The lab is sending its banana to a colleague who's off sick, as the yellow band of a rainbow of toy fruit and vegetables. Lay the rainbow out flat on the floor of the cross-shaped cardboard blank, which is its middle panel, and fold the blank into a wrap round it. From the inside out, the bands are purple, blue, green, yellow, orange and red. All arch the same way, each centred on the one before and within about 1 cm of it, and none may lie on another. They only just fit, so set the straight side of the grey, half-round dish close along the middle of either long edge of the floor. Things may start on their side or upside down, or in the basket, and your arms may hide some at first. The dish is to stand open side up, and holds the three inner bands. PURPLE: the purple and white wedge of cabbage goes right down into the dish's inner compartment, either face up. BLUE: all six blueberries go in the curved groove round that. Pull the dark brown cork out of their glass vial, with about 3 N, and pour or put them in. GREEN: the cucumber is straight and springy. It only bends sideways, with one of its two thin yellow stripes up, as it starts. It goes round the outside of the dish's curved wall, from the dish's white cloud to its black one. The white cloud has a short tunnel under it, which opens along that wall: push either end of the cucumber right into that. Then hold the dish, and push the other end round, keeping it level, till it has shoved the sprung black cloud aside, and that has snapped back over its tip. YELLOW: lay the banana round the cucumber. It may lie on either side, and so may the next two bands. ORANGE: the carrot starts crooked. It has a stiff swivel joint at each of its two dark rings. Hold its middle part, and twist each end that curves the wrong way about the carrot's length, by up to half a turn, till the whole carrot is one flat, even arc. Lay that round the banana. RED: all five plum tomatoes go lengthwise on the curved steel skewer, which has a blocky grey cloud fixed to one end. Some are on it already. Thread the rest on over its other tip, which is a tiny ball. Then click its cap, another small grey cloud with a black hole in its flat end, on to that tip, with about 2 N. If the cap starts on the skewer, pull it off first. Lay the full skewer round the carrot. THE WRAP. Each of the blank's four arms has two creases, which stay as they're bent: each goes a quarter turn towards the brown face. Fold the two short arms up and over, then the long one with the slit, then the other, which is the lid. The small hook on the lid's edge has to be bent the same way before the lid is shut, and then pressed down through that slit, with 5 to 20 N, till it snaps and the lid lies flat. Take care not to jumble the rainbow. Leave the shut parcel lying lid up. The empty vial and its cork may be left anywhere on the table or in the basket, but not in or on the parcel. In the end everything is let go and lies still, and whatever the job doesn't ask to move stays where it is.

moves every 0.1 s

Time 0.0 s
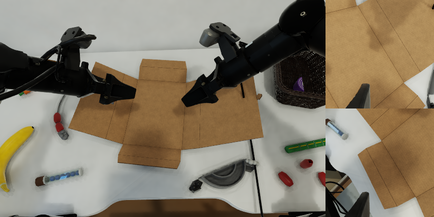C557 R510591316433574501551544574100 L468588318570565529567453443100

R511514485506492493467 L474510495504493508500
R522529471513483486467 L447520491507487516500
R529538461517475481481 L428526487509482523500
R530538460519471481500 L421527487510480525500
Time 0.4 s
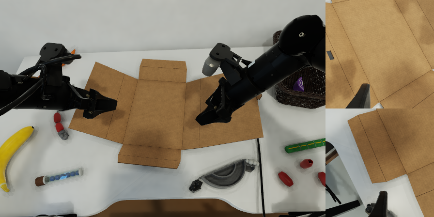C557 R517601306445584498542530586067 L452595315554574540581468451100

R530536462518468482500 L427524488509482524500
R529535463517467483500 L433521489507483522500
R528533465515466484500 L445516492504487519500
R528532466514465484500 L454512493503489515500
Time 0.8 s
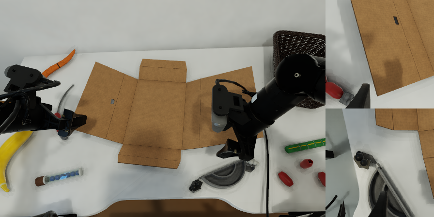C557 R526612293464593495510510599067 L431602311527581551593491465100

R525528471511467487500 L467508495502492511500
R522525474509469488500 L475505497502494509500
R516519480507474491500 L484502499502496506500
R513514485506479493500 L488500500502497504500
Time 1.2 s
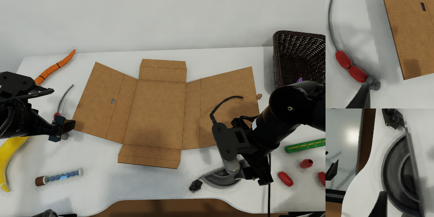C557 R533620284478597493479503598067 L423604309518583553595499470100

R509510490504484496500 L493499500502498503500
R507507493503488497500 L496498500
R504504495503492498500 L497498501
R503502497502494499500 L498498501
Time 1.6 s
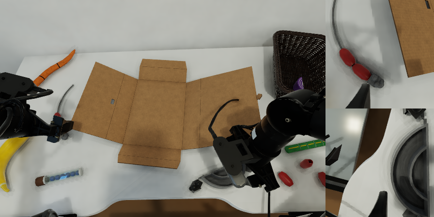C557 R535623282483598492467502594067 L422604309516584553596500471100

R502501499502497500500 L498498501
R501500499 L498498501
L498498501
L498497501
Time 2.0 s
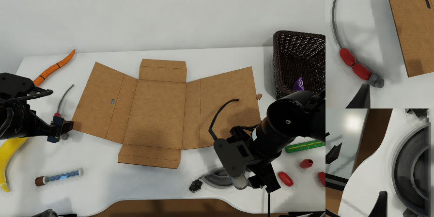C557 R535623282483598492466501594067 L422605309516583553596500471100

L498497501
L499498501
L499498501
L499498501
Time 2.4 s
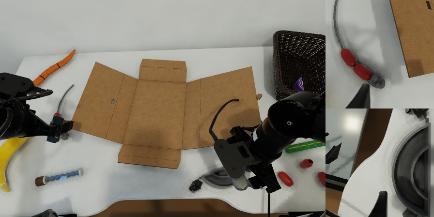C557 R535623282483598493466501594067 L422604309515583553596501471100

L499498501
L499498501
L499498501
L498498501
L498498501
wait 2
R500512501500499500500
R500524501
R500534501499499499500
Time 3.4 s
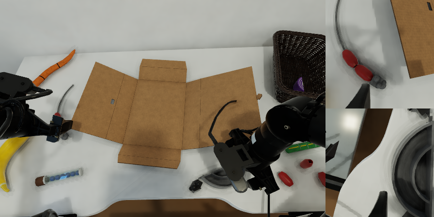C557 R536626282483598494464499593067 L422604309515583554596502471100

R499538501
R497533500
R496527500
R496519499
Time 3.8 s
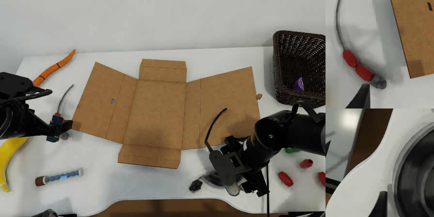C557 R535637282484599494463499593067 L422604309515583554596502472100

R497514499
R497509498
R498507498
R499505498
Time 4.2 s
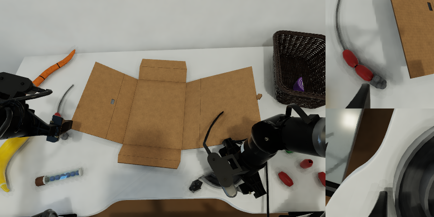C557 R535640282484599494463499593067 L422604309515583554596502472100

R499504498
R499503498498501500460
R500503498498501500460
R500503497498501500460
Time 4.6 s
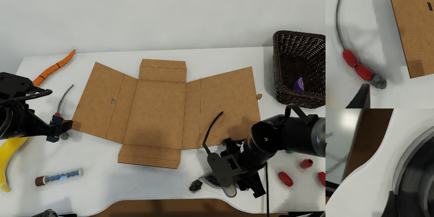C557 R535640282484598494463499593050 L422604309515583554596502472100

R500503498498501500460
R500503498498501500460
R500503497498501500460
R500503497
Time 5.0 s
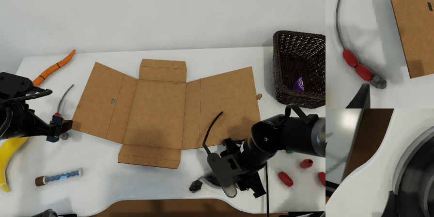C557 R535640282484598494462499593050 L422604309515583554596502472100

R500503498
R500503498
R500503498
R500503497
R499503498
R499503498
R500503498
R500503498
R500503498
R500503498
R500503498
R500502497
R500492497
R500481497
R498470499500512500490
R498461501501521500490
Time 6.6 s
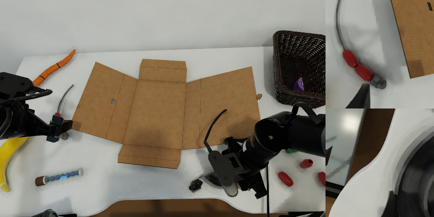C557 R534636281483598493465500594050 L422604309515583554596502472100

R497462503503533501490
R497465503503539502490
R490463511503543504490
R483459519503545506490
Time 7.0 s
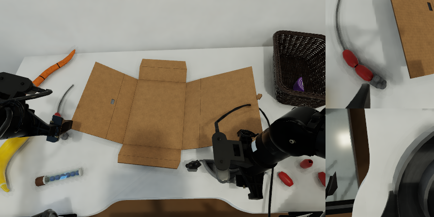C557 R533624283480598505510497599050 L422604309515583554596502472100

R471451533505541509490
R462446543506537511490
R455447551506533512490
R453451555505532513490
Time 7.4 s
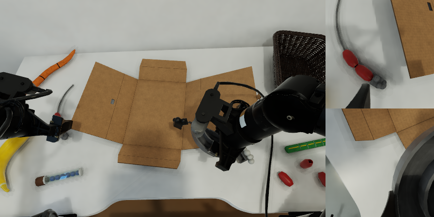C557 R520609296474595519549496587050 L422604309515583554596502472100

R457467556501534511490
R461480557498536509490
R470499553493539504490
R476510549489541499490
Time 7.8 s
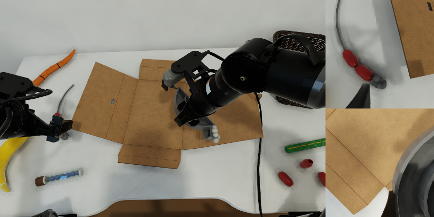C557 R508606314477594525579503561050 L422604309515583554596502472100

R484524545488543496490
R489533543488544495490
R492539542491544495490
R493541542493545495490
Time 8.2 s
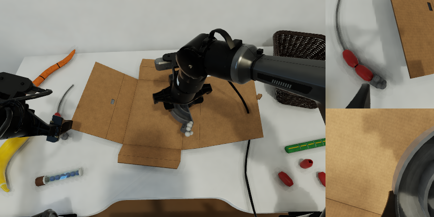C557 R503619326494598518598503517050 L422604309515583554596502472100

R495535535497535496490
R498529528499526498490
R501519519501514499490
R501512514502508500490
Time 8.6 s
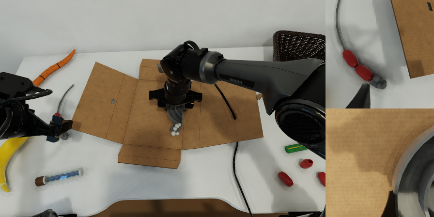C557 R502632331503599514600499491050 L422604309515583554596502472100

R500504512503504501490
R500499510504502501490
R501495509504502501490
R502495508503502500490
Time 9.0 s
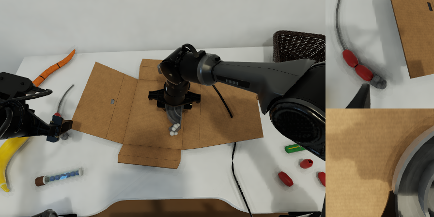C557 R501634333502599515600500490050 L422604309515583554596502472100

R503495507502502500490
R503495506
R503494506
R503494506
R503494506
R503494506
R503494506
R503494506
R502495506
R501495505
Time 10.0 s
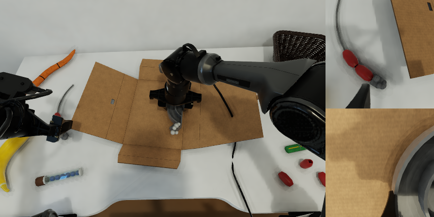C557 R502634333502599515599499489050 L422604309515583554596502472100

R500495503
R500496502
R499496502
R499496502
R499496502
R499496502
R499496502
R500496501
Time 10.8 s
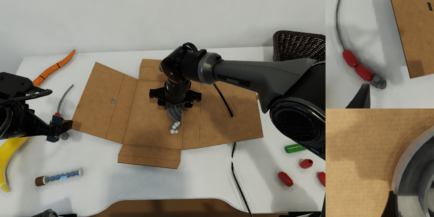C557 R502633334502599516599500489050 L422604309515583554596502472100

R500497501
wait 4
R503506499500500499490
R505513498500499498490
R504517498
R503520498
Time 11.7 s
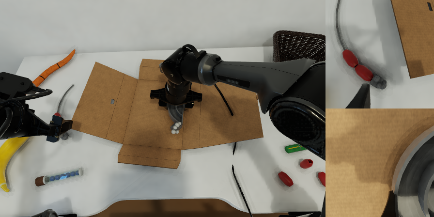C557 R502635334503598517599498489050 L422604309515583554596502472100

R501518498
R501516498
R501513498
R501511498
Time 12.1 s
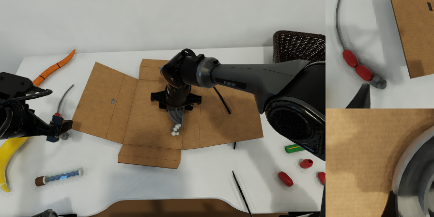C557 R502637334503598517599498489050 L422604309515583554596502472100

R501510498
R501509498
R501509498499500499514
R501508498499500499512
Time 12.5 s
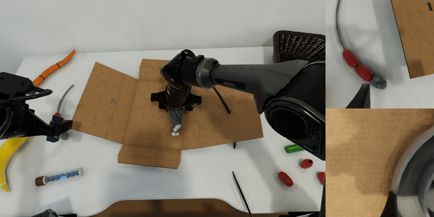C557 R503638334504598517599498489056 L422604309515583554596502472100

R501508498499500499510
R501507498
R501507497
R501507497
R501508497
R501508497
R501507497
R501507497
R501508497
R501508497
R501508497
R501508497
R501507498
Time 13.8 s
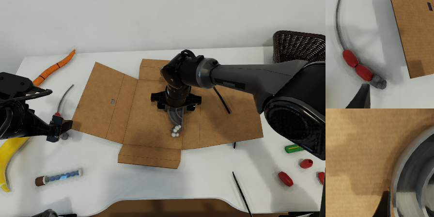C557 R503638334504598517599498489062 L422604309515583554596502472100

R501507498
R501505498
R500504498
R500504498
R500504498
R500504498
R500504498
R500504498
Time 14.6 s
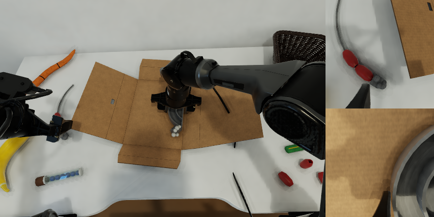C557 R503639334504599517599498489062 L422604309515583554596502472100

R500503498
R500501499
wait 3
R500495499
R500490499
R505472495500501500500
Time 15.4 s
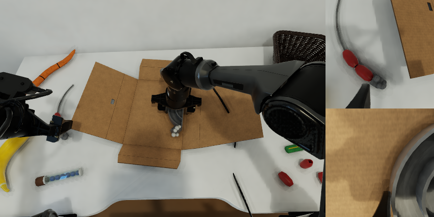C557 R503639334504599517599497489062 L422604309515583554596502472100

R510453493
R533444487503507501500
R553445482505512502500
R569451480508517503482
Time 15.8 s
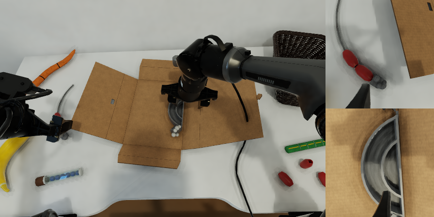C557 R511624330504598519599499484062 L422604309515583554596502472100

R576456480510519503482
R577460481514521506491
R577464482517522508500
R579474482518525507500
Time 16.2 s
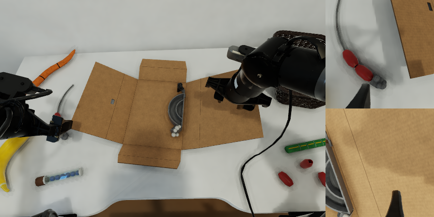C557 R537611322505595531592507462044 L422604309515583554596502472100

R581482482518527506500
R582496480510531502500
R582506480502533499500
R581519479496535497500
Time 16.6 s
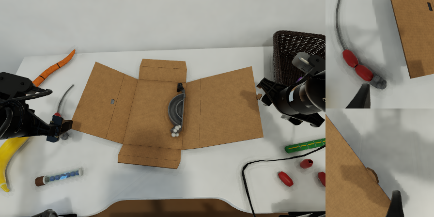C557 R564609315515591539573516434044 L422604309515583554596502472100

R580527477493535496500
R572529478492534497500
R565529481491531498500
R552525485493525499500
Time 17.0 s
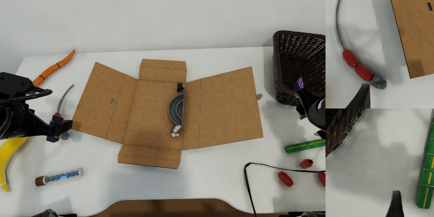C557 R590619307531593519539506408044 L422604309515583554596502472100

R543521487494521500500
R530515491496515500500
R522511493497511500500
R515506497498507500500
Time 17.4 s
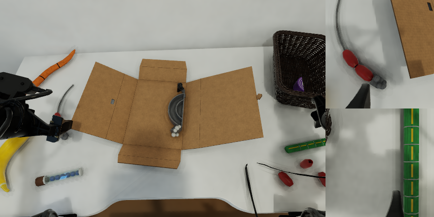C557 R600624303534594508522500403044 L422604309515583554596502472100

R510503499499505500500
R506501501
R504499503
R503498503
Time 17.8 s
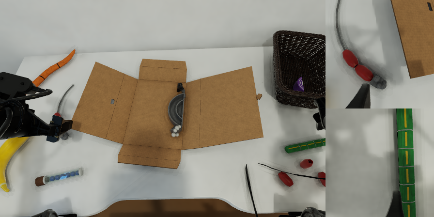C557 R601625302534594506520499402044 L422604309515583554596502472100

R503498503
R503498503
R503497503
R503498503
R502498503
R502498503
R502498503
R502498503
R502497503
R502498503
R502499502
hold
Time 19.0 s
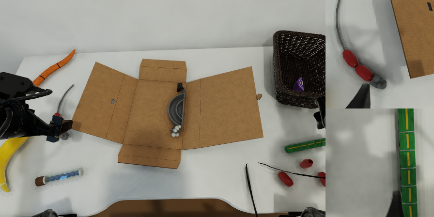C557 R601625303534594506519500402044 L422604309515583554596502472100

hold
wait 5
R501512501
R503524502499500501500
R505534501
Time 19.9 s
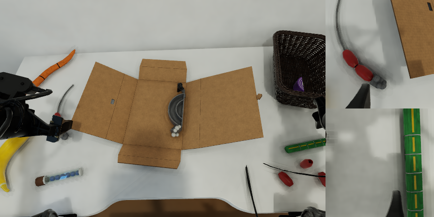C557 R603629305534594507519500402044 L422604309515583554596502472100

R505538499498501502500
R504533498
R503528497
R501520496
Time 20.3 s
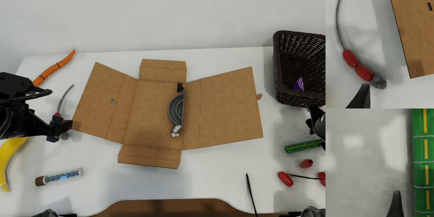C557 R605639305533594506519499402044 L422604309515583554596502472100

R500515496
R500510496
R500508495
R499506494
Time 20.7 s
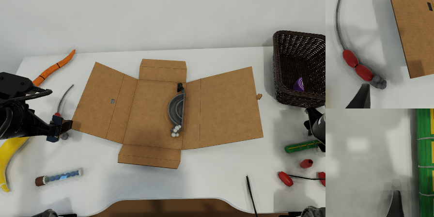C557 R605641306533594506519500402044 L422604309515583554596502472100

R498505494
R498503494499501500495
R498503494499501500495
R498503494499501500494
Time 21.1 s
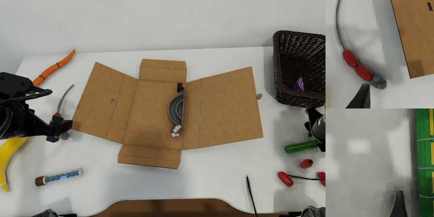C557 R606642306533594506518500402040 L422604309515583554596502472100

R497503494498500501494
R497503494498500501494
R497503494498500501494
R497503494498500501494
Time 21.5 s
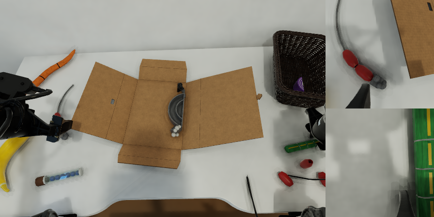C557 R606642306534594506518500402030 L422604309515583554596502472100

R497503494498500501494
R497503494498500501494
R497503494499501501494
R497503494499501501494
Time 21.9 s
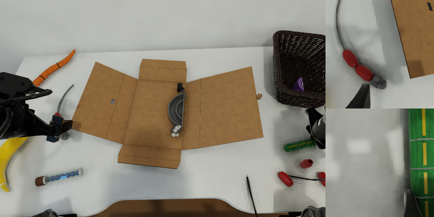C557 R606642305534594506519500402021 L422604309515583554596502472100

R497502495499501501494
R498501496499500501494
R498501496499500501495
R498501497499501500495
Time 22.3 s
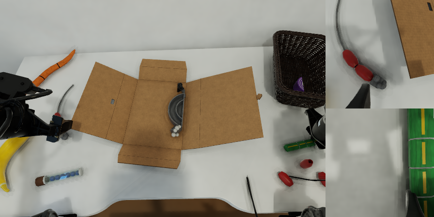C557 R606642305533594506519499402020 L422604309515583554596502472100

R498501497499501500507
R498502496
R498501497
R497501497
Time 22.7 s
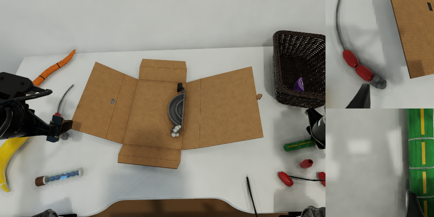C557 R606642305533594506518500402020 L422604309515583554596502472100

R498501497
R498501497
R498502497
R497501497
R497501497
R498502497
R498502497
R498501497
R498501496
R497491497
R496480497
R487458501500495501500
R478441504500490500500
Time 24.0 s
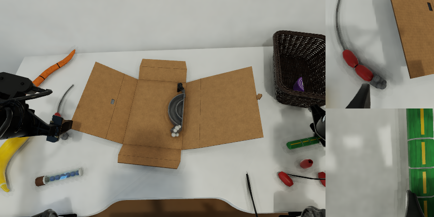C557 R604634305533594507520500402020 L422604309515583554596502472100

R465432507500484501500
R456430508500480501500
R444439510500479501500
R435447511500479501500
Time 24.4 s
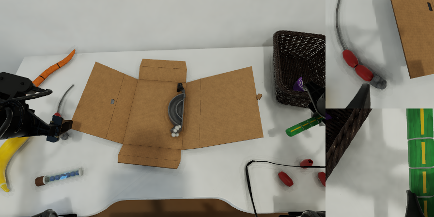C557 R590613310531594515542501409020 L422604309515583554596502472100

R430462512500471500500
R429472513501464500500
R424482514501459500500
R419487517502457500500
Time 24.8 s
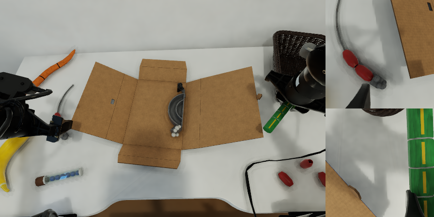C557 R567604316523593527574501433020 L422604309515583554596502472100

R416491517502458500500
R415496518501459500500
R414497520502459500500
R413497521503459501500
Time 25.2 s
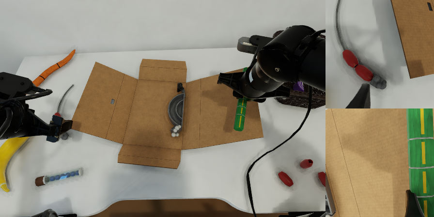C557 R540604323510593535596500474020 L422604309515583554596502472100

R413498520503458501500
R413500519503457501500
R414508518503456501500
R416515517503455501500
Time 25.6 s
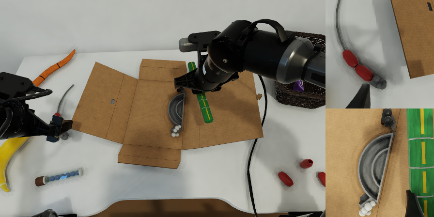C557 R513607331492593537598500521020 L422604309515583554596502472100

R420526516503460502500
R423534515503466502500
R434538513503473502500
R444539511503477502500
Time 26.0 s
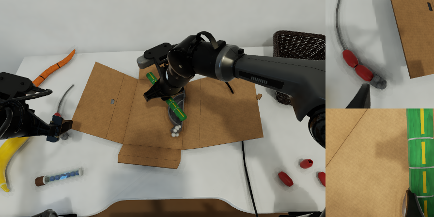C557 R493619337481593532585499553020 L422604309515583554596502472100

R457533508502482502500
R465527506502486503500
R473517503502490503500
R478510502502493503500
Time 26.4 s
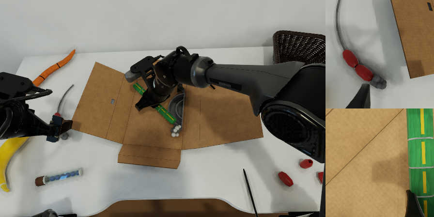C557 R483632339476593528575499567020 L422604309515583554596502472100

R483503501502495503500
R486499500502496503500
R489496500501498503500
R490494499501499503500
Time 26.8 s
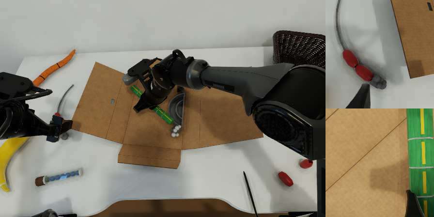C557 R481635340475593528572499569020 L422604309515583554596502472100

R491493499501499503500
R492493498501499503500
R492493498501499503500
R492493499501499503500
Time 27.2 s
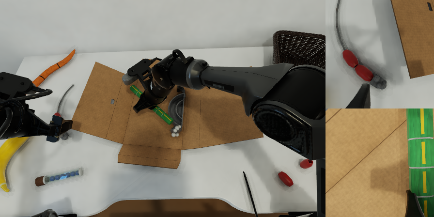C557 R481635340474592528572499569020 L422604309515583554596502472100

R493493499
R493493499
R493493499
R493493499
R493493499
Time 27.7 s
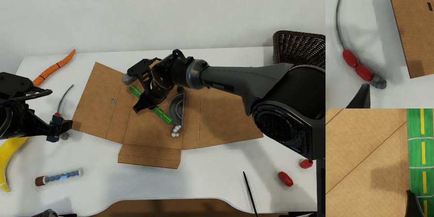C557 R480634340473592528572500570020 L422604309515583554596502472100

R494494499
R495494499
R497495500
R498495500
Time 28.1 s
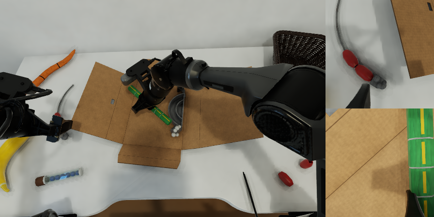C557 R479634339472592528571500570020 L422604309515583554596502472100

R498495501
R498495501
R498495500
R499496500
R499496500
R499496500
R499496500
R499496500
R499496500
R499497500
R499497500
R499498500
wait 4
R500503500500500499500
R501507500
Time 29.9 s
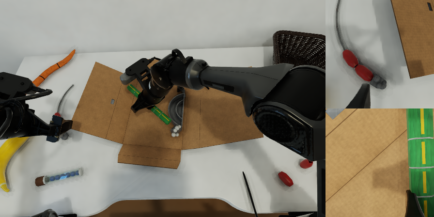C557 R479633339472592528571500570020 L422604309515583554596502472100

R502512500499500497500
R504518500498500496500
R505517499498496496500
R506514499498493497500
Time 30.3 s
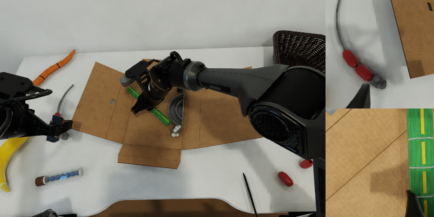C557 R478636339472592527569500572020 L422604309515583554596502472100

R507511498499493498500
R508512497499494498500
R511514496498498498500
R513514495498500498500
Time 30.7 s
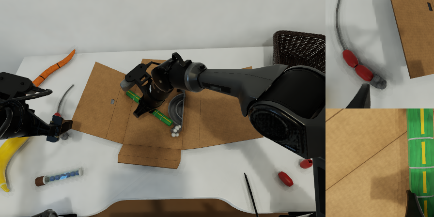C557 R479638338471592525564499577020 L422604309515583554596502472100

R514512493498502497500
R515509493498503497500
R514506493497506497500
R513505493497509497500
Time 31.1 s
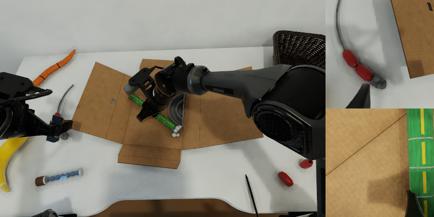C557 R482639335473593524567500574020 L422604309515583554596502472100

R513505493498508497500
R513505493498505497500
R510506493498502497500
R509506494498501498500
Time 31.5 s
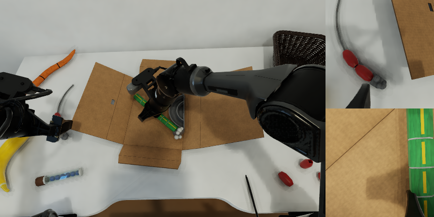C557 R484639335475594524571500571020 L422604309515583554596502472100

R508507495
R507506495
R507506496499501498514
R507506497499501498513
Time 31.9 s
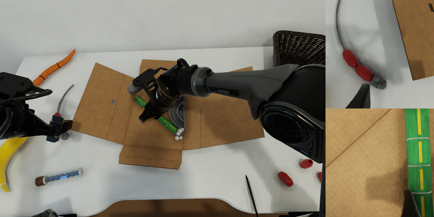C557 R484639334475594524571500571028 L422604309515583554596502472100

R506506497499501498507
R505505498
R505505498
R505505498
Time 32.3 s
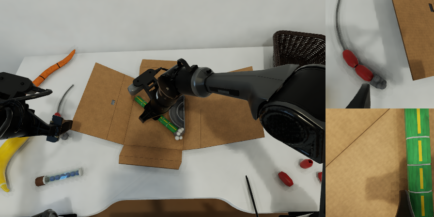C557 R485639334475594524571500571032 L422604309515583554596502472100

R505505498
R505505497
R505505497
R504505498
R504504498
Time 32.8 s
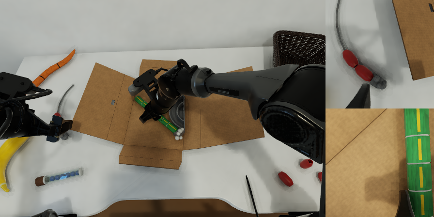C557 R485640334476594524571500570032 L422604309515583554596502472100

R504504498
R504504498
R504504498
R504504498
R503503499
R502502500
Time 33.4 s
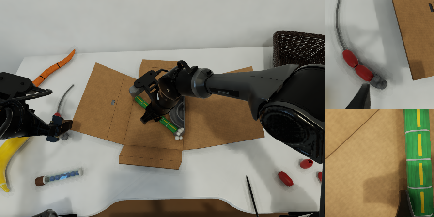C557 R486640333477594524571500570032 L422604309515583554596502472100

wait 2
R501496499
R502491498
R508478496500498498500
R513468493501495497500
R515474493505482491500 L515508512489497493460
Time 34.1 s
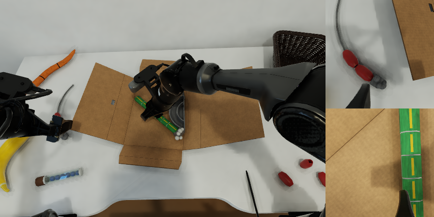C557 R487632333476594525569498572032 L422604309515583554596501472093

R514485495509471486500 L530516523479493486460
R514495496512463482508 L541522532472486484460
R513497496512460480508 L544525533470483487472
R513497496512459479500 L544526533472478493485
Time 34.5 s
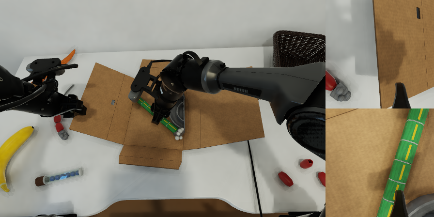C557 R490629332482594530534478591039 L435611319523592531597479488040

R514496496512459478500 L543525533475475498500
R515497496511459478500 L543525534480472501500
R515497496510459477500 L543525534484470504500
R516497497510460476500 L542524534489467506500
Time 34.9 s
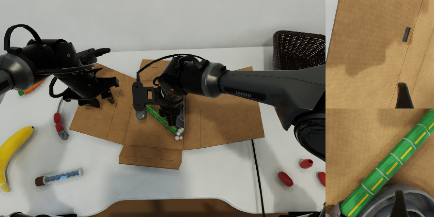C557 R493627332487593534491465593039 L448618329518597517596479518038

R516497498509460476500 L542524534492465507500
R516497498509460475500 L537522531496467507500
R515498498508461474500 L534520528499469507500
R514499498507461473500 L526516523501474506500
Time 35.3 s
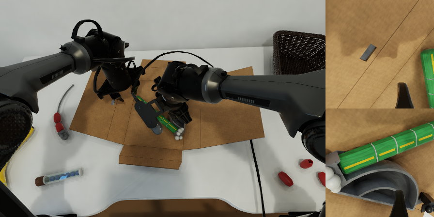C557 R496626332494591541438465570039 L463627341504599516582487556038

R514499499507462473500 L521513519503478505500
R514499499507462472500 L514509513502483504500
R514500500506462472500 L510507509502488504500
R515502501505466473500 L506505505501492503500
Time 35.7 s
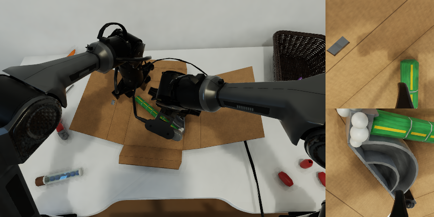C557 R499625332500589546407482533039 L469630346499598519570487570038

R516504502504470475500 L503503503500496503500
R514510503503481483500 L501502501500498503500
R511514504501490491500
R507513504500496496500
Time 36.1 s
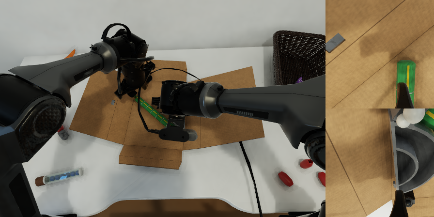C557 R502627332504587550401498512039 L470630346497598520568487572038

R504512504
R504510503
R505508502
R505507501
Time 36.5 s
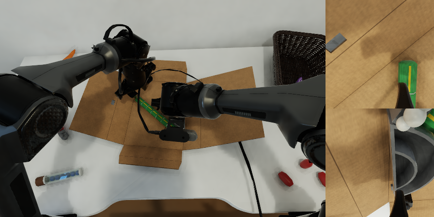C557 R502629332503587550401498510039 L469630346496598519569489572038

R505506501
R505506501
R505506501
R505506501
R505506501
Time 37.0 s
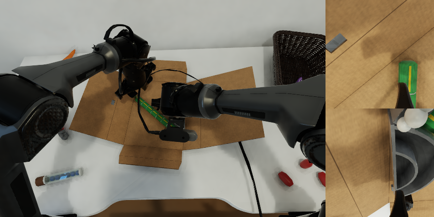C557 R502629332504587550401498511039 L469630346495598519569489572038

R505505501
R504503501
R502502501
R501501500
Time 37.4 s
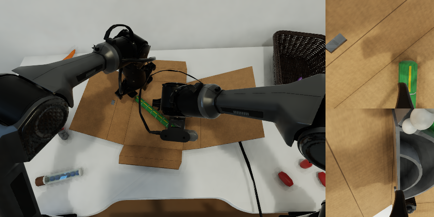C557 R503630332505587549401499511039 L469630346495598519569489572038

R501501500
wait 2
R502505499500498499500 L501509498
R504509497501495499500 L502518495499502501500
R505512498501494499500 L501523495
R503512500500495500500 L501524496
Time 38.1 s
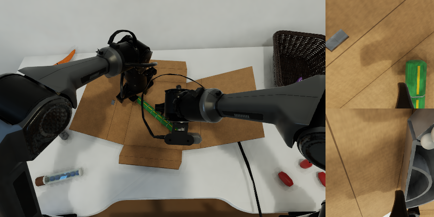C557 R504633332504587550400501506039 L469635344494598518569492571038

R500510503 L500519499
R499511504 L500515500
R500511504 L500511500
R500510503 L500510500
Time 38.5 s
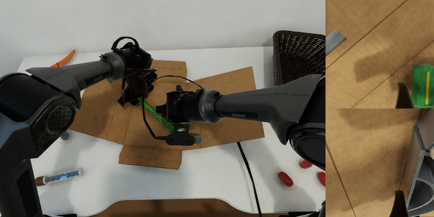C557 R504636333503587550400501504039 L469639344494598518570492571038

R500507502 L500507500
R500506501 L500505500
R500504501 L500504499
R500502501 L500504499
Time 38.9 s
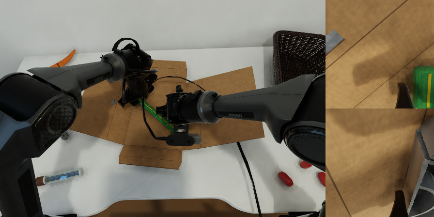C557 R504638333503587550400501504039 L470640344494598518570491571038

R500501500500501501460 L500503499500500499476
R500501500500501501460 L500503499500500499476
R500501500500501500475 L500503499500500499489
R501501500500500500475 L500503500
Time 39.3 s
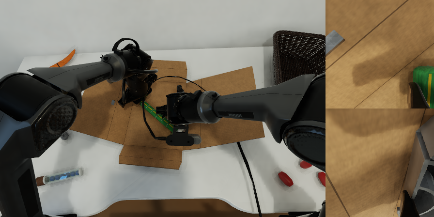C557 R504638333502587550400500505025 L470640344494598518570491571019

R500501500500500500475 L500503499
L500503499
L500503500500500499506
L500503500
L500503499
L500503499
L500503500
L500503500
L500503499
L500503499
L500503499
L500503500
L500503499
L500503499
L500503499
L497503495500496499500
L494503490500492499500
L496503488500492500500
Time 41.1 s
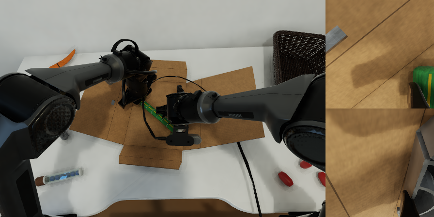C557 R504638333502587550400500505025 L470640344495598520566489574019

L498503487499494501500
L502503487498497501500
L505503486
L508503485
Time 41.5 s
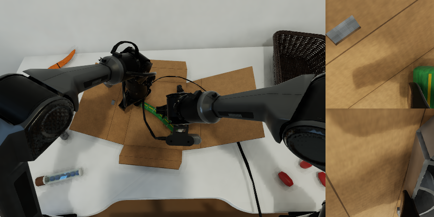C557 R504638333502587550400500505025 L469640343494598520563488577019

L510503484
L509503485
L508503487
L504503490
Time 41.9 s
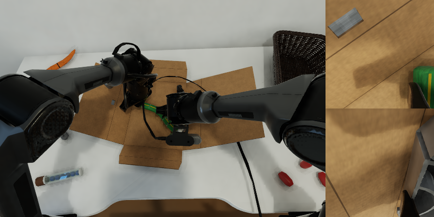C557 R504638333502587550400500505025 L470640342493598521562488577019

L500503493
L500503494497501500515
L500503494497501500515
L500497494498501500508
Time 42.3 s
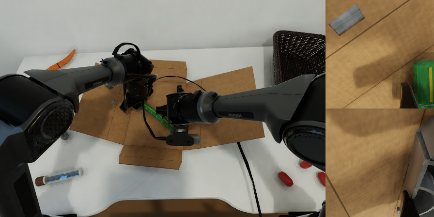C557 R504638333502587550400500505025 L470640342494598520563488577033

L499490496
L498483494499503500500
L498476494500506499500
L496480489502518495500
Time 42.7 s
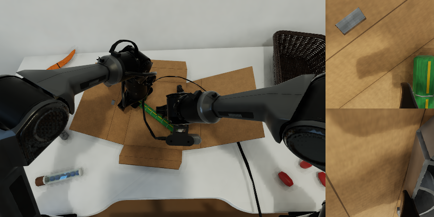C557 R504638333502587550400500505025 L469636340495598519567489574033

L493488483504530491500
L492497482505535489466
L493499486507535489466
L497504494506522492481
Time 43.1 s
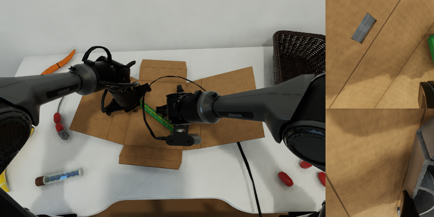C557 R504638333502587550400500505025 L466637334512597520587480545000

L500508499504511495500
L501510503503503497500
L500512503
L499510502
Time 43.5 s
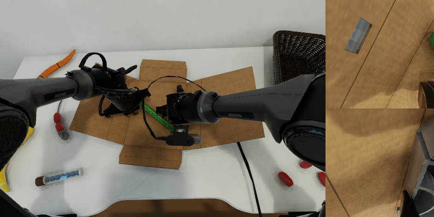C557 R504638333502587550400500505025 L467640334517596522589476539000

L499506502
L499502502
L499500502
hold
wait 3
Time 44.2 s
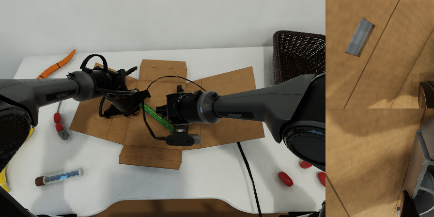C557 R504638333502587550400500505025 L467641334517596522589476539000

hold
hold
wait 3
L500493500
L500486499
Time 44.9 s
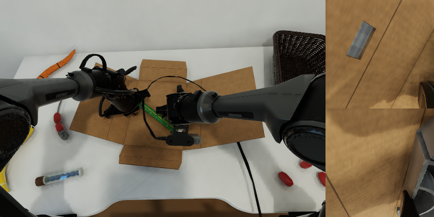C557 R504638333502587550400500505025 L467641334517596522589475539000

L501481503499495502500
L502477508499489503500
L503480516498479506500
L504486520496472509500
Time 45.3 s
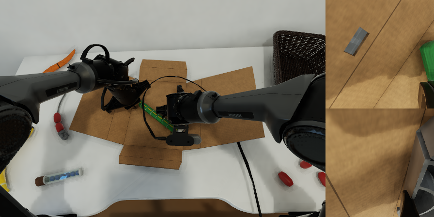C557 R504638333502587550400500505025 L467635338511597523582479552000

L504495519495470510538
L503500516494472511538
L500506508496482508527
L499510502498491505507
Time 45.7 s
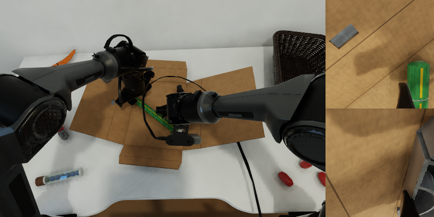C557 R504638333502587550400500505025 L469636343496598518566489574037

L499511499499497503500
L500510500
L501507500
L501505500
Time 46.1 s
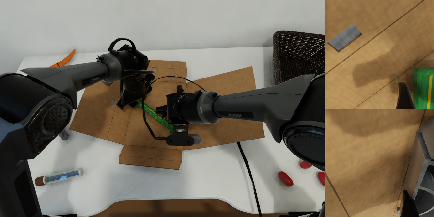C557 R504638333502587550400500505025 L468640343495598517565490575037

L501503499
L501502498
L500501498500501502477
L500501498500501502477
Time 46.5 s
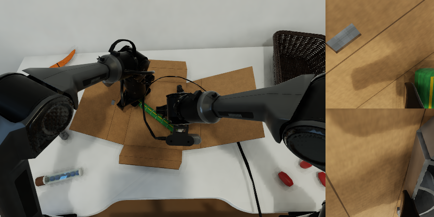C557 R504638333502587550400500505025 L468640343495598517565490575026

L500500498501501501489
L500500498501501501495
L500500498500501502495
L500500498500501502495
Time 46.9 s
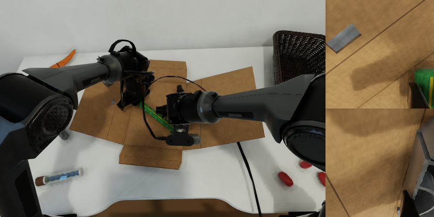C557 R504638333502587550400500505025 L468640343495598518565490575019

L500500498500500502506
hold
hold
hold
hold
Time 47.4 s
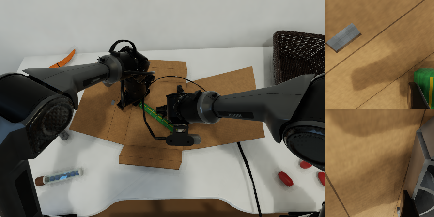C557 R504638333502587550400500505025 L468640343495598518565490575019

hold
L501500496500499501500
L501500493500498500500
L503501491
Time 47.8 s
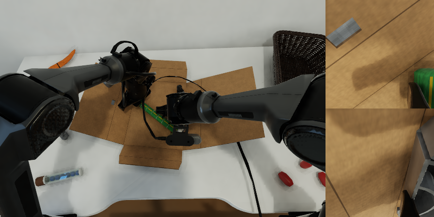C557 R504638333502587550400500505025 L469640343494598519564490576019

L504500490
L506500490
L507500490
L508500490
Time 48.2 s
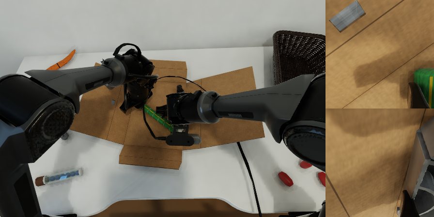C557 R504638333502587550400500505025 L470640341493598519564490576019

L508500490
L507500491
L507500491
L503500495
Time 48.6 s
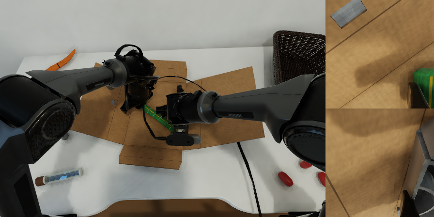C557 R504638333502587550400500505025 L470640341492598519563490577019

L499500498
L499500498499501499514
L499500498499500499514
L499494498499500499509
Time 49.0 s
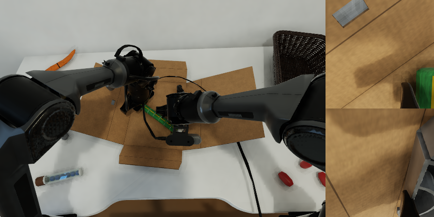C557 R504638333502587550400500505025 L470641340492598519564490576032

L499487499
L499480498500502498500
L498473498501504497500
L496477493503517492500
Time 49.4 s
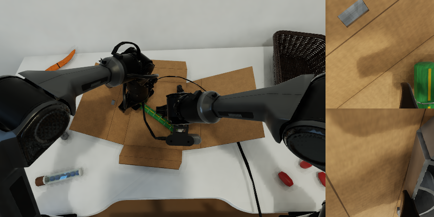C557 R504638333502587550400500505025 L470637339494598519568490573033

L493486487505529489500
L491496485506534488466
L493499488507534488466
L497503495506522491481
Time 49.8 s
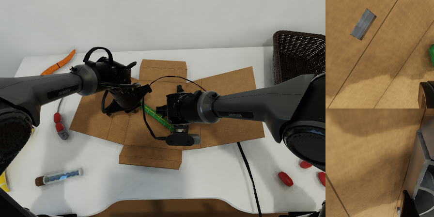C557 R504638333502587550400500505025 L467637333512597519587480545000

L500506501505511494500
L501509504504502496500
L500511505503500498500
L499508504
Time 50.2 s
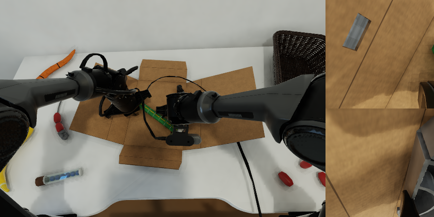C557 R504638333502587550400500505025 L467640333516596521590477538000

L499504503
L499500503
L499499503
L499499503
L499499503
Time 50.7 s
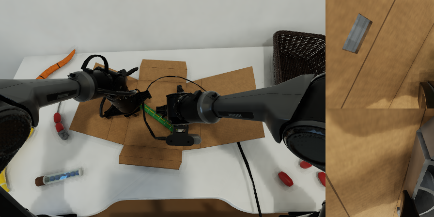C557 R504638333502587550400500505025 L467641333516596522589476538000

L499500503
hold
hold
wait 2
L502500505
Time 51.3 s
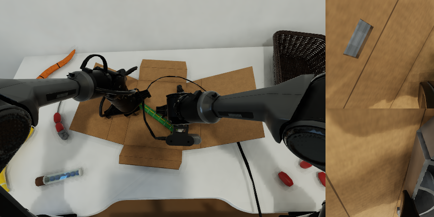C557 R504638333502587550400500505025 L467641334517596522589475538000

L505499511
L511498519
L516496525
L518496526
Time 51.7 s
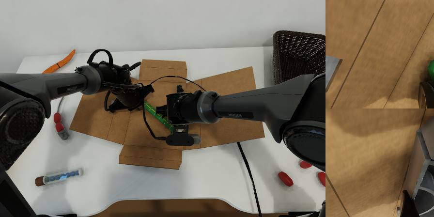C557 R504638333502587550400500505025 L470642340517596523589475538000

L518496526
L518496524498500498500
L520497523497500497500
L523497520496500496500
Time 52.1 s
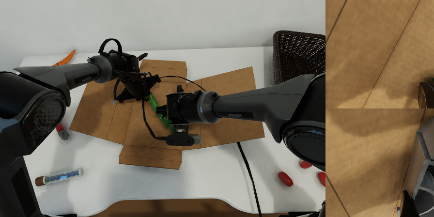C557 R504638333502587550400500505025 L475642348519596522588474539000

L526497517495501495500
L529496513494501494500
L531496510494501494500
L532497506495501494500
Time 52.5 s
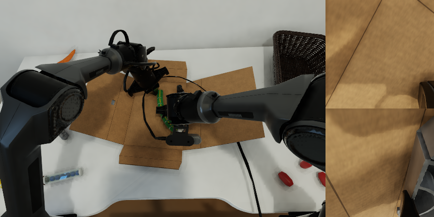C557 R504638333502587550400500505025 L484642355525595516586470542000

L532497502495501495500
L530497498496501496500
L528497496497501497500
L526497495498501498500
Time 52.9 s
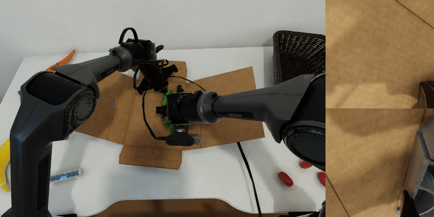C557 R504638333502587550400500505025 L492642356529595513585468542000

L526497494
L523497492
L521497491
L517497488
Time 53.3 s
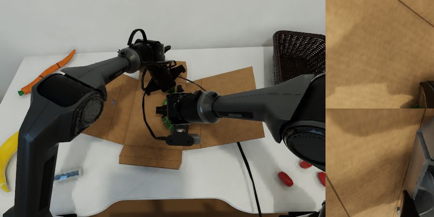C557 R504638333502587550400500505025 L498642355531594513584467542000

L515497487
L514497486
L513497485
L512497484
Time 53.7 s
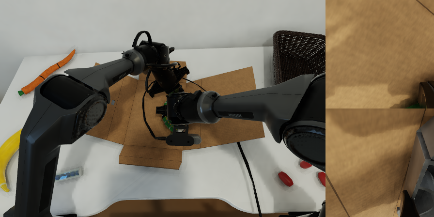C557 R504638333502587550400500505025 L500642353530594514584467543000

L513497482
L513497483
L513497483498502501500
L513497484497503501500
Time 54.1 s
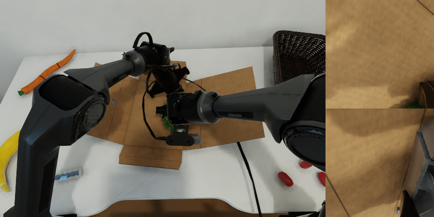C557 R504638333502587550400500505025 L500642353530594515584467543000

L513497483497503500500
L508497484497503500500
L504497484497503500500
L499497490497503500500
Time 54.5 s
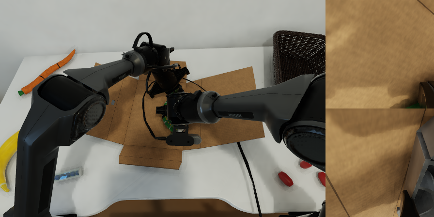C557 R504638333502587550400500505025 L500642353530594516584466543000

L495497496497503500500
L494497499497502501500
L493496502
L495497502
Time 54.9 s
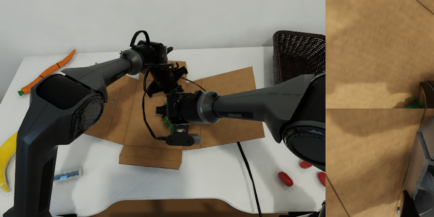C557 R504638333502587550400500505025 L498642353530595513585468542000

L497497501
L499497501
L500496500
L501496500
L501496500
L500496500
L501496500
L500496500
L500496499
L500496499
L501496499
L501496499
L501496499
L500496499
L496493501
L492490503
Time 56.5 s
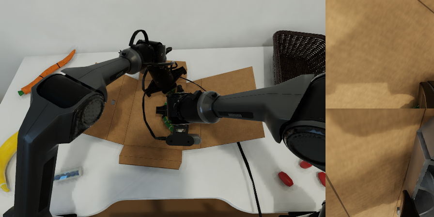C557 R504638333502587550400500505025 L497642353529595512585469542000

L492480503
L495471502
R500498501500501500490 L499467501
R500497501500502500490 L501468501
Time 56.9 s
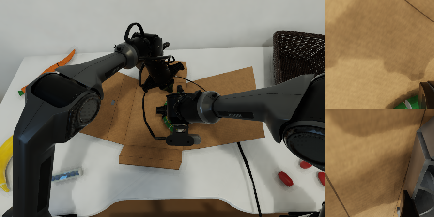C557 R504638333502587550400500505025 L496637354529595510585469542000

R500497503500505500490 L501475501
R498498504500508501490 L500482500
R499498504500508501490 L499486500
R500498503500507500490 L499489501
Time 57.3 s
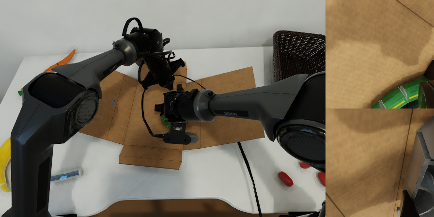C557 R503638335504587550400499509025 L496634354529595510586469542000

R501499501500504500490 L500489501
R501499499 L500489502
R501499498 L500489502
R502499498500501500490 L500490501
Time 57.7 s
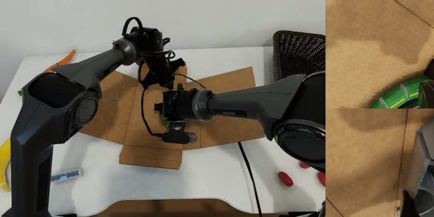C557 R503638335505587550401499511025 L496634354530595510585469542000

R502499498 L499490501
R502499498 L499491501
R502499498 L499491501
R502499498 L499491501
R501499498 L499491501
R502499498 L499491501
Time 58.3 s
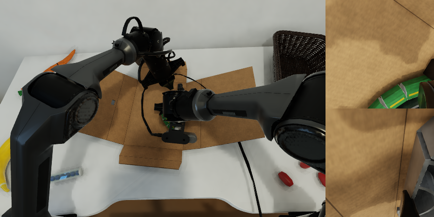C557 R503638335505586550401499511025 L496633354530595510585469542000

R502500499 L499492501
R502500499 L500494501
R501499499 L500497501
R501499498
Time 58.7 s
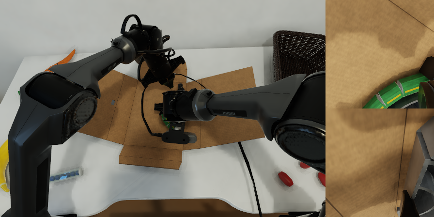C557 R503638335505586550401499511025 L496632354530595511585468542000

R502499499
R502499499
R502500499
R501499498500500499514
R501499498500500499512
R502499499500500499509
R500498501
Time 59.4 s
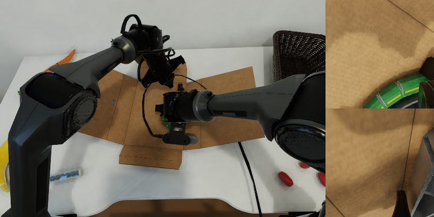C557 R504639334506587549401500512036 L496632354530595511585468542000

R499497501
R499497501
R499492502 L487496491501506501500
R500487502 L475492483501511501500
R500478502 L457487473502518502500
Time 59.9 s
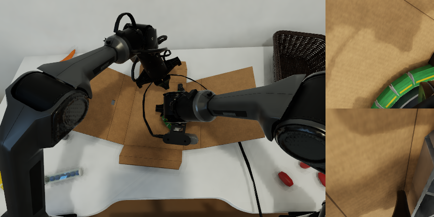C557 R505639334506587549401500512036 L490629350529595509589470535000

R498468502 L447485468504522502500
R505456504501505505500 L442484463506524501500
R512448506501511509500 L441483462508524500500
R525450509501521516500 L442483462511523500500
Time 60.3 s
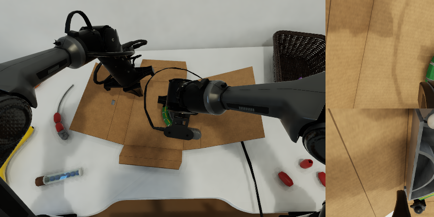C557 R507630334506587548401498517036 L473623340529595507594470513000

R535455511502529521500 L442483463513521500500
R541460511502534525505 L442483463516518501500
R543463509503536526505 L442483463518517501500
R541464509504536526500 L442482463521514504500
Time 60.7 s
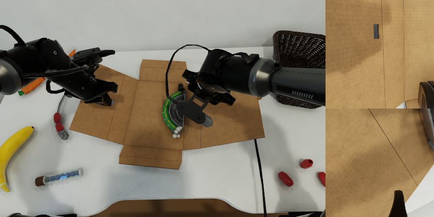C557 R523616337504588548420474554040 L449614326531593518595471485000

R540463510505536527500 L441481463523511506500
R539464511506535527500 L446483467523507508500
R539465511507535528500 L451485470523504510500
R538469511509535528500 L461489477520502510500
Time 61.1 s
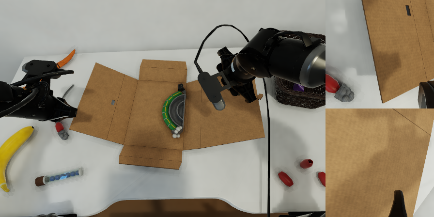C557 R536608340501586550453456577041 L433608315526589537595483473000

R539471512510535527500 L468491481517500510500
R539475513511535527500 L477494488512499508500
R541477514512535527500 L483496491509498506500
R541482514509536526500 L489499495505498504500
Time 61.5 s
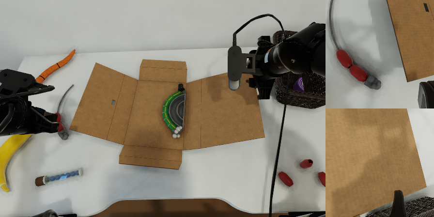C557 R553602343501582558507442581041 L423603309516584552596499471000

R542485515506536525500 L494501498503499502500
R542489514503536524500 L497502500
R543492515501537524500 L498503501
R544497516501537524500 L499503501
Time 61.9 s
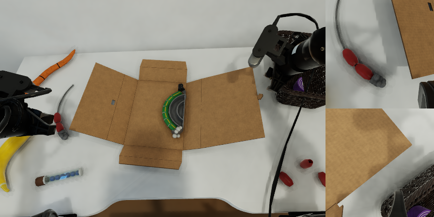C557 R567602345505582557548448570041 L422603309515583553596501471000

R545502515500538523500 L500504501
R546508515501538523500 L501504501
R546511515502538523500 L501504501
R547512516503538522500 L501503502
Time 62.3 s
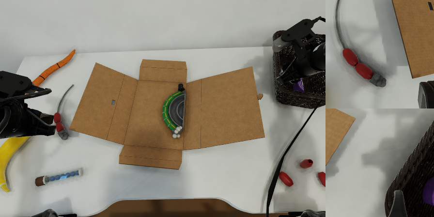C557 R585609347509586550588470537041 L422603309515584553596502471000

R548511519505538521500 L501503502
R546508520506535519500 L501503502
R543506519507532517500 L501503502
R536503517507527513500 L500503502
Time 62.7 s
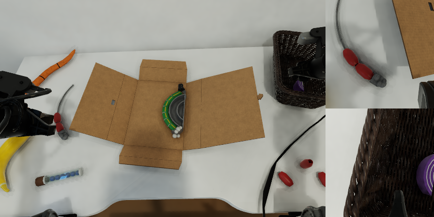C557 R597616349510588547599488503041 L421603309514583553596502471000

R531500516507522510500 L500503501
R523497514506516507500 L500503501
R519494513506512505500 L501503501
R513491512506508503500 L501503501
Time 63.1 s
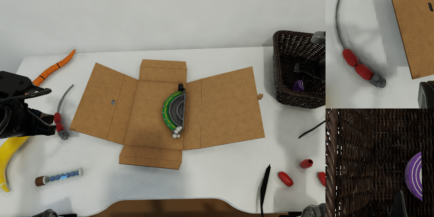C557 R605620350510588546598499481041 L422603309515583553596501471000

R510490511505505501500 L500503501
R508489511505503499500 L500503501
R507489510505502499500 L500502501
R506489509505501499500 L501502501
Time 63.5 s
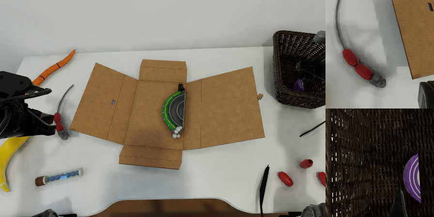C557 R606620351510588546597501477041 L422603309515583553596501471000

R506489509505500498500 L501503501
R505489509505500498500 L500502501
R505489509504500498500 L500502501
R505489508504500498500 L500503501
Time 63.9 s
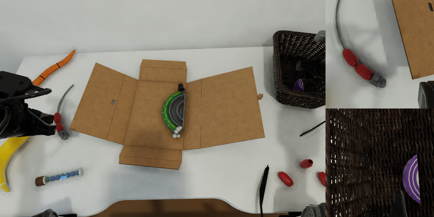C557 R606620351510588546597501477041 L422603309515583553596501471000

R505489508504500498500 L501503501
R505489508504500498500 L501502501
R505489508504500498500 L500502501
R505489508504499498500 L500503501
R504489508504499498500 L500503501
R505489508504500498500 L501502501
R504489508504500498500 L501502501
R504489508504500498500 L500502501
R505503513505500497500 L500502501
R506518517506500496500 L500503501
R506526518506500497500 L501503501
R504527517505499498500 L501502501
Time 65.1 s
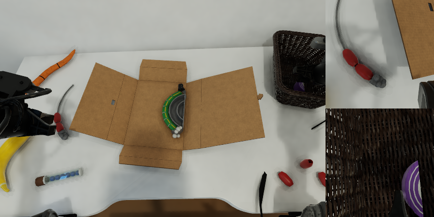C557 R608628353512587548597501475041 L422603309515583553596501471000

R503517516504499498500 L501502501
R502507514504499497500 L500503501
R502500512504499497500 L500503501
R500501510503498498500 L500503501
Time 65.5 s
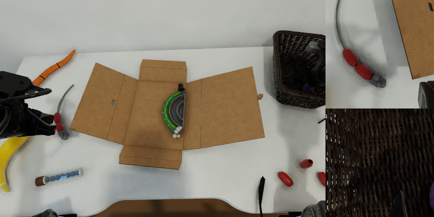C557 R608632356513586550597500475041 L422603309515583553596501471000

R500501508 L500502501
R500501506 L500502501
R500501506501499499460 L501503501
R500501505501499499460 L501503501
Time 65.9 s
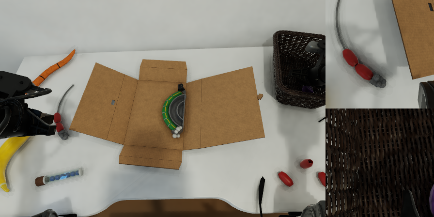C557 R609632357514585551597500475026 L422603309515583553596501471000

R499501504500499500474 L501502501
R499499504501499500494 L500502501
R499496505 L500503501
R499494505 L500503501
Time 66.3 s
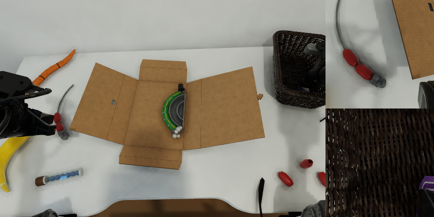C557 R608634356513586550597500475000 L422603309515583553596501471000

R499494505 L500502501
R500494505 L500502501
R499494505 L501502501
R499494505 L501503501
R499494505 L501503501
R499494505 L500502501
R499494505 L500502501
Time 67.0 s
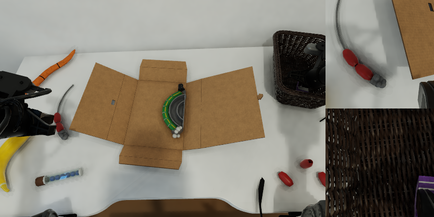C557 R608634356513586550597500475000 L422603309515583553596501471000

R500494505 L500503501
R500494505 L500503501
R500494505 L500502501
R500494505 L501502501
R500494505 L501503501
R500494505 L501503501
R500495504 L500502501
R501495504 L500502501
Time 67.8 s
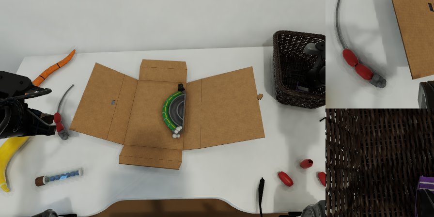C557 R608634357513586550597500475000 L422603309515583553596501471000

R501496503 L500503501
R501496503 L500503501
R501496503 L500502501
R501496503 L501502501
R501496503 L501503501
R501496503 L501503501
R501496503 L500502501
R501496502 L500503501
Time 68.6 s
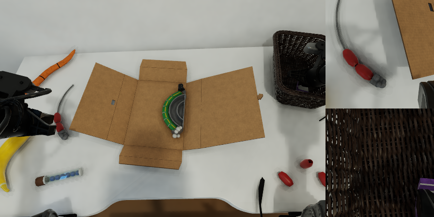C557 R608633357513585550597500476000 L422603309515583554596501471000

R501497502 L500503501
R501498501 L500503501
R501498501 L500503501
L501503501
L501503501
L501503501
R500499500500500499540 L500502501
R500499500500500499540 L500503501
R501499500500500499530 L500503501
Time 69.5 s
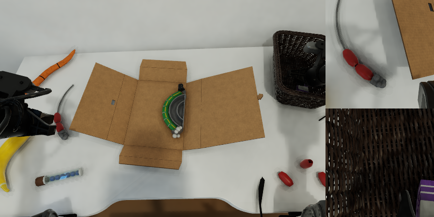C557 R608633357513585551597500476035 L422603309515583554596501471000

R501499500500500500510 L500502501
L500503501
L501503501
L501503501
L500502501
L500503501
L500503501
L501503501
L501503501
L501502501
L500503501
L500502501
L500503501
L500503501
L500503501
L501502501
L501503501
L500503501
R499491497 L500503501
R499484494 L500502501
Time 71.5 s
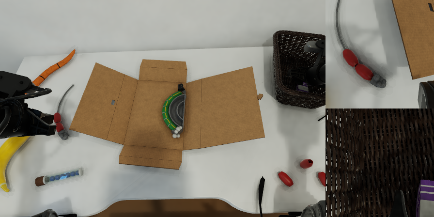C557 R608632357512585551597500476040 L422603309515583554596501471000

R498484490493503500510 L501503501
R499488486485506501510 L501503501
R500494481478509501505 L500503501
R499497479475509501500 L500502501
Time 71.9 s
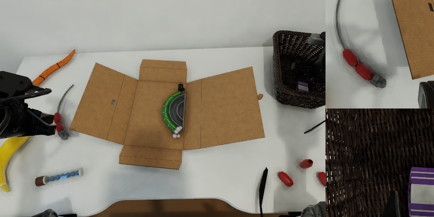C557 R608625354514592537596497471050 L422603309515583554596501471000

R500501480476509501500 L500502501
R500506481478508501500 L501503501
R500508485483506501500 L501503501
R500508488487505501500 L500503501
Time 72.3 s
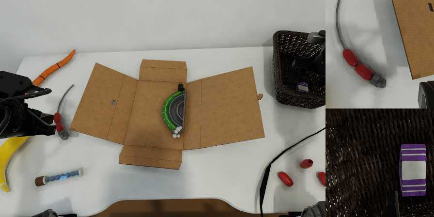C557 R607624349516597516593491466050 L422603309515583554596501471000

R500507492491503501500 L500502501
R500506494494502500500 L500502501
R500506496496502500500 L501503501
R500506497497501500500 L501503501
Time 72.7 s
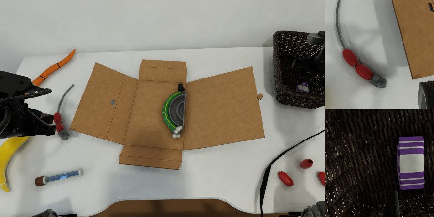C557 R607624348516598511593489464050 L422603309515583554596501471000

R501506498 L500502501
R501506498 L500502501
R500507498 L500503501
R501507498 L501503501
R501507498 L501502501
R501506498 L501503501
R501506498 L500503501
R500506498 L500503501
R500506498 L500503501
R501506498 L500502501
R501506498 L500503501
R501517498 L501503501
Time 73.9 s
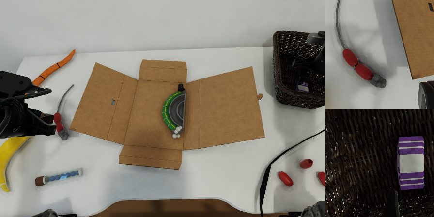C557 R607624348516598511593489464050 L422603309515583554596501471000

R502528499497500501500 L501502501
R504535500497500500500 L500503501
R504538499 L500503501
R503531498 L500502501
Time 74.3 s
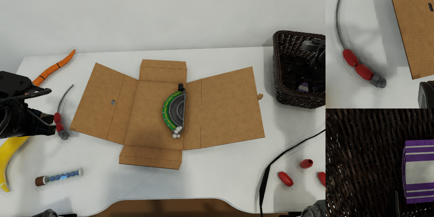C557 R608631348515598509593489465050 L422603309515583554596501471000

R503523498 L501502501
R502517498 L501503501
R502514498 L501503501
R502513497 L500502501
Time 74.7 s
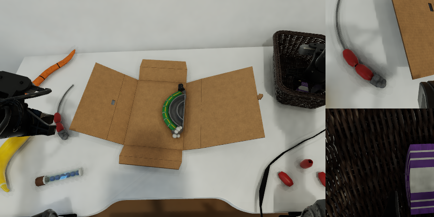C557 R608635349515598510593489465050 L422603309515583554596501471000

R501511497 L500503501
R501510496498501500460 L500503501
R501509496498501500460 L500503501
R501509496499501500464 L500502501
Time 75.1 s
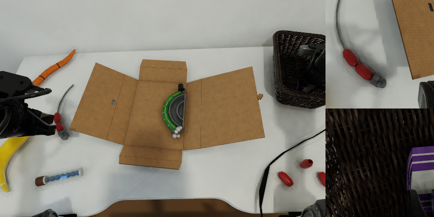C557 R608636349515598510593489465009 L422603309515583554596501471000

R501509496499501500483 L501503501
R501509496 L501503501
R501509497 L500502501
R501509497 L500502501
R501509497 L500503501
R501509497 L501503501
R501509496 L501502501
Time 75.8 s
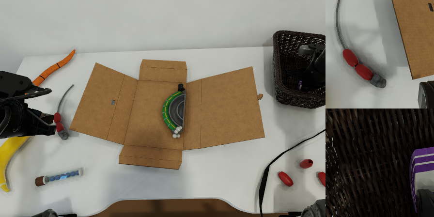C557 R608636349515598510593489464000 L422603309515583554596501471000

R501508496 L500503501
R501508497 L500503501
R501508497 L500502501
R501508497 L501502501
R501508497 L500503501
R501508496 L500503501
R501507497 L500502501
R501507497 L501502501
R501507497 L501503501
R501507497 L501503501
R501507497 L500502501
R501499497498500501514 L500503501
R501492498498500501510 L500503501
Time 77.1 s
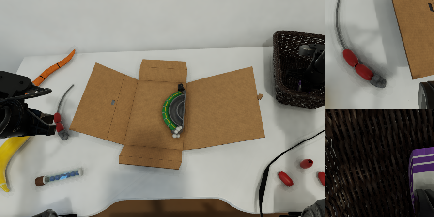C557 R608636349516598510593489464007 L422603309515583554596501471000

R503490506498498501540 L500503501
R504489514497497502540 L500502501
R506487521498495503534 L501503501
R507487523498495503514 L501503501
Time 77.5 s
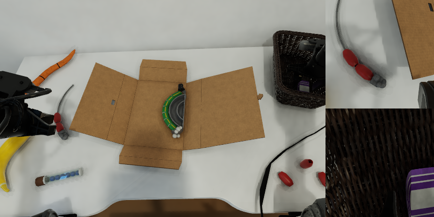C557 R611635354515599508594488467055 L422603309515583554596501471000

R505488519499495503500 L500502501
R504490515499496503500 L500502501
R502491510499497503500 L500503501
R501491506 L501503501
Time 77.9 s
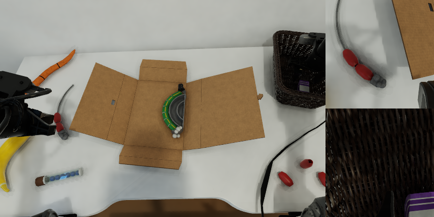C557 R612634359513599508595490471057 L422603309515583554596501471000

R500492502 L501503501
R499492501 L501503501
R499492501 L500502501
R499492501 L500503501
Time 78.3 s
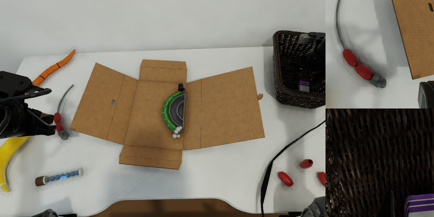C557 R612634360513599507595490472057 L422603309515583554596501471000

R499492501 L500503501
R499492501 L500503501
R499492501 L500503501
R499492500 L500503501
R499492500 L501503501
R499492500 L501503501
R499492500 L501503501
R499492500 L500502501
R499492500 L500502501
R499493501 L500503501
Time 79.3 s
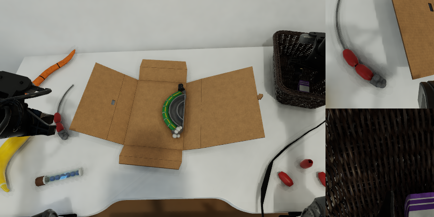C557 R612634359512599507595491472057 L422603309515583554596501471000

R500494501 L500503501
R500495501 L500503501
R500495501 L501503501
R500495501 L501503501
R500495501 L500502501
R500495501 L500502501
R500495501 L500503501
R500496501 L501503501
R500495501 L501502501
R500496501 L500503501
R500496501 L500503501
R500496501 L500502501
R500502498501502500500 L501503501
R500508495502503500500 L501503501
R500513495502503500500 L500503501
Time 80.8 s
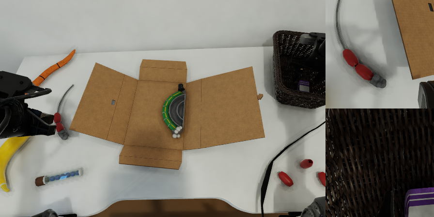C557 R612634358511599506595491471057 L422603309515583554596501471000

R500516497502503500500 L500502501
R501515500 L500503501
R502514501 L501503501
R502511501 L501503501
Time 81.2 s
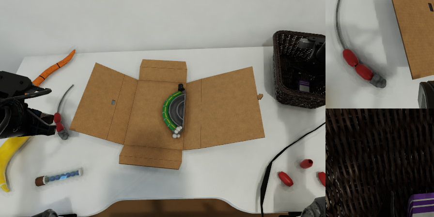C557 R612637358511599508595492470057 L422603309515583554596501471000

R501509500 L500503501
R500508499 L500503501
R500507499 L500503501
R500507499 L501503501
R500507499 L500503501
R500507499 L500502501
R500507499 L500503501
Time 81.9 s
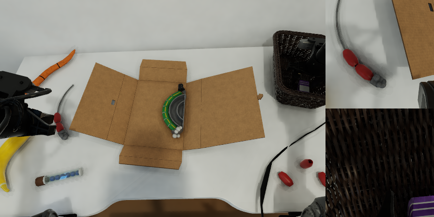C557 R612638358511599508595492470057 L422603309515583554596501471000

R500506499 L501503501
R500504499 L501503501
L500503501
L500502501
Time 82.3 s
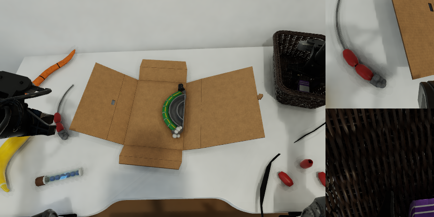C557 R612639357511599508595492469057 L422603309515583554596501471000

L500503501
R500500500500500500460 L501503501
R500500500500500500460 L501503501
R500500500500500500460 L501502501
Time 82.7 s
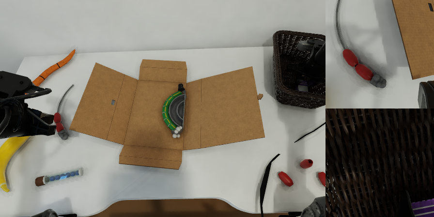C557 R612639357511599508595492469031 L422603309515583554596501471000

R500500500500500500469 L500502501
R500500500500500500469 L500503501
R500500500500500500469 L500503501
L500503501
L500502501
L500503501
L501503501
L501503501
L500502501
L500503501
L500503501
L501503501
L501503501
L500502501
L500503501
L500503501
R499489500 L509497504502501498534
R499479500 L517492507503502498534
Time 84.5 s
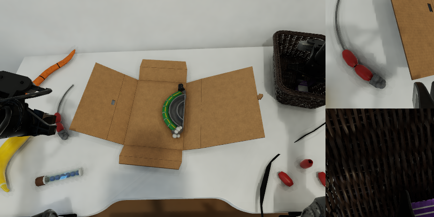C557 R612639357511599508595492469031 L423603309516583554596501471019

R499462499501499499490 L528484512505504496523
R500446500504499499490 L535476516506504494500
R499438501507499497490 L538472518506504493500
R499436501509499496490 L539471518506504493500
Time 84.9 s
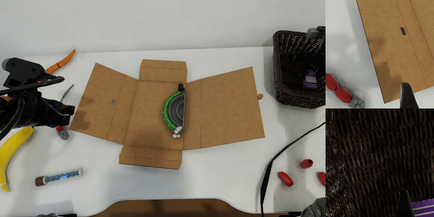C557 R612625357513598512594492468031 L435595313524578557594497465033

R481440499511498501490 L539473518505503492500
R464443498513497506490 L539474519504502491500
R441452496513495513490 L539475519502501490500
R425461496513494517490 L540476519501500490500
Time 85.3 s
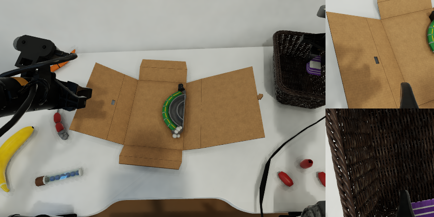C557 R601608356505597525595504468031 L448586318534573560592490461033

R417465497513493519490 L540476519501500489500
R416465498514493519490 L540476520501499489500
R416463498514493520490 L540476520501499488500
R417463497513492520490 L541475520500498488500
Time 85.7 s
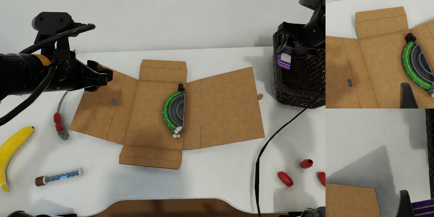C557 R575599355482591538592529475031 L461578323542568560590478461033

R417462497512492521490 L541475519500498487500
R417462496511492521490 L541476519500497487500
R417462495510491522490 L541476519499497486500
R417462494510491522490 L542475520499497486500
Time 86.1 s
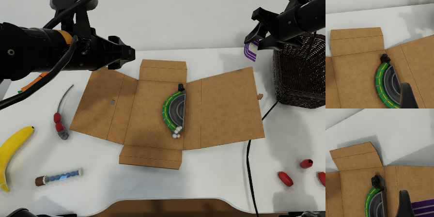C557 R548588355458579544584552486031 L474570328550562561587465464033

R418462494508491523490 L542476520499497486500
R418461493507491523490 L543476520499496485500
R425463493506491521490 L537484519499496487500
R432465494505492519490 L532490519499497489500
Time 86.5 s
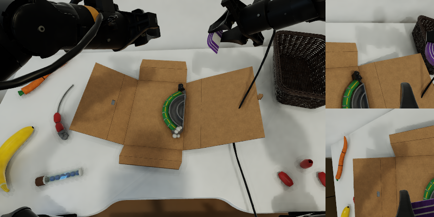C557 R525580353439566544571570494031 L486563333556555562582452468033

R445469495504493516490 L525498517500498494500
R454473497503494513490 L521502516
R465480498503495510490 L516505513
R473484499503496507490 L512505512
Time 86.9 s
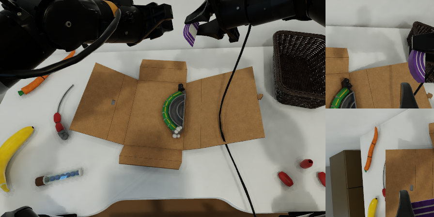C557 R508573352426554541558581499031 L492563337557553562580448470033

R482488500503497505490 L509504509
R487490500503497503490 L507503507
R491491499503498501490 L506502505
R493492499503498500490 L505501504
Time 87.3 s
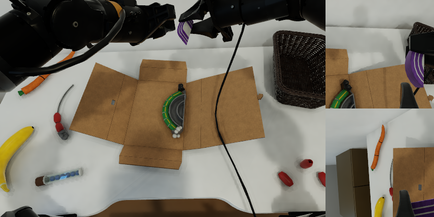C557 R506572352424551540556583499031 L493564338557553563580448470033

R494493499503498500490 L505501504
R495493499503498500490 L505501504
R496494499 L505501504
R496494499 L505501504
R496494499 L505502504
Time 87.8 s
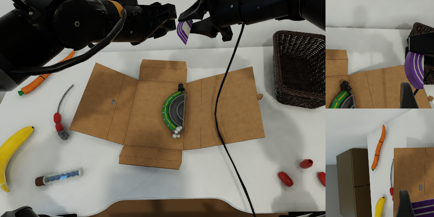C557 R505571352424551540556583499031 L494564339557553563580448470033

R496494499 L503502503
R496494499 L502501501
R496495499
R497496499
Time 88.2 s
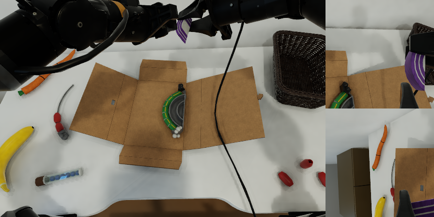C557 R505570352424551541556583501031 L494564339558553563580448470033

R498498499
hold
hold
hold
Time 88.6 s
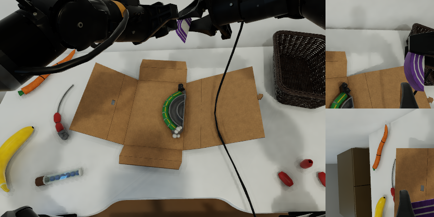C557 R504570352424550541556583502031 L494564339558552563580448469033

hold
L503502503500503503500
L505503506500505506500
L507503507501507508500
L506504507500508509500
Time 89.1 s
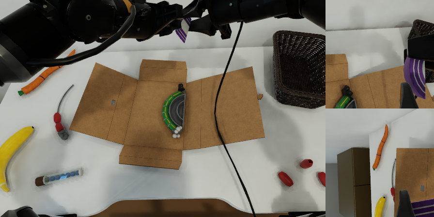C557 R504570352424550540556583502031 L497564341558554561581454464033

L506505506500507508500
L506505506499506508500
L505506506499504505500
L505507506499502503500
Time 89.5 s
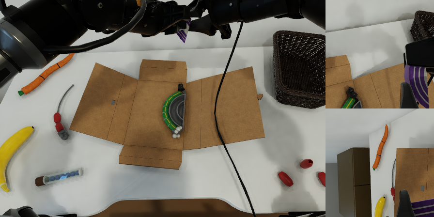C557 R504570352424550541556583502031 L499566344557558557582460459033

L505507506
L506507507
L505504507
L505502506
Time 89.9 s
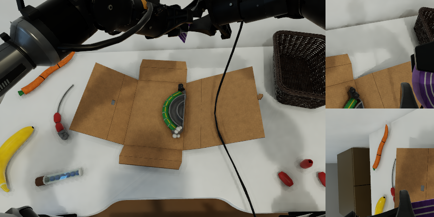C557 R504570352424550540556583502031 L501569346557560556582460459033

L504500504
L503499503
L502498502
L501497501
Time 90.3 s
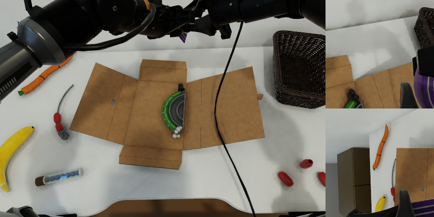C557 R504570352424550540556583502031 L502570347557560556582460459033

L501497500500500499467
L501497500500500499467
L501497500501500499481
L500497501501500500483
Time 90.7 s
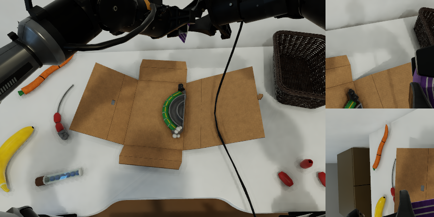C557 R504570352424550540556583502031 L502570347557560556582460459017

L500497501501500500483
L500497500500500499483
L500497500
L500497500
L500497501
L500497501
L500497500
L500497500
L500497501
L500498501
L500497500
L500497500
L500498500
L500498501
L500498500
R500500500499500500514 L500497500
R500500500499500500514 L500498501
R500500500499500501511 L500498500
L500498500
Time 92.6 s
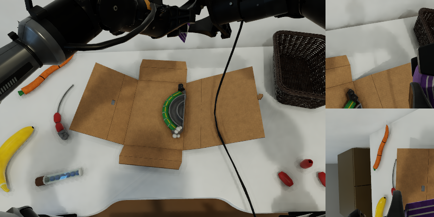C557 R504570352424550541556583502043 L502570347557560556582460460017

L500497500
L500497500
R509496496 L500498500
R518490491 L500498500
R533490482501500496500 L500498500
R545492475503500492500 L500498500
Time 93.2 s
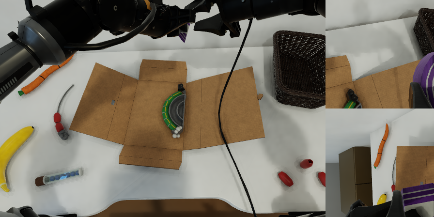C557 R510567349424550541556583502043 L502570347557560556582460460017

R554512468506498483500 L500522494494497507490
R558531464508496476500 L500547488487494515490
R560544462509495472500 L500568483481492522490
R560547462509495470500 L498578481478491525490
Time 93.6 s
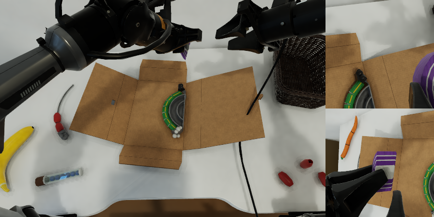C557 R526573338433562541571570509043 L503581344547571552588466466017

R561547462510495470500 L496577480478490525490
R561546462510495469500 L495574480478489525490
R562545464510495469500 L495571480478489526490
R563544465511495469500 L494571480478489526490
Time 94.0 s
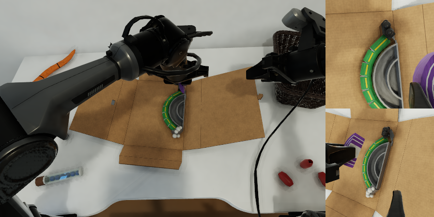C557 R545587325452576544588543520043 L503606338520592535597486482017

R559541469510496471500 L494556485485492519490
R554537471510496474500 L494542489492495512490
R545529477508497478500 L495525495497497505490
R538524481507497481500 L495518497499499503490
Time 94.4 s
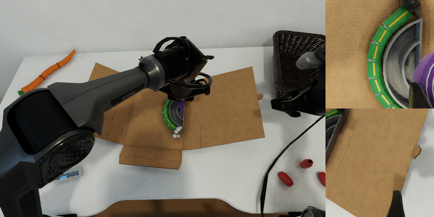C557 R564600313473582551595513529043 L503622334503597523599499489017

R528517487505498486500 L495513498
R522513491504499489500 L496510498
R516509494503500492500 L496507498
R512507496502500494500 L496505498
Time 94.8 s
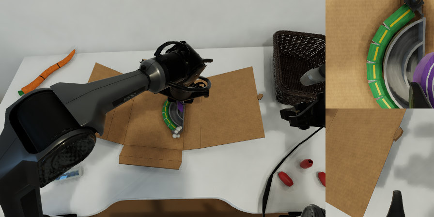C557 R569604310480582553595503531043 L502625334503597523599499489017

R509505498501500496500 L496504498
R507503499 L496503498
R505502499 L495503498
R504502499 L495503498
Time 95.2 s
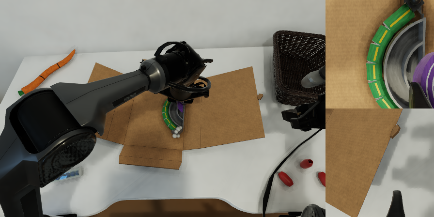C557 R570604310480582554595501532043 L502625334503597523599500489017

R504502499 L495503498
R504502500 L496503498
R504502500 L496503498
R504502499 L496503498
R504502499 L496503498
R504502500 L497502498
R504502500 L497502498
R504502499 L497501498
R504502499 L497501498
R504502500 L498501499
R504502500 L498501499
R504502499 L498501499
R504502499 L498501499
R504502499 L498501499
R504502499 L498501499
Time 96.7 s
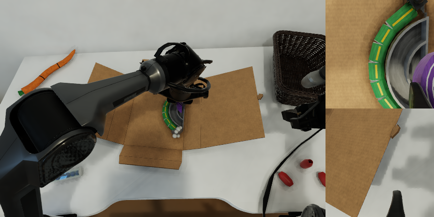C557 R570604310480582554595501532043 L502625334502597523599500489017

R504502499 L498501498
R504502500 L498501498
R503502500 L498501499
R502501500 L498500499
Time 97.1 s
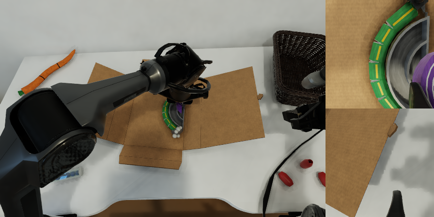C557 R571604310482582554595501531043 L502625333502597523599501489017

hold
L498500499
hold
L499502499
L499503499499499500490
L500505500
L501507500498499500490
L501508500
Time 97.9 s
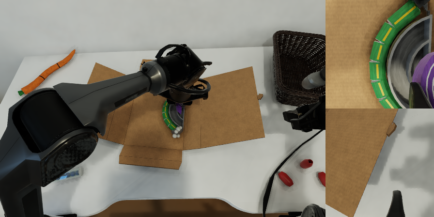C557 R571604310482582554595500531043 L501627333501597522599501490017

L502508501
L502507501
L502507501
L503507502
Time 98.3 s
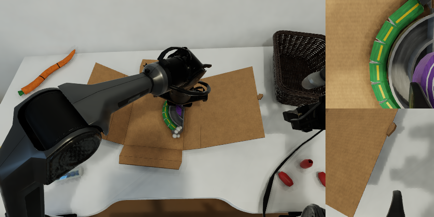C557 R571604310482582554595500531043 L501629333500598522599502490017

L503508503
L504507504
L504507505
L504506504505499498490
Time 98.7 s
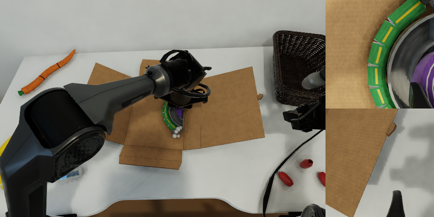C557 R571604310482582554595500531043 L502632334500598522599502490017

L504504503509499497490
L503505502511499497490
L501503501512499498490
L501501501513499498490
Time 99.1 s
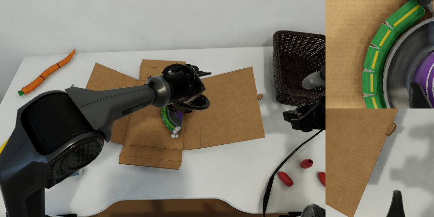C557 R571604310482582554595500531043 L502635334500595532600502491017

L502500501513500497490
L503498501512500497490
L503497502510500497490
L503497502508500497490
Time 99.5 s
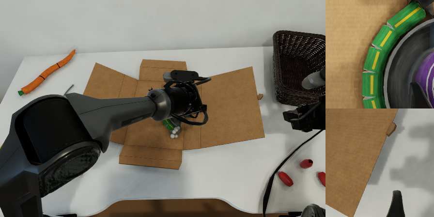C557 R571604310482582554595500531043 L502636334501590543600503492017

L503497501506500497490
L503496501504501497490
L503496501503501498490
L502496501502501498514
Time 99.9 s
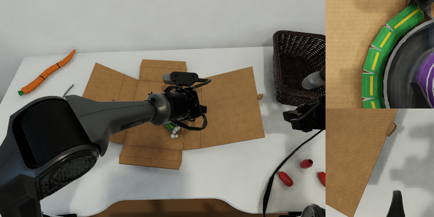C557 R571604310482582554595500531043 L502636334502588547600502492017

L502496501501500498511
L502496501501500498508
L502496501
L502496501
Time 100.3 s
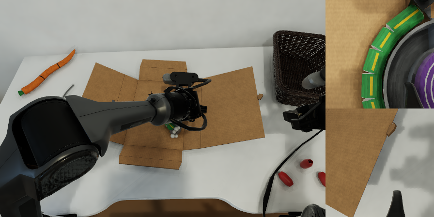C557 R571604310482582554595500531043 L502636334502588547600502492027

L502496500
L502496500
L502496501
L502496501
L502496501
L502496501
L502496501
L502496500
L502496500
L501497500
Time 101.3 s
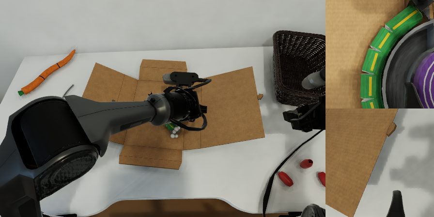C557 R571604310482582554595500531043 L502636334502588547600502492027

L501497500
L501497500
L501497500
L501497500
L501497500
L501498500
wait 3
L500495499
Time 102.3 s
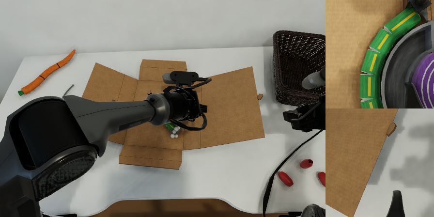C557 R571604310482582554595500531043 L503635334503588548600501492027

L500491497
L492479490499503501500
L485469482498505502500
L462475470494515506500
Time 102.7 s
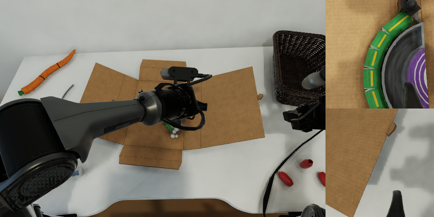C557 R571604310482582554595500531043 L501627331507588548599500486027

L444487462490524510500
L433499458488530512519
L431502460488532511519
L435501462489532510509
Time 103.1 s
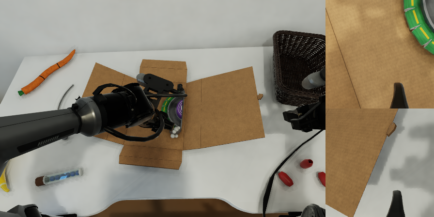C557 R571604310482582554595500531043 L481625319508593535591508459045

L438500463490531509500
L440500463490531508500
L439501461489531509500
L437502459488531510500
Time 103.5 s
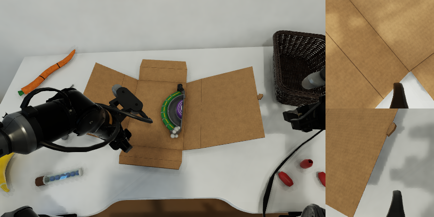C557 R571604310482582554595500531043 L458624306508597521567510427045

L435502457487531510500
L440501459488529509500
L446501461488528508500
L457501467490523506500
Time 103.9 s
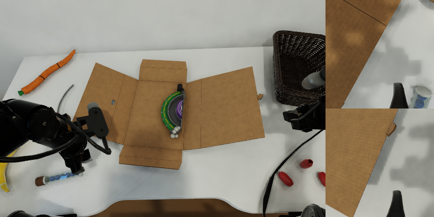C557 R571604310482582554595500531043 L440623296503599510543508410045

L465501472491519505500
L476501479493513503500
L483501483494510501500
L489501487495506500500
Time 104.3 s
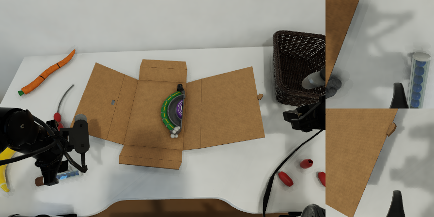C557 R571604310482582554595500531043 L430623290499600505525505403045

L494501490495504500500
L498501493496502499500
L500501494497500499500
L501501495497500499500
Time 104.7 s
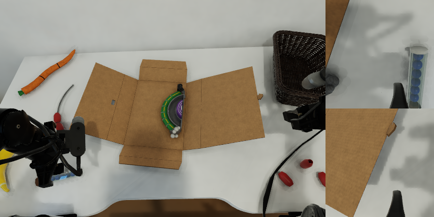C557 R571604310482582554595500531043 L428623288498600503523504403045

L501501495497500499500
L501501495497500499500
L501502495497500499500
L501502495497500499500
L501501496497500499500
L501501496497500499500
L501501496497500499500
L501501496497500499500
L501501496497500499500
L501501497
L501501498
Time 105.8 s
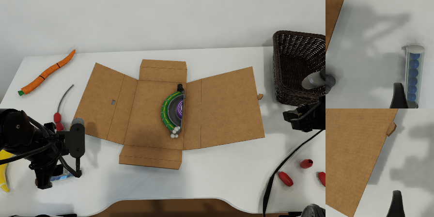C557 R571604310482582554595500531043 L428623288498600502522502403045

hold
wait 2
L500513497
L500525495
L499533496
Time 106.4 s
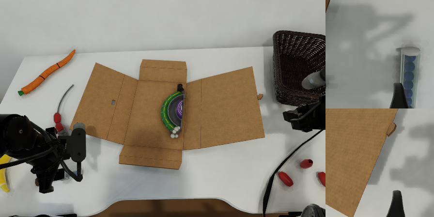C557 R571604310482582554595500531043 L428627285499600500522500403045

L499536500
L500531503
L500526504
L500518504
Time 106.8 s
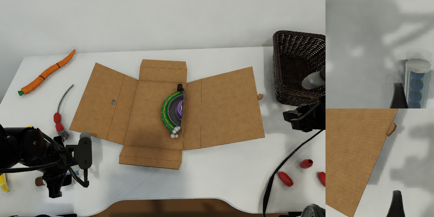C557 R571604310482582554595500531043 L428637285499600500522500403045

L500513503
L500509502
L500507502
L500505502
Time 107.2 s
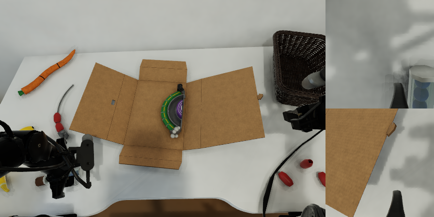C557 R571604310482582554595500531043 L428640285499600500522500403045

L500504502
L500503501501500500460
L500502501501500500460
L500502501501500500469
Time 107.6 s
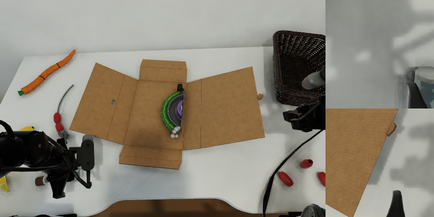C557 R571604310482582554595500531043 L428640285499600500522500403022

L500502501500500500479
L500502501500500500479
L500502501501500500479
hold
L500502501
L500502501
L500502501
L500502501
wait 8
R496497500501498500500 L501491502
R492494500503495501500 L503480502
R486489499506491501500 L514471507496491496490
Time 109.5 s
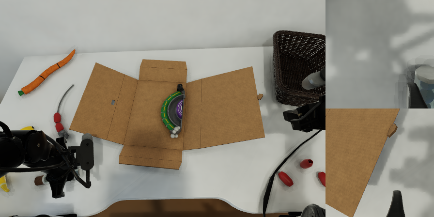C557 R570603310482581555594498534043 L429638286499600500523500403022

R481486498507488502500 L525464513493483492490
R478484497507487503500 L539468520489473488490
R477484497507486504500 L549474523485467485490
R477483497508486504500 L554479524483463484490
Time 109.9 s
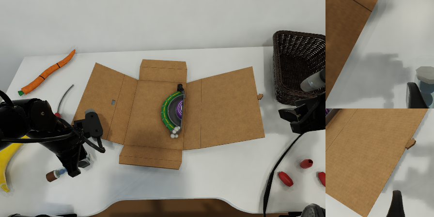C557 R565599310473576559589496546043 L440630293514599491549485414022

R477482498509485504500 L556480524482462484490
R476481498509485503500 L556479524482462483490
R476481499509485503500 L557478525482463483490
R477480499509486503500 L557478525483463483490
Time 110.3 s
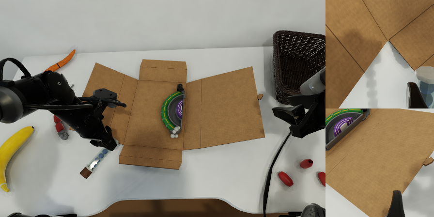C557 R559595309463570561581493558043 L457625301537591484575460448022

R476479499509485503500 L558477525483463483490
R476479498509485503500 L558477525483463482490
R476479498509484503500 L558476526483463482490
R476480498509484503500 L558476529483463482490
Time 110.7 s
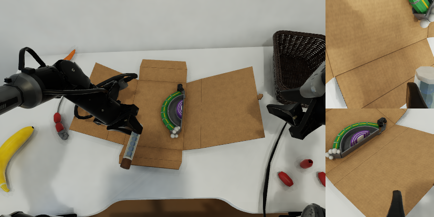C557 R553590309453564561572488568043 L475620308559580487579440492022

R475481499509484504500 L558476531484463483490
R476484501509484504500 L558475531484462483490
R477487502509484504500 L557475530485462482490
R479490503506489503500 L557474531485462482490
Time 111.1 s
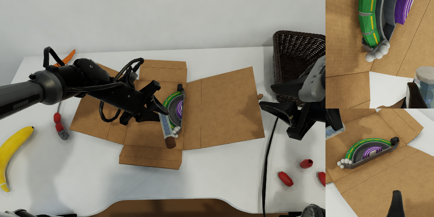C557 R546585309443557559561481577043 L493615317574567503562430536022

R481493504503493503500 L557473531485463482490
R484496506501497503500 L553474529486466483490
R487498509 L548475526487469484490
R489500510 L540478521490474486490
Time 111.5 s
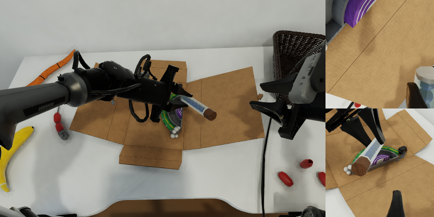C557 R541585310439555557556479580043 L510611325579557523531431566022

R489501510 L534479518492479488490
R490502509499501503500 L526482513495485491490
R492503507499501503500 L520483510496489493490
R494502505498501503500 L514485506498493494490
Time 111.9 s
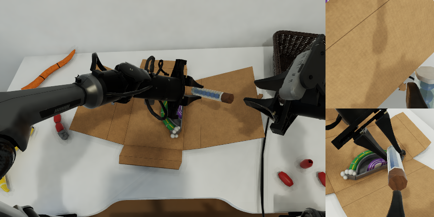C557 R539585312439554558557478580043 L516609329578554532515435574022

R495502503498500503500 L511486504500496495490
R495502502498500503500 L509487502501499497490
R496501501498500503500 L508487501501500497490
R496501501498500502500 L507487500502501497490
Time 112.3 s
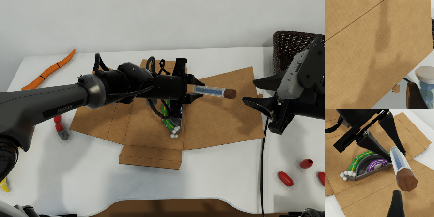C557 R539586313439554558557478579043 L518608330577553535509436576022

R496501501498500502500 L507488499502502498490
R497501501498500502500 L507488499503502498490
R497501501498500502500 L506489499502502498490
R497501501498500502500 L506489499502502498490
R497501501498500502500 L506489499502502498490
R497501500498500502500 L506489499502502498490
R497501500498500503500 L506488499502502498490
R497501500498500503500 L506488499502502498490
R497501500498500502500 L506488499502502498490
R497501500498500502500 L506489500502502498490
R497501501498500502500 L506488500502501498490
R494507504497500503500 L506488500502501498490
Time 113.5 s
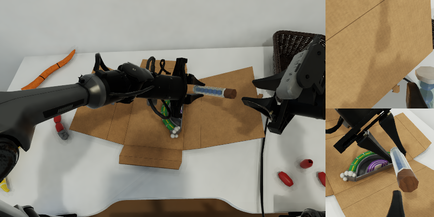C557 R539586313439554558557479579043 L518608330577553535509436577022

R491513506497500505500 L506488499502502498490
R488517508498500505500 L506488499503502498490
R487518509499500505500 L506488499503502498490
R487515511499500504500 L506488499503502498490
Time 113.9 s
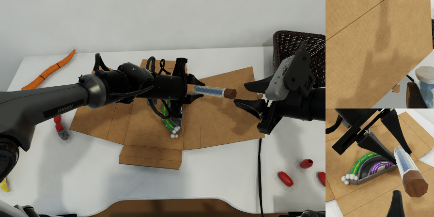C557 R536592316438553557558482579043 L518608330577553535509436576022

R486512511 L506488499502502498490
R487509510 L506488499502502498490
R488507507 L506488499502502498490
R491506505 L506488499502502498490
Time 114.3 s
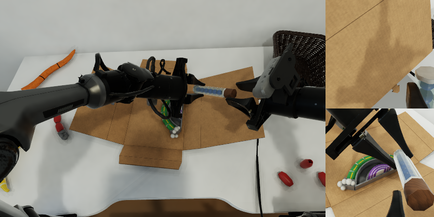C557 R533594319438553558559482579043 L518608330577553535509436576022

R493505504 L506488499502502498490
R494504503 L506488499502501498490
R495503501 L506488499502501498490
R496502500499499501495 L506488499502502498490
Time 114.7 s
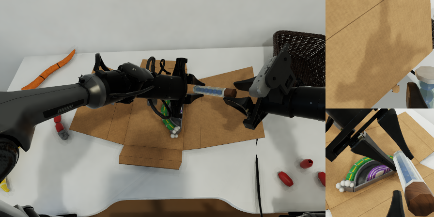C557 R532595320438553558559482579043 L518608330577553535509436576022

R496502500499499501495 L506488499502502498490
R496502500499499501490 L506488499502502498490
R496502500498500502490 L506488499502502498490
R496502499498500502490 L506488499503502498490
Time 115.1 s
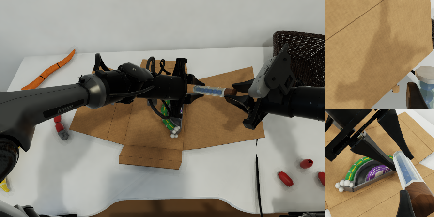C557 R532595320438553558559482579031 L518608330577553535509436577022

R496502499498500502490 L506488499503502498490
R496502499498499502490 L506488499503502499490
R497501500499500502490 L506489499502502498490
R497501500499500502490 L506488499502502498490
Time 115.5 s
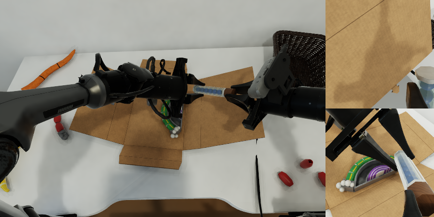C557 R532595320438553558559482579022 L518608330577553535509436576022

R497501500498500502495 L506488498502502498490
R497501500498500502495 L506488499502502498490
R497501500498500502495 L506488499502502498490
R497501500499499501505 L506488499502502498490
R497501500 L506488499502502498490
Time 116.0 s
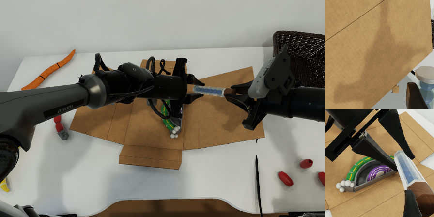C557 R532595320438552558559482579022 L518608330577553535509436576022

R497501500 L506488499502502498490
R497501500 L505489499502501498490
R497501500 L505490499
R497501499 L505491499
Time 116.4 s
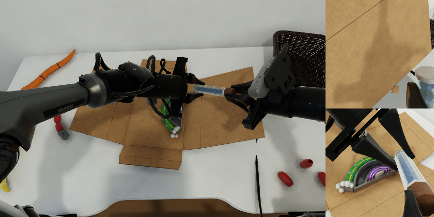C557 R532595320438552558559482579022 L518608331577553536510435576022

R497501499 L505491498
R497500499 L505491498
R497500499 L505491498
R497500499 L505491498
R497501499 L505491498
R497501499 L505491498
R498501498 L504492497
R497501498 L504493497
R497501498 L505493497
R497501498 L505493497
R497501498 L504493497
R497502498 L504493497
R498501498 L505493497
R498501498 L505493497
R498501498 L505493497
R501499495 L505493496
R504496492 L504493496
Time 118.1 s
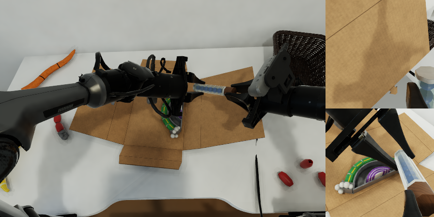C557 R532595320438552558559483579022 L518608331577553536509435575022

R507494489 L504493497
R509492487 L503494497
R511489485 L501495499
R513487483 L498497501
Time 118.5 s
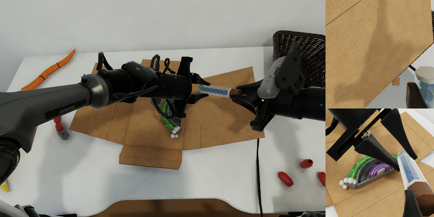C557 R535593317437552557559484579022 L521606328579551533511435575022

R513488485 L495498504
R512488488 L492500506
R509491492 L489503510501496501490
R508492495 L486504513501495502490
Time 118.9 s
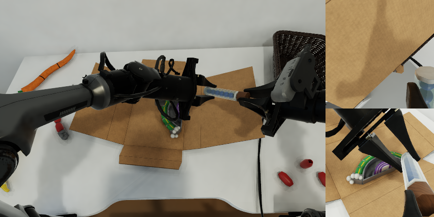C557 R537591314435552556558486580022 L524604325581550529513435575022

R506494498 L485506515501494502490
R505495499 L484506516501493502490
R505496499 L483507517501493503490
R505496499 L483507517501493503490
R505496499 L483507517501493503490
R505496499 L483507517501493503490
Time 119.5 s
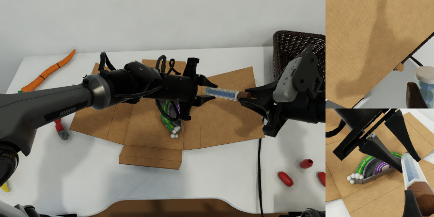C557 R537590313435552556558486580023 L524604325582549529513435575022

R505496499 L483507517501493503490
R504497500 L482508517501493503490
R503498501 L482508518501493503490
R502499502 L482508516501494503490
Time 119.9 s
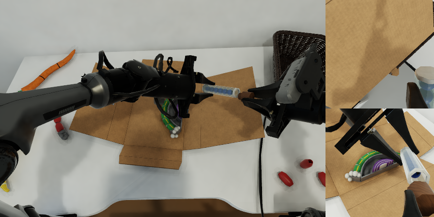C557 R539590313437553557558484580023 L523604328581550532510435575022

L487508510501496503490
R499498501 L490508506500497503490
R499498502 L490508505500498503490
R499498502 L491508505500498503490
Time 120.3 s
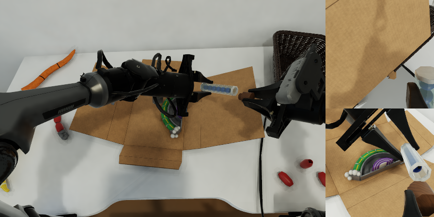C557 R539590313437553557558483580023 L522604328580550533510435575022

R499498502 L491507505501498502490
R499498502 L491507505
R499498502 L491507505501498502490
R499498502 L491508505500498503490
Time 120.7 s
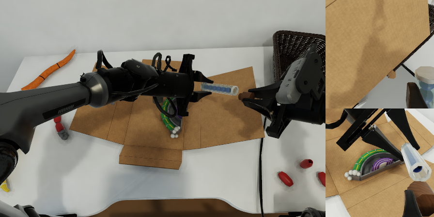C557 R539590313437553557558483580023 L522604328580549533510434575022

R499498501 L490508505500498503490
R500499501 L491508504500498503490
L491508505500498503490
L491508505500498502490
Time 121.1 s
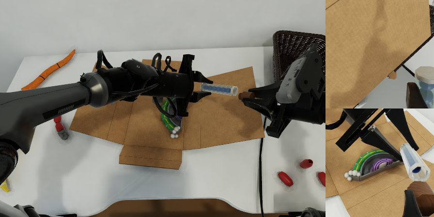C557 R539590313437553557558484580023 L522604328580550533510435575022

L491507505500498502490
L491507505501498502490
R511496503496508498500 L482516515503505507490
R523492505492515496500 L473525524507512511490
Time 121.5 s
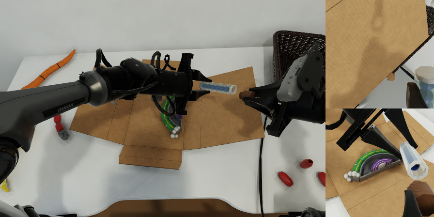C557 R540589313439554558561485578023 L520604331580550533512433573022

R539495507487528493500 L467532531509518514490
R550501508483536492500 L466537530509521516490
R553514509478538493500 L466537528509522516490
R551524508474535495500 L466537527509522516490
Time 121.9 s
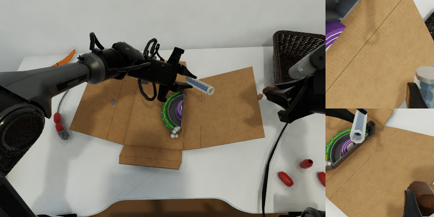C557 R555589315465570562584494554022 L511612342578559521537429560022

R546539506468530496500 L466537527509522516490
R542552505463527497500 L465537527508522516490
R538567503460525496500 L467535524507521515490
R536576501458524494500 L469532522506519514490
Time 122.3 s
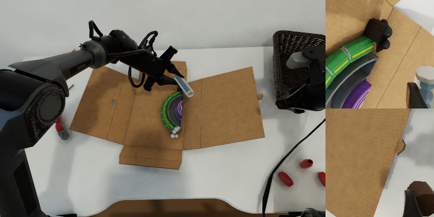C557 R568607316484592536597508524022 L503621351573568510560430540022

R534578500461522490500 L473528517505515512490
R532578499463521487500 L476525513504512510490
R523565498476513489500 L480521509502509507490
R516553499489506493500 L483518507501507506490
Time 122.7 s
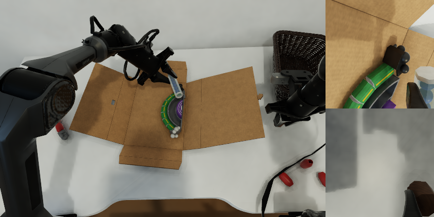C557 R576630316497600502600503500022 L498626356568573504570434527022

R508534501497500496500 L485515504500504504490
R504524500 L487513502499502504490
R503516498 L489511501499501503490
R502513497 L490511501
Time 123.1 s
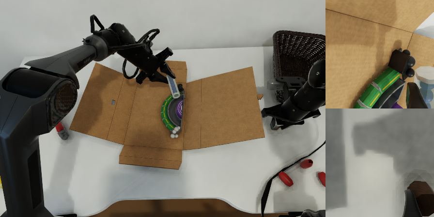C557 R577637317499600501600501499022 L497627357566575503572435524022

R502510496 L490511500
R502507495 L490511500
R502506495499498499515 L490511500
R502505495499498499515 L491511500
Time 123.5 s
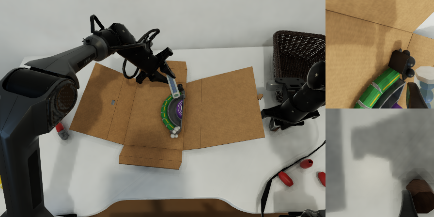C557 R577638317499600502600501499032 L497627357566575503572435524022

R502505496499498499509 L490510500
R501505496 L490510500
R501505496 L490510500
R501505496 L491510500
R501505495 L491510500
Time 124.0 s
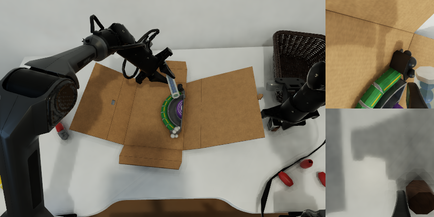C557 R578638317499600502600501499036 L496627357566575503572435524022

R501505495 L492509500
R501504496 L493508499
R502503497 L493508499
R502503497 L493508499
R501503497 L493508499
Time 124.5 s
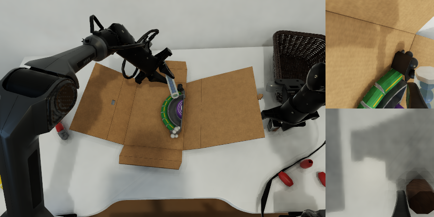C557 R578639316499600501600501499036 L496627357566575503573435524022

R501502498 L494508499
R501502498 L495508499
R501502498 L497506498
R501502498 L498505498
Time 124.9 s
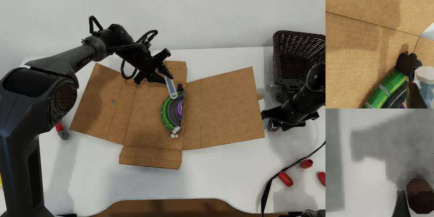C557 R578639316499600501600501499036 L495628358565576503573436524022

R501502498 L498504498
R501502498 L498504498
R501502498 L498504498
R501502498 L498504498
L498503499
L499502499
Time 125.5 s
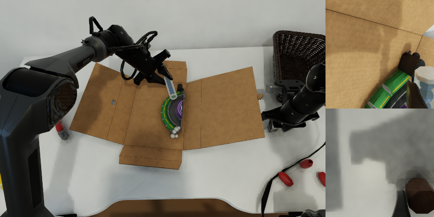C557 R578639316499600501600501500036 L495629357565576502573436525022

hold
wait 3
R500494500 L499504500502500500490
R500489500 L499507501504501501490
R500476500 L499511502507501502490
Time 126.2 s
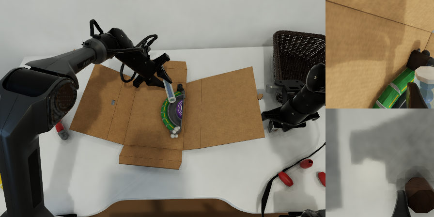C557 R578638316500600501600500501036 L494632356564577501574438523022

R500464501 L500511505510501501490
R501467502 L500507505510500501490
R501476501 L502501505509500500490
R500485500 L504494505508499500490
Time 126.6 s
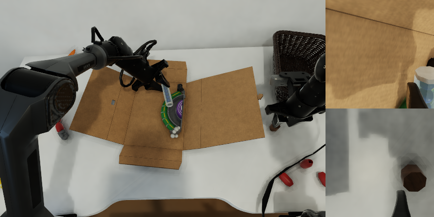C557 R578631316500600501600500501036 L492636356562578506576438518022

R500489501 L504493505508500500490
R500491502 L504494504507500500490
R501492502 L504494504507499500490
R500492502 L504494504506499500490
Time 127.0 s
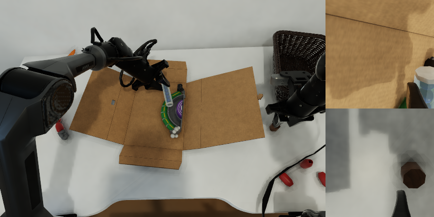C557 R578630316499600500600501502036 L492636356562578509576437515022

R500493502 L504495504506499500490
R501493502 L504495503505499500490
R501493502 L504495503505499500490
R500493502 L504495503505499500490
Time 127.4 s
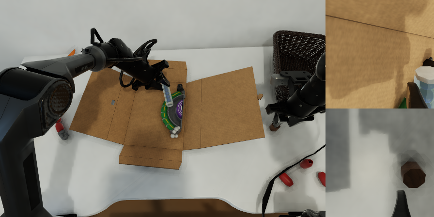C557 R578630316499600500600501502036 L492635357562578512577437514022

R500493502 L504495503505500500490
R500493502 L504495503505500500490
R501493502 L504495503505499500490
R501493502 L504495503505499500490
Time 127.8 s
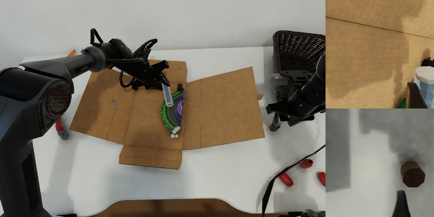C557 R578629316499600501600501502036 L492635357561578513577437512022

R501495502 L504495503505499500490
R500496502 L504494503506500500490
R500496502 L504493502507500500490
R500496502 L504492502508499501490
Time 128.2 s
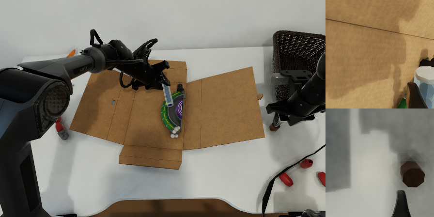C557 R578629316499600501600500502036 L492634357561577516577437510022

R501496502 L504492502509499501490
R501496502 L504492502510499501490
R500496501 L504491502510500501490
R500497500 L503493502508500501490
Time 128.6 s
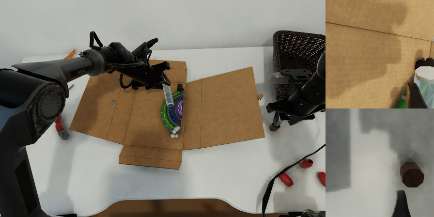C557 R578629316500600501600500502036 L493632356560577522578438505022

R500497501 L503494503505500500490
R500497501 L503496503503499500490
R500498501 L503496503
R500498501 L503496503
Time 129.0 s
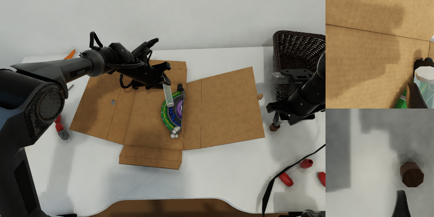C557 R578629316500600501600500502036 L493632356560577523578438504022

R501498500 L503496503
R501498500 L502496503
R500498501 L502496503
R500498501 L502497502
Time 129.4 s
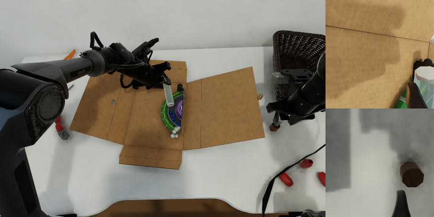C557 R578629316500600501600500502036 L493632357560577523578438504022

R500498501 L502497502
R500498501 L502496502
R500498500 L501496502
R500498500 L501497502
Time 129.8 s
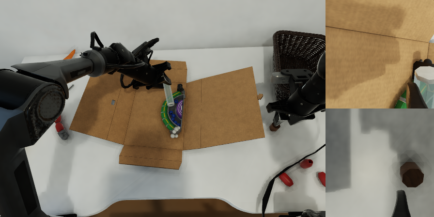C557 R578629316500600501600500502036 L493632357560577524578438504022

R501498500 L501497502
L501497502
L501497501
L501497502
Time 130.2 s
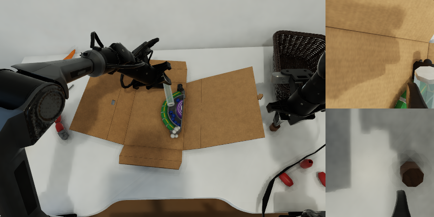C557 R578628316500600501600500502036 L493632357560577524578438504022

L501497501
L501497501
L501497501
L501497501
L501497501
L501497501
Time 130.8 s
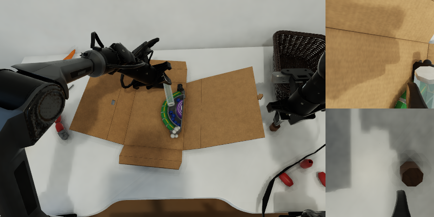C557 R578628316500600501600500502036 L493632357560576524578438504022

L501497501
L501498501
L501498500
hold
L500492500
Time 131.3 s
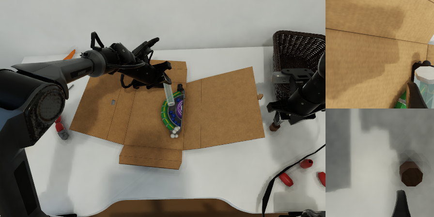C557 R578628316500600501600500501036 L493632357560576525578438504022

L500486500
L499478498
L498472496
L485466484499502503490
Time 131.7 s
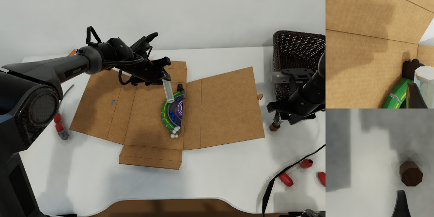C557 R578628316500600501600500501036 L492626356559576526579438504022

L472463472497502507490
L456473457495503510490
L444485448494502512490
L438496443492502516490
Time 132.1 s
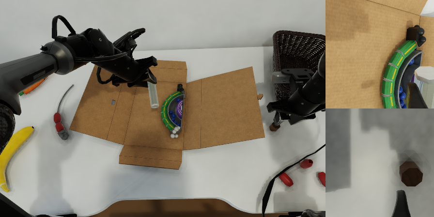C557 R578628316500600501600500501036 L479616343551583522585447503022

L436501441491502518490
L436502441491502519490
L436503441491502518490
L436504441491502518490
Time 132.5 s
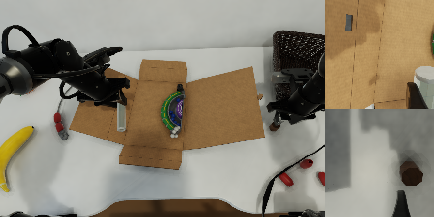C557 R578628316500600501600500501036 L458615324534593514594465504022

L436505440491502518490
L436507440490502519490
L435509440490503520490
L437518441491503518490
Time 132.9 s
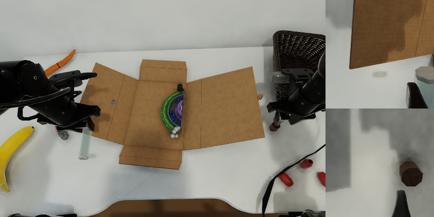C557 R578628316500600501600500501036 L438616305515599507599485504022

L439525442492503514490
L448540450493502512490
L456550459494503511490
L471549476497502508490
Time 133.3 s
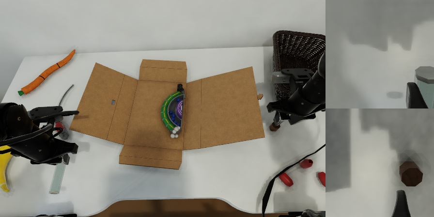C557 R578628316500600501600500501036 L422629288502600499600498503022

L483542489499502504490
L491530497
L495521500
L497513499
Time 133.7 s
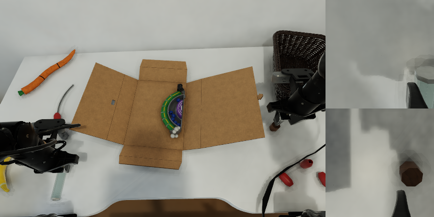C557 R578628316500600501600500501036 L419638287500600501600500502022

L497510498
L498508497
L498506496
L498504496497500500515
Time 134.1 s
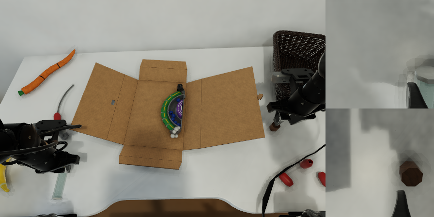C557 R578628316500600501600500501036 L419639288500600501600500502022

L498504496497500500515
L498504496497500500512
L498504496497500500500
L498504496497500500500
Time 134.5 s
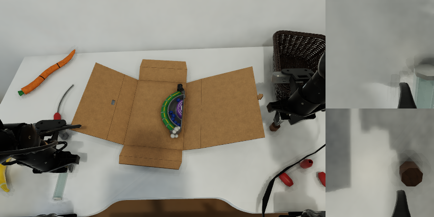C557 R578628316500600501600500501036 L419639288500600502600500502035

L498504496497500500500
L498504496497500500500
L499503496
L499502497
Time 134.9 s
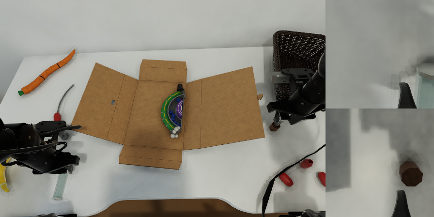C557 R578628316500600501600500501036 L418640287500600500600500502035

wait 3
L500490499
L500480499
L488467502501501501500
L476458504502502500500
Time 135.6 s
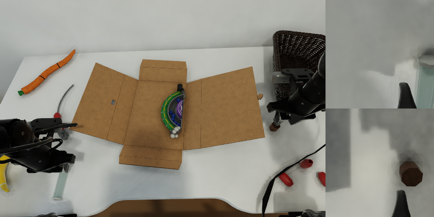C557 R578628316500600501600500501036 L416634287500600500600500502035

L459465506504504500500
L448475507505506500500
L438482508506508500525
L431484510506508500525
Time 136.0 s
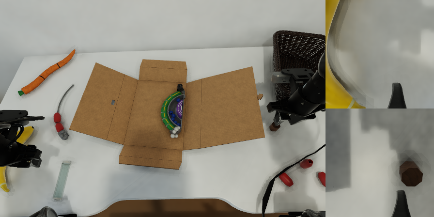C557 R578628316500600501600500501036 L401627288500600503600500498048

L433486511507508500513
L438487512507508500500
L450489511506506500500
L459490510505505500500
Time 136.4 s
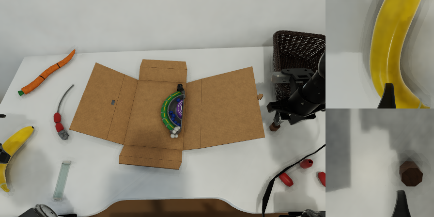C557 R578628316500600501600500501036 L377624291500600510599501489060

L472492507504503499500
L480493506503502499500
L489495504502501498500
L494495504
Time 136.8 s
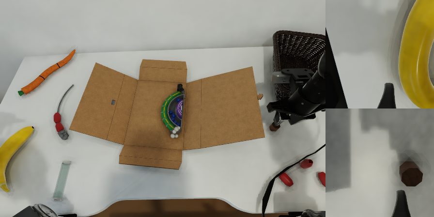C557 R578628316500600501600500501036 L370623293500599512599502486060

L499496503
L501496503
L501496503
L501496503
L501496503
L502496503
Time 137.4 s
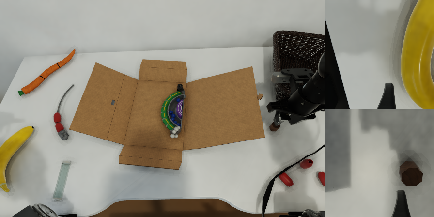C557 R578628316500600501600500501036 L370623293500599512599501486060

L502496503
L501497502
L501497502
L501497502
L501497502
L501498502
L501498502
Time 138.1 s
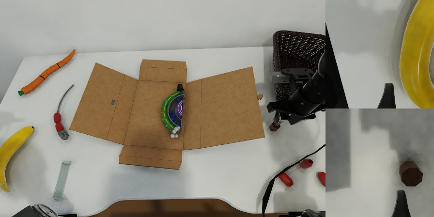C557 R578628316500600501600500501036 L370622293501599512599501487060

L501498501
L501498501
L501498501
L501498501
L501498501
L500498501
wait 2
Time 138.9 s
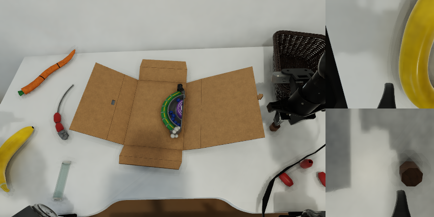C557 R578628316500600501600500501036 L370622294501599513599500487060

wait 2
L502516500
L503532500501498500500
L503543500
L501545501
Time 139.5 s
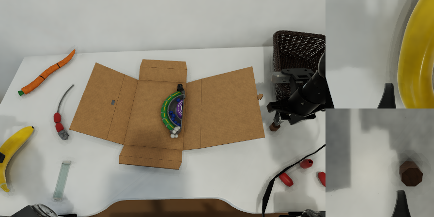C557 R578628316500600501600500501036 L371631293503599513599499488060

L499533502
L499522502
L499513501
L500510500
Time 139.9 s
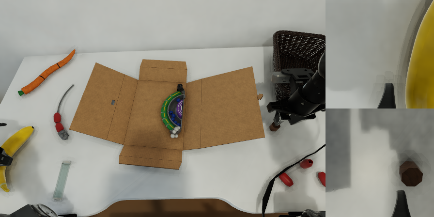C557 R578628316500600501600500501036 L371638294502599514599500489060

L501508500
L502506500
L502505499499500501460
L502504499499500501460
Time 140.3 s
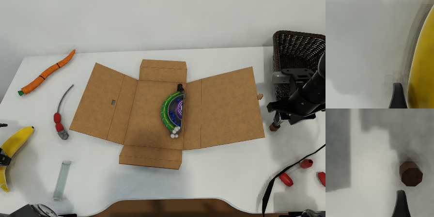C557 R578628316500600501600500501036 L371638294502599514599500489046

L502504499499500500460
L502504499499501500463
L502504499499501501464
L501504499499501501464
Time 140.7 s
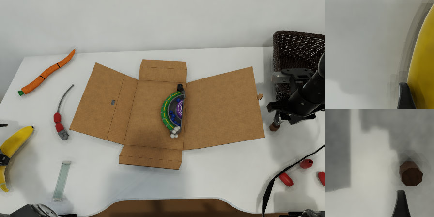C557 R578628316500600501600500501036 L370639294502599514599500489036

L502504499
L502504499
L502504499
L502504499
L502504499
L502504499
L502503498
L502503498
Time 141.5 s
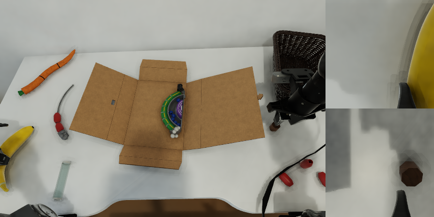C557 R578628316500600501600500501036 L370638294501599514599501489036

L502503498
L502503498
L502503498
L502503498
L502503498
L503492498
L504482499
L515462503502500502490
L524444509506500506490
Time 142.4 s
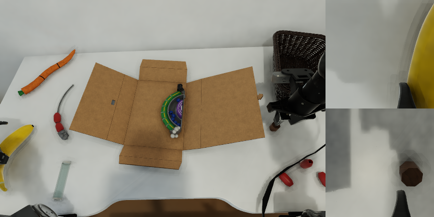C557 R578628316500600501600500501036 L372635294500599513599501488036

L539437517511501510490
L551441520514502512490
L565456523512504506490
L572469524509506500490
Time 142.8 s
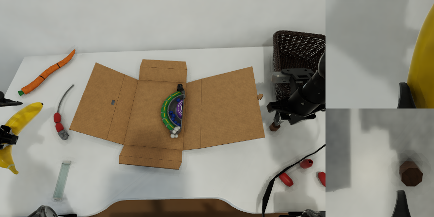C557 R578628316500600501600500501036 L391615303490595528597515484036

L576480525503508494490
L577487525498510491490
L577490526495509492490
L577492528494508493490
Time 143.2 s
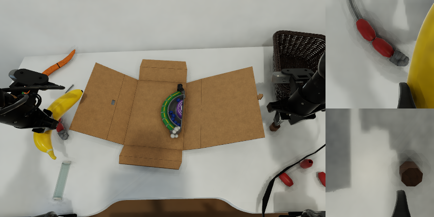C557 R578628316500600501600500501036 L417612312501596526595507471036

L577494528494504495490
L576495528494502496490
L576496529495498497490
L575497529496495497490
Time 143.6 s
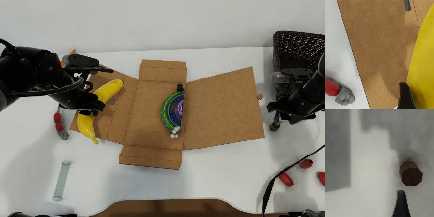C557 R578628316500600501600500501036 L444613321506598519594500467036

L575500529497492497490
L575503529498489498490
L572513528497488500490
L568522527495487502490
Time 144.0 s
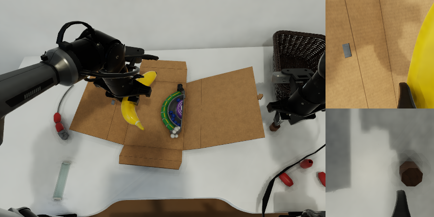C557 R578628316500600501600500501036 L466616329506599516597498475036

L551528521496489502490
L537530515497491502490
L519523509499494501490
L510515507501496500490
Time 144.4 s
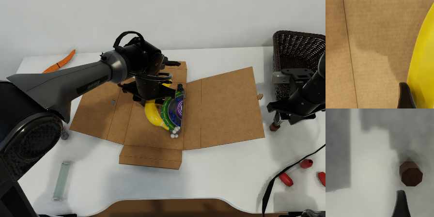C557 R578628316500600501600500501036 L481629334501599510599501485036

L505506507502498499490
L503501506
L501498504
L501497504
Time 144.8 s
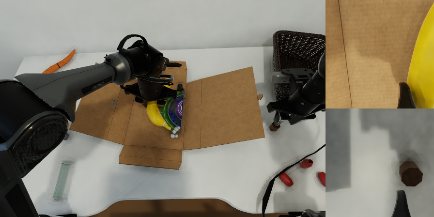C557 R578628316500600501600500501036 L482630335501599511599500486036

L500497503
L500497503
L500496503
L500496503
L500496503
L500496502
L500496503
L500497503
L500496503
L500496503
L500496503
L500504502
L500512501502499499490
L500518501
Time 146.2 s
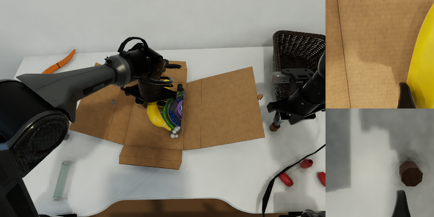C557 R578628316500600501600500501036 L482633335502599512599500487036

L500521501
L501516502
L502511502
L502505502
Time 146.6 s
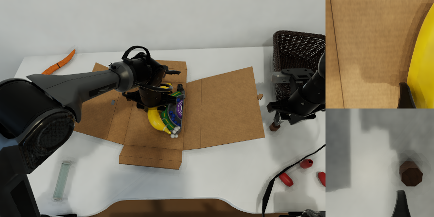C557 R578628316500600501600500501036 L482638335502599513599500487036

L503504501
L503504500
L503503500
L503504500
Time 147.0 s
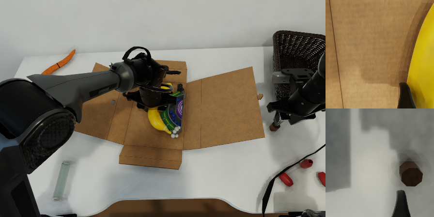C557 R578628316500600501600500501036 L482638335502599513599500487036

L503504500
L503503500499500499514
L503504500499500499505
L503504500
L503502500
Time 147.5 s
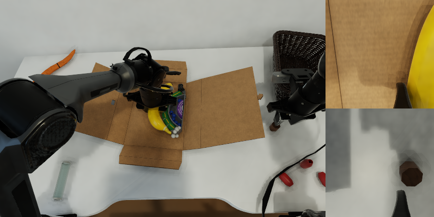C557 R578628316500600501600500501036 L482639335502599513599500487040

L502501500
L502501500
L502501500
L502501500
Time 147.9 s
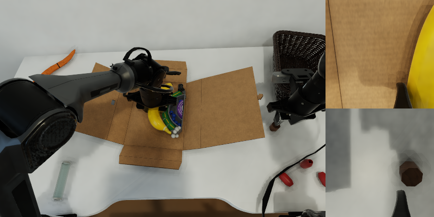C557 R578628316500600501600500501036 L482639335502599513599500487040

L502501500
L502501500
L502501500
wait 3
L501496500
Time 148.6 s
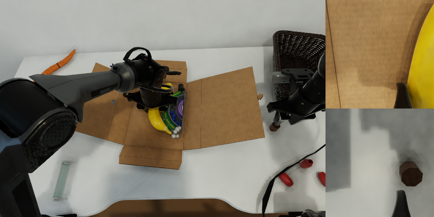C557 R578628316500600501600500501036 L482639335502599513599499487040

L500491499
L495474500
L488458500
L465451510500501498500
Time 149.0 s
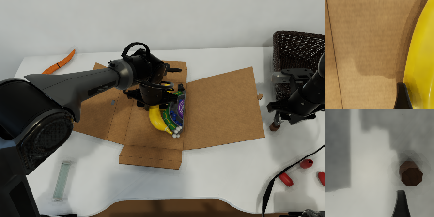C557 R578628316500600501600500501036 L482634335503599511599498486040

L443451520499501496500
L427458528500501494505
L423462529502502494505
L423465528505504494500
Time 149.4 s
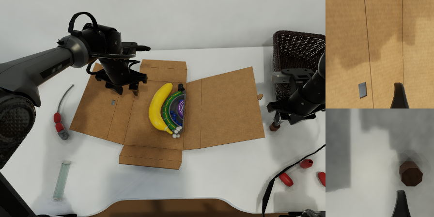C557 R578628316500600501600500501036 L460623344511599510599491485044

L424466528507505494500
L424470529509506494500
L423473528511507495500
L423480528510508496500
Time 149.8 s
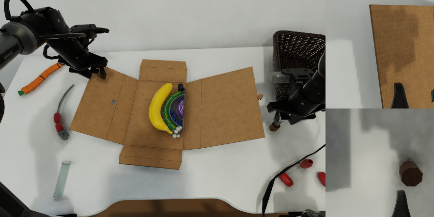C557 R578628316500600501600500501036 L438617354518597518597485480044

L423488528508509497500
L424498528507511498500
L425503526508512498500
L426507525510513499500
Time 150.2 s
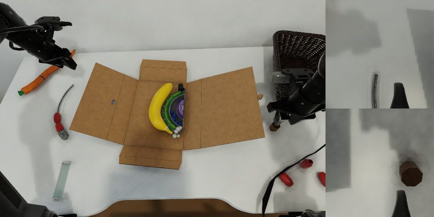C557 R578628316500600501600500501036 L409617367525593527593484467044

L426509525512514500500
L433509523513514502500
L440508521513513503500
L452504516512512504500
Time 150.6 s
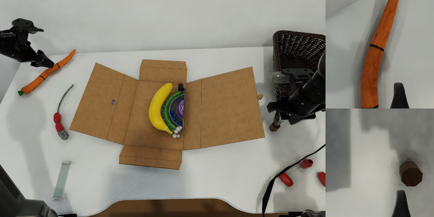C557 R578628316500600501600500501036 L388622376528589536589491455044

L462501512511510504500
L474498507508508503500
L480496505506506502500
L487494501504504502500
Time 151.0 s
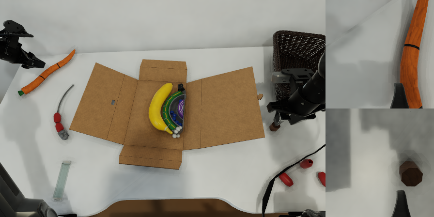C557 R578628316500600501600500501036 L377625381528586543584500446044

L492494499502503501500
L496493497
L498492497
L499492496
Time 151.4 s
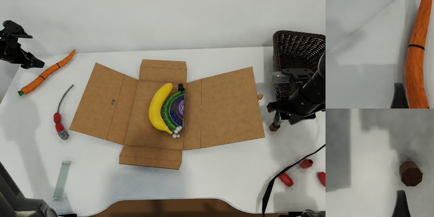C557 R578628316500600501600500501036 L376626382528585544583501445044

L499492496
L499492496
L499492496
L499492496
L499492495
L499492495
L499492496
L499492496
L499492496
L499492495
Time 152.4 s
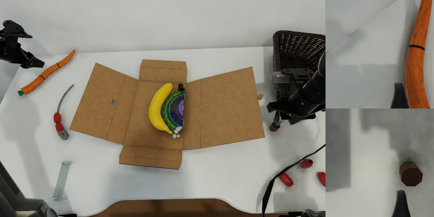C557 R578628316500600501600500501036 L376626382528585544583501445044

L502507498
L504523501
L506532503
L505535507
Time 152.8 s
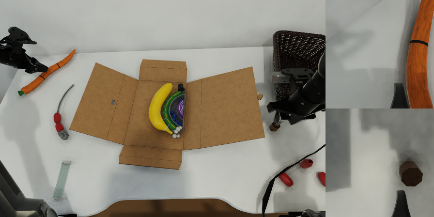C557 R578628316500600501600500501036 L377633382529585543583500444044

L506528507
L506520507
L504509504
L502502502
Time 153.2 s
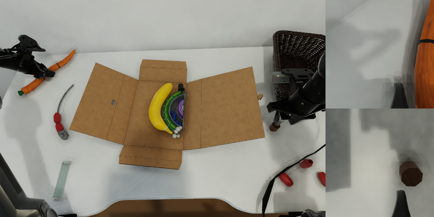C557 R578628316500600501600500501036 L378641384529585543583500444044

L502498501
L502497500
L502497500
L502497500
L502498500
L502498500
L502497500
L502497500
L502497500
L502498500
L502497500
L502498500501501500460
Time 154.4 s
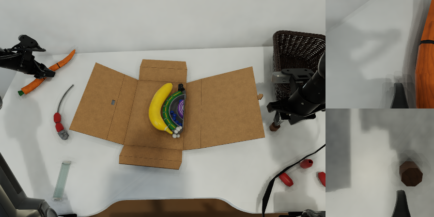C557 R578628316500600501600500501036 L378641384529585543583500444044

L502498500501501500460
L501498499500501500470
L501497499500500500478
L500497499500500500478
L500497499500500501478
L501497499
L501497499
L501498499
L500497499
L500497499
L501498499
L500497499
L500497499
L500497499
L500497499
L501497499
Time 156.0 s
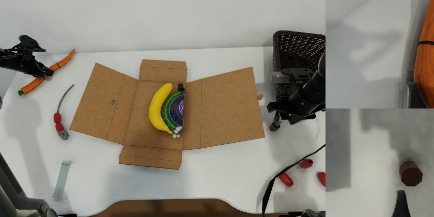C557 R578628316500600501600500501036 L379641384529585544583500444022

L500497499
L500498499
L500498499
R493485500506504501507 L501487499
R487469500512509503507 L503477498
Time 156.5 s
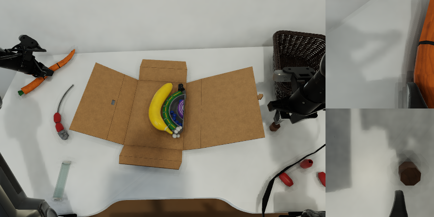C557 R578627316500600503600500501040 L379641384529585544583500444022

R478449499520514507500 L514464491497498505490
R471437496526517511500 L524452485496495510490
R466430495528517515500 L536453479497493516490
R465428495528516518500 L541458477500493520490
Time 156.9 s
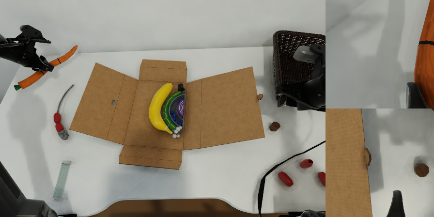C557 R571606316495595532598510485043 L386629379520589540585504447022

R464428495526513520500 L543462475506495522490
R464428495525511522500 L544462473510498522490
R464426496523509523500 L546459472517502521490
R465423498522507524500 L549456472522505520490
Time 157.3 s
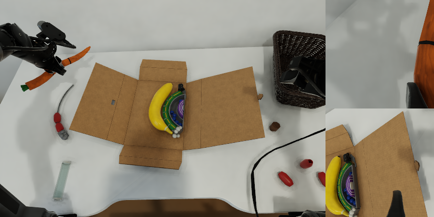C557 R559579315482575563589540478043 L404617367496588548580531449022

R460425497520505527500 L553453472527509516490
R455427496518503529500 L556451472531513512490
R451439496513501532500 L558449471534517506490
R451449497509500533500 L560448471535520501490
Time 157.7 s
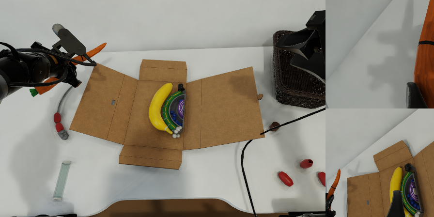C557 R547560314466557575574565484043 L420605357492571570568555451022

R456465497497499535500 L563448469533524495490
R461476498487498537500 L565448468532527492490
R462484497479496537500 L566449466528529488490
R461492497474494536500 L567449464525532486490
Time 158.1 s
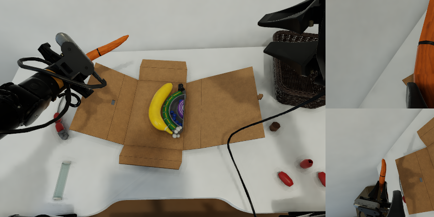C557 R531549312442544569540589476043 L443588346523540589559567454022

R460498497470494534500 L569450462520536485490
R460500497468495533500 L569451460516538484490
R462502497469495529500 L563457461511537487490
R464503497471495525500 L555462464507535490490
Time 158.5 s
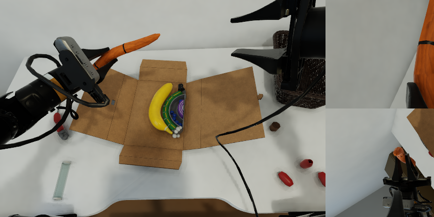C557 R519550310425542551511584448043 L465575334562519576548567444022

R469504497475495520500 L543467471504530493490
R473504498479496516500 L534471477503525495490
R480503498484497511500 L523480485501518497490
R484503498488498508500 L516487490500513498490
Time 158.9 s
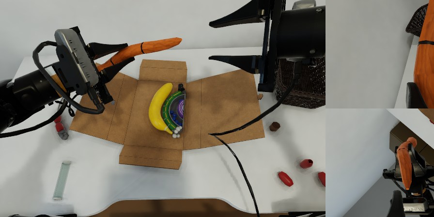C557 R512551310417539540500572431043 L476567326581513558535567435022

R489503499492498506500 L510492495499509499490
R491502500494498504500 L506494497499506499490
R494502501496499503500 L503495500499503499490
R495503501497499502500 L501496501
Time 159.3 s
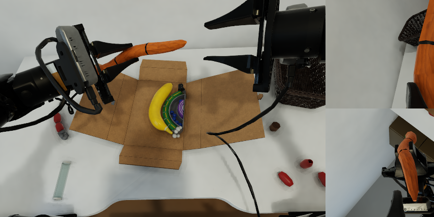C557 R510551309415538538498569428043 L479565325584513552532567432022

R496502500497499502500 L500497502
R496502500 L500497502
R496503501 L500497502
R496503501 L500497502
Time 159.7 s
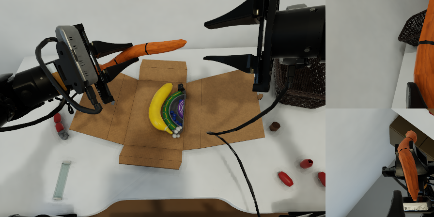C557 R510550309415538538498569427043 L479565325584513552532566432022

R496503501 L500497502
R496503500 L499497502
R496503500 L499497502
R497502500 L500498501
R498502500
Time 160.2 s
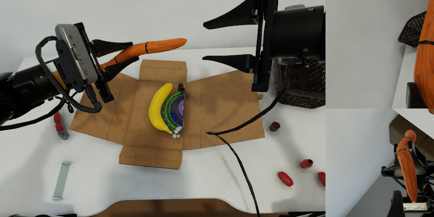C557 R509551309415537537498568427043 L479565325585513552532566432022

R498502500
R498502500
R498502501
R498502501
R498502500
R498502500
R498502500
R498502500
R489504505496501502500
R481506509493502505500
R474508513494503504500
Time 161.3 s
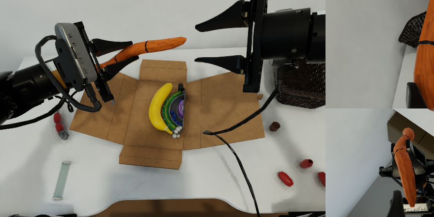C557 R506552310414537535497565424043 L479565325585513552532566432022

R473510516497503503500
R473510516499502502500
R475509515
R481506512
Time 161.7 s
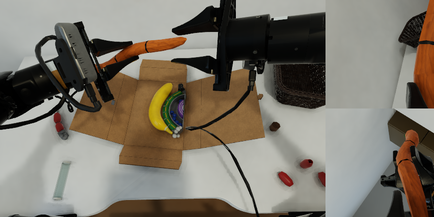C557 R497556314414537535495562422043 L479565325585513552532566432022

R487502509
R492500507
R494499505
R495499504
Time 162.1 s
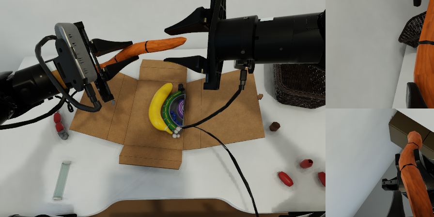C557 R495557315414537535495562422043 L479565325585513552532566432022

R496499504
R497499503501501500460
R498499503501501500460
R499499503501501500472
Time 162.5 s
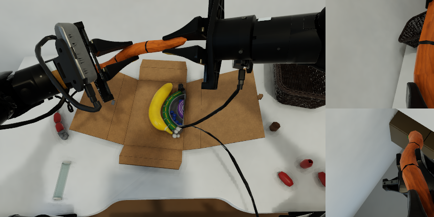C557 R494557315414537536494563422016 L479565325585513552532566432022

R499499503501501500484
R499500503501501500485
R499500503501501500485
R499499503
R499499503
R499500503
R499499503
R499500503
R499500503
R499499503
R499499503
R499500503
R499500503
R499500503
R499499503
R499499503
R499500502514495494490
R499500502528490489490
R499500501539485484490
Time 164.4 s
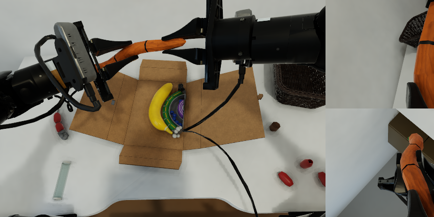C557 R494557315414537536505575434016 L478564326584512552532566432022

R499501500542484483490
R499501499542483483490
R499501499542483482490
R499501499543483482490
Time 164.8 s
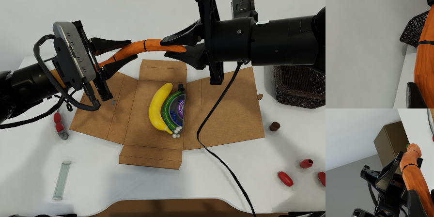C557 R494558316414536537530593478016 L478564326584512552533566432022

R499501499543483482490
R500501499543482482490
R500501499543482482490
R500501499540484484490
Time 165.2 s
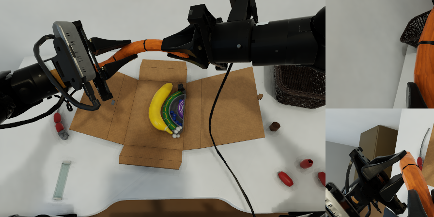C557 R495558316414536537546586522016 L478564326584512553533566432022

R499500499537485485490
R499500499530487487490
R500500499525489490490
R500500499518492492490
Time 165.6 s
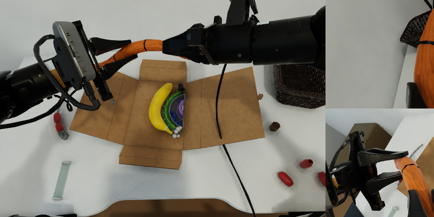C557 R495559317414536537551565556016 L478564326584512552533566432022

R499500499514494494490
R499499499509496496490
R499499499506497497490
R499499499504497498525
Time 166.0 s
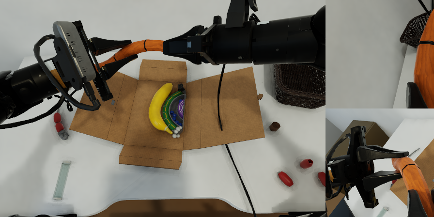C557 R495558317414535538552556565018 L478564326584512552533566432022

R499499499503498499525
R499499499502498499518
L498500502
L498499502
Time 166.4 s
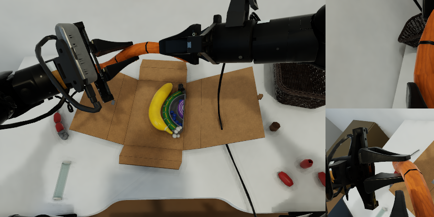C557 R495558317414535538551555566039 L479565325585513551531567432022

L498499502
L498499502
L498499502
L498499502
L498499501
L498498501
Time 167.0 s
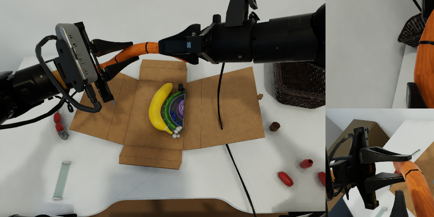C557 R495558317414535537551554567039 L479565325585513551531567432022

L498499502
L498498502
L498498501
L498498502
L498498502
L498498501
L498498501
L498498502
L498498502
R515494494 L498498501
R530488487 L498498501
R540483483502501500500 L498498502
R541483480503501500500 L498498502
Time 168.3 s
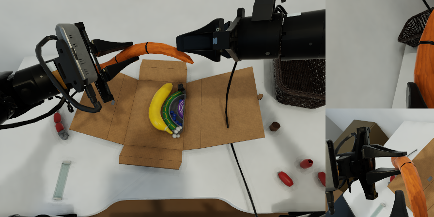C557 R504553314414535538551553568039 L479565325585513551531567432022

R513493493511503499500 L495497506494496493490
R486502506520505498500 L492496511488493488490
R469508519526509496500 L488495518480489478490
R464508526528512495500 L484494523474486471490
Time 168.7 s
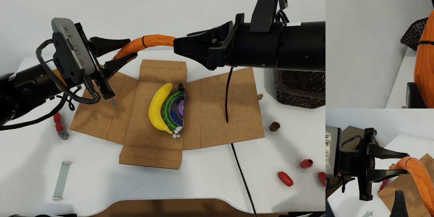C557 R499553315416528547555534576039 L477565328583509555543552427022

R463509529527515493500 L482493526471485467490
R463510530526516491500 L481492527470485465490
R466511525523516489500 L481492527471486463490
R471509525522517489500 L480492526472487463490
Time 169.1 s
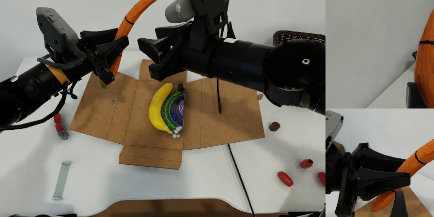C557 R487557322425522563565508575039 L472564336575501566565513425022

R478503521518516491500 L481493525473489462490
R483499518516514493500 L482492525474490461490
R489498513512511494500 L483492525475490460490
R493498510508509496500 L483491525476490460490
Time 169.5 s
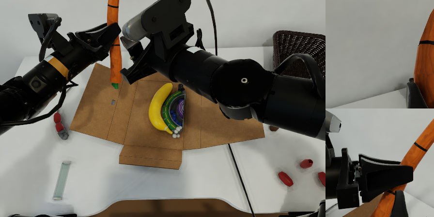C557 R479558328437516576575486565039 L465565345563494577568456441022

R497498507505507498500 L482489526478491459490
R499498505503505499500 L482487526480491458490
R501498503502504500500 L482486525482492457490
R502498502 L482486525483492457490
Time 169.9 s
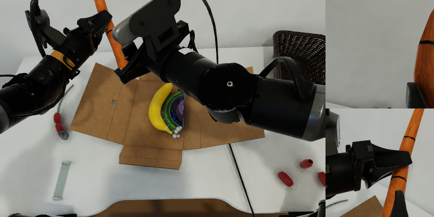C557 R478558329440514579577481561039 L460565353550489586544418464022

R503498502 L484486523486493460490
R503498502 L485486521488494463490
R502498501 L488487517491495470490
R502498501 L490487514493496475490
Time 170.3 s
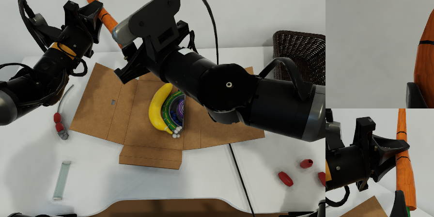C557 R478558329441514579577481561039 L456564359538487592512402481022

R502498502 L493488510496497481490
R503498502 L495489507498498486490
R503499502 L497490504500498490490
R503499502 L498489503502499493490
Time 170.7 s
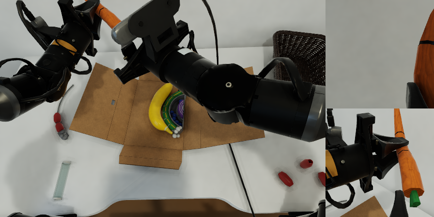C557 R477558329441514579577481561039 L455564361533487593498401487022

R503498501 L499489502502500496490
R503499501 L499489501503500498490
R503499502 L499488500503500498490
R503499502 L499489500503500499490
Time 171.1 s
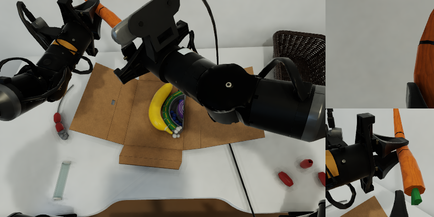C557 R477558329441514579577481561039 L455564361533487594496401488022

R503498502 L499489500504500499490
R503498502 L499489500504500499490
R503499502 L499489500504500499490
R503499502 L499488500504500499490
R503498502 L499488500504500499490
R503499502 L499488500504500499490
R503499502 L499488500504500499490
R503499502 L499488500504500499490
R503499501 L499489500503500499490
R503498502 L499492500
R502499501 L499495500
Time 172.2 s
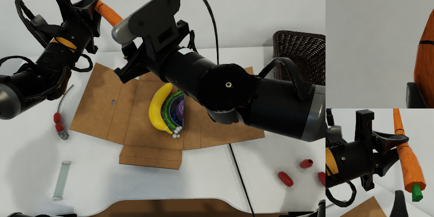C557 R478558329441514580577481561039 L455563362533485593495401486022

R502499501 L500496499
R502499501 L500496499
R502499501 L500496499
R502499501 L499497499
R502499501 L499496499
L499496499
L499497499
L499496499
L499496499
L499497499
L499497499
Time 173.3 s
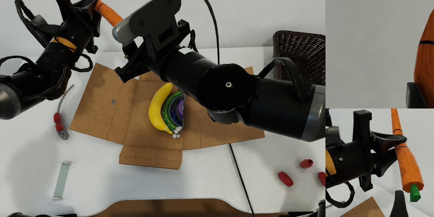C557 R478558329442514580578481560039 L455563362533485593495401486022

L499497499
L500497499
R494501508499500499500 L500496499
R489501516498500498500 L500497499
R483503524499500497500 L499497499
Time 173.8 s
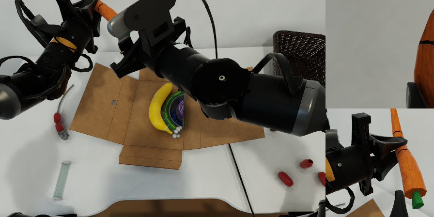C557 R477557331442514580578482559039 L455563362533485593495401486022

R481506527499499497500 L499497499
R481507527 L499497499
R481507526 L500497499
R486505519 L500497499
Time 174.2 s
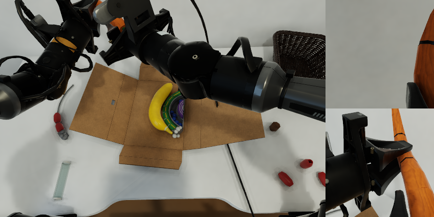C557 R470560341443516581579481559039 L455563362533485593495401486022

R490504513 L500497499
R494502508 L500497499
R496501506 L500497499
R497501504 L499497499
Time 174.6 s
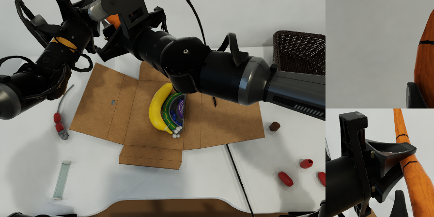C557 R468560343443516581578481559039 L455563362533485593495401486022

R498501503 L499497499
R499501502500499499460 L499497499
R500501502500499499460 L500497499
R499501501500498499476 L500497499
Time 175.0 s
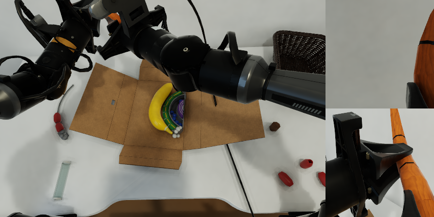C557 R468560344444516581579481558024 L455563362533485593495401486022

R498501500500498499477 L500497499
R498502500500498499477 L500497499
R498501500 L500497499
R498501500 L499497499
R498501500 L500497499
R498501500 L500497499
R498501500 L500497499
R498501500 L500497499
R498501500 L500497499
R498501500 L500497499
R498501500 L500497499
R498501500 L500497499
R498501500 L500497499
R498501500 L500497499
R499501499 L500498499
R499502499 L501498499
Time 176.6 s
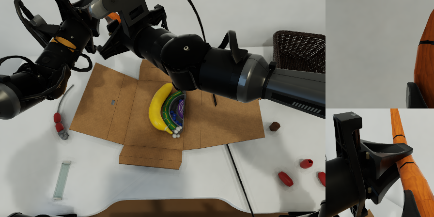C557 R468560344443516581578481559024 L455562362532485593495401486022

R499502499 L500498499
R499501499494501509490 L500498499
R498501499488502517490 L501498499
R498501498479504529490 L501498499
R498501498473506537490
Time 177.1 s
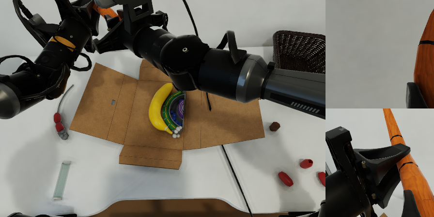C557 R468560344443516581582500558024 L454562362532484593495401485022

R498500498470507542490 L502500499
R498500498469508543490 L502500499
R498500498469508543490 L502500499
R499499498469508543490 L502500499
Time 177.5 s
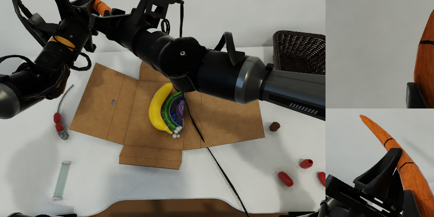C557 R467560344442517580569563537024 L454562362532484593496401484022

R499499499469508543490 L502501499
R499499499469509543490 L502501499
R499498500469509543490
R499498500469509544490
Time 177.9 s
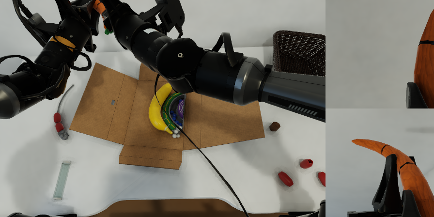C557 R466560343442518579531595502024 L454562362532484593496401484022

R500498501469509544490
R501498501469510544490
R501498502470510543490
R501498502470510543490
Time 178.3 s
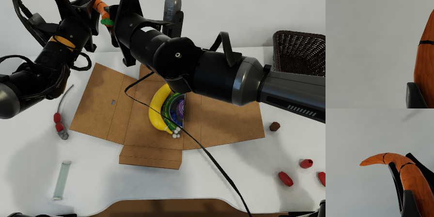C557 R465559343441518579483593466024 L454562362532484593496401484022

R502498502469510544490
R502499503469510545490
R502499503471510541490
R503500503473509537490
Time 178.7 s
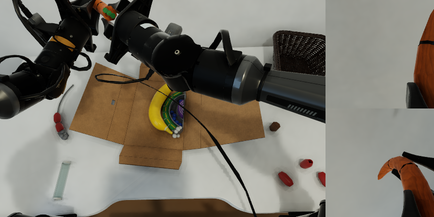C557 R465558343441518579442558443024 L454562362532484593495401485022

R503500503479508530490
R503500503482507525490
R503500503487506519490
R503500503490505514490
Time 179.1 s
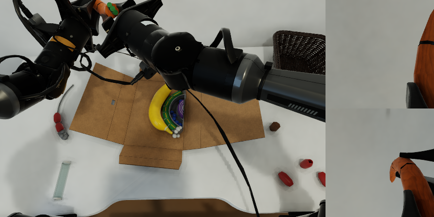C557 R465558343441518578427529438024 L454562362532484593495401485022

R503500503494504509490
R502500503497504506490
R502500502498503504517
R503500503499503502517
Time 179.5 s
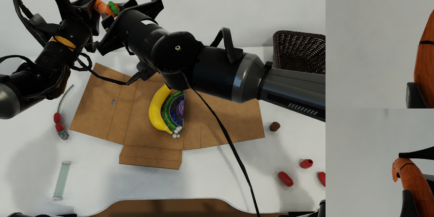C557 R465558343441518579425522438032 L455562361533484593494401485022

R502500503500503501513
R503499502 L495501502
R503499502 L494501502
R503499501 L494501502
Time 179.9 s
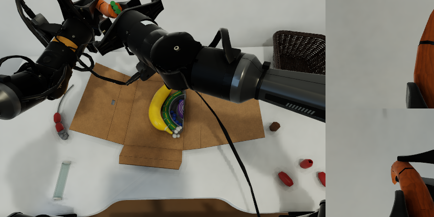C557 R465558343441518579424522439039 L456561361534484593493401486022

R502499501 L495501502
R502498501 L495501502
R502498501 L495501502
R502498501 L494501502
R502499501 L494501502
R502499501 L495501502
R502499500 L495501502
L495501502
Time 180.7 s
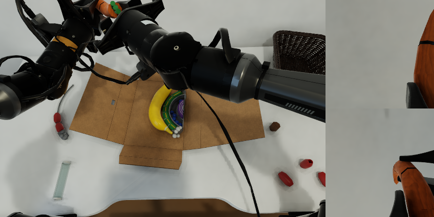C557 R466558344442518579423522439039 L456561361534484593493401486022

L495501502
L496501502
L495501502
L496501501
L496501501
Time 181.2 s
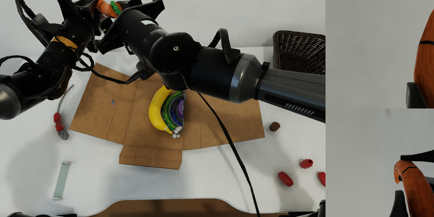C557 R466558344443517580423522440039 L456561361534484593493401485022

L496501501
L496501501
L496501501
L497501501
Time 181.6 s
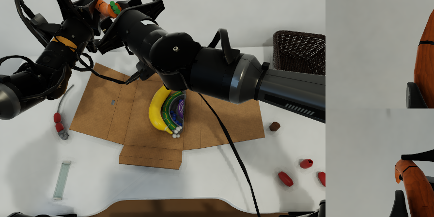C557 R466558344443517580423521440039 L456561361533484593494401485022

L498501501
hold
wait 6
R507498490
R514496481
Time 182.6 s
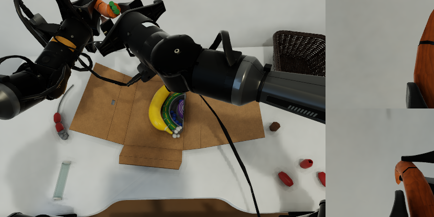C557 R467558342443518580423522440039 L455561361533484593494401485022

R524493468
R530489460
R535496465506497491500 L504513497496501509490
R538504474511494481500 L508526493491501517490
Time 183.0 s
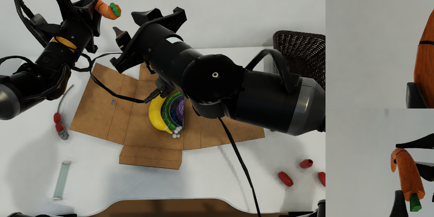C557 R477556330442518579425527439039 L456563361534487593498401487022

R539514484516491470500 L514544488484503529490
R539518489519488464500 L517555483480505536490
R539521492521487461500 L520561480479508541490
R539522492522486461500 L520562479480510543490
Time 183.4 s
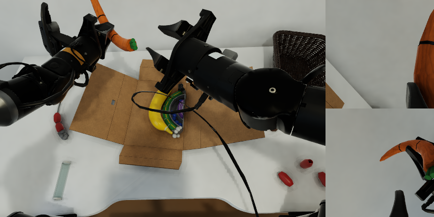C557 R491562326440525576450563441039 L460581356538520590536407505022

R540522492523486461500 L519561479481512544490
R541522492523486460500 L518558480482513544490
R541524490522486459500 L517555482483515543490
R542526489521486459500 L516554483484515543490
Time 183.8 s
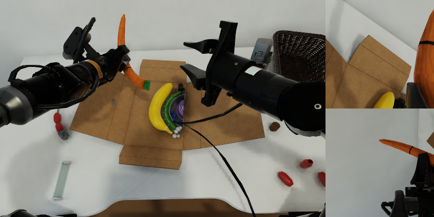C557 R506570323441532574492589455039 L465599349534555577577437511022

R544526490520486459500 L515554483485516543490
R545526491520487459500 L513552483485516543490
R546527490520486458500 L511549485486517544490
R546527490519486458500 L509545486487518544490
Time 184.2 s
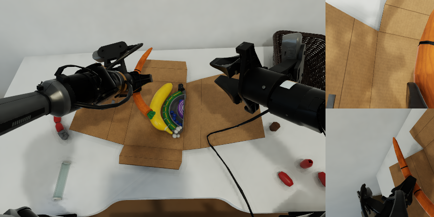C557 R522579320448541575539589478039 L470616343516578560598481499022

R546527489516486458500 L506540489490514534490
R547527489514487458500 L503535491494509524490
R549529488510486456500 L501527495497504513490
R550531487508486455500 L500521498499500507490
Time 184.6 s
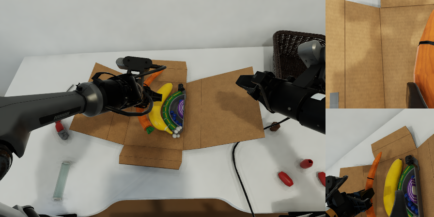C557 R540587317460552576577563498039 L472626341503584554599505487022

R552532486503484455500 L498515498499499504490
R554533486499483455500 L498512497
R551531486494482461500 L499507497
R548529487491482466500 L499505498
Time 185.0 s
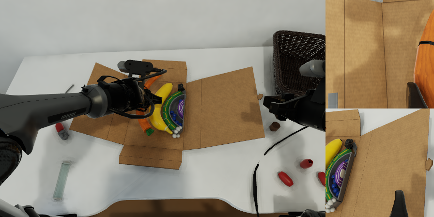C557 R558597313476568570597521512039 L471629341501584553599507487022

R539522490490483475500 L499504498
R532518493489485481500 L499503498
R523512495491488487500 L499503498
R517509496493491492500 L499503498
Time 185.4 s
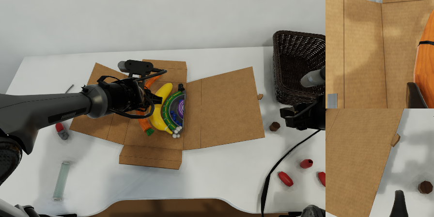C557 R569603310483579559597502526039 L471629341501584554599507487022

R511505498495494496500 L499503498
R507503499496496498500 L499503498
R504501500498497499500 L499503498
L499502498
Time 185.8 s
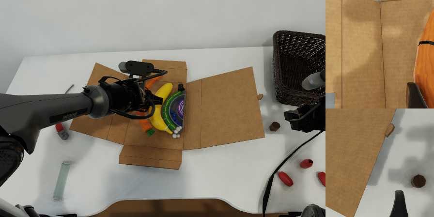C557 R571604310484582556596499529039 L472629341501585553599507487022

L498501499
L498501499
L498501499
L498501499
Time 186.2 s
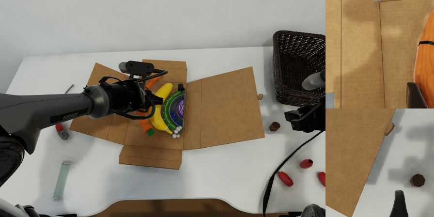C557 R571604310483582555595499530039 L472629341501585553599507487022

L498501499
L498501499
L498501499
L498500499
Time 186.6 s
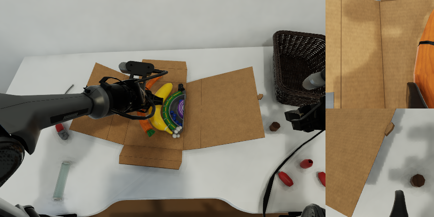C557 R571604310483582555595499531039 L472630340501585553599507487022

hold
hold
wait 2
L500509500499499497490
L502517500499499494490
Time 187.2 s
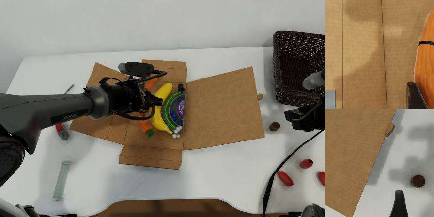C557 R571604310483582555595499531039 L471631340501585553599507488022

L502523501499499495490
L503524502500500496490
L501519503
L501514503
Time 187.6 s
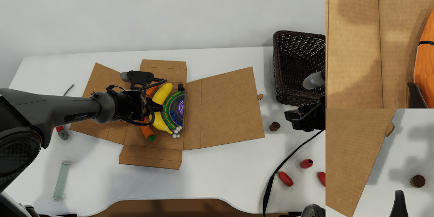C557 R571604310483582555595499531039 L472638340502585552599505488022

L502508502
L503504502
L503502501
L503502501
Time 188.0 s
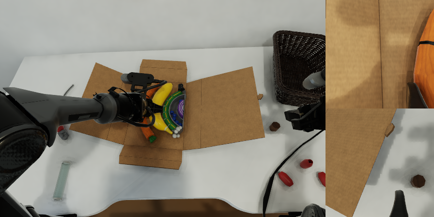C557 R571604310483582555595499531039 L472640340502585553599504489022

L503501501
L503501502
L502501501500500498514
L503501501500501498505
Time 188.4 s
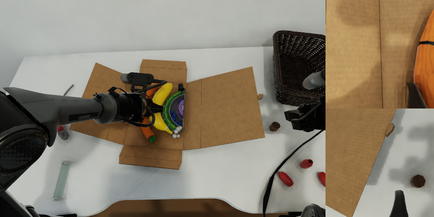C557 R571604310483582555595499531039 L472640340502585553599504489026

L503501501
L502501501
L501501501
hold
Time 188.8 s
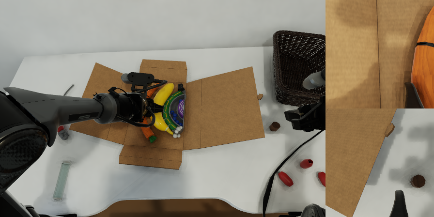C557 R571604310483582555595499531039 L473640340504585553599503488026

hold
L501501500
L502501500
L502501500
L502501500
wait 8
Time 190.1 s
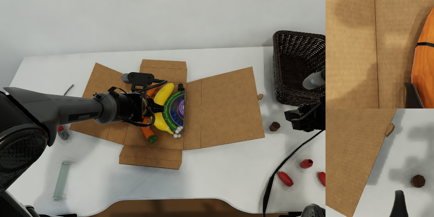C557 R571604310483582555595499531039 L473640340504585553599502488026

hold
L499496498
L499492497
L497474492
L495456488
L487435487505496497500
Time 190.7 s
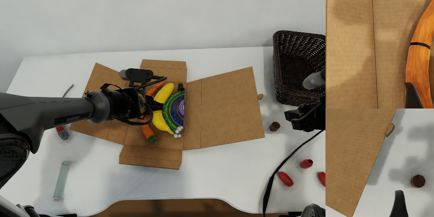C557 R571604310483582555595499531039 L473635339506585552599501487026

L478424486509493495500
L461427484510491493518
L447436481510490493518
L430457477497482498509
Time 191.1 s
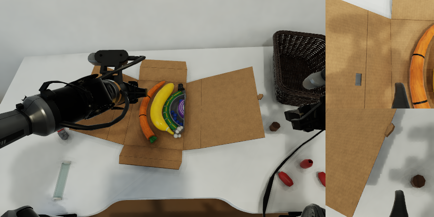C557 R571604310483582555595499531039 L462609334509578563600493495043

L421474473485475502500
L416491468475471501500
L416498466473470497500
L424509468473471491500
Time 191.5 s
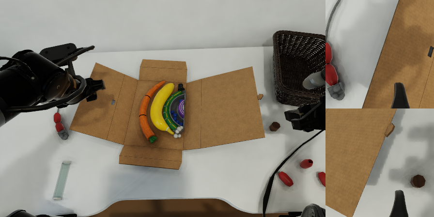C557 R571604310483582555595499531039 L434606324491591541596496529044

L432517470472471486500
L447526474471477486500
L458533478469483487500
L471532483473489488500
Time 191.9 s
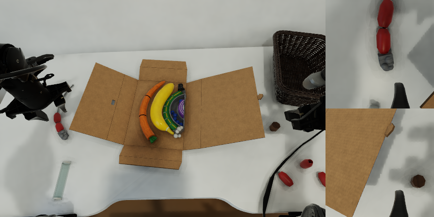C557 R571604310483582555595499531039 L415616317497600509584497554044

L479529486478492489500
L488521490484494491500
L492515492488495493500
L496508494492497495500
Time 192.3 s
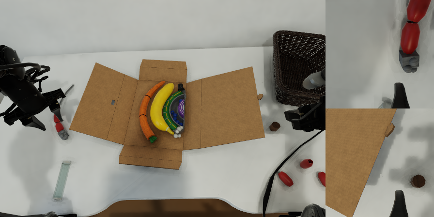C557 R571604310483582555595499531039 L410624314506600492580500560044

L498504495495498496500
L500500496497499497500
L501498497498499498500
L502497497
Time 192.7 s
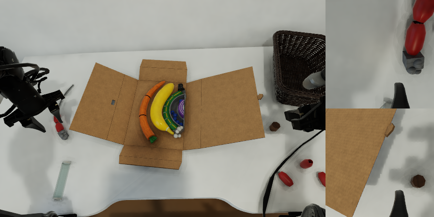C557 R571604310483582555595499531039 L410625314508599490579500561044

L502497497
L502497497
L502497497
L502497497
L501497498
L500498499
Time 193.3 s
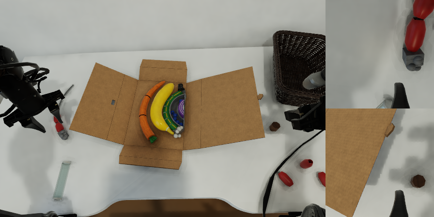C557 R571604310483582555595499531039 L410624314509599489579500561044

hold
hold
hold
L501516500500497500500
L503532501500495500500
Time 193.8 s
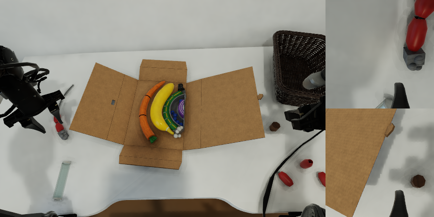C557 R571604310483582555595499531039 L410626313509599488578500562044

L503542500500495500500
L503544501500497500500
L502533501
L501523500
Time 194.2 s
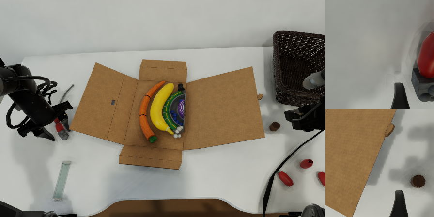C557 R571604310483582555595499531039 L411638313510599487576501565044

L501514500
L501510500
L502507500
L502506499
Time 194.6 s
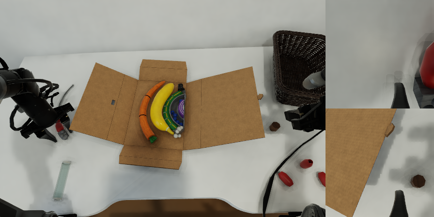C557 R571604310483582555595499531039 L411640313510599488576500565044

L502505498501499500460
L502504498501499500460
L502503499500500501471
L501503499500500501479
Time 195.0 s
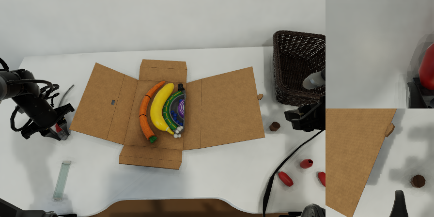C557 R571604310483582555595499531039 L411641313510599488576500565022

L501503499500500500479
L501503499501500500479
L501503499
L501503499
L501503499
L501503499
L501503499
L501502499
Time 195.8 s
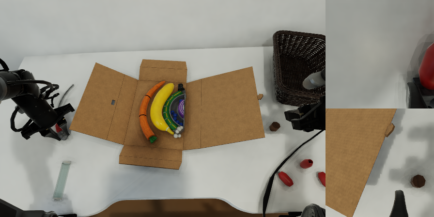C557 R571604310483582555595499531039 L411641313510599489576500565022

L501502499
L501502499
L501502499
L501502499
L501502499
L501502499
L501502499
R515515483487495494506 L501491499
R530530466474489488506 L502479499
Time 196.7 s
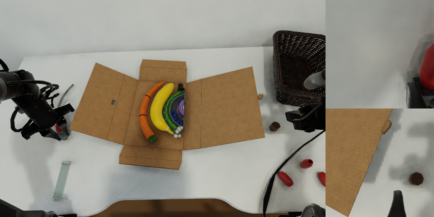C557 R572605310483583553595499530042 L411641313510599489576500565022

R537537456468486485500 L506456500507503501490
R537537453467485484500 L509434502515506502490
R531530461473487487500 L514417505526510503490
R527523468478489489500 L518411506532513503490
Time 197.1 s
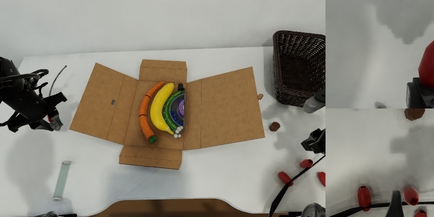C557 R585618295493598516589499546045 L413621314507599509580489560022

R520516477484492492500 L527412506536516504490
R515512482488494493500 L535416505538518505490
R510508488492496495500 L542434505530526503490
R507505491494497497500 L545450506522534502490
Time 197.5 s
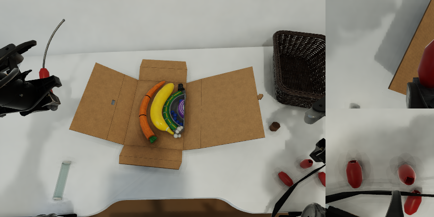C557 R589621291499600504586499551045 L424598316511591541591474533022

R504503493496498498500 L548466507515541502490
R502502495497498499500 L551472508512545501490
R500501496 L556479508512547501490
R500501497 L560485508511547500490
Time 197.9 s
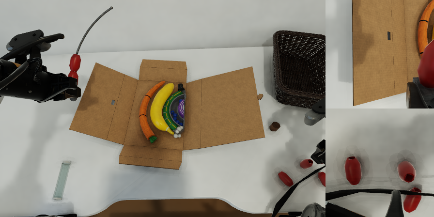C557 R590622290499600502586500551045 L441592319531585542595473483022

R500501497 L561497507511547499490
R501501497 L560503507513547499490
R501501497 L559516507510544497490
R501501497 L557528507505540497490
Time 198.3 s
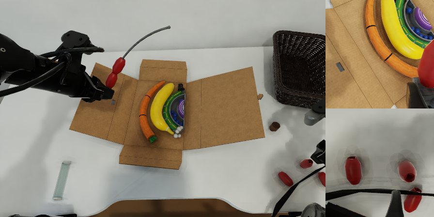C557 R590622290499600502586500551045 L460596322552581528573475436022

R501500497 L550541505495531497490
R500500497 L542547504488523498490
R500501497 L531541504487515499490
R501500497 L524533504489512499490
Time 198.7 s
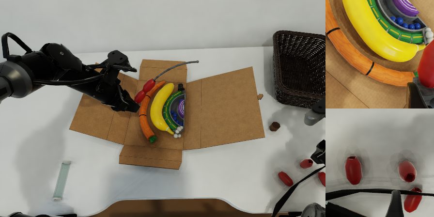C557 R590622290499600502586500551045 L473614323557582504556465425022

R501500497 L518521502493509498490
R501500497 L514513502496507498490
R500501497 L510504501498505498490
R500500497 L508499501500504498490
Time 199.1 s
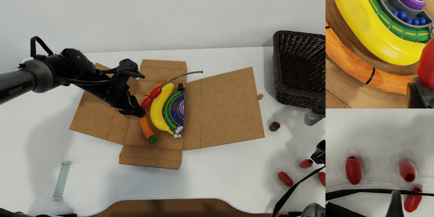C557 R590622290499600502586500551045 L475621323557582496552460425022

R501500497 L507496501500503498490
R501500497 L507494501501503498490
R501500497 L506493501501503498490
R500501497 L505492501501503498490
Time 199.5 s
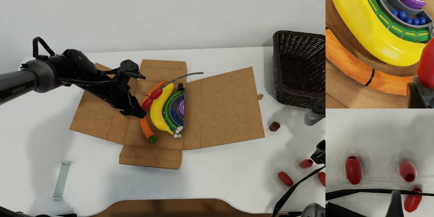C557 R590622290499600502586500551045 L476622323557582495551460424022

R500501497 L505492501
R500500497 L505493501
R501500497 L505493501
R501501497 L505492501
R501501497 L505492501
R501500497 L505492501
R501500497 L505493500
R500501497 L505493500
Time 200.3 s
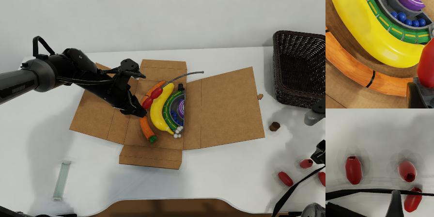C557 R590622290499600502586500551045 L476622324557582495551460424022

R500501498 L504494500
R501500498 L504494499
R501500497 L504495499
R501500497 L504495499
R501500497 L504495498
R500501497 L504495498
R500501497 L504495498
R501500497 L503495498
R501500497 L503495498
R501501497 L503496499
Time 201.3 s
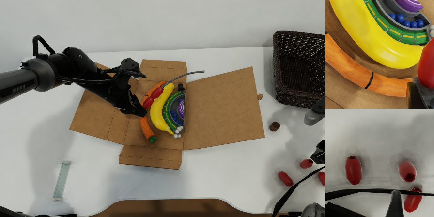C557 R590622290499600502586500551045 L476621324558581495550460423022

R500500497 L503496500
R500500497 L503496500
R501501497 L502497500
R501500497 L502497499
R501500497 L502497499
R500501497 L502497499
R500500497 L502497499
R500500497 L502497499
R501501497 L502497500
R501501497 L501498500
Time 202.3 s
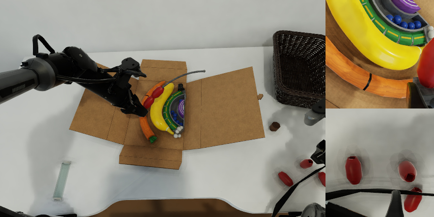C557 R590622290499600502586500551045 L477620324558581494549459423022

R501500497
R500500497
R500501497
R500517497
R500533496499497499500
R500543496499497499500
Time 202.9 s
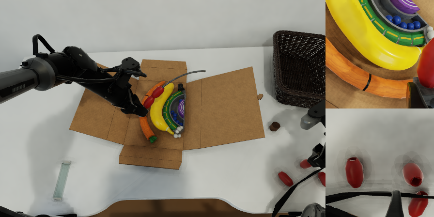C557 R589628289498600500586502551045 L477620324558581494549459423022

R501543498500497498500
R501532499500497498500
R500522499500497498500
R500513499
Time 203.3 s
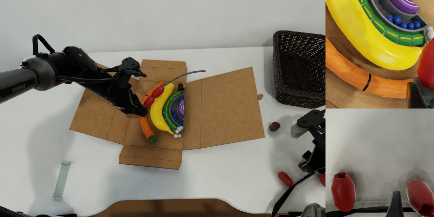C557 R590637289499600501585501552045 L477620324558581494549459423022

R499510498
R499507497
R499505497
R499504496500499499495
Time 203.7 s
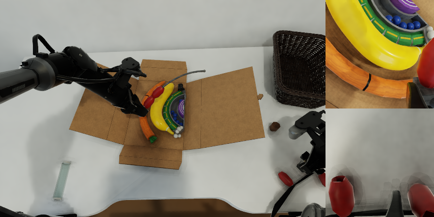C557 R590639289499600501585500553045 L477620324558581494549459423022

R499503496500499499495
R499503496499499500491
R499502497499498500491
R499502497499498499491
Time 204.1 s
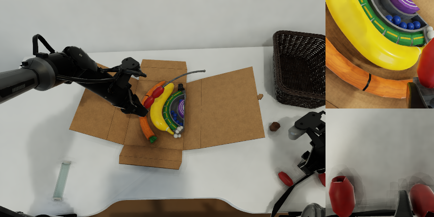C557 R590639289499600501585500553032 L477620324558581494549459423022

R499502497499498499491
R499502497500499499491
R499502497499499500491
R499502497499499500491
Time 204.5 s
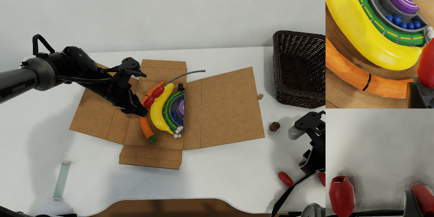C557 R590639289499600501585500553022 L477620324558581494549459423022

R499502497499498499491
R499502497500498499495
R499502497500499499495
R499502497499499500495
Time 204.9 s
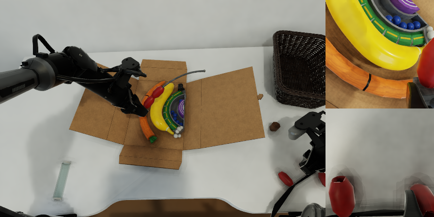C557 R590639289499600501585500553022 L477620324558581494549459423022

R499502497499499500505
R499502497
R499502497
R499502497
R499502497
R499502497
R499501497
R499501497
R499502497
R500501497
R500501497
R499501497
R498491498
R498480498
R488464505508504500500
R478452512516508500500
R463446522526514505500
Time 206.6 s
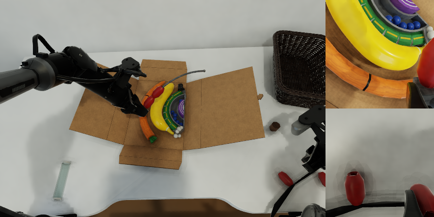C557 R586629291500599511587494549022 L477620324558581494549459423022

R450444528532518510500
R442443530531519518500
R439444528528518525500
R438443527521516531500
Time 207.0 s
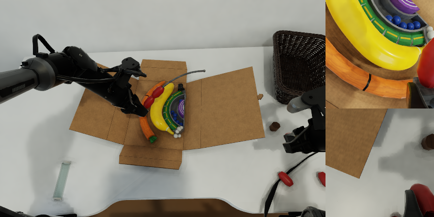C557 R570614298491591540595495532022 L477620324558581494549459423022

R439440529517514534500
R439437529510513536500
R439437528505511538500
R439437527499510539500
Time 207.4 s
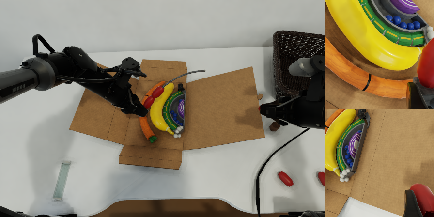C557 R551596308467576555594527519022 L477620324558581494549459423022

R439439527495509540500
R441446526491507539500
R443452525489506538500
R456468522493504525500
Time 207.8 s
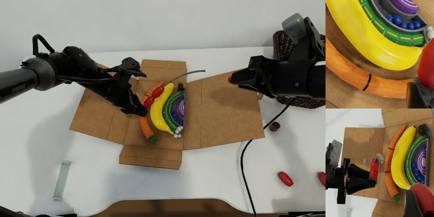C557 R529580317440562552573568504022 L477620324558581494549459423022

R468481518497503514500
R481490515501502506500
R487495512502501503500
R491494509503501502500
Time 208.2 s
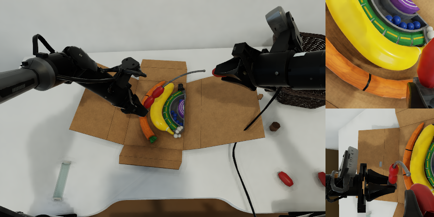C557 R523580321437559551569573501022 L477620324558581494549459423022

R494492507503501502500
R496491505503501502500
R497491504502501502500
R498490503
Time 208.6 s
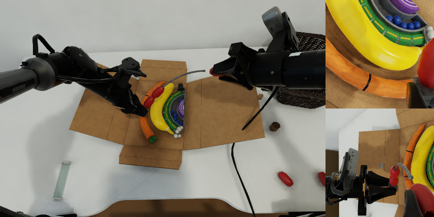C557 R522581322437559551569573501022 L477620324558581494549459423022

R498490503
R498490503503500501500
R498490503503500501500
R498491503503500501500
R498491503503500501500
R498491503503500501500
R499491502
R499491502
R499492502
R499492502
R499492502
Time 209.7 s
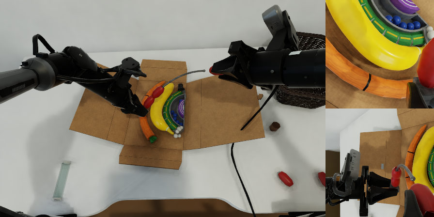C557 R522580322437558552568573501022 L477620324558581494549459423022

R499493502
R499496501
R500498500
hold
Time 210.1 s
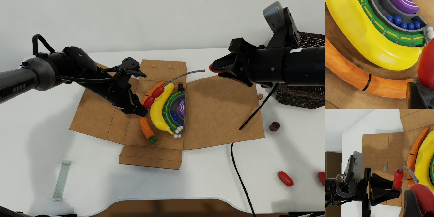C557 R522578323437557552568573502022 L477620324558581494549459423022

hold
R498501499
R496503499
R494505499
R494508499
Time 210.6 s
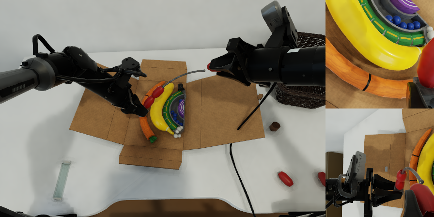C557 R520578323436556553568574503022 L477620324558581494549459423022

R496508498
R499508498
R500507499
R500507499
R500507499
R500506498
R500506498
R500507498
R500506498
R500506498
R500506498
R501506498
R501506499
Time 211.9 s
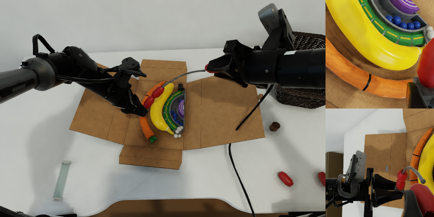C557 R519579323436556553568574503022 L477620324558581494549459423022

R501505499
R501505499
R500505499
R501505499
R501505499
R500504499
R500504499
R501504499
R501504499
R500504499
R501504499
R502506502498499501500
R503508504498497502500
R502508502498497501500
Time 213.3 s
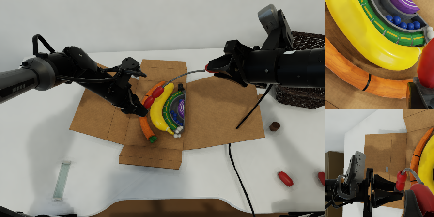C557 R520580324436555553567574504022 L477620324558581494549459423022

R501507499498498501500
R500505498
R500505498
R501505498
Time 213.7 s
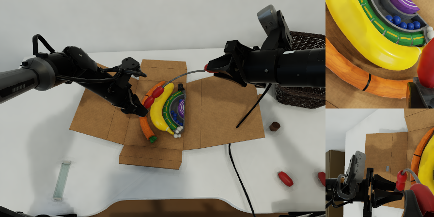C557 R520580324435555552566575504022 L477620324558581494549459423022

R501505497
R501504497
R501505497
R501504497
R501504497
R501504498
R501504497
R501504497
R501506497
R502508497498500499500
R502507497
R502505498
R501504499
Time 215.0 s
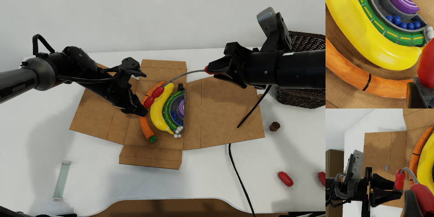C557 R520581324435555552566575504022 L477620324558581494549459423022

R501504499
R501504499
R502504499
R502504499
R501504499
R501504499
R501504498
R501504499
R501504499
R501503499
R499506501
R498508503
R495509506498499499500
R492509507497498499500
R488508509496496499500
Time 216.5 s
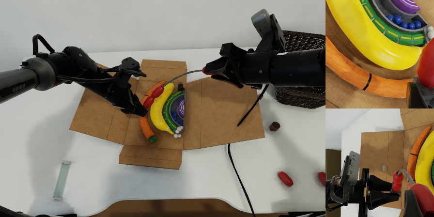C557 R518584326435557550567574503022 L477620324558581494549459423022

R486509510496495500500
R485510510495494500500
R485510509495494500500
R485511508494493500500
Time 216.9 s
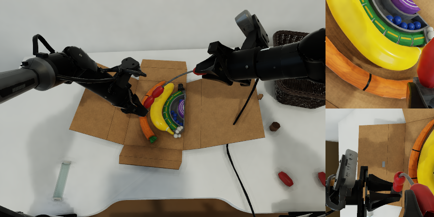C557 R514587329433560544567574502022 L477620324558581494549459423022

R485510507494492500500
R487508506494491500500
R489507504495492500500
R493504502497494500500
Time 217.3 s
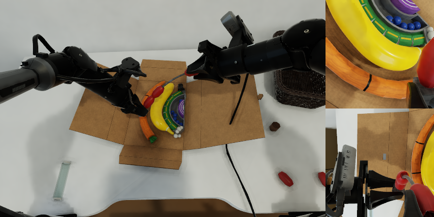C557 R509591331429562533567575502022 L477620324558581494549459423022

R496502500498495499500
R498500499499497499500
hold
hold
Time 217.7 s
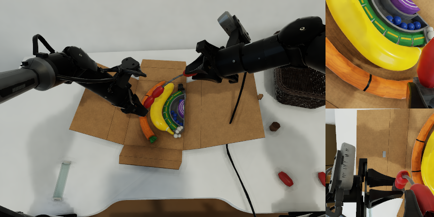C557 R509591332429563531567574503022 L477620324558581494549459423022

hold
R500500500500499500517
R500500500500499500517
R500499500500499500510
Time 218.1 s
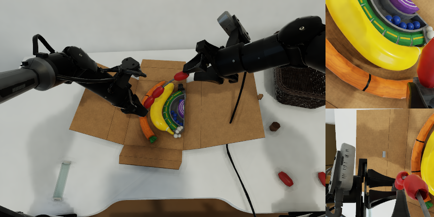C557 R509591332429563531567574503037 L477620324558581494548459423022

hold
hold
hold
R505497497 L511498489489491497490
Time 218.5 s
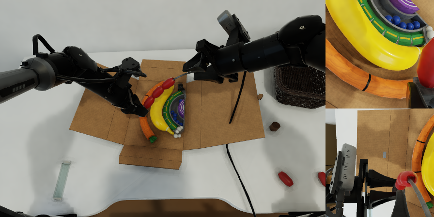C557 R509591332429563531567574503037 L477620323559581494549459423022

R510492495 L521497477478483494490
R522484490 L528496467469477491490
R531476485 L531496462466475490490
R542489472501497493500 L531495462465474489490
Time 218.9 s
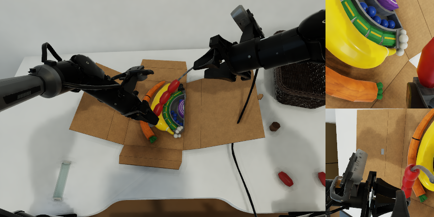C557 R516587329429564530568574503037 L486620313568572485559435453022

R549507461501493485500 L531494463466474489490
R552527453501489479508 L529494467468476490490
R552538450501487477508 L526495470471478491490
R552542449501487476500 L521496477477482493490
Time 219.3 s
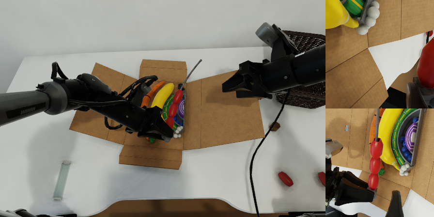C557 R531592318439575525579560511045 L495618302578560481559420490022

R552542449501487476500 L517497482482485494490
R552542450501487476500 L512498489487488496490
R552542450501487477500 L508499492490491497490
R552542450501487477500 L504500496494494499490
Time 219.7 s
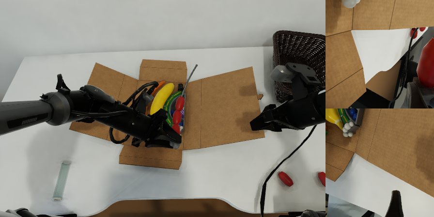C557 R551607300461590519591534524045 L500617296584551481554417513022

R552541450501486476500 L502501498496496500490
R548538454501487478500 L501501499498497500490
R544534459502488480500
R536528468502491484500 L499502500
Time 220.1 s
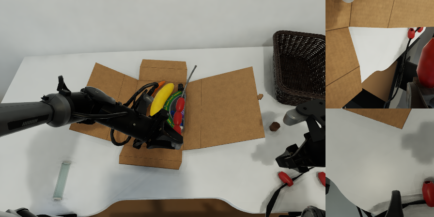C557 R566618284480597514592513537045 L501617296584550482553417516022

R530523475502492486500 L499502500
R522517483502494489500 L498502500
R517513487502496492500 L498502500
R511509492501497495500 L498502500
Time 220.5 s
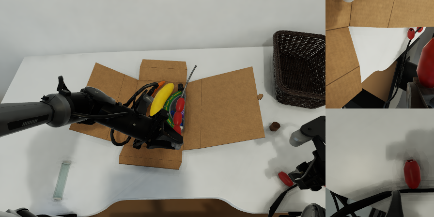C557 R573623279490598515590503543045 L501617296584550482553417517022

R507507494501498496500 L499502500
R504505497 L499502500
R502504498 L499502500
R501503499
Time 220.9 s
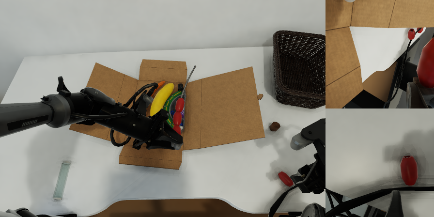C557 R574624278491599515590501544045 L500617296584551482553417517022

R501503499
R500503498
R500503498
R500503498
R500503499
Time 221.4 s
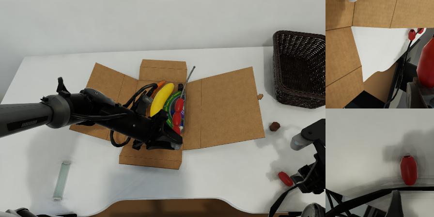C557 R574624278492598515590501544045 L500617296584551483553417517022

R500503499
R500503499
R500502499
R500502499
R500502499
R500502499
R500518501500496500500
R500534502500491500500
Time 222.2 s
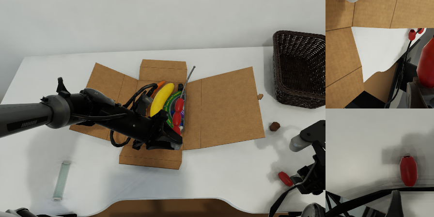C557 R575626278492599515589500546045 L500617296584551483553417517022

R499542503501492500500
R498543505501496500500
R497531505
R498521504
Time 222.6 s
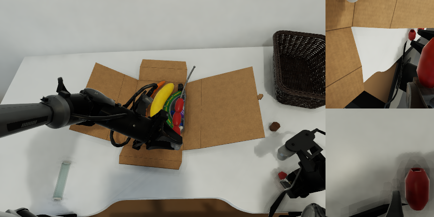C557 R575638279492599515586499551045 L500617296584551483553417517022

R498513502
R498509501
R498506500
R497504499
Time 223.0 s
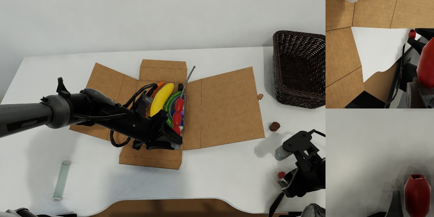C557 R575641280492598516586499551045 L500617296584551483553417517022

R497504498500500501495
R497503498500500501495
R497503498500500501491
R497502498499500501491
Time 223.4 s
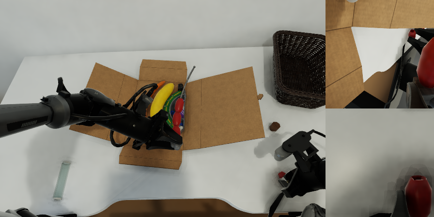C557 R575641280492598516586498551036 L500617296584551483553417517022

R497502498499500501491
R497502498499501501491
R498502498499501501491
R498502498499501501491
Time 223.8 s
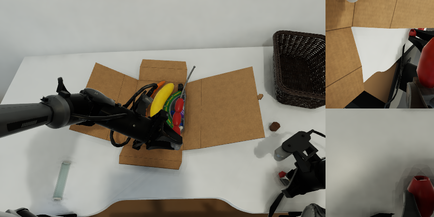C557 R575641280492598516586499551024 L500617296584551483553417517022

R498502498499501501491
R498502498500501501491
R498502498500501501495
R498502498499501501495
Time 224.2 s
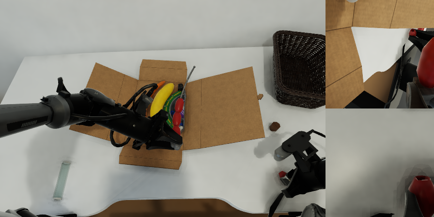C557 R575641280492598516586499552021 L500617296584551483553417517022

R498502497499501501495
R498502498499501501505
R498502498
R498502498
R498502498
R498502498
R498502498
R498502498
R498502498
R498502498
R498502498
R498502498
R498502498
R499491499
R499479500
R499468507506493496500
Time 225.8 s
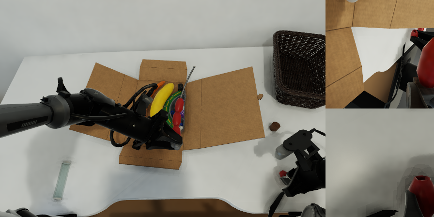C557 R574638280491598516586499551021 L500617296584551483553417517022

R500460515514486490500
R500457528521478485500
R500455538526474482500
R499449550528472480500
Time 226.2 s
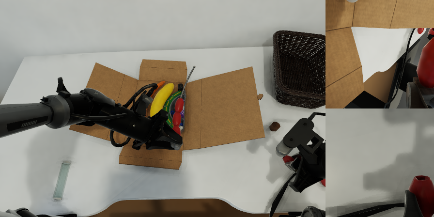C557 R573627287498595532573479565021 L500617296584551483553417517022

R499442560530472479500
R493439568530474479500
R485438570529476479500
R479448561527476480500
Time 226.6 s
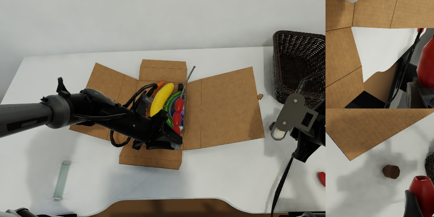C557 R570607310504578563538441571021 L500617296584551483553417517022

R476458551524476481500
R475467541522471480500
R473471537521468479500
R472474533520468479500
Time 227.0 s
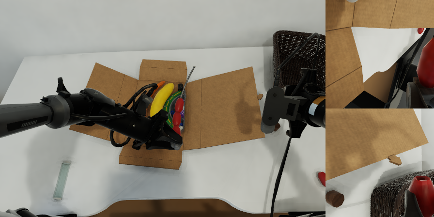C557 R562599323497563578501422563021 L500617296584551483553417517022

R471475530519469480500
R465475532521468480500
R458474535523465479500
R451473537525463479500
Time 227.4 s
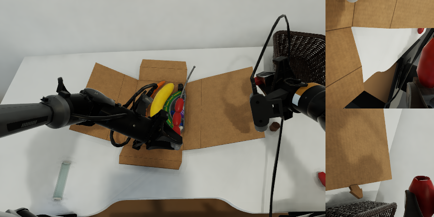C557 R551595333480550584463417541021 L500617296584551483553417517022

R447472538526462480500
R444472538527462482500
R443472537528461484500
R445475532529461486500
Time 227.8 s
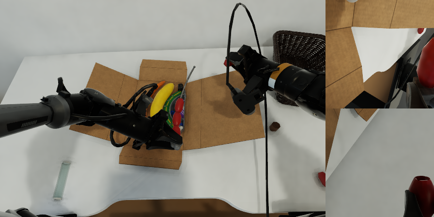C557 R533590345452535580438422497021 L500617296584551483553417517022

R448478528529461488500
R459487516521472492500
R468494506514484496500
R480499499508493499500
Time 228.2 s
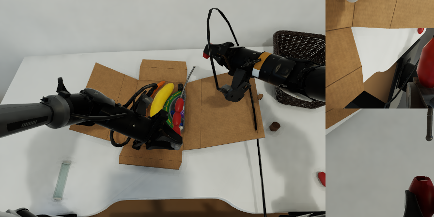C557 R521589350433526569437431465021 L500617296584551483553417517022

R486499497505497500500
R491498497503499501500
R494498497
R496497498
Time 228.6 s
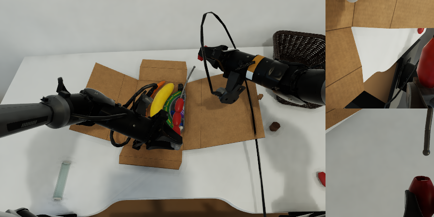C557 R518590350432524569437433461021 L500617296584551483553417517022

R498496498
R498495498
R498495499
R498495499
R498495499
R498495499
R498495499
R498495499
R498495499
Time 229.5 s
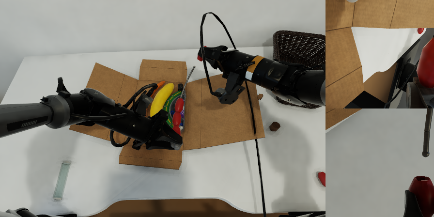C557 R517590349431524569437432461021 L500617296584551483553417517022

R499496499
R499497499
R500497499
R500497499
R500497499
R500497499
R500497499
R500497500
R500497500
R500497499
R500497500
R498500498
R496502497
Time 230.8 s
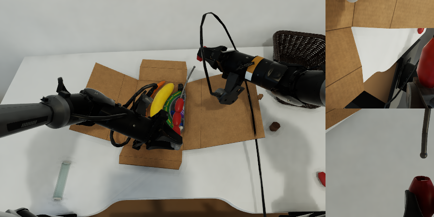C557 R517590349431523569438432461021 L500617296584551483553417517022

R495504495500500501500
R496505495
R497504497
R498502499
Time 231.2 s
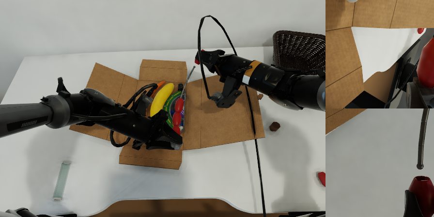C557 R516591348431523569438432461021 L500617296584551483553417517022

hold
hold
hold
R500502500
R500503500
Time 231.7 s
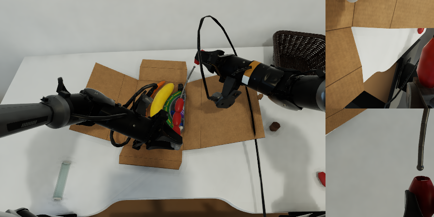C557 R515592348431523569438432461021 L500617296584551483553417517022

R500503500
hold
hold
hold
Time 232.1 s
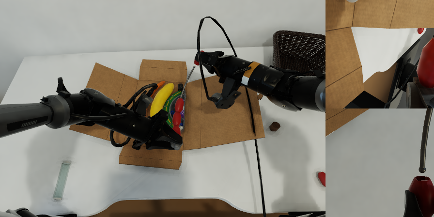C557 R515592348431523569438432461021 L500617296584551483553417517022

hold
R498503498
R497505496499500501500
R495508495498499501500
R494509494497498501500
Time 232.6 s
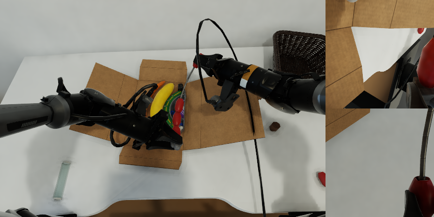C557 R514594346431523568439431461021 L500617296584551483553417517022

R492511493496497500500
R491514491495497500500
R490515489494496500500
R489516487493496500500
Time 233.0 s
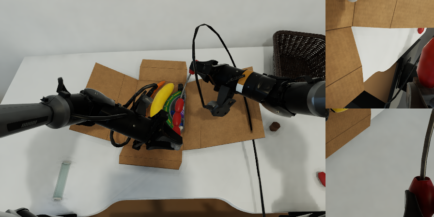C557 R512598344428526565440429463021 L500617296584551483553417517022

R489516487491495501500
R490516486490494501500
R492514487490494500500
R493512489491494500500
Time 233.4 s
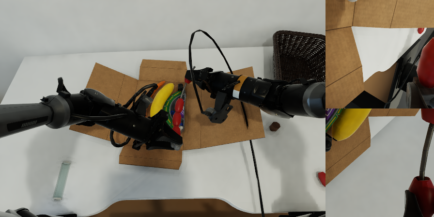C557 R509602340424531558443425466021 L500617296584551483553417517022

R495508493494496500500
R497505496496497500500
R499501499
hold
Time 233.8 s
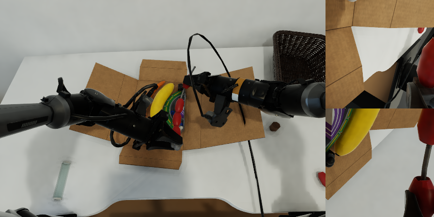C557 R508604338423534554444423468021 L500617296584551483553417517022

R499498501
R499498501
R499498502
R500498502
R500498502
R500498502
R499498502
R499498502
R500497502
R500497502
R500497502
R500497502500500500517
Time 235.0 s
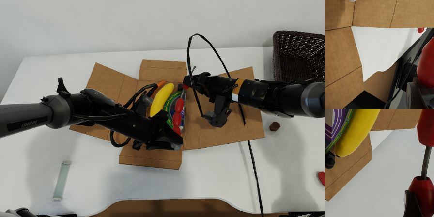C557 R507605337423534553444423468024 L500617296584551483553417517022

R500497502500500500517
R500497502500500499510
R500497502
R500497502
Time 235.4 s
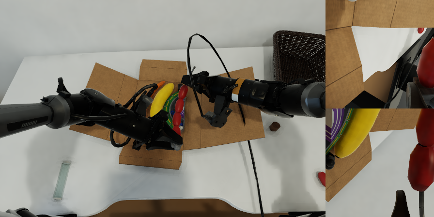C557 R507605337422534553445423468037 L500617296584551483553417517022

R501498503
R507494501
R513491499
R526483495 L509484508500495496490
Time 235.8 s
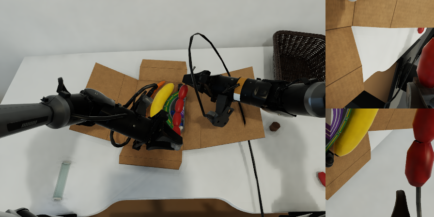C557 R509603337422534553445423468037 L500617296585551483553417518022

R538478493 L518468516499489493490
R552469498501513500500 L518468516499490493490
R560463505502524500500 L514476512499493494490
R569462510502535502508 L508488506499496497490
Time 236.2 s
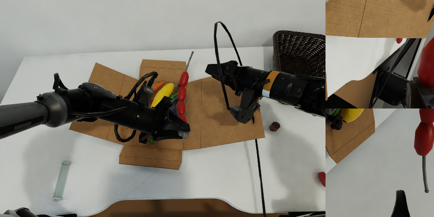C557 R522594336428532561442424472037 L505609300589545491546414523022

R576464514502540504508 L506493503
R574481501496542507500 L504495502
R571496487491541509500 L503496502
R563512473484540512500 L502497501
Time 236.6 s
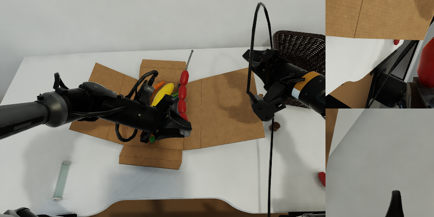C557 R547586336463531587440420503045 L506608300589544492545414525022

R558521465480539515500 L502497501
R554529456478539517500 L502497501
R552534450479538519500 L502497501
R550537447479538519500 L502497501
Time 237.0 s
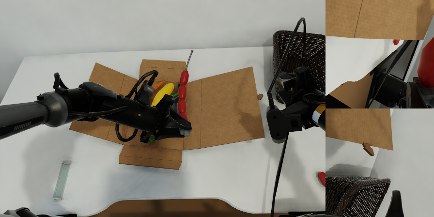C557 R564595323494547588465416542045 L506608300589544492545414525022

R548537447480537520500 L502497501
R544535449480537520500 L502498500
R540533451481537520500
R536530454481537519500
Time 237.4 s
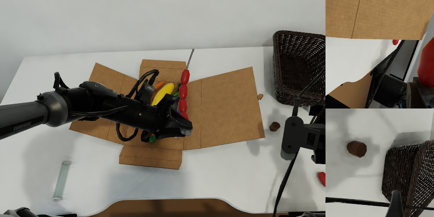C557 R577605309513563576500423564045 L506607301589544492545414525022

R533528457481538519500
R530525460480538519500
R527522464480538519500
R524518468480537519500
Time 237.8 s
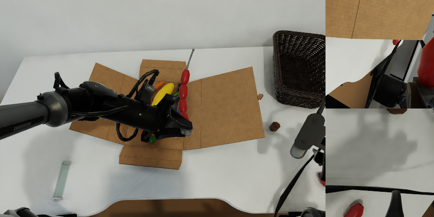C557 R589615294526583549547445569045 L506608300589544492545414524022

R522516470481537519500
R520515471481537520500
R518514472482537521500
R515512475484533520500
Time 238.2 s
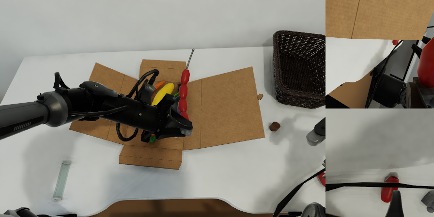C557 R596621285520596520582473551045 L506607301589544492545414525022

R513510478486530519500
R509507483489525516500
R507505486491521514500
R504503489493516510500
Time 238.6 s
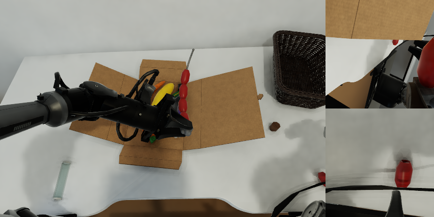C557 R599624280506600505595492529045 L506607301589544492545414525022

R503502491495512508500
R502500493496508505500
R501499495497506504500
R501498496498504503500
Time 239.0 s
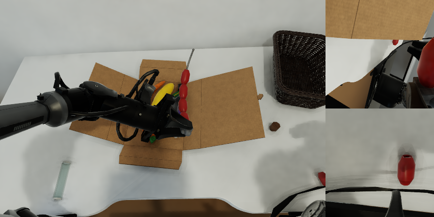C557 R600625279502600502597497522045 L506607301589544492545414525022

R500498497498503502500
R500498497
R500498497
R500497497
R500497497
R500498497
R500498497
R500498497
R500498497
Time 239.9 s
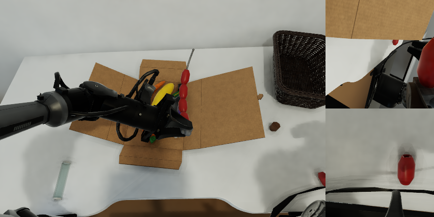C557 R600625278501600502598498521045 L506607301589544492545414525022

R500498497
R500498497
R500499498
hold
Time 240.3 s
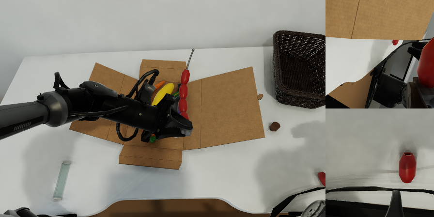C557 R600625278500600501598500520045 L506607301589544492545414525022

hold
hold
R499515499500502500500
R498532499500504500500
R498542499500503500500
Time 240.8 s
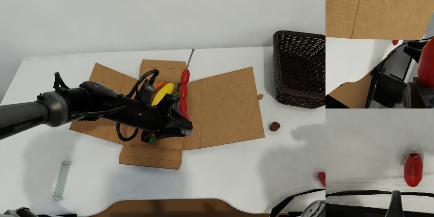C557 R599630277499600499599502517045 L506607301589544492545414525022

R499543501
R500531502
R500521502
R499513502
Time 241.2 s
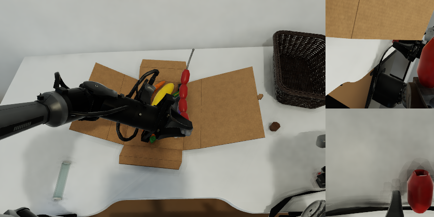C557 R600640277500600500599500516045 L506607301589544492545414525022

R498510502
R497507501
R498505501
R497503500501500500495
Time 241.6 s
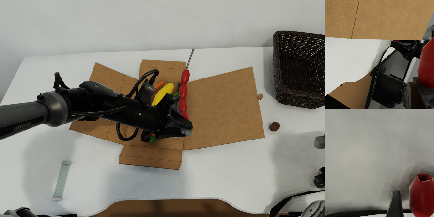C557 R600641277500600500599500516044 L506607301589544492545414525022

R497503500500500500495
R497502500500499500491
R497502500500499500491
R497502500501499500491
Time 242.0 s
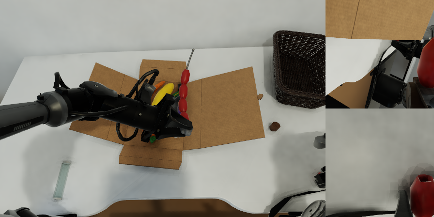C557 R599642277499600500599501515032 L506607301589544492545414525022

R498502500501499500491
R498502500500499500491
R497502500500499500491
R498502500500499499491
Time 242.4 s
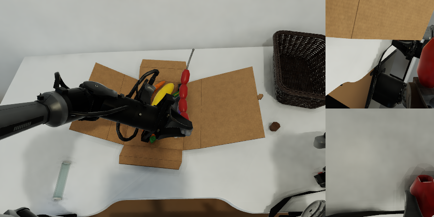C557 R599642277499600500599501515022 L506607301589544492545414525022

R498502499500499499491
R498502499501499500495
R498502500501498500495
R498502500500498499495
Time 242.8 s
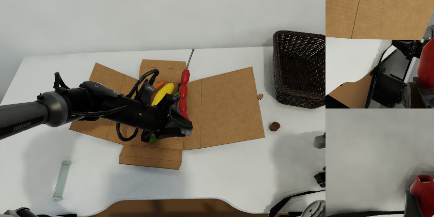C557 R599642277499600500599501515021 L506607301589544492545414525022

R498502500500499499505
R498502499
R498502499
R498502500
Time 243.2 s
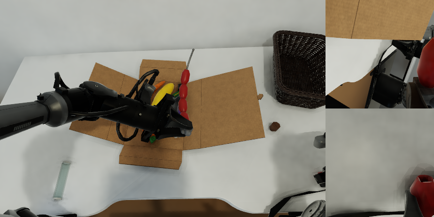C557 R599642278499600500599501514021 L506607301589544492545414525022

R498502499
R498502499
R498502499
R498502499
R498502499
R498502499
R498502500
R498502499
R498502499
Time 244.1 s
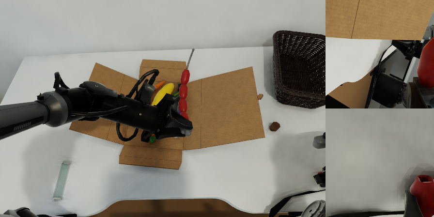C557 R599642278500600500599500515021 L506607301589544492545414525022

R498502499
R497491500
R497480501
R493472506503490496500
R490467511506481491500
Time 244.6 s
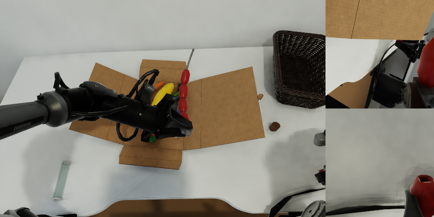C557 R598636279503600503598496520021 L506607301589544492545414525022

R487471517510472486500
R484475519513466483500
R480480520515463482500
R480481523517461481500
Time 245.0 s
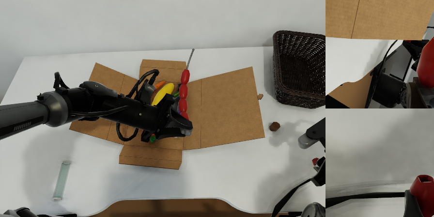C557 R592629284515597518585478548021 L506607301589544492545414525022

R479479527518461481500
R478478529519461481500
R475475532520462483500
R473474534520461483500
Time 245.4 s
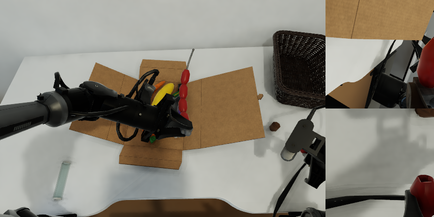C557 R583622295519586548546449573021 L506607301589544492545414525022

R469471537520461483500
R466468540520460483500
R461465544520461484500
R458462547520461483500
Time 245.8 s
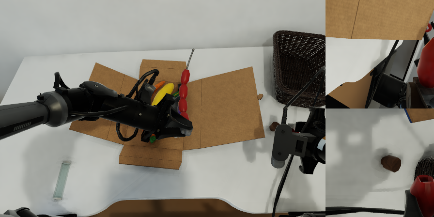C557 R571614307505571570501430571021 L506607301589544492545414525022

R453456552522461483500
R450454555523461483500
R447452557524462484500
R445451558524463484500
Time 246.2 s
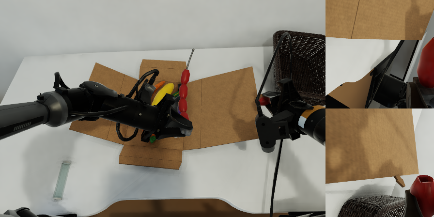C557 R555602324483554582461420545021 L506607301589544492545414525022

R443450558525464485500
R443451557526465486500
R443450556527466487500
R443450555528467488500
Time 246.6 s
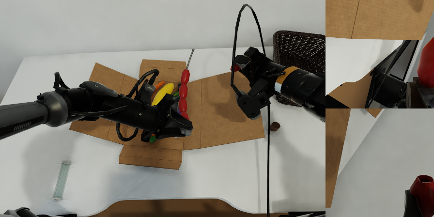C557 R536589343457538582438421504021 L506607301589544492545414525022

R444452553530468489500
R446453551531468490500
R456468534525475492500
R466483518519483495500
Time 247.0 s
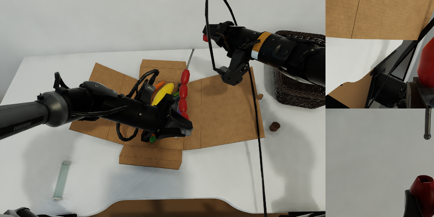C557 R519578357434521572437432462021 L506607301589544492545414525022

R480495505511492497500
R488499500507497499500
R494497500504500501500
R497497500
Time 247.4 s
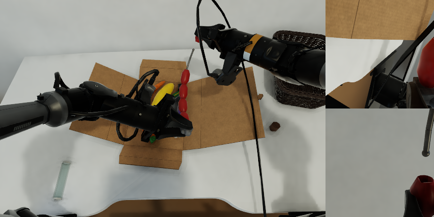C557 R515579356431519570437437454021 L506607301589544492545414525022

R499497501
R500496501
R500496502
R500495502
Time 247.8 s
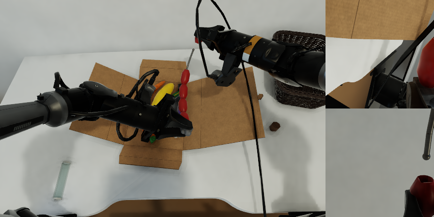C557 R515580356431518570437437455021 L506607301589544492545414525022

R500495502
R500495502
R500495502
R500495502
R500495502
R500495501
R500496501
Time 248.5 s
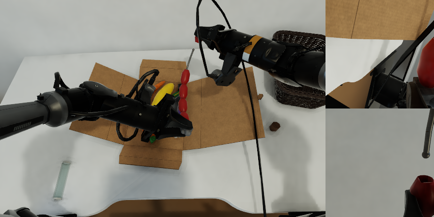C557 R515580356431518570437437455021 L506607301589544492545414525022

R500497501
R500497501
R500497501
R500497501
R500497501
R500497501
R500498501
R500498501
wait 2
R499501499
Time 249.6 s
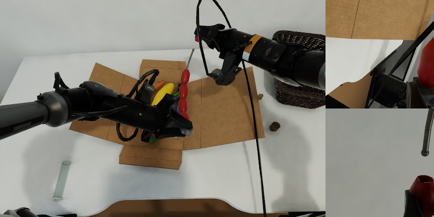C557 R515579357431517570438437454021 L506607301589544492545414525022

R498504497499500501500
R496509495
R495513493497499501500
R496516492496499500500
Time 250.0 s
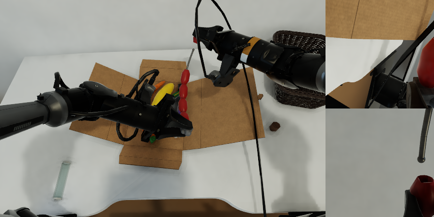C557 R513580356431516570439436454021 L506607301589544492545414525022

R496515492497499500500
R496516491496499500500
R495517490496499500500
R494519489494498500500
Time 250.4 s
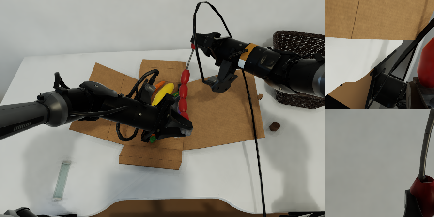C557 R513583354430518569439434456021 L506607300589544492545414524022

R492522487493497499500
R490525483491495499500
R490525481490494499500
R492521483490495499500
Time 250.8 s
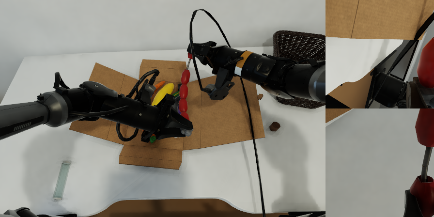C557 R510588350428523565441432458021 L506607300589544492545414524022

R494518485491495499500
R496514489493497499500
R497512491494498499500
R498510493495498499500
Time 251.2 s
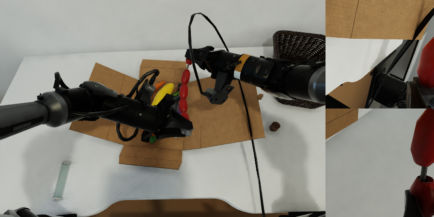C557 R509590348426526562442429460021 L506607300589544492545414524022

R499509494496499499500
R499508495497499499500
R500507496
R500507496
R500507496
R500507496
R500507496
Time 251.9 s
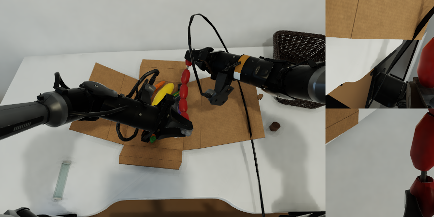C557 R508591347425527561442429460021 L506607300589544492545414524022

R500506497
R500505498
R500503499
R500502499
R501502500
R501502500
R501502500
R501502500
R501502500
R501502500
R501502500
R501502500
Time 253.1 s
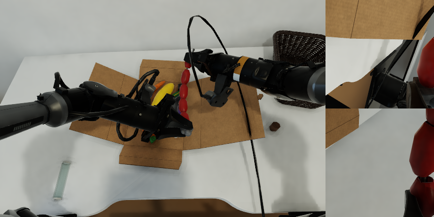C557 R508592347425528560442429460021 L506607300589544492545414524022

R501502500499501500517
R501502500499501500517
R502502500499501499510
R502502501
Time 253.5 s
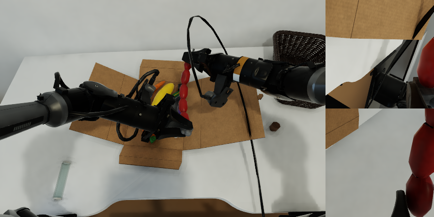C557 R508592346425528560442428461037 L506607300589544492545414524022

R502502501
R502502501
R508498498 L495504513511507503490
R513495496 L489508525521514507490
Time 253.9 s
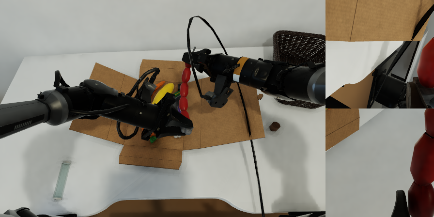C557 R508592346425528559442428461037 L506607303589545492546413518022

R526487489 L485513533529519511490
R538478486 L483516534530522512490
R549467478501512504500 L483517532530523513490
R554460472500522507500 L482517532530523513490
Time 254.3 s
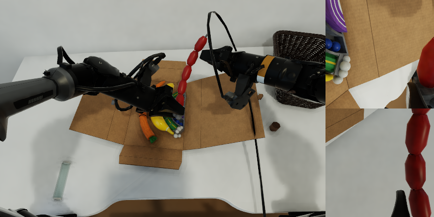C557 R520585340429528564440428465037 L501611316580559492556420477022

R561463467500527510508 L482517533530523513490
R568471467500529512508 L482517534531523513490
R564482469496533516500 L483516531528520512490
R557489472493536519500 L484515529526518512490
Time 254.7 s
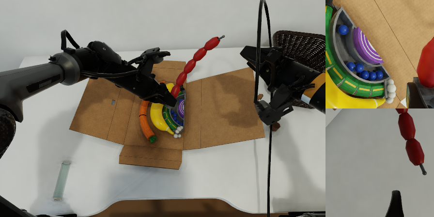C557 R540575329450520584442420485045 L497614327571570494554441440022

R557494473491538523500 L487513526521514510490
R559497472492538526500 L488512523518512508490
R560498470494537528500 L491510518513508506490
R561499469495536529500 L492508514510505505490
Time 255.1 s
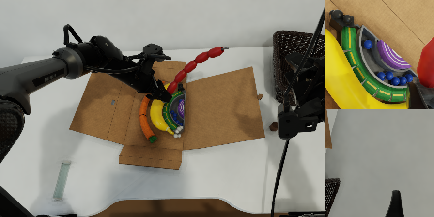C557 R559573320484517597465407511045 L494617333565576499548458423022

R560501468496535530500 L494506509506503503490
R559502467496535531500 L495505507504502503490
R556503468496535530500 L496505505
R554504469497534530500 L497505504
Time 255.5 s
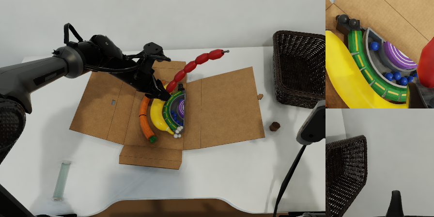C557 R576574311512520597498402520045 L493617335564577500546462420022

R544501474498530525500 L497505504
R534500478499526522500 L498504503
R532502480499527522500 L498504503
R533504479499530523500 L498504503
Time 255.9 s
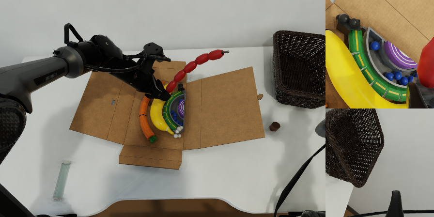C557 R589576303535530589530407519045 L493617335564577500546462420022

R534508478499535525500 L498504503
R534512479498537526500 L498504503
R533513481497536523500 L498503502
R531512482497533521500 L499502502
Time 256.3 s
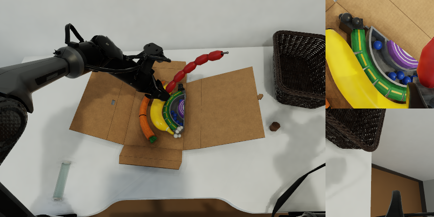C557 R601581295557548567563422502045 L493618335563578501547463420022

R524511486496523516500
R518512489495514514500
R517517491493510515500
R519520491491510517500
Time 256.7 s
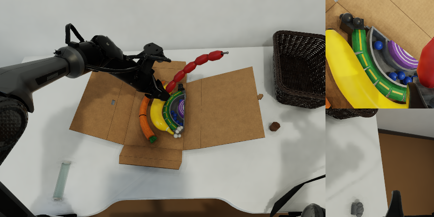C557 R608588289559564549576435493045 L493618335563578501547463420022

R521531490488513524500
R524540488485516528500
R521550487483518533500
R518554486483519534500
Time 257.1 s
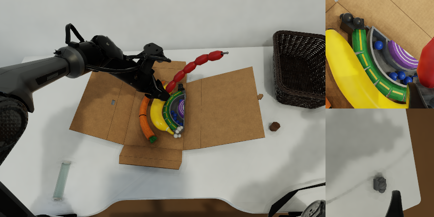C557 R616603285541588525591461486045 L493618335563578501547463420022

R515551488485518532500
R513546489487517529500
R510536492491514524500
R508529493493513520500
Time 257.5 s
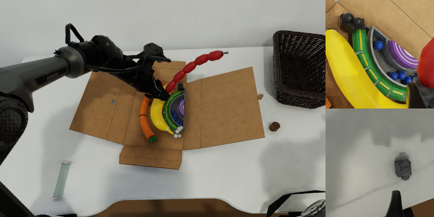C557 R619618282515599506596487474045 L493618335563578501547463420022

R506520495495510514500
R505514497497507510500
R503508498498505507500
R502504499499504505500
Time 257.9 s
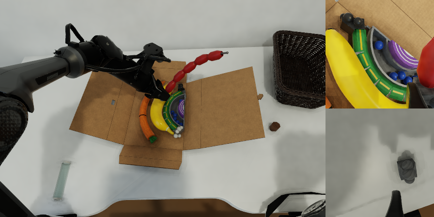C557 R621624280503600500594497467045 L493618336563578501547463420022

R501501499500503503500
hold
hold
hold
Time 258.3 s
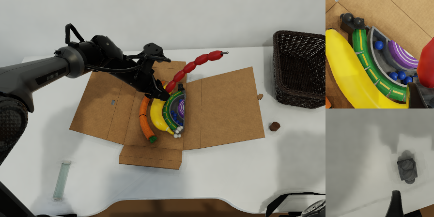C557 R621625280502600500594498465045 L493618336563578501547463420022

hold
hold
hold
hold
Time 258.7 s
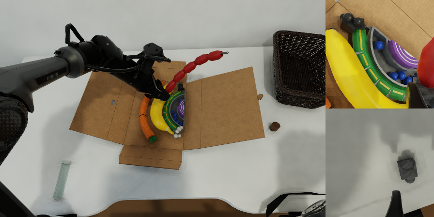C557 R621624280501600500593499464045 L493618336563578501547463420022

hold
hold
R499516500500490500500
R498533499499480500500
R498543499500482500500
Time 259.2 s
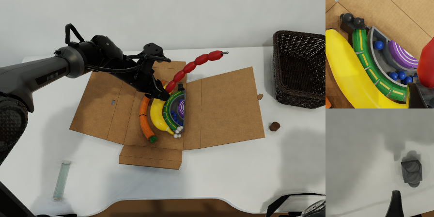C557 R621630280499600500596501473045 L493618336563578501547463420022

R499544500500489499500
R500532501500495498500
R500521501501497498500
R499513501501497499500
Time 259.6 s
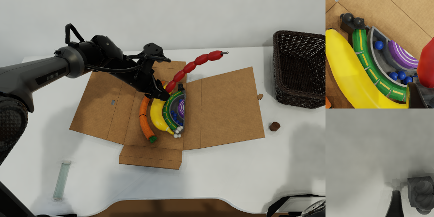C557 R621640279499600500598501478045 L493618336563578501547463420022

R499510501
R498507501
R497505501
R497503501500498499460
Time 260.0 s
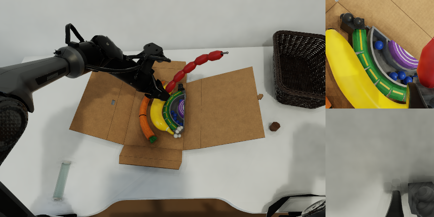C557 R621641280499600500598501479038 L493618336563578501547463420022

R497503500500498499460
R497503500500499499470
R498502500500499500480
R498502500500499500480
R497502500500499499480
R497502500
R497503500
R497503500
R498502500
R498502500
R498502500
R498503500
R497503500
R498502500
R498502500
R498502500
R498502500
R498502500
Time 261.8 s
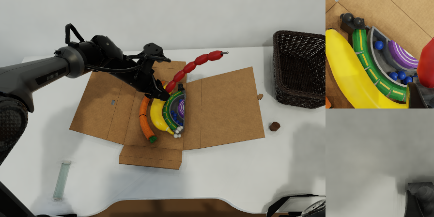C557 R621641280500600501598500479021 L493618336563578501547463420022

R498502500
R498502500
R498502500
R497491500
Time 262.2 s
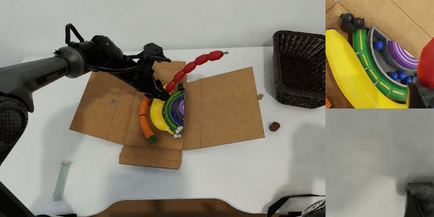C557 R621641280501600501598500480021 L493618336563578501547463420022

R496480501
R481463509505502500490
R469450518511505498490
R454445529519506497490
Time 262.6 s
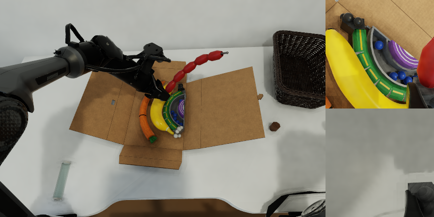C557 R616630284505600509598497479021 L493618336563578501547463420022

R442448534524506498490
R436450536527504501490
R435450537529502504490
R434450537528498508490
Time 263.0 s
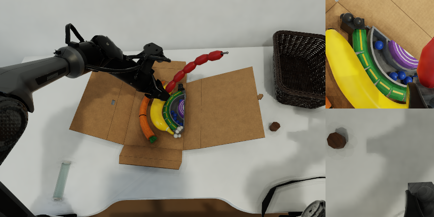C557 R596614296506593537597503476021 L493618336563578501547463420022

R434449537527496512490
R434448536523494517490
R433447536520492520490
R434445536516490523490
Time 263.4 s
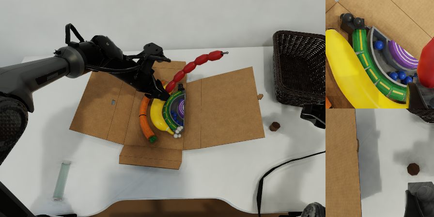C557 R574600308487580558596525487021 L493618336563578501547463420022

R434443536513489526490
R434442536509489528490
R433444535505488529490
R434448535502488530490
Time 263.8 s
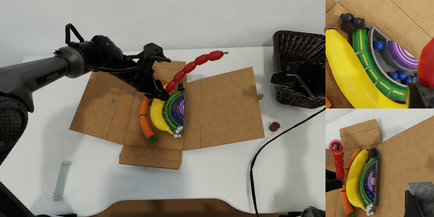C557 R553583321458566562585553502021 L493618336563578501547463420022

R435452535500488530490
R450469528499491521490
R464482520500495512490
R478492514501498505490
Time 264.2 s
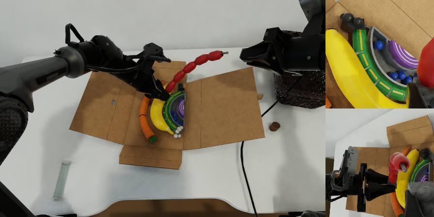C557 R537577329439556556571570507021 L493618336563578501547463420022

R487496513
R493495510
R496493508
R497492506
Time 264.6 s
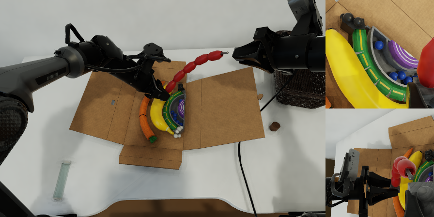C557 R534578331439556556571570506021 L493618336563578501547463420022

R498491504
R499491504
R499491504
R499491503
R499491503
R499490503
R499490503
R499490503
R499491503
R499491503
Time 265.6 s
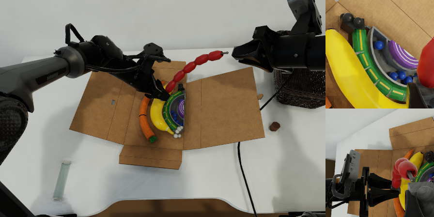C557 R534578332439556556571570507021 L493618336563578501547463420022

R499492502
R499494502
R499494502
R499494502
R499494502
R500494502
R500494502
R500494502
R500494502
R499495502
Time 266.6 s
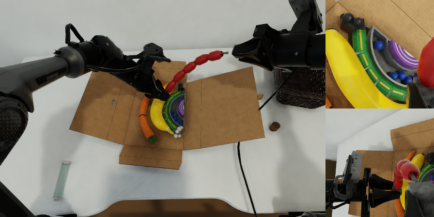C557 R534577332439555557571571507021 L493618336563578501547463420022

R499496501
R500498500
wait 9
R497502501498498499490
R496505502496496498490
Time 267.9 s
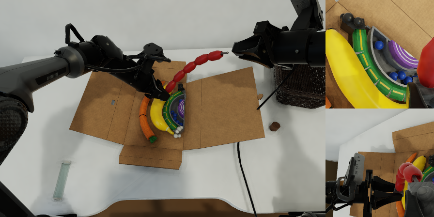C557 R534576333439555557570571508021 L493618336563578501547463420022

R495508503494495498490
R494511502492495498490
R496509500494496498490
R498506499496498498490
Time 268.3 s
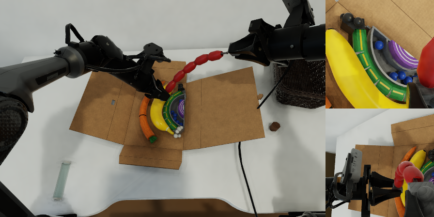C557 R532577334437558551571570508021 L493618336563578501547463420022

R500504498
R500503498
R500503498
R500503499
R500503499
R500502498
R500503498
R500503498
R500503498
R500503499
R500503498
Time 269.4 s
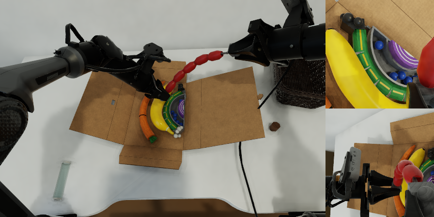C557 R532578334437559550571570508021 L493618336563578501547463420022

R500502499
R500502499
R499503498
R498503497
R498503497
R499504497
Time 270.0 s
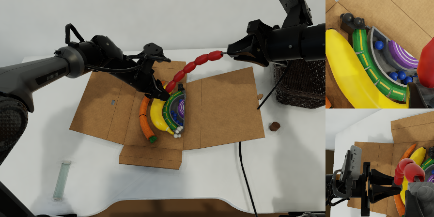C557 R532578334437559550571570508021 L493618336563578501547463420022

R500504497
R500504497
R500504497
R500504497
R500504497
R500504497
R501503498
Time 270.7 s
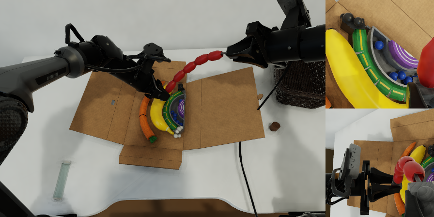C557 R531579333436560549571570508021 L493618336563578501547463420022

hold
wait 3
R499500502
R497501505
R495502507499499500490
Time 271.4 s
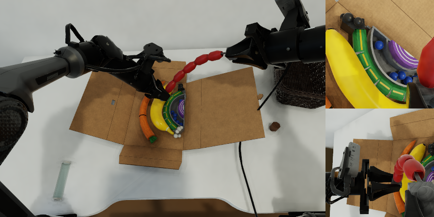C557 R531579333436560548571570507021 L493618336563578501547463420022

R495504509
R496504510
R496504509499499500490
R495504508
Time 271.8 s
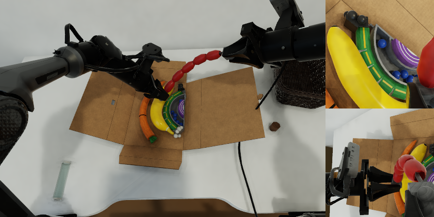C557 R530580335436561547571570507021 L492619336562578502549463421022

R495504508498499500490 L501498499
R496504506 L501498498
R497504505 L502498498
R497504503 L503498497
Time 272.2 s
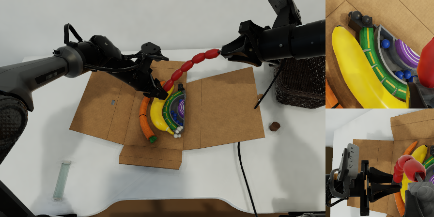C557 R529580336436561546571570507021 L491619337562578503550463421022

R497504503 L503498497
R497504503 L503498497
R498504503 L503498497
R498504502 L503498497
R497504502 L503498497
R498504502 L503498497
R498504502 L503499497
R498504502 L503499497
R498504502 L502499497
R498504502 L502499497
R501501500500500500490 L503499497
R504498497502501500490 L503499497
R507496494 L503498496
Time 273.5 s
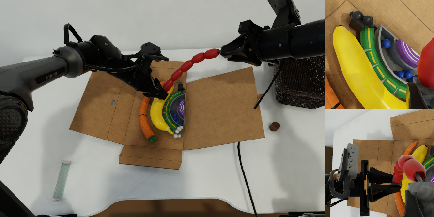C557 R529580336436561546571570507021 L491619337562578503550464421022

R509494492 L503498496
R509493491 L502499497
R509492493502502500490 L501499498
R507492494
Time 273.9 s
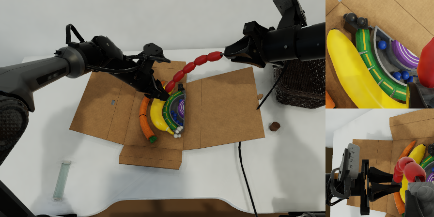C557 R531579334436561547571570507021 L492619336562578502547464419022

R506493495
R505495497 L499498500
R505496497 L499498500
R504496498
R504496498 L498499501
R504495498
R504495498
R504495498
R504495498
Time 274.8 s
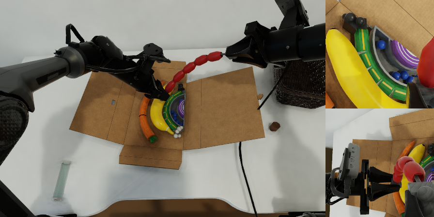C557 R531579334437561548572569507021 L492619336562578501547464420022

R504495498
R503496498
R502498499
hold
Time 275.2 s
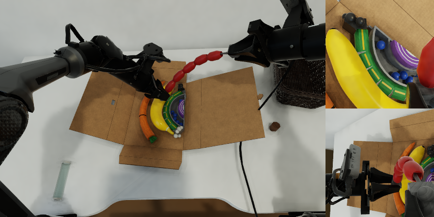C557 R532578333437560549572569507021 L492618336562578501547464420022

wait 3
R499502501
R498503502
R496504503
R495504503
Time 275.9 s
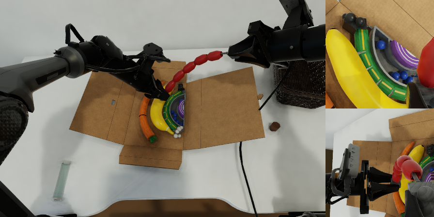C557 R532578333437560549572570507021 L492618336562578501547464420022

R496504503
R497503504
R498503504
R498502504
R498502504
R498502504
R498503504
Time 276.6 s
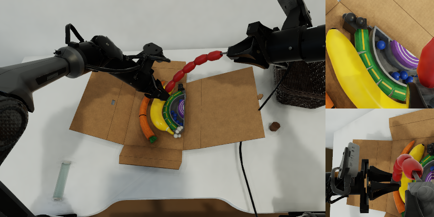C557 R532579333437561548572569507021 L492618336562578501547464420022

R498502504
R498502504
R498501503
R498501503
R498501503
R499501503
R499501503
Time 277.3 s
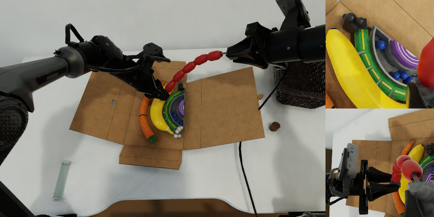C557 R531579333437561548572569506021 L492618336562578501547464420022

R499500502
R499500502
R499500502
R499500502
R499500502
R499500502
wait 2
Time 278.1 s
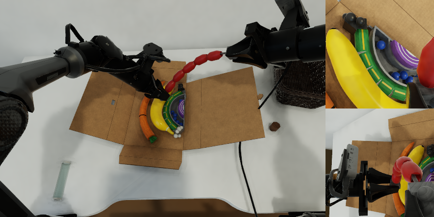C557 R531580334437561549572569507021 L492618336562578501547464420022

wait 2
R498500501
R497501503
R497501504500499501490
R497501505
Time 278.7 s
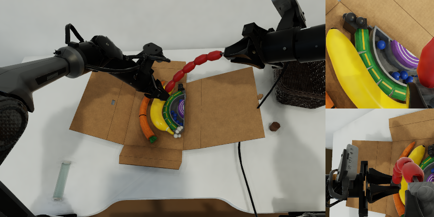C557 R530580335436560548571570507021 L492618336562578502548464420022

R498500503
R499499502
hold
hold
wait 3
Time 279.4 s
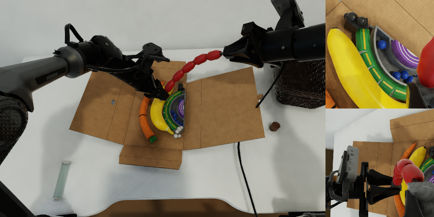C557 R530580335436560548571570507021 L492618336562578502548464420022

hold
hold
R498500501500499499490
R497501502499499499490
R495502503498498499490
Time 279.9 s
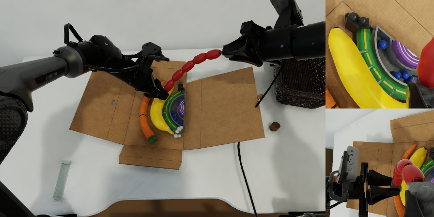C557 R530580336436560548571570508021 L492618337563578502549463421022

R495503503
R494504502497498500490 L501500499
R494505502497498500490 L502500498
R495504500497498500490 L503500498
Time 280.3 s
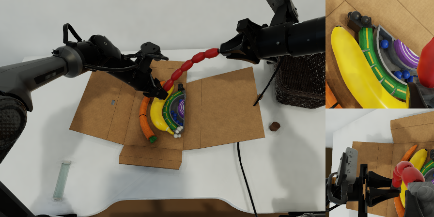C557 R529581338436561547572569508021 L491618337563578502550463422022

R497503499 L503501498
R498502498 L503500498
R499501498 L502500498
R499500498 L502500498
R499500498 L502500498
R499500498 L502501498
R499500498 L502501498
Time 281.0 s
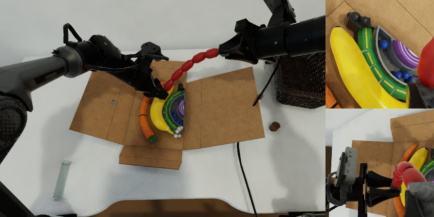C557 R528581338436561546572569507021 L491618337563578502549463421022

R500500498 L502501498
R500500498 L502500498
L502501498
L502501498
L502501499
R501498497500501500490 L502501499
R503497496501501500490 L502501498
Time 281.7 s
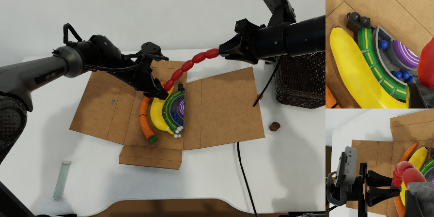C557 R528581338436562545572569507021 L492618337563578502549463421022

R505496495502502500490 L502501498
R507495494503502501490 L501501499
R505495495502502501490
R504496497
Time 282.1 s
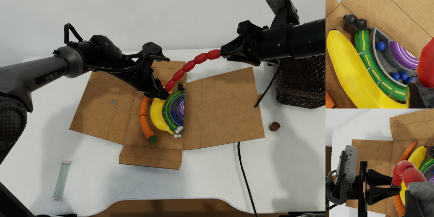C557 R529581337436561546572569507021 L492618336563578502548464420022

R503496499
R503497499 L499502500
R503497499 L499502500
R503496499 L499502500
R503496499 L499502500
R503497499 L499502500
R503497499 L499502501
R503496499
R503497499
R503497499
R503496499
R502497499502501500518
R502497499502501500517
R503496499502501500513
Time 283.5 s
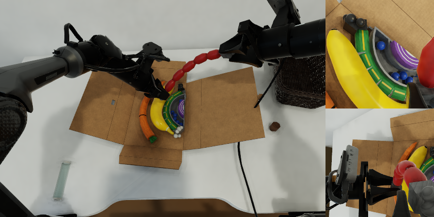C557 R529580336436561547572569507036 L492618336563578502548464420022

R502498499
R502498499
R502499500
R508494495
R514488491
R522481484
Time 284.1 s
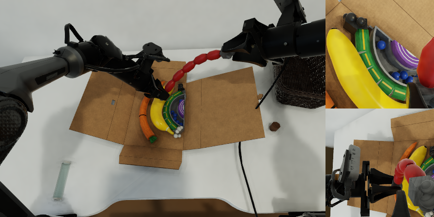C557 R530579335436561547571570508037 L492618336563578502548463420022

R527477481
R522481484 L496501496497492503490
R515487489 L492503491493485506490
R509493494 L486505485488474510490
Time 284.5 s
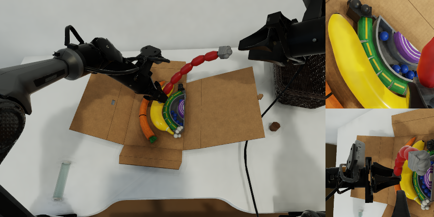C557 R536573330435560546571570508037 L490620334559581502557461428022

R508496498 L484504481486468513490
R506497499 L482504480484464515490
R505498500 L481504480484463515490
R504498500 L480504479484462515490
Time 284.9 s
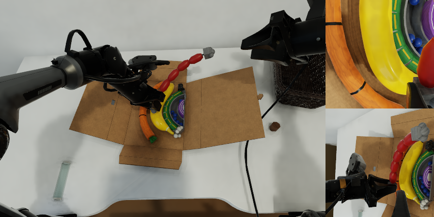C557 R537572330435560547571570508037 L484623327541591506586463464022

R504498500 L479505477483462516490
R504498500 L478505476483462516490
R504498500 L478505475483462517490
R504498500 L480505477483462517490
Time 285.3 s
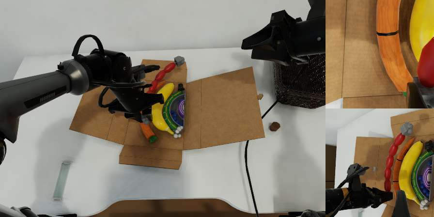C557 R537572330435560547571570508037 L478625319524597500597476506022

R503499500 L481505480483462517490
R502499500 L484508484486469514490
L486513485489477511490
L490515490494488507490
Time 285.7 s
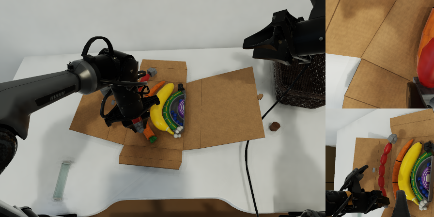C557 R538572330436560548571570508037 L472628312510599489589496546022

L493517493497495504490
L496514496
L498511499
L499506501
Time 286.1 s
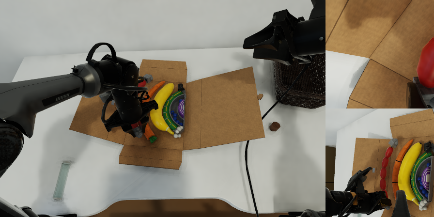C557 R538572330436560548571570508037 L471631310508599487587500548022

L499504500
L499502500
L499502500
L499502500
L499502500
L499502500
L499502500
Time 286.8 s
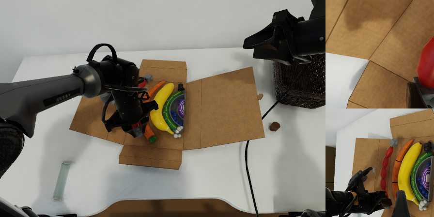C557 R538571330436560548571570508037 L471632310507599487588500548022

hold
hold
hold
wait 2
L500509501
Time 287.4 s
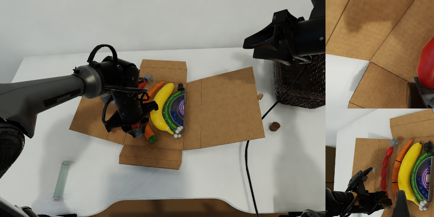C557 R538571330436560548571570508037 L471632310507599487588500548022

L499517502501500500490
L499521502
L500520502
L501514502
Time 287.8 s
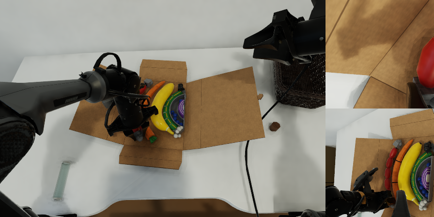C557 R538571330436560548571570508037 L471638311507599488588500548022

L503509501
L505504500
L507502499
L509502499
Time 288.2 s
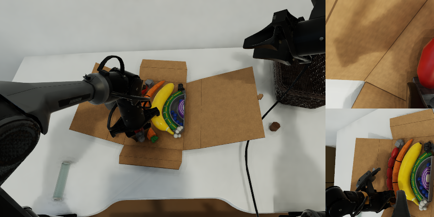C557 R538571330436560548571570508037 L472640311507599489587499549022

L510501499
L509500499
L508500499
L506501500
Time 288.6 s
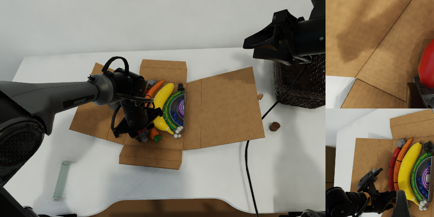C557 R538571330436560548571570508037 L474640311507599489588499548022

L505501500
L504501500
L503501499
L503501499
L503501499
L503501499499500500514
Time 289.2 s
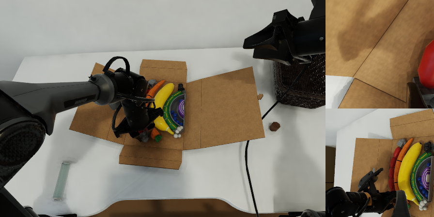C557 R538571330436560548571570508037 L474640311507599489588499548022

L503501499499500500505
L502501499
hold
L501499501
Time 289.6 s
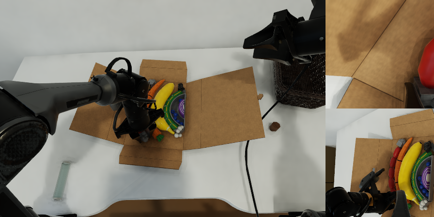C557 R538571330436560548571570508037 L475641310506599489588500548026

hold
hold
hold
hold
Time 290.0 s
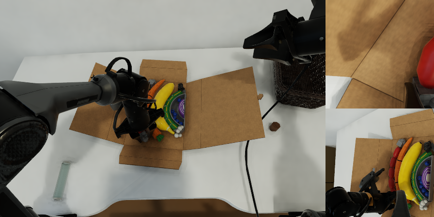C557 R538571330436560548571570508037 L475641311506599489588500548026

hold
hold
hold
hold
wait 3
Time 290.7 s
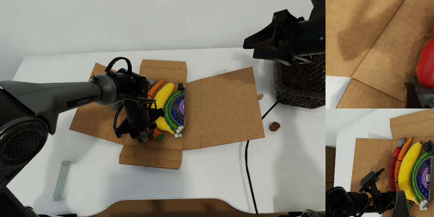C557 R538571330436560548571570508037 L475641311506599489588500548026

R492496526507495499463 L500495500
R484492553514490497463 L500490501
R478503571518487496478 L500475498500501499500
R476515577519487496500 L499460495
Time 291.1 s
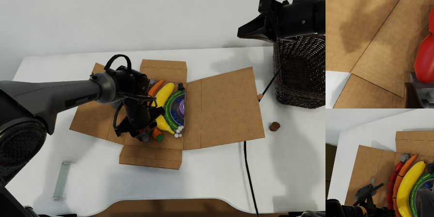C557 R534572345433557548572565524000 L475637311507599489588499548026

R478536569507490497500 L498463491504515501500
R480550561496493498500 L497472489508529503500
R483563549490495499500 L497483487509540506473
R485570540489496499500 L496487486510544507473
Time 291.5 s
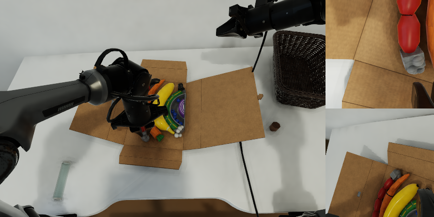C557 R529589364430560540571565527000 L476629309503600495598498521006

R486575534491496498500 L495490485510544508488
R487576533493496498500 L495490485510544508500
R488569530496496498500 L496491485510544508500
R489563528498497498500 L497491485510544508500
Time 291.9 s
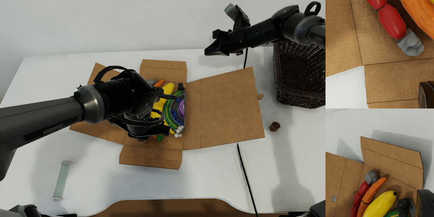C557 R526614373430565530571567522000 L475626304495600504596506473000

R490549523500497499500 L498493485510545508500
R490539520 L498493485510545508500
R491527515 L498495484510544508500
R492520512502499500500 L498496483510544509500
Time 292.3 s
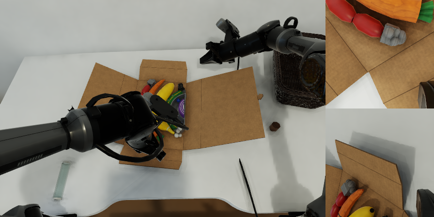C557 R525627378430566528572566523000 L475624300493599515576515436000

R492512508 L499498482511544510500
R493507506 L499498482511544510500
R494504505 L499499485510543511500
R494502504 L499499488508543513500
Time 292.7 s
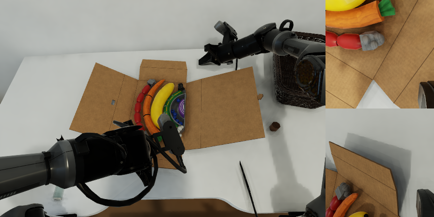C557 R525630380431566528572566523000 L476624294493595530530530410000

R494501503 L499500490508543514500
R495501503 L499500490508543515500
R495501503 L499501489508543515500
R495500503 L499501489508542515500
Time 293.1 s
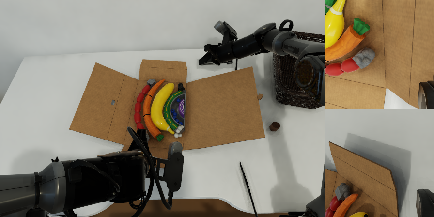C557 R525630380431566528572566523000 L477624290494592538487537408000

R495500503 L499502489508542515500
R495501503 L499502489509542515500
R494501502 L499502488509543515500
R495501502 L499502488509543516500
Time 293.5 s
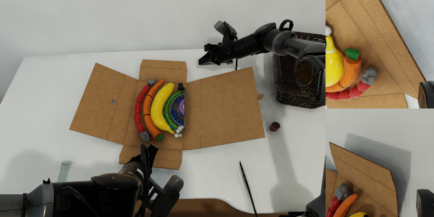C557 R525630380431566528572566523000 L478625286498588547442537428000

R495501502 L499503488510543516500
R495501502 L499504488510542516500
R495501502 L499504489509539514500
R495501502 L499503489509535513500
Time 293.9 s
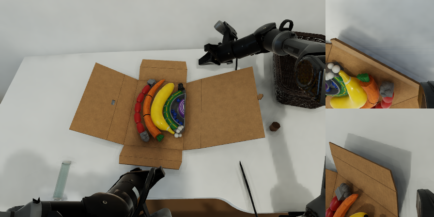C557 R525630380431566528572566523000 L479627281507584554409527470000

R495501502 L499502491508529510500
R495501502 L499502493507525509500
R495501502 L499501495505519506500
R497501501 L499501497504514505500
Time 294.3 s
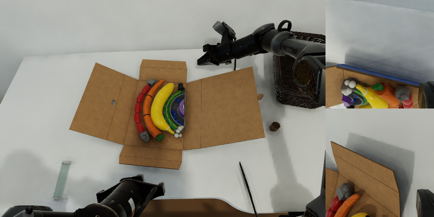C557 R523631380430566528571566524000 L479628278513582556402520494000

L499500498503510503500
L498500499502507502500
L498500500502505501500
L498500500502504501500
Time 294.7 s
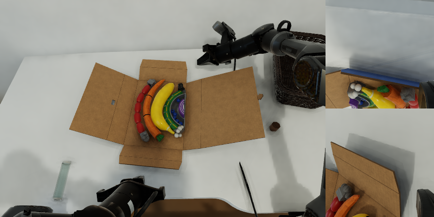C557 R523631380430566528571566524000 L479628277515582556402519499000

L498500500502503501500
L498500500501503501500
L497500501
L497500501
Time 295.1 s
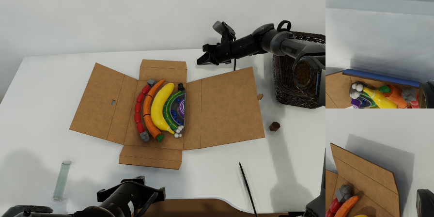C557 R523631381430566529572565524000 L480628277516581556402519501000

L497500501
L497500501
L497500501
L497500501
L497500501
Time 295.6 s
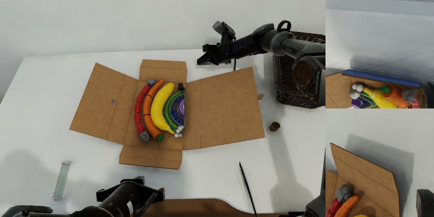C557 R523631381430566529572565524000 L479628277516581556402518502000

hold
hold
hold
hold
R494505503 L501506505
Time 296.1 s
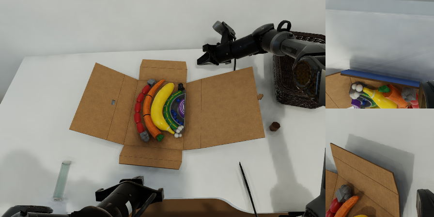C557 R523631381430566529572565524000 L479628277516581556402518502000

R488510505 L503513509
R479518507 L505523515
R474523509 L506531519
R474517507 L505525521
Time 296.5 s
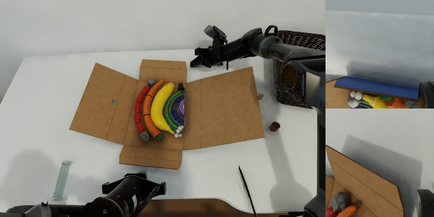C557 R518636383430566528571565526000 L480633282517581557402518504000

R477510504 L504517520
R485494499504496500500 L504498518499493494500
R492482496508491500500 L504485515497488489500
R496476491510489499500 L506477517496483486500
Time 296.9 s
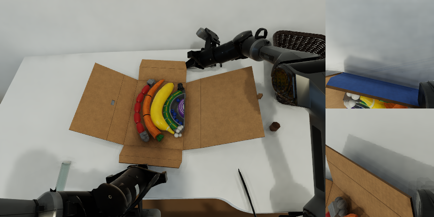C557 R512637383430565528571563532000 L481634288519581556403524497000

R495469485511487500500 L508473520496481484500
R494469479510488500500 L508475524496480485500
R494472474508488500500 L508478526496480486500
R494478469506489499500 L508482529496480486500
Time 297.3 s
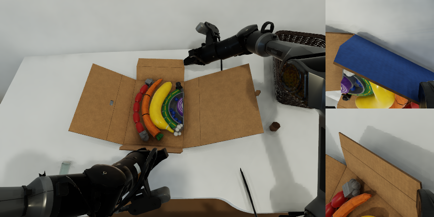C557 R511629379427563527567557547000 L483627296519580557411538476000

R494482467504491499500 L508484531495481487500
R494487468504493499500 L507489528495482488500
R493491470504494498500 L507494525494483489500
R495494476505496498500 L507498521494485490500
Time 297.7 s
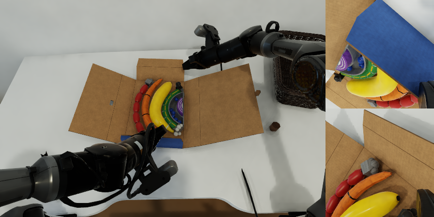C557 R509625369426563524564554555000 L484624304518581556422546458000

R496496480505498497500 L507499518494485490500
R497499484505500497500 L506501515494486490500
R497500486505501497500 L505502514494485490500
R497503487504503497500 L505505513493485490500
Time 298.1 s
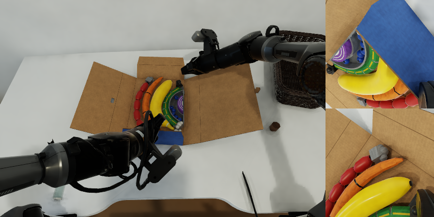C557 R508625365428564528566549558000 L485624309518582554433550445000

R498504488503504496500 L504506512493485491500
R498505491502505496500 L504507511493485491500
R498505493502506495500 L503508510493485491500
R499506494502507495500 L502509509493485492500
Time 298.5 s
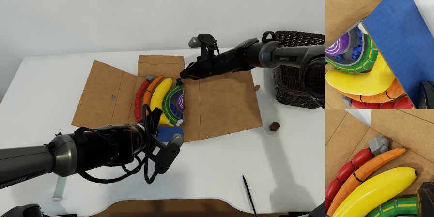C557 R507627362433567533571544555000 L485626312517584551446552433000

R499506495502508495500 L502509508493485492500
R500505497502508496500 L501509506494486494500
R500504498501507497500 L501508505494488495500
R500502498501505498500 L500507504495491496500
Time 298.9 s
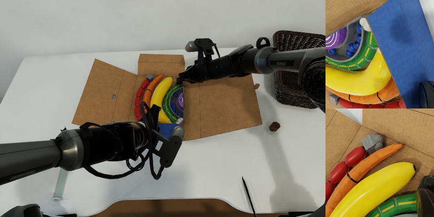C557 R507629362439569540577539550000 L485627313517585549457551425000

R501500498501503498500 L499507504496493497500
R501499497 L499506503497495499500
R501499497 L499506503498496500500
R501499496 L499506502498496500500
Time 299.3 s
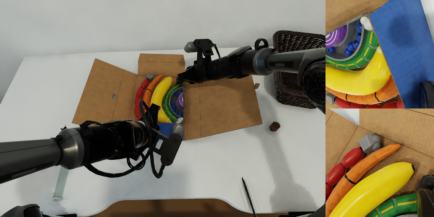C557 R507630362441569542579538549000 L485627313517586548460551424000

R501499496 L499506502498496500500
R500498496 L499506502498497500500
R500498497 L499506502498497501500
R500498497 L499506502498498501500
R501498497 L499506502
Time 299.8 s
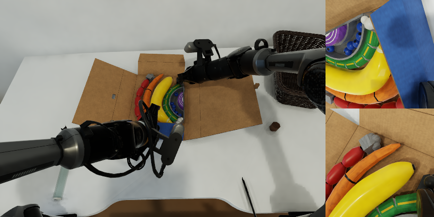C557 R507630362441569542579538549000 L485627313517586548461551423000

R501494500 L499501499
R502489503 L498497496
R501489503 L498497497498497501500
R500491501 L500497499
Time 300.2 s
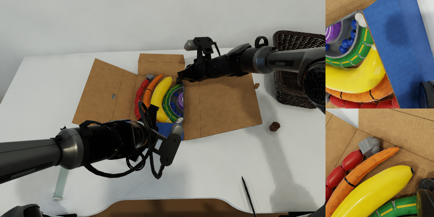C557 R507629363442570542579537548000 L484628312515587547461549422000

R500494498 L501496500
R500495497 L503496501
R499495497 L503496501
R499495497 L503496501
R499495497 L503497501
R500495497 L503497501
R500495497 L503497500
R499495497 L503497500
R499495497 L503497501
R499495497 L503496501
R499495497 L503497501
R501482497 L507486501498496497500
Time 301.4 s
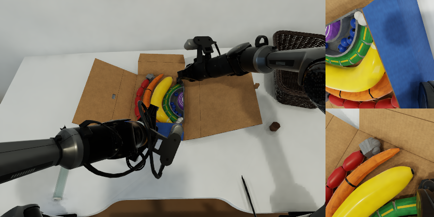C557 R507628363442569542579537549000 L484628312515587547461549422000

R502471499 L511475502497494496500
R509465516504493500500 L518478497490484493500
R517465534509488500500 L522487491483476490500
R524486546511486499500 L526498485478469488500
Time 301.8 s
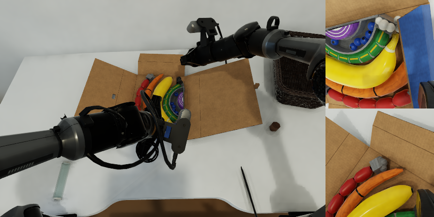C557 R507616368438566541575536556000 L488621313515589543475545414000

R526511550510485499500 L527506482475467488500
R523530543508486498500 L526512484474467488500
R519537535508486498500 L524515486474467488500
R514533526506489499500 L520521491482476492500
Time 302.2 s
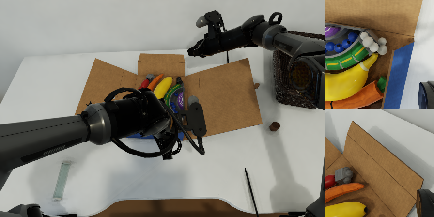C557 R515623385432562538565527571000 L497625307516596521515519403000

R511526520505491499500 L517526496489485495500
R508518514503494500500 L511525501494492498500
R506513509503496500500 L509521504497496498500
R505509505 L507514504499497498500
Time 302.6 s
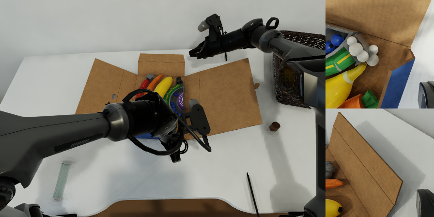C557 R517628390429561536560524577000 L499632307515597517523513404000

R504507503 L505510503499498498500
R503505502 L503507502499498498500
R503504501 L502506501
R503504501 L501505500
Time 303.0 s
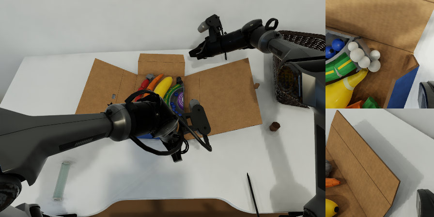C557 R517629391429561536559523577000 L500633308517597517524513404000

R503504500 L501504500
R504504500 L501504500
R504504500 L501504500
R503504500 L501504500
R503504500 L501504500
R503504500 L501504500
R503504500 L502504500
R503504500 L501503500
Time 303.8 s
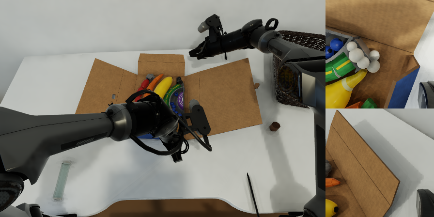C557 R517629391429561536559523577000 L500634308517597517524512404000

R503504500
R503504500
R503504500
R497509503 L501500503
R491514506 L502500507
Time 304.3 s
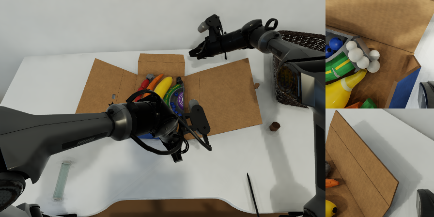C557 R517629391429560537559522578000 L499635308517597516525512404000

R481521510 L502500507
R474526513 L503498506
R473520508 L503498504
R477512503 L503498503
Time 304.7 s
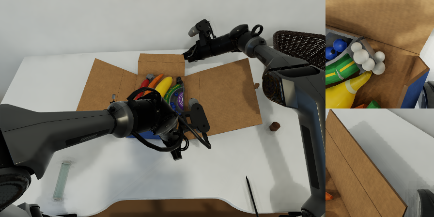C557 R509636394428560535558524578000 L499635309516597516525512404000

R487498497499500500500 L502497503
R495488494500500499500 L502497503
R498484488500498499500 L502497503
R498482484 L503497503
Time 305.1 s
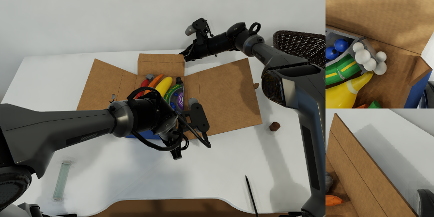C557 R507632392428561534558524578000 L499635309517597516525511404000

R497483481499497499500 L503497503
R497483480500496498500 L503497503
R496484477500496498500 L502497503
R495487474500495498500 L502497503
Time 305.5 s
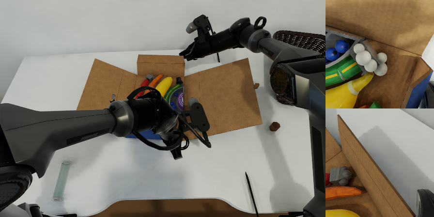C557 R508627387429562533557523579000 L500635310517597516525511404000

R494491472500494499500 L502497504
R493494471500493499500 L502498504
R492498470502491500500 L502497504
R491501469504490500500 L502497504
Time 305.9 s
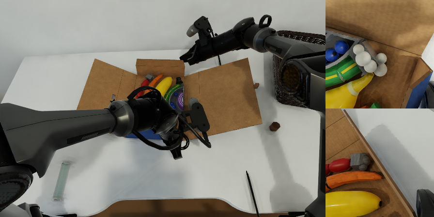C557 R508624378428563529551520583000 L500635310517597516525511404000

R491505472507487501500 L502497504
R491509475509486502500 L502497503
R491513477509485503500 L502497503
R493515480508486503500 L502497503
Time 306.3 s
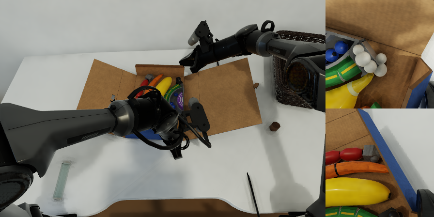C557 R507624374424559528541509591000 L500635309516597515525511404000

R494516483505488502500 L502497503
R494516484503490502500 L502497503
R494517484499492502500 L502498502
R495517485498494501500 L502498502
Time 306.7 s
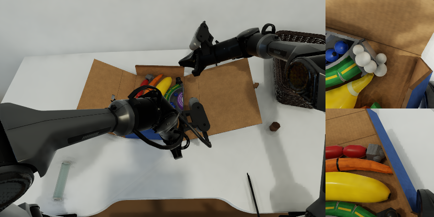C557 R506624374421555528534501594000 L500635310516598515525511404000

R495517485496495501500 L501498502
R495518485495496501500 L501498501
R495517485494496501500 L502498501
R495517485494496500500 L502498501
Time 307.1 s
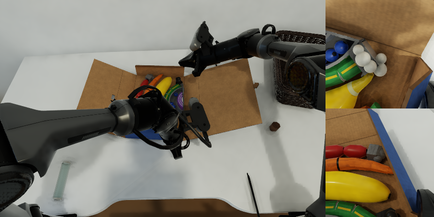C557 R506624374421555528533500594000 L500635310516598515525511404000

R495518485494496500500 L501498501
R495517486494496500500 L501498500
R495517486494496500500 L502498500
R495517485494496500500 L501498500
R495512488494496500500 L501498499
R496508492494497500500 L501498498
R496508491494497500500 L501498498
R496509491495497500500 L502498498
R496509491496497501500 L501498498
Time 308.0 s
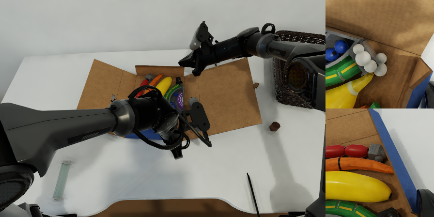C557 R506624374421555526533502595000 L500635309516598515526511404000

R496509491496497501500 L501498498
R496509491496497500500 L501498498
R496509491496497500500 L501498498
R496509491496497501500 L501498498
R496509491496497501500 L501498498
R496510491496497500500
R496509491496497500500
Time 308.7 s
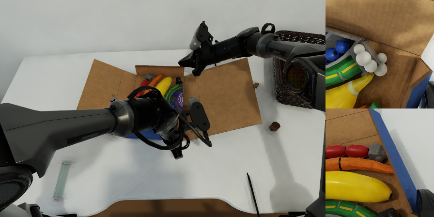C557 R506624374421555526532502595000 L500635310517597516526511404000

R496509491496498500500
R497509491496498501500
R497510491496498500500
R496510491496498500500
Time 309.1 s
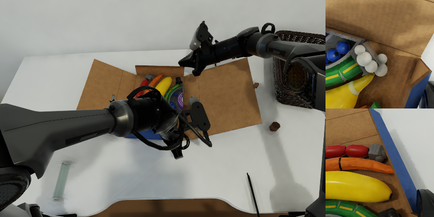C557 R506624374421555526532502595000 L500634310517597516526512404000

R496509491496498501500
R497509491496498500500
R498506495497498500500 L499501498499499501500
R499503498498499500500 L499501497
R497499502499502501500 L499501498
R496495506499505501500
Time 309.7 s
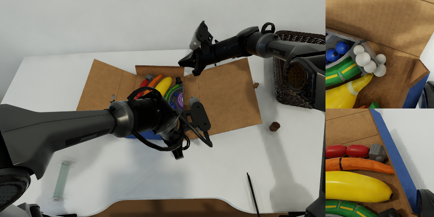C557 R506624374421555526532502595000 L500634309517597516527511404000

R489494507498512502500 L498501500
R482492506498519503500
R478491504497523504500 L499501501
R477493503497524504500 L499501502
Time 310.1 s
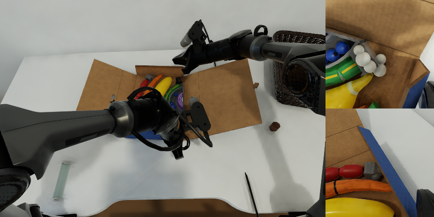C557 R500622375425554539548504588000 L500634309517597516527511404000

R485502499497517503500 L499501503
R494510495498510502500 L499501503
R499515489493509502500 L499501504
R503516487488512502500 L499501504
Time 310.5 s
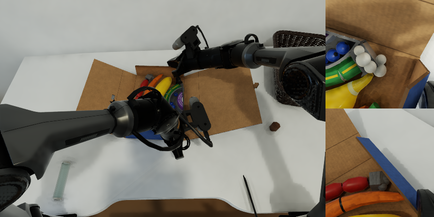C557 R497623374429554545558508581000 L500634309517597517527512404000

R503516490489512501500 L499501503
R501520490490510500500 L499501503
R500523492496504497500 L499502502
R500525492499499494500 L498502502
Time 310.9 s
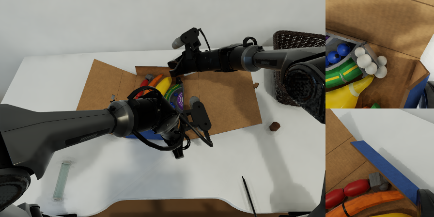C557 R497624372433555549566514574000 L501634310518597517526512404000

R501525492502496492500 L498502501
R501525493502494492500 L498502501
R501525493501495493500 L498502501
R501525493499497494500 L498502500
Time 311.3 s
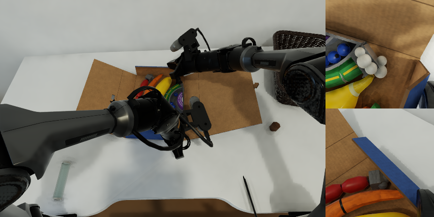C557 R497624372433555550563507577000 L501634310518597517526512404000

R502524493498498495500 L498502500
R502525493497499496500 L498502500
R502524494497499496500 L498502499
R502524494497499496500 L498502499
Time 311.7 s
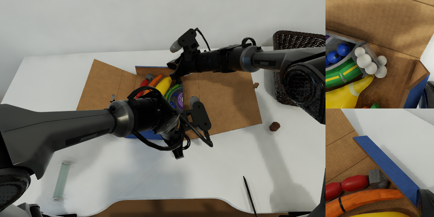C557 R497624372433555550562505578000 L501634310518597517526512404000

R502519493496500496500 L498502498
R502513493496500496500 L498502497
R502514494496500497500 L498502497
R502513495497500497500 L497502498
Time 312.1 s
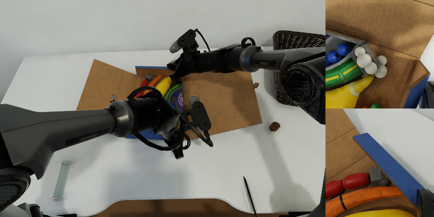C557 R497625372433556549562506578000 L501634310518597517526512404000

R502512496498499497500 L497502498
R502512496498499497500 L497502497
R502512496498500497500 L497502497
R502512496 L497502498
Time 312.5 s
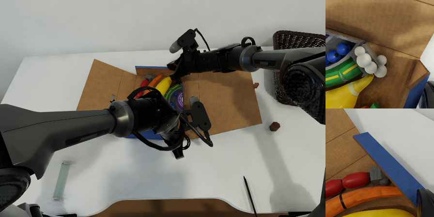C557 R497625372434557549562505578000 L500634310517597517527512404000

R502512496 L498502498
R502512496 L498502498
R502512496 L498502498
R502512496 L498502498
R502511496 L498502498
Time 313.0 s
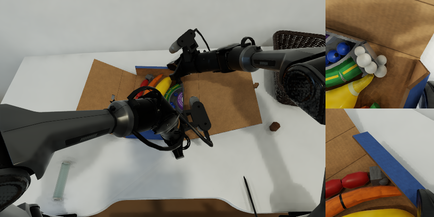C557 R496625372434557549562505578000 L500634310517597517527512404000

R502510496 L498502498
R502511496 L498502498
R502511496 L499501499
R502510496
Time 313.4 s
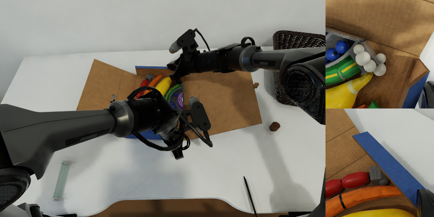C557 R496625372434557549562505578000 L500634309517597516527511404000

R502510496
R502511496
R502511496
R502510496
R502510496
R502513496 L500501499
R502516495 L501501499500499500500
R502515495
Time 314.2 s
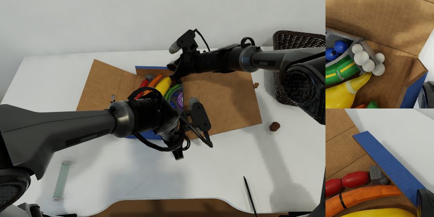C557 R496625371434557549562505578000 L500634309517597516527511404000

R502514495 L500501501
R502513496
R502513496 L500501502
R502513496 L500500503
R502513496 L500500504
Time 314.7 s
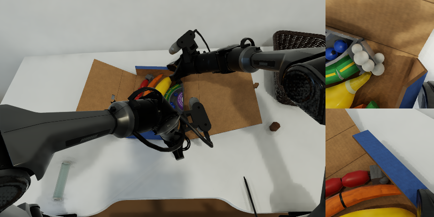C557 R496625371434557549562505578000 L500634309516597516527511405000

R502513496 L500500504
R502513496 L500500504
R502512497 L501500503
R502509498 L501500502
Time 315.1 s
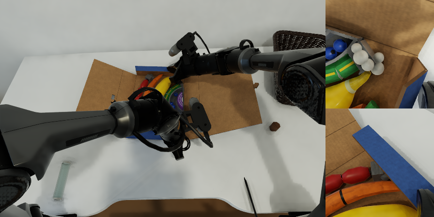C557 R496627371434558548562505578000 L500634309516597516527511404000

R502506499
R502505499 L501500501
R502501499 L501500500
R502497500 L500500500
R502498500
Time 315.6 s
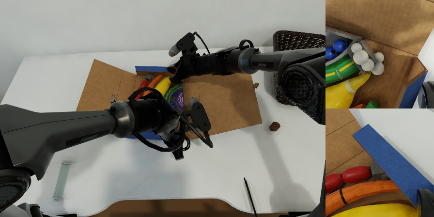C557 R497627370435559548562506578000 L500634309516597516528511404000

R502498500
R501496501
R501496501
R501496501
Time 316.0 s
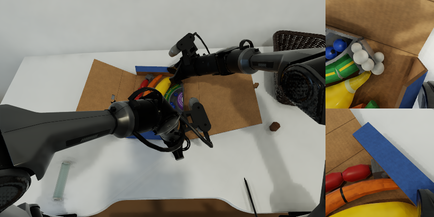C557 R497628370435559547562506578000 L500634309516597516528511405000

R501496501
R501496501
R501496501
R501496501
R501496501
R501496502
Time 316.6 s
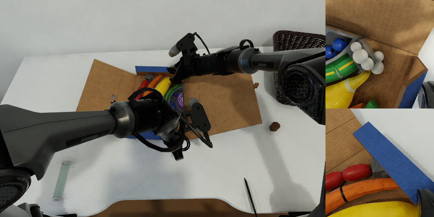C557 R497628370435559547562506578000 L500635309516597516528511405000

R501497501
R500496501
R500486503 L500491493
R501475504500500502500 L500482486
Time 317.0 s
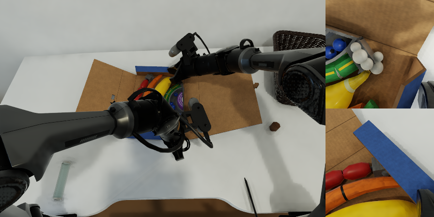C557 R497628370436561546562506578000 L500633308517597516528511405000

R504465516495499506500 L496470485502503502500
R506456528491499511500 L492463487503506504500
R509465534487500509500 L488466493509517510500
R510483531483500505500 L487470498515526515500
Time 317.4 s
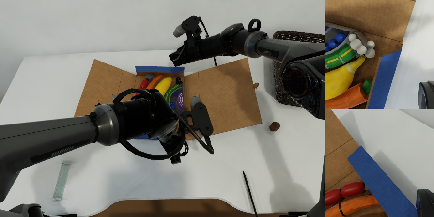C557 R499619378431560540561518578000 L498623304513597521517518403000

R508507525482501499500 L484473502519533518500
R507521520481502496500 L482473503520534519500
R505525511488502497500 L482476503519531518500
R504523504494502499500 L482480502517528517500
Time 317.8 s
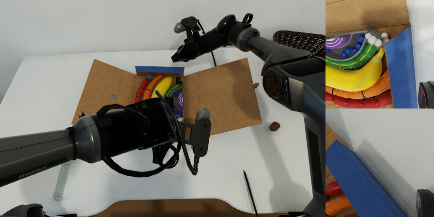C557 R501629383434570528563530572000 L494615305507592538477539411000

R502515500 L484484501514523515500
R501509501 L486487501511519513500
R500502503502501503500 L489490501508514510500
R499500502 L491492501506510507500
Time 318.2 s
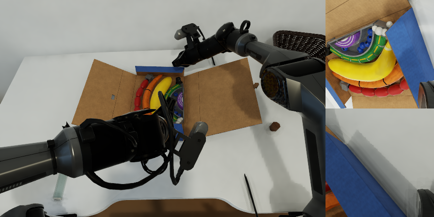C557 R501634383435570529564530571000 L491611306506588548454545423000

L493495500504506505500
R499498501 L495496500502504504500
R499498500 L496497500501503503500
R499498500 L497498499
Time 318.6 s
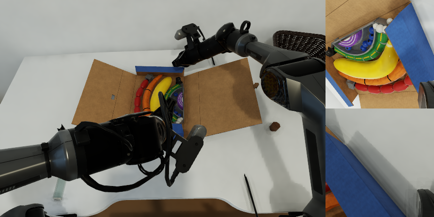C557 R501634383435570529564530571000 L491610306506587550449545427000

R499498500 L497498499
R499498500 L497499499
R499498500 L497499499
R499498500 L497499499
R499498500 L497499500
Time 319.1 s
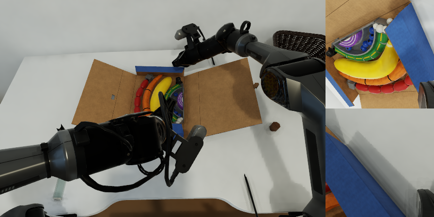C557 R501634383435570529563530571000 L491610306506587550449545427000

L497498500
L497499500
L497499500
L497499500
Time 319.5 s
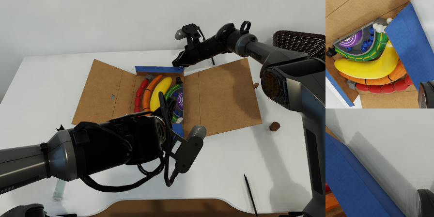C557 R501634383434569529563530571000 L491610306506587550449545427000

R500498500 L497499499
L497499499
L498499500
L498500500
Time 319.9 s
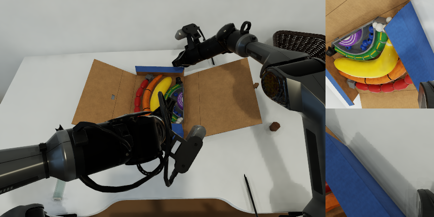C557 R501634383434569529563530571000 L490610306505587550449545427000

hold
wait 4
R500499498 L499510506
R500499494 L501520512
R500499494 L503528517
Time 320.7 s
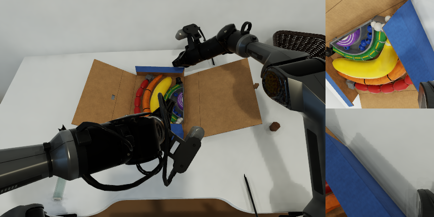C557 R501634382434569530564531571000 L490612307504587550447544428000

R500500495 L505533520
R499500496 L505530519
R499500496 L504526516
R499500496 L504519516500498498500
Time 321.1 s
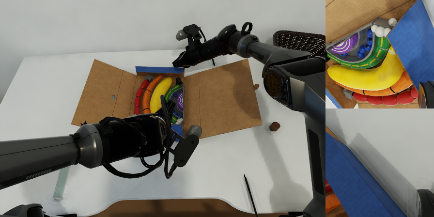C557 R502633382434568530564531571000 L490620312504587550447544428000

R499501495 L504514517500497497500
R499501495 L503512518500496496500
R499500495 L504511518500496496500
R498501495 L504512516501498498500
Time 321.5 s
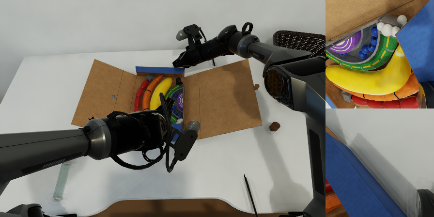C557 R502633381434568531564531570000 L490624317504586550450545426000

R498501495 L504514514501500501500
R498501495 L504513511501502503500
R498501494 L504512508501504504500
R498501494 L503511507501504504500
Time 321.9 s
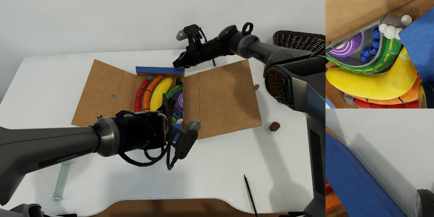C557 R502633381434568531564530570000 L491627319503585552447545428000

R499501495 L503510505501504504500
R499501496 L502510503500503503500
R498502496 L502509502499502502500
R498501496 L502508501
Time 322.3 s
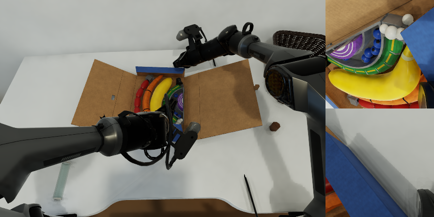C557 R502633381434568531564530570000 L491627320502585553444545430000

R498502496 L502508501
R499501497 L502508501
R499501497 L502508501
R498501497 L502508501
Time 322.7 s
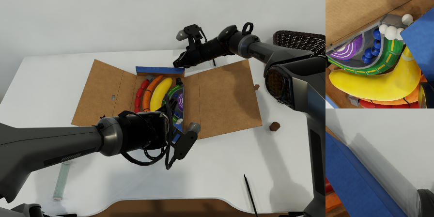C557 R502633381434568531564530570000 L491627320502585553443545431000

R498501497 L502508501
R498501497 L502508501
R498501497 L502507500
R498501497 L502505500
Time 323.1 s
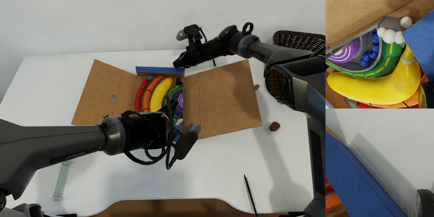C557 R502633381434568531564530570000 L491629320501585552442543431000

R498501498 L502502500
L501502500
hold
R499501501 L501498500
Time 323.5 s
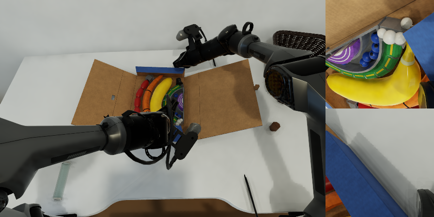C557 R502633381434569530564530571000 L491629320501585552442543431000

R499501502 L501494499
R500501502 L501494499
L500495499
L500495500
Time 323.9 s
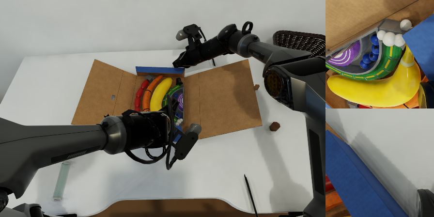C557 R502633381434569529563530571000 L491629320502586552442543431000

L500495500
L500495500
L500495500
L500495500
L500495500
L500495500
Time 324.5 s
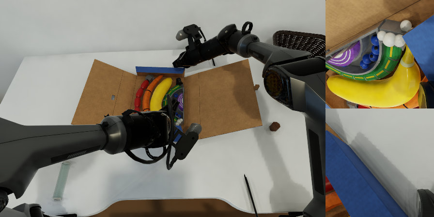C557 R502633381434569529563531571000 L492629320502586551442543430000

L500496501
L500496501
L500496501
L500496501
R501487506 L500487501
R502475511501501500500 L500478501
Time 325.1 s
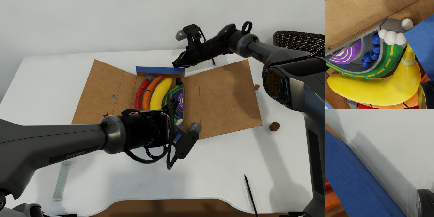C557 R502633382434569529563531571000 L492627320502586551443543430000

R512468502496507495500 L495467503500494496500
R521466492492513490500 L490462505499488492500
R532475480487521484500 L481463509497478484500
R538485471484526479500 L475466512495471479500
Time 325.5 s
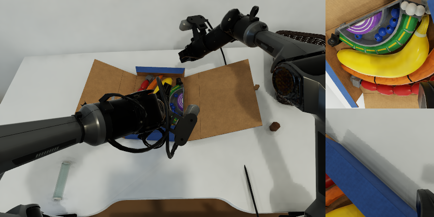C557 R510626379449581529577528557000 L488616322503586550459547422000

R528503473487521483500 L463472518494467476500
R517515479491515488500 L455476523494465475500
R506518489496508494500 L460485520492464476500
R499514497500504498500 L472491514490464477500
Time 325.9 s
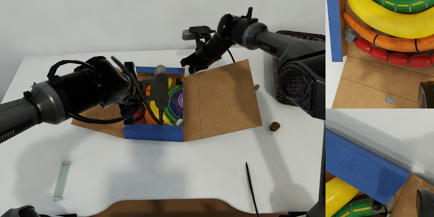C557 R516632370465591524588523541000 L473609329506589545506545411000

R496505503503502500500 L479495511489464477500
R496503504503501501500 L481496510488463478500
R497500504 L479497511488463478500
R498498504 L478499511488463478500
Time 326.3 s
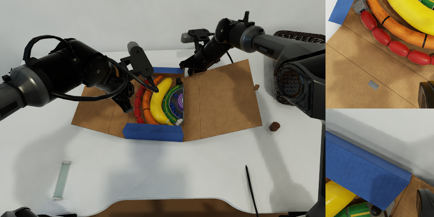C557 R515634370466591525589522540000 L465607332512592538551527418000

R498497503 L477501512488463478500
R498496503 L477503512487463478500
R498495503 L476503513488463477500
R498495503 L475503514488463477500
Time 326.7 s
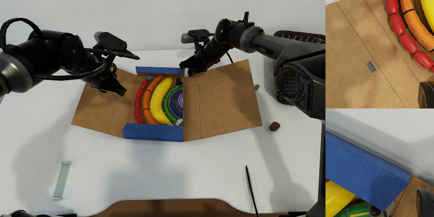C557 R515634370466591525589522540000 L457607336520593532584501445000

R498495503 L474503515488464476500
R498495503 L473503515488464476500
R498495503 L473503514489464476500
R498495503 L474504514489464476500
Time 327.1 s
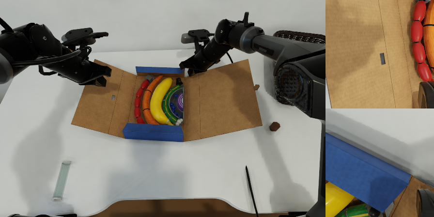C557 R515634371466591525589522540000 L447608340531590531595472485000

R498495502 L475504514489465475500
R498495501 L476505514489465474500
R498496501 L477506514490466473500
R499496501 L477506514490466473500
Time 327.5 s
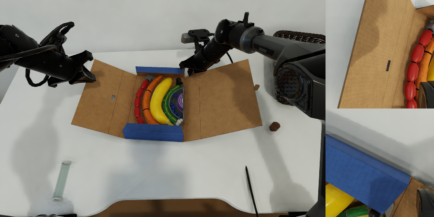C557 R515634371466590526589522540000 L440608343541584536584450520000

R498495501 L478508512489467472500
R499496501 L478511511489467471500
R499496501 L473516512486468470500
R499496501 L467520515484470470500
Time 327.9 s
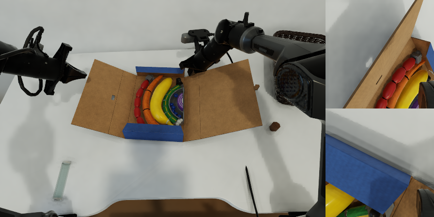C557 R515634371466590526589522540000 L431611349551573546546432557000

R499496501 L468522515484473472500
R499495501 L471521515486476475500
R499496501 L478518513489481479500
R499496500 L483516510491485482500
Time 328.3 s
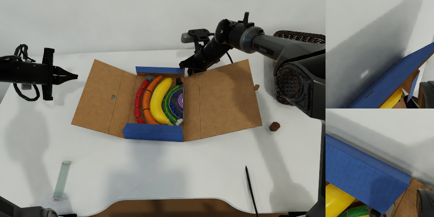C557 R515634371466590526589522540000 L423617352556566549513434574000

R499497500 L489513507493489487500
R499497500 L492510505495492490500
R499497500 L496507503497495493500
R499497500 L497505502498496495500
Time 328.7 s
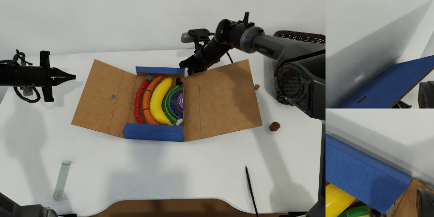C557 R515634371466590526589522540000 L419620354559562552497437578000

R499497500 L499504501498498497500
R499497500 L500503500498499498500
R499498500 L500503499
L500503499
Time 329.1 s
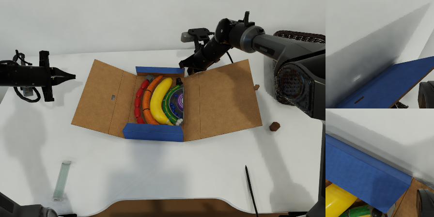C557 R515633371465590527589522540000 L419620355559562552495438578000

L500503499
L500503499
L500504499
L500503499
L500502499
L500501500
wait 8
R497500501 L504505504
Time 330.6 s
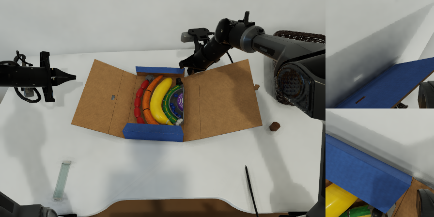C557 R515633371465590526589522540000 L419621355559562552495439579000

R495500503500501500500 L509510509
R494500502 L515517516
R496500503 L521521523
R498502502 L523521525502500501500
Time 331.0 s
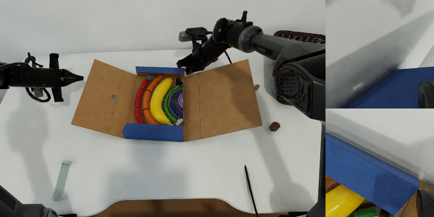C557 R513632371465590527588523541000 L424627359560562551494440580000

R499502503 L523520525503500501500
R499502502 L522505517505501502500
R499503502 L521490510506502503500
R499503502 L522476505508505504500
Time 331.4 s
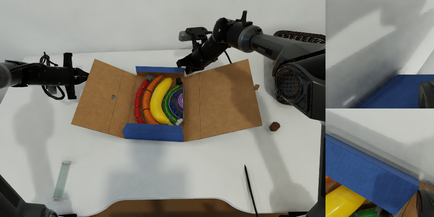C557 R513632371465590527589523540000 L431629364560561552496438578000

R499503502 L524468503509507505500
R499503502 L531464502510510506500
R498503501 L536465501511511506500
R498503501 L539468500511512506500
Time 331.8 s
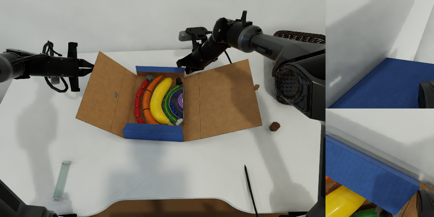C557 R513632371465590527589522540000 L439620365562559552505431572000

R498503501 L541471499510513506500
R497503501 L542475499510513507500
R497502501 L542477499510514508500
R497502501 L543481499510514508500
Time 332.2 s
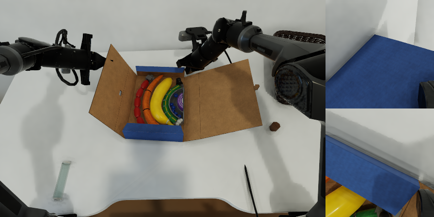C557 R513632371465590527589522540000 L451613365566558548518426565000

R497503501 L544484498510514508500
R497502501 L545488498510514508500
R497502501 L545491498510514509500
R497502501 L545497497510515511500
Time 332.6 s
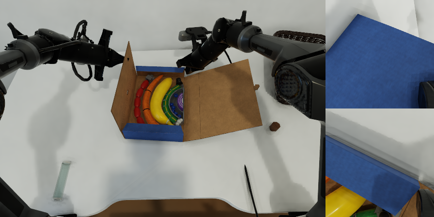C557 R513632372465590527589522540000 L464611364568560543533423554000

R497502501 L544503497510515512500
R497503501 L542511497510515513500
R498502500 L541517496509515514500
R498502499 L537524495508515516500
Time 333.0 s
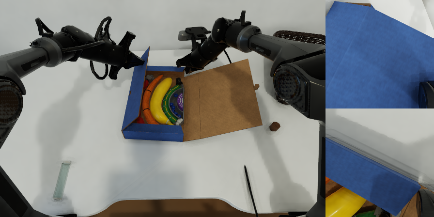C557 R513633372466590528589522540000 L475613364567564539549424542000

R499502498 L534528494508515517500
R499502498 L528530494507513516500
R499502499 L523531493506512515500
R499502499 L517528494505510513500
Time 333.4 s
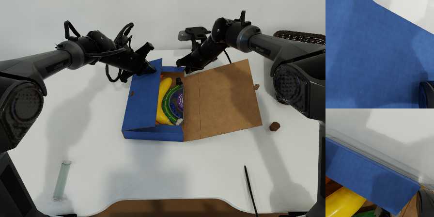C557 R513633372466590527589522540000 L483622363560573534567431528000

R499502499 L513526494504508511500
L510521494503507509500
R500501499 L508518494502505507500
L506514495501504505500
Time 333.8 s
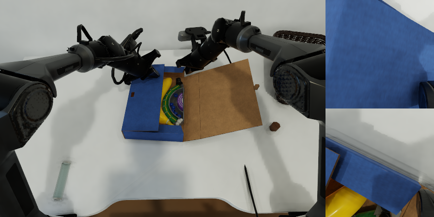C557 R513633372466590527589522540000 L485627362556576534573436523000

L505512495500503504500
L504510495500503503500
L503510495500502503500
L503509495500502502500
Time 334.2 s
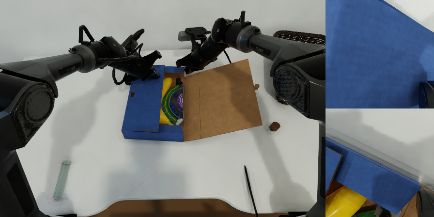C557 R513633372466590527589522540000 L486627362555576534574437522000

R501501499 L503509495500502502500
R502501499 L503505495499502502500
R503501499 L503500495
R503501499 L503501495
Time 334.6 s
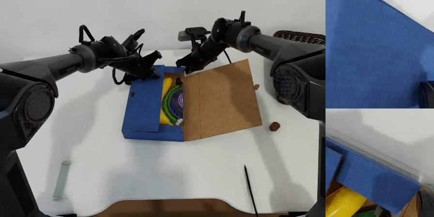C557 R513633372466590527589522540000 L486627362555577533575437522000

R503501499 L503501496
R503501499 L503501497
R503501499 L504501497
R503501499 L503501497
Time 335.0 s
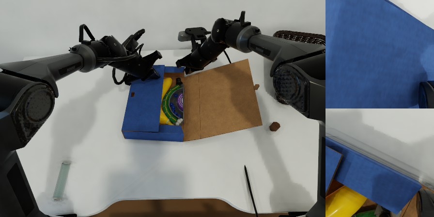C557 R513633372466590527589522540000 L486627362555577533575438522000

R503500499 L503501497
R502500500 L503501497
L503501497
L503501497
L503501497
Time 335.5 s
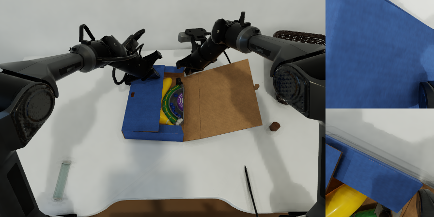C557 R513633371466590526589522540000 L486627361554577532575438522000

L503501498
L502501498
hold
hold
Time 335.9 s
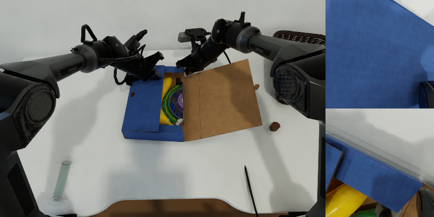C557 R513633371466590526589522540000 L487628361554578532576438520000

hold
R506496500 L498492499
R511493500 L497483498
R515478498 L484474484494493500500
R517464496 L471465472489486500500
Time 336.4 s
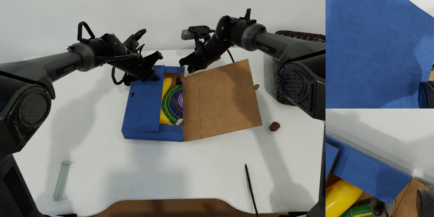C557 R516630371465590527589522540000 L485624357553580529576440525000

R524453487506492490500 L458469459484479500500
R531448481512483481500 L448478451481476501500
R538447475517476474500 L444495447479474501500
R541450470518474470500 L444507447478474501500
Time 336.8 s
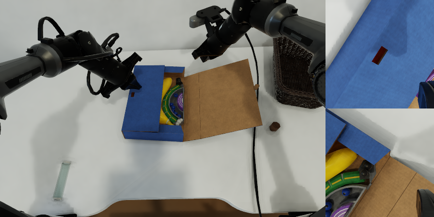C557 R526611366476591535583500556000 L470618340545586523567450556000

R544458467518473468500 L448522449478474501500
R545465465518473467500 L452531451478474501500
R545478466514473466500 L468533465486482501500
R544488470512474466500 L483531479493490500500
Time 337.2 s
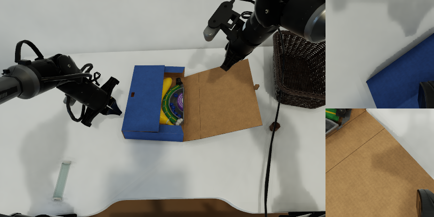C557 R541599353496589546555464575000 L456628323538592512551468580000

R539497474505474465500 L494524494499495500500
R535502478500475463500 L500518502502497499500
R532506479496475463500 L501513505502498499500
R534510477492475462500 L501509504
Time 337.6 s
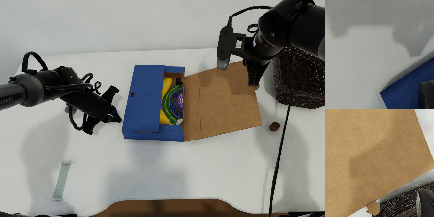C557 R552600345516587547514451586000 L456634322538592513549468581000

R532512478491477466500 L501505504
R530513480491479469500 L501503503
R525511484492483475500 L500502503
R521509487493486479500 L500502502
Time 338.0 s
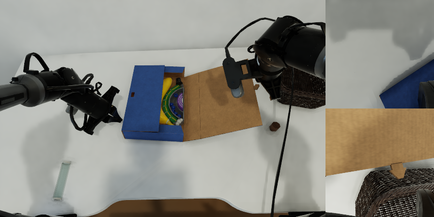C557 R560604339531584544479460589000 L456634322538592513549468581000

R515505491495489484500 L500502502
R511503493497492488500 L500502502
R507502496498495491500 L500502503
R505501498499497494500 L500502503
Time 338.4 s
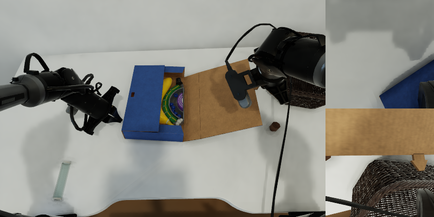C557 R563606337537582544468466589000 L456634322538592513549468581000

R503500499499498496500 L500501502
R503500499499499497500
R502499500500499497500
R502499500
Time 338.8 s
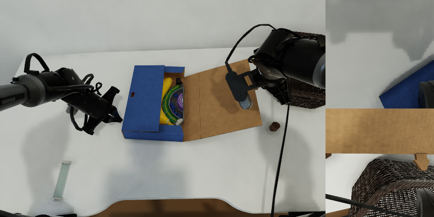C557 R563606336537582544466467588000 L456634322538591513549468581000

R502499500
hold
hold
hold
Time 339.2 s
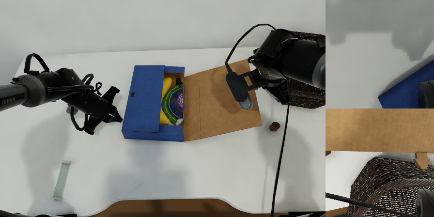C557 R564606337538581545465468588000 L456635323538591514549467581000

hold
hold
hold
hold
R503507503 L503500500
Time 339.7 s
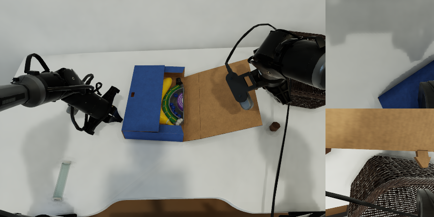C557 R564605336539581545465468588000 L456635323538591514549467581000

R506513507 L506500500
R509522512 L506500500
R512529517500499502500 L505500500
R508529517 L504500500
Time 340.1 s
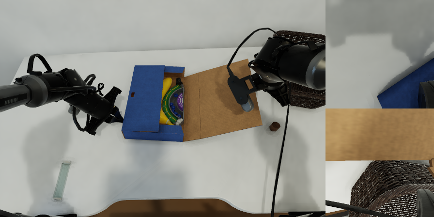C557 R567612339539581544465469588000 L457635323538591514549467581000

R503526515 L503499500
R495517511 L503499500
R490509507 L503499500
R487505505 L503499500
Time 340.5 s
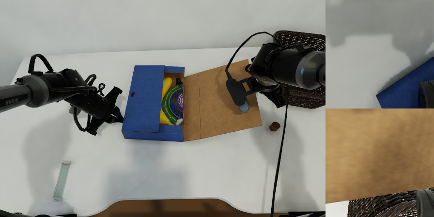C557 R567617341539581544465469588000 L458635322538591514549467581000

R484504505 L503499500
R483506505 L502499501
R486506504
R491504504 L501499501
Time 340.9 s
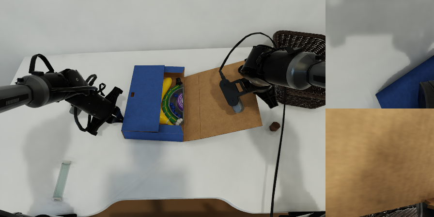C557 R563618342539581544465469588000 L458635322538591514549467581000

R492503504
R493503504 L500499501
R493503504
R493503504
R493503504
R496501504 L499499501
R500500503 L498499501
R499500503 L498499501
R498500503 L498499501
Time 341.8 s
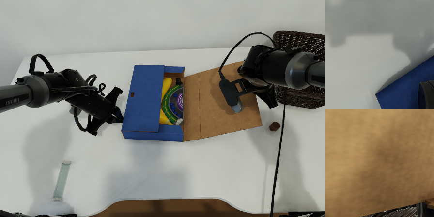C557 R563617342540581544465469588000 L458635322538591514549467581000

R498500503
R499500503
R499500503
R498500503
R498500503
R499500503
R498500503
R498500503
R498500503
R498500503
R498500503
R499490498
R500481494
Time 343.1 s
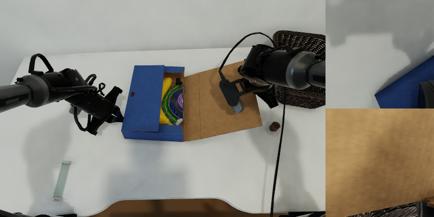C557 R563617342539581544464469588000 L458635323538591514549467581000

R492467482503499503500
R484459472505499503500
R473458456510496504500
R466462445514495505500
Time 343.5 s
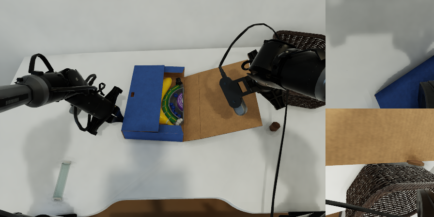C557 R557603332533578553462460583000 L458635323538591514549467581000

R464485441517495505500
R466505444518496505500
R470528450517496505500
R472539456517497506500
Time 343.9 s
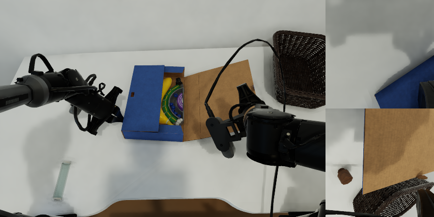C557 R544606312525568569458444571000 L458635323538591514549467581000

R477542464515498506500
R480542471514498505500
R485536478511499503500
R488531482509499503500
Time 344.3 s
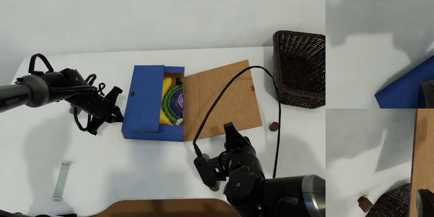C557 R538618303520561577458434562000 L458635323538591514549467581000

R492522488507500502500
R495516491505500501500
R498509495504500500500
R500506497
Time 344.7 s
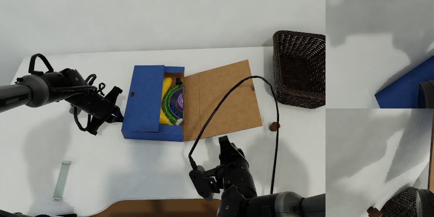C557 R535624299517557580460430558000 L458635323538591514549467581000

R501503499
R502501501
R502500501
R503500501
R503500501
R503500501
R503500501
R503500501
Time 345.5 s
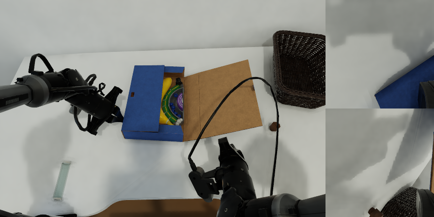C557 R535625298518556581460429558000 L458635323538591514549467581000

R502500501
hold
hold
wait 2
R502504507
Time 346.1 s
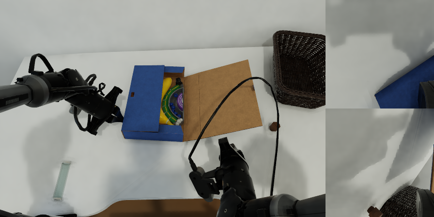C557 R535625299518555581459429557000 L458635323538591514549467581000

R503509514 L499500500
R505516524 L500500500
R505522530
R504521531 L501501500
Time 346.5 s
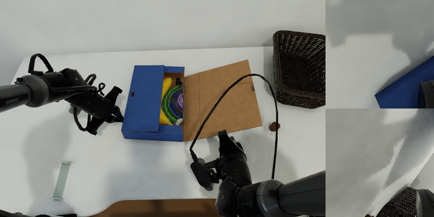C557 R537629307519554582458429556000 L458635323538591514549467581000

R502518529 L502500500
R496500519499497502500 L502500499
R491484511500494503500 L502501499
R484471505502491504500 L502501499
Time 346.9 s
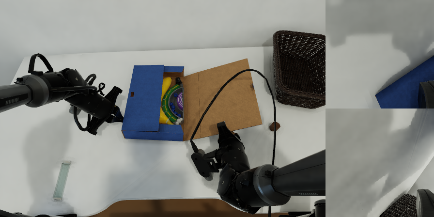C557 R537629312515554583457429555000 L458635323538591514549467581000

R479464503503489504500 L502501499
R474462503505489504500 L502501499
R470462503505489505500 L503500499
R466464503505490506500 L503501499
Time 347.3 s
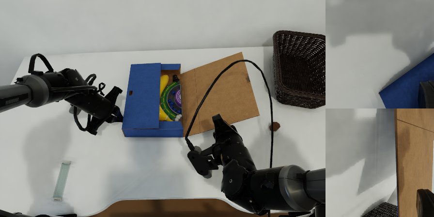C557 R529618313503551586453424546000 L458635323538591514549467581000

R466466503505491505500 L503501499
R463470503504492505500 L503501499
R461473504503493504500 L503501500
R459477504503494504500 L503501500
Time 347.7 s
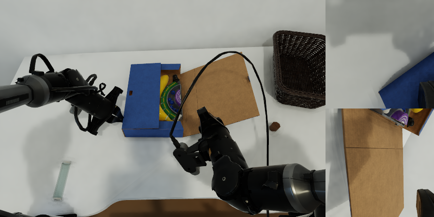C557 R517610314492546588453420538000 L459635323538591514549467581000

R458481504502494504500 L502500500
R458487505501496504500
R457490506501497505500
R456496507499499506500
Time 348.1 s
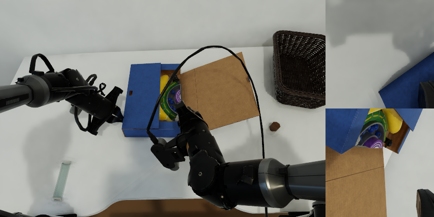C557 R504606316487544589455418534000 L459635323538591514549467581000

R456500507498500508500 L502501500
R457506508497502511500 L501501500
R458511508495504513500
R462514508495506514500
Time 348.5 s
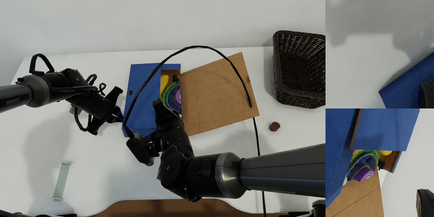C557 R491609319486544589463414536000 L459635323538591514549467581000

R467516508494506514500
R475515507495506513500
R480513506495506511500 L500501500
R486509505496505509500
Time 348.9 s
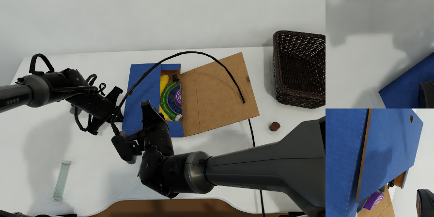C557 R484614320486545588473413541000 L459635323538591514549467581000

R489507505496504508500
R493504504497503506500
R494502503497502505500
R495500503497501504500 L499501500
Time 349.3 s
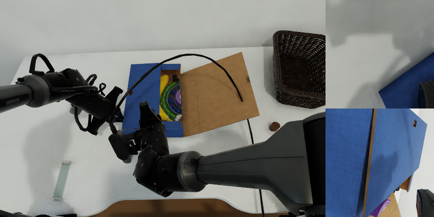C557 R482616321487546588478412543000 L459635323538591514549467581000

R496498502498501504500
R497498502498501504500
R497498502498501503500
R498494502498501503500 L497501500
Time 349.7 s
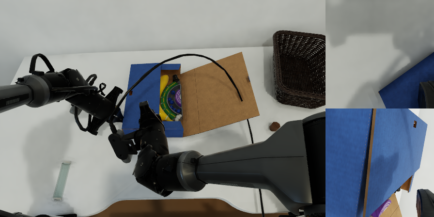C557 R482616321487547588479412543000 L459635323538591514549467581000

R500491502498501503500 L496501500
R500491502 L497501500
R499491502 L498501499
R498492502 L498501499
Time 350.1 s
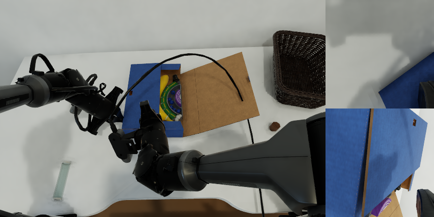C557 R483616321487547587479413544000 L459635323538591514549467580000

R498493502 L498501499
R498493503 L498501499
R498493503 L498501499
R498493503 L498501499
R498493502
R498493502
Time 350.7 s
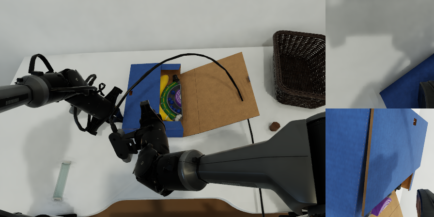C557 R483616321487547587479413544000 L458635322538591514549467581000

R497493502
R498493502
R497493502
R497494502
R503485501 L493491500
R508477501 L486483501
R513478499490505511500 L486474502500497499500
R516485497481510520500 L489467505500496498500
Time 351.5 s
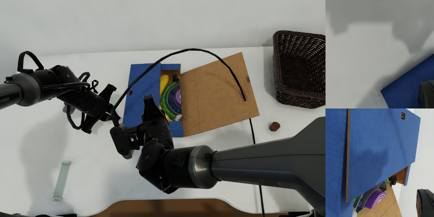C557 R485610321487550586486414548000 L454631323539591515546467582000

R517494495474514528500 L497485504501496498500
R516499493472516532500 L503505502
R514502493472518534500 L506516501
R513502492473519535500 L506519501
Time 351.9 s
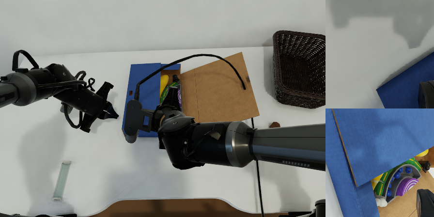C557 R493611320485569571523432570000 L454632324539590516542467584000

R512501492474521536500 L507514501
R512500492475522537500 L506509500
R511499493477524538500 L504504500
R511497494479525538500 L503502500
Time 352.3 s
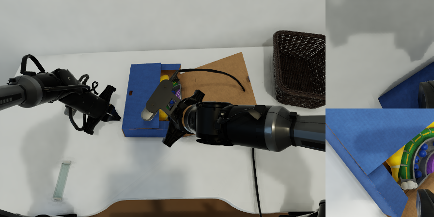C557 R500615316476579556562468572000 L455635324539590517542466584000

R511496496481526538500 L503501499
R511494497482527538500 L503501499
R511493498484529538500 L503500499
R512492499486531537500 L503500499
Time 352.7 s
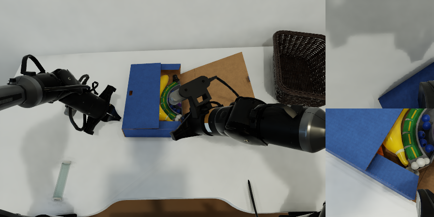C557 R506617313465581548585505553000 L455635324539590517542466584000

R514492501488532536500 L503500499
R516492502490533535500 L503500499
R517491503491534535500 L503500499
R518490504493535535500 L502500500
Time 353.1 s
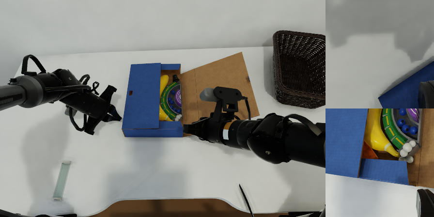C557 R513620310457574551589544511000 L455635324540590516543466584000

R521490504494537535500
R523491504496538534500
R528492504498540532500
R532493503499541530500
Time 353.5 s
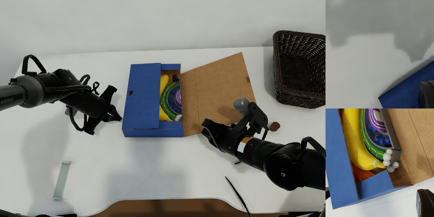C557 R521622307458566562566569471000 L455635324540590516543466584000

R538494502502543525500
R543496501504544522500
R545497501507541513500
R545499500509538506500
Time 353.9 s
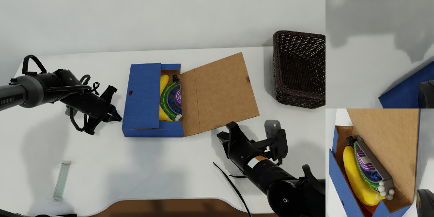C557 R531624305476558578532580450000 L455635324540590516543466584000

R538499500510530497500
R533497500511525493500
R525496501510518492500
R516493503509513494500
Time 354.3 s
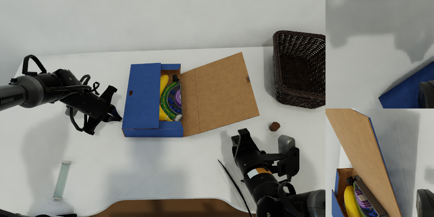C557 R541625303500553585526582449000 L455635324540590516543466584000

R509492503507509496500
R506492503506506497500
R504492504505504498500
R503492504505503499500
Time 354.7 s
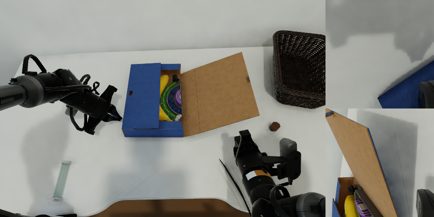C557 R542625303505551586526582450000 L456635324540590516543466584000

R501492504504502500500
R501492504504502500500
R501492504504502500500
R501492504504502500500
R501492504504502500500
R501492504504502499500
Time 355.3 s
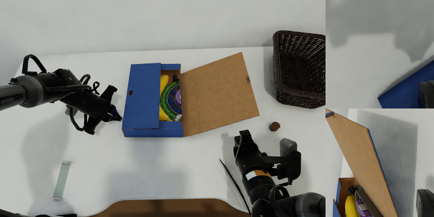C557 R542625304505550586525583450000 L456635324540590516543466584000

R501492504504502499500
R501494503503502499500
R501495502503501499500
R501495502
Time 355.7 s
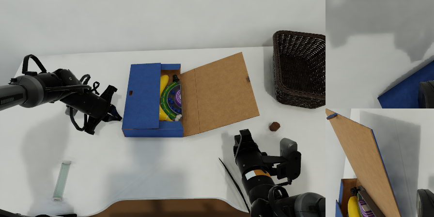C557 R542625304506549587525584451000 L456635324540590516543466584000

R501495502
R502495503
R502496502
R502496502
R502496503
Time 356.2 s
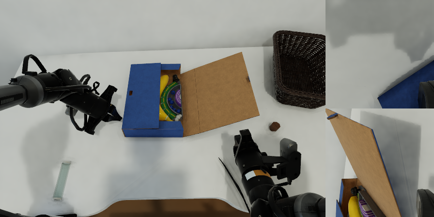C557 R542625304506549587525584451000 L456635324540590516543466584000

R502495503
R502495502
R501495502
R502499510 L504501499
R503503518 L507501499
R502509528 L506500500
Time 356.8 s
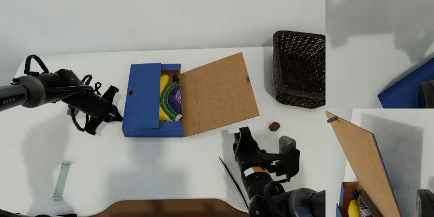C557 R543626307507548587525584452000 L457635323540590515544466584000

R501514534 L504500501
R499513535 L502500502
R496509534
R490492525505494497500
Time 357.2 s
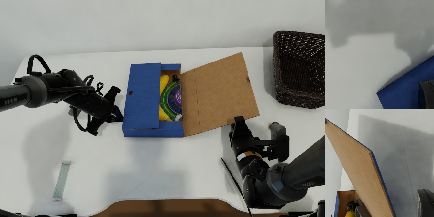C557 R543631317507549587526584451000 L458635323540590515543467584000

R485477517508490494500 L500500502
R480467511511487490500 L501500502
R476459509513485490500
R470457509514485491500
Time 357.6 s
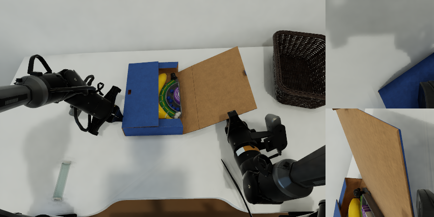C557 R539624319500543590539583460000 L458635323540590515543467584000

R465456509515484492500
R460458508514485493500 L501500501
R457459507514485494500
R454462506513486496500
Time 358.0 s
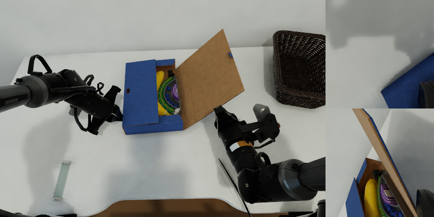C557 R529616321489535593551582475000 L458635324539590516543466584000

R453466505512487497500 L502500500
R451470505510487499500 L502500499
R450473504509487500500 L502500499
R449479503506487501500 L502500499
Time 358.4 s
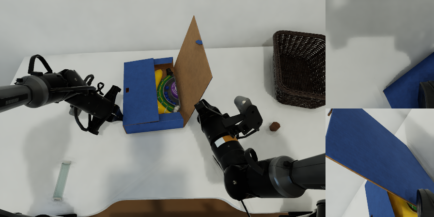C557 R516609323479528593553584487000 L458635324539590517543466584000

R448484502503486501500
R447490502499486505500
R447494501495487508500
R449500500489489514500 L500500499
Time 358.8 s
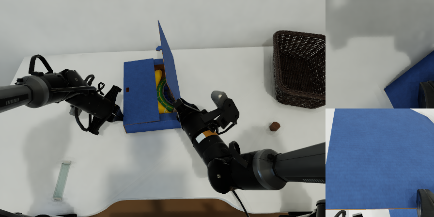C557 R501609323466531589550586489000 L458635324539590516543466584000

R451505500483491517500
R457510499479493518500
R462513498478495517500
R470514498480497514500
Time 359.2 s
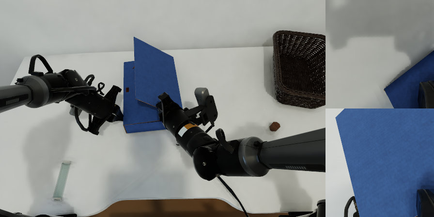C557 R488613323454542578532590470000 L458635324539590516543466584000

R476514497482498511500
R483512498486499507500 L499500499
R487510498489499505500
R491507498493499503500
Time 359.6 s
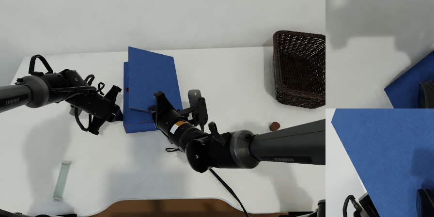C557 R483616322450549572523587457000 L458635324539590516543466584000

R493505499495499501500 L498500500
R495503499
R497502500
R498501500 L498500500
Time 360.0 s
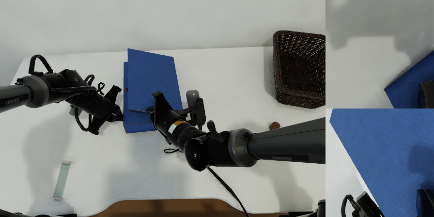C557 R482617322450550570522586454000 L458635324539590516543466584000

R498501500 L498500500
R500498500 L497500500
R502494500 L496500500
R501494500 L496500500
R501495500 L497500500
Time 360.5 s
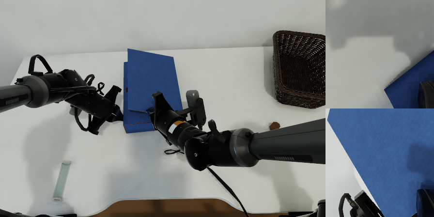C557 R482617321449552569523585453000 L458635324539590516544466583000

R500495501 L497500500
R500494502 L497500500
R500494502 L497500500
R501495502 L497500499
R500494502 L498500499
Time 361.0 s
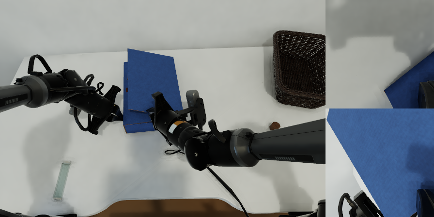C557 R482617321449552569524585453000 L458635324539590517544466583000

R500494502 L498500499
R500494502
R500494502
R500494502
R500495502
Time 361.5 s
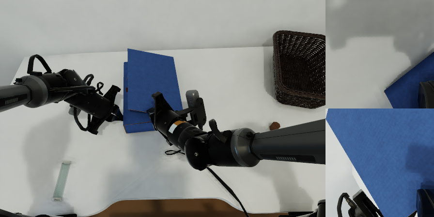C557 R482617321449552568524585453000 L458635324539590517543466583000

R500495502
R500495503
R500495503
R500495503
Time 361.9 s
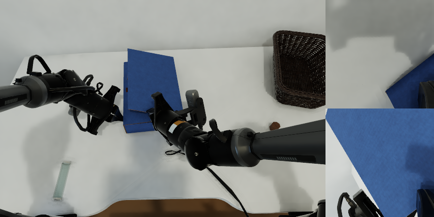C557 R482617321449553568525585453000 L457635324539590516543466584000

R500495503
R500495503
R500496503
R501497502
R501498502
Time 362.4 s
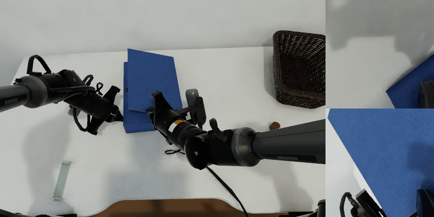C557 R482616321449552569524585453000 L457635324539590516543466584000

R501498501
R501499501
hold
R505491501 L494492500
R510484501 L487484500
R526482498503494491500 L488468503501503501500
R540486495505488482500 L491456507502505503500
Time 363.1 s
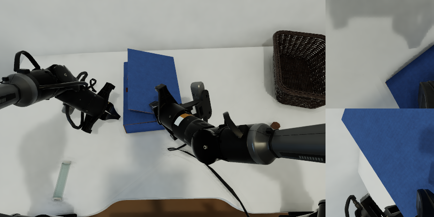C557 R487609322449551569528586457000 L455629323540590516544466583000

R555495491508482472500 L502443517507513508500
R563501489510478467500 L510436523510518513500
R570504487511476465500 L517436530513524516500
R573505485512475464500 L522440533514527518500
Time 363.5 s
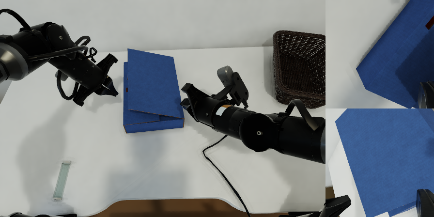C557 R508606320452560564562575476000 L458608332533593519564463567000

R575505484512475464500 L523463535515529519500
R576505484512476464500 L523485536515531521500
R576505484511477464500 L520505533514529520500
R574504483509479466500 L518513531514527519500
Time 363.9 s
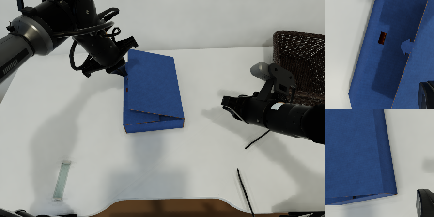C557 R535605317462568563588547503000 L464602342521595524588471537000

R569505483505482468500 L516516528512522515500
R567505483503484469500 L515514527512519512500
R559505484499486473500 L512511523510514508500
R553502488498488477500 L511508519508511506500
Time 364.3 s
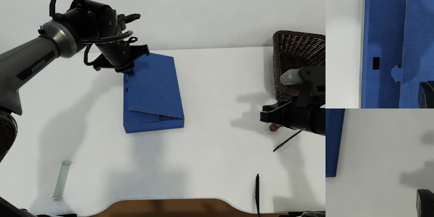C557 R557605313475575561597516519000 L467607348515595529597480516000

R543500491496490482500 L509505515506507504500
R536501492495491486500 L507503512505505503500
R526502493495493491500 L506501510504503502500
R519503494495495494500 L505500509504503501500
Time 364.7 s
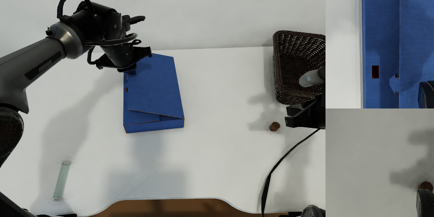C557 R569603311482580558596501528000 L468608350513594530598482512000

R511504496496496497500 L505500508504502500500
R507505497496498498500 L505499507503502500500
R504505498497499499500 L505500506503501500500
R503505499 L504500506
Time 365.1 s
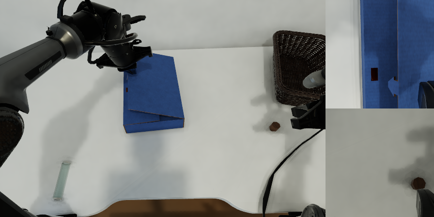C557 R571603310483581556595499530000 L468608350514594531598482511000

R502504499 L504500506
R501504499 L504500506
R501504499 L504500505
R501504499 L504500506
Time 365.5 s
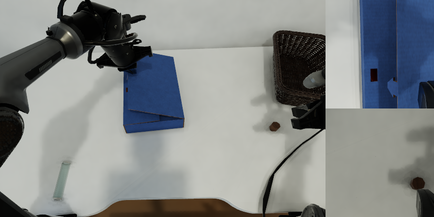C557 R571603310483581556595499530000 L469608351514594532598482511000

R501504499 L504500505
R501504499 L503501504
R501504499 L503501504
R500504499 L503501504
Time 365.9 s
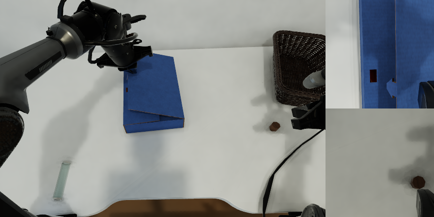C557 R571604310483581555595499530000 L469608351514594532598482510000

R500502500 L503501504
L503501504
L502501503
L502500503
L502500503
L502500503
L502500503
L502500503
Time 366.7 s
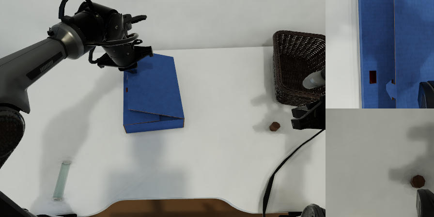C557 R571604310483582555595499530000 L469608351514594532598482510000

L502500503
L502500503
L502500502
L502499502
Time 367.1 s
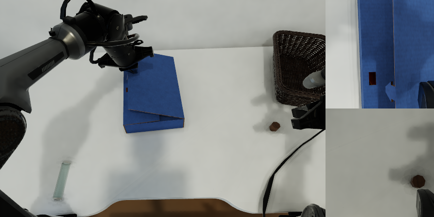C557 R571604310483582555595500530000 L469609351514594533598482509000

L501499501
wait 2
L500506501
L500513501
L497523500
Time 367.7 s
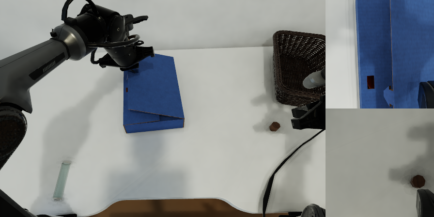C557 R571604310483582555595500530000 L470610352514593534598482509000

L493530498
L490531498
L489529499
L488528498
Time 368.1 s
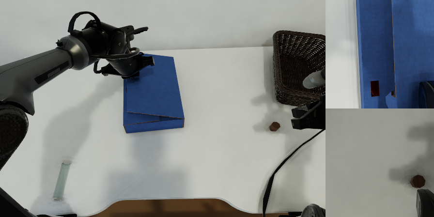C557 R571604310483582555595500530000 L469617352515592535598481508000

L487528497497499501500
L488527497497499502500
L489525497497499502500
L490524497497499501500
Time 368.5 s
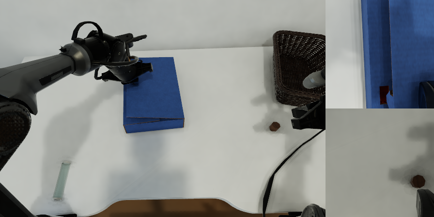C557 R571604310483582555595500530000 L468623352515592535598481508000

L490523497497499501500
L491525497497499501500
L492527496497499502500
L492533496497499502500
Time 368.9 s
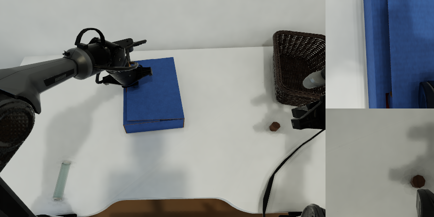C557 R571604310483582555595500530000 L467627353515592536598481508000

L492538496497499502500
L492541494495499502500
L491542491494499502500
L490543487492498503500
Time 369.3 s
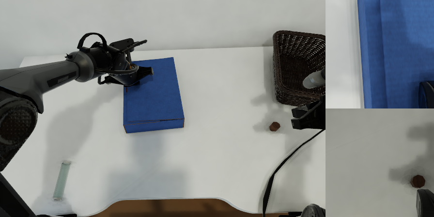C557 R571604310483582555595500530000 L468628356518589543597478505000

L489544484490498504500
L488543482488498504500
L487543480487499505500
L487544479487499505500
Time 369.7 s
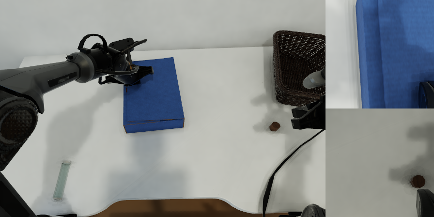C557 R571604310483582555595500530000 L469628357518588544597477505000

L487543479487499505500
L487543479487498505500
L487543479487498505500
L487543479487498505500
L487543479487499505500
L487543480487499505500
L487543480487499505500
L487543479487498505500
L487543479487498505500
L487543479487498505500
L500500500500500500500
hold
L498506498
L497506498
L497505499
L499502500500500500500
L500500500
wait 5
R500501500500500500540
R500501500500500500540
R500500500500500500540
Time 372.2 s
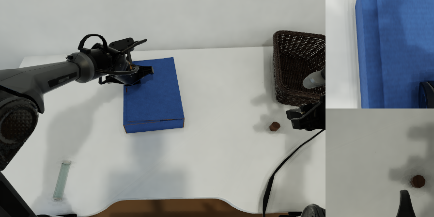C557 R571604310483582555595500530037 L469628358519587545597477505000

R500500500500500500529
R500500500500500500515
R500500500500500500505
hold
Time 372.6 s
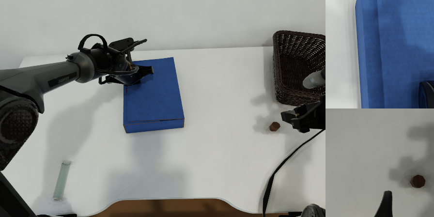C557 R571604310483582555595500530059 L469628358519587545597477505000

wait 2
L496498495497499501500
L493496491494499502500
L488491485490499504500
L485486480487498505500
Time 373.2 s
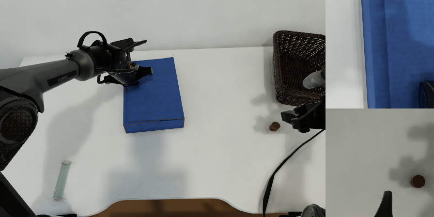C557 R571604310483582555595500530059 L467628354515591538598481507000

L487467482491499503500
L489449487496499500500
L476451475499508500500
L461461460499517500500
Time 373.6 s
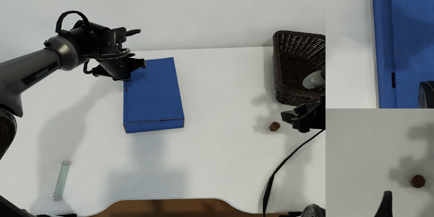C557 R571604310483582555595500530059 L463616350513594533598484506000

L448476447500522501540
L444486441501523501540
L444489439506520501540
L445489440510517501528
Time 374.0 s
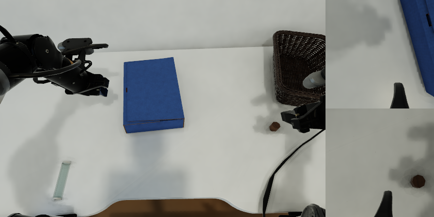C557 R571604310483582555595500530059 L442609330520593530597486480049

L451489446514511502515
L456489454517507503505
L464490464517503504500
L470492471516501505500
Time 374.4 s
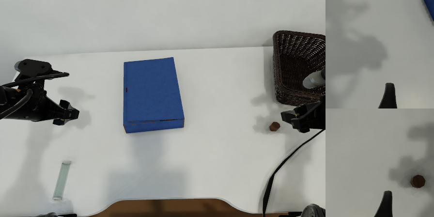C557 R571604310483582555595500530059 L427606314520588543595493470059

L479494480513499504500
L486495486510498503500
L491496492507498502500
L495496496506498501500
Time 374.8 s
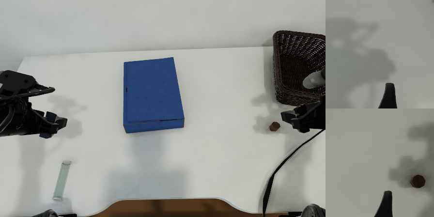C557 R571604310483582555595500530059 L422605309516585550595500470059

L497497498504498500500
L499498500503499499500
hold
hold
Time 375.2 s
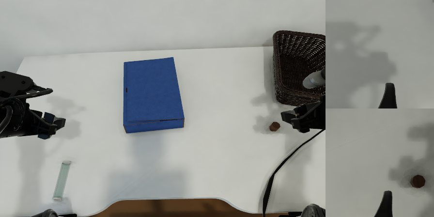C557 R571604310483582555595500530059 L422604309516584552595501470059

hold
hold
hold
hold
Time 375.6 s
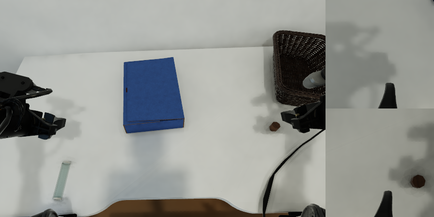C557 R571604310483582555595500530059 L422604309516583553596500471059

hold
hold
hold
hold
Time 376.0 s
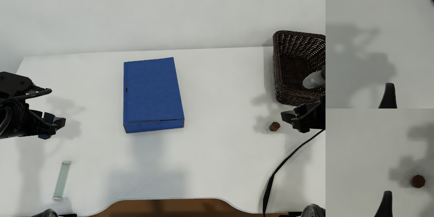C557 R571604310483582555595500530059 L422604309516583553596500471059

hold
hold
hold
hold
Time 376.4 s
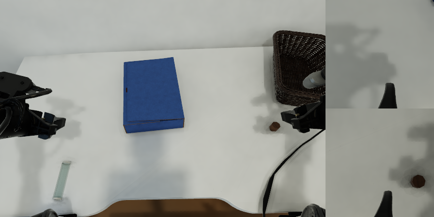C557 R571604310483582555595500530059 L422604309516583553596500471059

hold
hold
hold
hold
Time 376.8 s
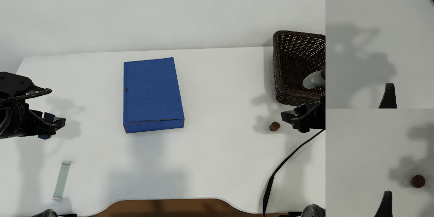C557 R571604310483582555595500530059 L422604309516583553596500471059

done
